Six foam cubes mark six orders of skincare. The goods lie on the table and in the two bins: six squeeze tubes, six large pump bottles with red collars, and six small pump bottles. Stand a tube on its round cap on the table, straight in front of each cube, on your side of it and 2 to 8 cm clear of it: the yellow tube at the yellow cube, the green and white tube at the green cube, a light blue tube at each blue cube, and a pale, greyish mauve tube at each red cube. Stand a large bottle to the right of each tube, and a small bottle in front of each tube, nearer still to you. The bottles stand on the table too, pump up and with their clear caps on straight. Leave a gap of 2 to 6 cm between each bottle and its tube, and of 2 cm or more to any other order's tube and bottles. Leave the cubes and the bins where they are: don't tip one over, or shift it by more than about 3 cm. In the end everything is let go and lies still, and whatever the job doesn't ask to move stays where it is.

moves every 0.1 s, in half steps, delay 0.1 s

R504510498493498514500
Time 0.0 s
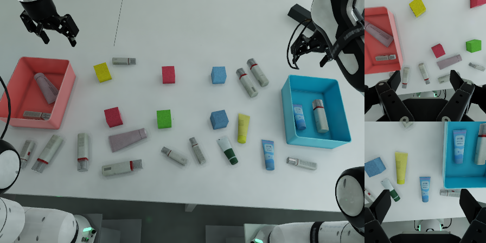C563 R612655383500600496599500488088e604604269 L410648392504600494599495485088e402607282

R508518498485496527500
R524542495483496533493
R540560500483496529493
R546574502485496527493
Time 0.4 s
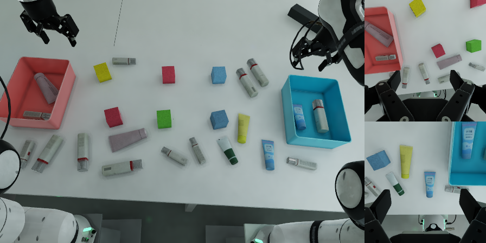C563 R613659382490599490599509488084e605605271 L410648392504600494599495485088e402607282

R528554501489496519500
R526554497491494516492
R526558491491494514492
R531566487491494514493
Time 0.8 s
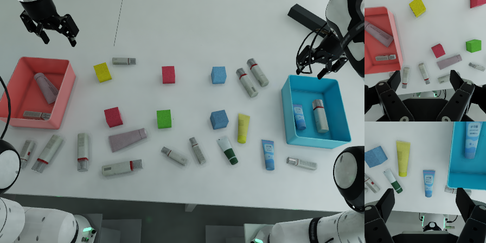C563 R620670382482597484598516488076e608607277 L410648392504600494599495485088e402607282

R523552487493496512500
R526558489492496510500
R528564491492496510500
R534576490492496510500
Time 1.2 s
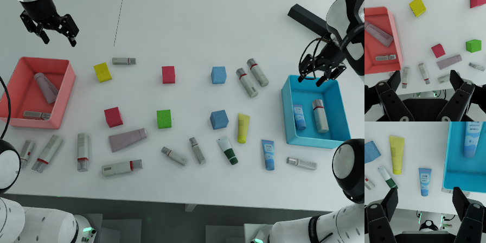C563 R624679381480595478598518489073e609609281 L410648392504600494599495485088e402607282

R528560493494498510500
R530564495496498508500
R532566497496498508500
R536576496494496506500
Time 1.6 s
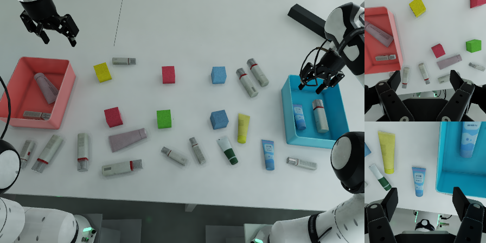C563 R630689379478593472597520489073e611611285 L410648392504600494599495485088e402607282

R526558497496496506500
R530564499496496504500
R534568498494496502500
R542578496494494500500
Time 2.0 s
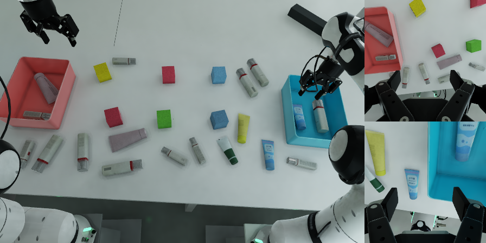C563 R634699379477592468597521489073e612613290 L410648392504600494599495485088e402607282

R534560496496496500500
R538566498494494498500
R542568498494494496500
R546572500494492494500
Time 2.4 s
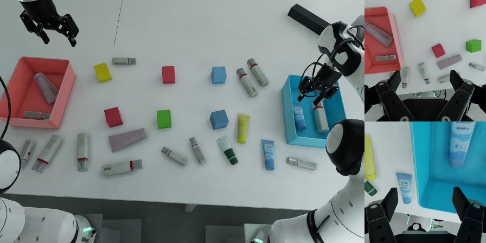C563 R638709378476590464597521489073e614617294 L410648392504600494599495485088e402607282

R540560502494492494500
R538554502496494494500
R534544506496494496500
R532536509498494496500
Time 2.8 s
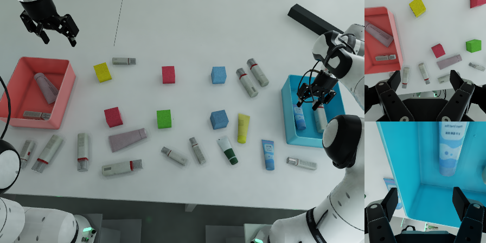C563 R642719378479589461598519490073e615620299 L410648392504600494599495485088e402607282

R532530509498494496500
R530526509498494496500
R526522509500494496500
R525518511500494496500
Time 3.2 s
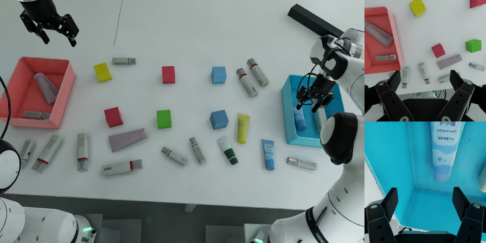C563 R644724378480589459598518491073e616622301 L410648392504600494599495485088e402607282

R524518509500494496500
R524516509500494496500
R524516509500494496500
R522512509
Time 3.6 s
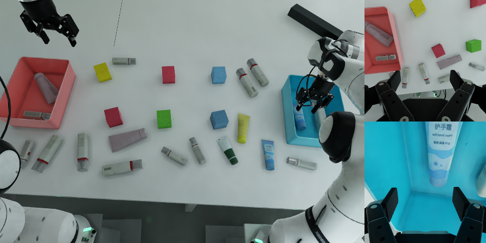C563 R645727378481589458598516491073e616624303 L410648392504600494599495485088e402607282

R520506509
R518502507
R518500507
R518500507
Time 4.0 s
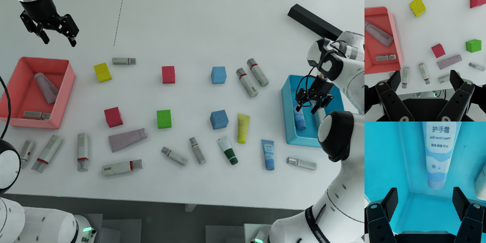C563 R646728378482589457598516491073e616625304 L410648392504600494599495485088e402607282

R518500507
R514500505
R508502504
R504502502
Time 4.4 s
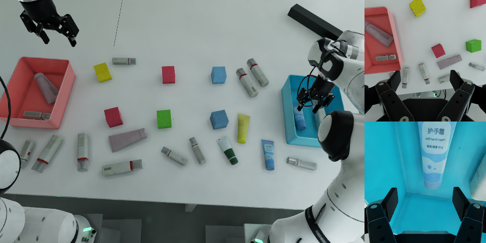C563 R648728379483589457599515493073e617625304 L410648392504600494599495485088e402607282

hold
hold
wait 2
R504524500
R508544500498500498500
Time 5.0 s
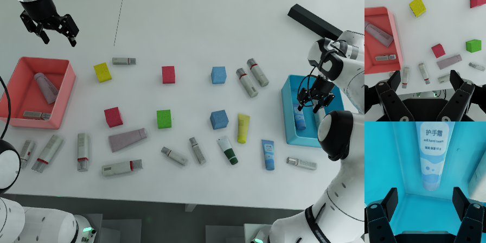C563 R648728379484589457599515494073e617626305 L410648392504600494599495485088e402607282

R510558498
R506560494
R502552490
R497540488
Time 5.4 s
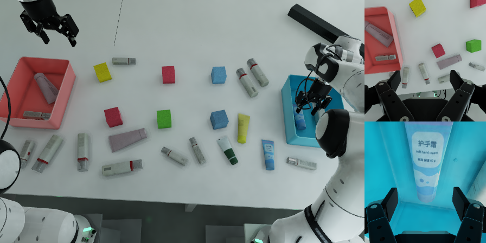C563 R650736379485589457599514494073e618628307 L410648392504600494599495485088e402607282

R495528486
R493516486
R491514484
R491514484
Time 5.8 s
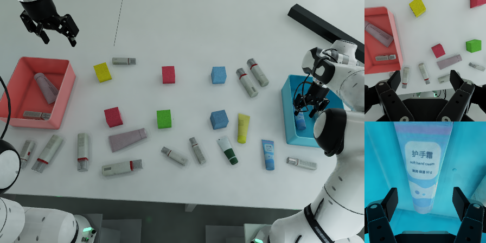C563 R650740379485589456599514494073e618630309 L410648392504600494599495485088e402607282

R489518482
R489520480
R489520482
R489514484
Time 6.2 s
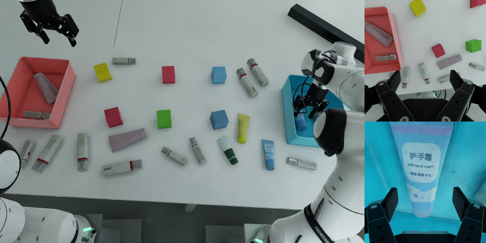C563 R650742379485589456599514494073e618630309 L410648392504600494599495485088e402607282

R489508486
R489504488
R489504488
R489502488
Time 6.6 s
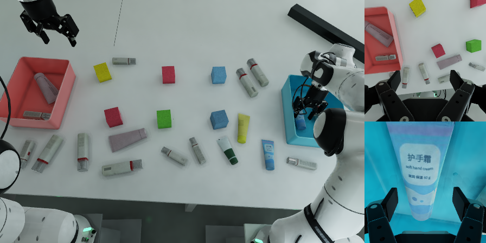C563 R650744378485589456599514494073e618630309 L410648392504600494599495485088e402607282

R490498490
R490494494500500500460
R492492496500500500460
R496492498500500500460
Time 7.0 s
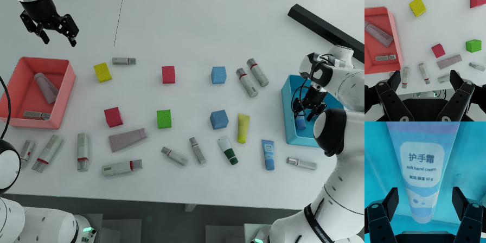C563 R649745377485588456599514494063e618630309 L410648392504600494599495485088e402607282

R498494498500500500460
R500498498500500500460
R500500500500500500460
R500500500500500500460
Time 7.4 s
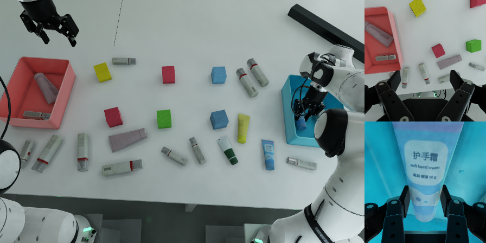C563 R649744377485589456599514494043e618629308 L410648392504600494599495485088e402607282

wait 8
R500484502
R502466502
R502440502
R500416500
R492388502500502496490
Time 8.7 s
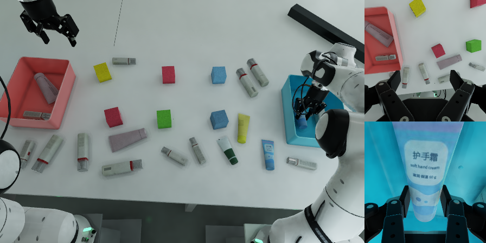C563 R649740377484589457599514494043e617627306 L410648392504600494599495485088e402607282

R486370505502504490490
R460368512511508477490
R437374517516512465490
R415392516522514461490
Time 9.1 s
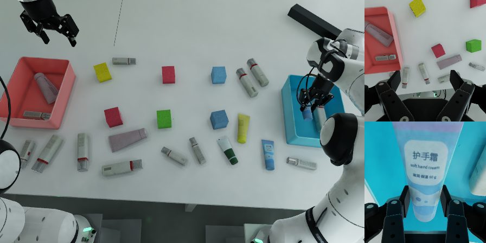C563 R646722379488592462599510493043e614620299 L410648392504600494599495485088e402607282

R404410512526516459490
R406436508528518459490
R416452508530520459490
R426470511530522461490
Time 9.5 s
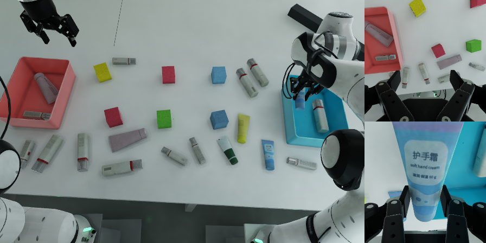C563 R631707384506597475599491486043e606612287 L410648392504600494599495485088e402607282

R433482515532522463490
R437492519534524464490
R439498521534524464490
R441504523537524466490
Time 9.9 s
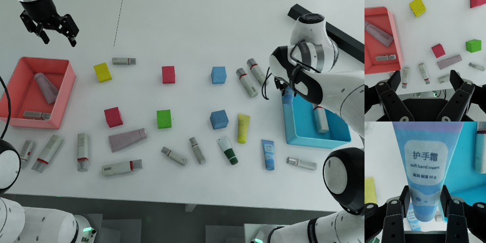C563 R619704387523597490593475474043e602608278 L410648392504600494599495485088e402607282

R441508525537524468490
R443514527539526468490
R445518528539526470490
R443522533541526472490
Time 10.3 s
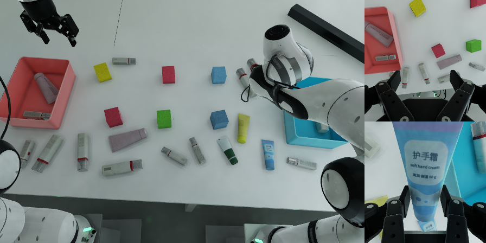C563 R608706391539592504585466459043e599607276 L410648392504600494599495485088e402607282

R444526537541526474490
R442532543543526474490
R440536549543526476490
R436542553545526476490
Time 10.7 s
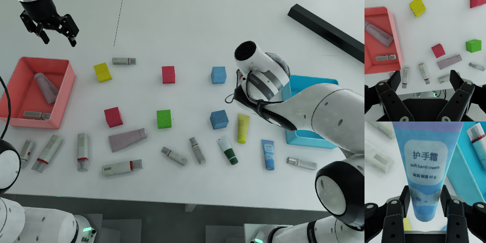C563 R598710394553583517574465442043e596607277 L410648392504600494599495485088e402607282

R432542557545524476490
R429538559545524478490
R427532563545524476490
R448520556533520483490
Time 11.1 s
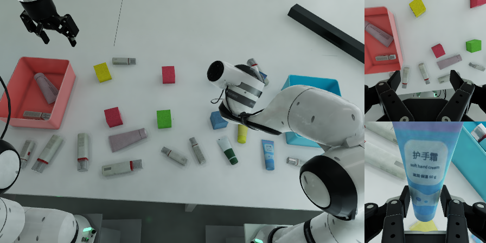C563 R587716397563572529565472429043e590611283 L410648392504600494599495485088e402607282

R445518559535518482490
R441516561537518482490
R448512556533516483490
R436518555535516482490
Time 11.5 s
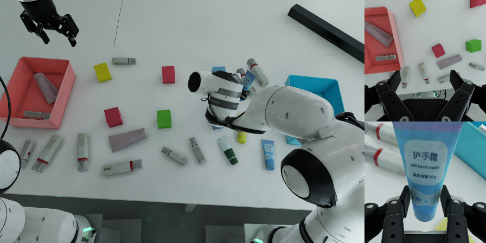C563 R578720402570562536558480421043e583616290 L410648392504600494599495485088e402607282

R428520557537516482490
R438518553533514484490
R438522551533512484490
R438522553535512482490
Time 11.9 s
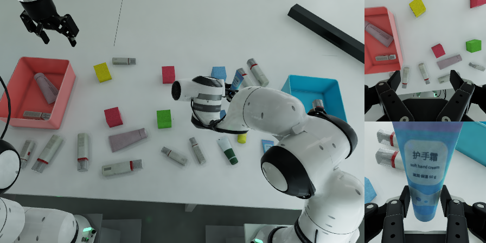C563 R568723405575552540554487417043e575623296 L410648392504600494599495485088e402607282

R444526551533512483490
R446528548531510485490
R464522542526510489490
R480524537520508491490
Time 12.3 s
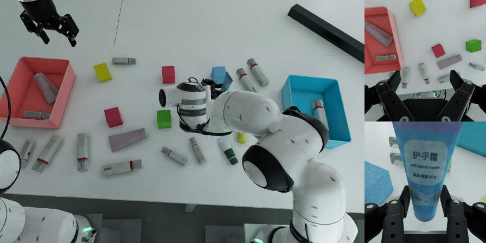C563 R559728408579542544551494414043e567631300 L410648392504600494599495485088e402607282

R492522534516508493490
R499520530514506493490
R501518526514506493490
R501516524512506493490
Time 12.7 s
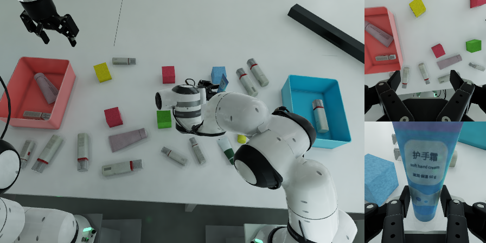C563 R557732410580540544550496413043e564636303 L410648392504600494599495485088e402607282

R499514522512504495490
R499514522512504495490
R499514522512504495490
R499512522510504496490
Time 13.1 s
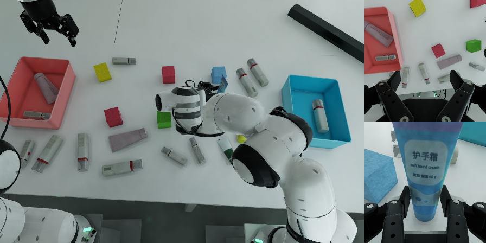C563 R557735410580540544550497413043e563638304 L410648392504600494599495485088e402607282

R499512522510504496490
R499508524510504496490
R499504524512504495490
R499502522512504495490
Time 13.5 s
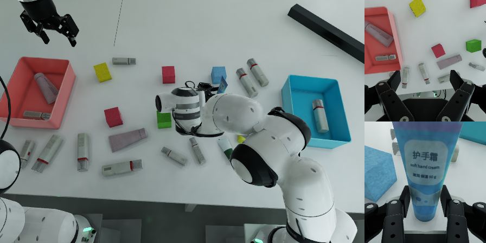C563 R557736410581539544549496413043e563639304 L410648392504600494599495485088e402607282

R499502522510504496490
R499502522510504496490
R501502522510504496490
R499502518510504496490
R499502514506502498490
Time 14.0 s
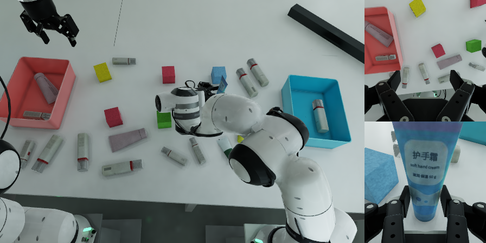C563 R558736411581537545549498413043e562640305 L410648392504600494599495485088e402607282

R496502508
R498502504
hold
hold
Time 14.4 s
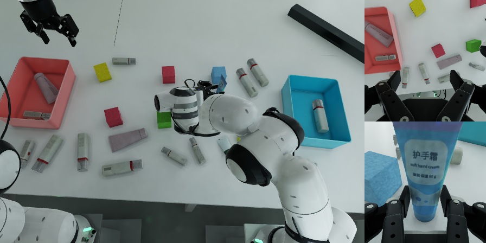C563 R557736413582535545548499412043e561643305 L410648392504600494599495485088e402607282

hold
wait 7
R500502498500500502520
R500502498500500502520
R502502498500500502520
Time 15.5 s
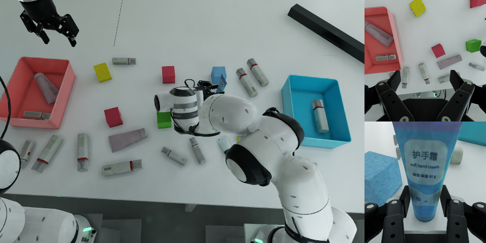C563 R557736413582535545548500412046e561643305 L410648392504600494599495485088e402607282

R504500496500500500513
R506496494
R504494494
R502492496
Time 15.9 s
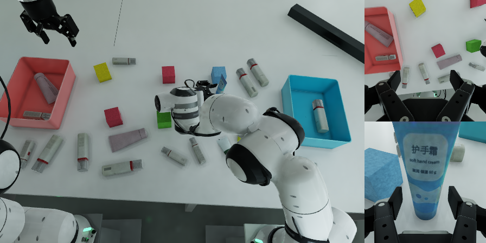C563 R557738413581536545549500413062e561643306 L410648392504600494599495485088e402607282

R502492496
R502492496
R502492496
R502492496
R500494496
R500496498
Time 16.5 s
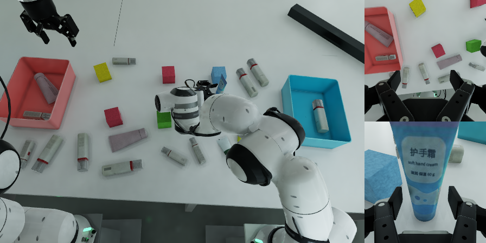C563 R557737413582536545548500412062e561642305 L410648392504600494599495485088e402607282

hold
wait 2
R494484496
R490468494
R484444493
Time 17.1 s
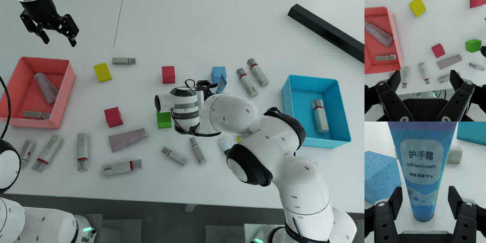C563 R557736412582536545548500412062e561642305 L410648392504600494599495485088e402607282

R477426489
R479400483494500500500
R483382477488500503500
R517378471476502507500
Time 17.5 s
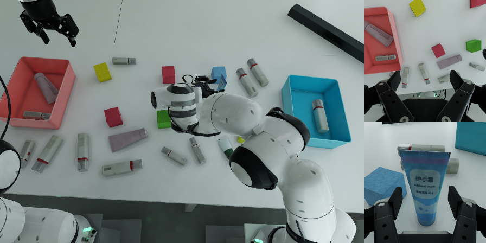C563 R554724411582534546548502412062e563637302 L410648392504600494599495485088e402607282

R547378466464504512500
R580396464457504516500
R599412466451504520500
R599442468447502522500
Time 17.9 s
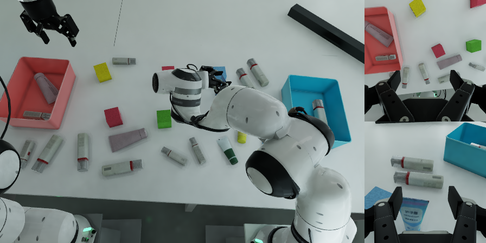C563 R560705407582543538545491411062e570626295 L410648392504600494599495485088e402607282

R587464474447498524500
R573486479447496524500
R563498483447494524500
R559504487449494526495
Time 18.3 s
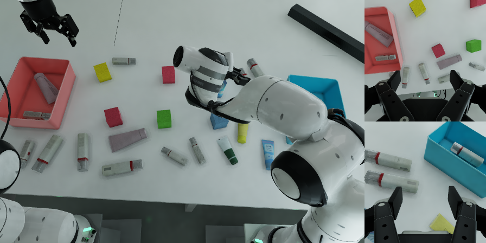C563 R575696402578559522545473415062e580617290 L410648392504600494599495485088e402607282

R558506489449492526495
R558506493449492528495
R556504496451490528500
R558502497451490528500
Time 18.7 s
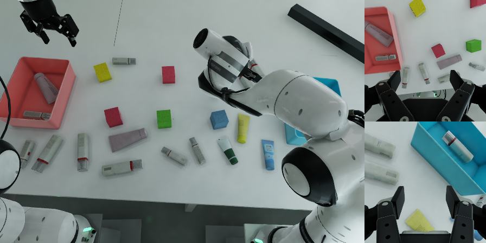C563 R586697398571571506550457425057e585615290 L410648392504600494599495485088e402607282

R558502499451490528500
R560502499451488530500
R562506501453486530500
R564510503453484532500
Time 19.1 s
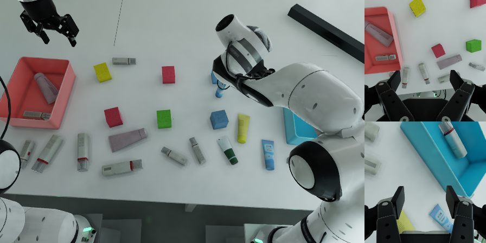C563 R597697395562578491558446439057e590615291 L410648392504600494599495485088e402607282

R566514505455484532500
R568518507455484534500
R572524509457482534500
R577530513460482536500
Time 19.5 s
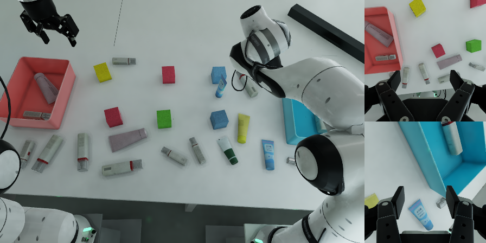C563 R609698391552582476570443456057e595615293 L410648392504600494599495485088e402607282

R579534513462482536500
R559528517471486529500
R557530517475488529500
R559532517475486529500
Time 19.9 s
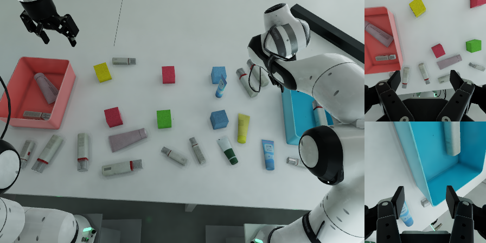C563 R622701388544583465579446472057e599618297 L410648392504600494599495485088e402607282

R561532515477486529500
R569538517477488531500
R575542517479490531500
R579546517481490531500
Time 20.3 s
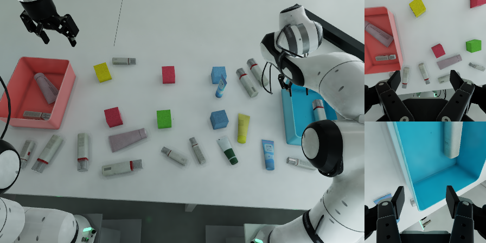C563 R632705386537582457586452483057e603620300 L410648392504600494599495485088e402607282

R555536522487492525500
R553540522489492521500
R555544522491492520500
R565550519489492523500
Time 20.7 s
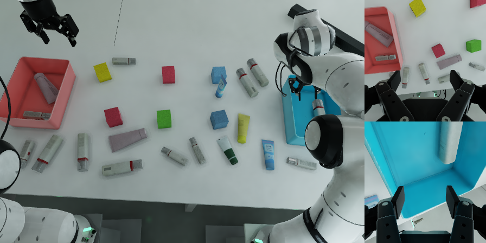C563 R643710384531582451590459489057e607623304 L410648392504600494599495485088e402607282

R553542522493494518500
R559548523495496518500
R561554525497494516500
R565558525499494516500
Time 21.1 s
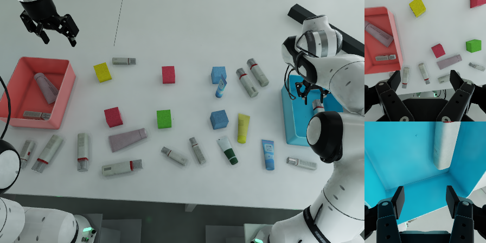C563 R652716382528580447593463492057e611627307 L410648392504600494599495485088e402607282

R555550528499494514500
R551548528501496514500
R543542530501496514500
R539540532503496514500
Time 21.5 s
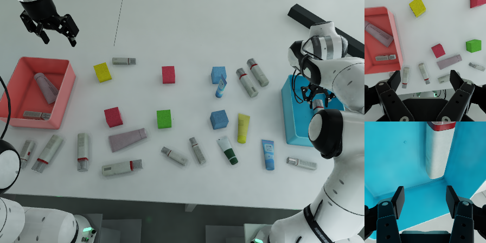C563 R660722381525580445594466494057e614630309 L410648392504600494599495485088e402607282

R535538530503496512500
R531534531503496512500
R525532531503496512500
R523528531502496510500
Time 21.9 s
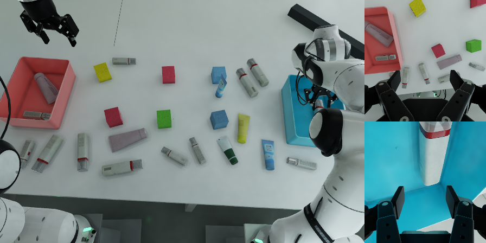C563 R664725381524579444594468495057e616632311 L410648392504600494599495485088e402607282

R523528531504496510500
R523528531504496510500
R523528531504494510500
R519524531504496510500
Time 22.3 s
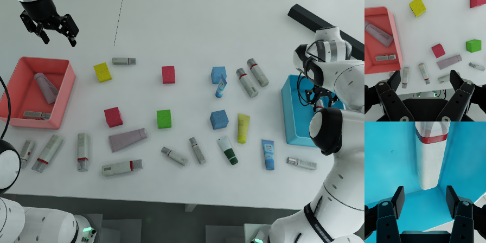C563 R667727381524579444595468495057e617633312 L410648392504600494599495485088e402607282

R515520531504496510500
R511518532504496510500
R509516532504496510500
R509516530504496508500
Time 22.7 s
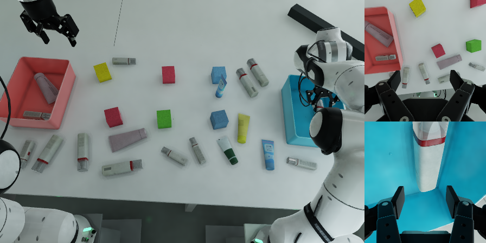C563 R668728381523579444595469496057e618634312 L410648392504600494599495485088e402607282

R509516530504496508500
R511514528504498506500
R509508524
R505500518
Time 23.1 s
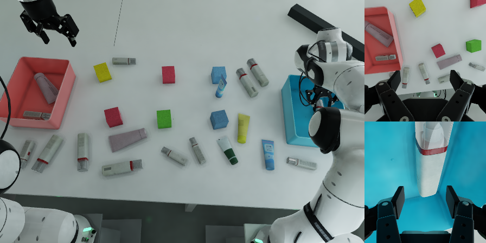C563 R668730383521580445596472496057e618636313 L410648392504600494599495485088e402607282

R500494510
R498492502
R498492496
R496496494
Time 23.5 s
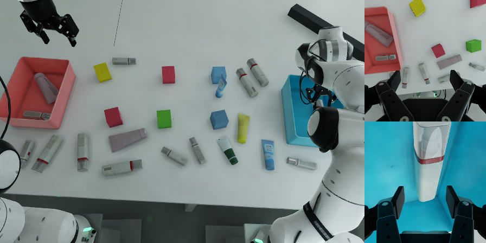C563 R669730385521581446596472496057e619638315 L410648392504600494599495485088e402607282

R496496492
R496496492
R496496492
R496496492
R496496494
R496496494
R498498496
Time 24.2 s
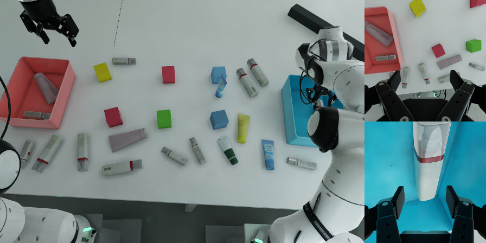C563 R669730385521581446596473496057e619638315 L410648392504600494599495485088e402607282

R498498496
R498498496
R498500496
R498500496
R498500496
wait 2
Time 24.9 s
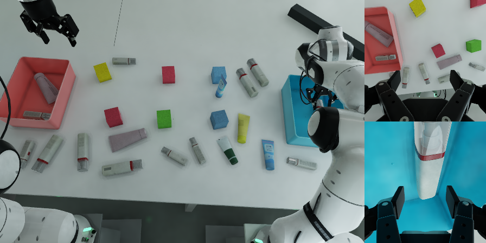C563 R669729384521581445596473496057e619637314 L410648392504600494599495485088e402607282

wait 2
R502502502
R516520499500498502500
R530534497
R536542496498498504500
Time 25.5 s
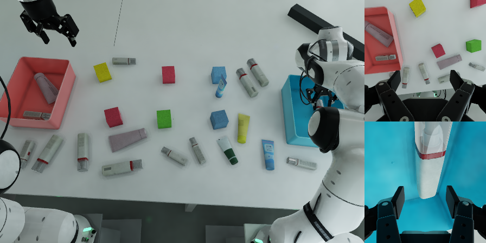C563 R669730384521581445596473496057e619637314 L410648392504600494599495485088e402607282

R534548498
R526550503
R518550505
R512544507
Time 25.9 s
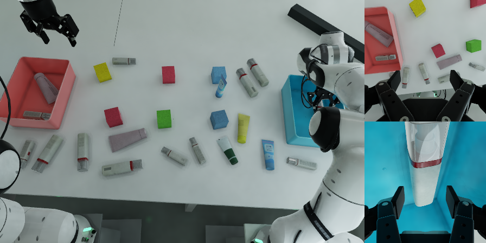C563 R672735382520581445596473496057e620638315 L410648392504600494599495485088e402607282

R510538508
R510534508
R510532508
R512532507
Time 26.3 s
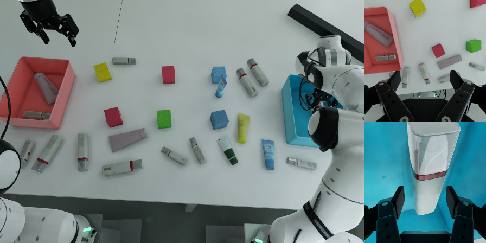C563 R672739382520581444596474497057e621639315 L410648392504600494599495485088e402607282

R512530507
R512524507
R512520507
R510516508
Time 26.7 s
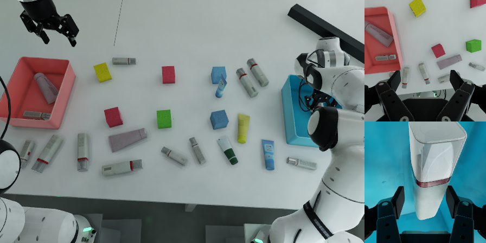C563 R672741382520581444597474498057e621640316 L410648392504600494599495485088e402607282

R510514508
R510514508
R510514508
R508510508500500500460
R504506508500500500460
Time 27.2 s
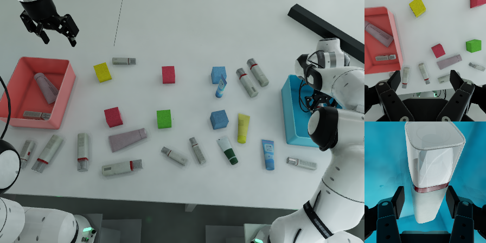C563 R673742382520581445597474497056e621641316 L410648392504600494599495485088e402607282

R502500508500500500460
R500498508500500500460
R500498508500500500460
R498498504500500500460
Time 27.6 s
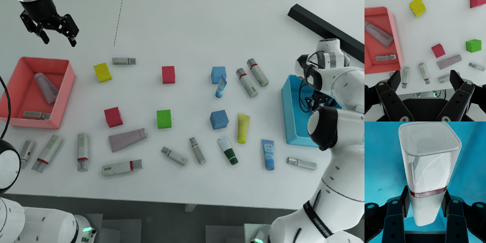C563 R674743382520581445596474497042e622641316 L410648392504600494599495485088e402607282

hold
hold
R498498498
R498498498
R498498498
R498498498
R498498498
R498498498
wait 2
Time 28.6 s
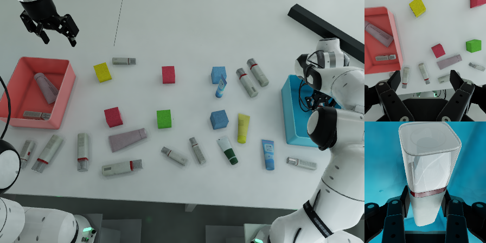C563 R673743383520581445596474497041e622642317 L410648392504600494599495485088e402607282

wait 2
R500480500
R500464502
R480444507506496508490
R462430510513490513490
R435412513519484521490
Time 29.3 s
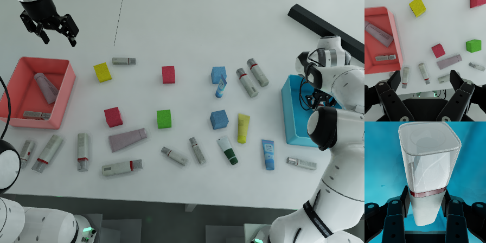C563 R672740384519582445597476498041e621641316 L410648392504600494599495485088e402607282

R414396508525480527490
R398390503529476531490
R392390497531472533490
R390396493533470533490
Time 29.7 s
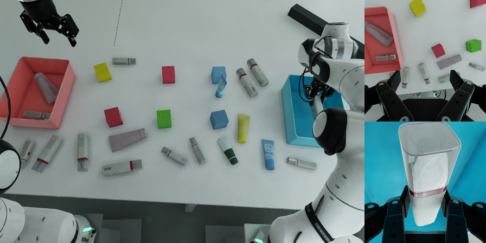C563 R660726390512589457599490506041e619632310 L410648392504600494599495485088e402607282

R389402491533470531490
R394412493533468529490
R396418493531468529490
R402430496531468527490
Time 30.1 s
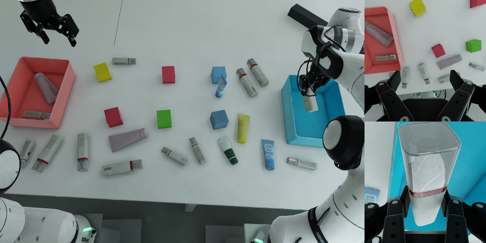C563 R643711393501596473597506522041e615620298 L410648392504600494599495485088e402607282

R406438498533468527490
R412450500533468527490
R418458500533468527490
R426472499533468525490
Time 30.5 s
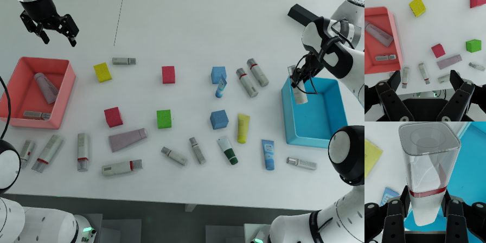C563 R627701397488598487590516541041e612614290 L410648392504600494599495485088e402607282

R432484499533470525490
R434498499533470525490
R436506501533470525490
R436514503533472525490
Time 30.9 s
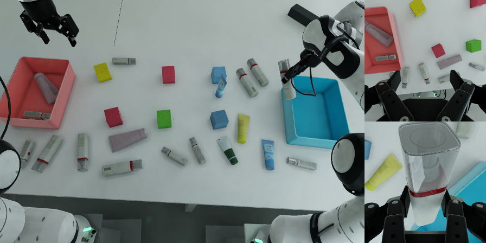C563 R615698400474597499578522559041e611611285 L410648392504600494599495485088e402607282

R434518505533474527490
R432524505533474527490
R432530505535476526490
R432536507535478524490
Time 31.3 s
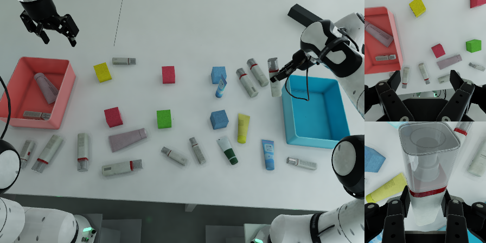C563 R604700404457590508562523575041e610610284 L410648392504600494599495485088e402607282

R432540511535480524490
R433546513535480526490
R433550517535482528490
R437556519533484529490
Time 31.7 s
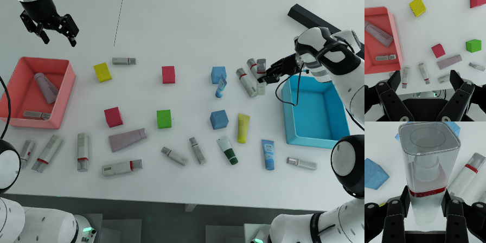C563 R591705408441579517547517587041e610611286 L410648392504600494599495485088e402607282

R441558521533486527490
R449556518529490523490
R457552516527492521490
R466546510521496517490
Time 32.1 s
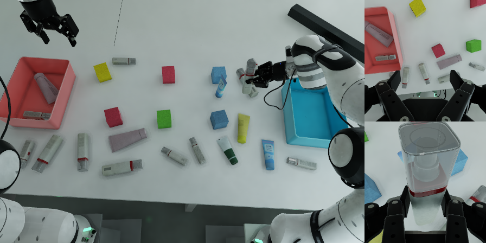C563 R580712412427565523536507593041e612614291 L410648392504600494599495485088e402607282

R472544507519498515490
R484544503512500509490
R492544500508502506490
R500538498
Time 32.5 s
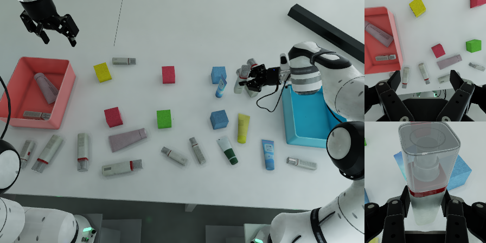C563 R575718414421555526531501595041e614618296 L410648392504600494599495485088e402607282

R502534498
R504528498
R504526498
R506526498
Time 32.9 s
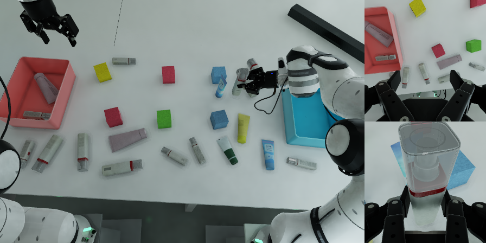C563 R574722414420554526531500595041e615620298 L410648392504600494599495485088e402607282

R506526496
R506526496
R504524496
R504518498
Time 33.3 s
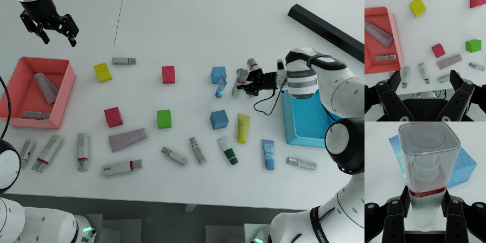C563 R575725414420554526531500595041e616620299 L410648392504600494599495485088e402607282

R504514498
R504510498
R504508498
R506508498
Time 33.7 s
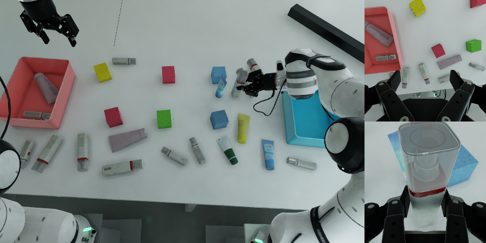C563 R575726414420554526531500595041e616621300 L410648392504600494599495485088e402607282

R504508496
R504508492
R502506490
R502504492
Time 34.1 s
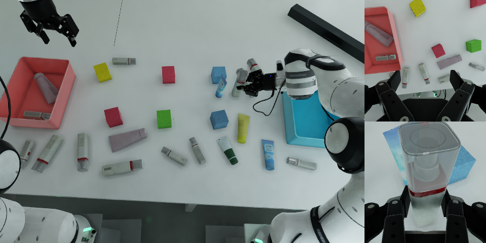C563 R575727414421554528533500594041e616621300 L410648392504600494599495485088e402607282

R500500494
R500496496
R500496498
R500496498
R500496498
R500496498
R500496498
R500496498
R500496498
R500498498
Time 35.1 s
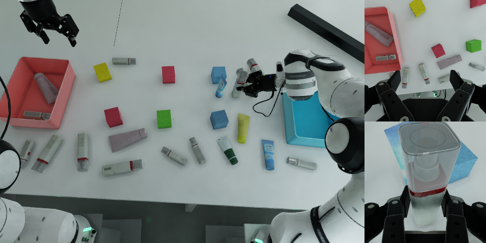C563 R575727414421554528533500594041e616621300 L410648392504600494599495485088e402607282

R500498498
hold
hold
hold
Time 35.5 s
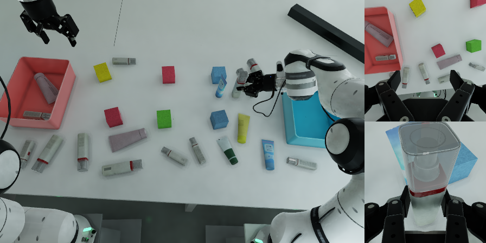C563 R575727413421555528533500594041e616620299 L410648392504600494599495485088e402607282

hold
R500502500500500500518
R500500500500500500518
R500500500500500500518
R502502500500500500512
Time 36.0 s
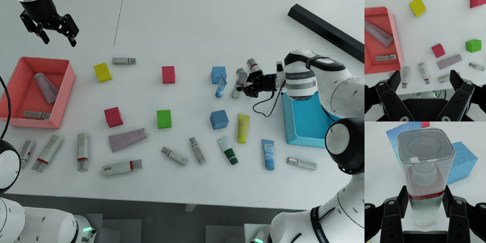C563 R575726413421555528533500594053e616620299 L410648392504600494599495485088e402607282

R500504498
R500508498
R500508498
R500508498
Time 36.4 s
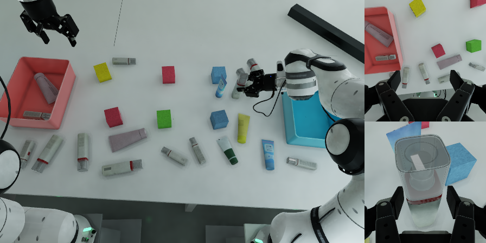C563 R575726413421555528533500594059e616620299 L410648392504600494599495485088e402607282

R502506500
R502504502
R502504502
R502502502
R502502502
R502502502
R502502502
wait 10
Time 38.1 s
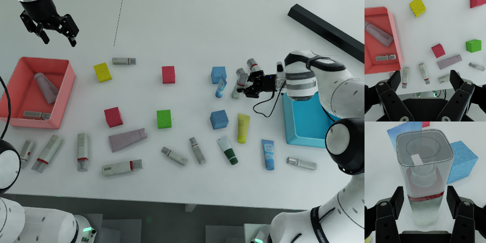C563 R575727413421555528533500594059e616620299 L410648392504600494599495485088e402607282

R512490499
R524480495
R542466490496500498500
R553452486492502494500
R554456488479508485500
R544462492467514479500
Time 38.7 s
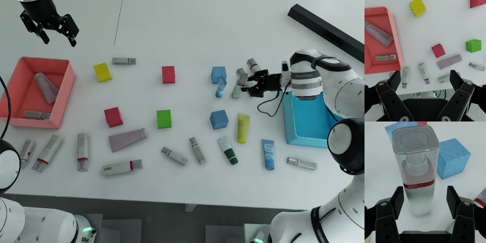C563 R581725413422556528535501594059e617620298 L410648392504600494599495485088e402607282

R530474501461518474500
R520484507461522472500
R517496517461524468500
R517500521463526468500
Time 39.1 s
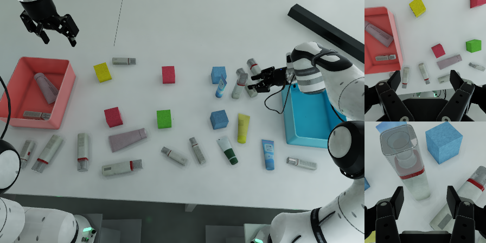C563 R587722413431569523543513590059e615618296 L410648392504600494599495485088e402607282

R521504529465528468500
R524506537465528468500
R526514549467530467500
R527522561466530465500
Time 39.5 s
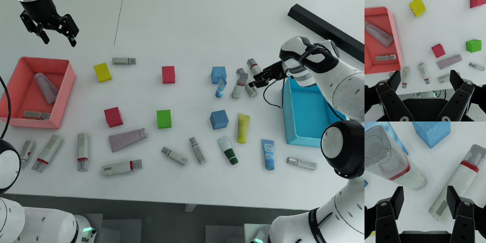C563 R590723416446583516556521580059e611618297 L410648392504600494599495485088e402607282

R523528567469528467510
R517528567471526469510
R513524561477522475509
R508520554479520475500
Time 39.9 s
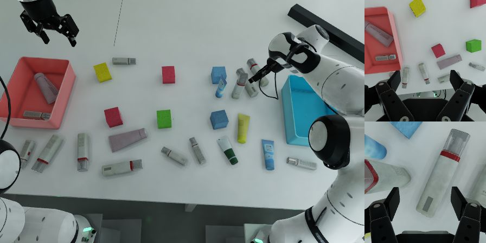C563 R593726423461592509569522569069e609624304 L410648392504600494599495485088e402607282

R508516544481520475500
R506512538483518477500
R501506532487516479500
R499506526487516479500
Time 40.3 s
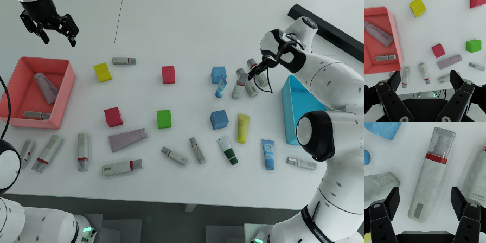C563 R594730428471596503576521561069e606631311 L410648392504600494599495485088e402607282

R499504522487516477500
R497504522487516477500
R495506522487516475500
R497502520491514480500
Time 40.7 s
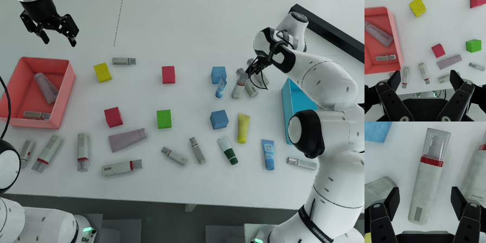C563 R593731430479598498581518556069e603635314 L410648392504600494599495485088e402607282

R501500518495510486500
R507498514498506490500
R510494510498506492500
R508492508498506492500
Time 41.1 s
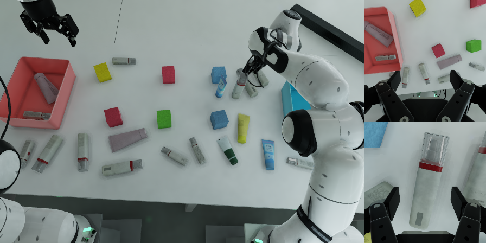C563 R592733431483598496583516553069e601638317 L410648392504600494599495485088e402607282

R506490508500506492500
R502492506500504494500
R500496504
hold
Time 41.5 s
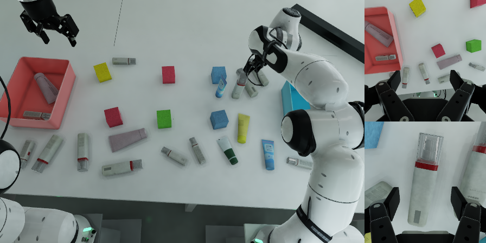C563 R593731432485599496585515551069e601639317 L410648392504600494599495485088e402607282

hold
hold
hold
hold
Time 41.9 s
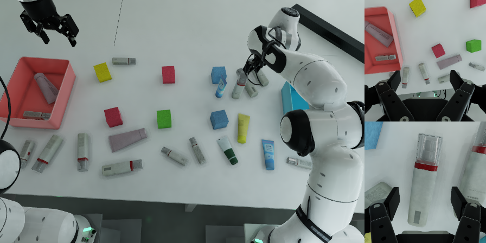C563 R593731432486599496585514551069e601639317 L410648392504600494599495485088e402607282

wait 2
R492506502493506488500
R484514505487514477500
R476524511485518471500
R473534517484518467500
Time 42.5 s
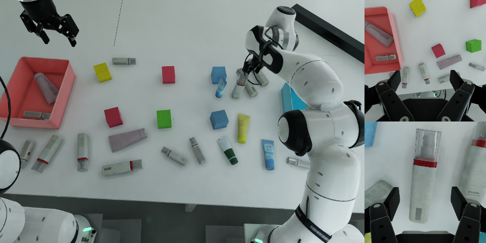C563 R593732431493599492588510547069e599641319 L410648392504600494599495485088e402607282

R481546519489514474500
R493550518493508484500
R503548516498506492500
R510538510500504494500
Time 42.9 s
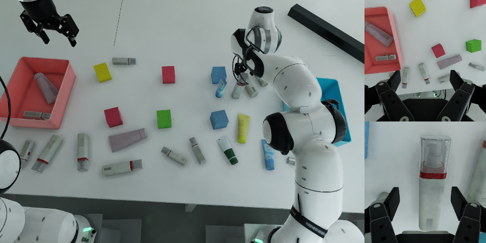C563 R588738432505599486592502540069e593651323 L410648392504600494599495485088e402607282

R510520506
R506512504
R502510504
R500514504
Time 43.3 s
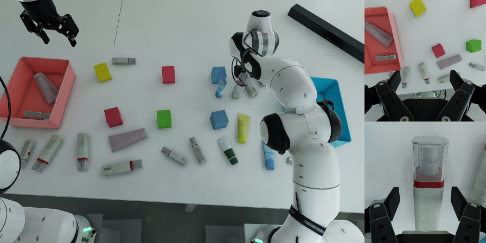C563 R590742432507599484592500539069e593655325 L410648392504600494599495485088e402607282

R500520504
R502526504
R502522504
R502518504
R502510502
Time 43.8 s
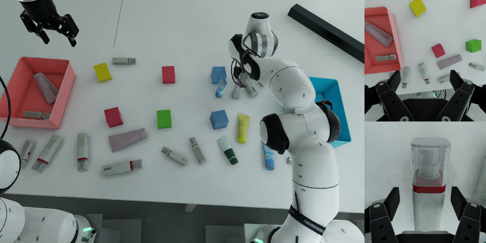C563 R590745432507599484592500539069e593656325 L410648392504600494599495485088e402607282

R502506502
R502504502
R502504502
R500504500
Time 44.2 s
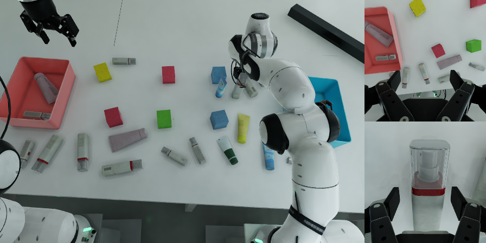C563 R590745433507599485592500539069e593656325 L410648392504600494599495485088e402607282

R500504496500500502460
R500502496500500502460
R500500496498500502460
R500496496498500502460
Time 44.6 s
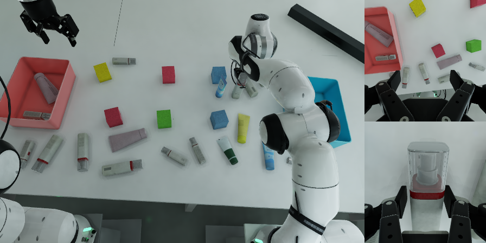C563 R590746433507599486592499539045e593656325 L410648392504600494599495485088e402607282

R500496496498500502462
R500496496498500502462
R498496496498500502462
R498496496
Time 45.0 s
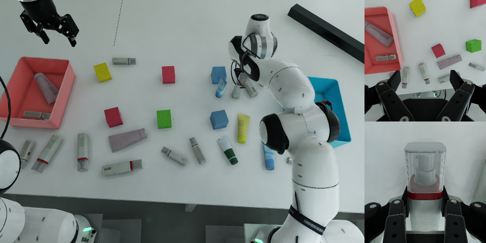C563 R590746433507599486592499539038e593656325 L410648392504600494599495485088e402607282

R500496496
R500496496
R498496496
R498496498
R496496500
R496496500
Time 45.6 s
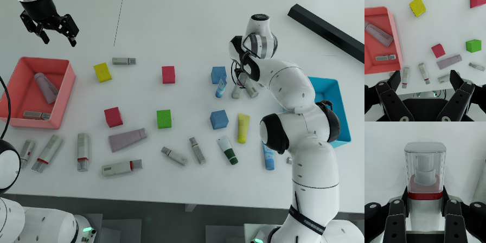C563 R590746432507599485592500539038e593656325 L410648392504600494599495485088e402607282

R496496502
R496496502
R498496502
hold
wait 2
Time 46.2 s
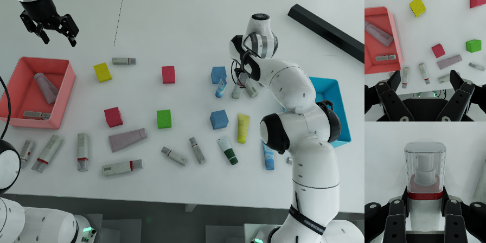C563 R590746433506599485592500538038e593656325 L410648392504600494599495485088e402607282

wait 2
R500484500
R500468500
R500440502
R500418502
R502390500508502494490
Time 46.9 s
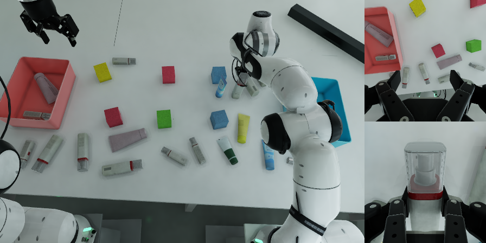C563 R590741432506599484592501539038e594654324 L410648392504600494599495485088e402607282

R506372496514502489490
R509358486519504481490
R515352471523506475490
R510352462527510471490
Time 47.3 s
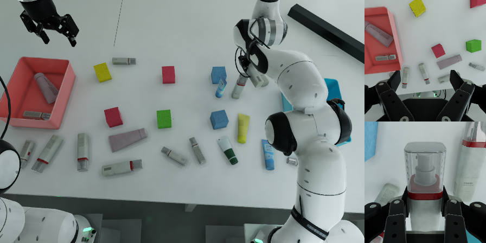C563 R590721434507599491592497539038e593645320 L410648392504600494599495485088e402607282

R506356458531514469490
R488376454537516468490
R472394457541516468490
R452424458545516470490
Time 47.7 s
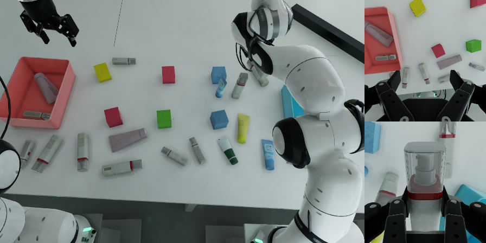C563 R588698430520598506592479532038e590628307 L410648392504600494599495485088e402607282

R440446461545516474490
R455472470537512480490
R449484476537510484490
R445488482539510486490
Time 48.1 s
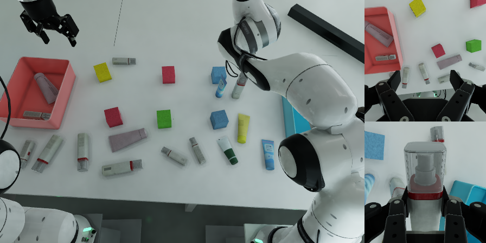C563 R578688425532592522591464521038e587618294 L410648392504600494599495485088e402607282

R449488488538510488490
R435492485540508492490
R427492487542508494490
R431492489540506496490
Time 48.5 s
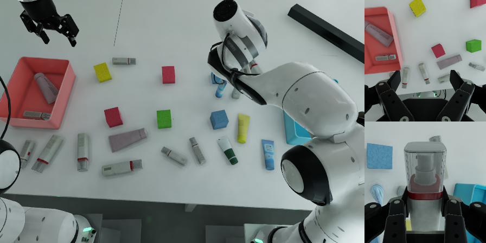C563 R568687422538586535589456510038e585615288 L410648392504600494599495485088e402607282

R425498487542506498490
R421500487546504502490
R431500489540502502490
R427506487542502506490
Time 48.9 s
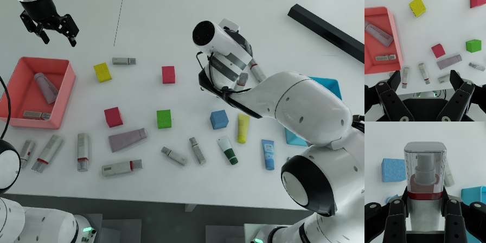C563 R556688420541577548589455498038e583613285 L410648392504600494599495485088e402607282

R423508487544500508490
R440504493538500508490
R435512489539496512490
R434516491543496514490
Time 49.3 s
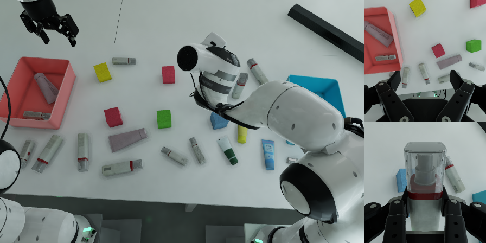C563 R545690418540568561590458488038e581613282 L410648392504600494599495485088e402607282

R429522489547494516490
R427532485547494518490
R429540487545492520490
R432544491543490520490
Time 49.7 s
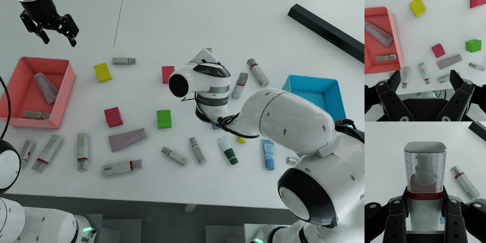C563 R536694417535556575593468480038e579613281 L410648392504600494599495485088e402607282

R434550495543488520490
R436554499543488518490
R436558499541488520490
R436560499541488518490
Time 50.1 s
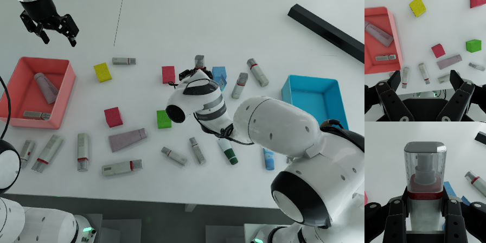C563 R528701414528541587596481478038e575614281 L410648392504600494599495485088e402607282

R442554501541488516490
R446548500539488516490
R452544500535488514490
R456540502531488513490
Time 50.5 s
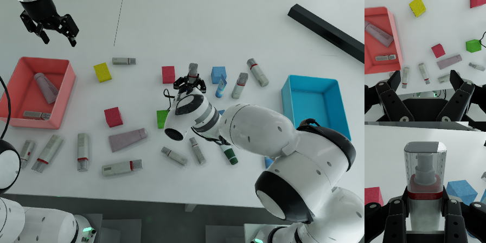C563 R521710413522527594598492479038e568619284 L410648392504600494599495485088e402607282

R464540504522490509490
R472538503516492507490
R476532505512492505490
R476524507510492504490
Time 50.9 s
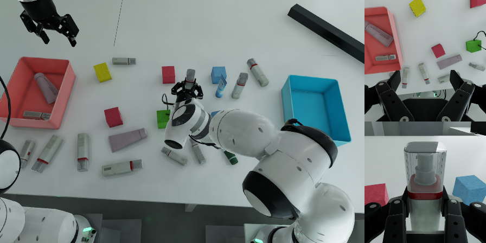C563 R519717413520519596598498481038e564623286 L410648392504600494599495485088e402607282

R476518507508492502490
R474516507506492502490
R474516507506492504490
R472516509508492504490
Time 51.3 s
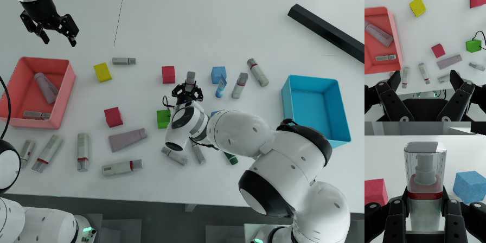C563 R520720412519519596598498481038e562624287 L410648392504600494599495485088e402607282

R472516509508492504490
R472516509508492502490
R472510511506492502490
R472506511506492504490e491514512
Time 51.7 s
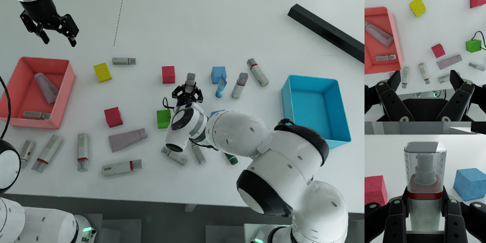C563 R520722412519518596598498481038e561625287 L410648392504600494599495485088e402607282

R472504511506492504490
R474504511506494504490
R477504513506494504490
R479504513506494504490
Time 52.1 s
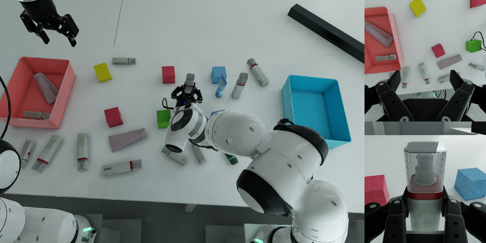C563 R519722412519518597598498481038e561625288 L410648392504600494599495485088e402607282

R481504513504494502490
R486504511
R492502506
R496504502
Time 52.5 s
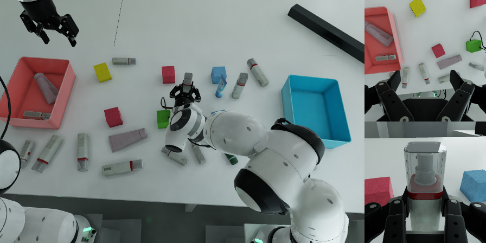C563 R516722414516516597599499484038e560626288 L410648392504600494599495485088e402607282

hold
R502504498
R502504498
R502504496
R502504496
R502504498
R502504496
R502504496
R502504496
R502504496500500500521
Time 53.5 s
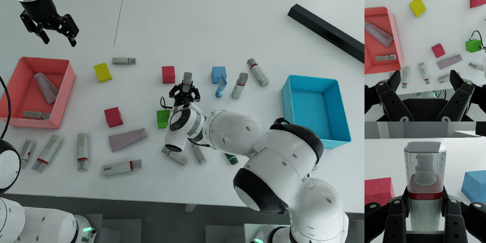C563 R516722414516515597599499484038e560627289 L410648392504600494599495485088e402607282

R502504496500500500521
R502504496500500500521
R502502498500500500514
hold
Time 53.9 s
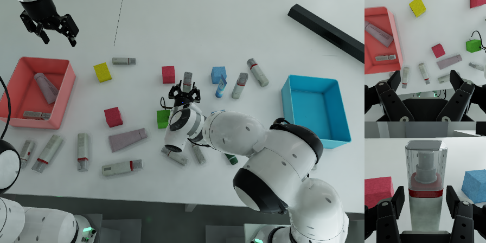C563 R516723414516516597599499484058e560627289 L410648392504600494599495485088e402607282

hold
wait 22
R497486488
R495474478
R496450460496502500500
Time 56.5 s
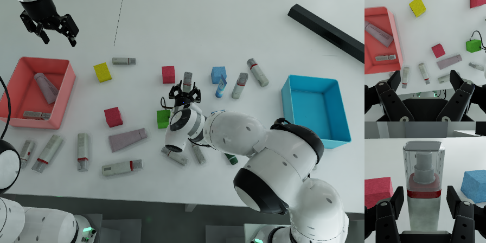C563 R516722414516515597599500484059e561626288 L410648392504600494599495485088e402607282

R498434448494504502500
R513422441484514503500
R529418441474522505500
R532428449472522505500
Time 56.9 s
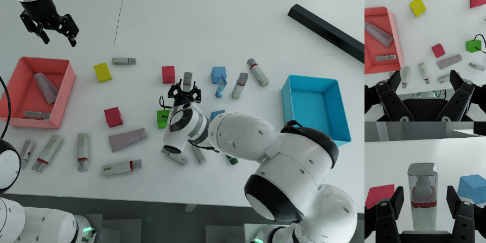C563 R517713408519518597598502481059e565620283 L410648392504600494599495485088e402607282

R536432452468522507500
R540438454464524510500
R532454463468520507500
R530450463466520510500 L500504502498488506500
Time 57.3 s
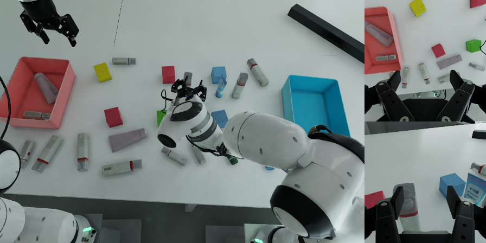C563 R523701402530531590594504467059e574613277 L410648392504600494599495485088e402607282

R534448462467522514500 L502506504499474512500
R529456469470520511500 L502508506499474514500
R533448471472520511500 L504512508497470516500
R537444468471524513500 L504516510497466518500
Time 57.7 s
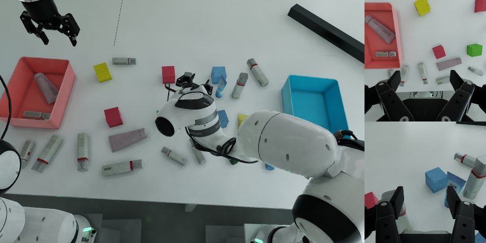C563 R529693397538545581590505456059e581608272 L410649392501600494600498495088e402607282

R531448473472522511500 L503514512497468516500
R531440475475520513500 L507522518499470516500
R535436474475520515500 L507528526499468516500
R537438474475522515500 L509530530501468516500
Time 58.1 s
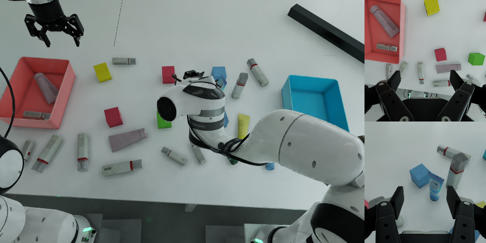C563 R537684392544556570583505444059e588606267 L411651393496600492599505512088e403608284

R541436474475522517500 L512534536501472514493
R543436474477520517500 L514536541503474514493
R545436474477520517500 L512536544503476512493
R529452481481512515500 L510528536504482510500
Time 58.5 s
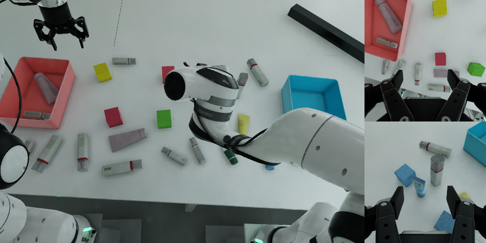C563 R546675387549565558574505433059e593604264 L413657396492599491596510526080e404609287

R531452483483512515500 L510528536504482510494
R537452480483512515500 L510528536504482510495
R545446478481516517500 L512530538504480510495
R531454485483510515500 L509526532504486508500
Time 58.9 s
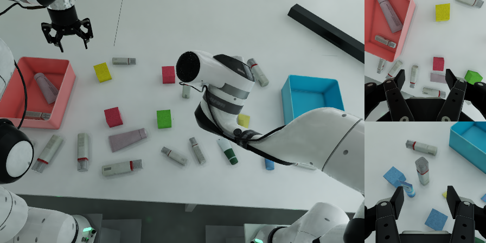C563 R554668383550572549566505425059e598603260 L414661399490599491593513535075e405610290

R533452484485510517500 L512528536504486508494
R539452480485510517500 L512530536504484508494
R547446478483512519500 L512534540504482510495
R529456485487506515500 L510526534504486508500
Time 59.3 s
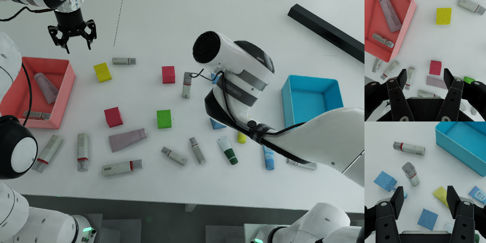C563 R564661380550577541559505419059e603602257 L416666403489599491589514542069e406612293

R531456485487506517500 L514534539504484508495
R533458483487506517500 L516542547504480510495
R539458480487508519500 L518552553506476510492
R543456482487508519500e509500482 L523560559506474510500
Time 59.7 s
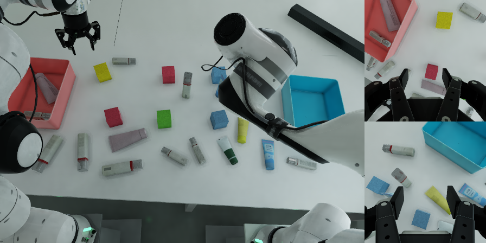C563 R573655376548581534552505415059e607602254 L418671407487599491585516550064e407614297

R543458482487508521500e507500480 L523562559506474510500
R545460480487510521500 L521560559506474510500
R543464480489510521500 L521558559508476510500
R541466480489508521500 L521558559508476510500
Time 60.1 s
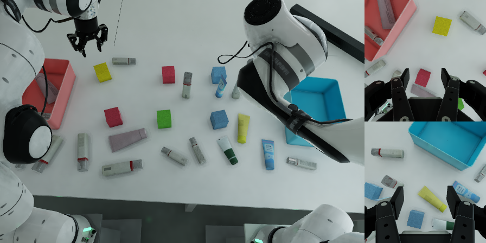C563 R583650373544586526544504410059e611602251 L421680413486599491577517561060e409617303

R541470480489508521500 L519558559508476508500
R545472480489508523500 L519558559508476508500
R547478482489510525500 L517558561508476508500
R547480482491510524500 L517558561510476508500
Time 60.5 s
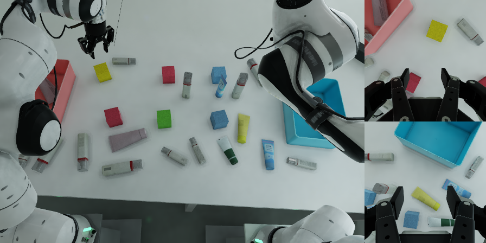C563 R594648368540590518535504406059e614603248 L425689420485599492569516571060e410622309

R549484484491510524500 L517558561510476508500
R547488482493508524500 L517558561510476508500
R547494484493508526500 L517558561510474508500
R547498482493508526500 L517558561510474508500
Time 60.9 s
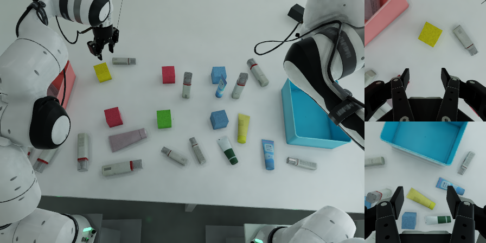C563 R605647365533594512526503403059e617603245 L428698427484599494559514579060e413627314

R547506482493508526500 L519560561512474507500
R545510482495508526500 L519560561512476505500
R543516482495508526500 L519560561512476505500
R543520480497508526500 L517560561512474505500
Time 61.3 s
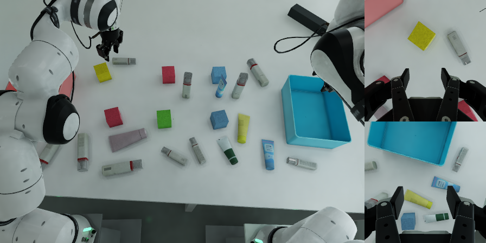C563 R616649361525597506516502401059e620604243 L431707434484599496548511587060e415634320

R543520480497508526500 L517560563512474503500
R543520482499508528500e507504478 L519560563514474503500
R543520484499508528500 L521560563514472503500
R544520488501508528500 L521560561514472501500
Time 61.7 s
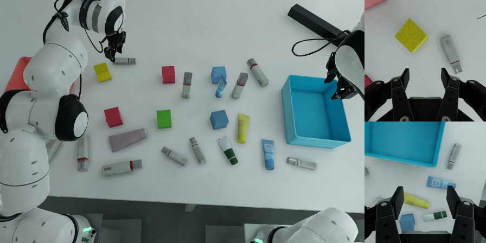C563 R626654357516599500507499400059e623605240 L433716441483599499536507593060e417641325

R524512499503502522500 L516542547512480501500
R516514503505500522500 L516540545512482499500
R510516506507500520500 L514536543512482499500
R510516506507500518500 L514534541512480497500
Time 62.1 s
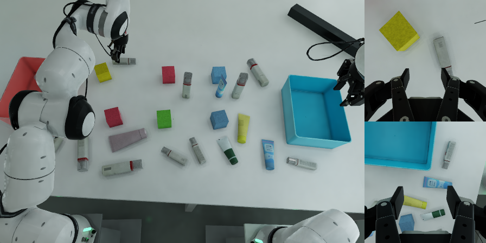C563 R634658354507600496501496400059e624605238 L435723447482598502526502596060e419648329

R502508508509498516500 L512526534508486498500
R493508512509496514500 L511524530508486498500
R485508515511494512500 L509522528508486498500
R483508517508492510500 L509522528510486498500
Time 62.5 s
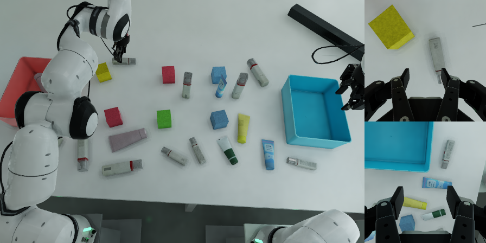C563 R637662352504600496498496400059e625606237 L436727450483598504519499598060e419652331

R483508517508492508500 L509522526508488498500
R485508517508494508500 L509520524508488498500
R487506517510494508500 L507520524508488498500
R489506517510494508500 L507520524508488498500
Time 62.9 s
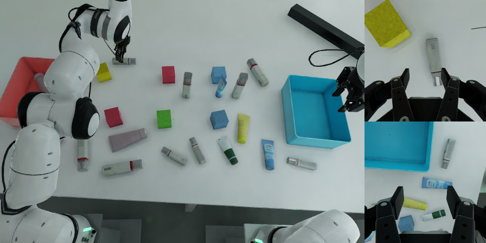C563 R636665352504600495499495400059e625606237 L436729453483598506514496599060e419654332

R491500516510494508500 L507516520506492500500
R491494516510494508500 L509512516506494500500
R491490516510494508500 L509508514
R491486516510494508500 L508506510
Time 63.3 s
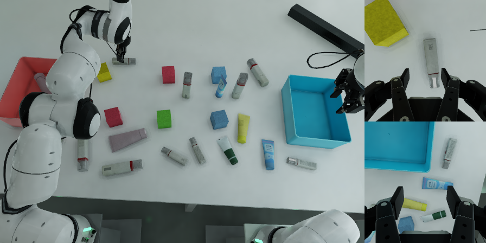C563 R636667353503600496499496400059e625606237 L436730454483598508510494599060e420655332

R491486516508494508500 L506506508
R491486516508494508500 L504506508
R491488512508496506500 L504506506
R494490508504498504500 L504506506
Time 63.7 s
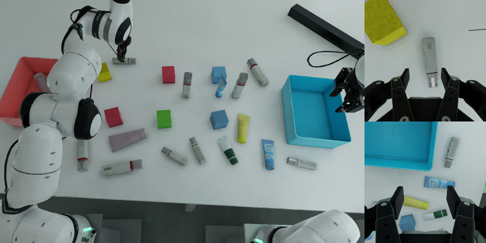C563 R635666354502600498500498400059e625606236 L437731455483598509509493599060e420656332

R494492504 L502504504
R496496502
R498496502
hold
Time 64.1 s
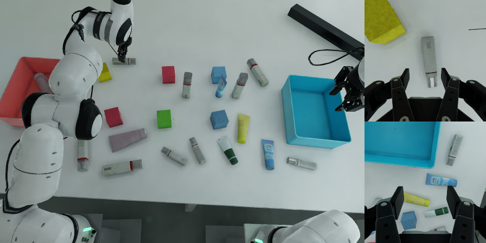C563 R635666354500600500501500400059e625606236 L437731455483598509509492599060e420656332

hold
hold
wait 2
L499522512504490498500
L499538524510482496500
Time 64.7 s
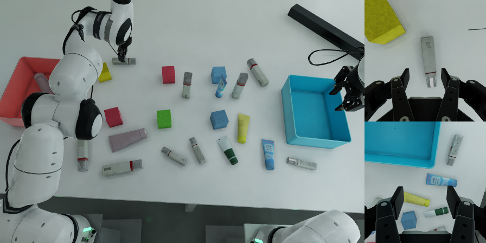C563 R634665354500600500501500400059e625606236 L437731456483598510508492599060e421657333

L499542526510482496500
L499548520508488498500
L499542512504492498500
L498536508
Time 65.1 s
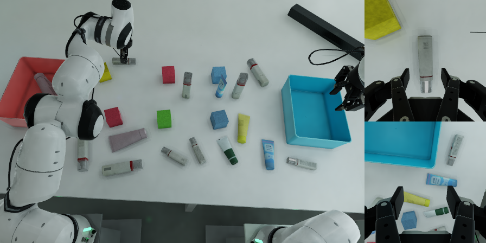C563 R634665354500600500501500400059e625606236 L437738458484598512500488599060e421660334

L498528506
L498518504
L498514504
L498514504
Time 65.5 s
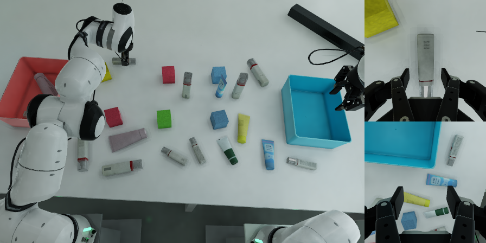C563 R635665355500600500501500400059e625606236 L437742459484598512499487599060e421662334

L498516504
L498518502
L498518502
L498514502
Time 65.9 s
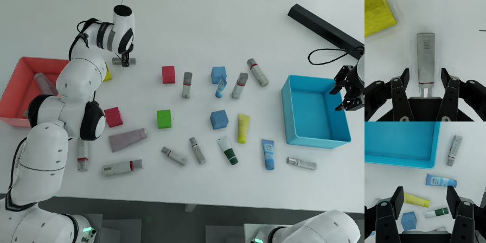C563 R635665355501600499501499400059e625606237 L437745459484598513499487599060e421663335

L498508502
L498504502
hold
hold
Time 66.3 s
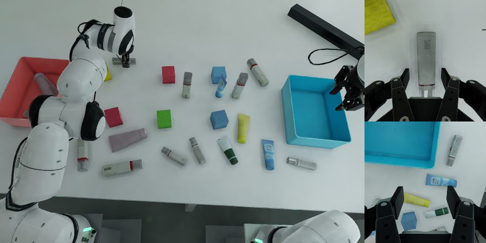C563 R635665355500600499501499400059e625606236 L437746459484598513499487599060e421664335

hold
L498500502502500500460
L498500500502500500460
L498500498500500500460
L498502496500500500460
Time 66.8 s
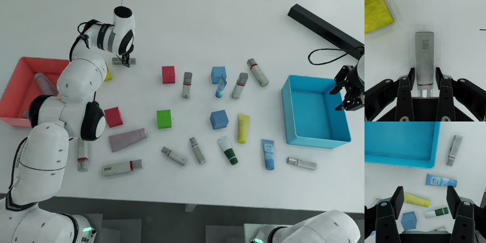C563 R635665355500600499501499400059e625606236 L437746460484598514499486599035e421664335

L498502494498500500471
L498502496498500500471
L498502494498500500471
L498502496
L498502496
L498502494
L498502496
L498502494
L498502494
L498502494
L498502496
L498502496
L498502496
L498502496
L498502496
L500502496
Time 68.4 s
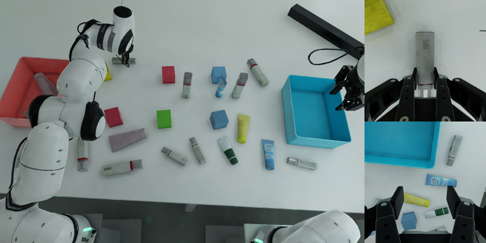C563 R635665355500600499501499400059e625606236 L437746460484598513499486599029e421664335

L500502496
L502502496
L502502496
L502502496
L502486496
L504468496
L515448481496504492490
L529428473493506482490
L546404456489512470490
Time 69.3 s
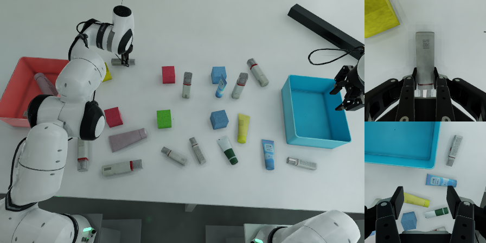C563 R635665355500600499501499400059e625606236 L437745457485598510498489599029e420662334

L555388441484516463490
L563382427484518459490
L567382421484520457490
L565396421484520457490
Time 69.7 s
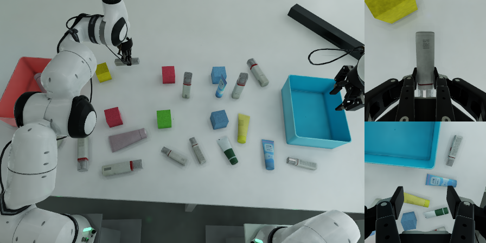C563 R635665355500600499501499400059e625606236 L445733448504600500504499600029e417652331

L563408423484522457490
L557426431486522455490
L553440440488522454490
L550454446490522454490
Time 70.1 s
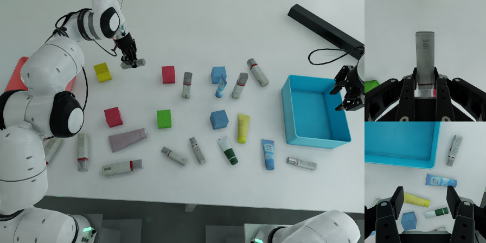C563 R635665355500600499501499400059e625606236 L456721435526596487516509598029e412643327

L548460448490522454490
L546468452490522454490
L544474456492522454490
L540480462492522454490
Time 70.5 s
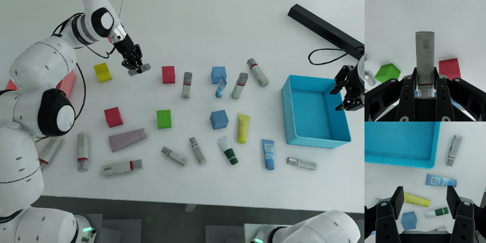C563 R635665355500600499501499400059e625606236 L464719424545586474531512594029e408640326

L541486466492520454490
L541492470490520454490
L543498474488518452490
L545502476488516450490
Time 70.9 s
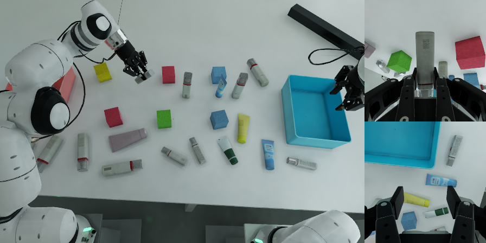C563 R635665355500600499501499400059e625606236 L471718414558571461545512589029e404641327

L547502478486514451490
L549502476486512451490
L551500476484512451490
L555498472484510453490
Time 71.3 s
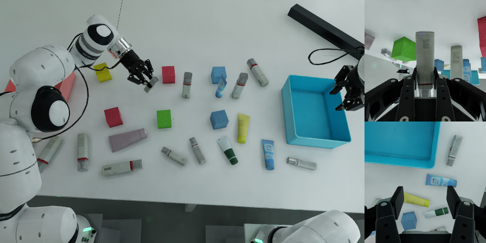C563 R635665355500600499501499400059e625606236 L478719404568551448556509582029e402647331

L557498467484508455490
L540498488490502466490
L539500486491500470490
L539498480491498472490
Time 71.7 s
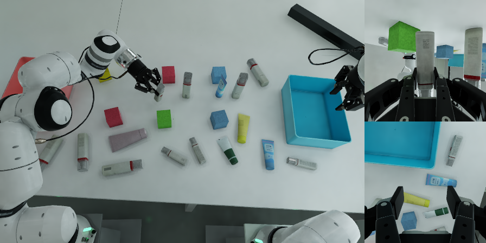C563 R635665355500600499501499400059e625606236 L487720396573532439563505578029e401653334

L528496491493498478490
L528504491493496480490
L526510495493496480490
L518510503495496484490
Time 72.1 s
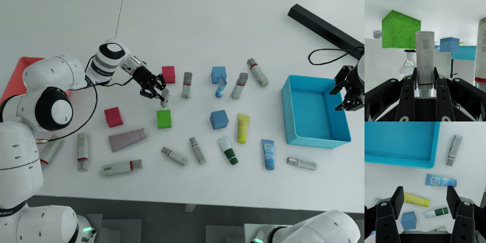C563 R635665355500600499501499400059e625606236 L493721389574522436565503576029e401655334

L511520512497494488490
L505526522500494490490
L501526528502492492490
L499526532502492494490
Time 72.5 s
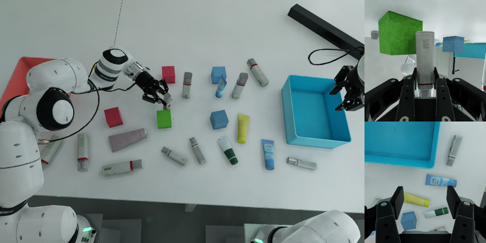C563 R635665354500600499501499400059e625606236 L495724386574516434566503575029e402657335

L500524534504492496490
L500522536504492496490
L500522538504492498490
L500524540504492498490
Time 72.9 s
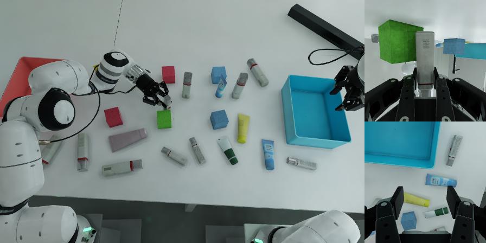C563 R635665354500600499501499400059e625606236 L495727385574515434566502575029e402659336

L500524540506492498490
L500524542506492498490
L500520542506490500490
L500518544506490500490
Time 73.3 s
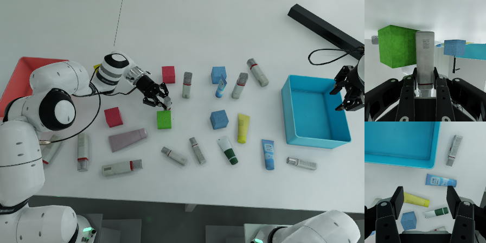C563 R635665354500600499501499400059e625606236 L495728384574514434566502575029e401660336

L498514544506492500490
L498512542506492500490
L498512542506492500490
L498512542506492500490
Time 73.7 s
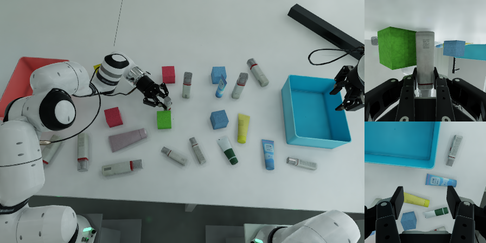C563 R635665354500600499501499400059e625606236 L495729385574514435566502575029e401660336

L498510538506494500490
L499508528504496498490
L501506518
L502506508
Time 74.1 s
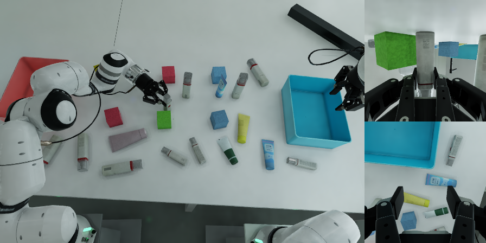C563 R635665354500600499501499400059e625606236 L495730389576515437564500577029e401662337

L504506502
L504506498
L504506496
L502506494
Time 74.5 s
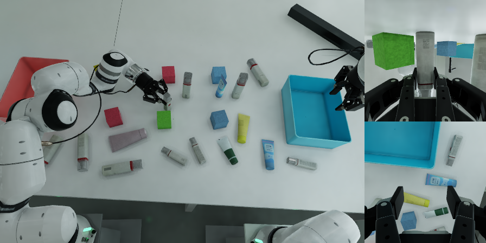C563 R635665354500600499501499400059e625606236 L495730391577514437563500577029e401663337

L502506494
L502506494
L500506494
L500506496
L500506496
L500506496
L500506496500500502521
L498506496500500502521
L498506496500500502521
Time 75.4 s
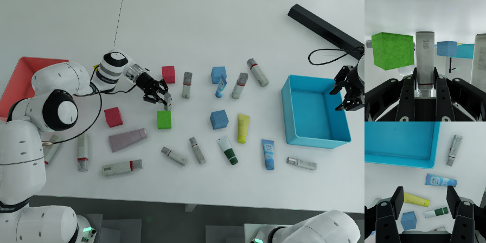C563 R635665354500600499501499400059e625606236 L495730390576515437563500577033e402663337

L500500496500500502512
L500490500
L498486502
L496486502
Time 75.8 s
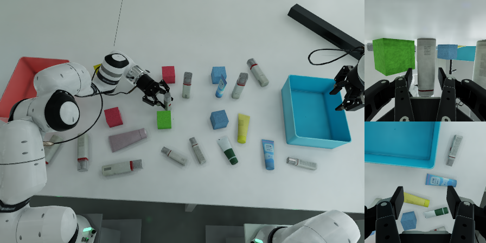C563 R635665354500600499501499400059e625606236 L495732390576516437564501577050e403664337

L496486502
L496486500
L496488500
L498492500
L498496498
L498500496
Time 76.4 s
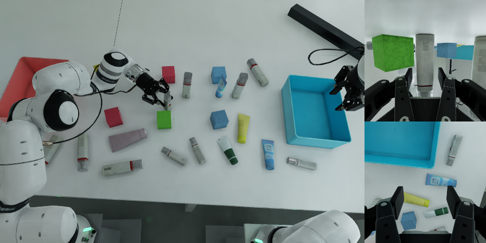C563 R635665354500600499501499400059e625606236 L495730390576516437564500577050e402663337

L500502494
L500502494
hold
hold
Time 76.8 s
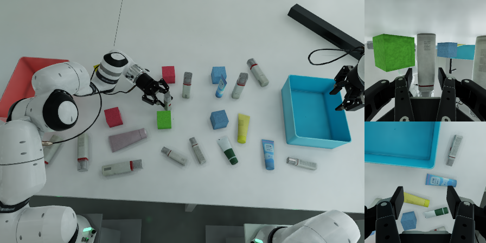C563 R635665354500600499501499400059e625606236 L495731390576515437564500577050e402663337

hold
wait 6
L490490508
L481478515
L467462521502498502500
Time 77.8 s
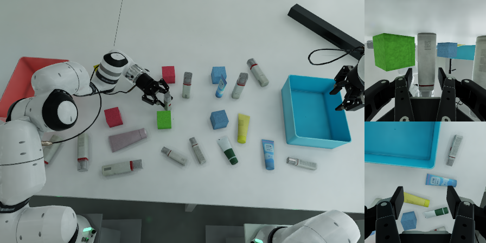C563 R635665355500600499501499400059e625606236 L495730390576516438563501578050e401662337

L453452524502496504500
L446456508504492510500
L443468489507490514500
L445484468505484520500
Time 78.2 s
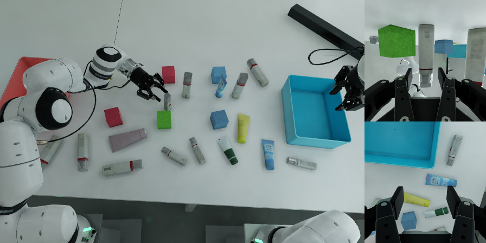C563 R635665355500600499501499400059e625606236 L489725394578519441560501580050e399657335

L446496456507480524500
L446502446505478524500
L443502442505474522500
L445500438503470522516
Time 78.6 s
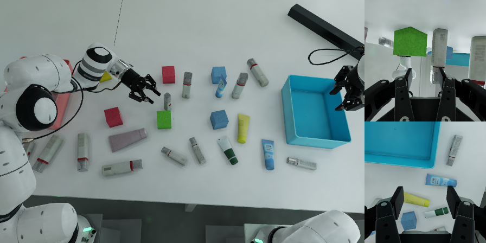C563 R635665355500600499501499400059e625606236 L481724390580530448552507585050e395643328

L445500434501468522516
L447500430499466522531
L451498428499464522518
L455496428499462522520
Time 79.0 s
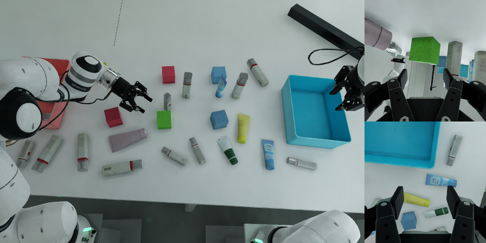C563 R635665355500600499501499400059e625606236 L473727380582540460538515591074e395627315

L457494428499458522507
L459492428501456520505
L461492432505454520500
L472486453505466514500
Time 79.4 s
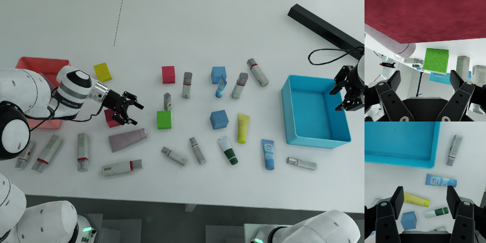C563 R635665355500600499501499400059e625606236 L466729369583550475517520597088e398615299

L476484461509470512500
L481482473512470507500
L485484479512470505500
L493482486512480503500
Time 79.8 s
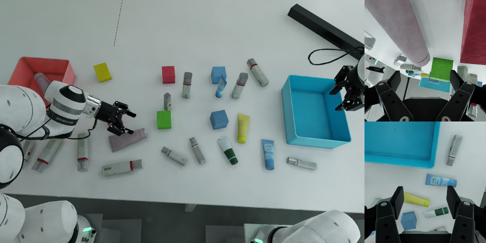C563 R635665355500600499501499400059e625606236 L461731361581557490499520598088e402608285

L500480490514484501500
L506478500516486499500
L510478502516488499500
L512478501516490499500
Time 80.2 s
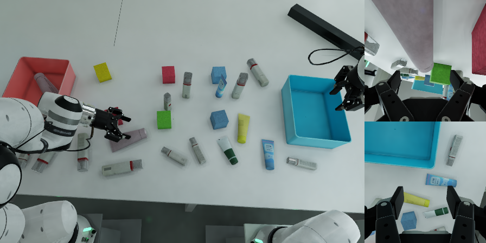C563 R635665355500600499501499400059e625606236 L457733357580561499488517598088e405606276

L512476501516490497500
L514476503516490497500
L514474503516490497500
L518472507514494497500
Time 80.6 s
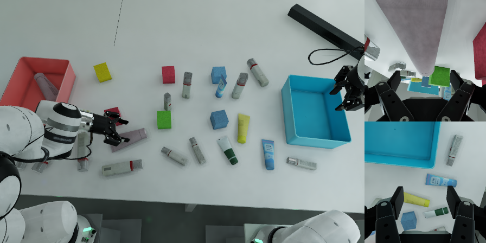C563 R635665355500600499501499400059e625606236 L455734354578562506482513597088e406605272

L523470513512498497500
L525466517512500495500
L527466521512500493500
L529468523510502494500
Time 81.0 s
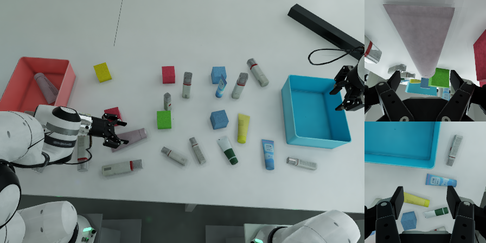C563 R635665355500600499501499400059e625606236 L454735353577563509479512597088e407605268

L529468521510502494500
L525472519508502494500
L517478517506502496500
L509486512
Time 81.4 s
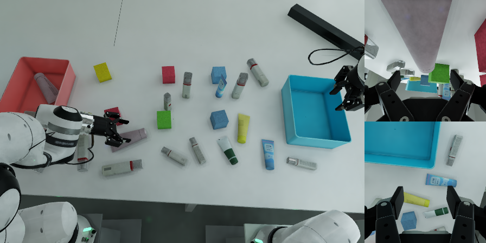C563 R635665355500600499501499400059e625606236 L457732354578562511480509598088e408605267

L502492508
L498498504
hold
hold
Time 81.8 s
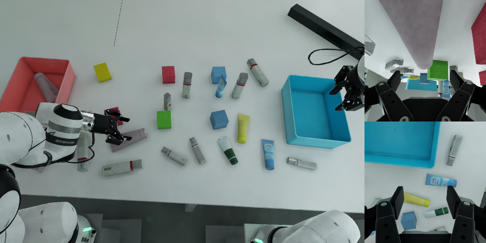C563 R635665355500600499501499400059e625606236 L457730356578561511480507598088e408605267

hold
L502504498
L502504498
L500504498
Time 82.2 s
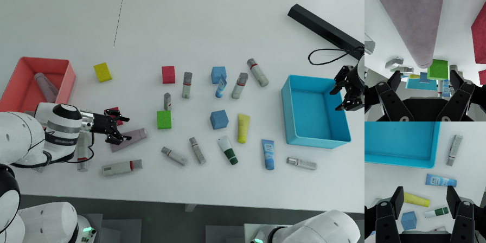C563 R635665355500600499501499400059e625606236 L457730356579560511480508598088e408605267

L500504498
L500504498
L500504498
L489520486506488502500
L479532475512478503500
L477534473512478505500
L479540473508484508500
L483534483506490508500
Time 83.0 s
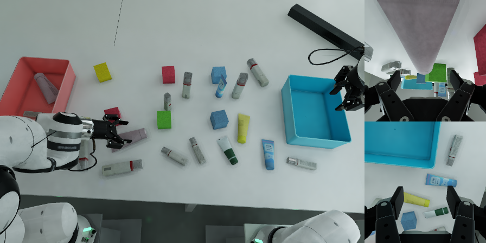C563 R635665355500600499501499400059e625606236 L456735354578559520473504596088e408605267

L488530493506492508500
L492532496506494506500
L496528496502496506500
L498530498
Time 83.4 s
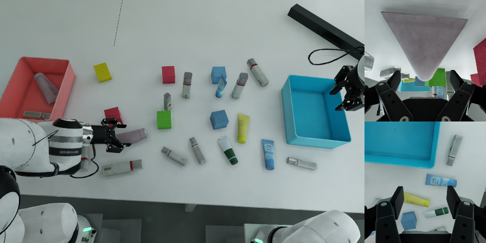C563 R635665355500600499501499400059e625606236 L455738352577559524469501595088e408605267

L498528500
L500528502
L500530504
L500530506
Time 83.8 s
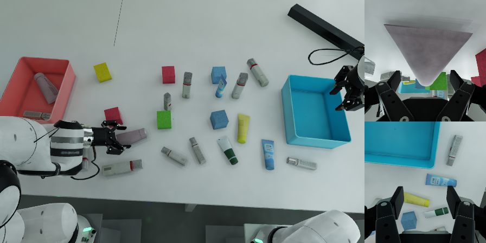C563 R635665355500600499501499400059e625606236 L454741351577560524469501595088e407605270

L502526506
L502518510
L502512510
L501508512
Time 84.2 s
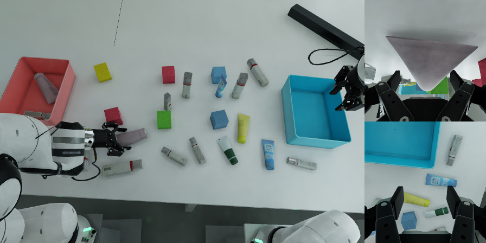C563 R635665355500600499501499400059e625606236 L454744351577560524469501595088e407605273

L500508510
L500508510
L502506508
L502504506500500502460
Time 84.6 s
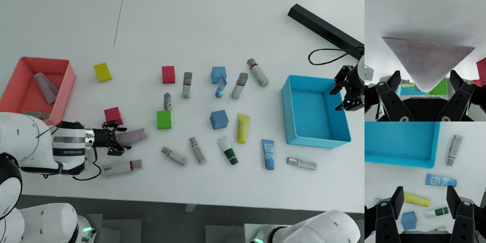C563 R635665355500600499501499400059e625606236 L454744351576561525469501595088e407606273

L500504504500500500460
L498502502500498500460
L498502500500498500460
L496500498500500500460
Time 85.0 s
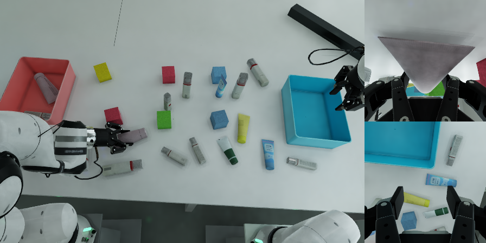C563 R635665355500600499501499400059e625606236 L455744352575561525468500595059e407606274

L496502498500500500460
L496502498500500500460
L496502498500500500460
L496502498
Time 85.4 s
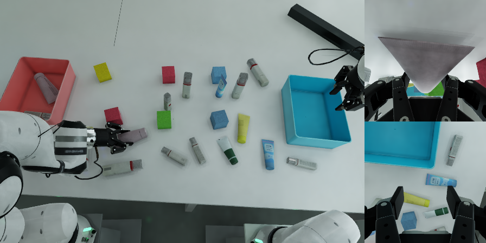C563 R635665355500600499501499400059e625606236 L455744352575561525468500595057e407606274

L496500498
L498500498
L498500498
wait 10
L500500496
hold
hold
L498484496
L496468494
L498446498510512498490
L500426504518524495490
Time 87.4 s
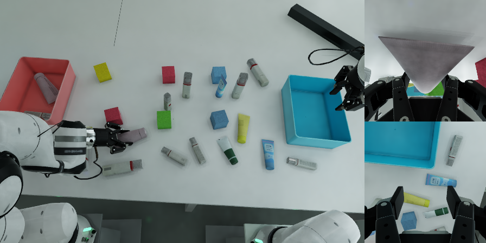C563 R635665355500600499501499400059e625606236 L454744352576561524469500595057e407606274

L503412514528532493490
L505406522534534492490
L507408526538536492490
L511412528540538490490
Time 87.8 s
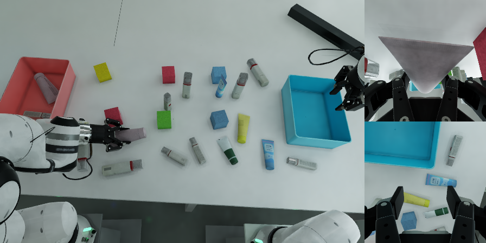C563 R635665355500600499501499400059e625606236 L454737352581556518485490598057e407605270

L511416530540538490490
L511420532540536490490
L512424534542536490490
L514430535542536490490
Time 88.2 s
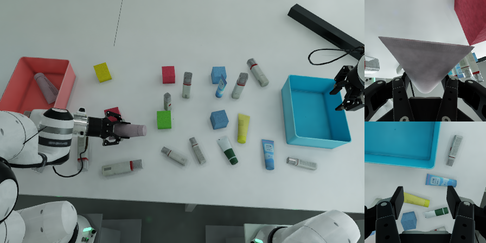C563 R635665355500600499501499400059e625606236 L456728354586550512504471596057e406605269

L514438539542536490490
L514446541540536490490
L514456545540536490490
L514462549540536490490
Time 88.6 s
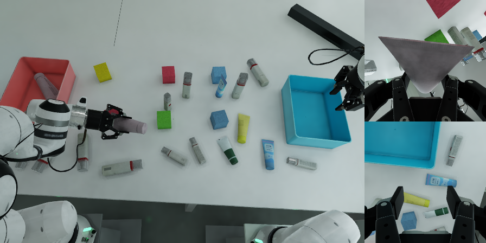C563 R635665355500600499501499400059e625606236 L457720357589545506519451585057e405605270

L514466553540536488490
L514468555540536488490
L515472557542536488490
L515474559542534488490
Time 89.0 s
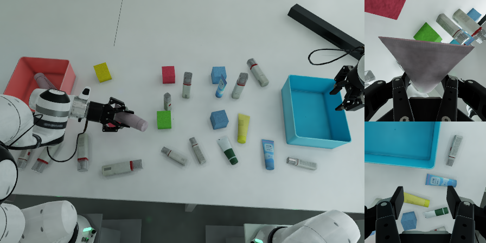C563 R635665355500600499501499400059e625606236 L459717362591541499531434568057e402606277

L517476559542534488490
L517476559542534488490
L517478559542534490490
L517480559542534490490
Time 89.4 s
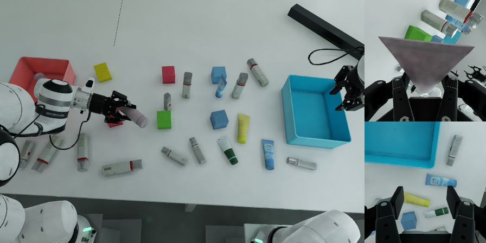C563 R635665355500600499501499400059e625606236 L461715368592538493537419546057e400609286

L519482559542534490490
L521484559542534490490
L525486561544534490490
L527488561544534490490
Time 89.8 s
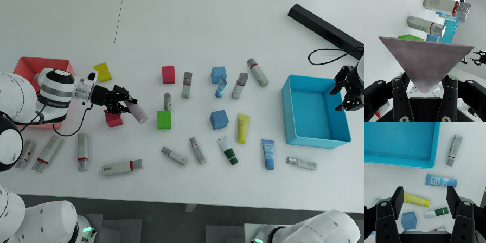C563 R635665355500600499501499400059e625606236 L462714375592536486538410521057e398612293

L531490561544534490490
L531490561544534492490
L531492561544534492490
L531490559544534492490
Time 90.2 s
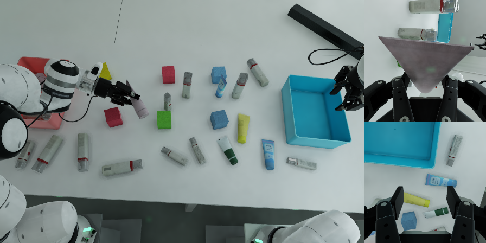C563 R635665355500600499501499400059e625606236 L464714382591536480535407494057e396616301

L531490557544536492490
L533492557542536492490
L533492557542536492490
L535494557544534492490
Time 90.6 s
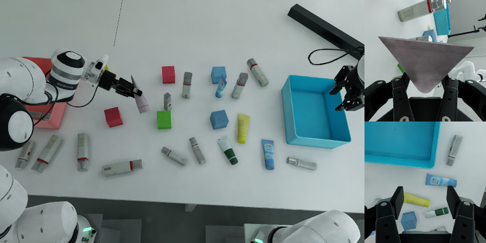C563 R635665355500600499501499400059e625606236 L466714388589537474529410468057e395621308

L534494555544534492490
L536494552544534492490
L536492548542536492490
L538492548542536492490
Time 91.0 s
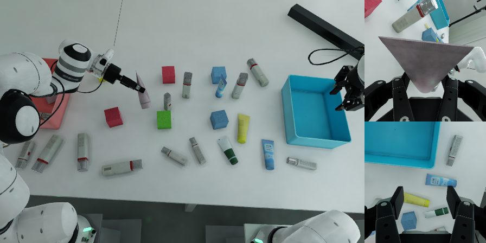C563 R635665355500600499501499400059e625606236 L469715394586540469518419445057e395626314

L538494548542536492490
L540496546542536492490
L542496544542536494490
L544498542542536494490
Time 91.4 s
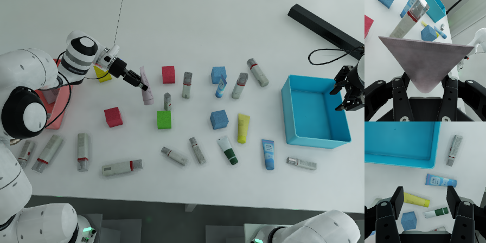C563 R635665355500600499501499400059e625606236 L473715399582544464504432427057e396631319

L546496540542536494490
L548496538542538494490
L550498534542538494490
L552498534542538494490
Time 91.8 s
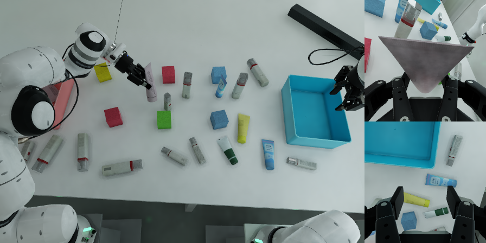C563 R635665355500600499501499400059e625606236 L477717403577550460488450414057e399635323

L555500530540538496490
L555500528540538496490
L557500525540540496490
L557500525540540496490
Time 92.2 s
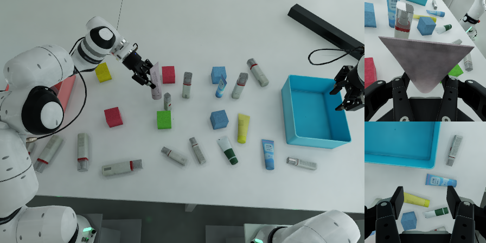C563 R635665355500600499501499400059e625606236 L483718406570557457470469410057e402640326

L555502526538540496490
L555504524536538496490
L551506524532536499490
L549506522528532499490
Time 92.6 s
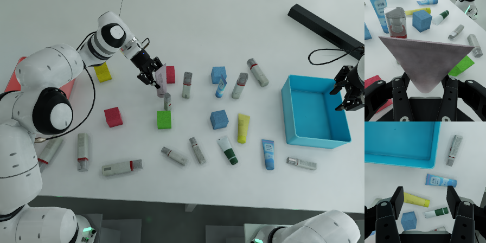C563 R635665355500600499501499400059e625606236 L488720408563564455452486413057e407644329

L543506520524528499490
L541506518522524499490
L533514517516518499490
L529518513512512501490
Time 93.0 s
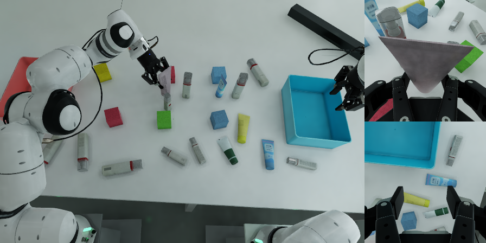C563 R635665355500600499501499400059e625606236 L492723409557568455440497420057e411649331

L523516511508508502490
L521514511506506502490
L521510511506504502490
L523508511506502502490
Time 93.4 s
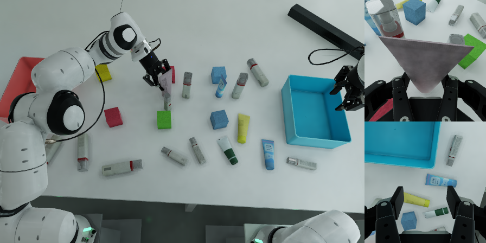C563 R635665355500600499501499400059e625606236 L493727409556569454437498422057e412652332

L523508511506502502490
L523508511506500502490
L523508513506500502490
L523506513506500502490
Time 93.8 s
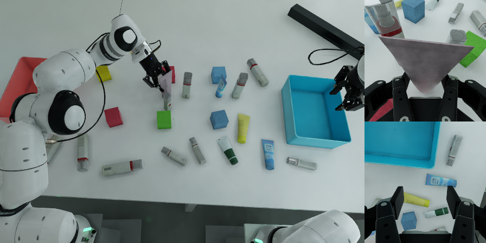C563 R635665355500600499501499400059e625606236 L493730409556569453437498422057e412653333

L523504511506500504490
L523504511506500504490
L523504511506500504490
L523504511506500504490
L523504511506500504490
L521502511506500502490
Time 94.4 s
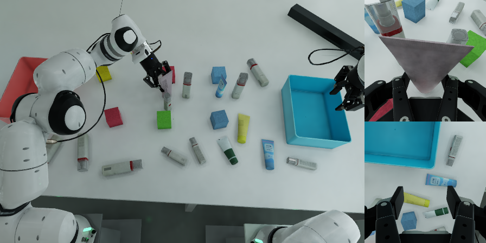C563 R635665355500600499501499400059e625606236 L493730409556569454437499423057e412653333

L512502509
L504502508
L498502504
L496502502
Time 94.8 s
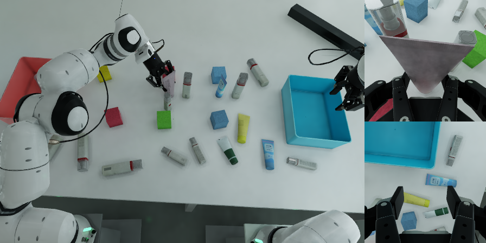C563 R635665355500600499501499400059e625606236 L496730411555570455436501423057e414654333

L496502500
L496502500
hold
hold
hold
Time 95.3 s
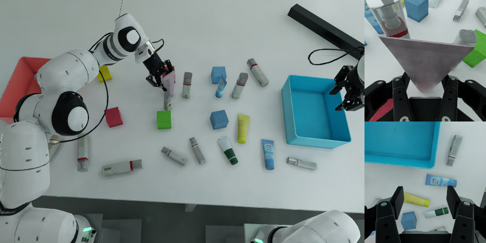C563 R635665355500600499501499400059e625606236 L496730411555571456437501423057e414654333

hold
L498502498498500500525
L498502498498500500525
L500502498498500500525
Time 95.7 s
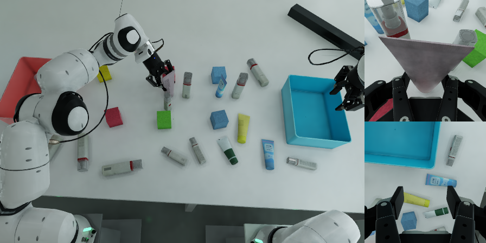C563 R635665355500600499501499400059e625606236 L495730411555571456437501422061e414654333

L502498496498500500517
L506488496
L508484498
L506484498
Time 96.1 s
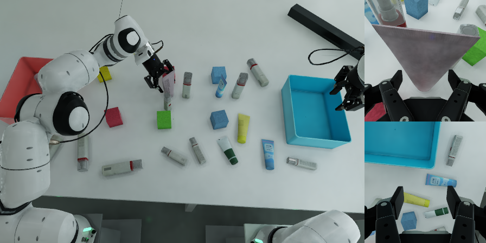C563 R635665355500600499501499400059e625606236 L495732411555571455437499422082e414655333

L504486498
L500490496
L500492496
L500496496
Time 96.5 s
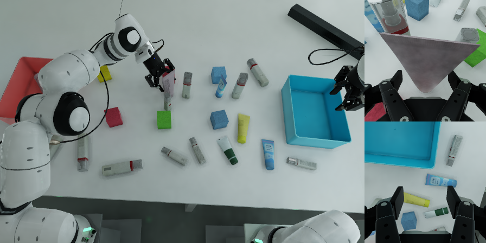C563 R635665355500600499501499400059e625606236 L496731411555571455437500422082e414655333

L500496496
L498498496
L498498498
L496498498
L496498498
L496498498
L498498498
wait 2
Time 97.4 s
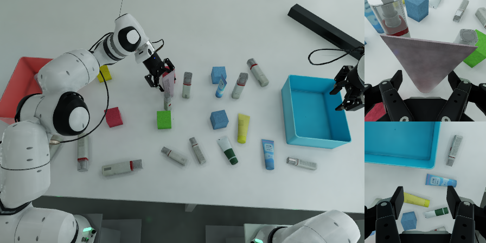C563 R635665355500600499501499400059e625606236 L496730411555571455437500422082e414654333

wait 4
L492488502
L486474509
L475454519
L469438527
L469412521504502500500
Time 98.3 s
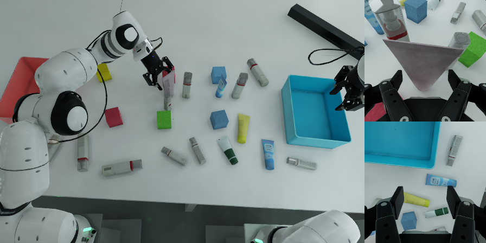C563 R635665355500600499501499400059e625606236 L493726411555570455437499423082e413653333

L470394511508504500500
L483390481512508501500
L494394454514512503500
L511430427514516505491
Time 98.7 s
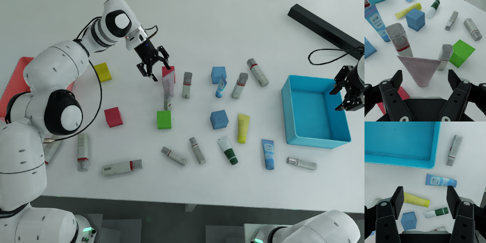C563 R635665355500600499501499400059e625606236 L489711412555571456435502424082e411648330

L520468411514518505491
L519498423512516503492
L521522427510514504492
L523534431510514504492
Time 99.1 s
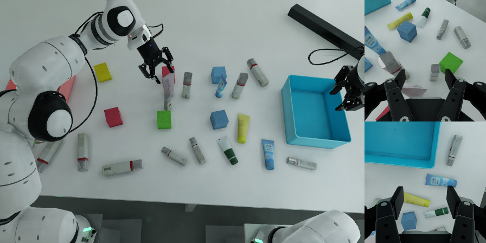C563 R635665355500600499501499400059e625606236 L493702400549574455430503429073e411635322

L529538429510516502493
L535540428510516502495
L537540428510516502495
L539540430510516504500
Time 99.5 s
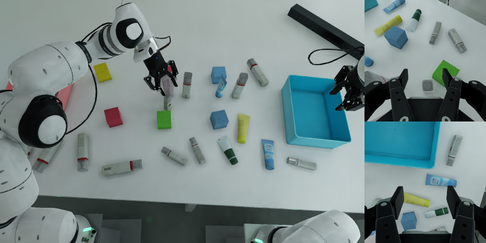C563 R635665355500600499501499400059e625606236 L498707387545575452425503434062e412630317

L539540432508516502500
L539542434508518502500
L539542436506518502500
L541544440506518500500
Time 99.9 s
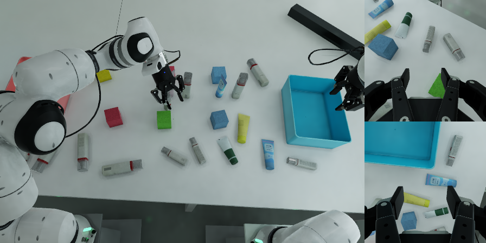C563 R635665355500600499501499400059e625606236 L504713374540575448420501440060e414627313

L541546442506518500500
L541546442506518500500
L544548444504518498500
L544550446504518498500
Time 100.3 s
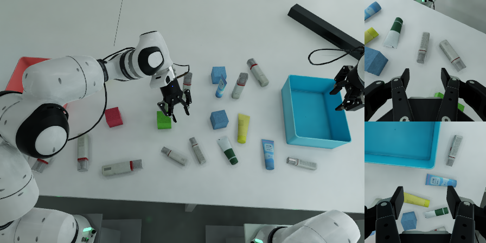C563 R635665355500600499501499400059e625606236 L510719362535574443416498446060e417626312

L544550454504516496500
L537542472504512496500
L535542484504512496500
L534540492504510494500
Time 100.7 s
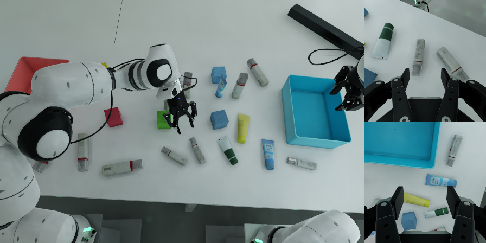C563 R635665355500600499501499400059e625606236 L514725352531573439412497452060e419626312

L534542496504510494500
L532540499504508494500
L530538503504508494500
L528532507504508494500
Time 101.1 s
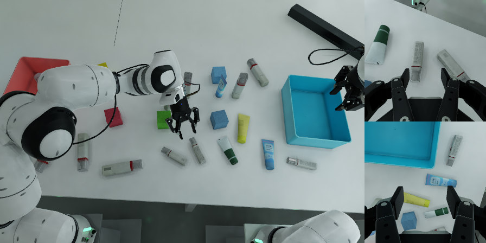C563 R635665355500600499501499400059e625606236 L517728348530572437411497454060e420628313

L528530509504508494500
L529528511506506494500
L529528511506506494500
L529528511506506494500
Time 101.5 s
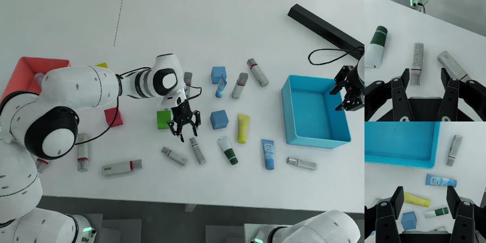C563 R635665355500600499501499400059e625606236 L518731346529571436410497456060e421629314

L525524513506506496500
L523520515506506496500
L519518519506506496500
L519516521508504496500
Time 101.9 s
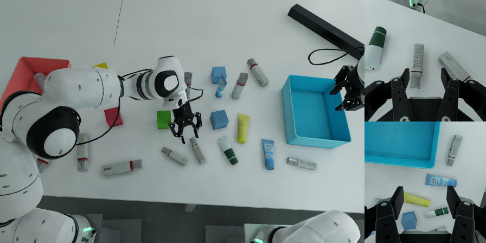C563 R635665355500600499501499400059e625606236 L519732345529571435410497456060e422629314

L519516521508504496500
L519516521508504496500
L517512519504504496500
L515508515
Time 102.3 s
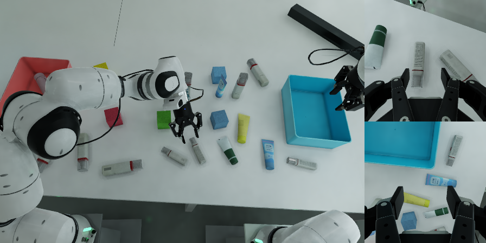C563 R635665355500600499501499400059e625606236 L520733345528572437410498457060e422630314

L511506514
L504502508
hold
L496496500
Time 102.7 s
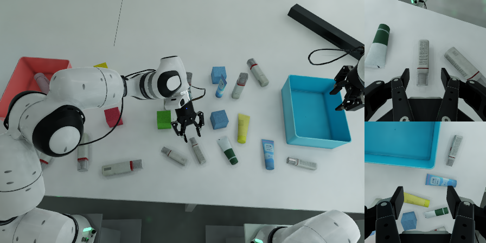C563 R635665355500600499501499400059e625606236 L522734347529572437409500458060e423632316

L494496498
L494496496
L494496496
L494496496
L494496496
L496496498
L496496498
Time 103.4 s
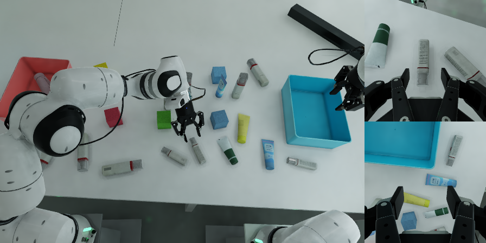C563 R635665355500600499501499400059e625606236 L522734347529571436409500458060e423632316

L498496498
L498496498
L498496498
hold
hold
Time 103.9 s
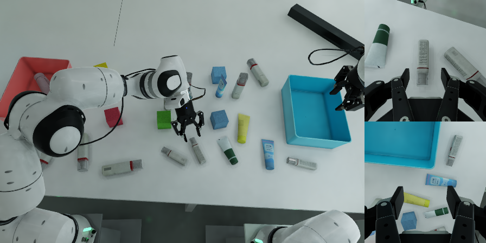C563 R635665355500600499501499400059e625606236 L522734347529572436409500458060e423632316

hold
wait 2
L509520482498502498500
L517534469498504498500
L522542465498506498500
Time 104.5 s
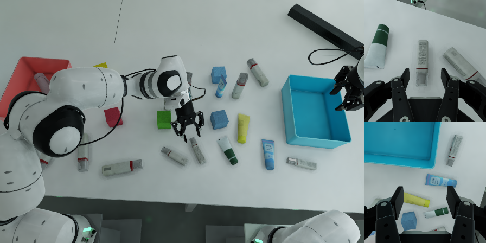C563 R635665355500600499501499400059e625606236 L521734346528572436409499459060e424632316

L527544469
L527544477
L525542483
L522538489
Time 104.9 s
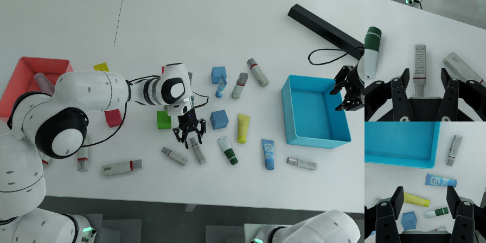C563 R635665355500600499501499400059e625606236 L523738340526571435408498462060e425632316

L518528495
L518526497
L520524497
L522526495
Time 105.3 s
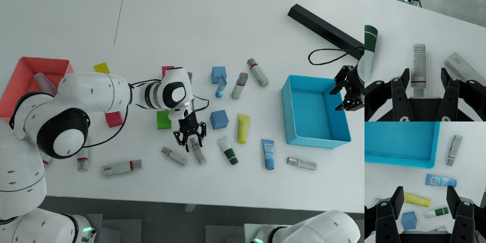C563 R635665355500600499501499400059e625606236 L524741338525572435408498462060e426633316

L522528493500498494500
L522526493498498494500
L520522497498498494500
L520518501498498494500
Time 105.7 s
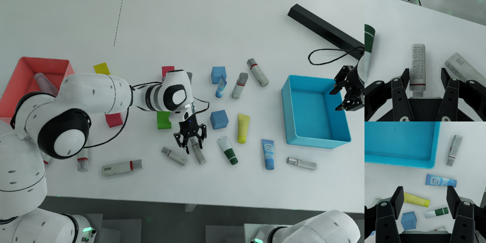C563 R635665355500600499501499400059e625606236 L524743337525572435407498462060e426633316

L520514503500498494500
L520512505500498494500
L520512505500498494500
L520512503500498494500
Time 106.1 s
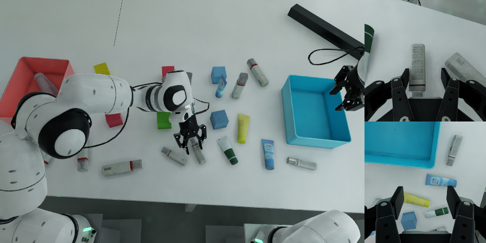C563 R635665355500600499501499400059e625606236 L524744337525572435407498462060e427634316

L518510503498498494460
L516506501498498496460
L512500501498498496460
L508496504498498498460
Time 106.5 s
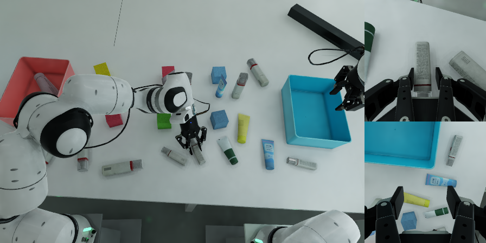C563 R635665355500600499501499400059e625606236 L526746337526571435408500462035e427635317

L504494504498498498471
L502494504498498498472
L500494502498500500472
L500494500
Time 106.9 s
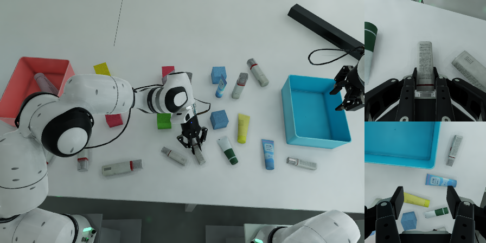C563 R635665355500600499501499400059e625606236 L527746337527571435408500462029e427635317

L498494498
L498496496
L496496496
L496498496
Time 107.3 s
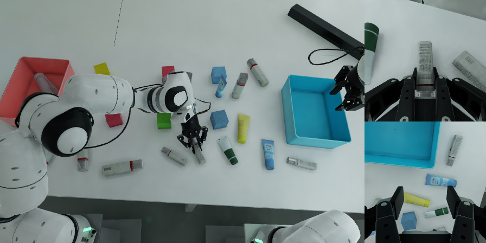C563 R635665355500600499501499400059e625606236 L527745337527571435408501461029e427636318

hold
hold
hold
hold
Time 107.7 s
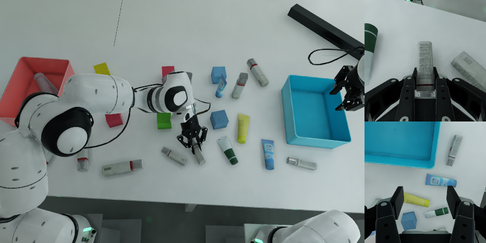C563 R635665355500600499501499400059e625606236 L527745337527570434408500462029e427635318

hold
L498482504
L498466508
L501450528514500505490
L504440546526500509490
L505434568541502516490
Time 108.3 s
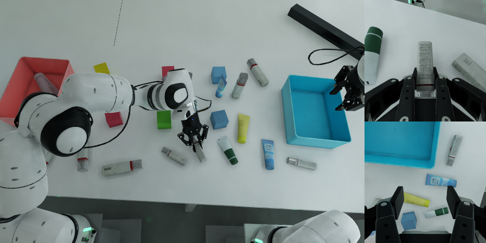C563 R635665355500600499501499400059e625606236 L528741339528571435408501461029e427635317

L506432580551504522490
L510430592557506523490
L514432599559506525490
L517434603559508523490
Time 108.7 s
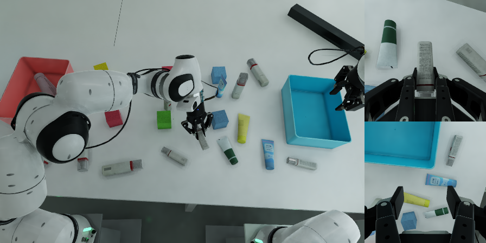C563 R635665355500600499501499400059e625606236 L530731351521585452407502463029e429631313

L519436603557508523490
L523436603557510523490
L527434603557510523490
L534436597557512519490
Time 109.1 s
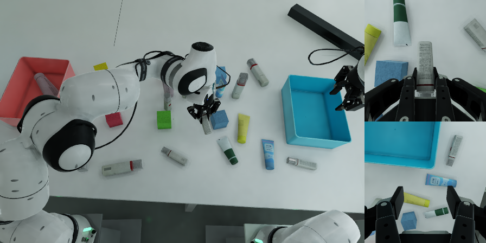C563 R635665355500600499501499400059e625606236 L533722366510597477405502468029e434631309

L540444590557512517490
L542460580555512516490
L541472572557510515490
L545484564557508513490
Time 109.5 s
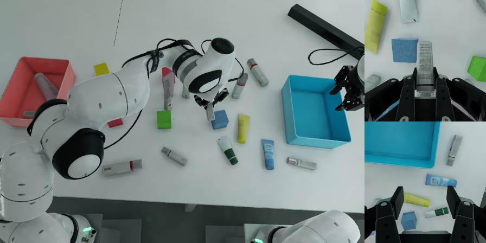C563 R635665355500600499501499400059e625606236 L538714378501600503404501474029e440632306

L547492558559508513490
L550500552561508511490
L552506550561508511490
L556518546559508511490
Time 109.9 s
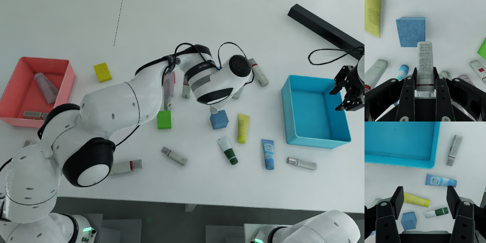C563 R635665355500600499501499400059e625606236 L543714385493595529403501477029e446634303

L558528543559508511490
L558534539552508510490
L558532537548508508490
L552528534542506506490
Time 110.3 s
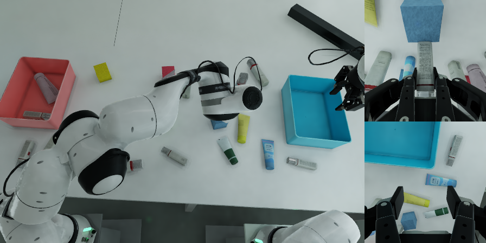C563 R635665355500600499501499400059e625606236 L549720390488584553402499479029e453639300

L549534528538506506490
L541530524530506505490
L535522520524508501490
L531510519518508499490
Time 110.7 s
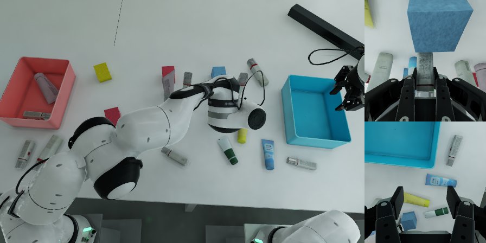C563 R635665355500600499501499400059e625606236 L553729392484576564402498478029e459646299

L525500517514508499490
L521494515512506499490
L521494513512506497490
L521490511512506497490
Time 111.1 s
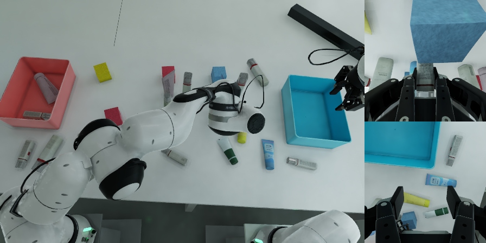C563 R635665355500600499501499400059e625606236 L553733393484574565402498479029e461649299

L521492511512508497490
L520498509512508499490
L520500507512508499490
L518504507510506500490
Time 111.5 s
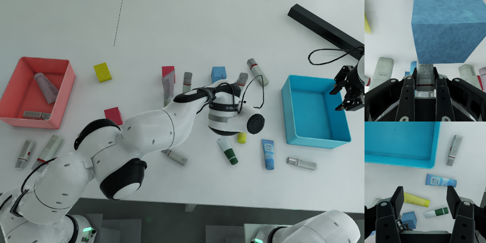C563 R635665355500600499501499400059e625606236 L554733394485574566402499479029e461649300

L518504505510506500490
L518504505510506500490
L518504505510506500490
L518504505508506500490
L518504505508506500490
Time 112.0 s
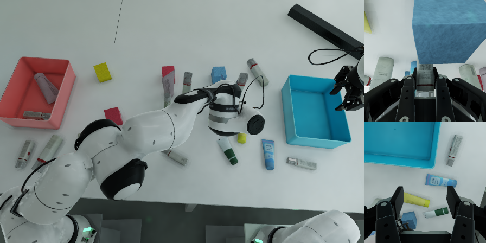C563 R635665355500600499501499400059e625606236 L554733394485573566402499479029e461649299

L518504505508506500490
L516504505508506498490
L512504503504504498490
L508504502
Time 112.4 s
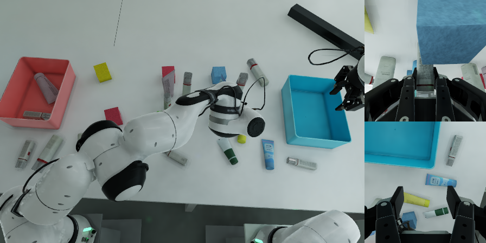C563 R635665355500600499501499400059e625606236 L555733394485571569402499480029e462650299

L506504500
L504504500
L502504500
L502504498
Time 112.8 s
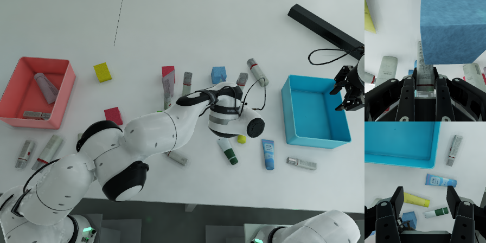C563 R635665355500600499501499400059e625606236 L556733395487571569402500481029e462650299

L502504498
L502504498
L502504498
L500504498
L500504498
L500504498
L500504498
L500504498500500500522
L500504498500500500522
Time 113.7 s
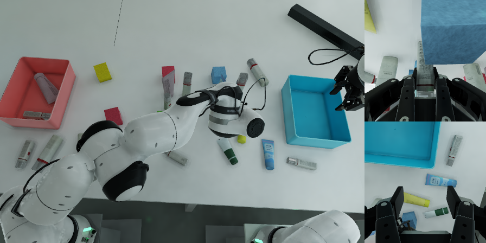C563 R635665355500600499501499400059e625606236 L556733395487571569402500481029e462650299

L500504498500500500522
L498498500500500500512
L496482502
L498472504
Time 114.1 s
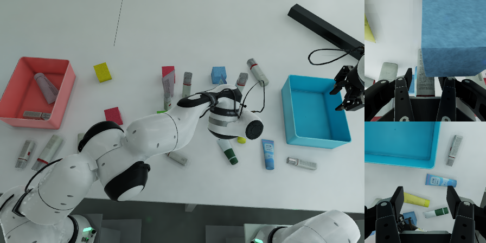C563 R635665355500600499501499400059e625606236 L556737394487572569402500482050e463652299

L496474504
L494480502
L492486498
L490492496
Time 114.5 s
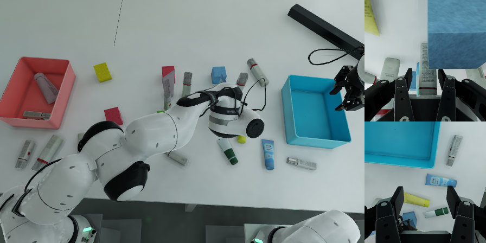C563 R635665355500600499501499400059e625606236 L557734395488571569402502481050e463651299

L490498496
L490502496
L492504494
L494502496
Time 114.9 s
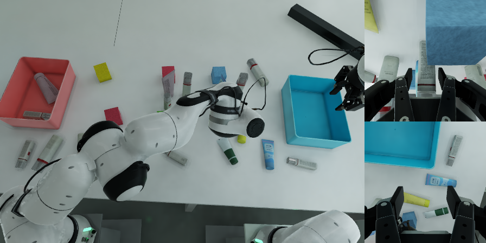C563 R635665355500600499501499400059e625606236 L557733395487571569402501481050e463651299

L496500496
hold
hold
hold
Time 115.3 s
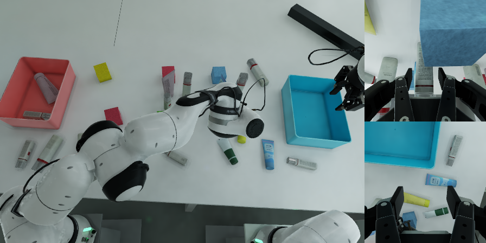C563 R635665355500600499501499400059e625606236 L556734394487571569402500482050e462650299

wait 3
L506490490
L507480478
L510464462
L510452446
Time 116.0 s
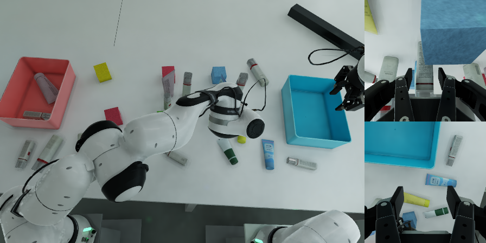C563 R635665355500600499501499400059e625606236 L556732393487571569402500482050e462649298

L519438431498506500500
L529430423494512500500
L537450426484522501500
L541472434476528501500
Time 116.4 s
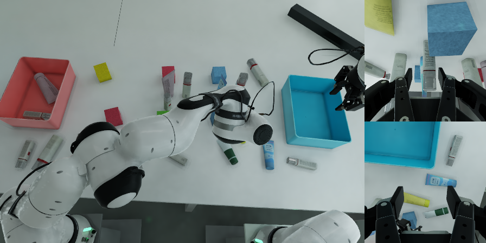C563 R635665355500600499501499400059e625606236 L561723384490571570401500487050e461644294

L539506438466528502516
L539530442458528502516
L540544448454526500522
L542546452452524498509
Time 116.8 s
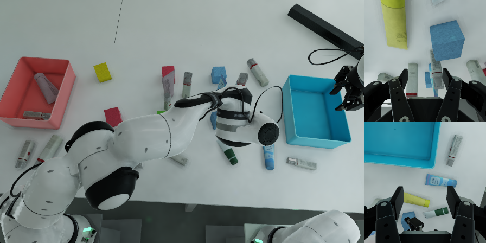C563 R635665355500600499501499400059e625606236 L566721373496580560400494501066e459640293

L537534470464516496507
L541534476466512496500
L543536476464510496500
L543536476464510496500
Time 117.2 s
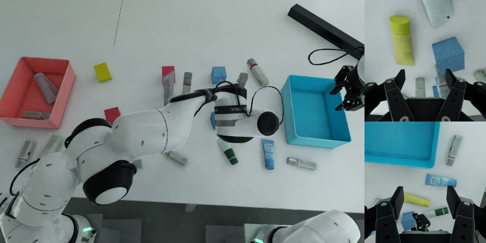C563 R635665355500600499501499400059e625606236 L568725367500589546401494512074e458641296

L541534482468508495500
L538532488472506495500
L534528490476502495500
L532526493476502495500
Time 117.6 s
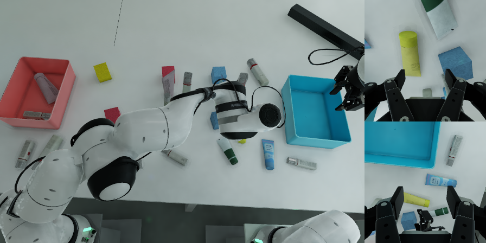C563 R635665355500600499501499400059e625606236 L571728363501594535402494518074e459645298

L530524493478502495500
L530522493478502495500
L528522493478500495500
L524518497482500495500
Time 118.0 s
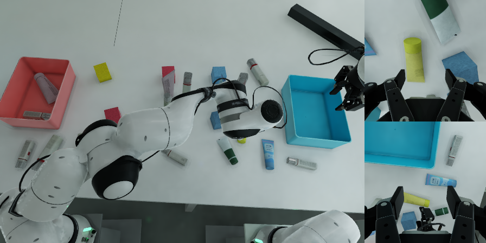C563 R635665355500600499501499400059e625606236 L573730360501596529402495521074e460648299

L522516501486498493500
L518514505488498493500
L516512505488498493500
L516512505488498495500
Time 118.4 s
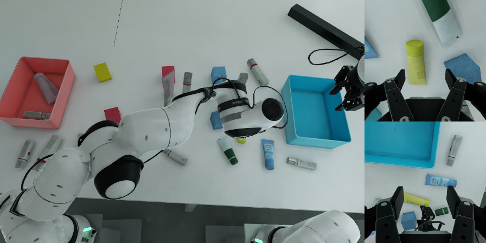C563 R635665355500600499501499400059e625606236 L574730360501596526402495522074e461650300

L516512505490498494500
L516510507492498494500
L514506507494498494500
L510500504
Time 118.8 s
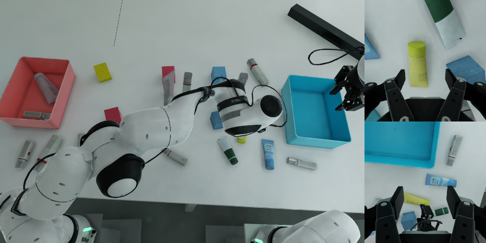C563 R635665355500600499501499400059e625606236 L575732360503597522402498521074e462652301

L506494502
L502492498
L500494496
L496498496
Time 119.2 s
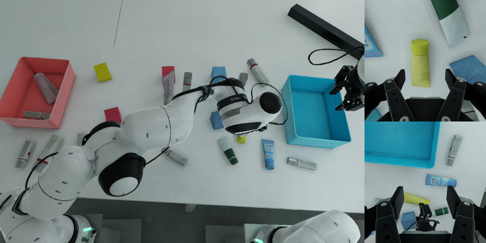C563 R635665355500600499501499400059e625606236 L576732361505598521402500521074e462653302

L494498498
L494498498
L494498498
L494498498
L496498498
L496498498
L496498498
L496498498
L496498498
L496498500
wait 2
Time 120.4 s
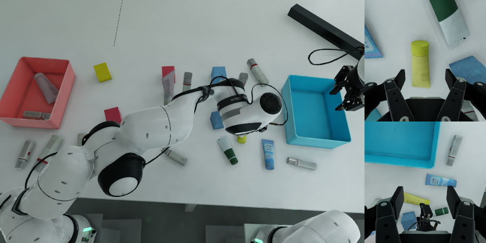C563 R635665355500600499501499400059e625606236 L576732360504598521402500521074e462653302

hold
hold
hold
hold
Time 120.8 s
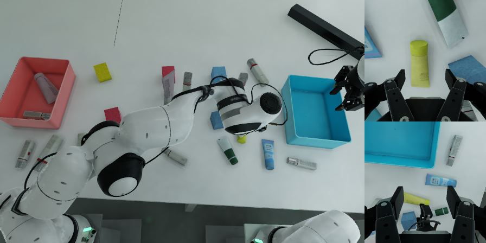C563 R635665355500600499501499400059e625606236 L575732360504598521402499521074e462653301

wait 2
L512522489496500500500
L519538481494502500500
L523546477492502500500
L523556487492502500500
L520554497494502498500
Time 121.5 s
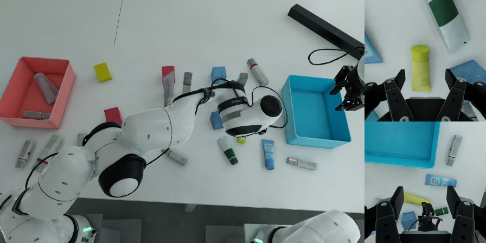C563 R635665355500600499501499400059e625606236 L576735358503598519402499522074e463654301

L520548507
L521540513
L523528513
L523524513
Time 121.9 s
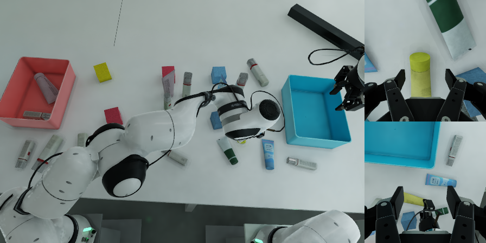C563 R635665355500600499501499400059e625606236 L576741357502598518402498522074e464656302

L523524511
L523528511
L523530511
L523530511
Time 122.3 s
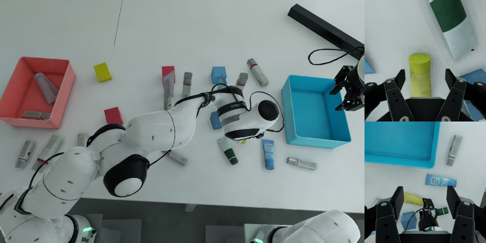C563 R635665355500600499501499400059e625606236 L576743357502598518402498522074e464657302

L523524511
L523518511
L523512511
L523510511
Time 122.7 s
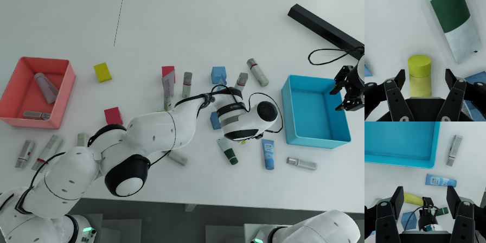C563 R635665355500600499501499400059e625606236 L576745357502598517402498522074e464659302

L520508509
L518502509
L512496507500498496460
L508492506500498498460
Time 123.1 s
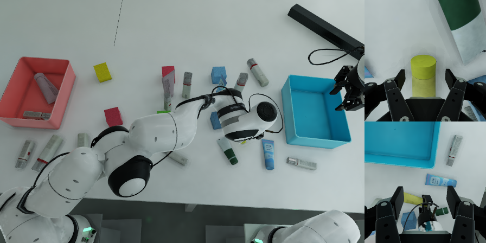C563 R635665355500600499501499400059e625606236 L578747358503598517403499523073e465662302

L502492502500500500460
L498494498500500500460
L496498496500500502460
L494498496500500502460
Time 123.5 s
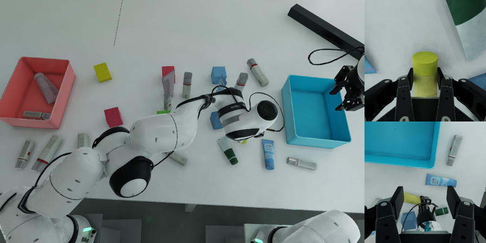C563 R635665355500600499501499400059e625606236 L579747359505598517403501522043e466663302

L494498496500500502460
L494498496
L494498496
L494498496
L494498498
L494498498
L494498500
L494498500
L496498500
L496498500
L496498500
L496498500
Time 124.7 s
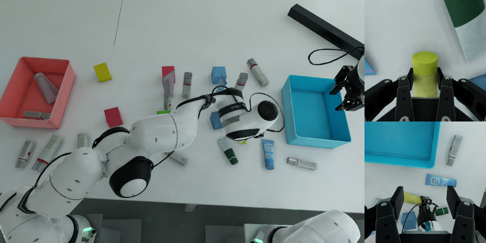C563 R635665355500600499501499400059e625606236 L579747359504598517403500523043e466663302

L496498502
L498498504
L498498504
L498498504
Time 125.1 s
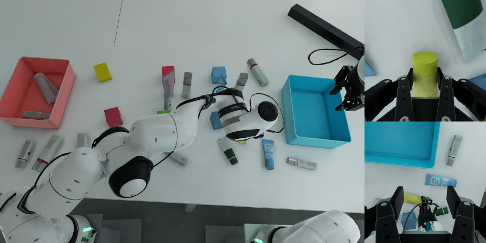C563 R635665355500600499501499400059e625606236 L579746358504598517403500523043e466662302

hold
hold
hold
hold
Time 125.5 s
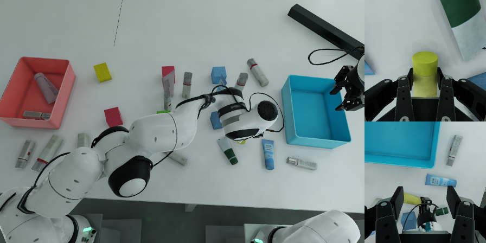C563 R635665355500600499501499400059e625606236 L578746359503598517403499523043e466662302

hold
L504484500
L504466498
L502440498
L500420496
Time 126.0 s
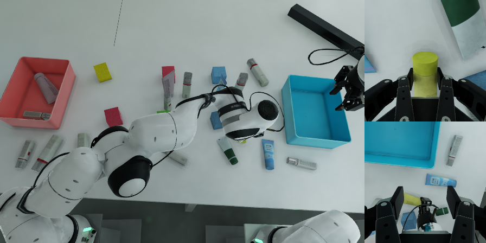C563 R635665355500600499501499400059e625606236 L579744359504598518403500522043e465661302

L492392494
L488372495
L462368498496498500490
L438370503494498500490
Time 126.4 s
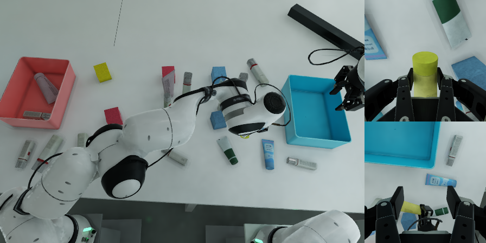C563 R635665355500600499501499400059e625606236 L577728359504598520402499521043e463654301

L410386504492498500490
L388398503490498502490
L374408502490496504490
L366412500490496504490
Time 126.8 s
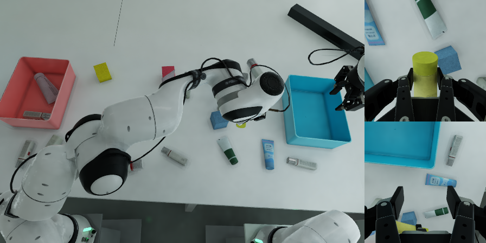C563 R635665355500600499501499400059e625606236 L566709362503598520402500518043e454640300

L376430496490492504490
L388446493490488504490
L400458492490486504490
L434476491492490500490
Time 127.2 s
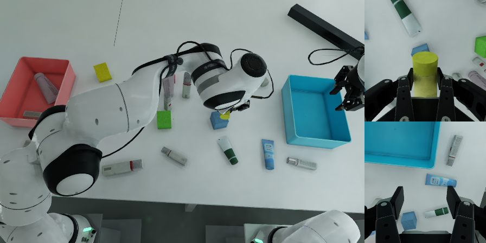C563 R635665355500600499501499400059e625606236 L548698365499598518401497511043e441627298

L436482493492482500490
L432484495490472500490
L432484497490470500490
L424486501492462500490
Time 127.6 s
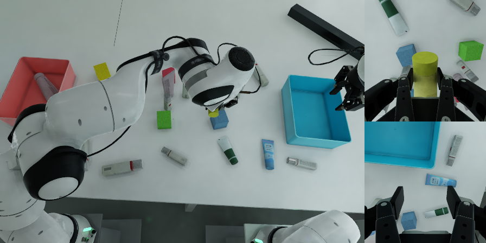C563 R635665355500600499501499400059e625606236 L536695365494599516400494501043e435621295

L420490504494456500490
L418498504494450498490
L420502504496448498490
L424508503496448496490
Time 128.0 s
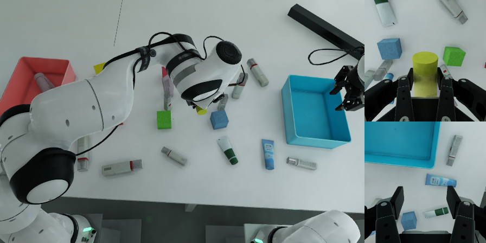C563 R635665355500600499501499400059e625606236 L523695367489598514403492478043e430617292

L428512501498448496490
L428516503500448494490
L428518507502448492490
L429522513504452490490
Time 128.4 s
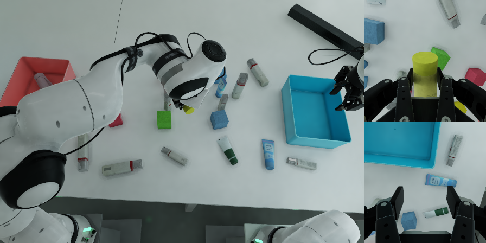C563 R635665355500600499501499400059e625606236 L510699369483598511413490452043e426614289

L427522519504454490490
L445516516504464490490
L447518518501468488490
L449520522503470488490
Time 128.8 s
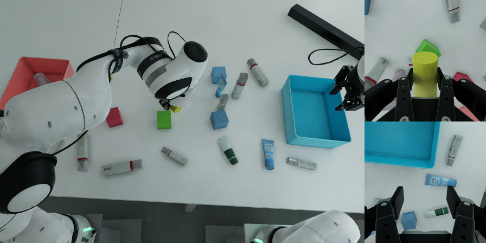C563 R635665355500600499501499400059e625606236 L497704372481598510426492433043e422612287

L441522527503470488490
L461514520501478488490
L461514524501482488490
L461516528501484488490
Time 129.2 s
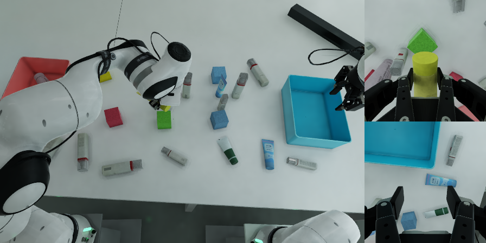C563 R635665355500600499501499400059e625606236 L486709375480598509436494423043e419611286

L451520534503482488490
L465514528502486490490
L463516532502490490490
L464518538502492490490
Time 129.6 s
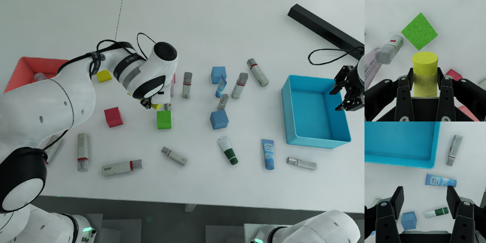C563 R635665355500600499501499400059e625606236 L476714379481598508442496418043e417610286

L456522544502492490490
L468516537502494490490
L466520542502496492490
L464524546502498492490
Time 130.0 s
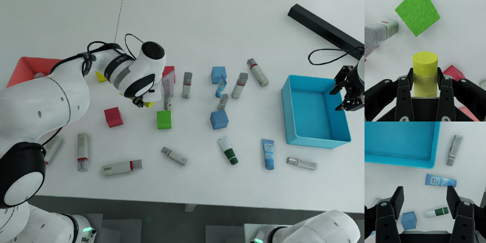C563 R635665355500600499501499400059e625606236 L467718383481598508447497415043e415610287

L456532554502498492490
L470526549502500492490
L470536551502502494490
L472546553502502494490
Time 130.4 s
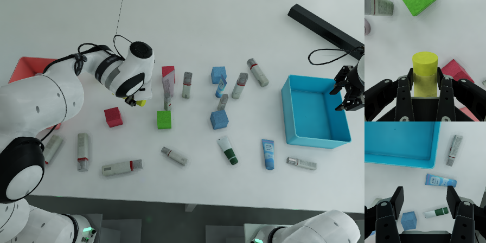C563 R635665355500600499501499400059e625606236 L459723387482598508451498413043e414611288

L469554557502502494490
L476566553502502494490
L488570549502504496490
L502560540502504496490
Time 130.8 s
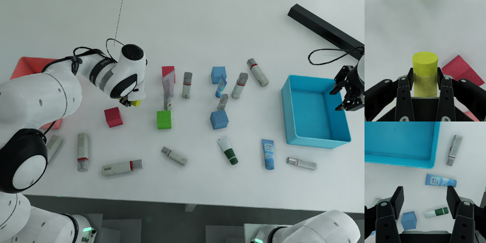C563 R635665355500600499501499400059e625606236 L452731391483598507453498412043e413612292

L512552536502506496490
L516542533504504496490
L515532531504504498490
L513528531
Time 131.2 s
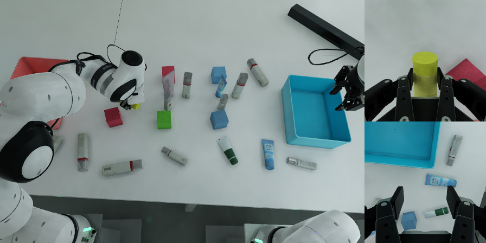C563 R635665355500600499501499400059e625606236 L451739392483598507452498412043e414614296

L513524531
L515522531
L515520531
L515520531
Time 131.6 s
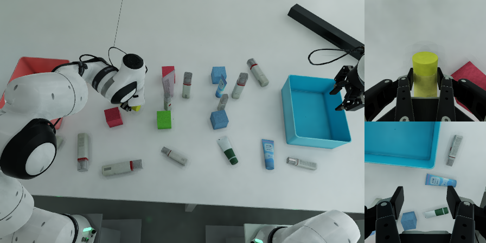C563 R635665355500600499501499400059e625606236 L451743392483598507451497413043e414615298

L513520531
L513518529
L513514529
L513508529
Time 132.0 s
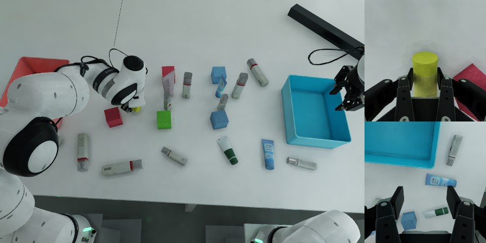C563 R635665355500600499501499400059e625606236 L451745392483598507451497413043e415616299

L515504531506500496490
L515502531506500496490
L513504527
L511504522
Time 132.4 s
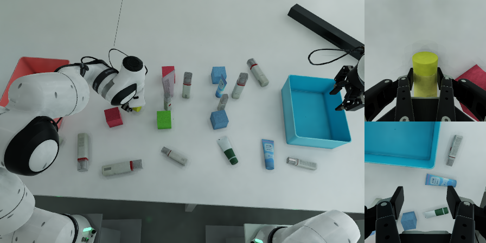C563 R635665355500600499501499400059e625606236 L451745393484598508451500413043e415617300

L511502516
L508500510
L504500504
hold
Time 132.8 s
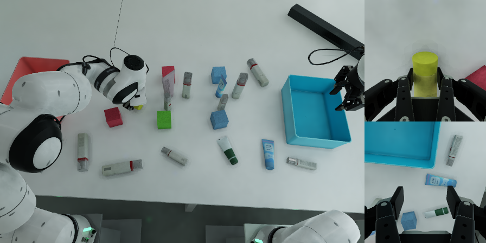C563 R635665355500600499501499400059e625606236 L453746396485598509451501413043e415618301

L496498496
L496496496
L498496496
L498496496
L498496496
L498496496
L498496496
L498496496
L498496496498500502521
L498496496498500502521
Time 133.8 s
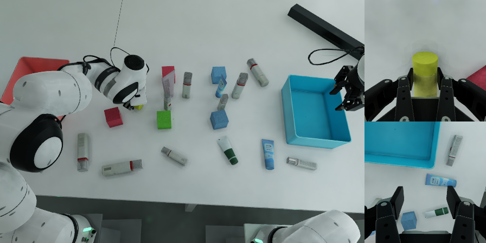C563 R635665355500600499501499400059e625606236 L453746396485598509451501413043e416618302

L498496496500500500521
L500496498500500500513
L500498496
L500500496
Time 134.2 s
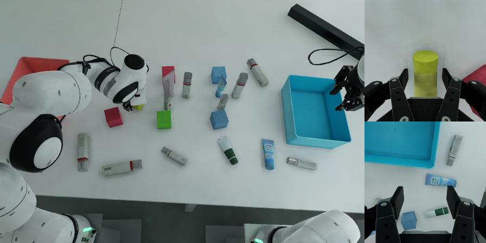C563 R635665355500600499501499400059e625606236 L453746396485598509451500413064e416618301

L500502496
L500502496
L500502496
L500502496
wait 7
L502484500
L504468498
L506448496498500498500
L508432494496500494500
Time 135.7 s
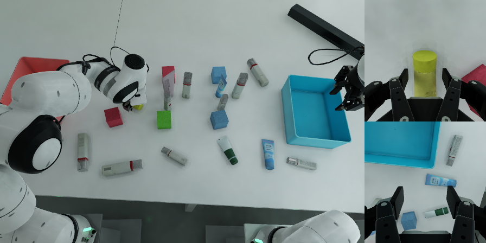C563 R635665355500600499501499400059e625606236 L453744395484598509451500413064e415617300

L508438494487500481500
L506450496481502469500
L496468502476502461500
L490484508474502457500
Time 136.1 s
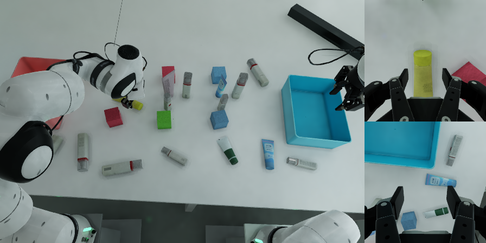C563 R635665355500600499501499400059e625606236 L454735393493600504452500412064e413614296

L485494519474504457500
L483498527476504457500
L491500530483504467500
L498506536487502471500
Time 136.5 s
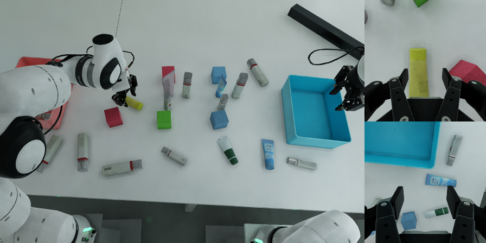C563 R635665355500600499501499400059e625606236 L450733393512599492452498412064e409614296

L504512536487502473500
L506514536489504472500
L502514536489504474500
L500512536491502476500
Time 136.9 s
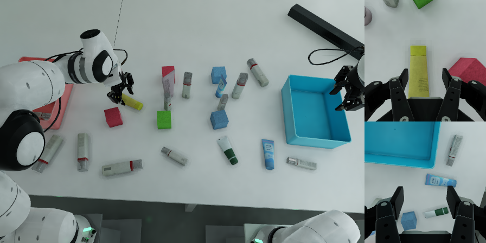C563 R635665355500600499501499400059e625606236 L448733394522597486452498412064e407615299

L502510536487502469500
L504510534482502459500
L504510534486502465500
L504512534491502474500
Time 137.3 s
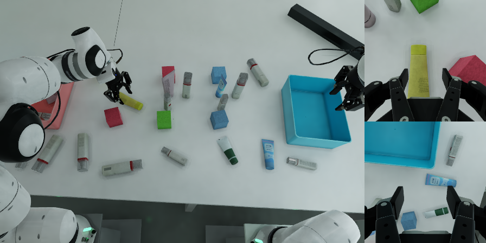C563 R635665355500600499501499400059e625606236 L446733395533592479452497412064e404617303

L511510532497502482500
L519506527499502486500
L519502523499502488500
L513502523499502488500
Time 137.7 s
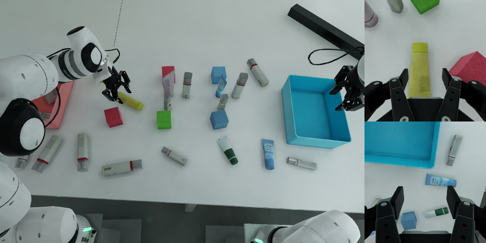C563 R635665355500600499501499400059e625606236 L446734396537590477452497412064e403619306

L507506520500502490500
L503508516500502494500
L500506510
L502502504
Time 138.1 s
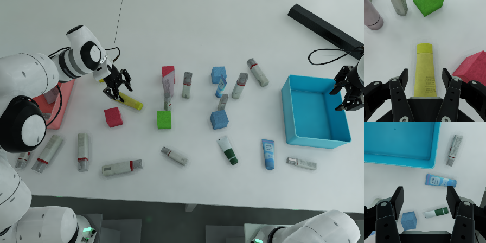C563 R635665355500600499501499400059e625606236 L447734399541588477451499413064e402621308

hold
L502496496
L500496496
L498496494
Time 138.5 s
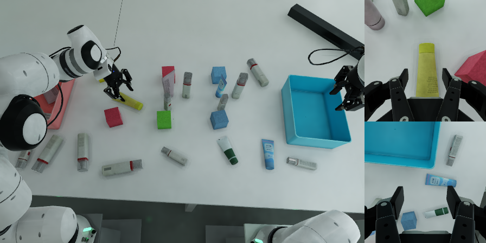C563 R635665355500600499501499400059e625606236 L448735400541588476451500413064e402622309

L498496494
L498498494
L498498494
L498498494
L498498494
L496502494493498486500
L496508494487498473500
L492526496487498473515
L492544504489498478515
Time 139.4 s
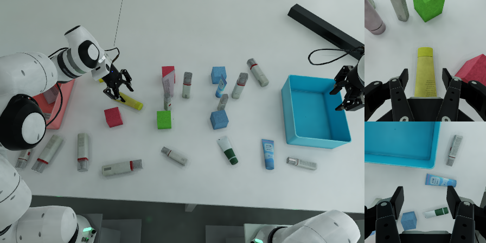C563 R635665355500600499501499400059e625606236 L448734398547584474452500412065e401622310

L500554510491500484513
L511550512493500488500
L515542513496502490500
L513534515500502494500
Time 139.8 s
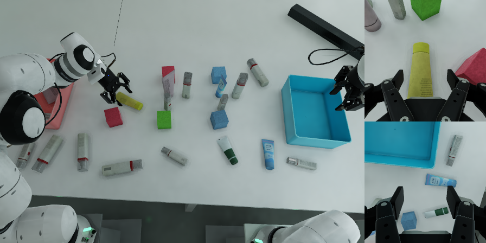C563 R635665355500600499501499400059e625606236 L446739397553579470452499412079e398625313

L509530518
L507528518
L505530520
L505532520
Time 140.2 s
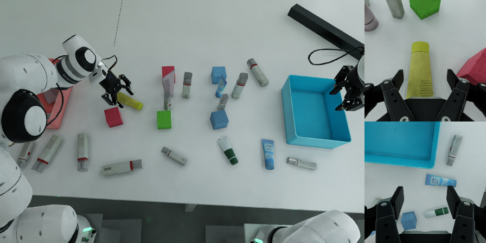C563 R635665355500600499501499400059e625606236 L447742396554578469451499413079e398626315

L505528522
L505524520
L507520522
L507518522
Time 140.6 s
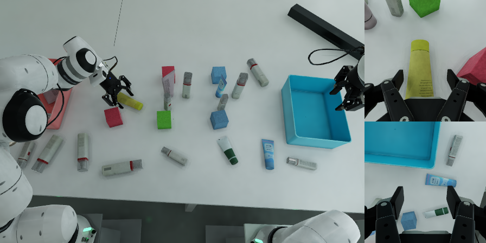C563 R635665355500600499501499400059e625606236 L447743396554578469451499413079e398627315

L505518522
L505518522
L505516518502498498460
L503512512500498498460
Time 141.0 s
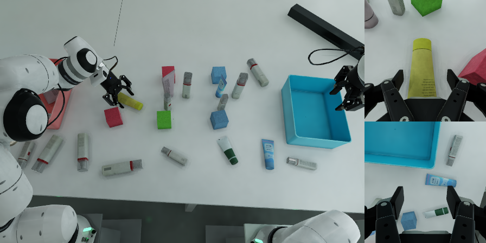C563 R635665355500600499501499400059e625606236 L447744397554579470452500413078e398628316

L502506508500500498460
L500500504500500498460
L500496500500500500460
L500498496500500500460
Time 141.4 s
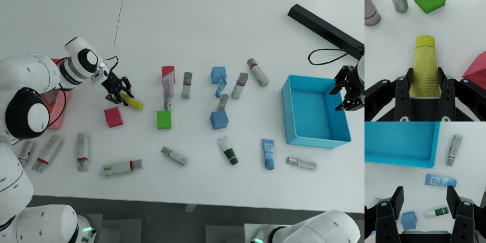C563 R635665355500600499501499400059e625606236 L448746399555578470452500412048e398629318

L500498496500500500460
L500498496
L500498496
L500498496
L500498494
L500498494
L500498494
L498498494
L498498494
L498498494
L498498494
L498498494
L498498496
L498498496
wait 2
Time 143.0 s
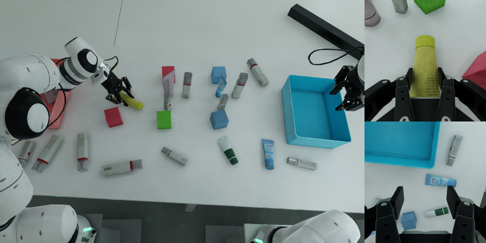C563 R635665355500600499501499400059e625606236 L448746399555578470452500412048e398629318

hold
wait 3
L498482504
L494466504
L484454507503498516490
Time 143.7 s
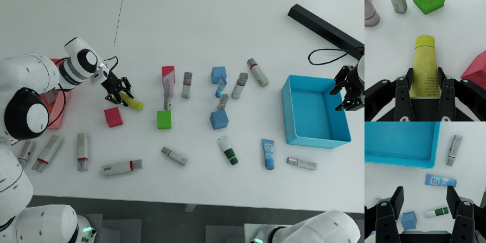C563 R635665355500600499501499400059e625606236 L448745399555578470452501412048e398628317

L476448505505496530490
L468452501506494546490
L464460498508492554490
L462468500511490558490
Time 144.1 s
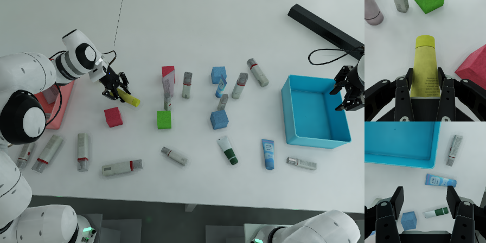C563 R635665355500600499501499400059e625606236 L444738400546585474453498412048e399624313

L458472502513488557490
L452476506513486557490
L446476510515484557490
L443476517515484557490
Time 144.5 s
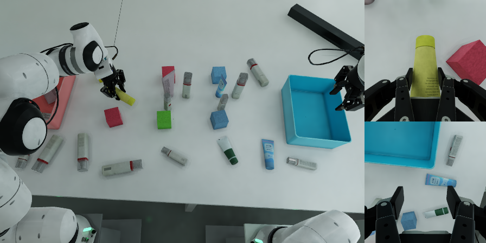C563 R635665355500600499501499400059e625606236 L438734400522596480459490409048e404619306

L439474521514482555490
L435474527516482555490
L431474531516480553490
L431474531516480553490
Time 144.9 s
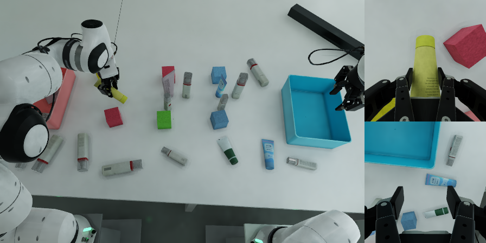C563 R635665355500600499501499400059e625606236 L429730402497599487469487406048e407617303

L433474531514480553490
L439472531514480555490
L445468532514480555490
L455470534517480557490
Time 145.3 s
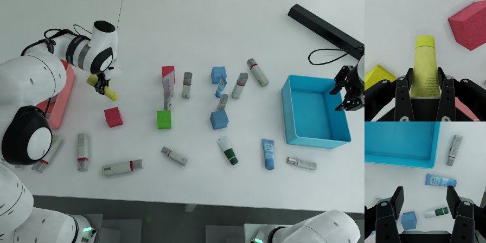C563 R635665355500600499501499400059e625606236 L419728404473596493480487403048e409617302

L463474534517482557490
L474480535517484557490
L480486537517484559490
L484488537517486559490
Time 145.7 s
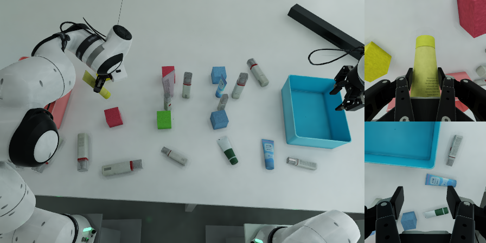C563 R635665355500600499501499400059e625606236 L414724404450586495491489401048e413618303

L486490539517488559490
L490492538516490555490
L490492538518492551490
L492496538516494545490
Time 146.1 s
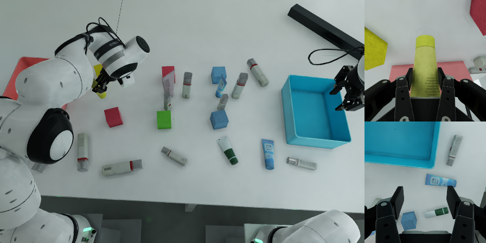C563 R635665355500600499501499400059e625606236 L412723404430571496497492400048e419622307

L494496536516494539490
L496506534515496531490
L498514534513496525490
L499512532513498519490
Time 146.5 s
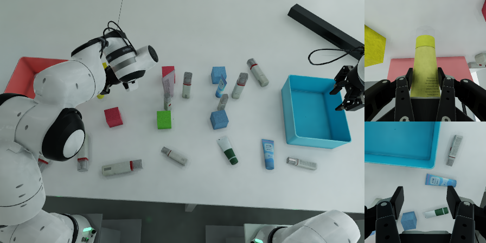C563 R635665355500600499501499400059e625606236 L411725405421561497500495400048e423627310

L499510532511498518490
L501506532511500516490
L501504532511500514490
L503500532511500514490
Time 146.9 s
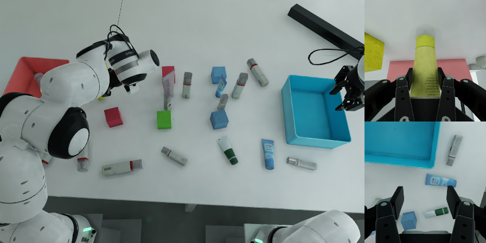C563 R635665355500600499501499400059e625606236 L410729405419559496501495400048e424629312

L504500534513500513490
L504504534513500513490
L504504534513500511490
L504506534511500512490
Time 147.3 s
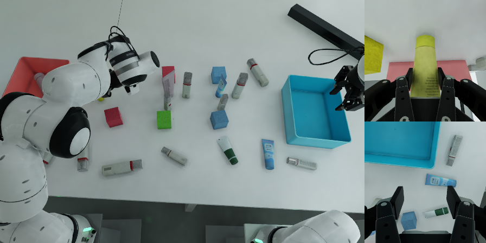C563 R635665355500600499501499400059e625606236 L410731405419559496502495400048e425630313

L506502534511502512490
L506500534511502512490
L506500534511502512490
L506500534511502512490
L506500534511502512490
L506500534511502512490
L505500528510500510490
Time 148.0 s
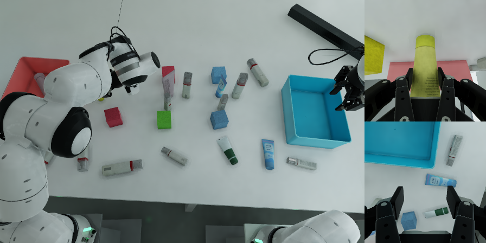C563 R635665355500600499501499400059e625606236 L410731406418557497501496400048e425631314

L505500520506500506490
L500500510
hold
L496500498
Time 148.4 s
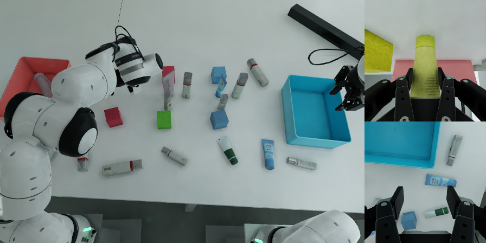C563 R635665355500600499501499400059e625606236 L411731409416554499501500400048e427633315

L496500496
L498500496
L498500496
L498500496
L498500496
L498500496
L498500496
L498500496
L498500496
L500500496
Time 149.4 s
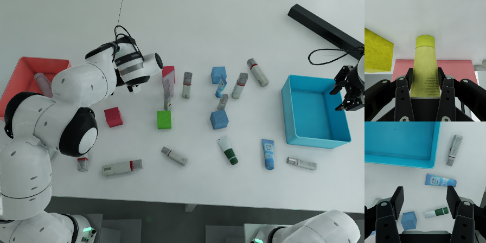C563 R635665355500600499501499400059e625606236 L411731409416554499501500400048e427633315

L502500496
L502500496
L502500496500500498522
L502500496500500498522
L502500496500500498522
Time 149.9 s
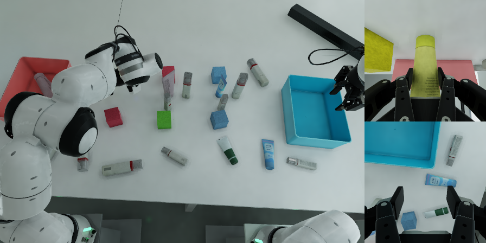C563 R635665355500600499501499400059e625606236 L410731409416554499501500400052e427633315

L502500496500500498514
L502498498
hold
hold
hold
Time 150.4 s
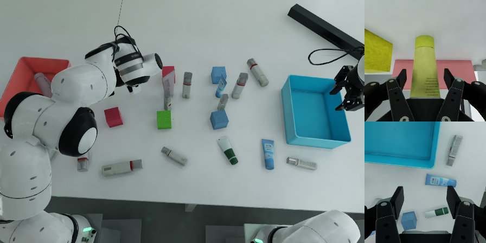C563 R635665355500600499501499400059e625606236 L410731409416554499501500400069e427633315

hold
hold
hold
hold
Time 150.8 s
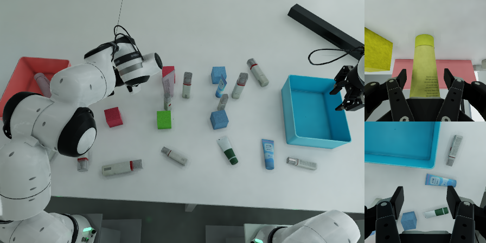C563 R635665355500600499501499400059e625606236 L411731409416555499501500400069e427632315

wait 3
L510486500
L518472499
L530446501
L540424498
L529394487498500494500
L517372473495502486500
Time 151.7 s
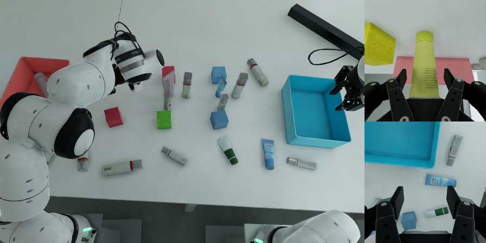C563 R635665355500600499501499400059e625606236 L414725409417556500501501400069e426630312

L482366457493504476495
L449370440493504470495
L421412433493504472485
L407456438495506476490
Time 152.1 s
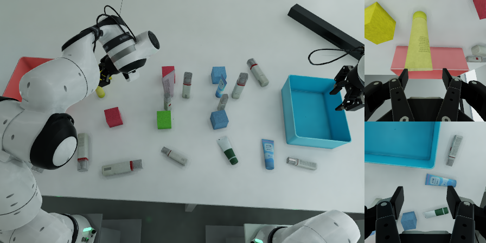C563 R635665355500600499501499400059e625606236 L413706405425566499501500400064e420620303

L405490442495508480491
L432508457495506486500
L434518463494506490492
L432520467494506490492
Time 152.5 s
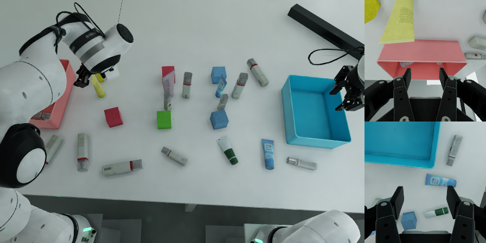C563 R635665355500600499501499400059e625606236 L400702397432573500500499400054e411611291

L423522469494506490493
L435516475496506492500
L433516475496506492500
L431516473496506492500
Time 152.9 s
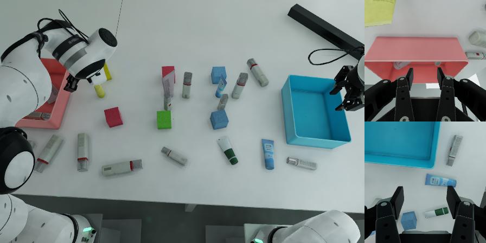C563 R635665355500600499501499400059e625606236 L389706393435576499499498400046e407609286

L421520472496508492500
L435514477496506494500
L431516477496508496500
L429520477496508498500
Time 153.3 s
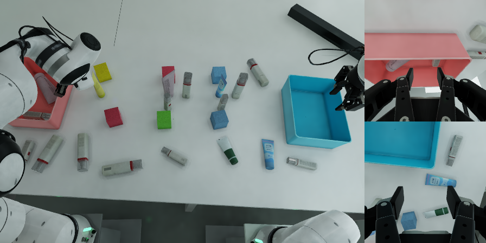C563 R635665355500600499501499400059e625606236 L379710389439579498498496400046e404608282

L419526478494510498500
L431518483494508500500
L429522483492508500500
L427526485490510500500
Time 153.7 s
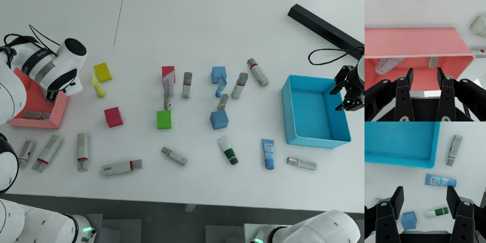C563 R635665355500600499501499400059e625606236 L370715385441581497497494400046e401607280

L423532485488510501500
L433528489490510502500
L444530495488508503500
L454532500486508503500
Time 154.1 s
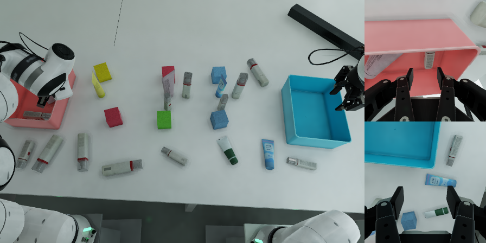C563 R635665355500600499501499400059e625606236 L361720381443582494496490401046e400607281

L460534504484508503500
L462534510484506503500
L466532512486506503500
L469528515488504503500
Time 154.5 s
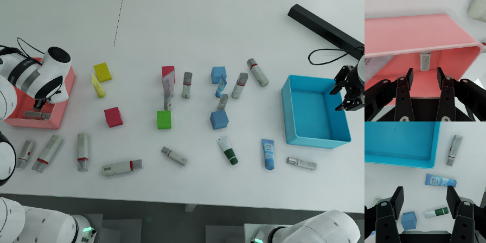C563 R635665355500600499501499400059e625606236 L357724378444582490494485401046e399608282

L471522517490504502500
L473518519490504502500
L473516519490504500500
L473516521490504500500
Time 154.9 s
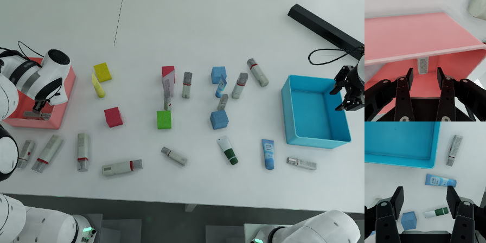C563 R635665355500600499501499400059e625606236 L355727377444582488494481402046e399608285

L475514521492504500500
L479510523492504500500
L483506523494504502500
L485504525494502502500
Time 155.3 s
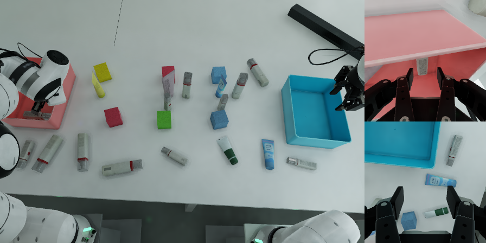C563 R635665355500600499501499400059e625606236 L354729377444582487493479402046e399609286

L485504523
L485504523
L487504519
L493504512
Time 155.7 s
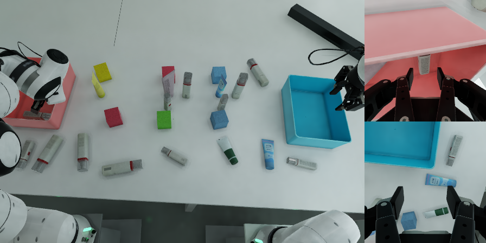C563 R635665355500600499501499400059e625606236 L352729379444582486493479403046e399609288

L498502506
hold
L502494496
L504492494
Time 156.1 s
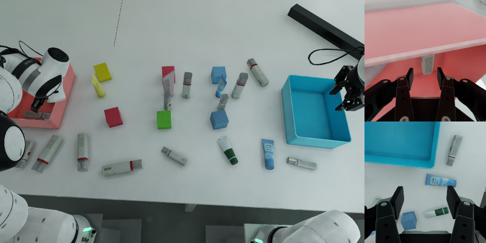C563 R635665355500600499501499400059e625606236 L351730380443581485493477403046e399611291

L504494494
L504494496
L504494496
L502494496
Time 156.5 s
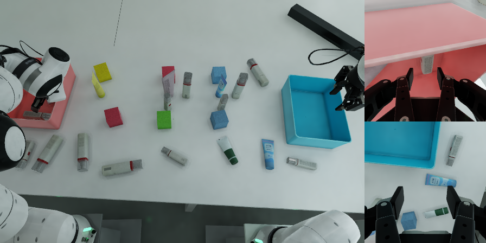C563 R635665355500600499501499400059e625606236 L352730380443581485493476403046e399611291

L502494496
L500496496
L502496496
L502498496
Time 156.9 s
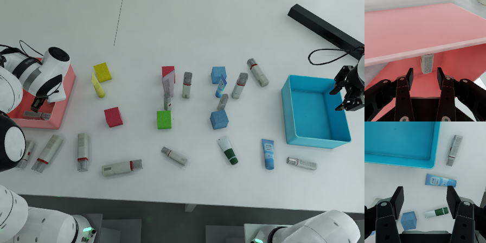C563 R635665355500600499501499400059e625606236 L352730380443581485493477403046e399611291

L502500494
L502502494
L502502494
L502502496
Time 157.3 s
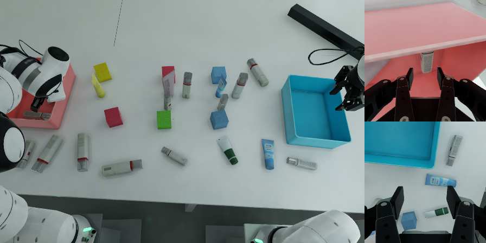C563 R635665355500600499501499400059e625606236 L352729380443581485493477403046e399610290

hold
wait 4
L486522497498500498500
L474538493496500498500
L468548491494500496500
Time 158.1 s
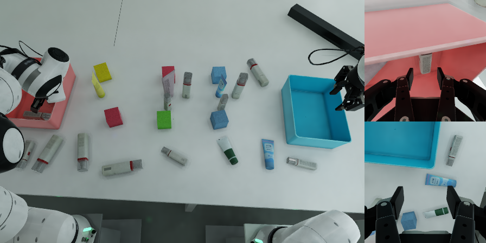C563 R635665355500600499501499400059e625606236 L351730379443581484493476403046e399610290

L464554498
L464554504
L466550508
L470546509
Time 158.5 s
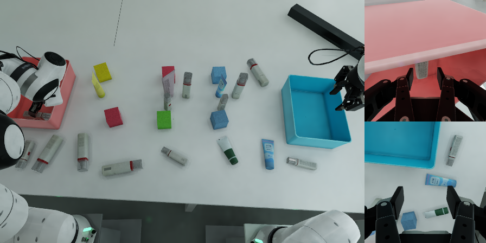C563 R635665355500600499501499400059e625606236 L348734376444581482493474404046e398611291

L476536511
L476532511
L476530511
L474530511
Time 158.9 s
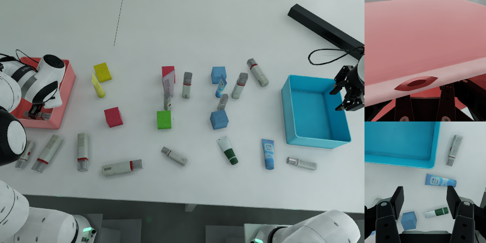C563 R635665355500600499501499400059e625606236 L347738376445582482493474404046e398612294

L472532509
L472532509
L474528511
L477522513
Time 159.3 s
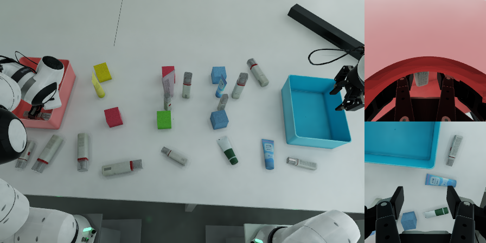C563 R635665355500600499501499400059e625606236 L345740375446582482494474404046e398612294

L479518515
L481516515
L481516515
L481516515
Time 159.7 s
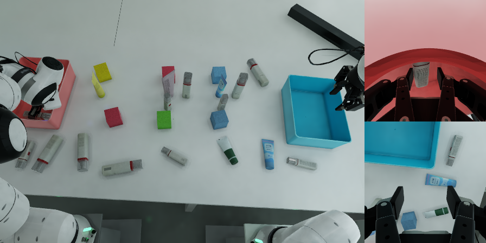C563 R635665355500600499501499400059e625606236 L345740375446582482494474404046e398613295

L483516513500504504460
L487512513500502504460
L494506510500500502460
L498502508500498502470
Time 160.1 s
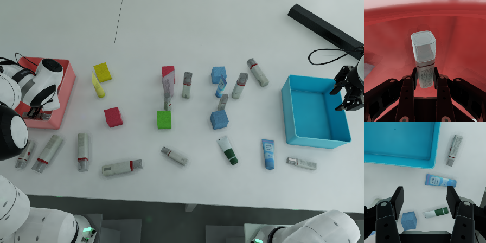C563 R635665355500600499501499400059e625606236 L343742376445581483492474404031e397613297

L502502504500498502470
L504502502500498500470
L504502498
L504502498
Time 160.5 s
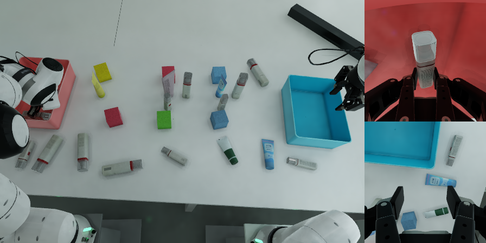C563 R635665355500600499501499400059e625606236 L342742377444581483492474404030e397614297

L504502498
L504502498
L504502496
L504502496
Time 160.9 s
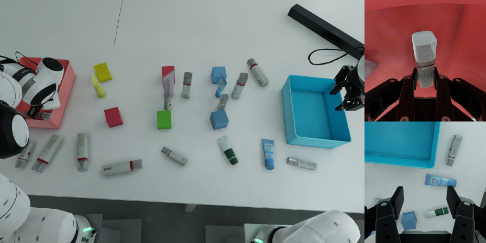C563 R635665355500600499501499400059e625606236 L342742377444581483492474404030e397614297

L504502498
L502502498
L502502498
L502502498
L502502498
L502502498
L502502498
L502502498
L502502498
L502502498
L502502498
L502486498
L502468498
L502440498
L500412500
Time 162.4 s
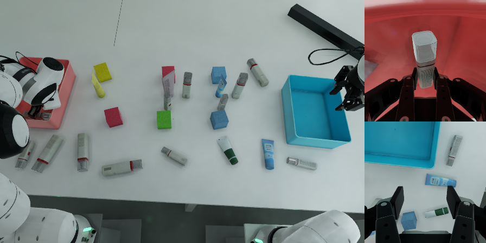C563 R635665355500600499501499400059e625606236 L343742377444581482494474404030e397614297

L504372506504502496490
L508340510510502490490
L523338517517498477490
L533348521525496467490
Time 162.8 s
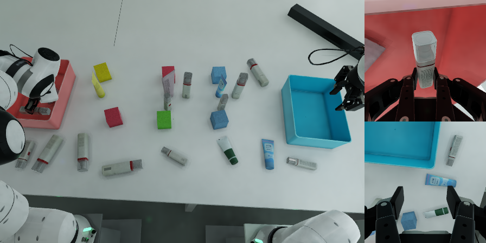C563 R635665355500600499501499400059e625606236 L345731379447583481495475403030e397611292

L537370522526494463490
L535388524528492461490
L535404524526490461490
L533414527526490459490
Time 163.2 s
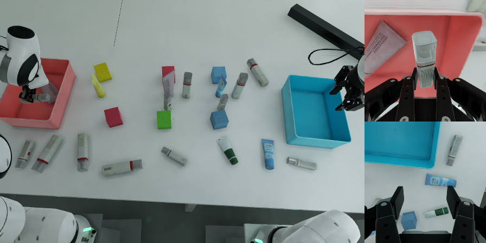C563 R635665355500600499501499400059e625606236 L353715384466594490498488401030e396607282

L533424525526490459490
L531430521528488461490
L533436517528488461490
L535442514528488461490
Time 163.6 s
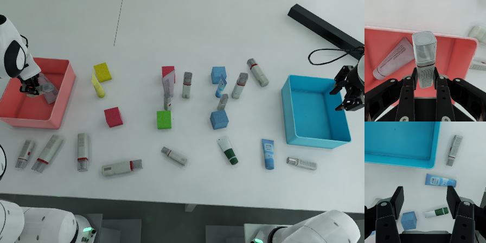C563 R635665355500600499501499400059e625606236 L361709389489599499506499400030e396607278

L535448512530488461490
L535454510530486461490
L536460506530484459490
L540466500530484459490
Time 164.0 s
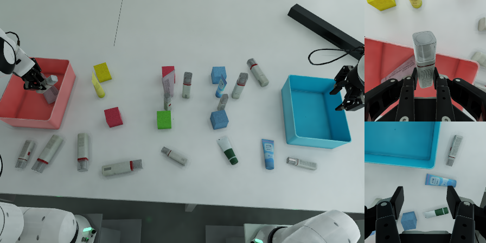C563 R635665355500600499501499400059e625606236 L368706393511599510517508402030e395606276

L544472496528484461490
L546474494528484461490
L550478492528482461490
L554480490528482461490
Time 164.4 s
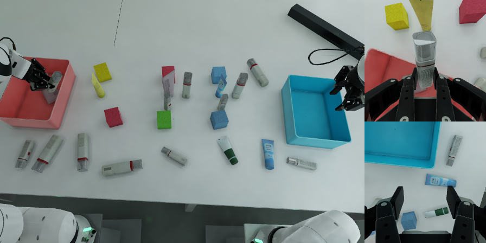C563 R635665355500600499501499400059e625606236 L376706395532592522531512406030e394606274

L557484487526480461490
L561486487526480461490
L563490487526478461490
L563492485524478461490
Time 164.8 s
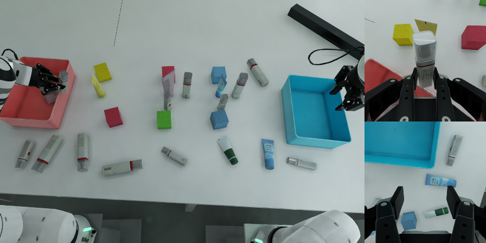C563 R635665355500600499501499400059e625606236 L386708396548581535545511411030e394606273

L563496483522476463490
L561496481520476465490
L559500479519474467490
L559502477519472471490
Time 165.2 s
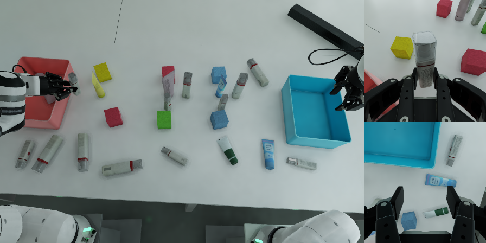C563 R635665355500600499501499400059e625606236 L396713396558566547559505420030e394605273

L553508474515470477490
L549512470513470481490
L543514466509468488490
L538514464508468494490
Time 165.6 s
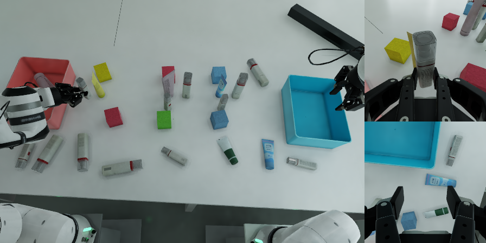C563 R635665355500600499501499400059e625606236 L405719395558555560573498432030e395605273

L534514464506470500490
L531512467504474504490
L525514471504478506490
L517516477504482508490
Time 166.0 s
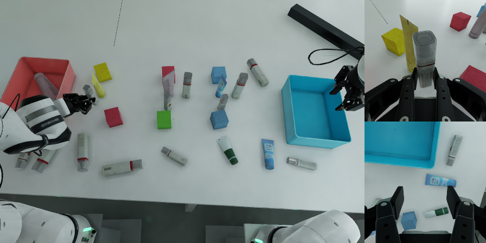C563 R635665355500600499501499400059e625606236 L410727391547554569584496446030e397605274

L509506484506490508490
L502510490504496508490
L498512496504500508490
L498514498504502508490
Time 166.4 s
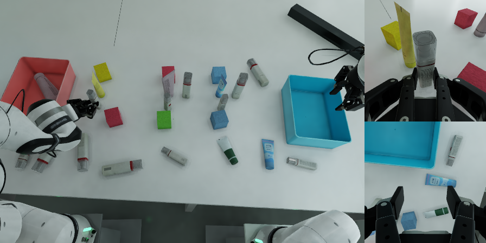C563 R635665355500600499501499400059e625606236 L412731389542555572588497452030e398606274

L500512500506504506490
L502508504506504504490
L500504506506504504490
L498500506508504504490
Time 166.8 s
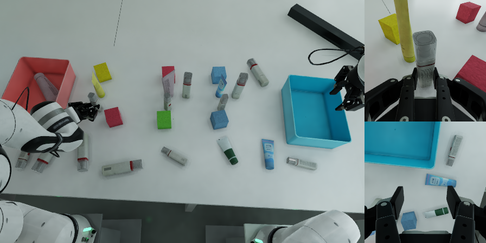C563 R635665355500600499501499400059e625606236 L413736388541556572588497453030e399606277

L496500506508504506490
L494504506506502506490
L492508504506502506490
L492506502504504506490
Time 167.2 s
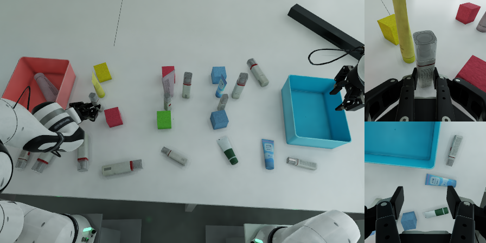C563 R635665355500600499501499400059e625606236 L413736389541555573588497453030e400606279

L492506502504504506490
L492506500502504506490
L492506500502504506490
L492506500502504506490
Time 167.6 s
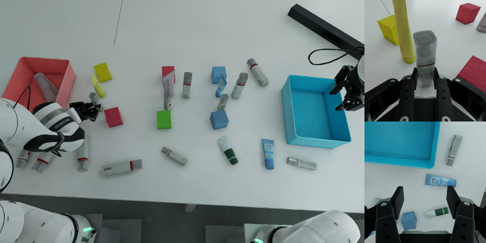C563 R635665355500600499501499400059e625606236 L413736389541554573588497452030e400607279

L492506500502502506490
L492506500
L492506500
L494506498
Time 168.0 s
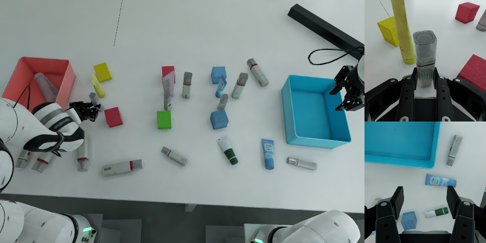C563 R635665355500600499501499400059e625606236 L413736389541554573587500451030e400607279

L496506498
L496506498
L498506498
L498506498
L498506498
L498506498
L498506498
L498506498
L498506498
L498506498
L500506498498500500520
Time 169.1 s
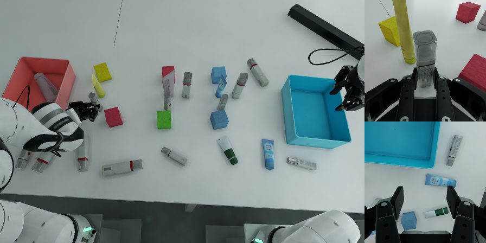C563 R635665355500600499501499400059e625606236 L412736389541554574587500451030e400607279

L500506498498500500520
L500506498498500500520
L502500500500500500512
L508484506
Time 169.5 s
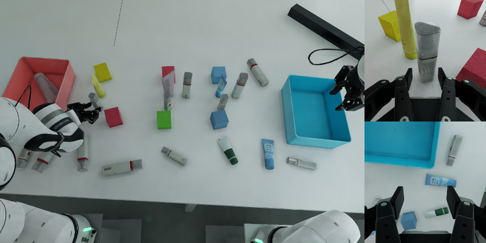C563 R635665355500600499501499400059e625606236 L411740388540556573588500452050e400607281

L510474510
L508474508
L506478502
L504482498
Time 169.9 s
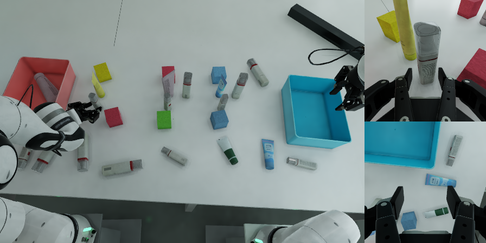C563 R635665355500600499501499400059e625606236 L412739389540556573587501451050e400607282

L504484496
L504486494
L502492492
L502498490
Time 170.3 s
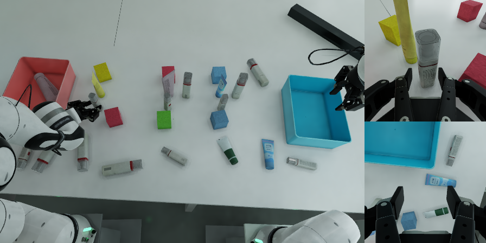C563 R635665355500600499501499400059e625606236 L412737390541554574587501451050e400607281

L502502490
L500502494
hold
hold
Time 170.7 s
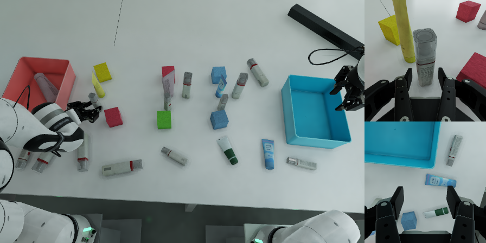C563 R635665355500600499501499400059e625606236 L412737389541554574587500451050e399607279

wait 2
L496486496
L494470490
L487446481
L485424471
L477402467496500498500
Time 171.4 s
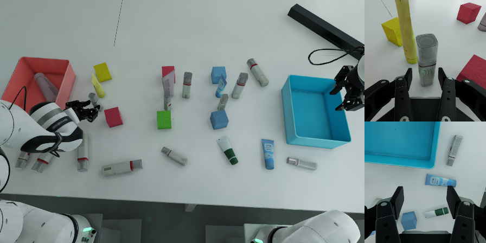C563 R635665355500600499501499400059e625606236 L411733388540555574588501452050e398606275

L467388469494498496500
L457396488490492494500
L450412506486486495500
L447440522482482495509
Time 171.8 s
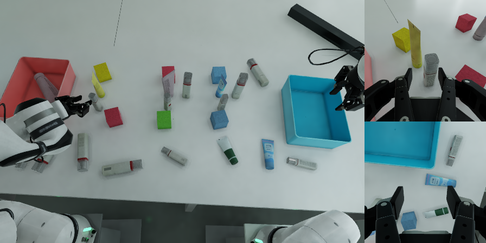C563 R635665355500600499501499400059e625606236 L406719386539557572589497455050e394604260

L444462537478480495509
L440478549476478497517
L436486557476476497510
L433498561474474497518
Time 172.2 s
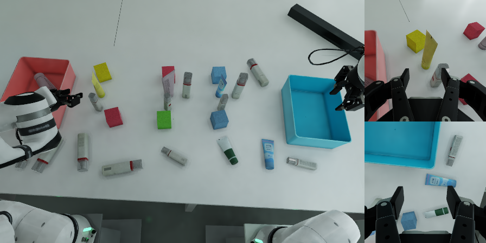C563 R635665355500600499501499400059e625606236 L398710389534563570593489465065e393605255

L429510565472472499510
L421520568472470499516
L417528570472470501507
L417532570472468503509
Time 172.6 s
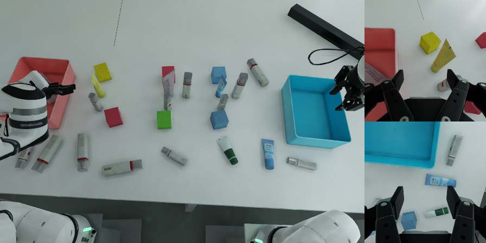C563 R635665355500600499501499400059e625606236 L389707395527569567596482480083e394604259

L419536570472466503500
L421540568472464503500
L423544566472464505500
L423550560474464505500
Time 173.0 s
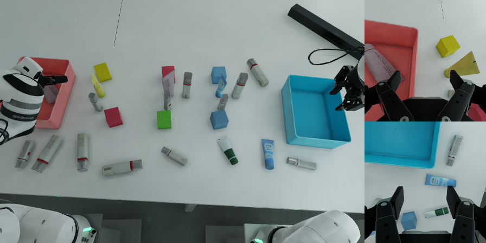C563 R635665355500600499501499400059e625606236 L378708402516577562598480499088e396605267

L422552558476464505500
L424558551478464507500
L426562547478462509500
L430568541480462509500
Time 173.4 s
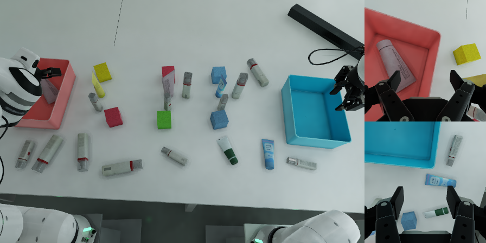C563 R635665355500600499501499400059e625606236 L369711408504583556596482519088e396606276

L432570537482462509500
L431574531484464511500
L433572527484468511500
L445566524486474511500
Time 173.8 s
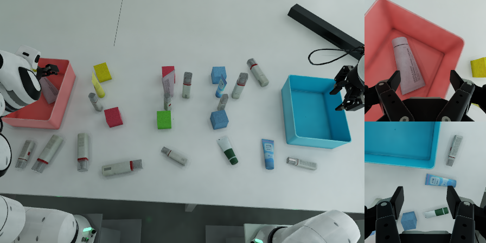C563 R635665355500600499501499400059e625606236 L360717411491586550591487539088e396608284

L457560522488480511500
L465556522490482510500
L469552519492486510500
L469548517492488510500
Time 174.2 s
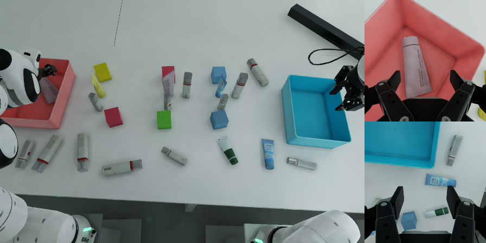C563 R635665355500600499501499400059e625606236 L356722412484588545586490549088e396610289

L471546515492490510500
L471544515492490510500
L471544515492490510500
L473542515492492510500
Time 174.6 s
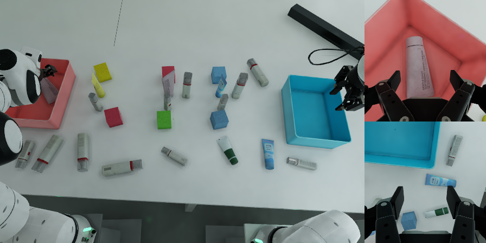C563 R635665355500600499501499400059e625606236 L354724413480588543584492554088e397611292

L475538513492494508500
L479534513494496508500
L480530511494498508500
L482528509494498508500
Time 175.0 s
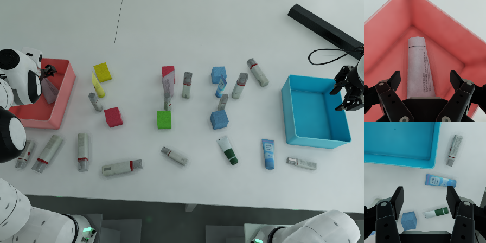C563 R635665355500600499501499400059e625606236 L352726413478588542582493557088e398612294

L484528509494500508500
L484528509494500506500
L486528509494500506500
L488522509496500504500
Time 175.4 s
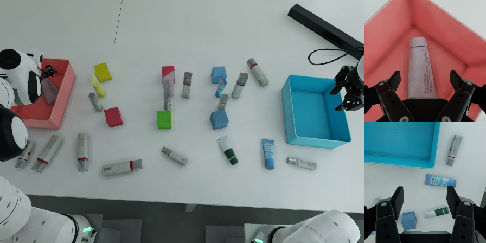C563 R635665355500600499501499400059e625606236 L351727414477588541582495557088e398613295

L492514506
L496504502
hold
L500494496
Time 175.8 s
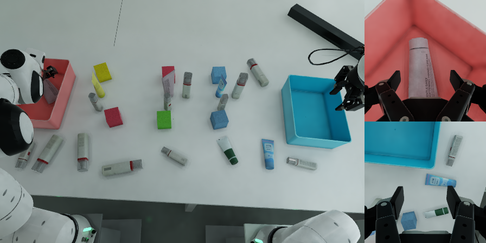C563 R635665355500600499501499400059e625606236 L350730415475588540582497557088e399614298

L502494494
L502494494
L504496494
L504496494
L504496494
L504496494
L504496494
L504496494
L502500494
L502502494
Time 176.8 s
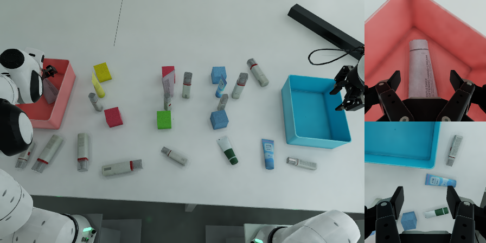C563 R635665355500600499501499400059e625606236 L350729415475588540582497557088e399614298

L502502494
hold
hold
hold
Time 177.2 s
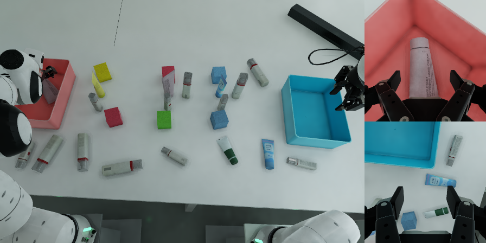C563 R635665355500600499501499400059e625606236 L350729414476588540582497557088e399614298

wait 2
L488522505498492504500
L478540507496486506500
L474550507496484508500
L477558513496486508500
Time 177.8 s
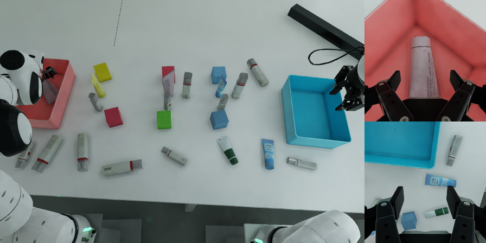C563 R635665355500600499501499400059e625606236 L349731413474588539580497560088e399614298

L483556519498492508500
L485550525500496508500
L485542527502496506500
L487530527502496506500
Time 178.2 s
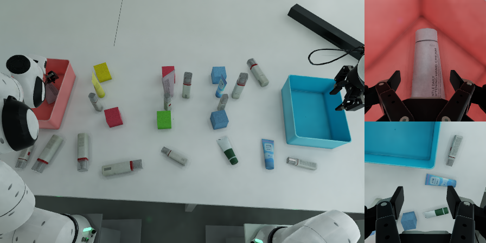C563 R635665355500600499501499400059e625606236 L348738412472589536578499562088e400617302

L487526529502496504500
L489524529
L489526529
L489530527
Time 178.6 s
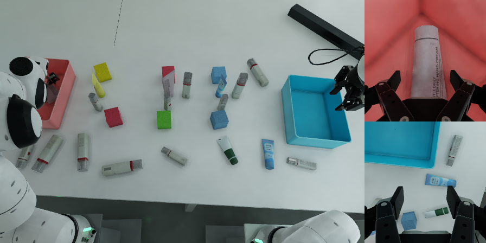C563 R635665355500600499501499400059e625606236 L348740412471589536578500562088e400618304

L487530527
L487526527504496504500
L487522527504496502500
L489518527
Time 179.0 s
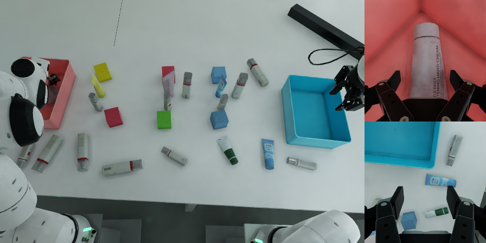C563 R635665355500600499501499400059e625606236 L348742413471589536579500562088e400619306

L489514525
L489512525
L489512525
L491514522502498504460
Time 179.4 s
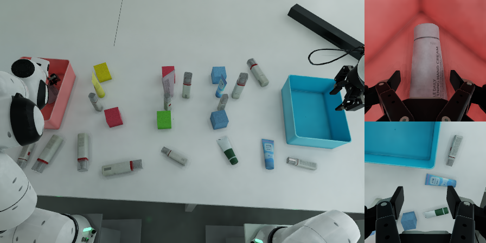C563 R635665355500600499501499400059e625606236 L347743413471588537578499563088e400620307

L493512516500498504460
L496508510500498502460
L498500504500498500460
L502498496498500500460
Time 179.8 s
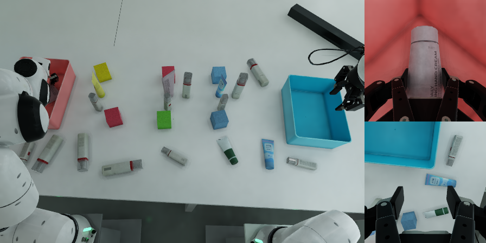C563 R635665355500600499501499400059e625606236 L346744416470588537578500563058e401622310

L504500492498500500460
L504500492498500500460
L504500492498500500460
L504500492
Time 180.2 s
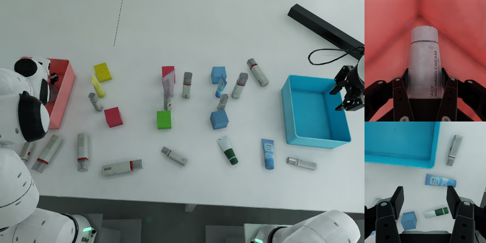C563 R635665355500600499501499400059e625606236 L346744417470588538578500563057e401622310

L502500492
L502500492
L502500492
L502500494
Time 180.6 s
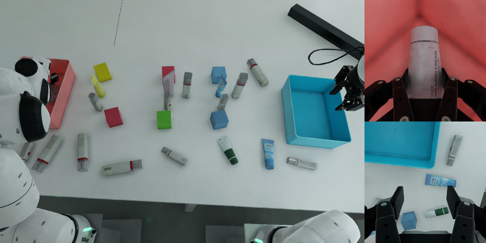C563 R635665355500600499501499400059e625606236 L346744417469588537578500563056e401622310

L502500494
L502500494
L502500494
L500500494
L500498494
L502498494
L502498494
L502498494
L502500496
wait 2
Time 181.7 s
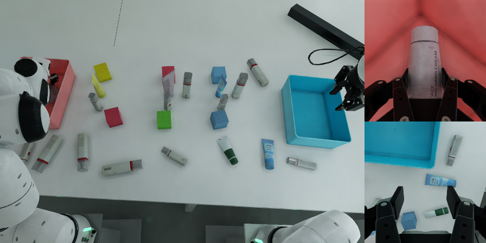C563 R635665355500600499501499400059e625606236 L346744416470588537577500564056e401622309

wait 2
L500482502
L502466500
L502438500
L502412502
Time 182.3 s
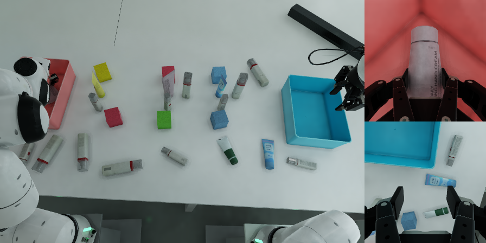C563 R635665355500600499501499400059e625606236 L347744415470589535577501564056e401620308

L508378498502502500490
L514356489500502500490
L527350469490506502490
L538350452484510503490
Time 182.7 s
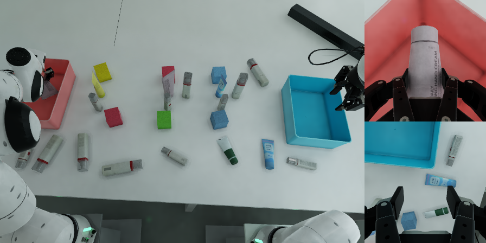C563 R635665355500600499501499400059e625606236 L347730413469589533578504563056e401615299

L549360440476514503490
L553370434474516503490
L553390438470520503490
L552408446470522505490
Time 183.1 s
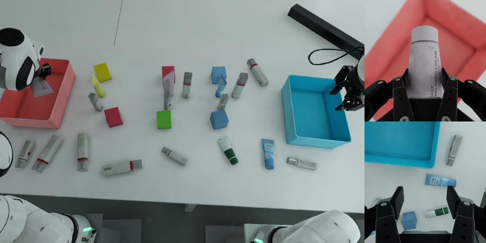C563 R635665355500600499501499400059e625606236 L355712401469593519581515556056e396608282

L539432472478520505490
L541446478476522507490
L543452476470524507490
L549458474464528506490
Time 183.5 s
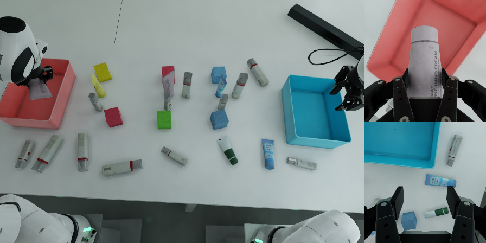C563 R635665355500600499501499400059e625606236 L362705390470595506586524546056e394606274

L553458476462530506490
L557464477462532502490
L559474479462530500490
L561484483462530498490
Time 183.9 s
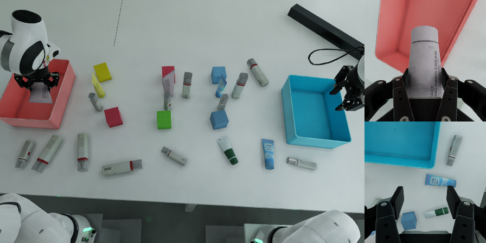C563 R635665355500600499501499400059e625606236 L370702381467594488590535527056e395606274

L563492487460528498490
L566500489458528496490
L570504493458528496490
L574508493456526496490
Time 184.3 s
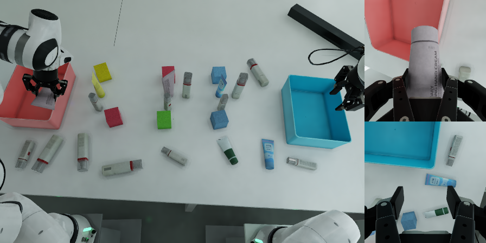C563 R635665355500600499501499400059e625606236 L378701372465590472592538506056e398606277

L578510493456526496490
L582514492456524494490
L586518490456524494490
L590522490456522494490
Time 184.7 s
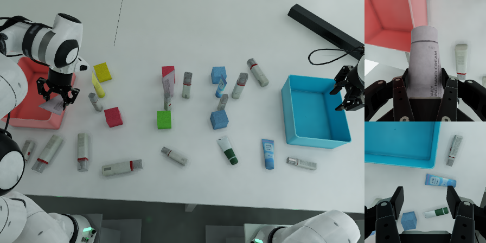C563 R635665355500600499501499400059e625606236 L388703364462581455592535485056e405608283

L592524490456520492490
L574520503468514493490
L574524505470512493490
L578526501468512491490
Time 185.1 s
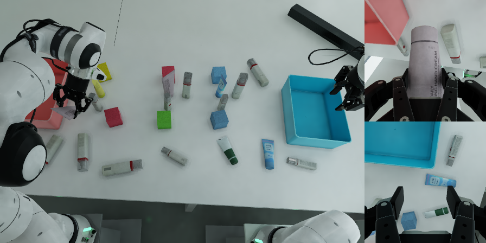C563 R635665355500600499501499400059e625606236 L399705358458570442591529470056e412611290

L574524501472510491490
L582530500470510491490
L588534498468510491490
L588536498468508491490
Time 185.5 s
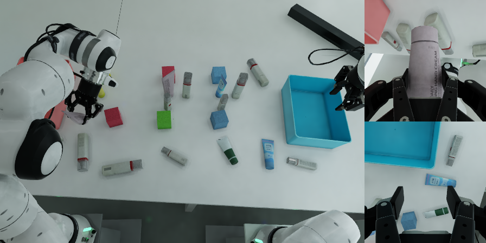C563 R635665355500600499501499400059e625606236 L408708353456561434589522461056e418615296

L590542496466508492490
L594546494464508490490
L576540503472506491490
L572542505474504491490
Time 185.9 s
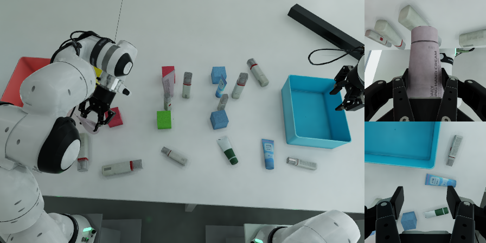C563 R635665355500600499501499400059e625606236 L419712347454549426588513455056e424620302

L572542505473504489490
L570548503473502489490
L566552505476502491490
L551546512484502491490
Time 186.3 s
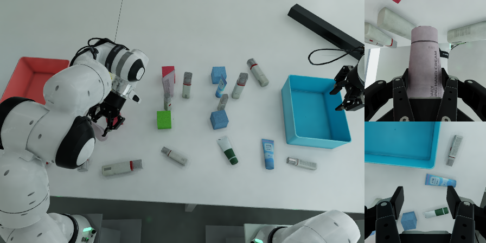C563 R635665355500600499501499400059e625606236 L427715344453539421587506451056e430626307

L539550516490500490490
L529550519496498490490
L525546519498498490490
L523546521500498490490
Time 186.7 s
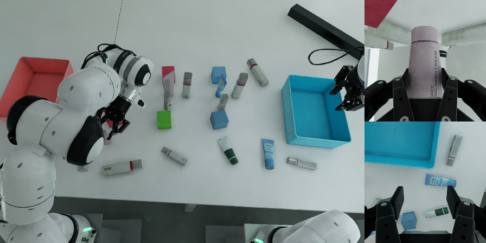C563 R635665355500600499501499400059e625606236 L429720343452534419587504450056e433631310

L523546523500498490490
L523548523502498490490
L523550523502498490490
L523550523502498490490
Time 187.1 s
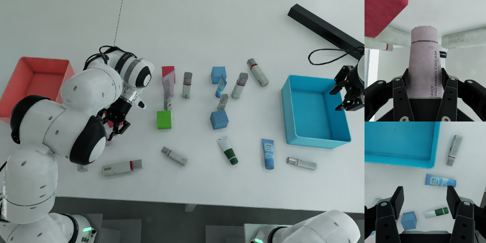C563 R635665355500600499501499400059e625606236 L429722343452533419587504450056e434632311

L523548523502498490490
L523546523502498490490
L523540521501498488490
L523536521501498488490
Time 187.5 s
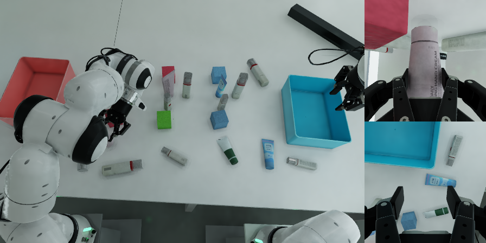C563 R635665355500600499501499400059e625606236 L429725343452533419587504450056e434633312

L523532521501498488490
L521532521503498488490
L521532521503498488490
L517526519502498492490
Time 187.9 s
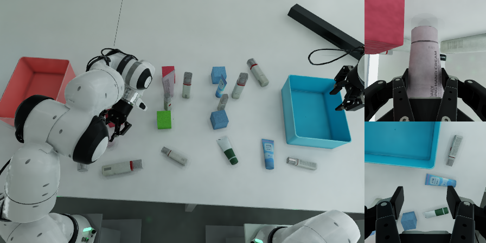C563 R635665355500600499501499400059e625606236 L430726344452534419587502450056e435634312

L511518514
L504510510
L502504504
hold
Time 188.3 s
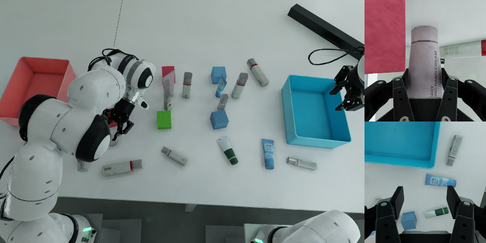C563 R635665355500600499501499400059e625606236 L432729346454536419587500451056e435636314

hold
hold
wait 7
L498498498500500500526
L498498498500500500526
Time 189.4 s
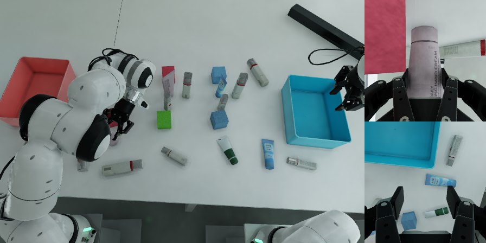C563 R635665355500600499501499400059e625606236 L432729346454536419587500451056e435636314

L498498498500500500526
L498498498500500500518
L498498498500500500505
hold
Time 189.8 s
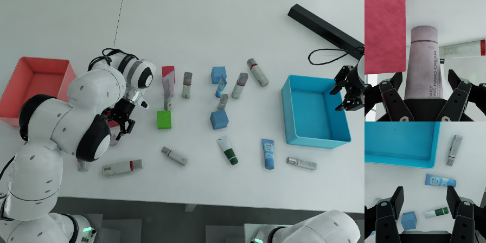C563 R635665355500600499501499400059e625606236 L432729346454536419587500451082e435636314

hold
hold
hold
hold
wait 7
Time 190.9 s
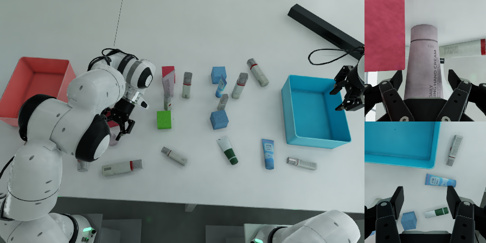C563 R635665355500600499501499400059e625606236 L432729346454536418587500451082e435636314

hold
L504486508
L509472516
L519450525502506502500
L527434533506512504500
L537438526510528506500
L543446514512542507500
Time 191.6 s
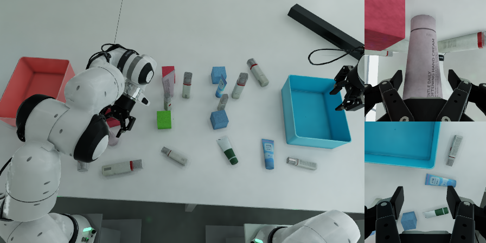C563 R635665355500600499501499400059e625606236 L434723348453537420586500450082e435635312

L550462494512552509500
L553474480510556508500
L554500464506552506493
L554522454504548502493
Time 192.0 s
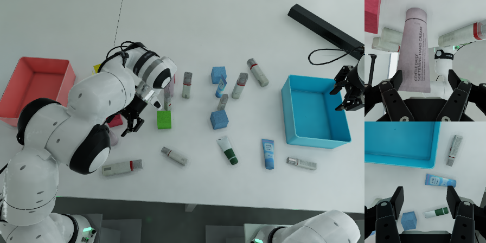C563 R635665355500600499501499400059e625606236 L442717347435540435572506431082e438631306

L544534456504540500494
L538544454502534498494
L534552452502530496494
L534554450502528496494
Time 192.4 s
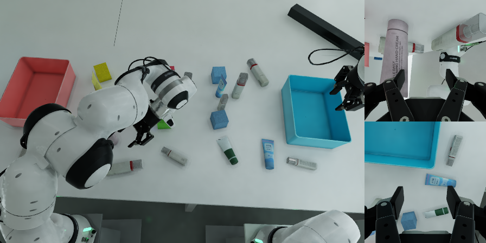C563 R635665355500600499501499400059e625606236 L451721339424541449558505419072e442629300

L524542463502522498500
L516536465504526494500
L511532467504528492500
L509528468504528490500
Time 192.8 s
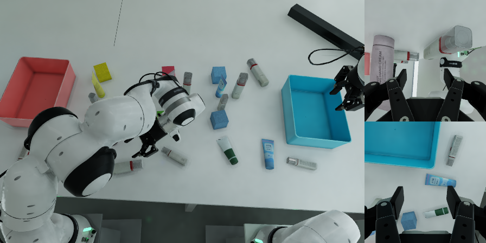C563 R635665355500600499501499400059e625606236 L456729331420542457549503413069e444628296

L507522470502526490500
L503512482502520494500
L497510488502520492500
L496510492502520492500
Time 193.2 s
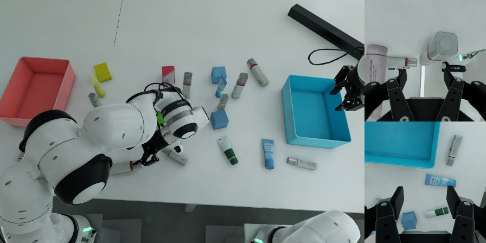C563 R635665355500600499501499400059e625606236 L457732326418546465540502408069e443625293

L496510492502520490500
L496508490500522490500
L496508492500522492500
L496508492500522492500
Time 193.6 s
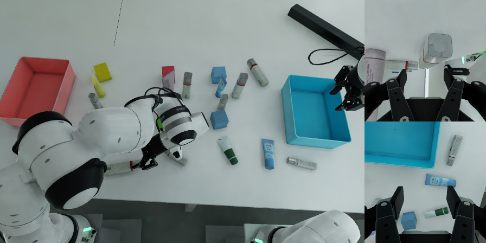C563 R635665355500600499501499400059e625606236 L456734323418549471534502406069e442622290

L498508494500520492500
L498506498500516494500
L500502504500512496500
L500500508500510496500
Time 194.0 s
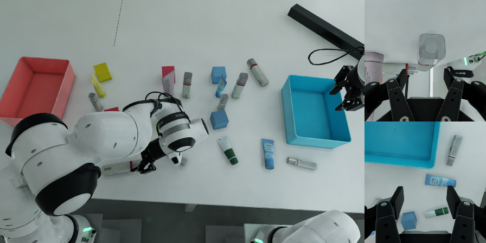C563 R635665355500600499501499400059e625606236 L456735321418551475529501404069e440620288

L503500512498510496500
L503500512498510498500
L503500512498508498500
L504500508500506498500
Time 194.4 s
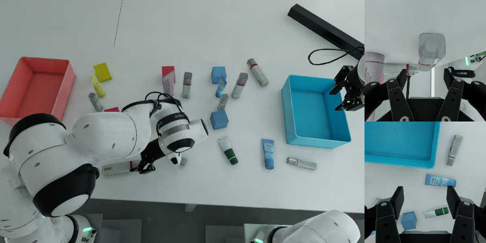C563 R635665355500600499501499400059e625606236 L455735321418552477527500404069e439620287

L504500504
hold
hold
hold
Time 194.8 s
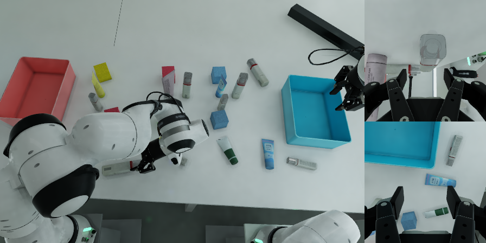C563 R635665355500600499501499400059e625606236 L456735322418553479525500403069e439620287

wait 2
L490514490500506496500
L481526483502512492500
L481526481502512494500
L475522481502508496500
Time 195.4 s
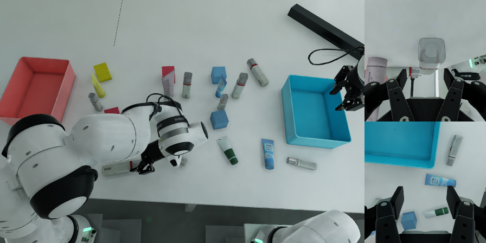C563 R635665355500600499501499400059e625606236 L455738321418555482522500402069e439619286

L477518487
L480516493
L482516497
L484514499
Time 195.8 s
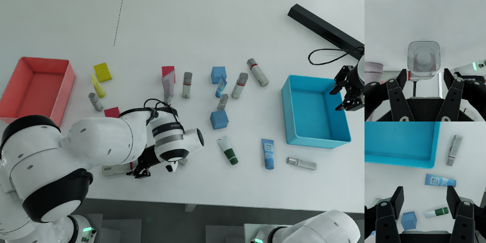C563 R635665355500600499501499400059e625606236 L452741319418556484518500402069e437618285

L484514499
L484514501
L482514501
L486510503
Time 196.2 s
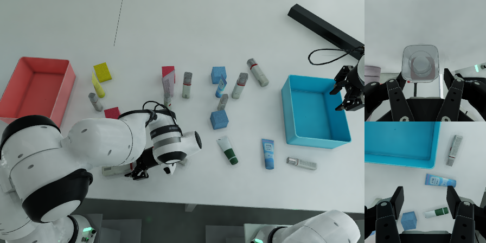C563 R635665355500600499501499400059e625606236 L450743318418556485517499402069e437618285

L490506504
L494502506
L496500506
L496500506
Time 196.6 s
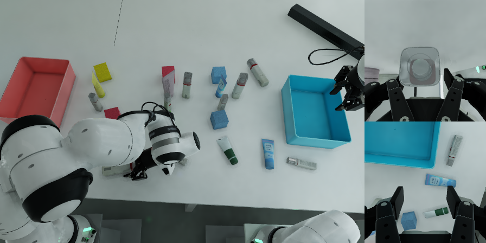C563 R635665355500600499501499400059e625606236 L449744318418556485518499402069e437618285

hold
L500500502500498500460
L502500500500500500460
L502500498500500500460
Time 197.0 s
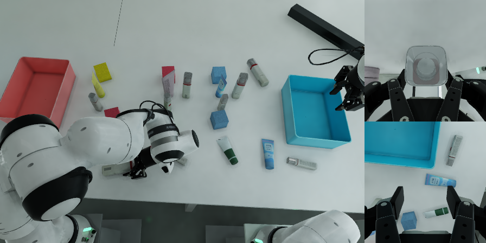C563 R635665355500600499501499400059e625606236 L448744319419556484519500402058e437618286

L502500498500500500460
L502500498500500500462
L502500498500500500462
L502500498500500500462
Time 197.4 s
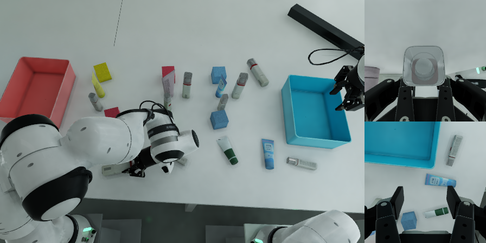C563 R635665355500600499501499400059e625606236 L448744319419556484519500402038e437617285

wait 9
L508484500
L512468499
L518440503
L524416503
L527382511502498502490
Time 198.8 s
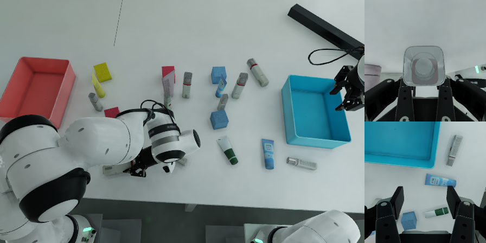C563 R635665355500600499501499400059e625606236 L450741319419557485519501402038e436617284

L529362515504494500490
L517350531514486497490
L506350546524480495490
L491358558532474495490
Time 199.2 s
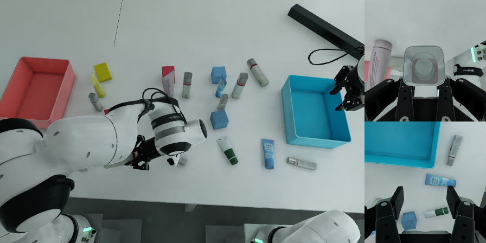C563 R635665355500600499501499400059e625606236 L454723322420558487522507403038e430613280

L479368567538470494490
L469378575540468496490
L467386576540466498490
L469396575538466500490
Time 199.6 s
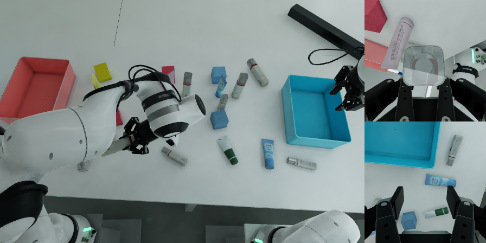C563 R635665355500600499501499400059e625606236 L453705332425565488536525410038e421609276

L471406575538466500490
L475420577538464500490
L475430577536464502490
L476442579536464502490
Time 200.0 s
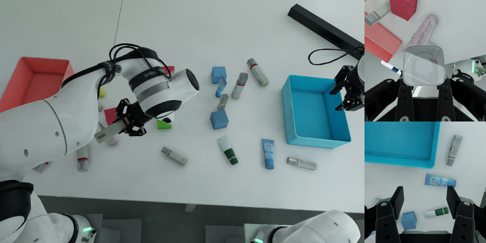C563 R635665355500600499501499400059e625606236 L450692342429570489552541425038e417607275

L478452579536464502490
L480466581536464502490
L484478583536464502490
L488496587536464502490
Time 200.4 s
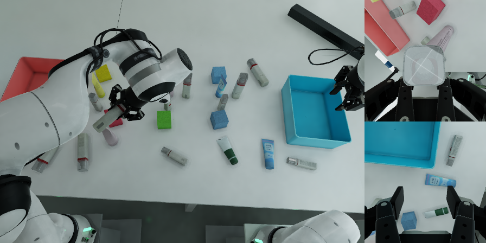C563 R635665355500600499501499400059e625606236 L447686352433573491565553446038e416607276

L490508591536464502490
L492520594536464502490
L492526594538464502490
L490532595538464502490
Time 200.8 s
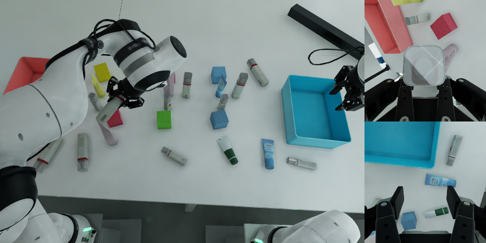C563 R635665355500600499501499400059e625606236 L446687363436576494574560471038e417608279

L490534593538464500490
L488534591538464500490
L486534591538466500490
L484534589538466498490
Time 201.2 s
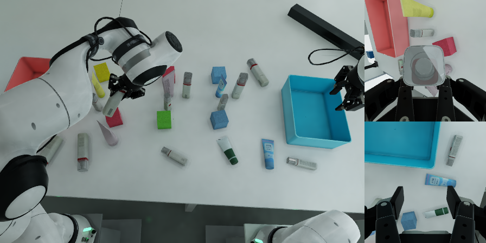C563 R635665355500600499501499400059e625606236 L446693374439579498579561498038e419610283

L482534587538466496490
L478536585538468496490
L474536583540468496490
L471538577540468494490
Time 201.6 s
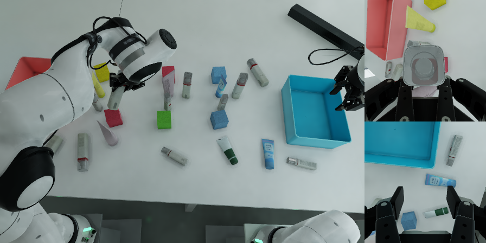C563 R635665355500600499501499400059e625606236 L445698384442581504580555525038e420611286

L469542573540470492490
L465544568540470492490
L461544566540472490490
L457544562540472488490
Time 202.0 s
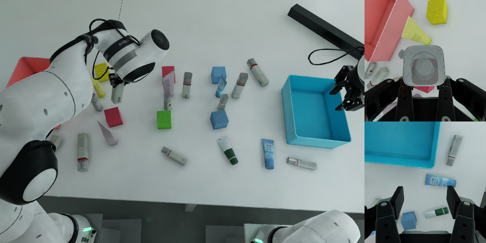C563 R635665355500600499501499400059e625606236 L442704394446583513577542549038e419612288

L455544560540474488490
L454544554537474486490
L454542550537476486490
L458540544533480486490
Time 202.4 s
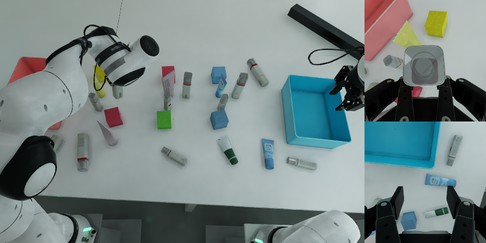C563 R635665355500600499501499400059e625606236 L438711402451584523571523566038e418612289

L462536540529482487490
L465532534526486489490
L467530529522488491490
L471532523516492495490
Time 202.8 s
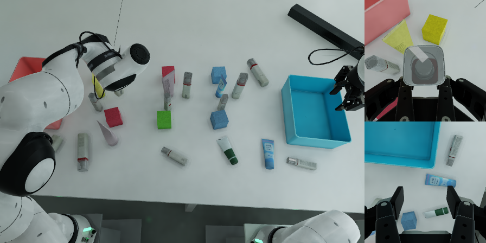C563 R635665355500600499501499400059e625606236 L435717407456584532566506575038e417612289

L475534519510494500490
L479530517506498502490
L481528517
L481526519
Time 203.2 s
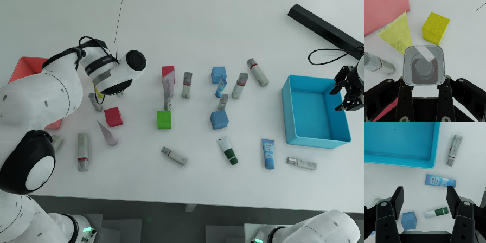C563 R635665355500600499501499400059e625606236 L434721408458584535563500577038e416612290

L481524519
L479524521
L479524521
L479522521
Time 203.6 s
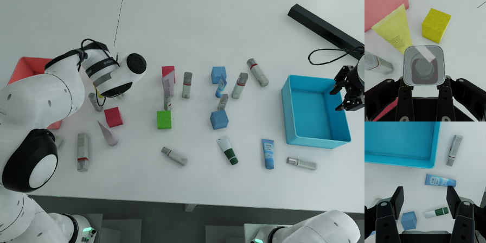C563 R635665355500600499501499400059e625606236 L434725408458584535563499577038e417612291

L479518519
L481514519
L481508519
L481506519
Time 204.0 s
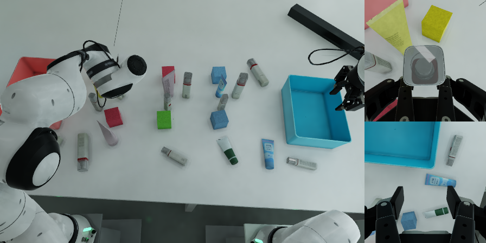C563 R635665355500600499501499400059e625606236 L434727408458584535563499577038e418613292

L479504519
L479504519
L483504517
L491504514
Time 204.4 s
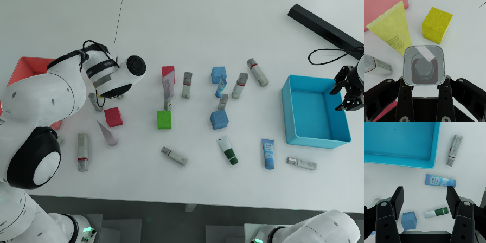C563 R635665355500600499501499400059e625606236 L433727409457583535563500577038e418613292

L497500512
L502498510
L502498506
hold
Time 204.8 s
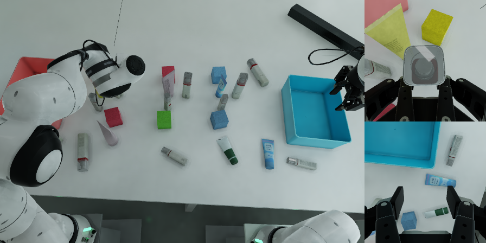C563 R635665355500600499501499400059e625606236 L432727410457583536563500577038e418614293

hold
hold
hold
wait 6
L500498498498500500521
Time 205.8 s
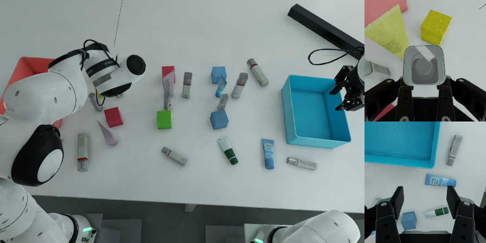C563 R635665355500600499501499400059e625606236 L432727411457583536564500577038e418614294

L500498498498500500521
L500498498500500500521
L500500496498500500513
L500504494
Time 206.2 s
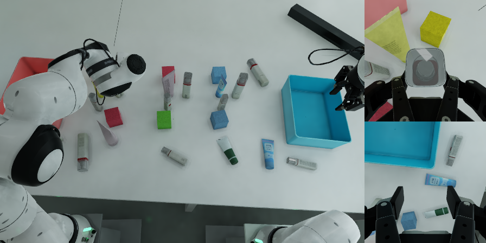C563 R635665355500600499501499400059e625606236 L432727411457583536563500577059e418614294

L500504494
L502504494
L502504494
L502504494
L502504494
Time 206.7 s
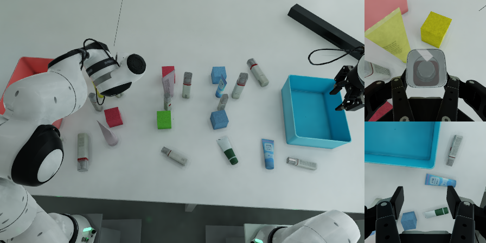C563 R635665355500600499501499400059e625606236 L432727411456583536563500577059e418614294

L502504494
L502504494
L502504496
L502504496
hold
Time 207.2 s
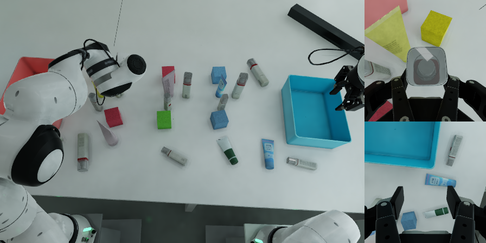C563 R635665355500600499501499400059e625606236 L432727411456583535564501577059e418614294

hold
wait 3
L508486494
L515472487
L527452477
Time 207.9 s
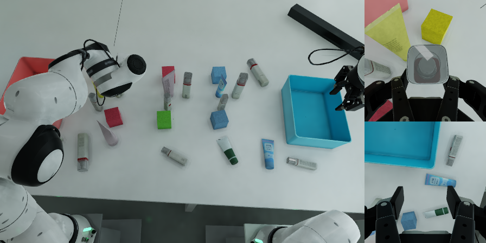C563 R635665355500600499501499400059e625606236 L432727410457583535563501577059e418614293

L535432468
L530420447499490486500
L521416427497484474500
L500426414494476466500
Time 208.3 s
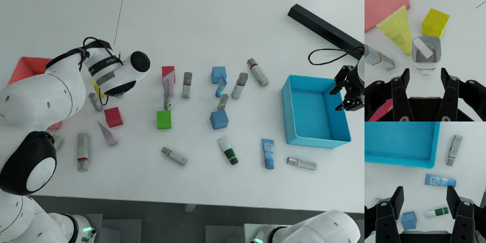C563 R635665355500600499501499400059e625606236 L438720405459585533561499579059e416611288

L486438405492474462500
L474454405490470462500
L464468414490468462500
L455480424490466464500
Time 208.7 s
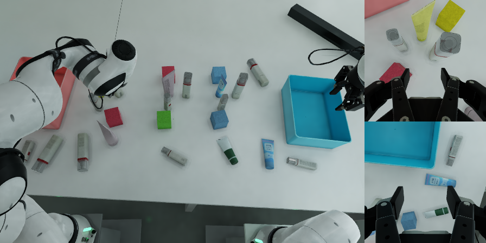C563 R635665355500600499501499400059e625606236 L438711393472593523548493587059e408607278

L451488432490464466500
L447496436491462468500
L445498440491460470500
L443502442491456472506
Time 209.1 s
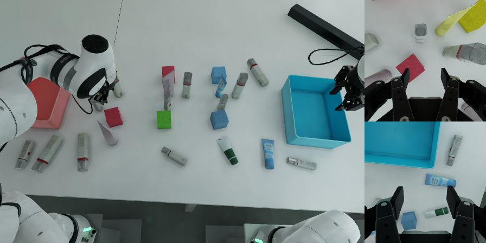C563 R635665355500600499501499400059e625606236 L432710383485598513530492595059e400605270

L441504445491454474506
L440508447493450476507
L438510447493448478500
L436512447493446480500
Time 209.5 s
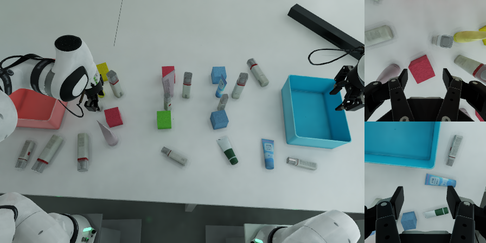C563 R635665355500600499501499400059e625606236 L424712376496600505508495600066e395604265

L434512447493446482500
L432514447493446484500
L431514445493444484500
L429516443493444486500
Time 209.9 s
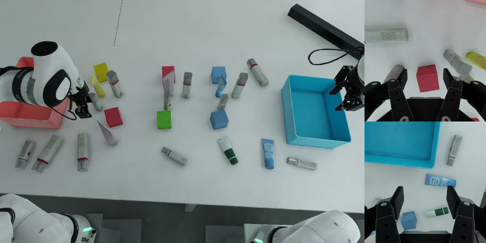C563 R635665355500600499501499400059e625606236 L414715369504600500483500599067e391605259

L429516441495442488500
L429518441498442490500
L429520441500442490500
L429522441502442492500
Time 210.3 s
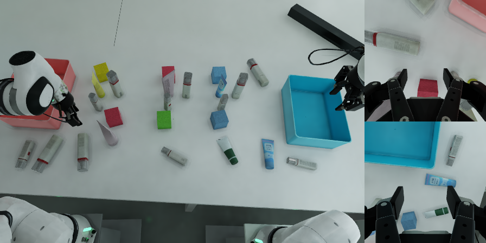C563 R635665355500600499501499400059e625606236 L403719361509600497458507591067e389605253

L429522443504442492500
L450514460504456494500
L450514460506458496500
L446516460506454496500
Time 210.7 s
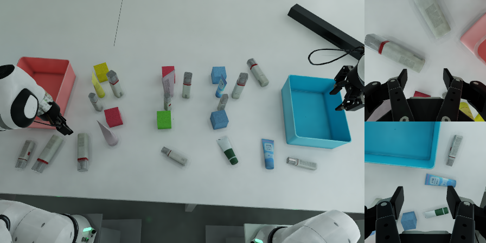C563 R635665355500600499501499400059e625606236 L393723353513599498438510578067e388606246

L455514468506462498500
L448516464506460498500
L448516464506460498500
L448514466506462498500
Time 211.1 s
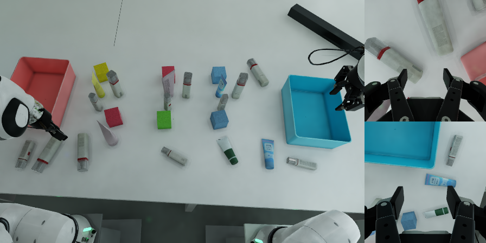C563 R635665355500600499501499400059e625606236 L386727347515599500426512566067e388607242

L461508476508472500500
L467506479508474500500
L471504483508476500500
L471504485506476500500
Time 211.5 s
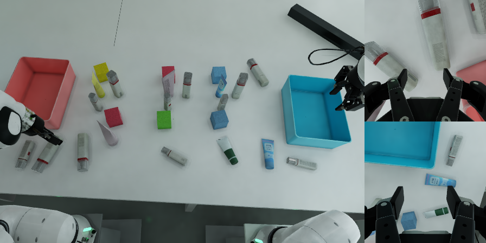C563 R635665355500600499501499400059e625606236 L381730343517599502418513556067e389607239

L473504485506478500500
L475502489506480502500
L478502491506482502500
L478500491506484502500
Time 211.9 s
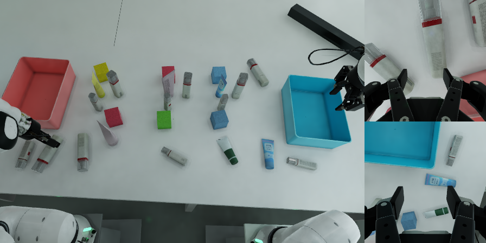C563 R635665355500600499501499400059e625606236 L378732341518598503414514550067e389608237

L478500491506484502500
L480498491506484502500
L484496495506488502500
L488494499506490502500
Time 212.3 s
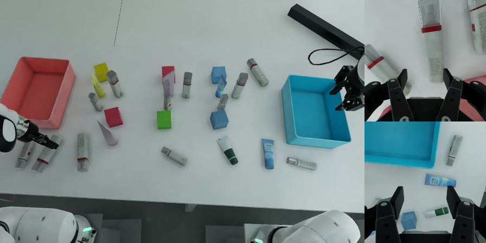C563 R635665355500600499501499400059e625606236 L376733339518598504412514546067e390608237

L490492500506492502500
L490492502506492502500
L492492502506492502500
L492492502506492502500
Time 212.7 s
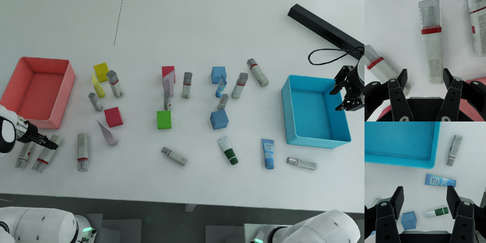C563 R635665355500600499501499400059e625606236 L376733339518598505412514545067e390608236

L494492500504494502500
L494494498
L496496498
hold
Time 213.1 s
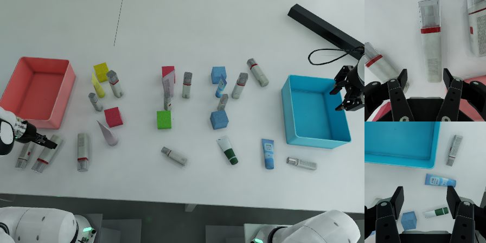C563 R635665355500600499501499400059e625606236 L375732339518598507411513543067e390609234

hold
hold
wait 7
L481518489500490500500
L469530477500480498500
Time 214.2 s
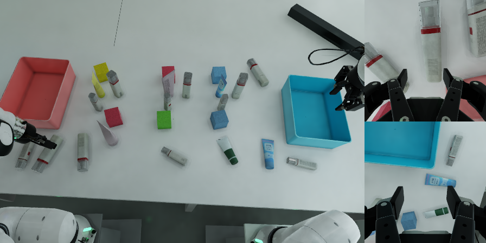C563 R635665355500600499501499400059e625606236 L375732339517598508410512542067e390609233

L465536474500478496500
L475542479500484496500
L487544489500490498500
L496544496
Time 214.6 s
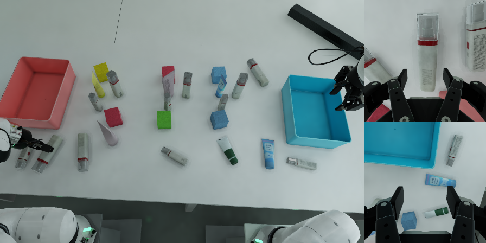C563 R635665355500600499501499400059e625606236 L371735336518598511407513534067e390609233

L498542500
L498530502
L500526504
L502524508
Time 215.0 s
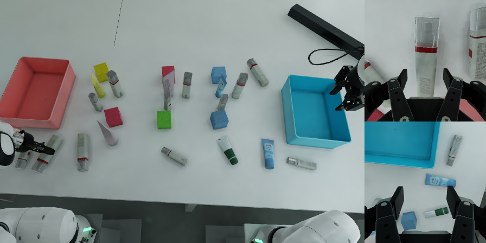C563 R635665355500600499501499400059e625606236 L370740335517598511406513532067e390608236

L504526508
L506528508
L508528510
L508522510
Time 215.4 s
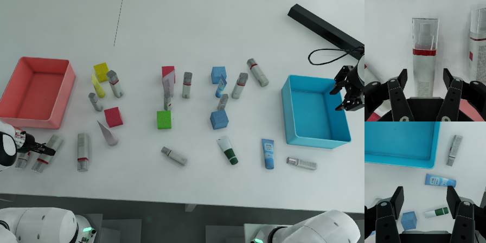C563 R635665355500600499501499400059e625606236 L369742335516598511406512531067e389607238

L506516508
L506512508
L506508508
L506508510
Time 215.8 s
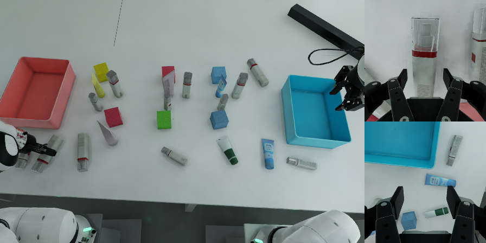C563 R635665355500600499501499400059e625606236 L370744335516598511406512531067e389607240

L506508510
L502508508500502496460
L500506506498502498460
L496502504498502500460
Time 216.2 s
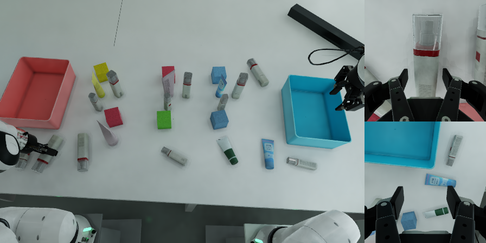C563 R635665355500600499501499400059e625606236 L371745335518598511406514532056e388607241

L496498504498500500460
L496498502500500500461
L498498500500500500461
L500498500500500500461
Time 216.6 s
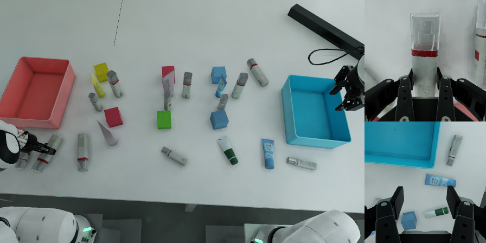C563 R635665355500600499501499400059e625606236 L370745336518598510406514532039e388607243

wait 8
L500480498
L500464498
L508442510492508504490
L519424521484514511490
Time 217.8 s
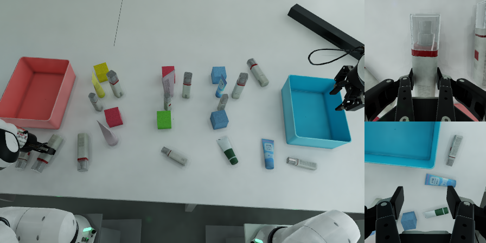C563 R635665355500600499501499400059e625606236 L371744336519598508407515533039e389606243

L529412533477522517490
L532412541473528523490
L532414543471530525490
L532422547469532525490
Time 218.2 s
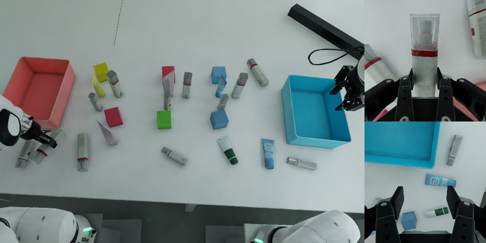C563 R635665355500600499501499400059e625606236 L376733340514599495411514544039e392606244

L532432547467534527490
L532438551467536527490
L534442551467536529490
L538442552469538529490
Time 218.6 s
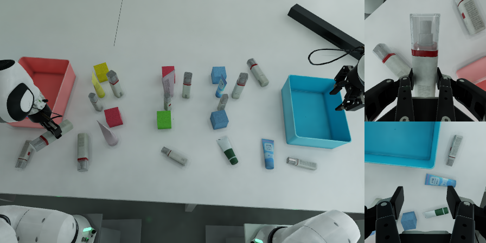C563 R635665355500600499501499400059e625606236 L385721346502598479420514558039e394605251

L540440550471538529490
L542436550473540529490
L544434550477542529490
L544432552479546529490
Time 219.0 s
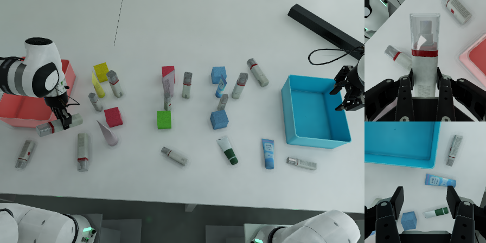C563 R635665355500600499501499400059e625606236 L395713352486593467432515572039e398604263

L546430552481546529490
L548428552483548529490
L550428554487548529490
L552426554489548529490
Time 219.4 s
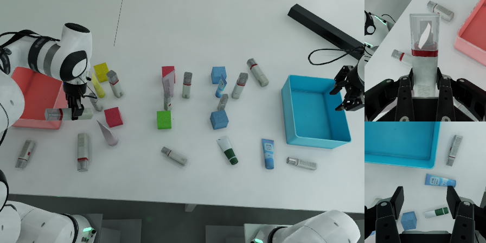C563 R635665355500600499501499400059e625606236 L406703358467588464450516585039e403605272

L554428554493548528490
L554428552495548528490
L552434550499548530490
L552436548501548530490
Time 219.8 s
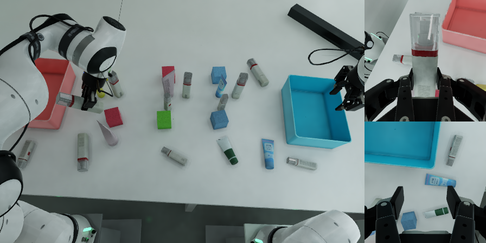C563 R635665355500600499501499400059e625606236 L418694364450582472471515595039e408606277

L550444542505546532490
L550450538507546532490
L547458532510546534490
L547464528512546534490
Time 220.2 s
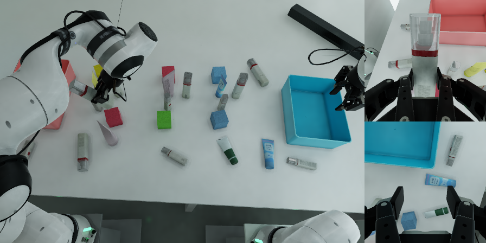C563 R635665355500600499501499400059e625606236 L429688369435575488494511599039e412607279

L545474522514544533490
L541484516514544533490
L536500506516544535490
L534510498518544537490
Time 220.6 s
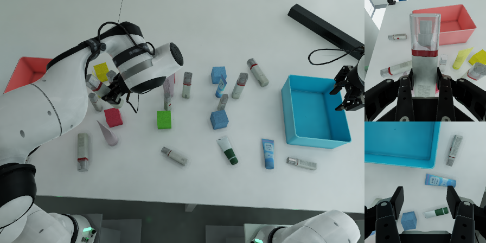C563 R635665355500600499501499400059e625606236 L439686370425566507515508599039e416608279

L532530489522544535490
L533546481526542535490
L517536487523530525490
L511542483523526521490
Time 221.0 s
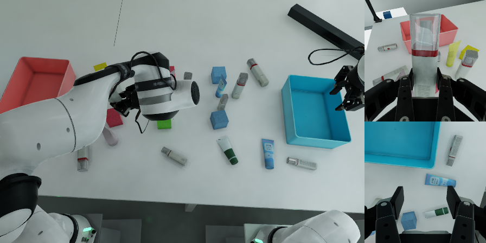C563 R635665355500600499501499400059e625606236 L446692366419552526534506594039e419608277

L507546484523526519490
L509554480523528521490
L515562471525528523490
L519568469525528523490
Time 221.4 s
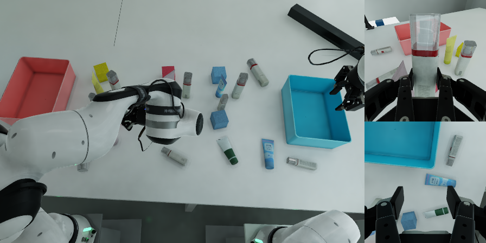C563 R635665355500600499501499400059e625606236 L449701361418542538544505590039e422609277

L519564473525528523490
L517564475525526523490
L517562475525526523490
L511538487521520517490
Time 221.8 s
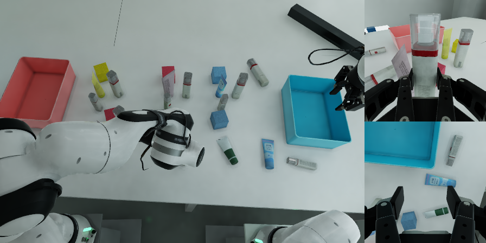C563 R635665355500600499501499400059e625606236 L452713354419531551554503584039e428612280

L512534489521518515490
L510528494519516513490
L508518500519514511490
L506520504516512509490
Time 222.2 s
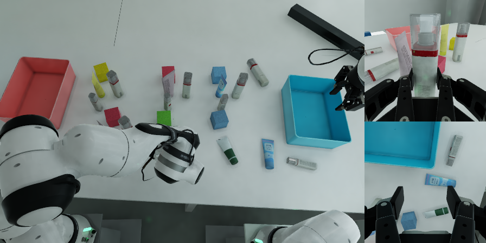C563 R635665355500600499501499400059e625606236 L454722350421523557559503581039e434616284

L504518508514510507490
L502514510514508505490
L503510514512508503490
L505506516512508501490e518510499
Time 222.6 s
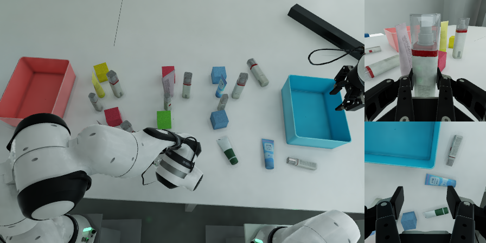C563 R635665355500600499501499400059e625606236 L454727348422519559561504579039e438619287

L507502516512508501490e516508495
L507502518512506501490
L509506518510506500490
L507508518510506500490
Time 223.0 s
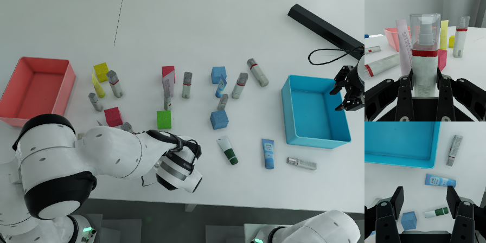C563 R635665355500600499501499400059e625606236 L454729348422517560561504579039e440620287

L507506520508506498490
L507502520508506498490
L507500520508506498490
L507500520508506498490
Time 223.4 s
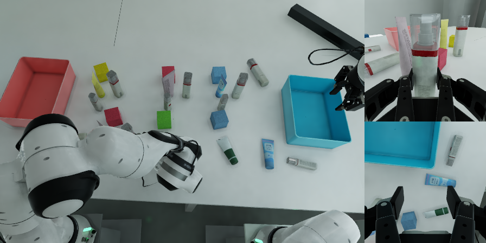C563 R635665355500600499501499400059e625606236 L454730348422517560561504579039e441621288

L507500520508506498490
L505500520508506498490
L505500516508506500490
L502500510506504500490
L502500504
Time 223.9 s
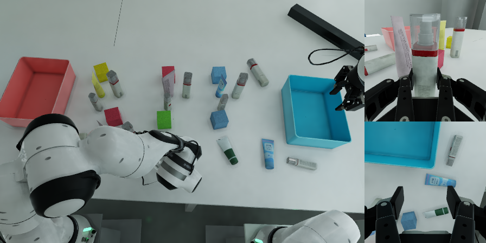C563 R635665355500600499501499400059e625606236 L454730350423516562563501578039e442621288

hold
hold
hold
hold
L498498500500500500520
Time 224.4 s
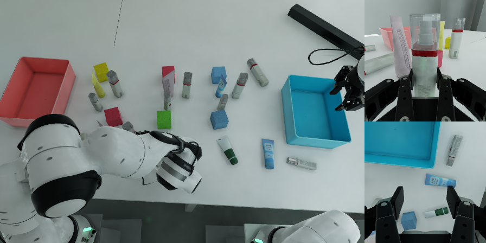C563 R635665355500600499501499400059e625606236 L455730350424515563563500577039e442622288

L498498500500500500520
L498498500500500500520
L498498498498500500512
hold
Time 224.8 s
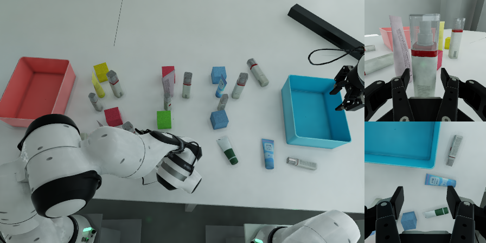C563 R635665355500600499501499400059e625606236 L455730350424515563563500577059e442622288

hold
hold
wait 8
L509498488
L523496479
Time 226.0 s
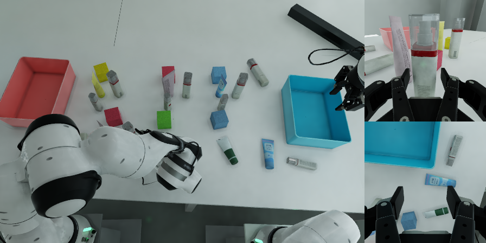C563 R635665355500600499501499400059e625606236 L455730350424515563564500577059e442622288

L540494464498498496500
L556492451494496492500
L558492455485496481500
L554494464479494473500
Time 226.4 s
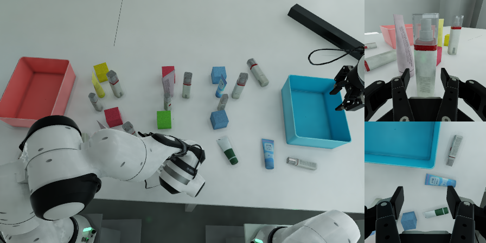C563 R635665355500600499501499400059e625606236 L460731346424519563564501577059e442621286

L543498476472494465500
L533498484468492459500
L528502489466492457500
L522504489468492457500
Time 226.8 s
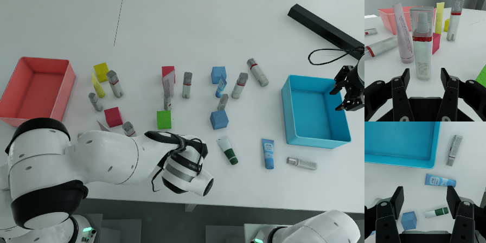C563 R635665355500600499501499400059e625606236 L468731342428540557563501578059e437617283

L523506485468492459500
L529508481468492459500
L541510480470492459500
L549510480470492459500
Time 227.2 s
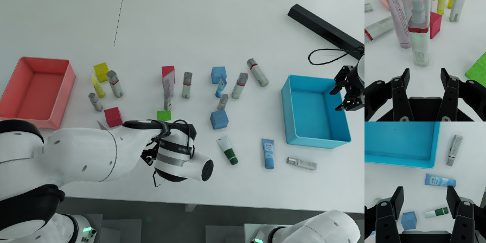C563 R635665355500600499501499400059e625606236 L473732340438563546560501580059e429612279

L557510479470492459500
L565510479470492459500
L567508483470492459500
L563506485474492461500
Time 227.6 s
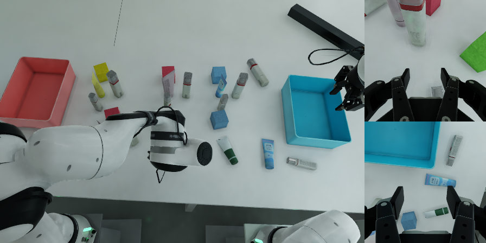C563 R635665355500600499501499400059e625606236 L482734337452581533558501581059e424609276

L548504492481494471500
L542504494481494471500
L536504492481494473500
L532504493481492473500
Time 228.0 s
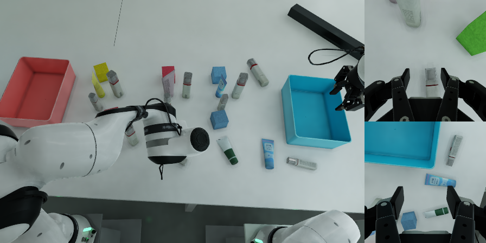C563 R635665355500600499501499400059e625606236 L490734335466591522557501582059e422609276

L518502495487494481500
L512502495487494481500
L512502493485494479500
L514502493483494475500
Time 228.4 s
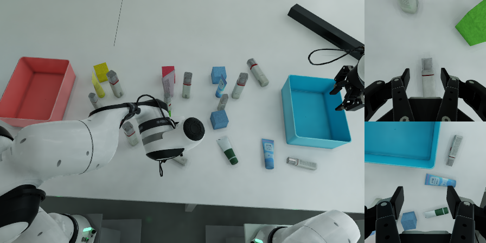C563 R635665355500600499501499400059e625606236 L495735334477596515556501583059e421608275

L506502496487494481500
L506502496485492475500
L510502492481492467500
L506502496485494473500
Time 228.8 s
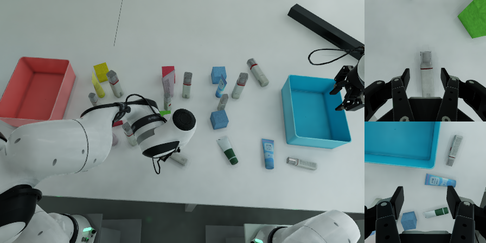C563 R635665355500600499501499400059e625606236 L498735333489599506555501584059e419608274

L494500500491494484500
L494498500496494494500
L498498496
L500498496
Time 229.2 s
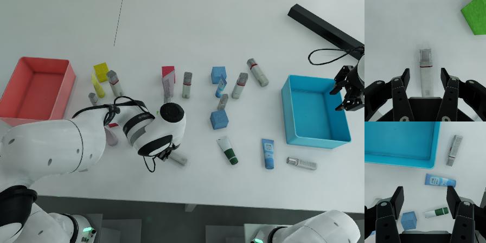C563 R635665355500600499501499400059e625606236 L498735334497600502554500584059e417607273

L500500496
hold
hold
hold
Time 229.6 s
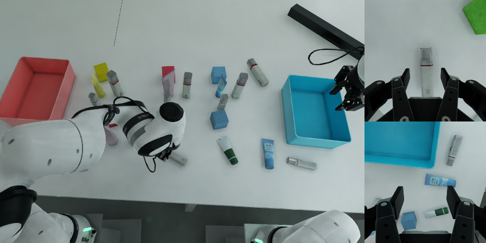C563 R635665355500600499501499400059e625606236 L498735333498600501553501585059e417607273

hold
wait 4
L506506498493500486500
L512510495485498475500
L510526498487498475500
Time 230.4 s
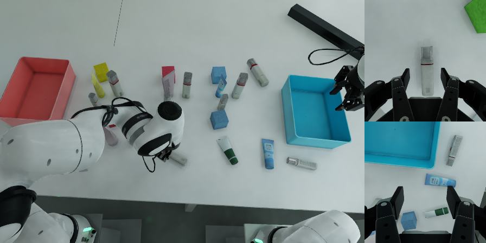C563 R635665355500600499501499400059e625606236 L499735332502600498552501585059e417607273

L502536500491498482500
L504540498495498488500
L510536496496498492500
L512536497
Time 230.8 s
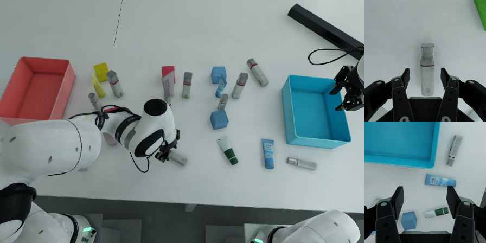C563 R635665355500600499501499400059e625606236 L499739332512599493551499586059e417607274

L514536499
L516536501
L516538501
L518538501
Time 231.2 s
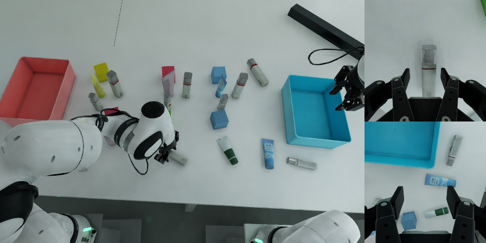C563 R635665355500600499501499400059e625606236 L498741332514599493551499586059e417607274

L518536499
L516530499
L516524499
L516520499
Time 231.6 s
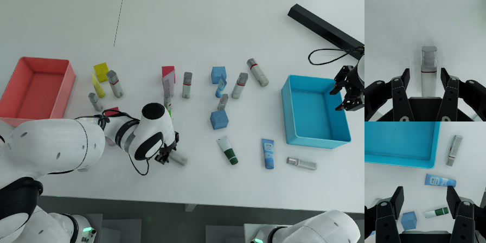C563 R635665355500600499501499400059e625606236 L498744332514599493550499586059e418608276

L516518499
L516518499
L516516499
L516512501498502500460
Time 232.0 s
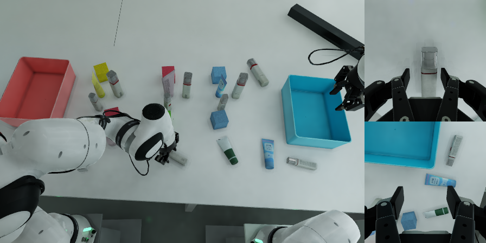C563 R635665355500600499501499400059e625606236 L499745332514599493550499586059e419608277

L514506501498502500460
L510500502500502500460
L506498500500502500461
L500498498500500502471
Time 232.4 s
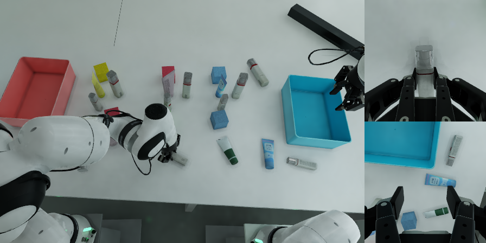C563 R635665355500600499501499400059e625606236 L501746332514599492551500586029e420609279

L496498498500500502472
L496496500500500502472
L496496500
L496496500
L496496500
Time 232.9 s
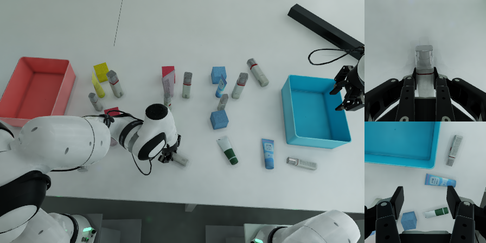C563 R635665355500600499501499400059e625606236 L501746332514599492551500586029e420609279

L496496500
L496496500
L496498500
L496498500
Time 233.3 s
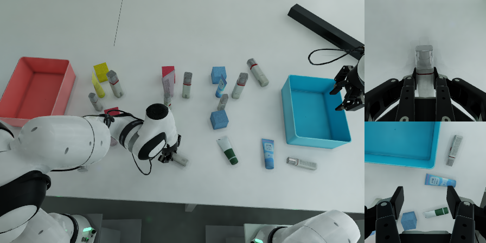C563 R635665355500600499501499400059e625606236 L501746332513599491552500586029e420609279

L496498500
L496498502
L498498502
hold
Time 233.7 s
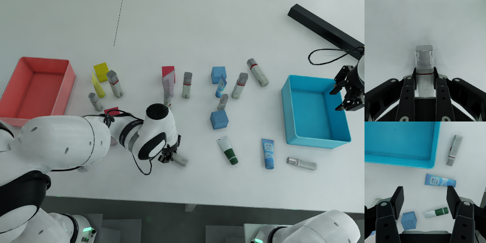C563 R635665355500600499501499400059e625606236 L501746332513599491551501586029e420609279

hold
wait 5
L498480500
L498464500
L494456502507502514490
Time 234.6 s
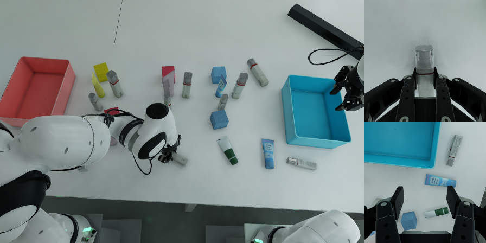C563 R635665355500600499501499400059e625606236 L501746332513599491551501586029e420609279

L488454503511504528490
L488462503514504539490
L496470500516506543490
L502480498516506543490
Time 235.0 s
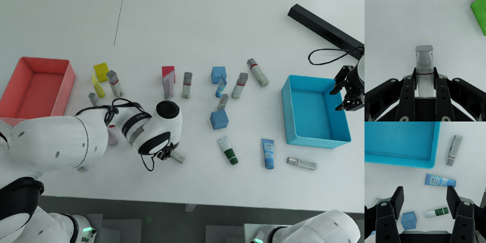C563 R635665355500600499501499400059e625606236 L497739334497600497552504585029e419608276

L506490498516508543490
L508500498516508543490
L510506498518508543490
L512508495520508543490
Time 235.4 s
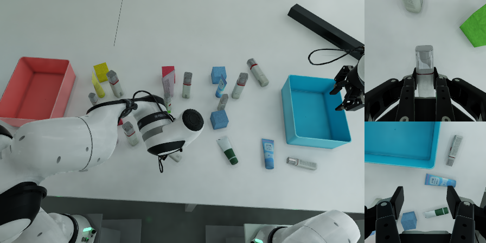C563 R635665355500600499501499400059e625606236 L493733335472596510553507584029e422609277

L514508493520510543490
L514506489522510541490
L511504485524510541490
L509502484524510539490
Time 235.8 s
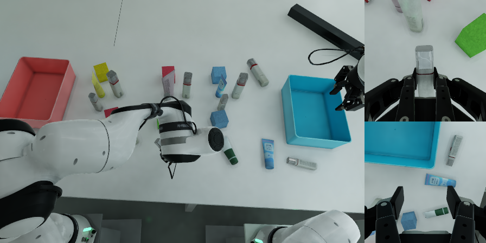C563 R635665355500600499501499400059e625606236 L491730335451584525554507584029e428612279

L509500482526510539490
L509500482526510539490
L509500482526512539490
L509500482528512541490
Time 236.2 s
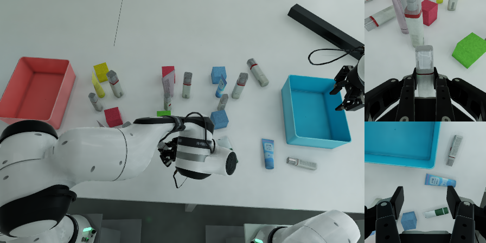C563 R635665355500600499501499400059e625606236 L489726335437566540556504582029e436615280

L507502480528510541490
L507504480528510539490
L509508482526508539490
L509514484522508535490
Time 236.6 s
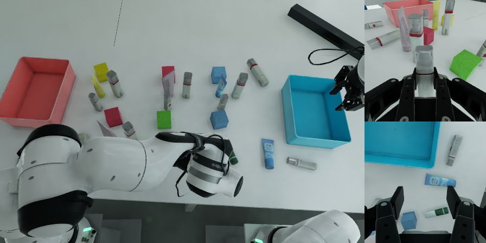C563 R635665355500600499501499400059e625606236 L488721334428543554560499580029e444620280

L507520486519506533490
L507528488515506529490
L505532488513504525490e561550487
L507546488507502520490e557548487
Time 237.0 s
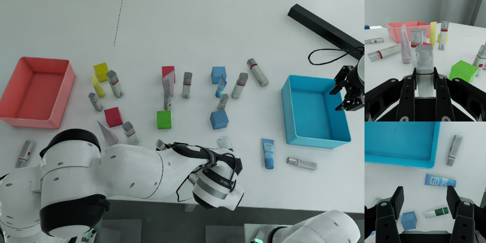C563 R635665355500600499501499400059e625606236 L487719333424524561562497578029e451625280

L508552490503502516490
L508550490499502512490
L508550490496502510490
L506550492494502508490
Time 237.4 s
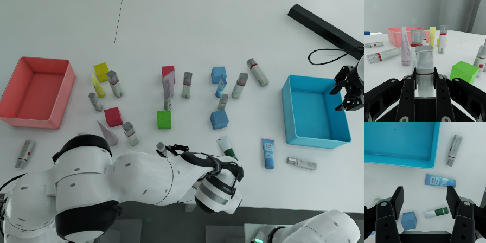C563 R635665355500600499501499400059e625606236 L488722333424516562563496578029e456629278

L506548490494502506490
L506542490494500506490e525522485
L508544490492502504490e525522483
L507548488492502504490
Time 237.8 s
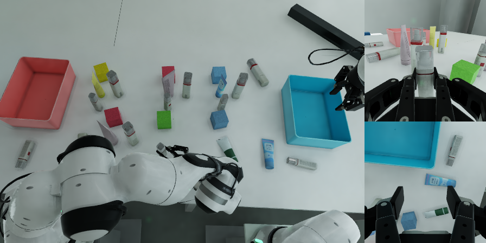C563 R635665355500600499501499400059e625606236 L487724333423514563563496578029e458631279

L507552484488500505490
L503554482488500505490
L503552484488498503490
L503548484488498503490
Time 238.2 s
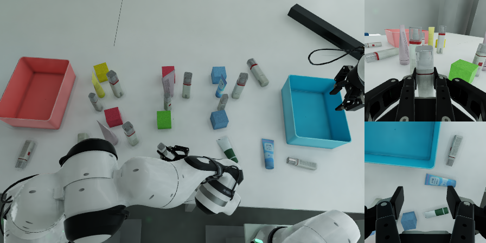C563 R635665355500600499501499400059e625606236 L488725333424513564564496577029e459631277

L503544484488498503490e518516489
L503542484488498503490
L501542482488498503490
L501542480486498503490
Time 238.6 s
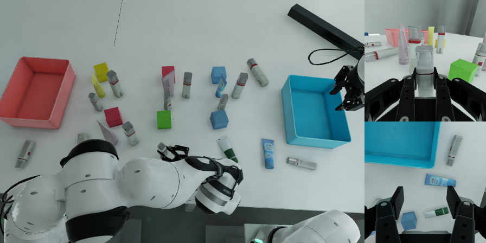C563 R635665355500600499501499400059e625606236 L488726334424513564564495577029e460632277

L501536484488500503490
L502524492492500504490
L502510498
L500504500
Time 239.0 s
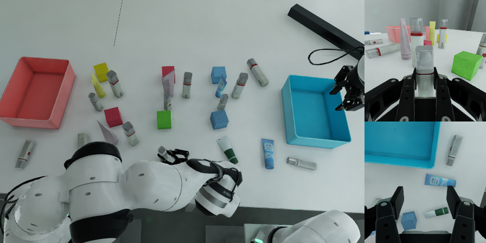C563 R635665355500600499501499400059e625606236 L488730332424515563564499577029e461633276

hold
hold
hold
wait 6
L500502498500500498522
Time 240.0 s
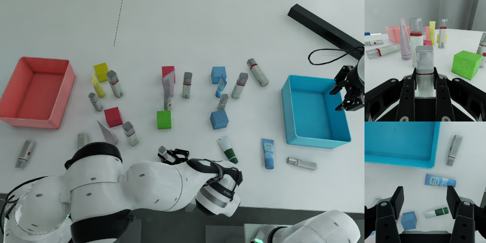C563 R635665355500600499501499400059e625606236 L488730332423515563563500577029e461634276

L500502498500500498522
L500502498500500498522
L500498500500500500512
L500492502
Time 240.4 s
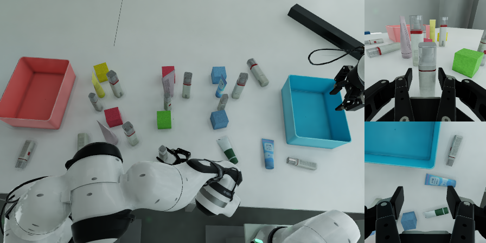C563 R635665355500600499501499400059e625606236 L488732331423516562563501577050e462634276

L500490502
L500490502
L500490502
L500490502
L498490502
L498490502
L496492502
L498494502
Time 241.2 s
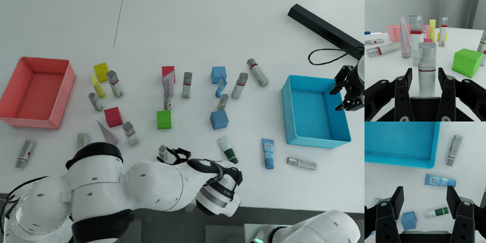C563 R635665355500600499501499400059e625606236 L489731331423516562563501578050e462634276

L498496502
L498496502
hold
hold
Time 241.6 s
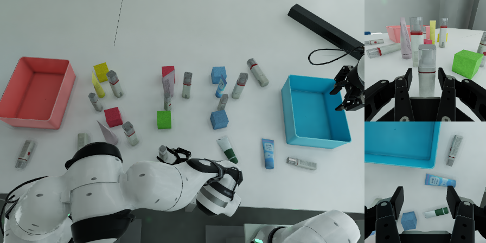C563 R635665355500600499501499400059e625606236 L489731331423516562563500578050e461634276

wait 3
L508490492
L517478483
L537464474496502496500
L555454470490502490500
L565458475477502481500
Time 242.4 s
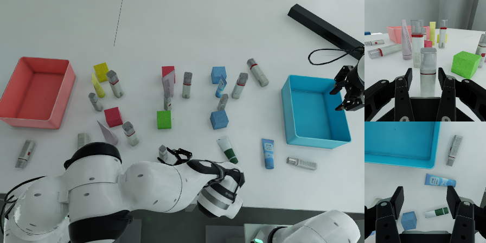C563 R635665355500600499501499400059e625606236 L491728329424517563564500577050e460633275

L567466481467500475500
L565480487459500468500e460458490
L562490495454502466500e454456498
L560498503452504464500
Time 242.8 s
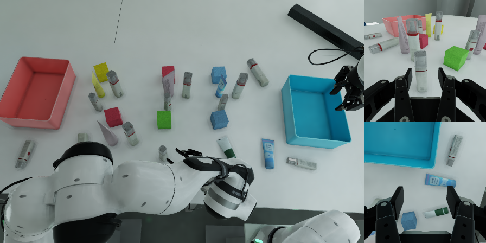C563 R635665355500600499501499400059e625606236 L500722327428534561566502576050e456627274

L558502505452504464500
L560508507452506466500
L562512509452506466500
L566516509452508466510
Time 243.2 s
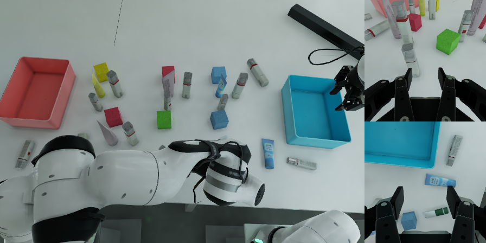C563 R635665355500600499501499400059e625606236 L509721328438559553569507572050e449622275

L571518511452510466510
L573518517452510466516
L575518519452512466507
L577520523455512468511
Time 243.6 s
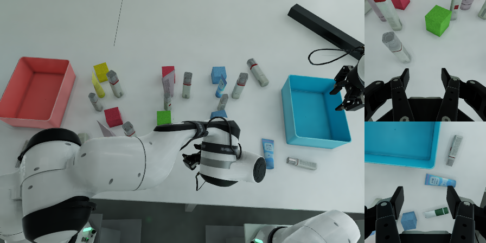C563 R635665355500600499501499400059e625606236 L518723331452579540574511567064e444619278

L577522525455512468505
L581524526455514468505
L585528528455514468500
L589532528455514468500
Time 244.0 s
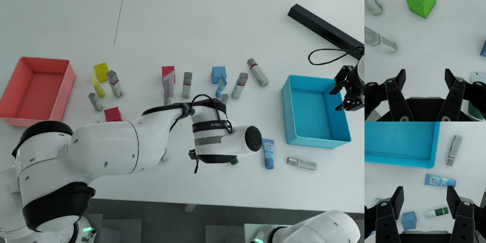C563 R635665355500600499501499400059e625606236 L526725335468592523580513559072e442619283

L593538528452514466500
L597540528452514466500
L597540528452512466500
L579534521467508475500
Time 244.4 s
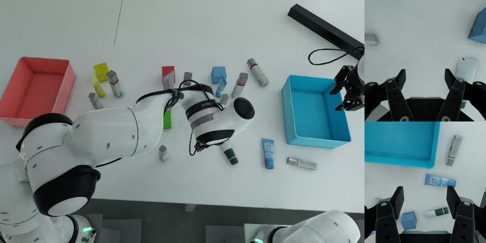C563 R635665355500600499501499400059e625606236 L536727338484599503586512550072e442622289

L577530519469508477500
L577528511471508477500
L574524509471508477500
L560520509477506483500
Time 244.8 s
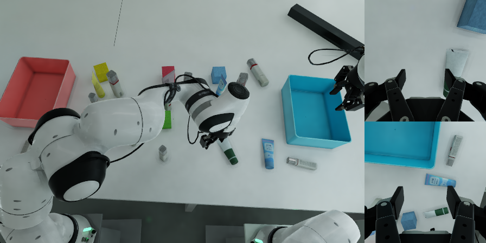C563 R635665355500600499501499400059e625606236 L543730340494599489589510545072e444627296

L554520510479504483500
L548520506479504485500
L546518502481504485500
L544518504481504487500
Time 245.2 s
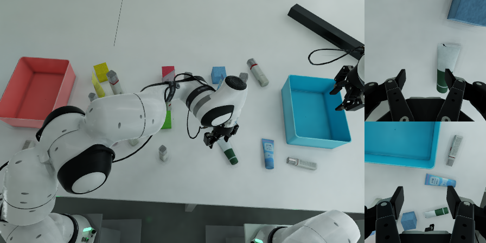C563 R635665355500600499501499400059e625606236 L548731341501598481591508542072e445631300

L544518504481502487500
L544518504481502487500
L538518502481502489500
L532516503486502493500
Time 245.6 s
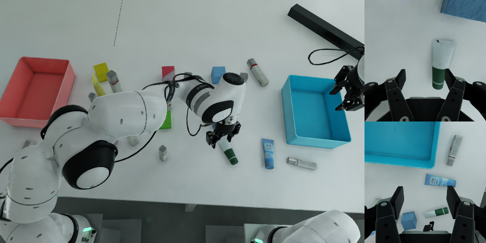C563 R635665355500600499501499400059e625606236 L551732341505597475591505540072e446634302

L526514503490502494500
L522512501492502494500
L520510499492500496500
L518510499492500496500
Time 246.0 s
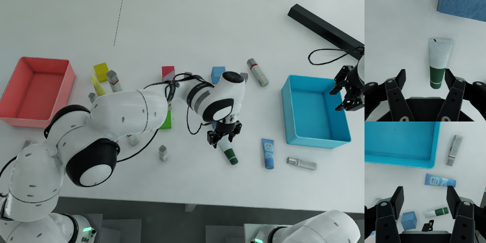C563 R635665355500600499501499400059e625606236 L553733341506596473592505539072e447636304

L516510501494500496500
L512510503
L508506502
hold
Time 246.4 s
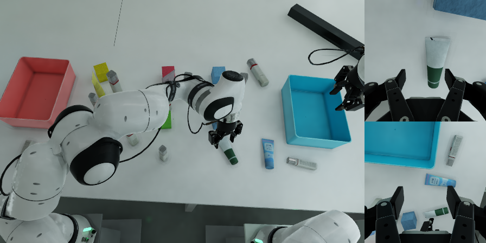C563 R635665355500600499501499400059e625606236 L555734341508595470592504539072e448638305

hold
L498494498
L498496498
L496498498
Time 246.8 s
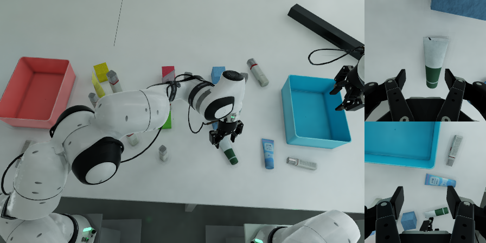C563 R635665355500600499501499400059e625606236 L555734341509595470592504539072e448639306

L496498498
L496498498
L496498498
L496498498
L496498498
L514508497490504492500
L532518495477506483500
L532520499479506485500
L530536505483502487500
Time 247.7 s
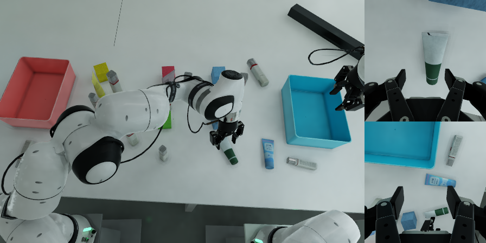C563 R635665355500600499501499400059e625606236 L557734340511593465593503537072e448640306

L528544503488500491500
L528544499490500492500
L528540499492500492500
L526528505496500492500
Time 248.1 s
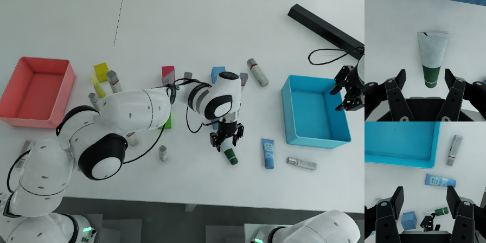C563 R635665355500600499501499400059e625606236 L558739338513590459593503535072e450644309

L524526507498498492500
L522524507498498494500
L520524505498498494500
L520528505498498494500
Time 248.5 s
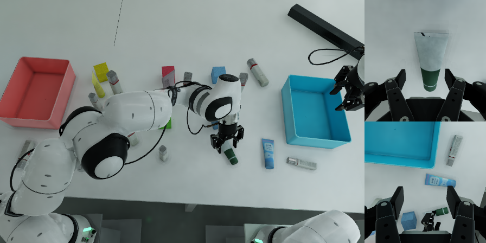C563 R635665355500600499501499400059e625606236 L559742338513590458594503535072e450646310

L520530505500498494500
L520526507500498494500
L518522507500498494500
L516516507
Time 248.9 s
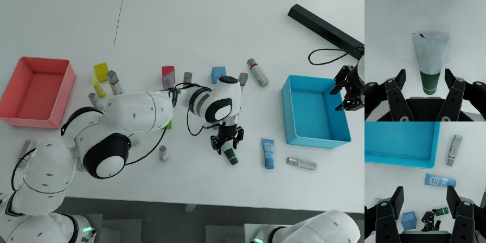C563 R635665355500600499501499400059e625606236 L559744337513590458594503535072e451647310

L516512507
L516512507
L516512507
L512512507
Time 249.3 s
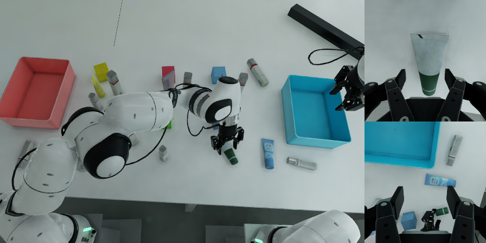C563 R635665355500600499501499400059e625606236 L560745337514590458594502535072e451647310

L508508506500498498460
L506504506500500498460
L502500504500500498460
L500498502500500500460
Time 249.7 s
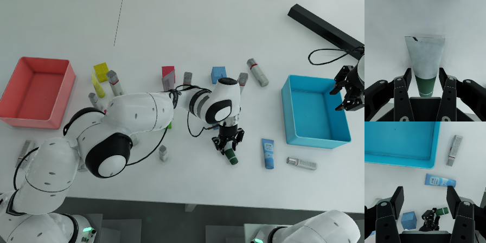C563 R635665355500600499501499400059e625606236 L562746338516589458593500536047e451649311

L498498500500500500460
L498498500500500500460
L498498500500500500460
hold
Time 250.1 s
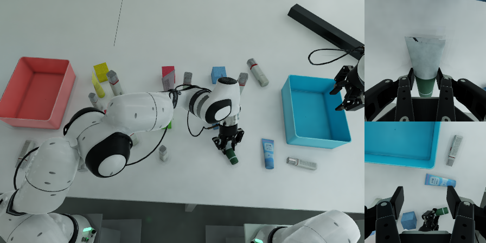C563 R635665355500600499501499400059e625606236 L562746338516589458593500536042e451649311

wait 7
L498482500
L496466502
L480454511507496514490
L463444516513490527490
L445446522520484541490
L437450527526480549490
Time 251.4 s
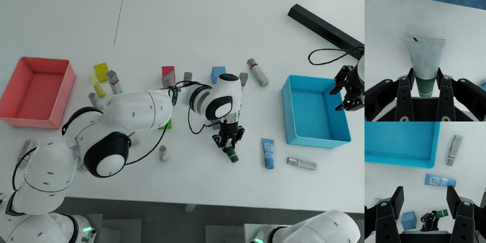C563 R635665355500600499501499400059e625606236 L560741340513590459592504538042e451647310

L437456527528478551490
L437462527530478551490
L437466527532476551490
L435468529532476549490
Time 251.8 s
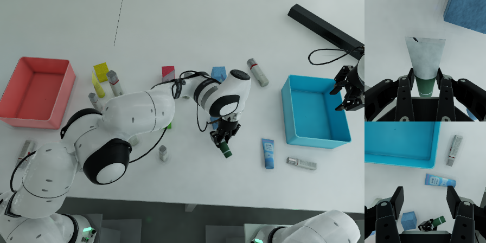C563 R635665355500600499501499400059e625606236 L551736343495595469586519547042e453644306

L433468527532474549490
L431468525534474549490
L429468523534474547490
L429468521536474546490
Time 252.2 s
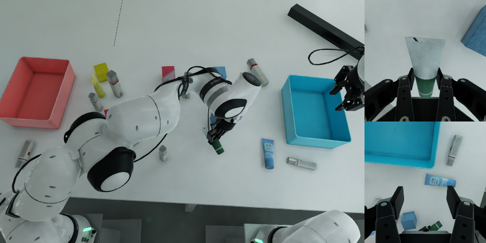C563 R635665355500600499501499400059e625606236 L542733346476595480574531560042e456644303

L427470519536474544490
L425470517536472544490
L423472515538472544490
L421472514538472544490
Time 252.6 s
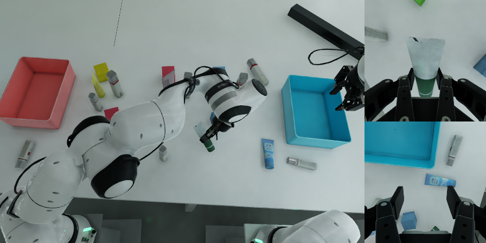C563 R635665355500600499501499400059e625606236 L532731348459590489559536573042e458644299

L418474512538474544490
L416476508538474544490
L414482506540474544490
L414486506540474544490
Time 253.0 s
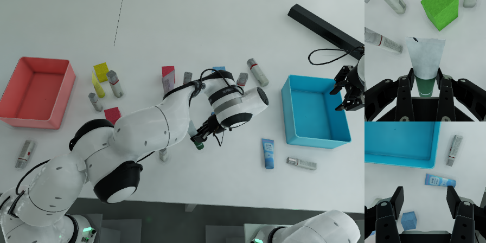C563 R635665355500600499501499400059e625606236 L521729348442581495541535584042e460645297

L412486506540476544490
L412484506540476544490
L412480506540476544490
L414476506540476544490
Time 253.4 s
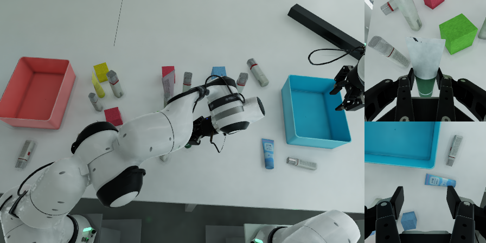C563 R635665355500600499501499400059e625606236 L509729348427569498524528593042e462645295

L418472506540478544490
L422468507540480544490
L434466509538484540490
L444466508534486537490
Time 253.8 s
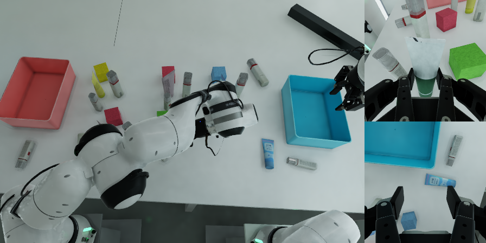C563 R635665355500600499501499400059e625606236 L497728349415553498508517598042e463647294

L454472508529490533490
L460476510527490531490e525522477
L472494509523494523490e525526477
L484504507521496517490
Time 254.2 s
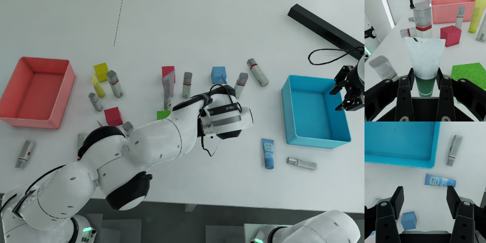C563 R635665355500600499501499400059e625606236 L490727350409542497500508600042e465650294

L494510498515498513490
L500510496512498507490
L500508498512498505490
L502506502512498503490
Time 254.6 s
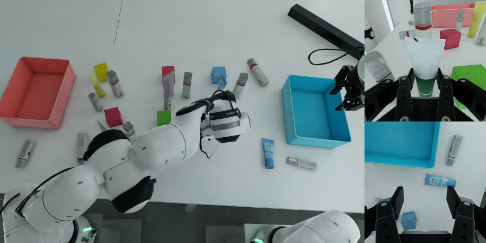C563 R635665355500600499501499400059e625606236 L488730350407537498500505600042e467653292

L504506502510498502490
L504508502510498502490
L504506502510498502490e515512479
L504506502510498502490e515512479
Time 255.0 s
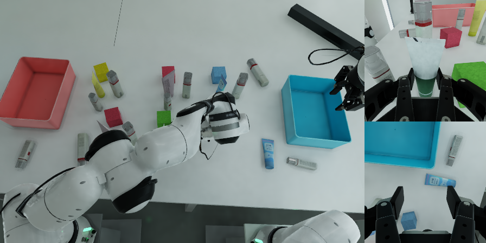C563 R635665355500600499501499400059e625606236 L488732349407536498500505600042e468654292

L504500504510498502490
L506500504508500502490
L506500504508500502490
L506500504506500500490
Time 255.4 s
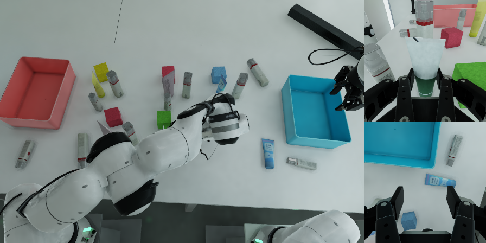C563 R635665355500600499501499400059e625606236 L488733349407536498499503600042e469654291

L506500504506500500490
L506500504506500500490
L506500506506500502490
L506500504
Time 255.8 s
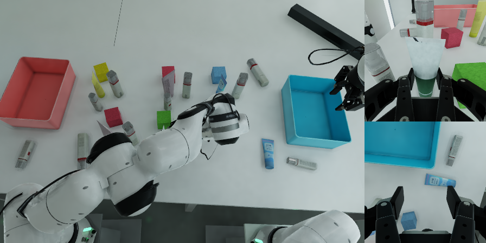C563 R635665355500600499501499400059e625606236 L488733349407536498498502600042e469655291

L504500502
hold
hold
hold
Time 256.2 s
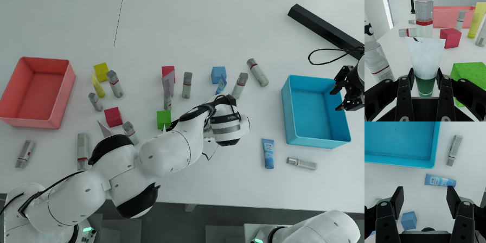C563 R635665355500600499501499400059e625606236 L489733350406535499499500600042e470656290

hold
L498500500500500500521
L498500500500500500521
L498500500500500500521
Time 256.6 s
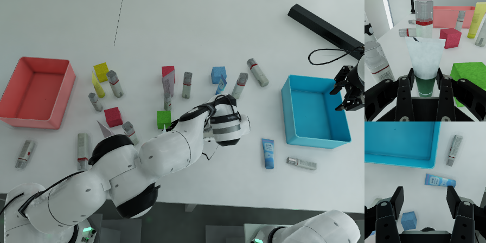C563 R635665355500600499501499400059e625606236 L489733350406535499499500600046e470656290

L498500500500500500513
hold
hold
hold
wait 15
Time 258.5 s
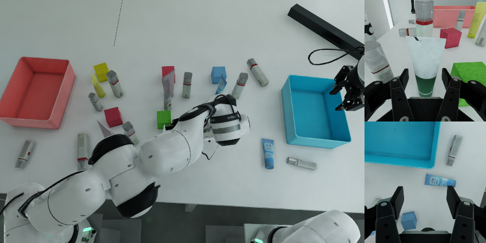C563 R635665355500600499501499400059e625606237 L489733350407536499499500600063e470656290

hold
R498514492488506501500 L504484500
R497528486474514501500 L512468499
R501546480470516497500 L522444499
R505556482472518493500 L532422501
R509560482480514491492 L526406503492498498500
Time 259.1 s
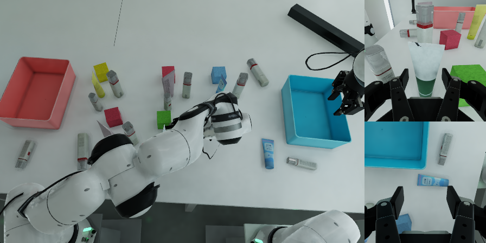C563 R634670351500599490497490401059e623605239 L490729350407536498498499600063e469655290

R509560478488512491492 L518400507482494495500
R509546478494508494493 L510422508482494495500
R515550471498506494495 L489436515472490491500
R521556471500506492500 L473446513461486488500
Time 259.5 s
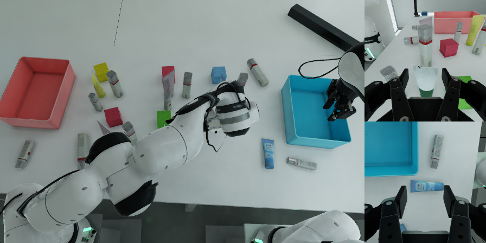C563 R634677349503598481492481402051e621604243 L493715351408539494496504600063e468654292

R523566467502504492495 L458452510453482482500
R520572461502504492500 L454452510451480478500
R518572459504502492500 L450450508449480474500
R516570457506502494500 L450448506449482474500
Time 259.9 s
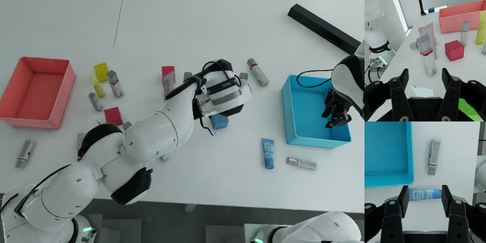C563 R637686345505597478489479403046e621604242 L486707354412543479488524596063e464651298

R514568457506502494500 L448448504451482472500
R514566455508502496500e510510448 L448450504451484472500
R514566457508502496500 L444450504451484470500
R516566457508502496500 L442450507451484468500
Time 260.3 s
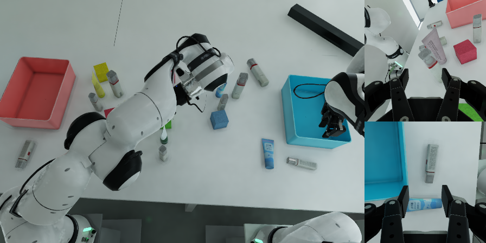C563 R639697340507597477488478403046e622605240 L476699357421546460484547587063e456647304

R512564457506500494500 L440448507454486466500
R510562460506500494500 L438446507456486466500
R507546470508500494500 L458458502467490473500
R507544472508502494500 L458458500469492473500
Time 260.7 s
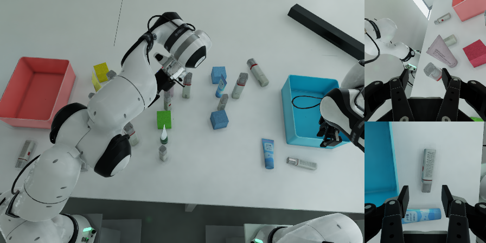C563 R641707335509597476487478403046e621605238 L464691360432547444485566574063e448644310

R507544472508502494500 L456456500471494471500
R507540474508502494500 L462460498473494471500
R505542474508502492500 L454454500473494469500
R505542474508502492500 L448450500475494467500
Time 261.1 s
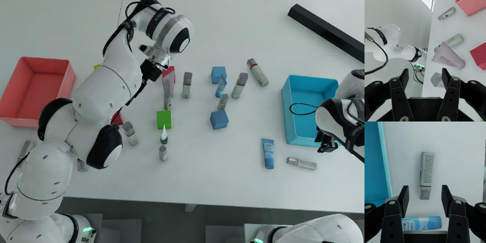C563 R642713332511597476485478404046e621605237 L456685362440548436491575565063e442641313

R505542474508502492500 L446450500475494469500
R503530480508500494500 L464462496481496475500
R503534480508500490500 L486478493485498483500
R503536480507502488500 L504492490490500490500
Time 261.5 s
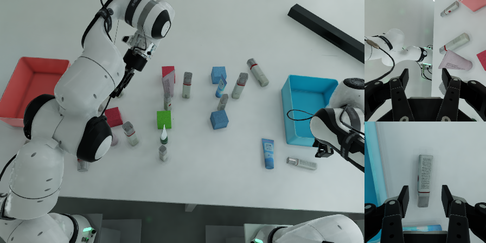C563 R642719329514596476484479404046e621605237 L447678363449549430498581559063e436638315

R501538480507502488500 L513500487492502494500
R501530482508502490500 L514502489492502494500
R499526486507502486500 L512502489492502494500
R500522490507502484500 L510502492492502496500
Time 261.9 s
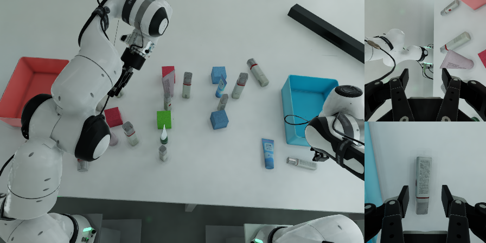C563 R642724327518596477481480404046e621605237 L447677363450550429500582558063e435637315

R498520492507500484500 L508502494494502496500
R498520492507500484500 L506504496
R502522492507500484500 L504504500
R502522494507502484500 L502504500
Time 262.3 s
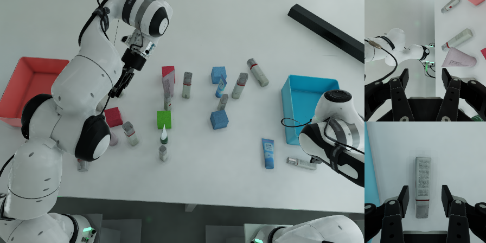C563 R641727326524594478479483404046e620605237 L448677362450549428502583555063e435637315

R504520494505500486500
R504514496506500490500
R506510498504500492500
R508508500504500494500
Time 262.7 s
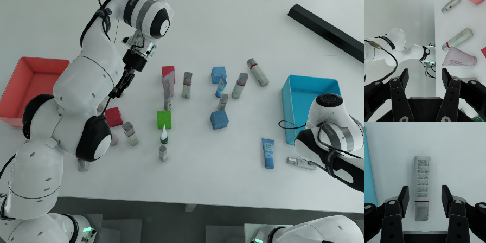C563 R640729325528594479478485404046e619604237 L448677362450548428502584555063e435638315

R510506500504500494500
R510506500504500494500
R506506500
R502504500
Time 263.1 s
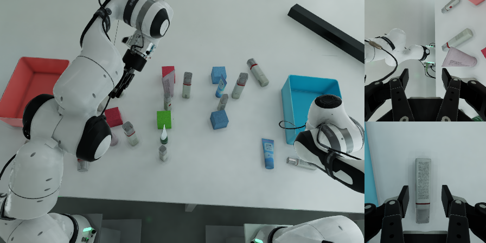C563 R641729325530593480478487403046e619604237 L448677362450548428502584555063e435638315

R502502500
hold
hold
hold
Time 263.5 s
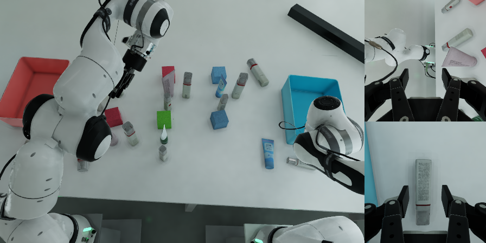C563 R642729325531593481477487403046e618604237 L448677362450548428502584555063e435638315

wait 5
R496512500503500488500
R492526498507502474500
R488542495508502464500
R486554491508502460500
R498556490505502472500
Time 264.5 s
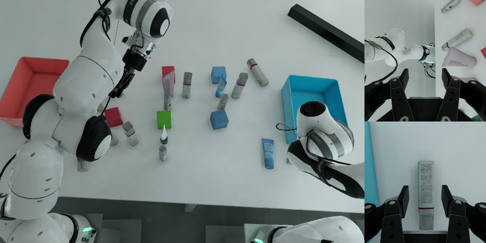C563 R641732326543589484475495403046e616604239 L448677362450548428502583555063e435638315

R508550492503502484500
R516540495502502492500
R518530497
R514518497
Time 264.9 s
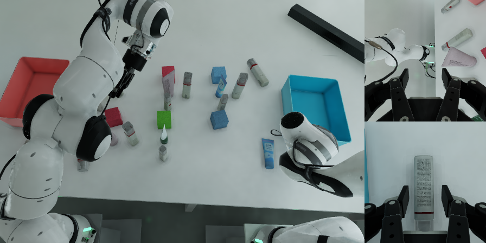C563 R641740324552584486475500403046e613603247 L448677362450548428502583555063e435638315

R510514498
R510514498
R510516498
R512518497
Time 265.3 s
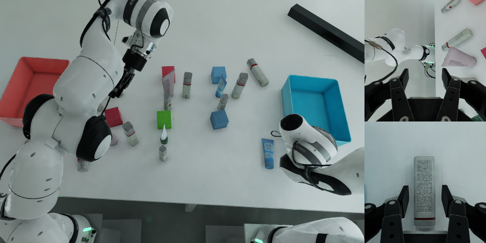C563 R642743324553584486475500403046e612602250 L448677362450548428502583555063e435638315

R512518495
R510514498
R508508498
R506504500
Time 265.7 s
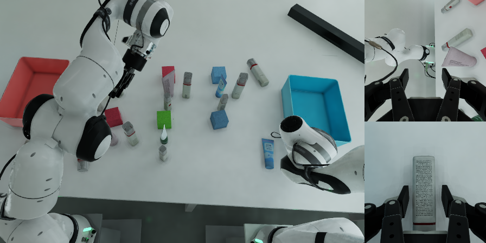C563 R643745324553584486475500403046e611602252 L448677362450548428502583555063e435638315

R506500500
R506500500
R506500500
R506498500500502500460
R504498502500502500460
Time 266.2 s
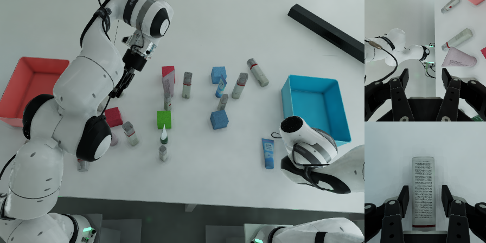C563 R644745323553584486475500403045e611602253 L448677362450548428502583555063e435638315

R500498502500500500460
R500498504500500500471
R500498504500500500471
R500498504500500500471
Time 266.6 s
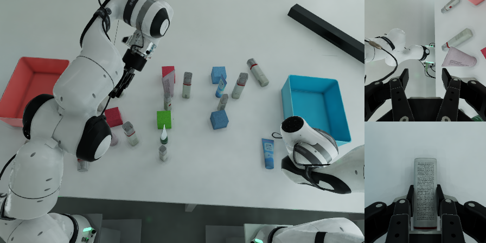C563 R644745323552584486474500403029e612602253 L448677362450548428502583555063e435638315

hold
hold
hold
hold
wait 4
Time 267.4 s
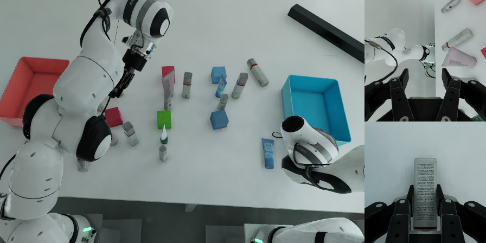C563 R644745324552584486474500403029e612602252 L448677362450548428502583555063e435638315

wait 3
R500484498
R500468498
R482448499494498506490
R460432500489496515490
R428414501481492527490
R408402504478488535490
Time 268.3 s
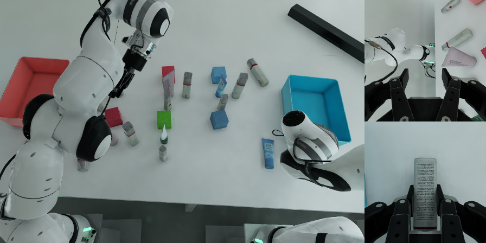C563 R642740325550585482474495404029e613603250 L448677362450548428502583555063e435638315

R394402505476486541490
R390404505476484543490
R394422503474482545490
R398438503474480545490
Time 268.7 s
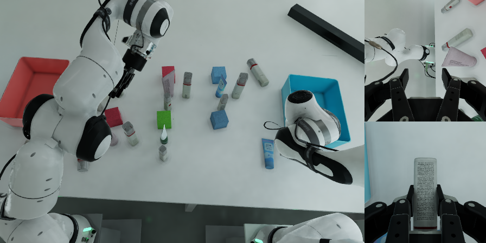C563 R627728327535590473482479404029e615603244 L448677362450548428502583555063e435638315

R406458502476480547490
R410472504476480547490
R416484506476480547490
R418494508476478545490
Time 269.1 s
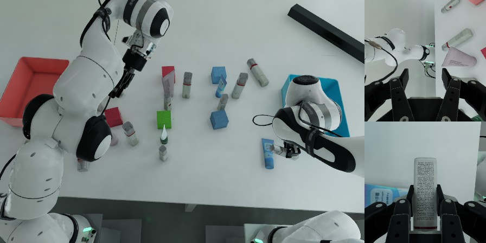C563 R613721328516593466498466406029e617603246 L448677362450548428502583555063e435638315

R420502510478478545490
R420508512480478545490
R422514511482478547490
R424516511484478549490
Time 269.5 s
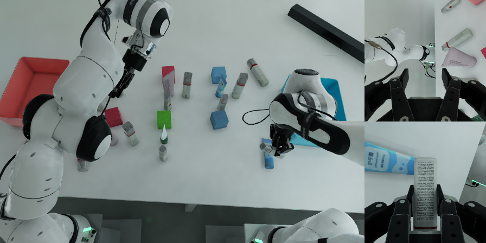C563 R600722329499591458517459410029e614603253 L448677362450548428502583555063e435638315

R426518511486478549490
R428518511488478551490
R426516509492480550490
R426516509492480552490
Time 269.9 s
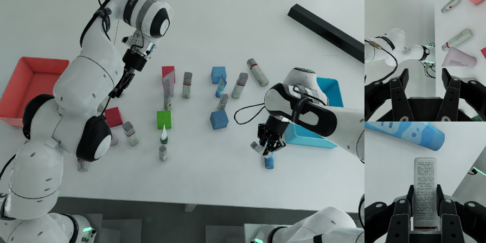C563 R589725331482586452536460415029e610603262 L448677362450548428502583555063e435638315

R424512505494482552490
R422512505496484554490
R420510504498486554490
R420508502498486554490
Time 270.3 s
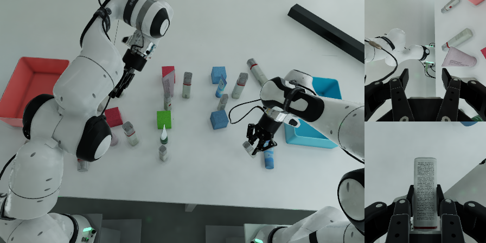C563 R578728332465578448552470420029e604605270 L448677362450548428502583555063e435638315

R418502498500488552490
R414498496500490552490
R411492490500494548490
R411488484502494544490
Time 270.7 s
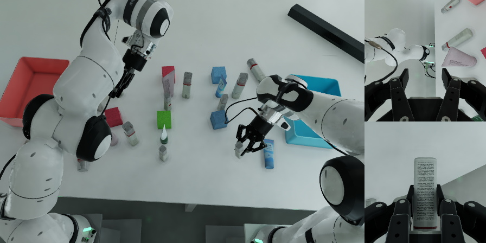C563 R566729331449567446562485423029e599607276 L448677362450548428502583555063e435638315

R419492482502496538490
R427498481501496532490
R447500484501498524490
R465514486501500518490
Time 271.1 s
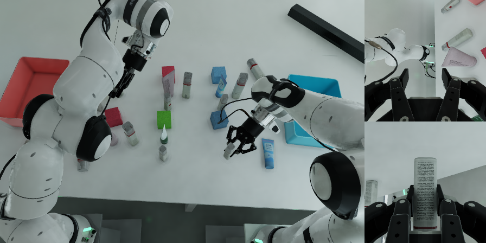C563 R556729330441559445565495424029e596608279 L448677362450548428502583555063e435638315

R477520487501500514490
R483522489501502512490
R486522491500502510490
R486522493500502510490
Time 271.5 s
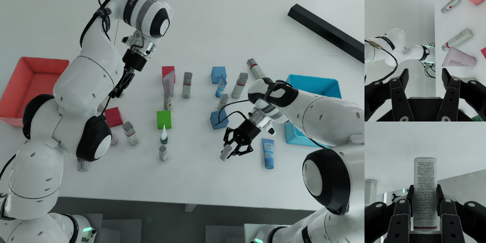C563 R554732329439557445566497425029e593609281 L448677362450548428502583555063e435638315

R486520493500502510490
R488518495500502508490
R488518497502502508490e503506512
R488514499502502508490
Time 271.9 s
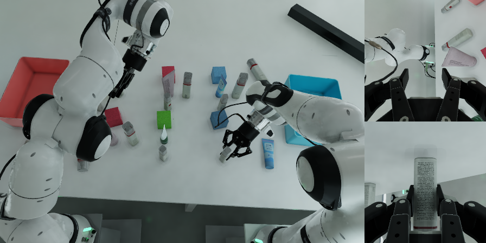C563 R553735328439556444566497425029e592611284 L448677362450548428502583555063e435638315

R488510501502504508490
R492504502502504508490
R492502502502504510490
R492500502502504510490
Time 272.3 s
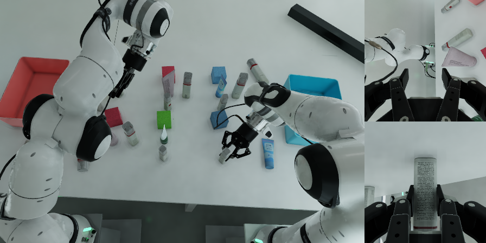C563 R553737328440556443566496425029e591611285 L448677362450548428502583555063e435638315

R490498502502504510490
R490498500502504508490
R490498500502502508490
R494498498502502506490
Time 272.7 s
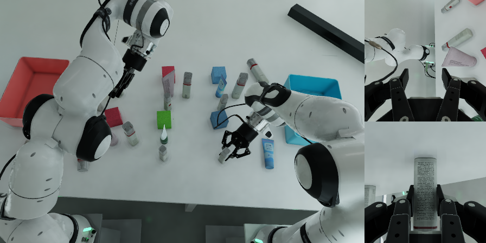C563 R553737328438556444566498425029e591611285 L448677362450548428502583555063e435638315

R496500498
hold
R500500496
R500500496
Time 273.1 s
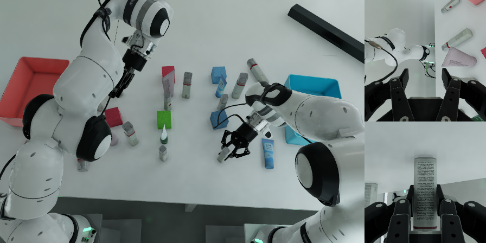C563 R552737329437554445565500424029e592612285 L448677362450548428502583555063e435638315

hold
hold
hold
hold
R500498498500500500521
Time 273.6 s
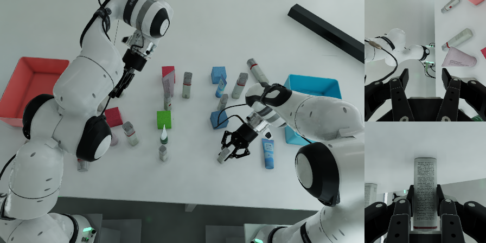C563 R552737328437554445565499424029e592612285 L448677362450548428502583555063e435638315

R500498498500500500521
R500498498500500500521
R500498498500500500513
hold
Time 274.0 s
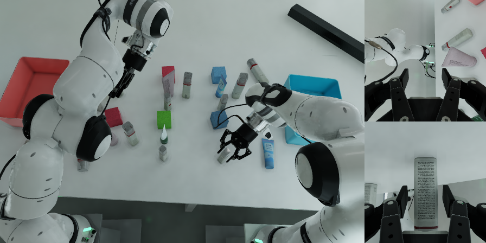C563 R552737328437554445565499424049e592611285 L448677362450548428502583555063e435638315

hold
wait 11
R508494508 L486474499502498496500
R515488513 L470450499502498490500
R521484519 L460434498501496486500
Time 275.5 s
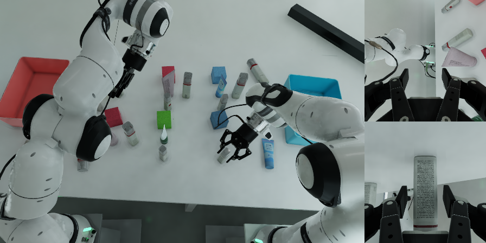C563 R552737328436554445565500424050e592611285 L447676362450548428502584555063e435637315

R531476527 L446420496503498480500
R541470532500496500500 L438416495503498476500
R550464534 L432418493503498474500
R562458533502486502500 L428420491503500474500
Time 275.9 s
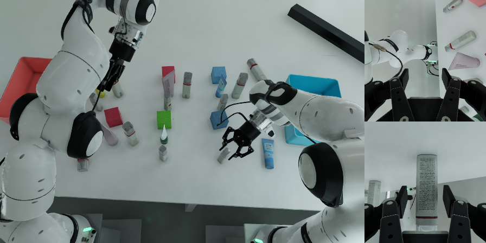C563 R555734331435555447564501423050e593611285 L441666362457553427507583556063e430633314

R571456529504480502500 L427424489503500476500
R575454527506474504500 L427428487501500478500
R571462521508472502500 L425432487501502478500
R567472517508470498500 L423434489501502476500
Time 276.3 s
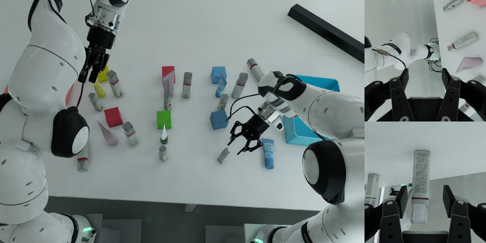C563 R563728334438555444569505428050e595611285 L431655362465559427516580558063e423628312

R563480511508470496500 L421434489501502476500
R566488509508468494514 L417434490501502476500
R570492507510466492514 L416436492503502476500
R564496505508470492513 L428448493503504478500
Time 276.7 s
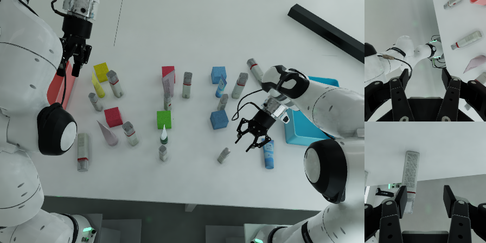C563 R571726336446560440578509439057e596611285 L420646360474563427525578558063e417624310

R570500505509466488511 L432454493505504480500
R578506503511462485511 L434460493505506480500
R584512504513460483511 L432464491505506480500
R584516506515460483500 L425468489505508478500
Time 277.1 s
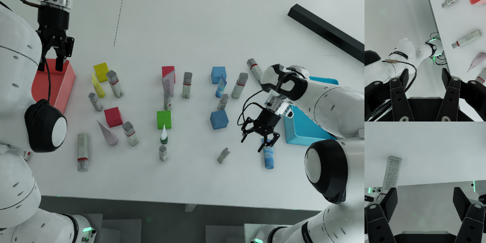C563 R580727335459565436588508452074e596610284 L410640360481567428534573559063e412623309

R560512507511470485500 L444476491505506484500
R554510506509474488500 L464484492504506492500
R552512504507476488500 L482490495504506498500
R554512502507476488500 L490496496502506500500
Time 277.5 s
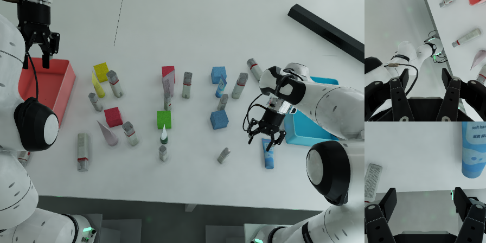C563 R588729336472572436594506465076e597610284 L403637359487569429540569560063e408621308

R542510500506482490500 L492496496502506500500
R538508498504484492500 L492496496
R536508496504486494500 L492496496
R536508496504488494500 L494498496
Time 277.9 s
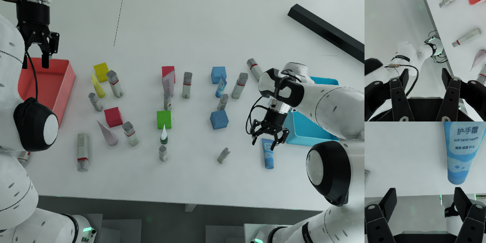C563 R593731336479574437596504473076e597610283 L403637359486569429541569559063e408621308

R536506496502488494500 L496500496
R536506494502488494500 L496500496
R536506496502488494500
R534506496502490492500
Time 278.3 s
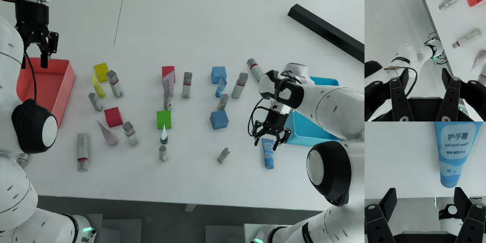C563 R596732336482575437597504476076e597610283 L402637359485570430542569560063e408620307

R530504497502492494500
R524502497502494494500
R520500497500494496500
R518498497500494496500
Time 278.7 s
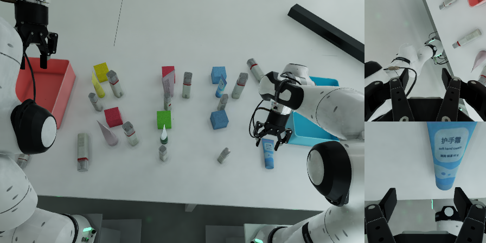C563 R598733336483576437597503478076e597610283 L402637358485570430542569559063e408620306

R518498497500494496500
R518498497500494494500
R514498497
R508498498
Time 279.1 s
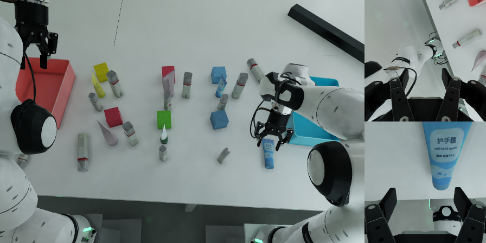C563 R599732336485576437598502480076e597610283 L402637358485570430542569559063e408620306

hold
hold
hold
hold
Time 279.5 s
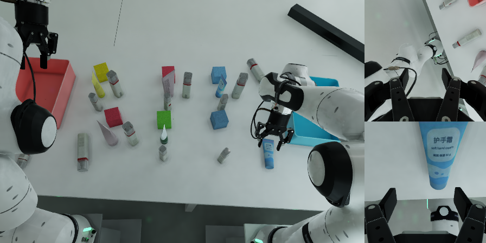C563 R600732336487577437598501481076e597610283 L402637358485570430542569559063e408620306

hold
R520516499502496498500
R534530496504492498500
R538534496506490498500
R528540495504492500500
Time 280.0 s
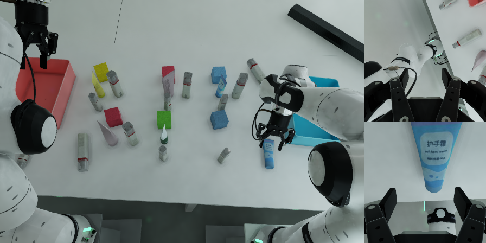C563 R603734336489578438599500483076e597610283 L402637358485570430542569559063e408620306

R516540497
R508540500
R506538502
R506530504
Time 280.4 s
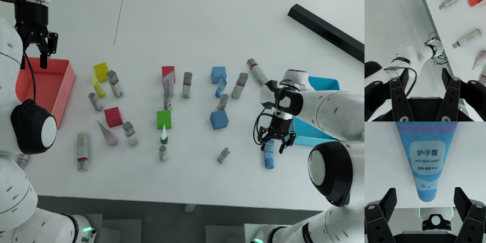C563 R605738334491579439599500485076e597610283 L402637358485570430542569560063e408620306

R504530506
R502530506
R502534506
R500536506
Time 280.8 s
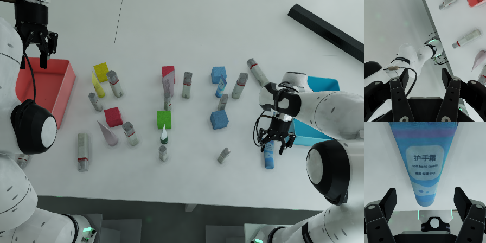C563 R605741334492579439599500486076e597610284 L402637358485570430542569560063e408620306

R498534506
R496528508
R494524508
R492520510
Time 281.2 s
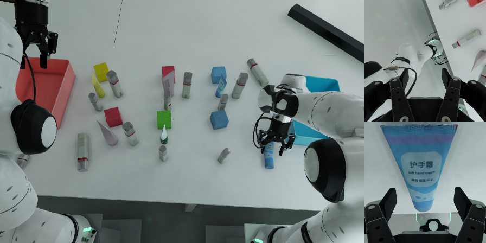C563 R606743333493579439599499487076e596611285 L402637359485570430542569560063e408620306

R492518510
R492518510
R492518510
R494516510498502502460
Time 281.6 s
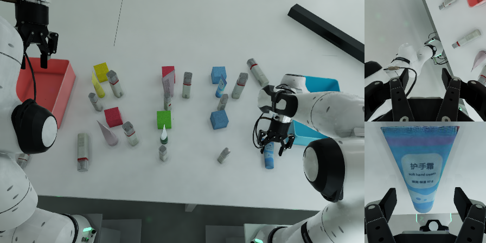C563 R606743333492579439599499487076e596611285 L402637359485570430542569560063e408620306

R498512510498502500460
R502504510498502500460
R502498510498502500460
R502494508500500500460
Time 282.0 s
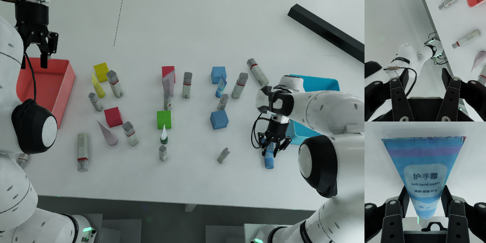C563 R605746334492579439599500486045e594612288 L402637359485570430542569560063e408620306

R500492502498500500460
R498492498498500500460
R498494494
R498496496
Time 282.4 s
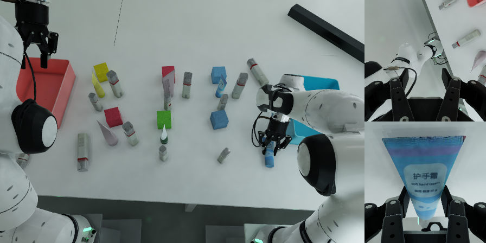C563 R606746335492579439599500486044e594613288 L402637359485570430542569560063e408620306

R500498496
hold
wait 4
R500482502
R500466504
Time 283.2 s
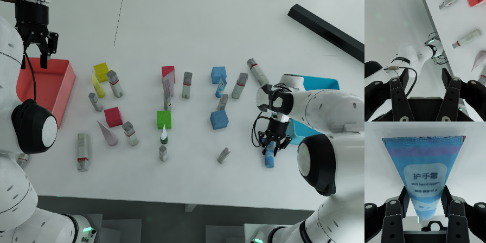C563 R605745335491578438599500486044e594613288 L402637359485570430542569560063e408620306

R490456510510506490490
R481450515517512477490
R473452515525518467490
R463458514530520461490
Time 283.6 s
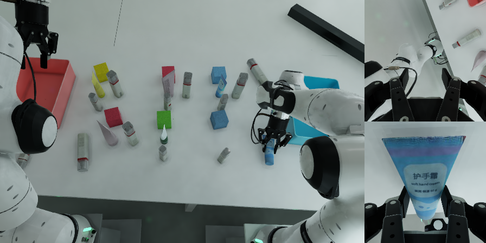C563 R604741337493580440598495482044e595611286 L402637359485570430542569560063e408620306

R458468506532520461490
R456476500534522460490
R456482498534522462490
R456484500534524462490
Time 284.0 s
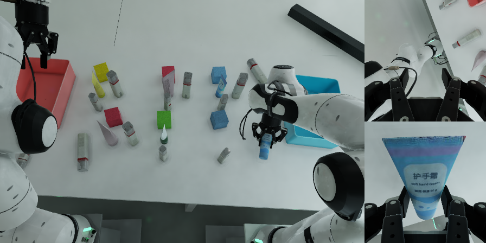C563 R598736341505587451593477470044e598607277 L402637359485570430542569560063e408620306

R454484500534524464490
R452486502534524464490
R450486504537524466490
R448486504537524466490
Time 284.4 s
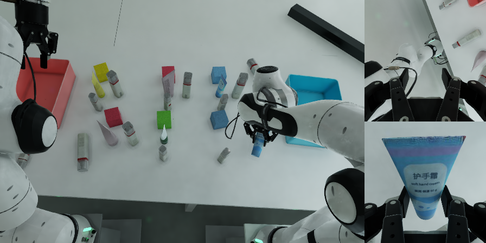C563 R592733343518591463582465454044e599605271 L402637359485570430542569560063e408620306

R444486504537524466490
R442484507537524466490
R440486507537524466490
R440484511537524468490
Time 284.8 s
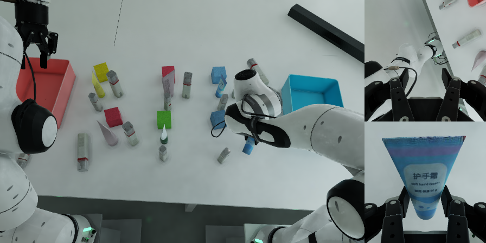C563 R583731345531591473567459439044e598605269 L402637359485570430542569560063e408620306

R439482515539526468490
R439480519537526466490
R439480521536526464490
R437484525534524462490
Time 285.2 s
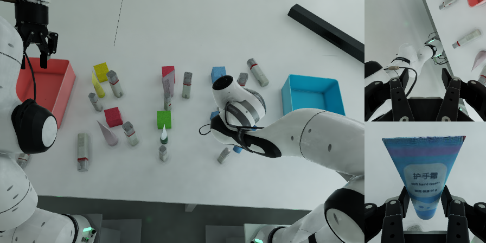C563 R573729345542589483551462423044e594605268 L402637359485570430542569560063e408620306

R439488527536524462490
R441490529536524460490
R445490526536524460490
R447488526536524460490
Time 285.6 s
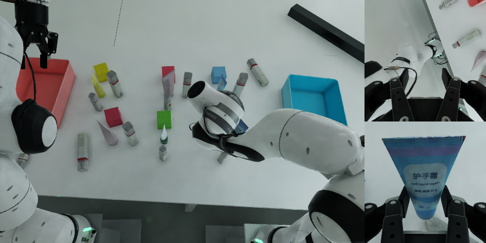C563 R564726346555583490534467412044e587607271 L402637359485570430542569560063e408620306

R453488526538522462490
R457486524538522462490
R467486519538520462490
R473486517538518462490
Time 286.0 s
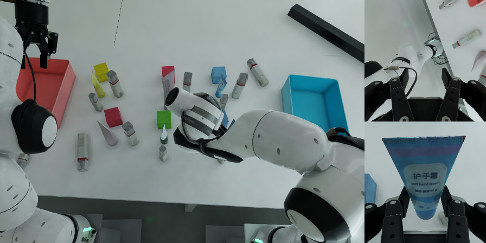C563 R558725347568573494517477404044e578611275 L402637359485570430542569560063e408620306

R479490517537516466490
R483494517533512471490
R487500517529510475490
R489504515527508477490
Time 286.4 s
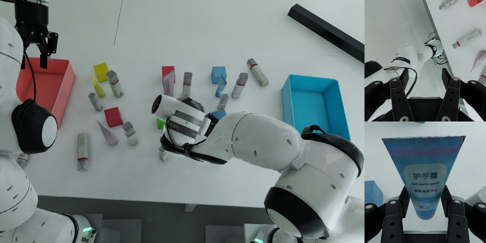C563 R555724347578562497505489401044e570615277 L402637359485570430542569560063e408620306

R491514514521504481490
R493522514517500485490
R495522514514498489490
R495520514512498493490
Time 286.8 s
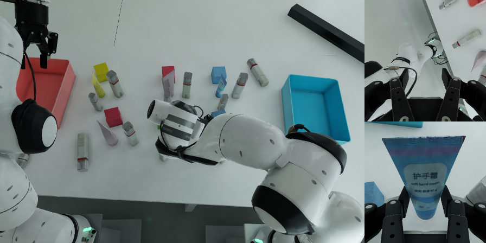C563 R555727347582556497500495400044e565618279 L402637359485570430542569560063e408620306

R495518516512496495490
R493516516510496498490
R493516516510496498490
R493518516510496498490
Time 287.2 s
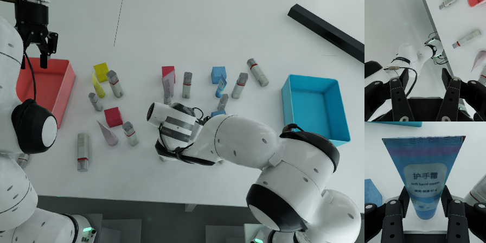C563 R555729347584555497499495400044e563620280 L402637359485570430542569560063e408620306

R493518516510496498490
R493518516510496500490
R493514516510496500490
R493508516510496500490
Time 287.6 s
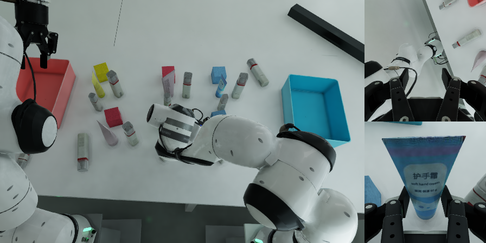C563 R555731347584555497499495400044e562621281 L402637359485570430542569560063e408620306

R493504514510496500490
R493504514510496500490
R495504514510496500490
R495504514510496500490
R497502512508496498490
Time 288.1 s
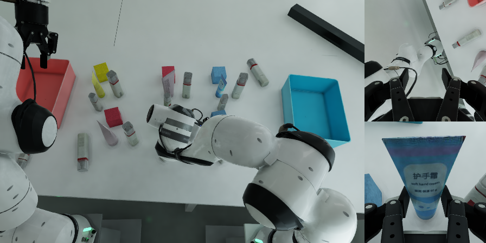C563 R554732348584555498500497400044e562621281 L402637359485570430542569560063e408620306

R498500508506496498490
R498500504
hold
hold
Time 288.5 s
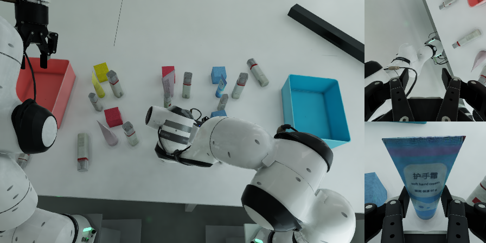C563 R554732349584554501501500400044e561621281 L402637359485570430542569560063e408620306

hold
hold
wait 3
R502500500500500500522
R502500500500500500522
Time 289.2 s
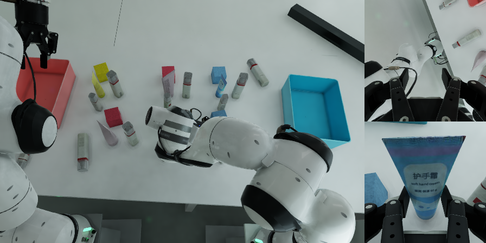C563 R554732349584554501501500400044e561621281 L402637359485570430542569560063e408620306

R502500500500500500522
R502500498500500500515
hold
hold
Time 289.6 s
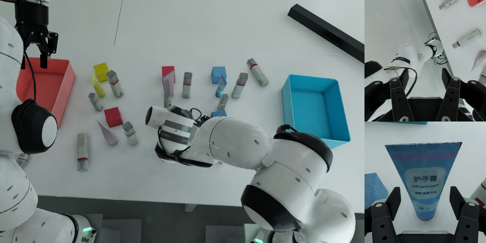C563 R554732350584554501502500400066e561621280 L402637359485570430542569560063e408620306

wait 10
R490484500
R482470501
R468444499
R456420500
R463392516502504508500
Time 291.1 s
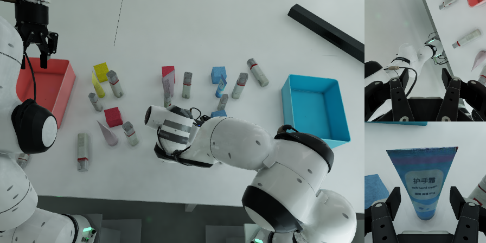C563 R553729349584554502501501400066e562621280 L402637359485570430542569560063e408620306

R473376533507508516500
R509374558511514528500
R539376576514518533500
R564386587514522537500
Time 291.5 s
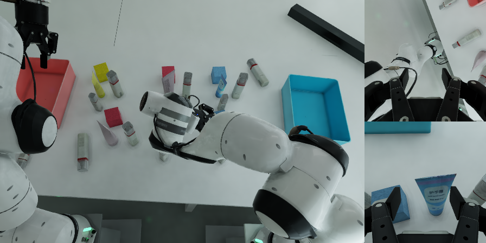C563 R550713355580560503497509400066e567616277 L402637359485570430542569560063e408620306

R574398593516522539500
R568424585514522535500
R555444574509518530500
R543462566507518528500
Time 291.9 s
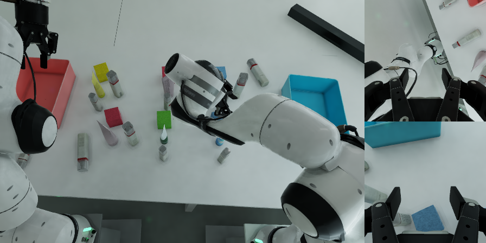C563 R563698369569572501482518403066e579610276 L402637359485570430542569560063e408620306

R520478547503512520500
R522486551503512520500
R527490557503512520500
R537490568505516522500
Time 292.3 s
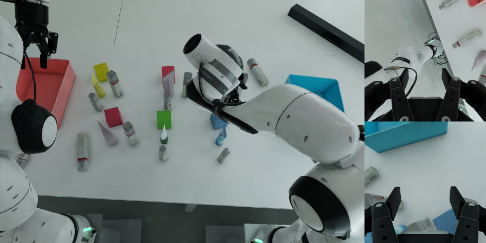C563 R570694377563578500473522406066e583609276 L402637359485570430542569560063e408620306

R531492557503512518500
R533498563503512518500
R531506569503514518500
R538510578503516518500
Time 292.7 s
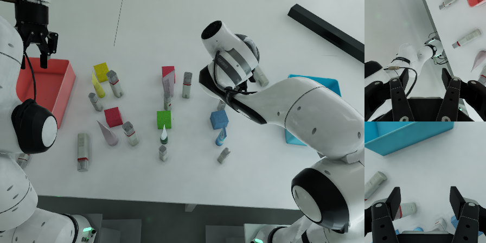C563 R578693385556583499463524410066e585610278 L402637359485570430542569560063e408620306

R527510567501512514500
R529516573501510514500
R529520575503512514500
R538524582505514514500
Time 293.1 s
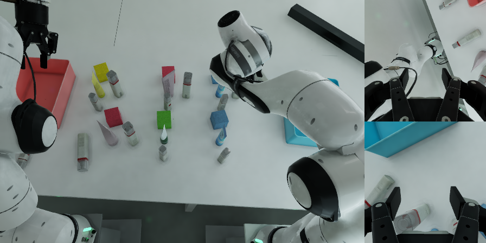C563 R585695393550586498454525415066e585611282 L402637359485570430542569560063e408620306

R529520571503510512500
R531524573501510512500
R531528575501510512500
R538532584503512512500
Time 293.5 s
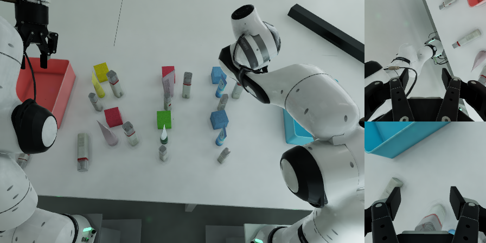C563 R592698401546589497446525419066e585614288 L402637359485570430542569560063e408620306

R529526573502508510500
R529530575502508510500
R530532579503510512500
R534536587503512512500
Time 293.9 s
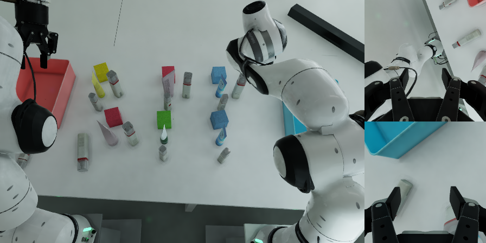C563 R599703409542591496439525425066e584619295 L402637359485570430542569560063e408620306

R527530575502508510500
R528536579502508510500
R526540581503510512500
R530544589505514512500
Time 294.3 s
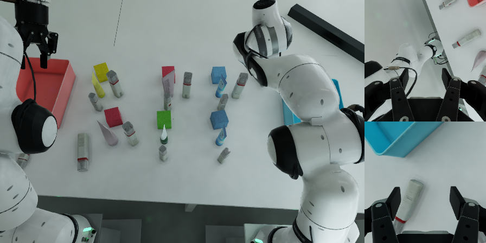C563 R606708417538592495432524431066e584625302 L402637359485570430542569560063e408620306

R521536575502508510500
R517542573502510510500
R509544570500510510500
R505544566501512512500
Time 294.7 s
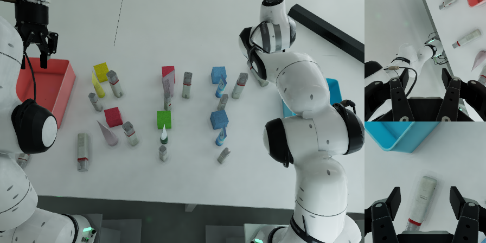C563 R612713426534594495425523438066e586633310 L402637359485570430542569560063e408620306

R500536556500510510500
R490536548500510510500
R482534541500510510500
R478530535500510510500
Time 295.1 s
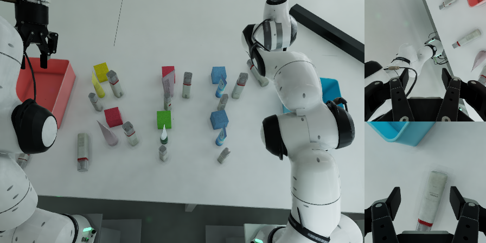C563 R615718432531595494421522443066e588640317 L402637359485570430542569560063e408620306

R477528531500508508500
R479526527498506508500
R479524525498506510500
R479524525498506510500
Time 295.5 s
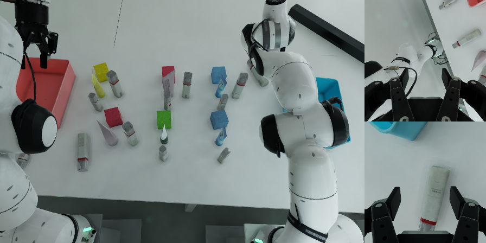C563 R614721435529595493418521447066e589645320 L402637359485570430542569560063e408620306

R481524525500506510500
R481522523500504508500
R479518517498502508500
R479514513498500508500
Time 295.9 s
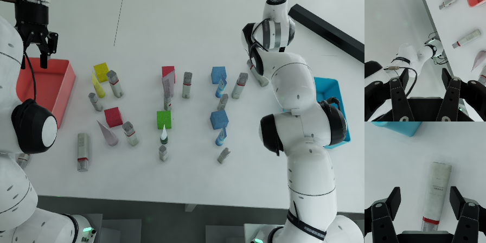C563 R615723437528596493416521449066e590649322 L402637359485570430542569560063e408620306

R478510511498500508500
R478508509498500508500
R478508509498500506500
R482506511
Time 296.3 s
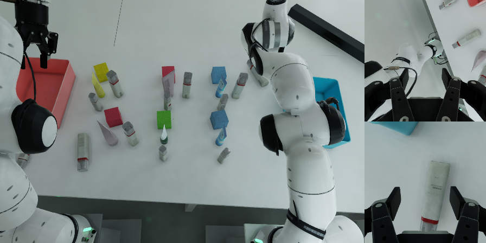C563 R614725437526596492415519450066e591650322 L402637359485570430542569560063e408620306

R489500513
R492496510
R496492506
R498492502
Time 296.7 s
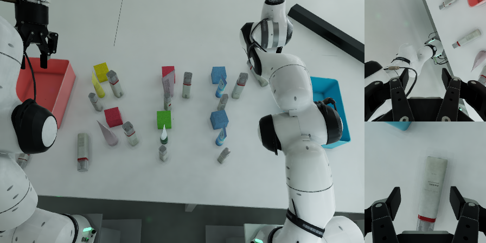C563 R612726438525596492415518450066e591653324 L402637359485570430542569560063e408620306

R500494500
hold
hold
hold
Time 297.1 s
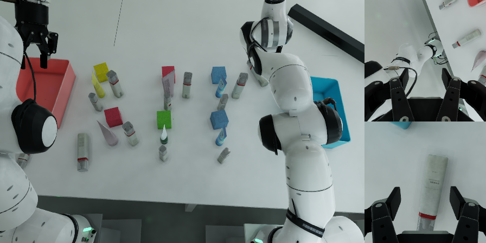C563 R612725439525597492415518450066e591654324 L402637359485570430542569560063e408620306

hold
R492524508500508504500
R485548519502516508500
R483568527502520508500
R489574531502518506500
R493564528502514502500
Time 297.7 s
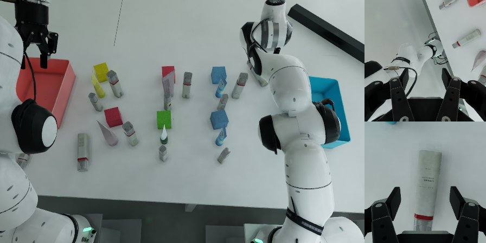C563 R609730439520598491411514456066e593658326 L402637359485570430542569560063e408620306

R497552522502508500500
R497540516504506498500
R496532510e494522504
R496524508
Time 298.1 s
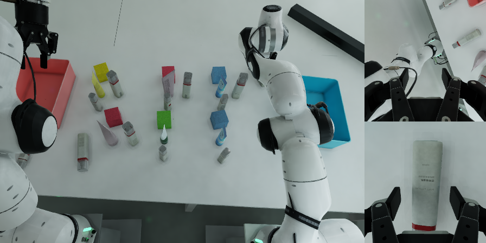C563 R609740441518598489409512460066e596668329 L402637359485570430542569560063e408620306

R500512508
R502512508
R502516506
R502520506
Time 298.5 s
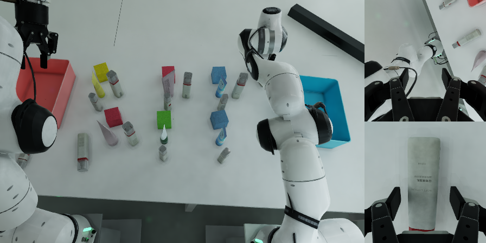C563 R609742442517598490409512461066e595669329 L402637359485570430542569560063e408620306

R504524506
R504522504
R504516504
R504508502
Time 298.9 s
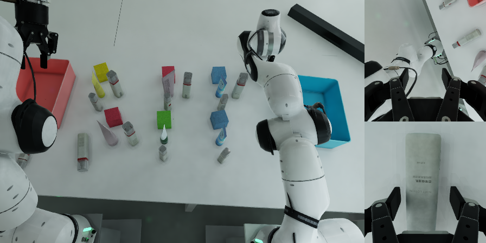C563 R609745442517598490409512460066e595670329 L402637359485570430542569560063e408620306

R504504502
R504502502e484496497
hold
R504502500
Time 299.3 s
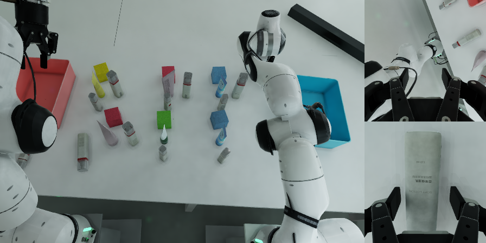C563 R609745442517598490409512461066e595670329 L402637359485570430542569560063e408620306

R500504500500496498460
R500504498500498500460
R502500500498498502460
R502498500498498502460
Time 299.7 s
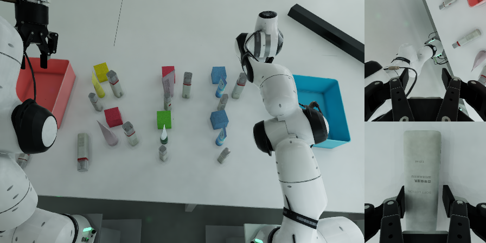C563 R609746442520598491409515462044e593670329 L402637359485570430542569560063e408620306

R500498498498498502460e504500500
R500498498498498502460e504500500
R500498498498500502460
hold
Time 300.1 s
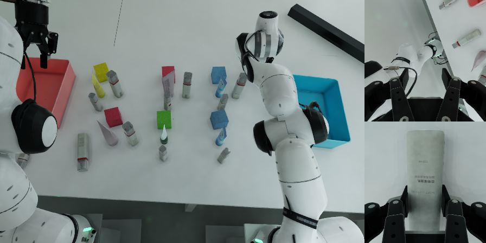C563 R609746442519598491409515461040e593670329 L402637359485570430542569560063e408620306

hold
hold
R498498504
R498498504
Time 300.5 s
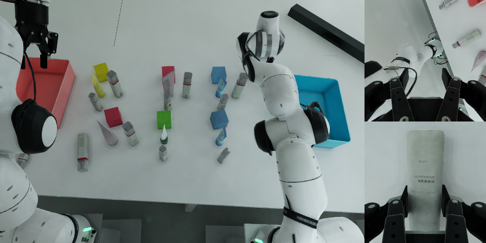C563 R609746442518598490409513461040e594670329 L402637359485570430542569560063e408620306

R498498506e496500500
R500498504
R500498504e494496498
R502498502
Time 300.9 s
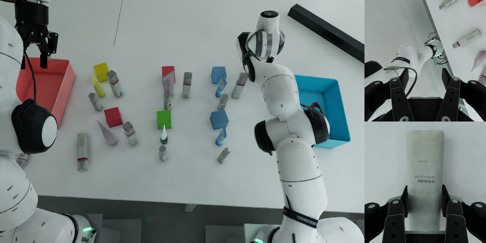C563 R609746442518598490409513461040e594670329 L402637359485570430542569560063e408620306

R504498502
R504498500
R504498500e494492498
R504498500
hold
Re494492498
R502482500e494488498
R502464500e496486496
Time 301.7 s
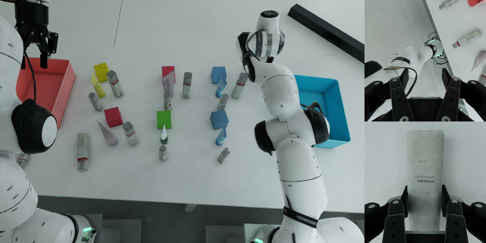C563 R609746442518598490409513461040e594671329 L402637359485570430542569560063e408620306

R499446484498498506490e489450488
R497432470495496516490e489422480
R492422444493494530490
R487416423490492540490
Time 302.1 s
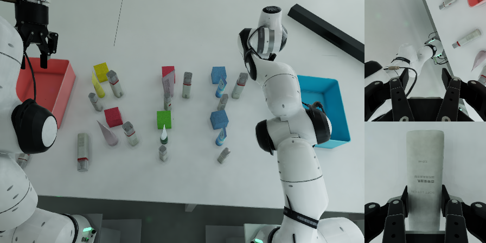C563 R610739442518598491409513460040e595667328 L402637359485570430542569560063e408620306

R482422405490490550490
R471432391490488554490
R463450386495488558490
R457464384499486560490
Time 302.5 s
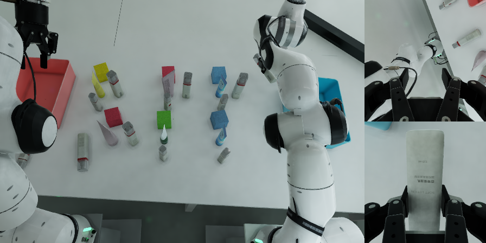C563 R612727434500599488411495456040e596652324 L402637359485570430542569560063e408620306

R455478386507486560490
R455484390513488557490
R453488392519488557490
R451488390522490555490
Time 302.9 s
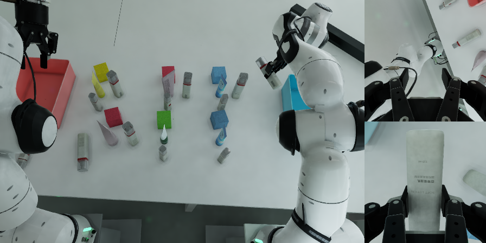C563 R611723422477597490417475450040e598636315 L402637359485570430542569560063e408620306

R451488392528490555490
R451488392532492553490
R451488392536494548490
R451488392540496546490
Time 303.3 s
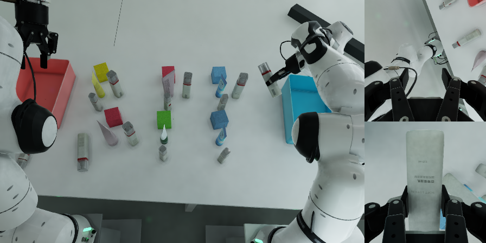C563 R610722412455589499428463442040e602624305 L402637359485570430542569560063e408620306

R447488392542496542490
R445486390544498540490
R441486391546500538490
R439486391548502534490
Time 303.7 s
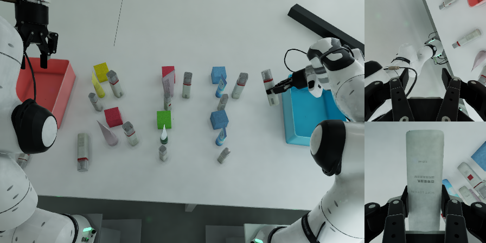C563 R607721401438577515437462432040e605615294 L402637359485570430542569560063e408620306

R435486389549504532490
R431486385549506530490
R427486383549506526490
R423486381547508524490
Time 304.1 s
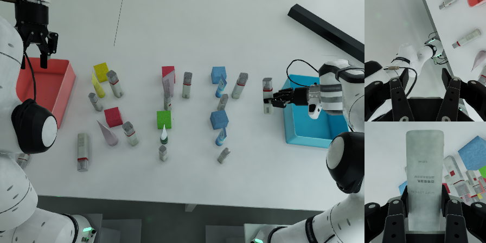C563 R601720390427560532442470424040e608609283 L402637359485570430542569560063e408620306

R436486401535508516490
R432488403533508515490
R428486403533508513490
R426488403533508513490
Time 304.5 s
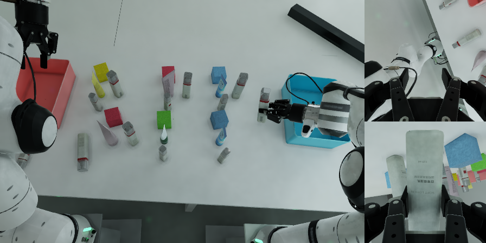C563 R594720379423546544443479421040e609606273 L402637359485570430542569560063e408620306

R419490395531508513490
R417490392531508513490
R417488396531508513490
R415490396531508513490
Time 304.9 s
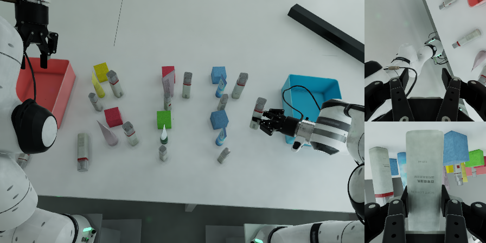C563 R586721369422534553441488420040e610604266 L402637359485570430542569560063e408620306

R415492398531508513490
R432494417522506509490
R438500423518506509490
R445504430518506507490
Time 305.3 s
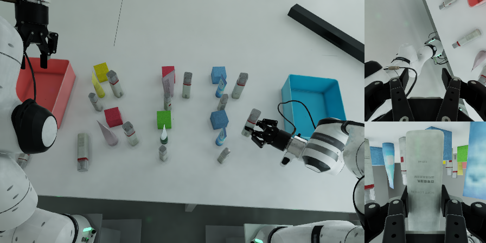C563 R578721360423523559439496421040e610603263 L402637359485570430542569560063e408620306

R451502440514504507490
R460516448508504506490
R470526459504502504490
R475532467
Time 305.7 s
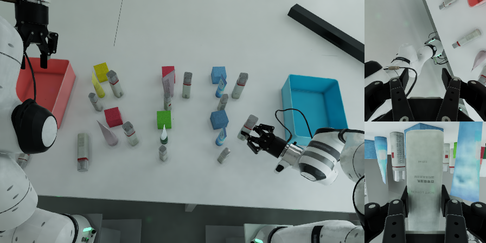C563 R574721355423517562437500422040e610604263 L402637359485570430542569560063e408620306

R479538469
R481538473
R481534475
R483530479
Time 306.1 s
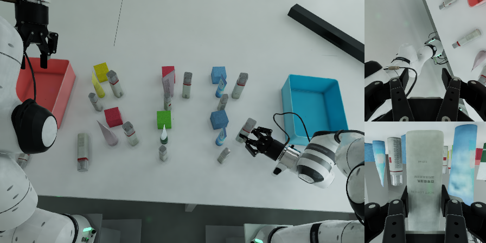C563 R573725354423516562437500422040e609604268 L402637359485570430542569560063e408620306

R483526483
R483522483
R483522483
R483516483
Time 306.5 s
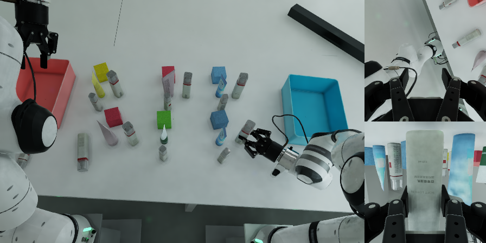C563 R573728353423516562437499422040e609606272 L402637359485570430542569560063e408620306

R483512483
R483510483
R483508483
R483506483
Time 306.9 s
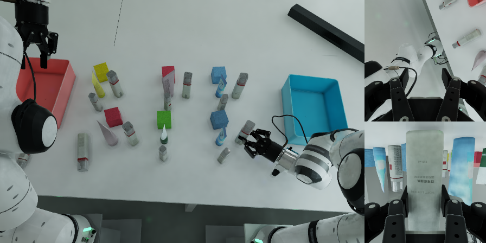C563 R573729354423516562437499422040e608606274 L402637359485570430542569560063e408620306

R483506481
R487504481
R493502484
R500498490
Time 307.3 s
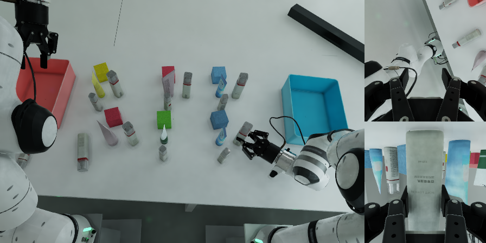C563 R571730352423516562437500422040e608606275 L402637359485570430542569560063e408620306

R502496496
R504496500
R502496500
R502496500
R502496500
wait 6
R500496500500500500519
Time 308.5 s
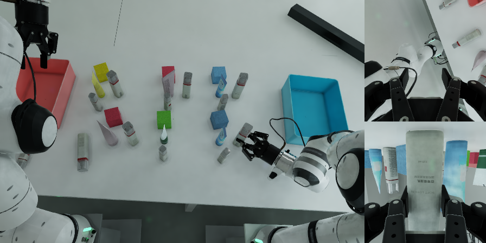C563 R571730351423516562437499422040e608606275 L402637359485570430542569560063e408620306

R500498500500500500519
R500498500500500500519
R500502500500500500513
R502506498
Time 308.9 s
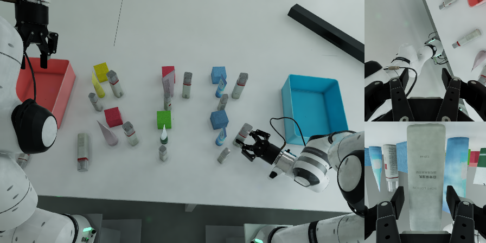C563 R571729352423515562437500422058e608606273 L402637359485570430542569560063e408620306

R502510496
R502510498
R502508500
R502508500
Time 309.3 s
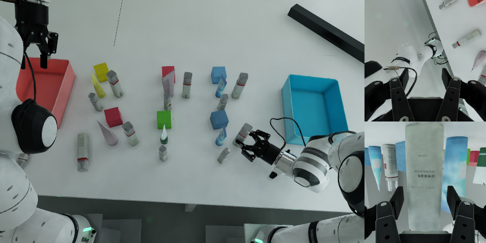C563 R571729351424515563437500423059e608606273 L402637359485570430542569560063e408620306

R502508500
R502506500
R500506500
R500506500
R500506500
R500506500
R500506500
R498504502
hold
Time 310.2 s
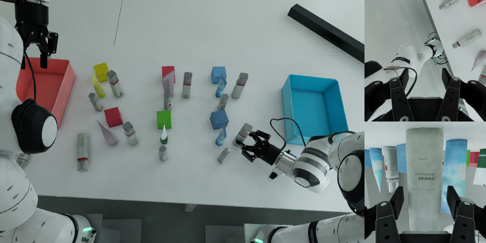C563 R571730351424516563436500423059e608606274 L402637359485570430542569560063e408620306

hold
R498498504
R498498504
R498498504
R498498504
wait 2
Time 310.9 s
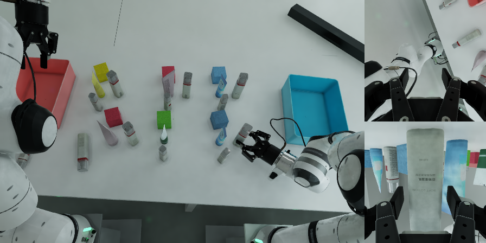C563 R571730351424516563437500423059e608606274 L402637359485570430542569560063e408620306

hold
hold
hold
hold
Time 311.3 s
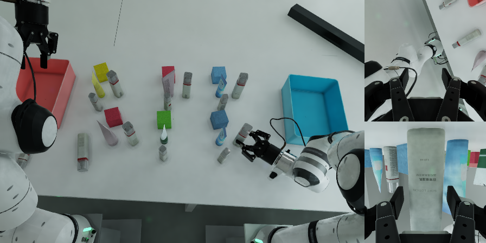C563 R571730351423516562437500423059e608606274 L402637359485570430542569560063e408620306

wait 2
R514496489 L492514498504502490500
R525492479 L482526495509506480500
R545482470498500498500 L469540487513510469500
R562470463498500496500 L461544476514514461500
R569446481494500492500 L458544466514518459500
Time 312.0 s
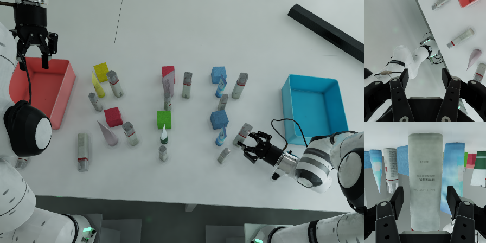C563 R574731349422517561438500421059e609606273 L400641361489574434548562562063e406617302

R570424499487498489500 L458546464512520459500
R554416510490498490500 L468540465511518467500
R551404524489498488500 L471540471509516472500
R549404528487498487500 L473542475509516474500
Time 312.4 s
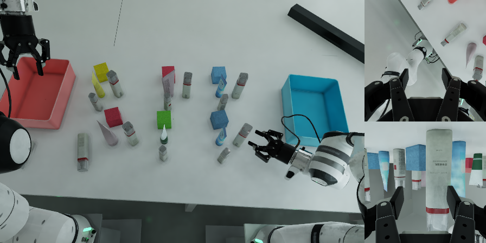C563 R583725349422525557441500419059e612603261 L394647358498579439562549561063e401611291

R553408532485496483500 L471542479509518474500
R555408532483494481500 L467544479509518474500
R555408532483492479500 L465544478509518476500
R553416526483494481500 L467540479509516478500
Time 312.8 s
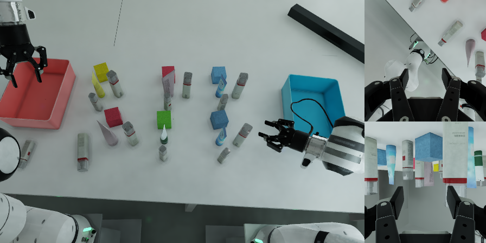C563 R590713354421536551446499416059e613603246 L390654356503581442572539558063e399608285

R555418522483494479500 L469540479509516480500
R559420517483492477500 L469540479511516479500
R557422513485492477500 L469538479511516481500
R557416511485492479500 L469536479509514482500
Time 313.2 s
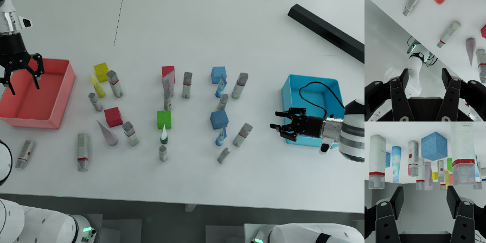C563 R599703358423549542452499412059e612603240 L386660354506583444578531554063e398607280

R556414505485490479500 L469536479509514484500
R558410503485488477500 L469536481509514486500
R544430500489494482500 L475526487507512488500
R544430500491494482500 L475526485508512490500
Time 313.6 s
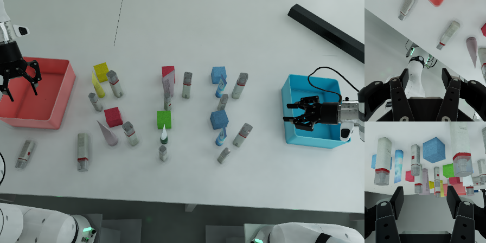C563 R607692360427560532459498409059e611603239 L382666352509584446582524551063e397606276

R548430496489492478500 L471526485510514490500
R558422493489488476500 L467532485510514490500
R548434498491494480500 L469524485510512492500
R550434500491494478500 L467526483510514494500
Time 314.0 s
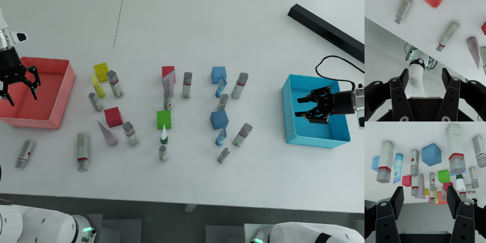C563 R613683360432569524466499406059e610603239 L380671351511585448585519549063e396605273

R554436498491492474500 L465528484510514494500
R558432497491488472500 L461530484510516494500
R566424499491486468500 L453538480510518494500
R570420501490486464500 L449544478512518493500
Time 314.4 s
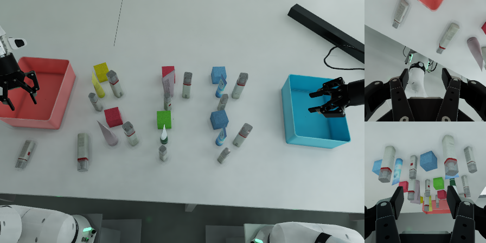C563 R620673359439577518473501404059e610603240 L378676349513586451588513546063e395605270

R556438503493490470500 L455536480510516496500
R552442504494490466500 L453538476510518496500
R550448498494488460500 L449542476512520497500
R546454494494486454500 L445550474514520497500
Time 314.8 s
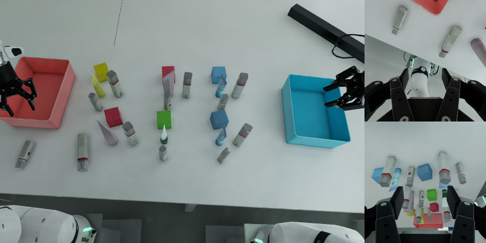C563 R628664358452587510483502401059e610602243 L373683347514587453590508542063e394605268

R538456492496486452500 L443554473514520495500
R528470491496486450500 L443554471516520495500
R519480487496488450500 L443554471516522495500
R513490481496488450500 L445554470516522497500
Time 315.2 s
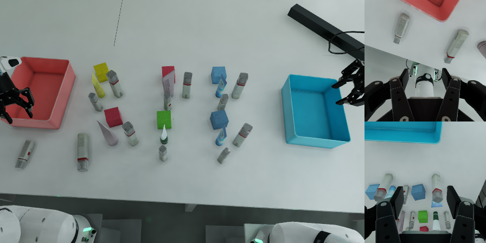C563 R633660357474597503495502400059e608602244 L367692345514589457593503537063e393605264

R509496480498490450500 L447554472516522497500
R505516484500496464500e478502461 L447554472518522499500
R501540486505500478500e482504459 L447554472520524499500
R505538486507504488500 L447552472520524499500e500500452
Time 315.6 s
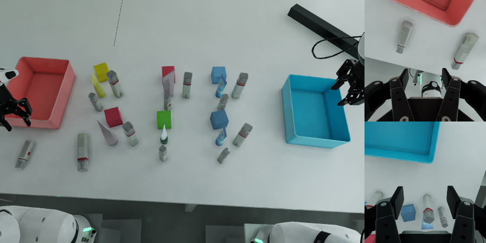C563 R633661357496600497503497400059e606602244 L361702342513592463595499531063e392605260

R511526483508506492500 L449552470522524499500e502502452
R509506482508506494500 L449552470522524501500
R507494484510506496500 L451552470524526503500
R505490486510506496500 L455550472526528505500
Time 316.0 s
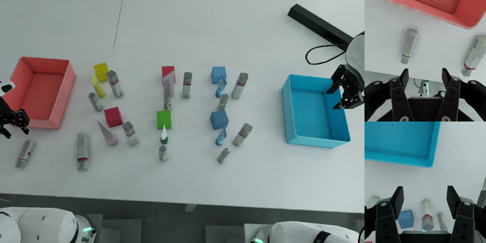C563 R634667356498600495504495400059e605602244 L355712338512595471597495523063e391605256

R505490486510506496500 L457550472528528505500
R501492486508506496500 L467530477522522503500
R499494488506504498500 L471528477524522503500
R498498494 L471524481524524505500
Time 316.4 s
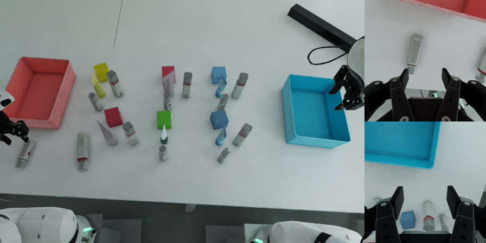C563 R635666355500600499502499400059e605602241 L351721335509598480599494515063e391605250

L471524481526524505500
R502502504 L475514483520520503500
R502502506 L479508485518518505500
R502500506 L479506489518518505500
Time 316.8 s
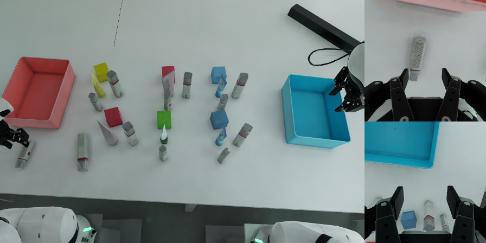C563 R634665354500600500501500400059e604603238 L349727333508599490599493508063e391606245

R502500506 L480506491518516507500
R502500506 L479506489516516505500
R502500506 L479504489516516505500
R502500506 L477504489516516505500
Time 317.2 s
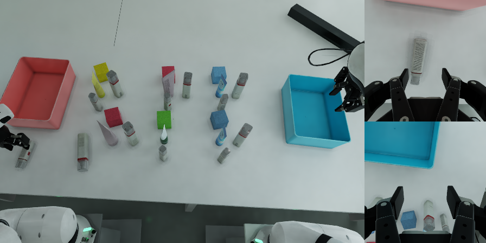C563 R634665354500600500501500400059e604603238 L349730332506600496600494504063e391607241

R502500506 L477502489516516505500
R502500506 L480498491512514505500
R502498506 L482492495508514506500
R502496506 L482488497506512506500
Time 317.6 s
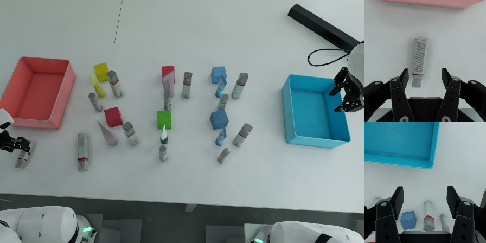C563 R634666354500600500501500400059e605603238 L348732331506600501600494501063e391607239

R502494504 L482486499506512506500
R500496502 L482486499504510504500
L482486497504510504500
L484488497504508504500
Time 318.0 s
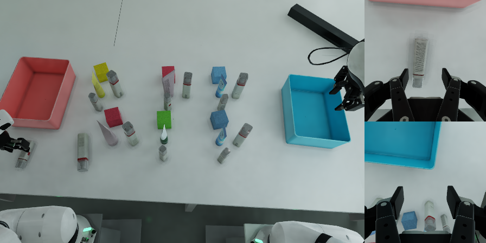C563 R635665355500600500501500400059e605603239 L348732331505600502600495499063e391607237

L488490499502504502500
L494494500
hold
hold
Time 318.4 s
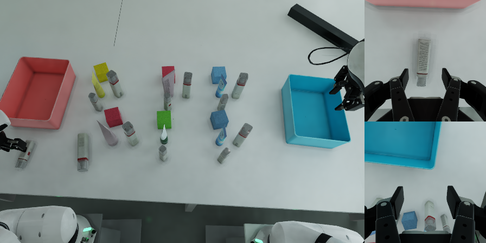C563 R635665355500600500501500400059e605603239 L346730331504600504600497496063e391608235

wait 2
L496524492510508502500
L491544488520516505500
L493544488522514503500
L499548488518510501500
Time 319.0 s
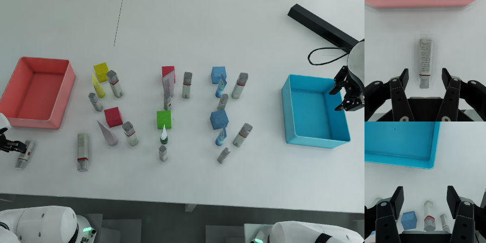C563 R634665355500600500501500400059e605603239 L345733330502600508600499491063e391608235

L502540496512506501500
L500536502508504502500
L498534502
L494530502
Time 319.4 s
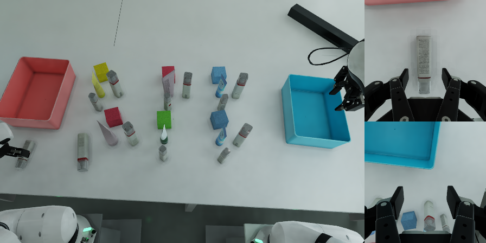C563 R634666355500600500501500400059e605603239 L345739329503599515599499487063e390609234

L492530504
L490530506
L490532508
L492534508
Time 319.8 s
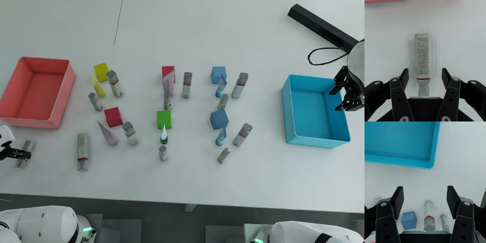C563 R634665355500600500501500400059e605603239 L346741329503599517599499487063e389608235

L492536506
L492530506
L492524506
L492518506
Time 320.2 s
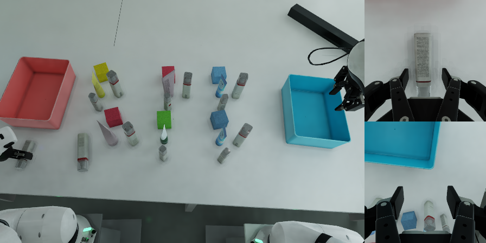C563 R634665355500600500501500400059e605603239 L346744329503599516599500487063e388608238

L492514508
L492512508
L492512508
L494512506
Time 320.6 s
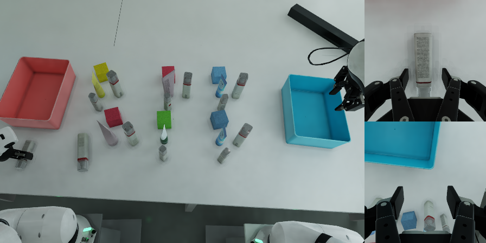C563 R634665355500600500501500400059e605603239 L345745329502599516599500487063e388607240

L494508504498500500460
L492504504500500500460
L492500504500500500460
L496498502500500500460
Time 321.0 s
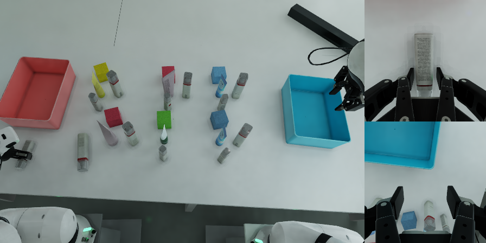C563 R634665355500600500501500400059e605603239 L345746329502599515599500487036e387607243

L500496500500500500471
L502496500500500500472
L502496500500500500472
L502496500
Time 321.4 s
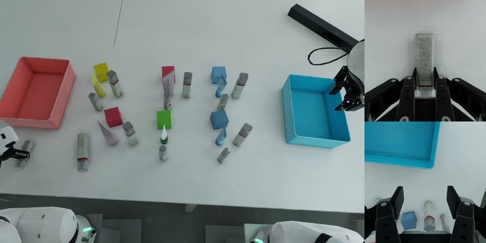C563 R634665355500600500501500400059e605603239 L344746330502599515599500487028e387607244

L502496500
L502496500
L502496500
L502496500
L502496500
L502496500
L502498498
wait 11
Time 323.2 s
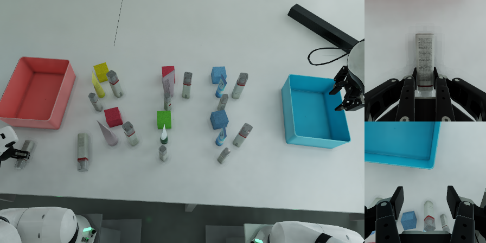C563 R634665355500600500501500400059e605603239 L344746329502599515599500487028e387607243

hold
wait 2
L502484500
L502466500
L510452510494508510490
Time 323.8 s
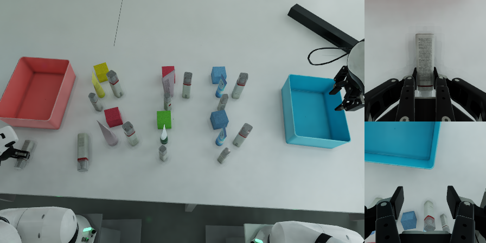C563 R634665355500600500501500400059e605603239 L345745329502599515599500487028e388607242

L515442521489518521490
L523444533481526529490
L526454539477530533490
L530464537475532533490
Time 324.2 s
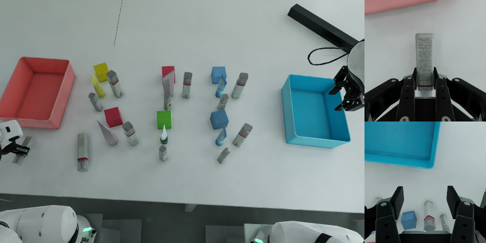C563 R634665355500600500501500400059e605603239 L348737332493599509597509478028e392607237

L531470533475534533490
L539474524475534533490
L547474520475536533490
L557472513475538531490
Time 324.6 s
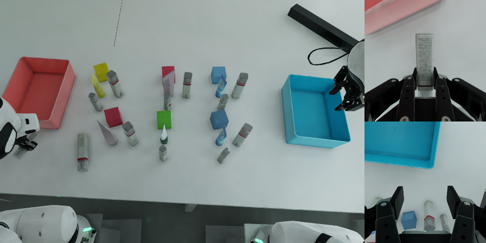C563 R634665355500600500501500400059e605603239 L352732335475597499589522460028e396607239

L565470511475538531490
L572468505475538531490
L576468503477540531490
L582470498477542529490
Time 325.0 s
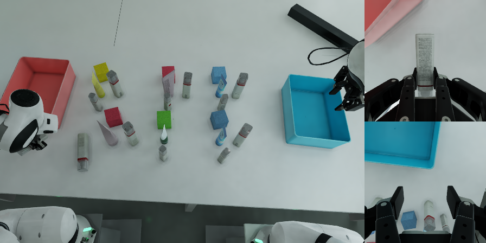C563 R634665355500600500501500400059e605603239 L360727335457590492575531442028e399607238

L584470494477542529490
L588472490477542529490
L591474486477542529490
L593476486477544529490
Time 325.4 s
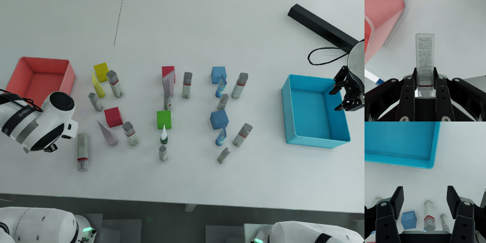C563 R634665355500600500501500400059e605603239 L371721334441580492557534425028e400607236

L595480484477544529490
L595484486477544529490
L597488486477544527490e491492532
L598496488475544527490e496488546
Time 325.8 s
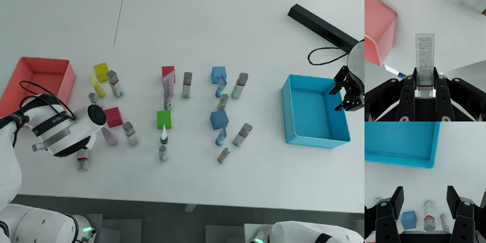C563 R634665355500600500501500400059e605603239 L382715331426567498534536413028e400607235

L600502490473544527490
L600510494471544529490
L602516495469544531490
L602524499467544533490
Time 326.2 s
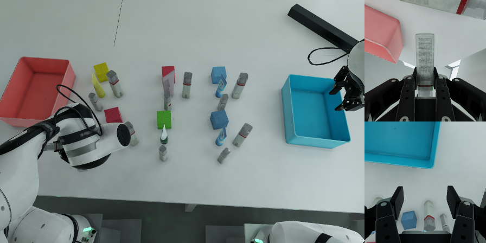C563 R634665355500600500501500400059e605603239 L393711329417555510511534407028e399607237

L602528501467546533490
L602534503467546533490
L602538503468546535490
L602544503470546535490
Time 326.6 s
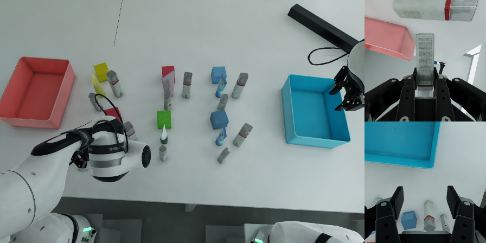C563 R634665355500600500501500400059e605603239 L405710329412540524486527405028e404605245

L602548503472546535490
L600554502473546533490
L598558500475544533490
L592560496479540529490
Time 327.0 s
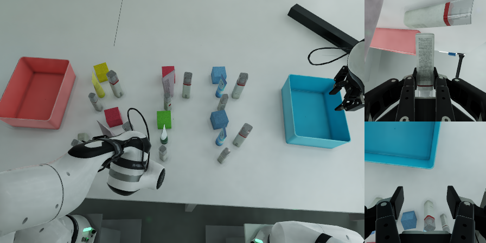C563 R634665355500600500501500400059e605603239 L416712331413527542461516409028e411605255

L586562492483538527490
L576564491485532523490
L565566487485528521490
L551572486487520515490
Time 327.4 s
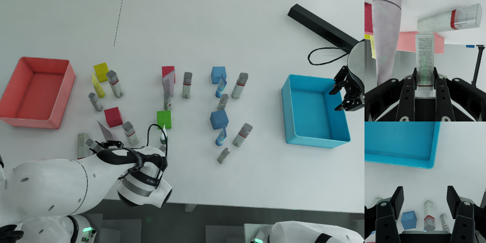C563 R634665355500600500501500400059e605603239 L426715332420517557443508418028e418606265

L539576484486514511490
L529572485486508509490
L523568483486506507490
L521564483486504507490
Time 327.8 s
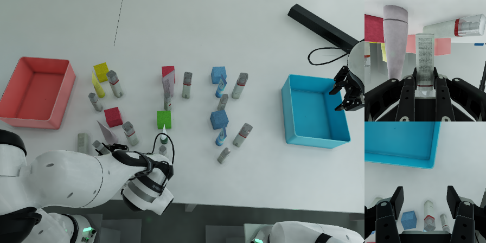C563 R634665355500600500501500400059e605603239 L430720332423514563438506422028e423608272

L517560483488502505490
L515554483488502505490
L515554483488500505490
L513554483486500505490
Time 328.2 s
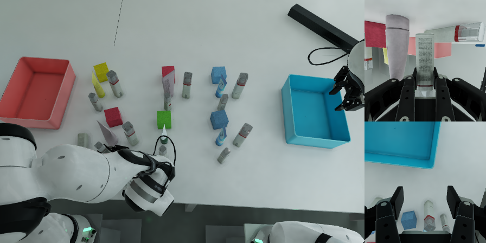C563 R634665355500600500501500400059e605603239 L430723332424514563437506423028e426610276

L513554483486500505490
L511556483486500505490
L509552484488500505490
L509548484488500505490
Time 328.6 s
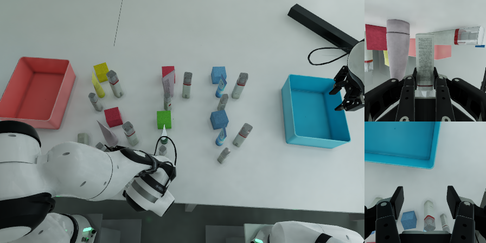C563 R634665355500600500501500400059e605603239 L431724332424514563437505423028e427611278

L509544484488500507490
L511542483488500507490
L511542483488500505490
L511542483488500505490
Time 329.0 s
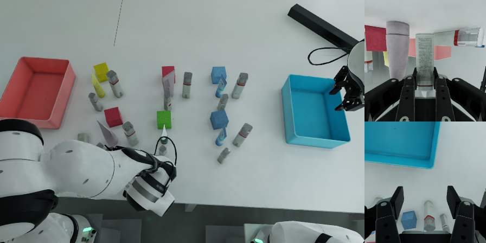C563 R634665355500600500501500400059e605603239 L431725332424514563437505423028e428612279

L507538484488500505490
L503532486490500504490
L500522490492500502490
L498512494
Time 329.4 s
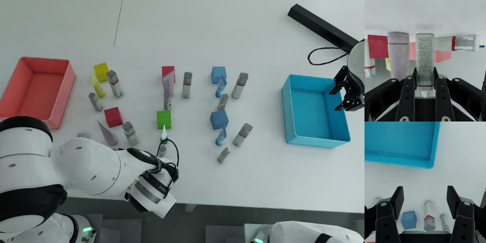C563 R634665355500600500501500400059e605603239 L432729331424515563436501423028e431613282

L498502498
hold
L500496500
L498496500
L498496498
L498496498
L498496498
L498496498
L498496498
L498496498
L496496498
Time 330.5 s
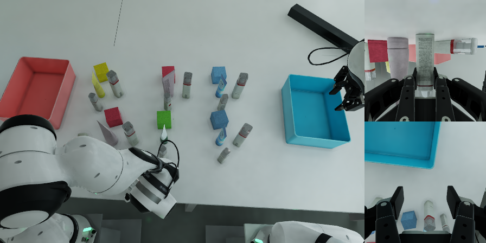C563 R634665355500600500501500400059e605603239 L432731330424516563436500423028e431614283

L496496498
L494496498
L496498498
hold
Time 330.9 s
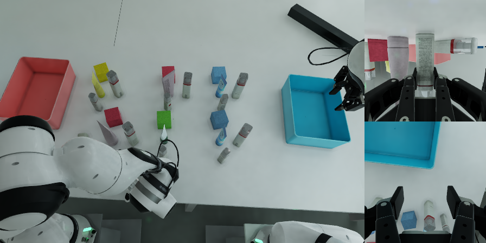C563 R634665355500600500501500400059e605603239 L432730330424516563437501423028e431614282

hold
hold
hold
hold
L502500500500500500522
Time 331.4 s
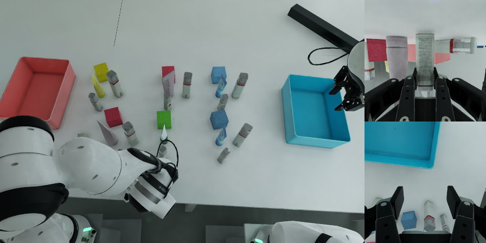C563 R634665355500600500501500400059e605603239 L432730330424516563437500423028e431614282

L502500500500500500522
L500500500500500500522
L500500500500500500513
hold
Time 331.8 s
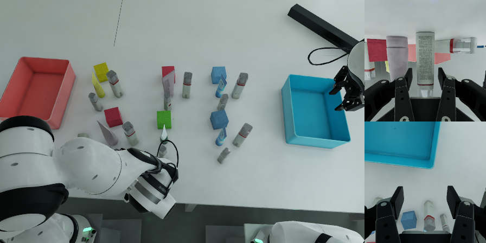C563 R634665355500600500501500400059e605603239 L432730330424516563436500423050e431613282

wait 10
L500484500
L502468498
L504440498
L504418500
L498400498504492496500
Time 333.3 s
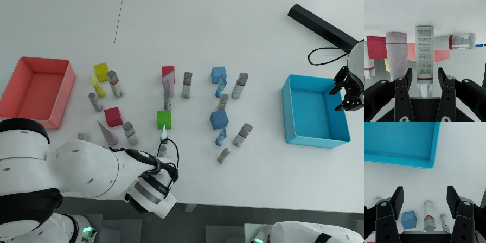C563 R634665355500600500501500400059e605603239 L433727329423516562437499422050e428612278

L492392494508482492500
L484408493511472483500
L478430493515464479500
L478454493515460477500
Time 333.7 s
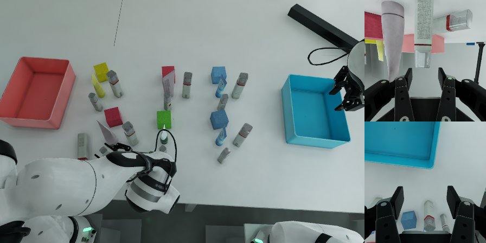C563 R634665355500600500501500400059e605603239 L431713328419518555445505417050e420607266

L480470495515458475500
L482482497517456473500
L482484497519454471500
L482484497519454471500
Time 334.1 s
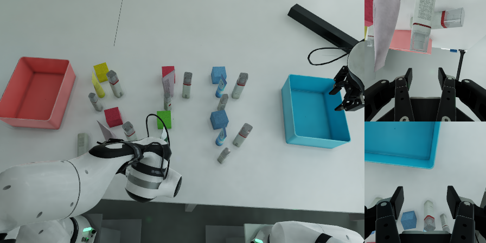C563 R634665355500600500501500400059e605603239 L428709326412526540463516408050e415605261

L482482497521454471500
L480478499521456471505
L478478499521456471505
L478476501521456469507
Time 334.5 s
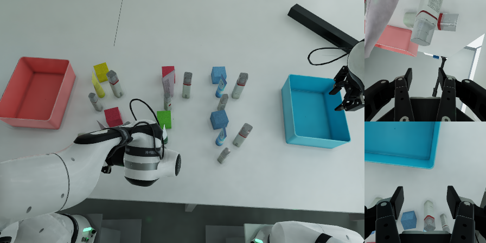C563 R634665355500600500501500400059e605603239 L424706325409536522487527405053e412605258

L476476503523456469500
L474474507523456469506
L472474509523456469500
L470478511521456469507
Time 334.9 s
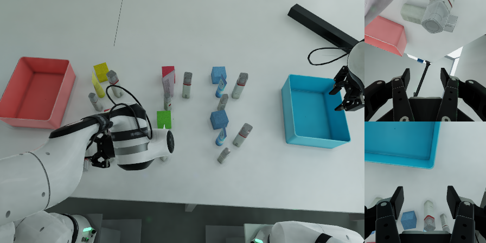C563 R634665355500600500501500400059e605603239 L420703324412548507512535407060e408605253

L471484513521456471500
L473496515521454471505
L477506517521454471500
L479518517519452473500
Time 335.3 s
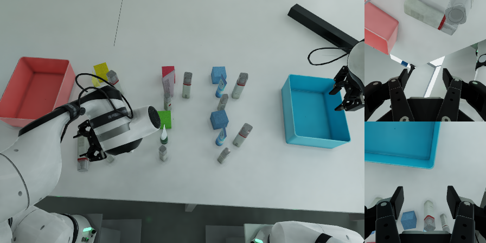C563 R634665355500600500501500400059e605603239 L416701325421561494537539416066e404605248

L479524519519452473500
L481530519517452475500
L481534519517452475500
L481540519517450477500
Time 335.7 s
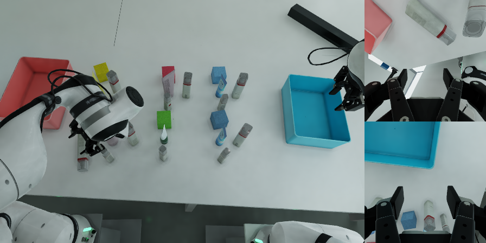C563 R634665355500600500501500400059e605603239 L413704328433572483560538430067e403605247

L481544517515450477500
L481550517515450477500
L481554515513450477500
L481558513513450477500
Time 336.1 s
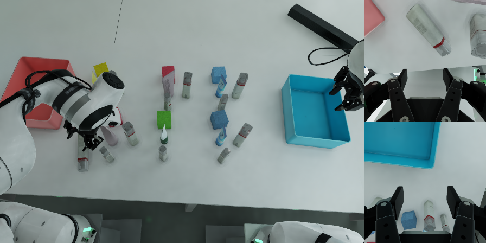C563 R634665355500600500501500400059e605603239 L411710330449582475579533448067e403605248

L481560513511450477500
L481562513511448479500
L481562513509448480500
L483562513507450480500
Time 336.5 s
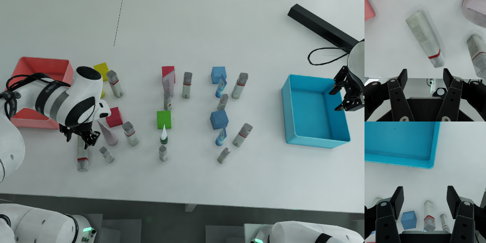C563 R634665355500600500501500400059e605603239 L409717333467590471592524470067e402605248

L485558513505456482500
L486554511503462486500
L488548509502468490500
L492542506500472492500
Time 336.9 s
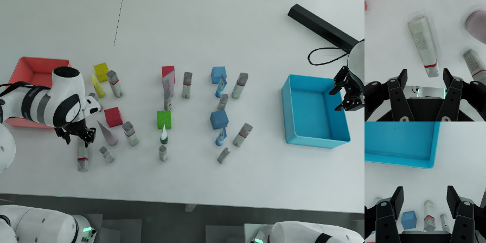C563 R634665355500600500501500400059e605603239 L407723335483594472598514489067e401605249

L492540506498476494500
L492538504498476494500
L492538504496478494500
L490538504496478494500
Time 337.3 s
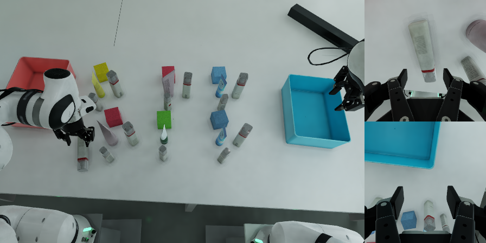C563 R634665355500600500501500400059e605603239 L407726336490596473600509498067e400605250

L492534504496482496500
L492528502494486498500
L494524500494488500500
L494520500494490502500
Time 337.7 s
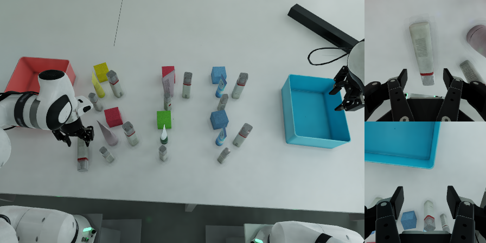C563 R634665355500600500501500400059e605603239 L406728336495596473600506503067e400604251

L494520500494492502500
L494520500494492502500
L496518502494494502500
L496514502496496502500
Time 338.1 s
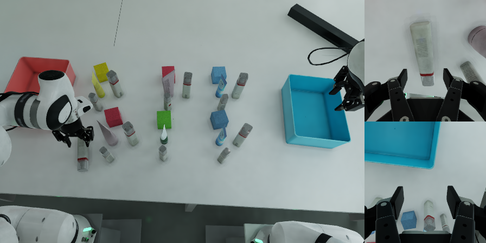C563 R634665355500600500501500400059e605603239 L406730336495596472600507506067e400604252

L498506504
L500498506
L500492506
L500492504
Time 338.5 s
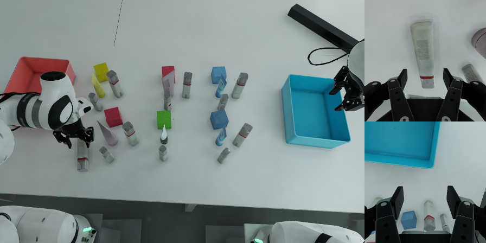C563 R634665355500600500501500400059e605603239 L406732336495595470599507508067e400604255

L500494500
L500496496
L500496496
L500496496
L500496496
L498496496
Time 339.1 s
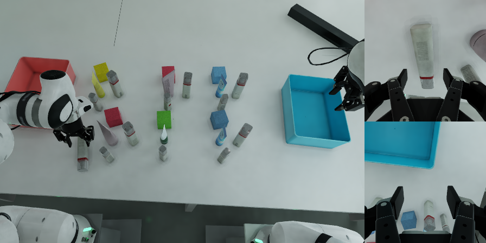C563 R634665355500600500501500400059e605603239 L406731337495596471599507507067e400604255

L498498496
L498498498
hold
hold
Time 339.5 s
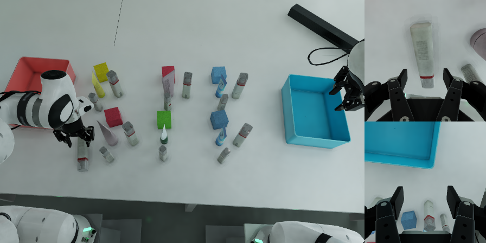C563 R634665355500600500501500400059e605603239 L406731336495595470599508507067e400604255

L496516502502488492500
L492534506505478486500
L496536506505478486500
L502548504503482488500
L506552502504488490500
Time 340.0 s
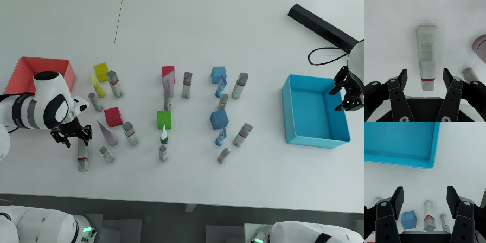C563 R634665355500600500501500400059e605603239 L404733337500596472599504514067e399604255

L508554504502492492500
L508552504502494494500
L508540504502494494500
L508536504502496494500
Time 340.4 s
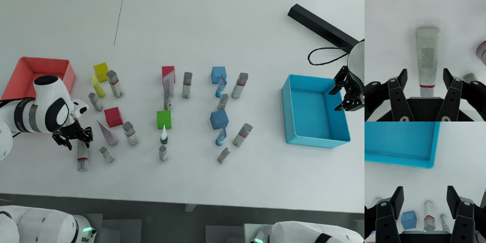C563 R634665355500600500501500400059e605603239 L404738337502596472599503517067e399604258

L506534504502496494500
L506534504502496494500
L508536504502496494500
L508536502502496494500
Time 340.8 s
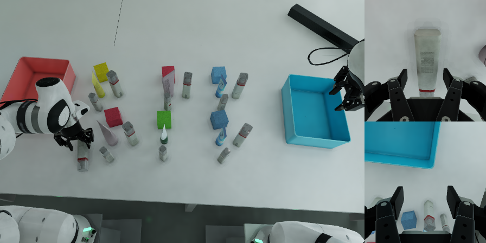C563 R634665355500600500501500400059e605603239 L404740337502596472598503517067e399604261

L506530502502496494500
L506526502502496494500
L506520504504496494500
L506518504504496494500
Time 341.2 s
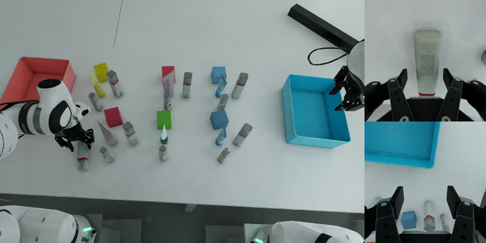C563 R634665355500600500501500400059e605603239 L404742337502596472598503517067e400604263

L506516502504496494500
L506516502502496494500
L504516500502498496460
L500512500500500496460
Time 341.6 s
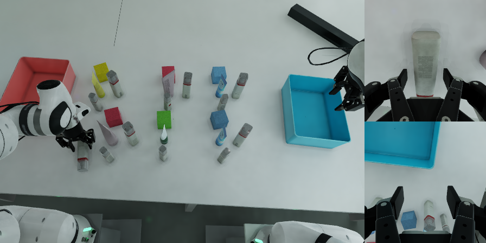C563 R634665355500600500501500400059e605603239 L405743337504596473598502519066e400604263

L498506502500502498460
L498502502500502498460
L500500502500502500462
L500500502500502500462
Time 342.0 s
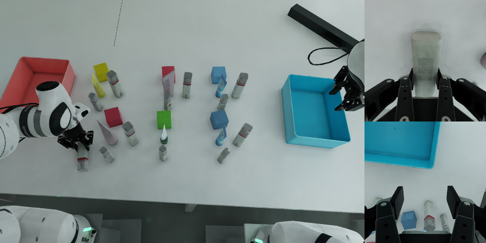C563 R634665355500600500501500400059e605603239 L405745337505596473598500519038e400604264

L500500502500502500462
hold
hold
hold
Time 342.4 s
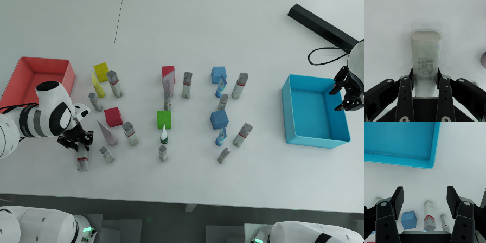C563 R634665355500600500501500400059e605603239 L405745337505596473598500519038e400604264

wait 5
L500482502
L500466502
L508440492496504502490
L517416479492510502490
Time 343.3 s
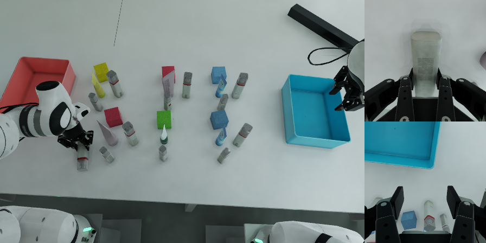C563 R634665355500600500501500400059e605603239 L405744337505596473598500518038e400604263

L528382461488518505490
L538358448488524507490
L545342436488528509490
L547336430490532508490
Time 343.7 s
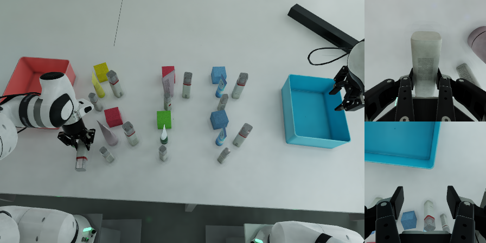C563 R634665355500600500501500400059e605603239 L410732333502593464599502510038e400604258

L557342427492534508490
L563350429494534506490
L583368436498534506490
L599384442498532502490
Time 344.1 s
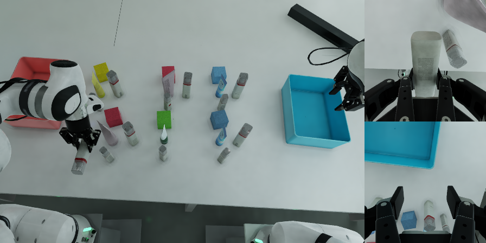C563 R634665355500600500501500400059e605603239 L420712325493591459600504493038e400605246

L602410453500526502490
L594430464500520502490
L587444470502516502490
L559456477500508502490
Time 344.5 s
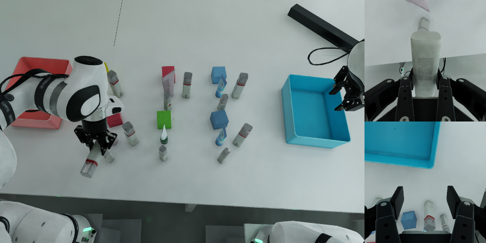C563 R634665355500600500501500400059e605603239 L436701320488591461597503477038e399606242

L561464483500506502490
L569470487500506502490
L584472488500508502490
L570474489500504504490
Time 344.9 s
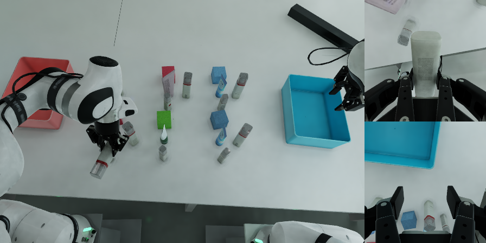C563 R634665355500600500501500400059e605603239 L447698318487592463595502470038e400606243

L574478493502504504490
L578482497502504502490
L588482498504506500490
L570484499
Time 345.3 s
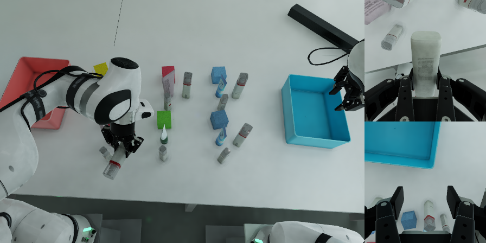C563 R634665355500600500501500400059e605603239 L458698318485592464594501465038e403605248

L572486499504504502490
L578490499506504500490
L590492498508504500490
L572490495506502500490
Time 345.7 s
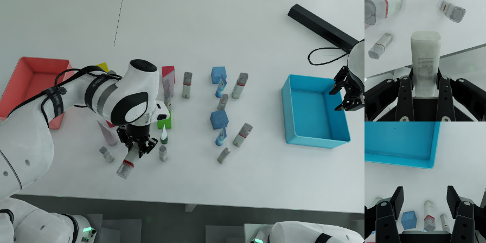C563 R634665355500600500501500400059e605603239 L470699318485593466592500460038e406604254

L572494495506502500490
L576500497506502500490
L584506496508504500490
L568502495506502502490
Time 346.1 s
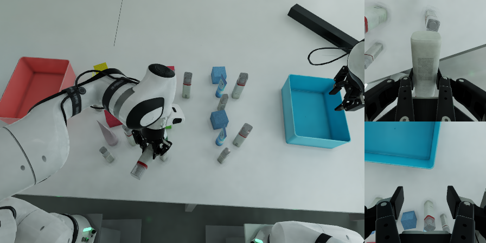C563 R634665355500600500501500400059e605603239 L482701318486594469590499456038e409605259

L566512495506502502490
L564522497508500502490
L568532499510502502490
L550522500510500504490
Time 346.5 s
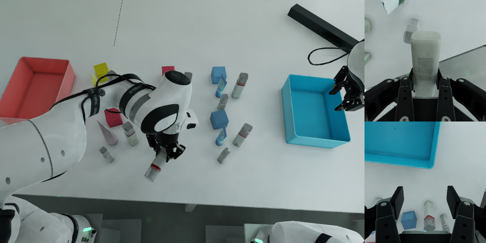C563 R634665355500600500501500400059e605603239 L493706317488595470588497453038e413605265

L544532500510500506490
L540540500510500506490
L544552500510500506490
L532540501510500506490
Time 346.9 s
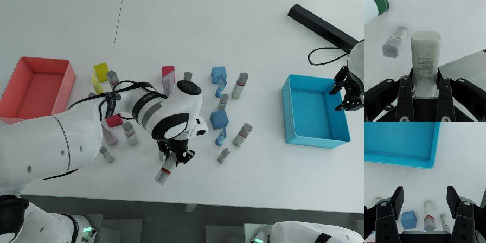C563 R634665355500600500501500400059e605603239 L501714316489595471588496452038e417607271

L528548501508500506490
L526554503510500506490
L528564503510500506490
L520544501510498506490
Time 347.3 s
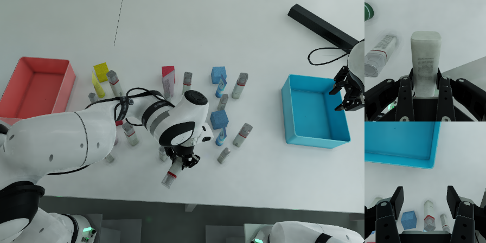C563 R634665355500600500501500400059e605603239 L507724315489595472587496451038e421609277

L510548502508498508490
L500546504510498508490
L496540506510498508490
L494538506510498506490
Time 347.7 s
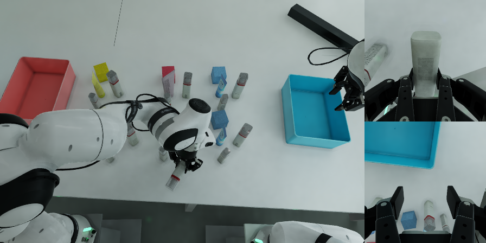C563 R634665355500600500501500400059e605603239 L510734314489595472587496450038e425612283

L492532504510498506490
L490524506510498506490
L488518507510498508490
L488512507510498508490
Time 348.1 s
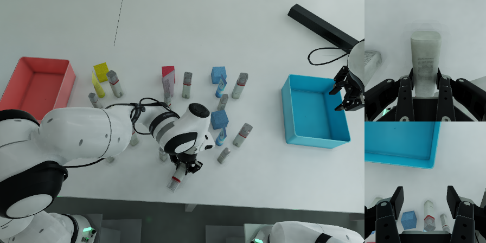C563 R634665355500600500501500400059e605603239 L510740314489595471587495451038e427614287

L488510507510498508490
L488504507512498505490
L488504507512498505490
L486504507512498507490
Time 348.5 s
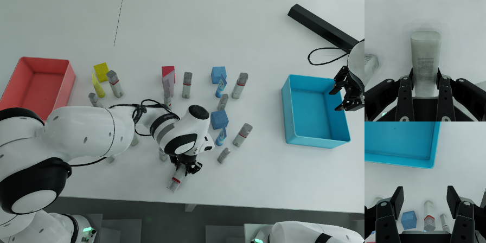C563 R634665355500600500501500400059e605603239 L510743314489595471587495451038e428615288

L486504507510498508490
L488504509510498508490
L488502509510498508490
L488502509510498508490
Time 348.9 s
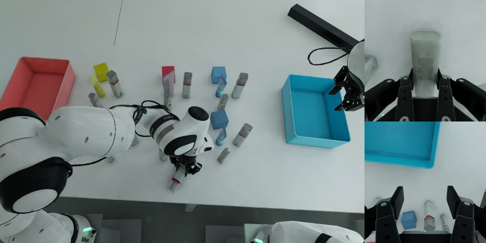C563 R634665355500600500501500400059e605603239 L510744314489595472587495451038e428615289

L488500509510498508490
L488500509510500508490
L488500509510500508490
L488500507508500506490
L488500507506500504490
L486500507
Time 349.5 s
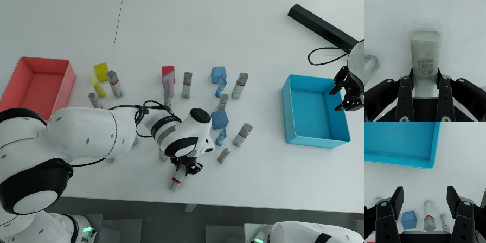C563 R634665355500600500501500400059e605603239 L510745314488596474587498451038e429615288

L486500507
L486500507
L486500505
L488500505
L488500503
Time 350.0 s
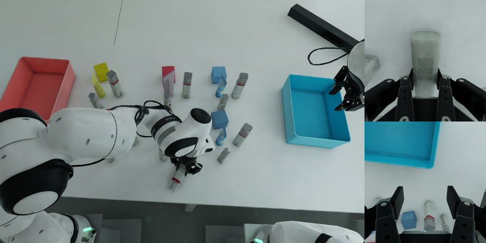C563 R634665355500600500501500400059e605603239 L510745315487596475587499451038e429615288

L490500500
L492500498
L492500496
L494500496
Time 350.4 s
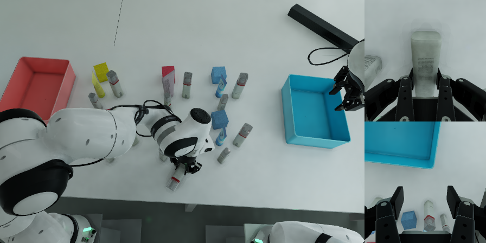C563 R634665355500600500501500400059e605603239 L509745316486596476587500451038e429615288

L496498496
L498498496
hold
hold
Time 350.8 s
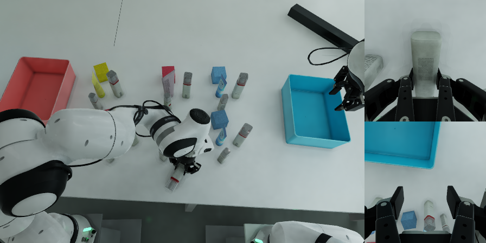C563 R634665355500600500501500400059e605603239 L509745315486596476587500451038e429614287

hold
hold
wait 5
L502498498500500500521
L502498498500498500521
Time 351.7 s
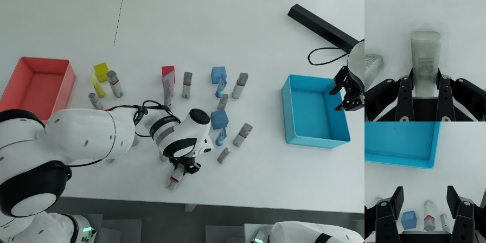C563 R634665355500600500501500400059e605603239 L508745315486596476587500451038e429614287

L502498498500500500521
L502498500500500500513
L504496502
L504496504
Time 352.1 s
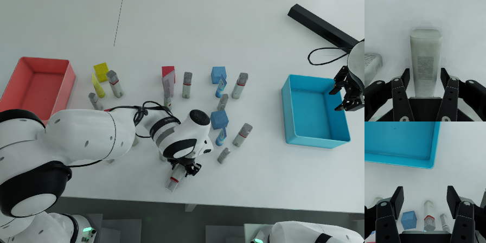C563 R634665355500600500501500400059e605603239 L508745315486596476587501451059e429614287

L504496504
L504496504
L504496504
L504496504
L504496502
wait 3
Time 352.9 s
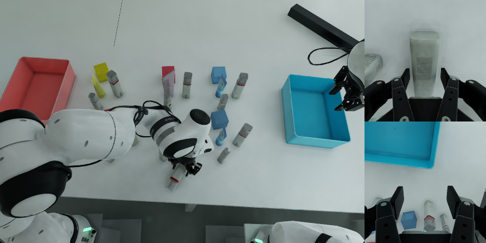C563 R634665355500600500501500400059e605603239 L509744315486596477587500451059e428614287

hold
L500484502
L502466504
L502446506506500500500
L502430506512500497500
L498444498528500495500
L494464492540502494500
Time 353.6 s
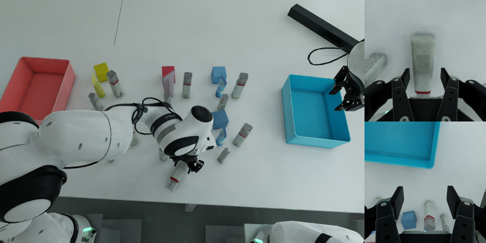C563 R634665355500600500501500400059e605603239 L511738317488597480587501451059e427613284

L487488487550504494500
L483504481554504490500
L479508483554504488500
L475506489553504486500
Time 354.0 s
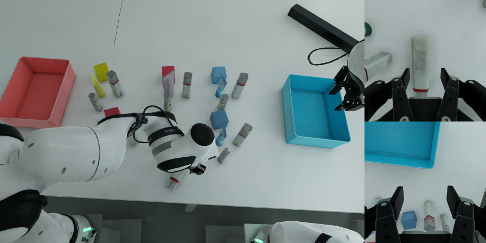C563 R634665355500600500501500400059e605603239 L512735316492600504587509452059e423609275

L476502493536504488500
L480500495520502493500
L484498501510502498500
L490498506506502498500
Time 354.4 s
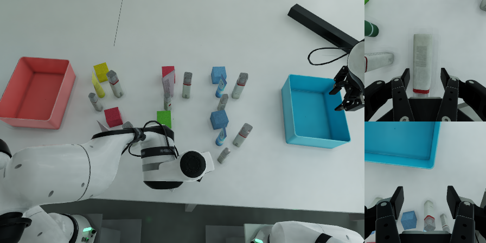C563 R634665355500600500501500400059e605603239 L510735314496598522587514453059e419607268

L492500504
L492502502
L492502502
L492500504
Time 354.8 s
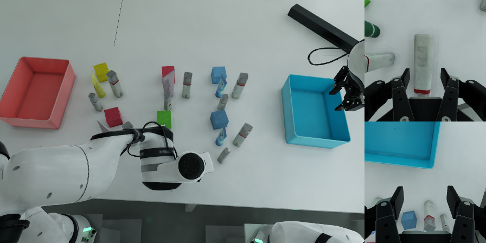C563 R634665355500600500501500400059e605603239 L510735314497597523587514453059e419607267

L494498504
L496498504
hold
hold
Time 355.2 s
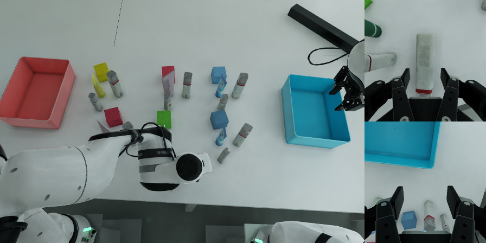C563 R634665355500600500501500400059e605603239 L509735315498597524587514453059e418606267

hold
hold
L500500502514502495500
L498498502528502489500
L492494498533502481500
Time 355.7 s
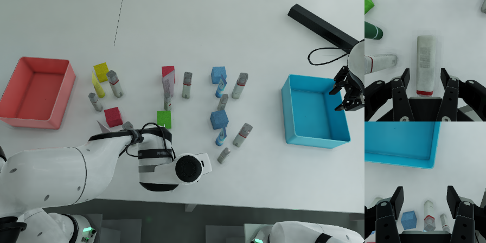C563 R634665355500600500501500400059e605603239 L509735316499596528587515453059e418606266

L486488493535504474500
L482482491529506469500
L480478493524506465500
L479490489515504469500
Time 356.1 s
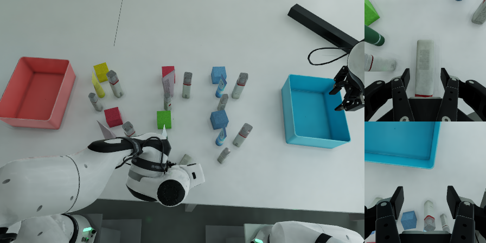C563 R634665355500600500501500400059e605603239 L509735315514589543587510452059e415605262

L481504483509502474500
L489520486505500484507
L498528492502500492507
L508528500500498496506
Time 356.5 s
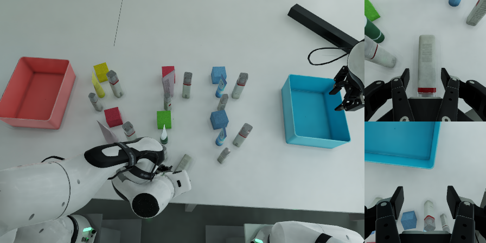C563 R634665355500600500501500400059e605603239 L506737313526584548587501450063e412605257

L514526501
L518528501
L522528503
L524528505
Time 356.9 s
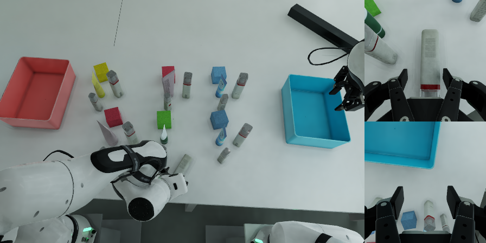C563 R634665355500600500501500400059e605603239 L504740312527583549587501451066e414605258

L528526507
L528526507
L530522509
L530516509
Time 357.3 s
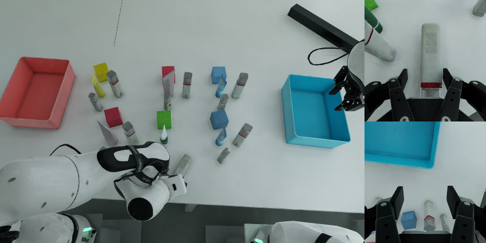C563 R634665355500600500501500400059e605603239 L503743312527584548587501450066e415605262

L531510511
L529506511
L527504511
L522504507
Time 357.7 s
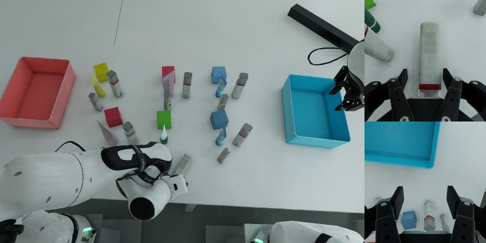C563 R634665355500600500501500400059e605603239 L504744312527584548587500451066e416606264

L516506503
L508506502498500500460
L502504500500500500460
L498500500500500500460
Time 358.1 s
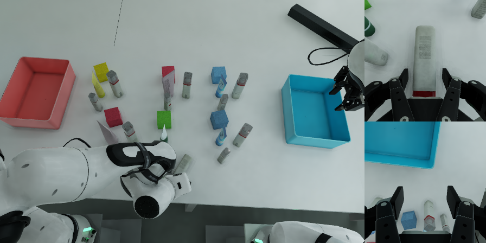C563 R634665355500600500501500400059e605603239 L507745313527584547587500451055e418606267

L496498500502500500460
L496496498502500500462
L496496498502500500462
L496496498502500500463
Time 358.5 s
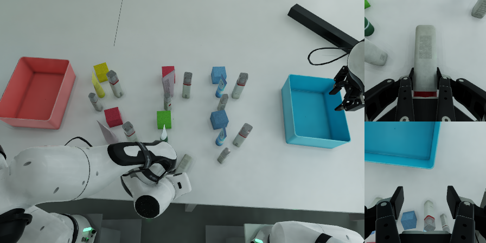C563 R634665355500600500501500400059e605603239 L507745313527584547587500451038e418607268

L496496498
L496496498
L496496498
L496496498
L496496500
L496496500
L496496500
L496496500
L496496500
L496496500
L498496500
hold
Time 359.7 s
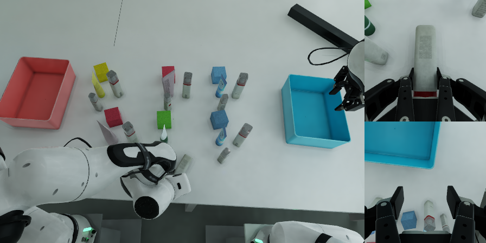C563 R634665355500600500501500400059e605603239 L507745313527584548587500451038e418606267

L502496500
L504496500
L504496500
L504496500
L504496500
L504480500
L502464498
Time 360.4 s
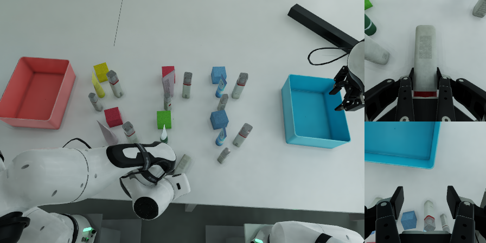C563 R634665355500600500501500400059e605603239 L506745313526584548587500451038e418606266

L500456500500510508490
L496456502505518518490
L492462508507526526490
L490470510507530530490
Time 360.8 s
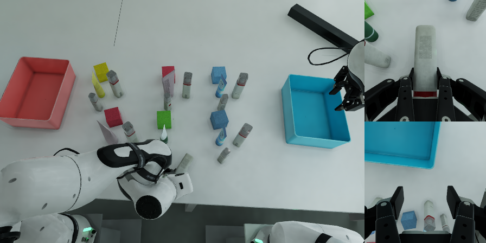C563 R634665355500600500501500400059e605603239 L508739312525584548585504448038e415605261

L491478514508532536490
L491484516508534540490
L493486516506534544490
L497486516504534544490
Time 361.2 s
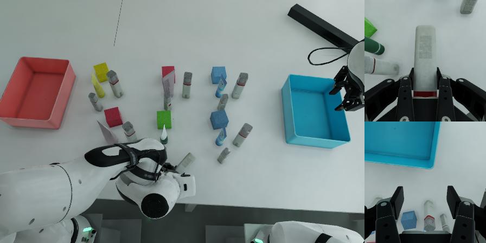C563 R634665355500600500501500400059e605603239 L507735314519586548573521435038e413605257

L501486518502534546490
L503486518502534546490
L503490520500534548490
L505494518496534548490
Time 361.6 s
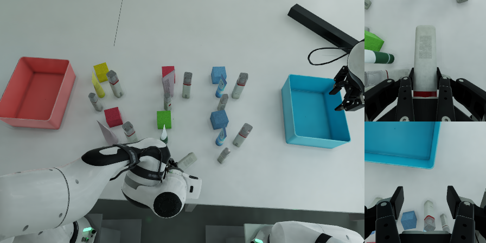C563 R634665355500600500501500400059e605603239 L506731316508586551555538426038e412605256

L507498520494532550490
L509504520490530552490
L513510519488530553490
L517514519484530553490
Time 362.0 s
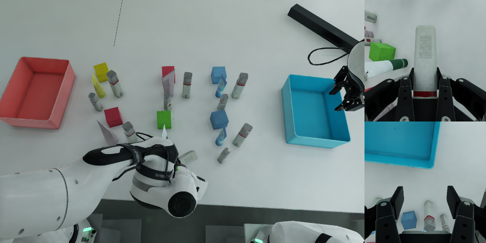C563 R634665355500600500501500400059e605603239 L505725319497584554533552421038e413605257

L519516521482528555490
L519516523482528555490
L521514525480526555490
L521514529480526555490
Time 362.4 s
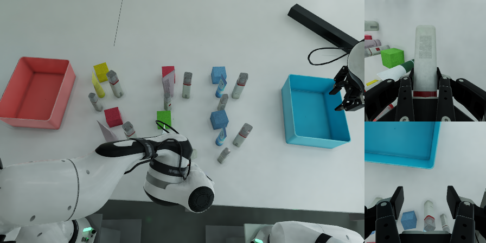C563 R634665355500600500501500400059e605603239 L506722323484582555508557418038e418606263

L524512535481526557490
L524512541481526557490
L526512547481526557490
L526514551479526557490
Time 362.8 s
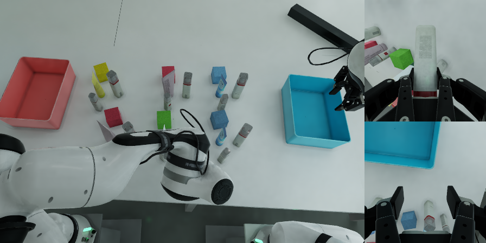C563 R634665355500600500501500400059e605603239 L507717328470578555484553416038e424608270

L522516553479524557490
L520518555477524557490
L515522557477522559490
L513526561475522559490
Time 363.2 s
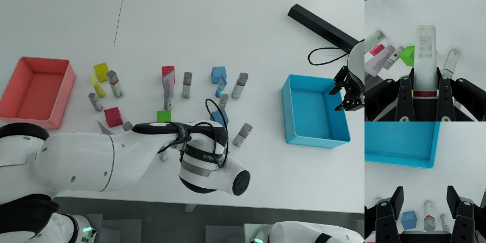C563 R634665355500600500501500400059e605603239 L509713335458572556462542417038e432613278

L507532564475520559490
L501538566475518557490
L497544562474514553490
L495548558476512549490
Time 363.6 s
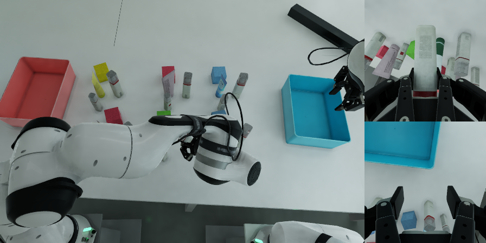C563 R634665355500600500501500400059e605603239 L509711343447564556446525420038e439618284

L494552550478510545490
L494554544480510541490
L496566534481506533490
L495572526483504527490
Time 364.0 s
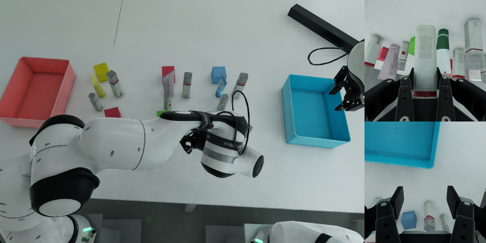C563 R634665355500600500501500400059e605603239 L509712349440557556438512422038e444623289

L495572520487502521490
L495568516489502519490
L495564514489502517490
L495560512489500515490
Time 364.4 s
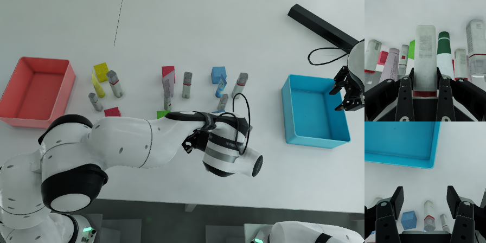C563 R634665355500600500501500400059e605603239 L509717350438556556437507423038e447626291

L495554512489500515490
L495556514491500512490
L495558512491500512490
L495560512491500512490
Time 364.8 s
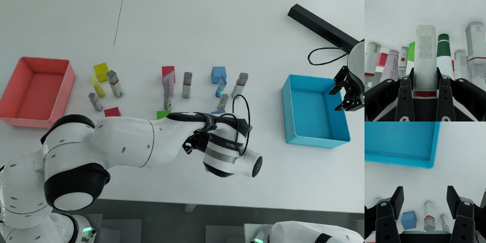C563 R634665355500600500501500400059e605603239 L509719350438556555437506423038e447627292

L495560512491500512490
L495558514491500512490
L495554514492500510490
L497550514492500510490
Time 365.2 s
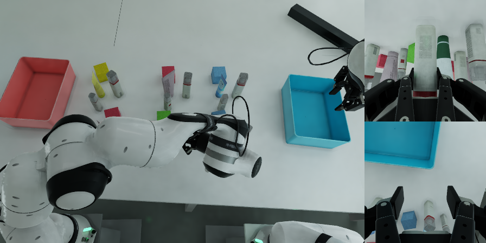C563 R634665355500600500501500400059e605603239 L509720350438555555437505423038e448628292

L497548512492500510490
L497548512492500510490
L497548512492500510490
L496546510490500510490
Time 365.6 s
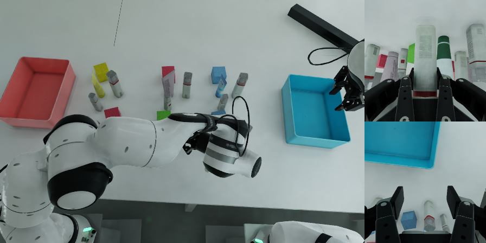C563 R634665355500600500501500400059e605603239 L509721350437555555437505423038e449629292

L496538506492500508490
L498524502494500506490
L498508500
L500498496
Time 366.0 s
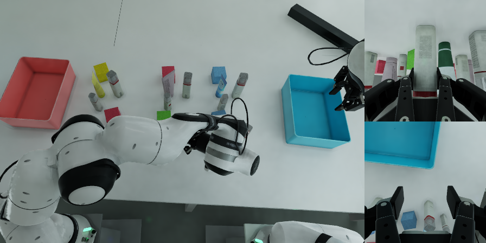C563 R634665355500600500501500400059e605603239 L509727352435554554437501423038e451632295

L498498496
L496498496
L496498496
L496498496
L496498496
L496498496
L496498496
L496498496
L496498496500498500521
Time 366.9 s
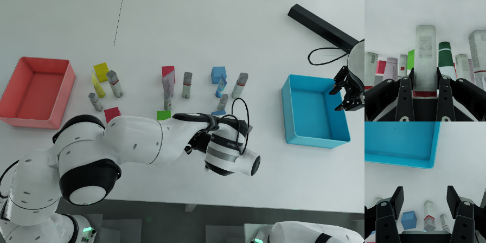C563 R634665355500600500501500400059e605603239 L509727352435554554436500423038e451633295

L496498496500498500521
L496498496500500500521
L498500496498500498513
hold
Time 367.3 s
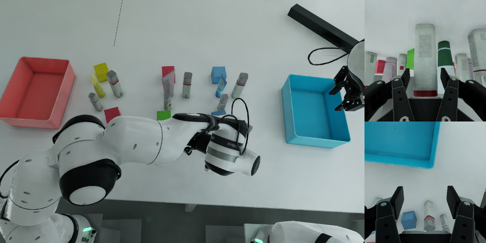C563 R634665355500600500501500400059e605603239 L508726352435553553437500423059e451633295

hold
hold
hold
hold
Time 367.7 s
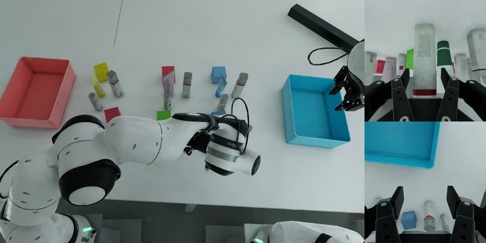C563 R634665355500600500501500400059e605603239 L508726351434554553437500422059e451632294

L500504502
L500504502
L498504502
hold
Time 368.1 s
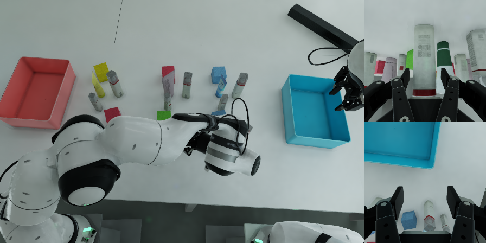C563 R634665355500600500501500400059e605603239 L509726351435554553437500423059e451632294

L498502504
hold
hold
hold
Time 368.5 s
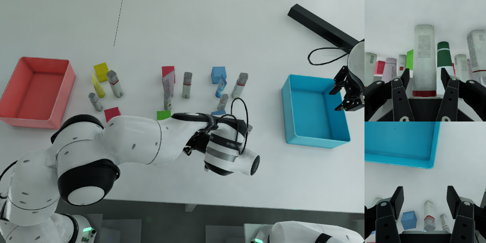C563 R634665355500600500501500400059e605603239 L508726352435555553437500423059e451632294

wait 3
L508484494
L514470489
L521446481
L529426475
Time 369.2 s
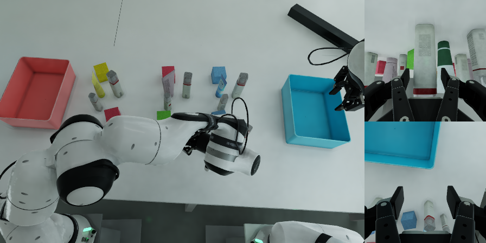C563 R634665355500600500501500400059e605603239 L509725351436555553436500423059e450631294

L533398469
L538380464500496500500
L507372480497490488500
L474372497493486476500
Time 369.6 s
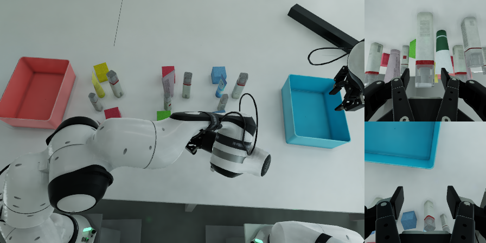C563 R634665355500600500501500400059e605603239 L513711347437556553436501423059e448627290

L433380521488480466500
L408386538486480461500
L390398547488480460500
L382406545490478462500
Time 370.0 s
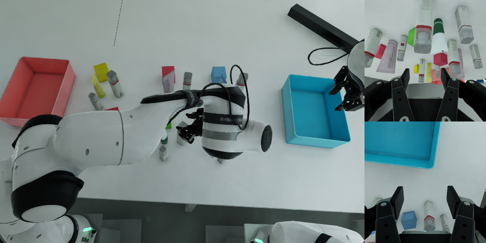C563 R634665355500600500501500400059e605603239 L506693350443570543444506417059e436617285

L380416541492478466500
L382420539492478466500
L417448526497484478500
L452474512499492488500
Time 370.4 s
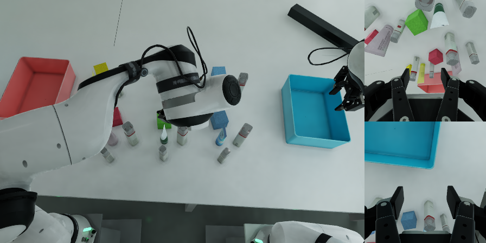C563 R634665355500600500501500400059e605603239 L489679358453582533456510411059e421608275

L484496499
L502510494
L506512498
L506506498
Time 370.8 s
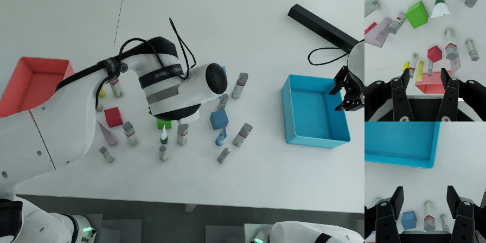C563 R634665355500600500501500400059e605603239 L484676359455583532458512410059e417606270

L506502500
L506500500
L506500500
L506500500
L504500502
L504500502
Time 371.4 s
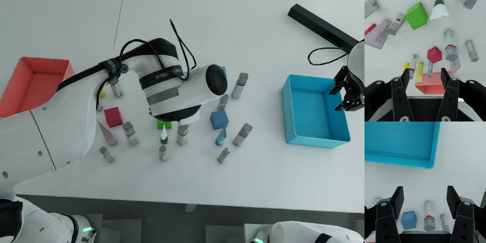C563 R634665355500600500501500400059e605603239 L485677358455584532458512410059e417606270

L502500504
L502500504
L504500502
L504500502
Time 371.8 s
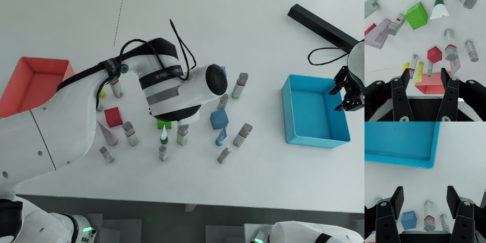C563 R634665355500600500501500400059e605603239 L484677358455584532458512410059e417606270

L504500502
hold
hold
hold
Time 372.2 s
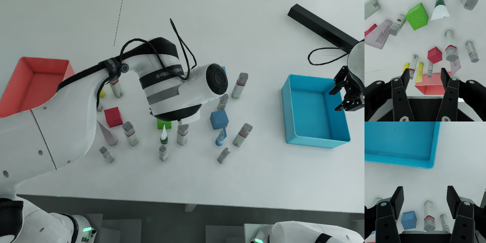C563 R634665355500600500501500400059e605603239 L485677359455584532458512410059e417607270

hold
hold
hold
hold
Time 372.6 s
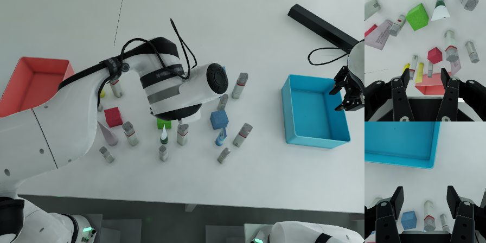C563 R634665355500600500501500400059e605603239 L485677359456584532458512410059e417607271

hold
L496498498
hold
hold
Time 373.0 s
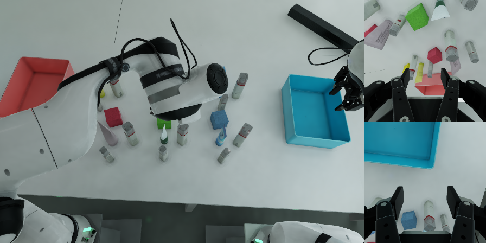C563 R634665355500600500501500400059e605603239 L485677359455584531459512410059e417607271

hold
hold
hold
hold
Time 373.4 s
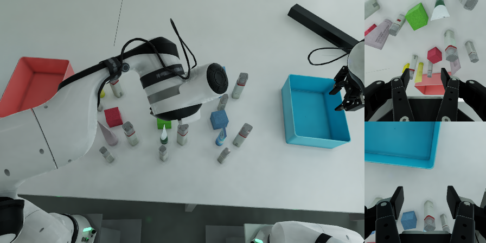C563 R634665355500600500501500400059e605603239 L485677359455584531459512410059e417607271

hold
hold
hold
hold
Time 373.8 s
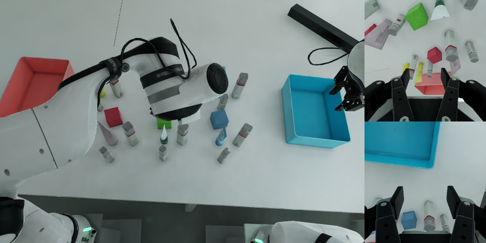C563 R634665355500600500501500400059e605603239 L485677359455584531459512410059e417607271

done
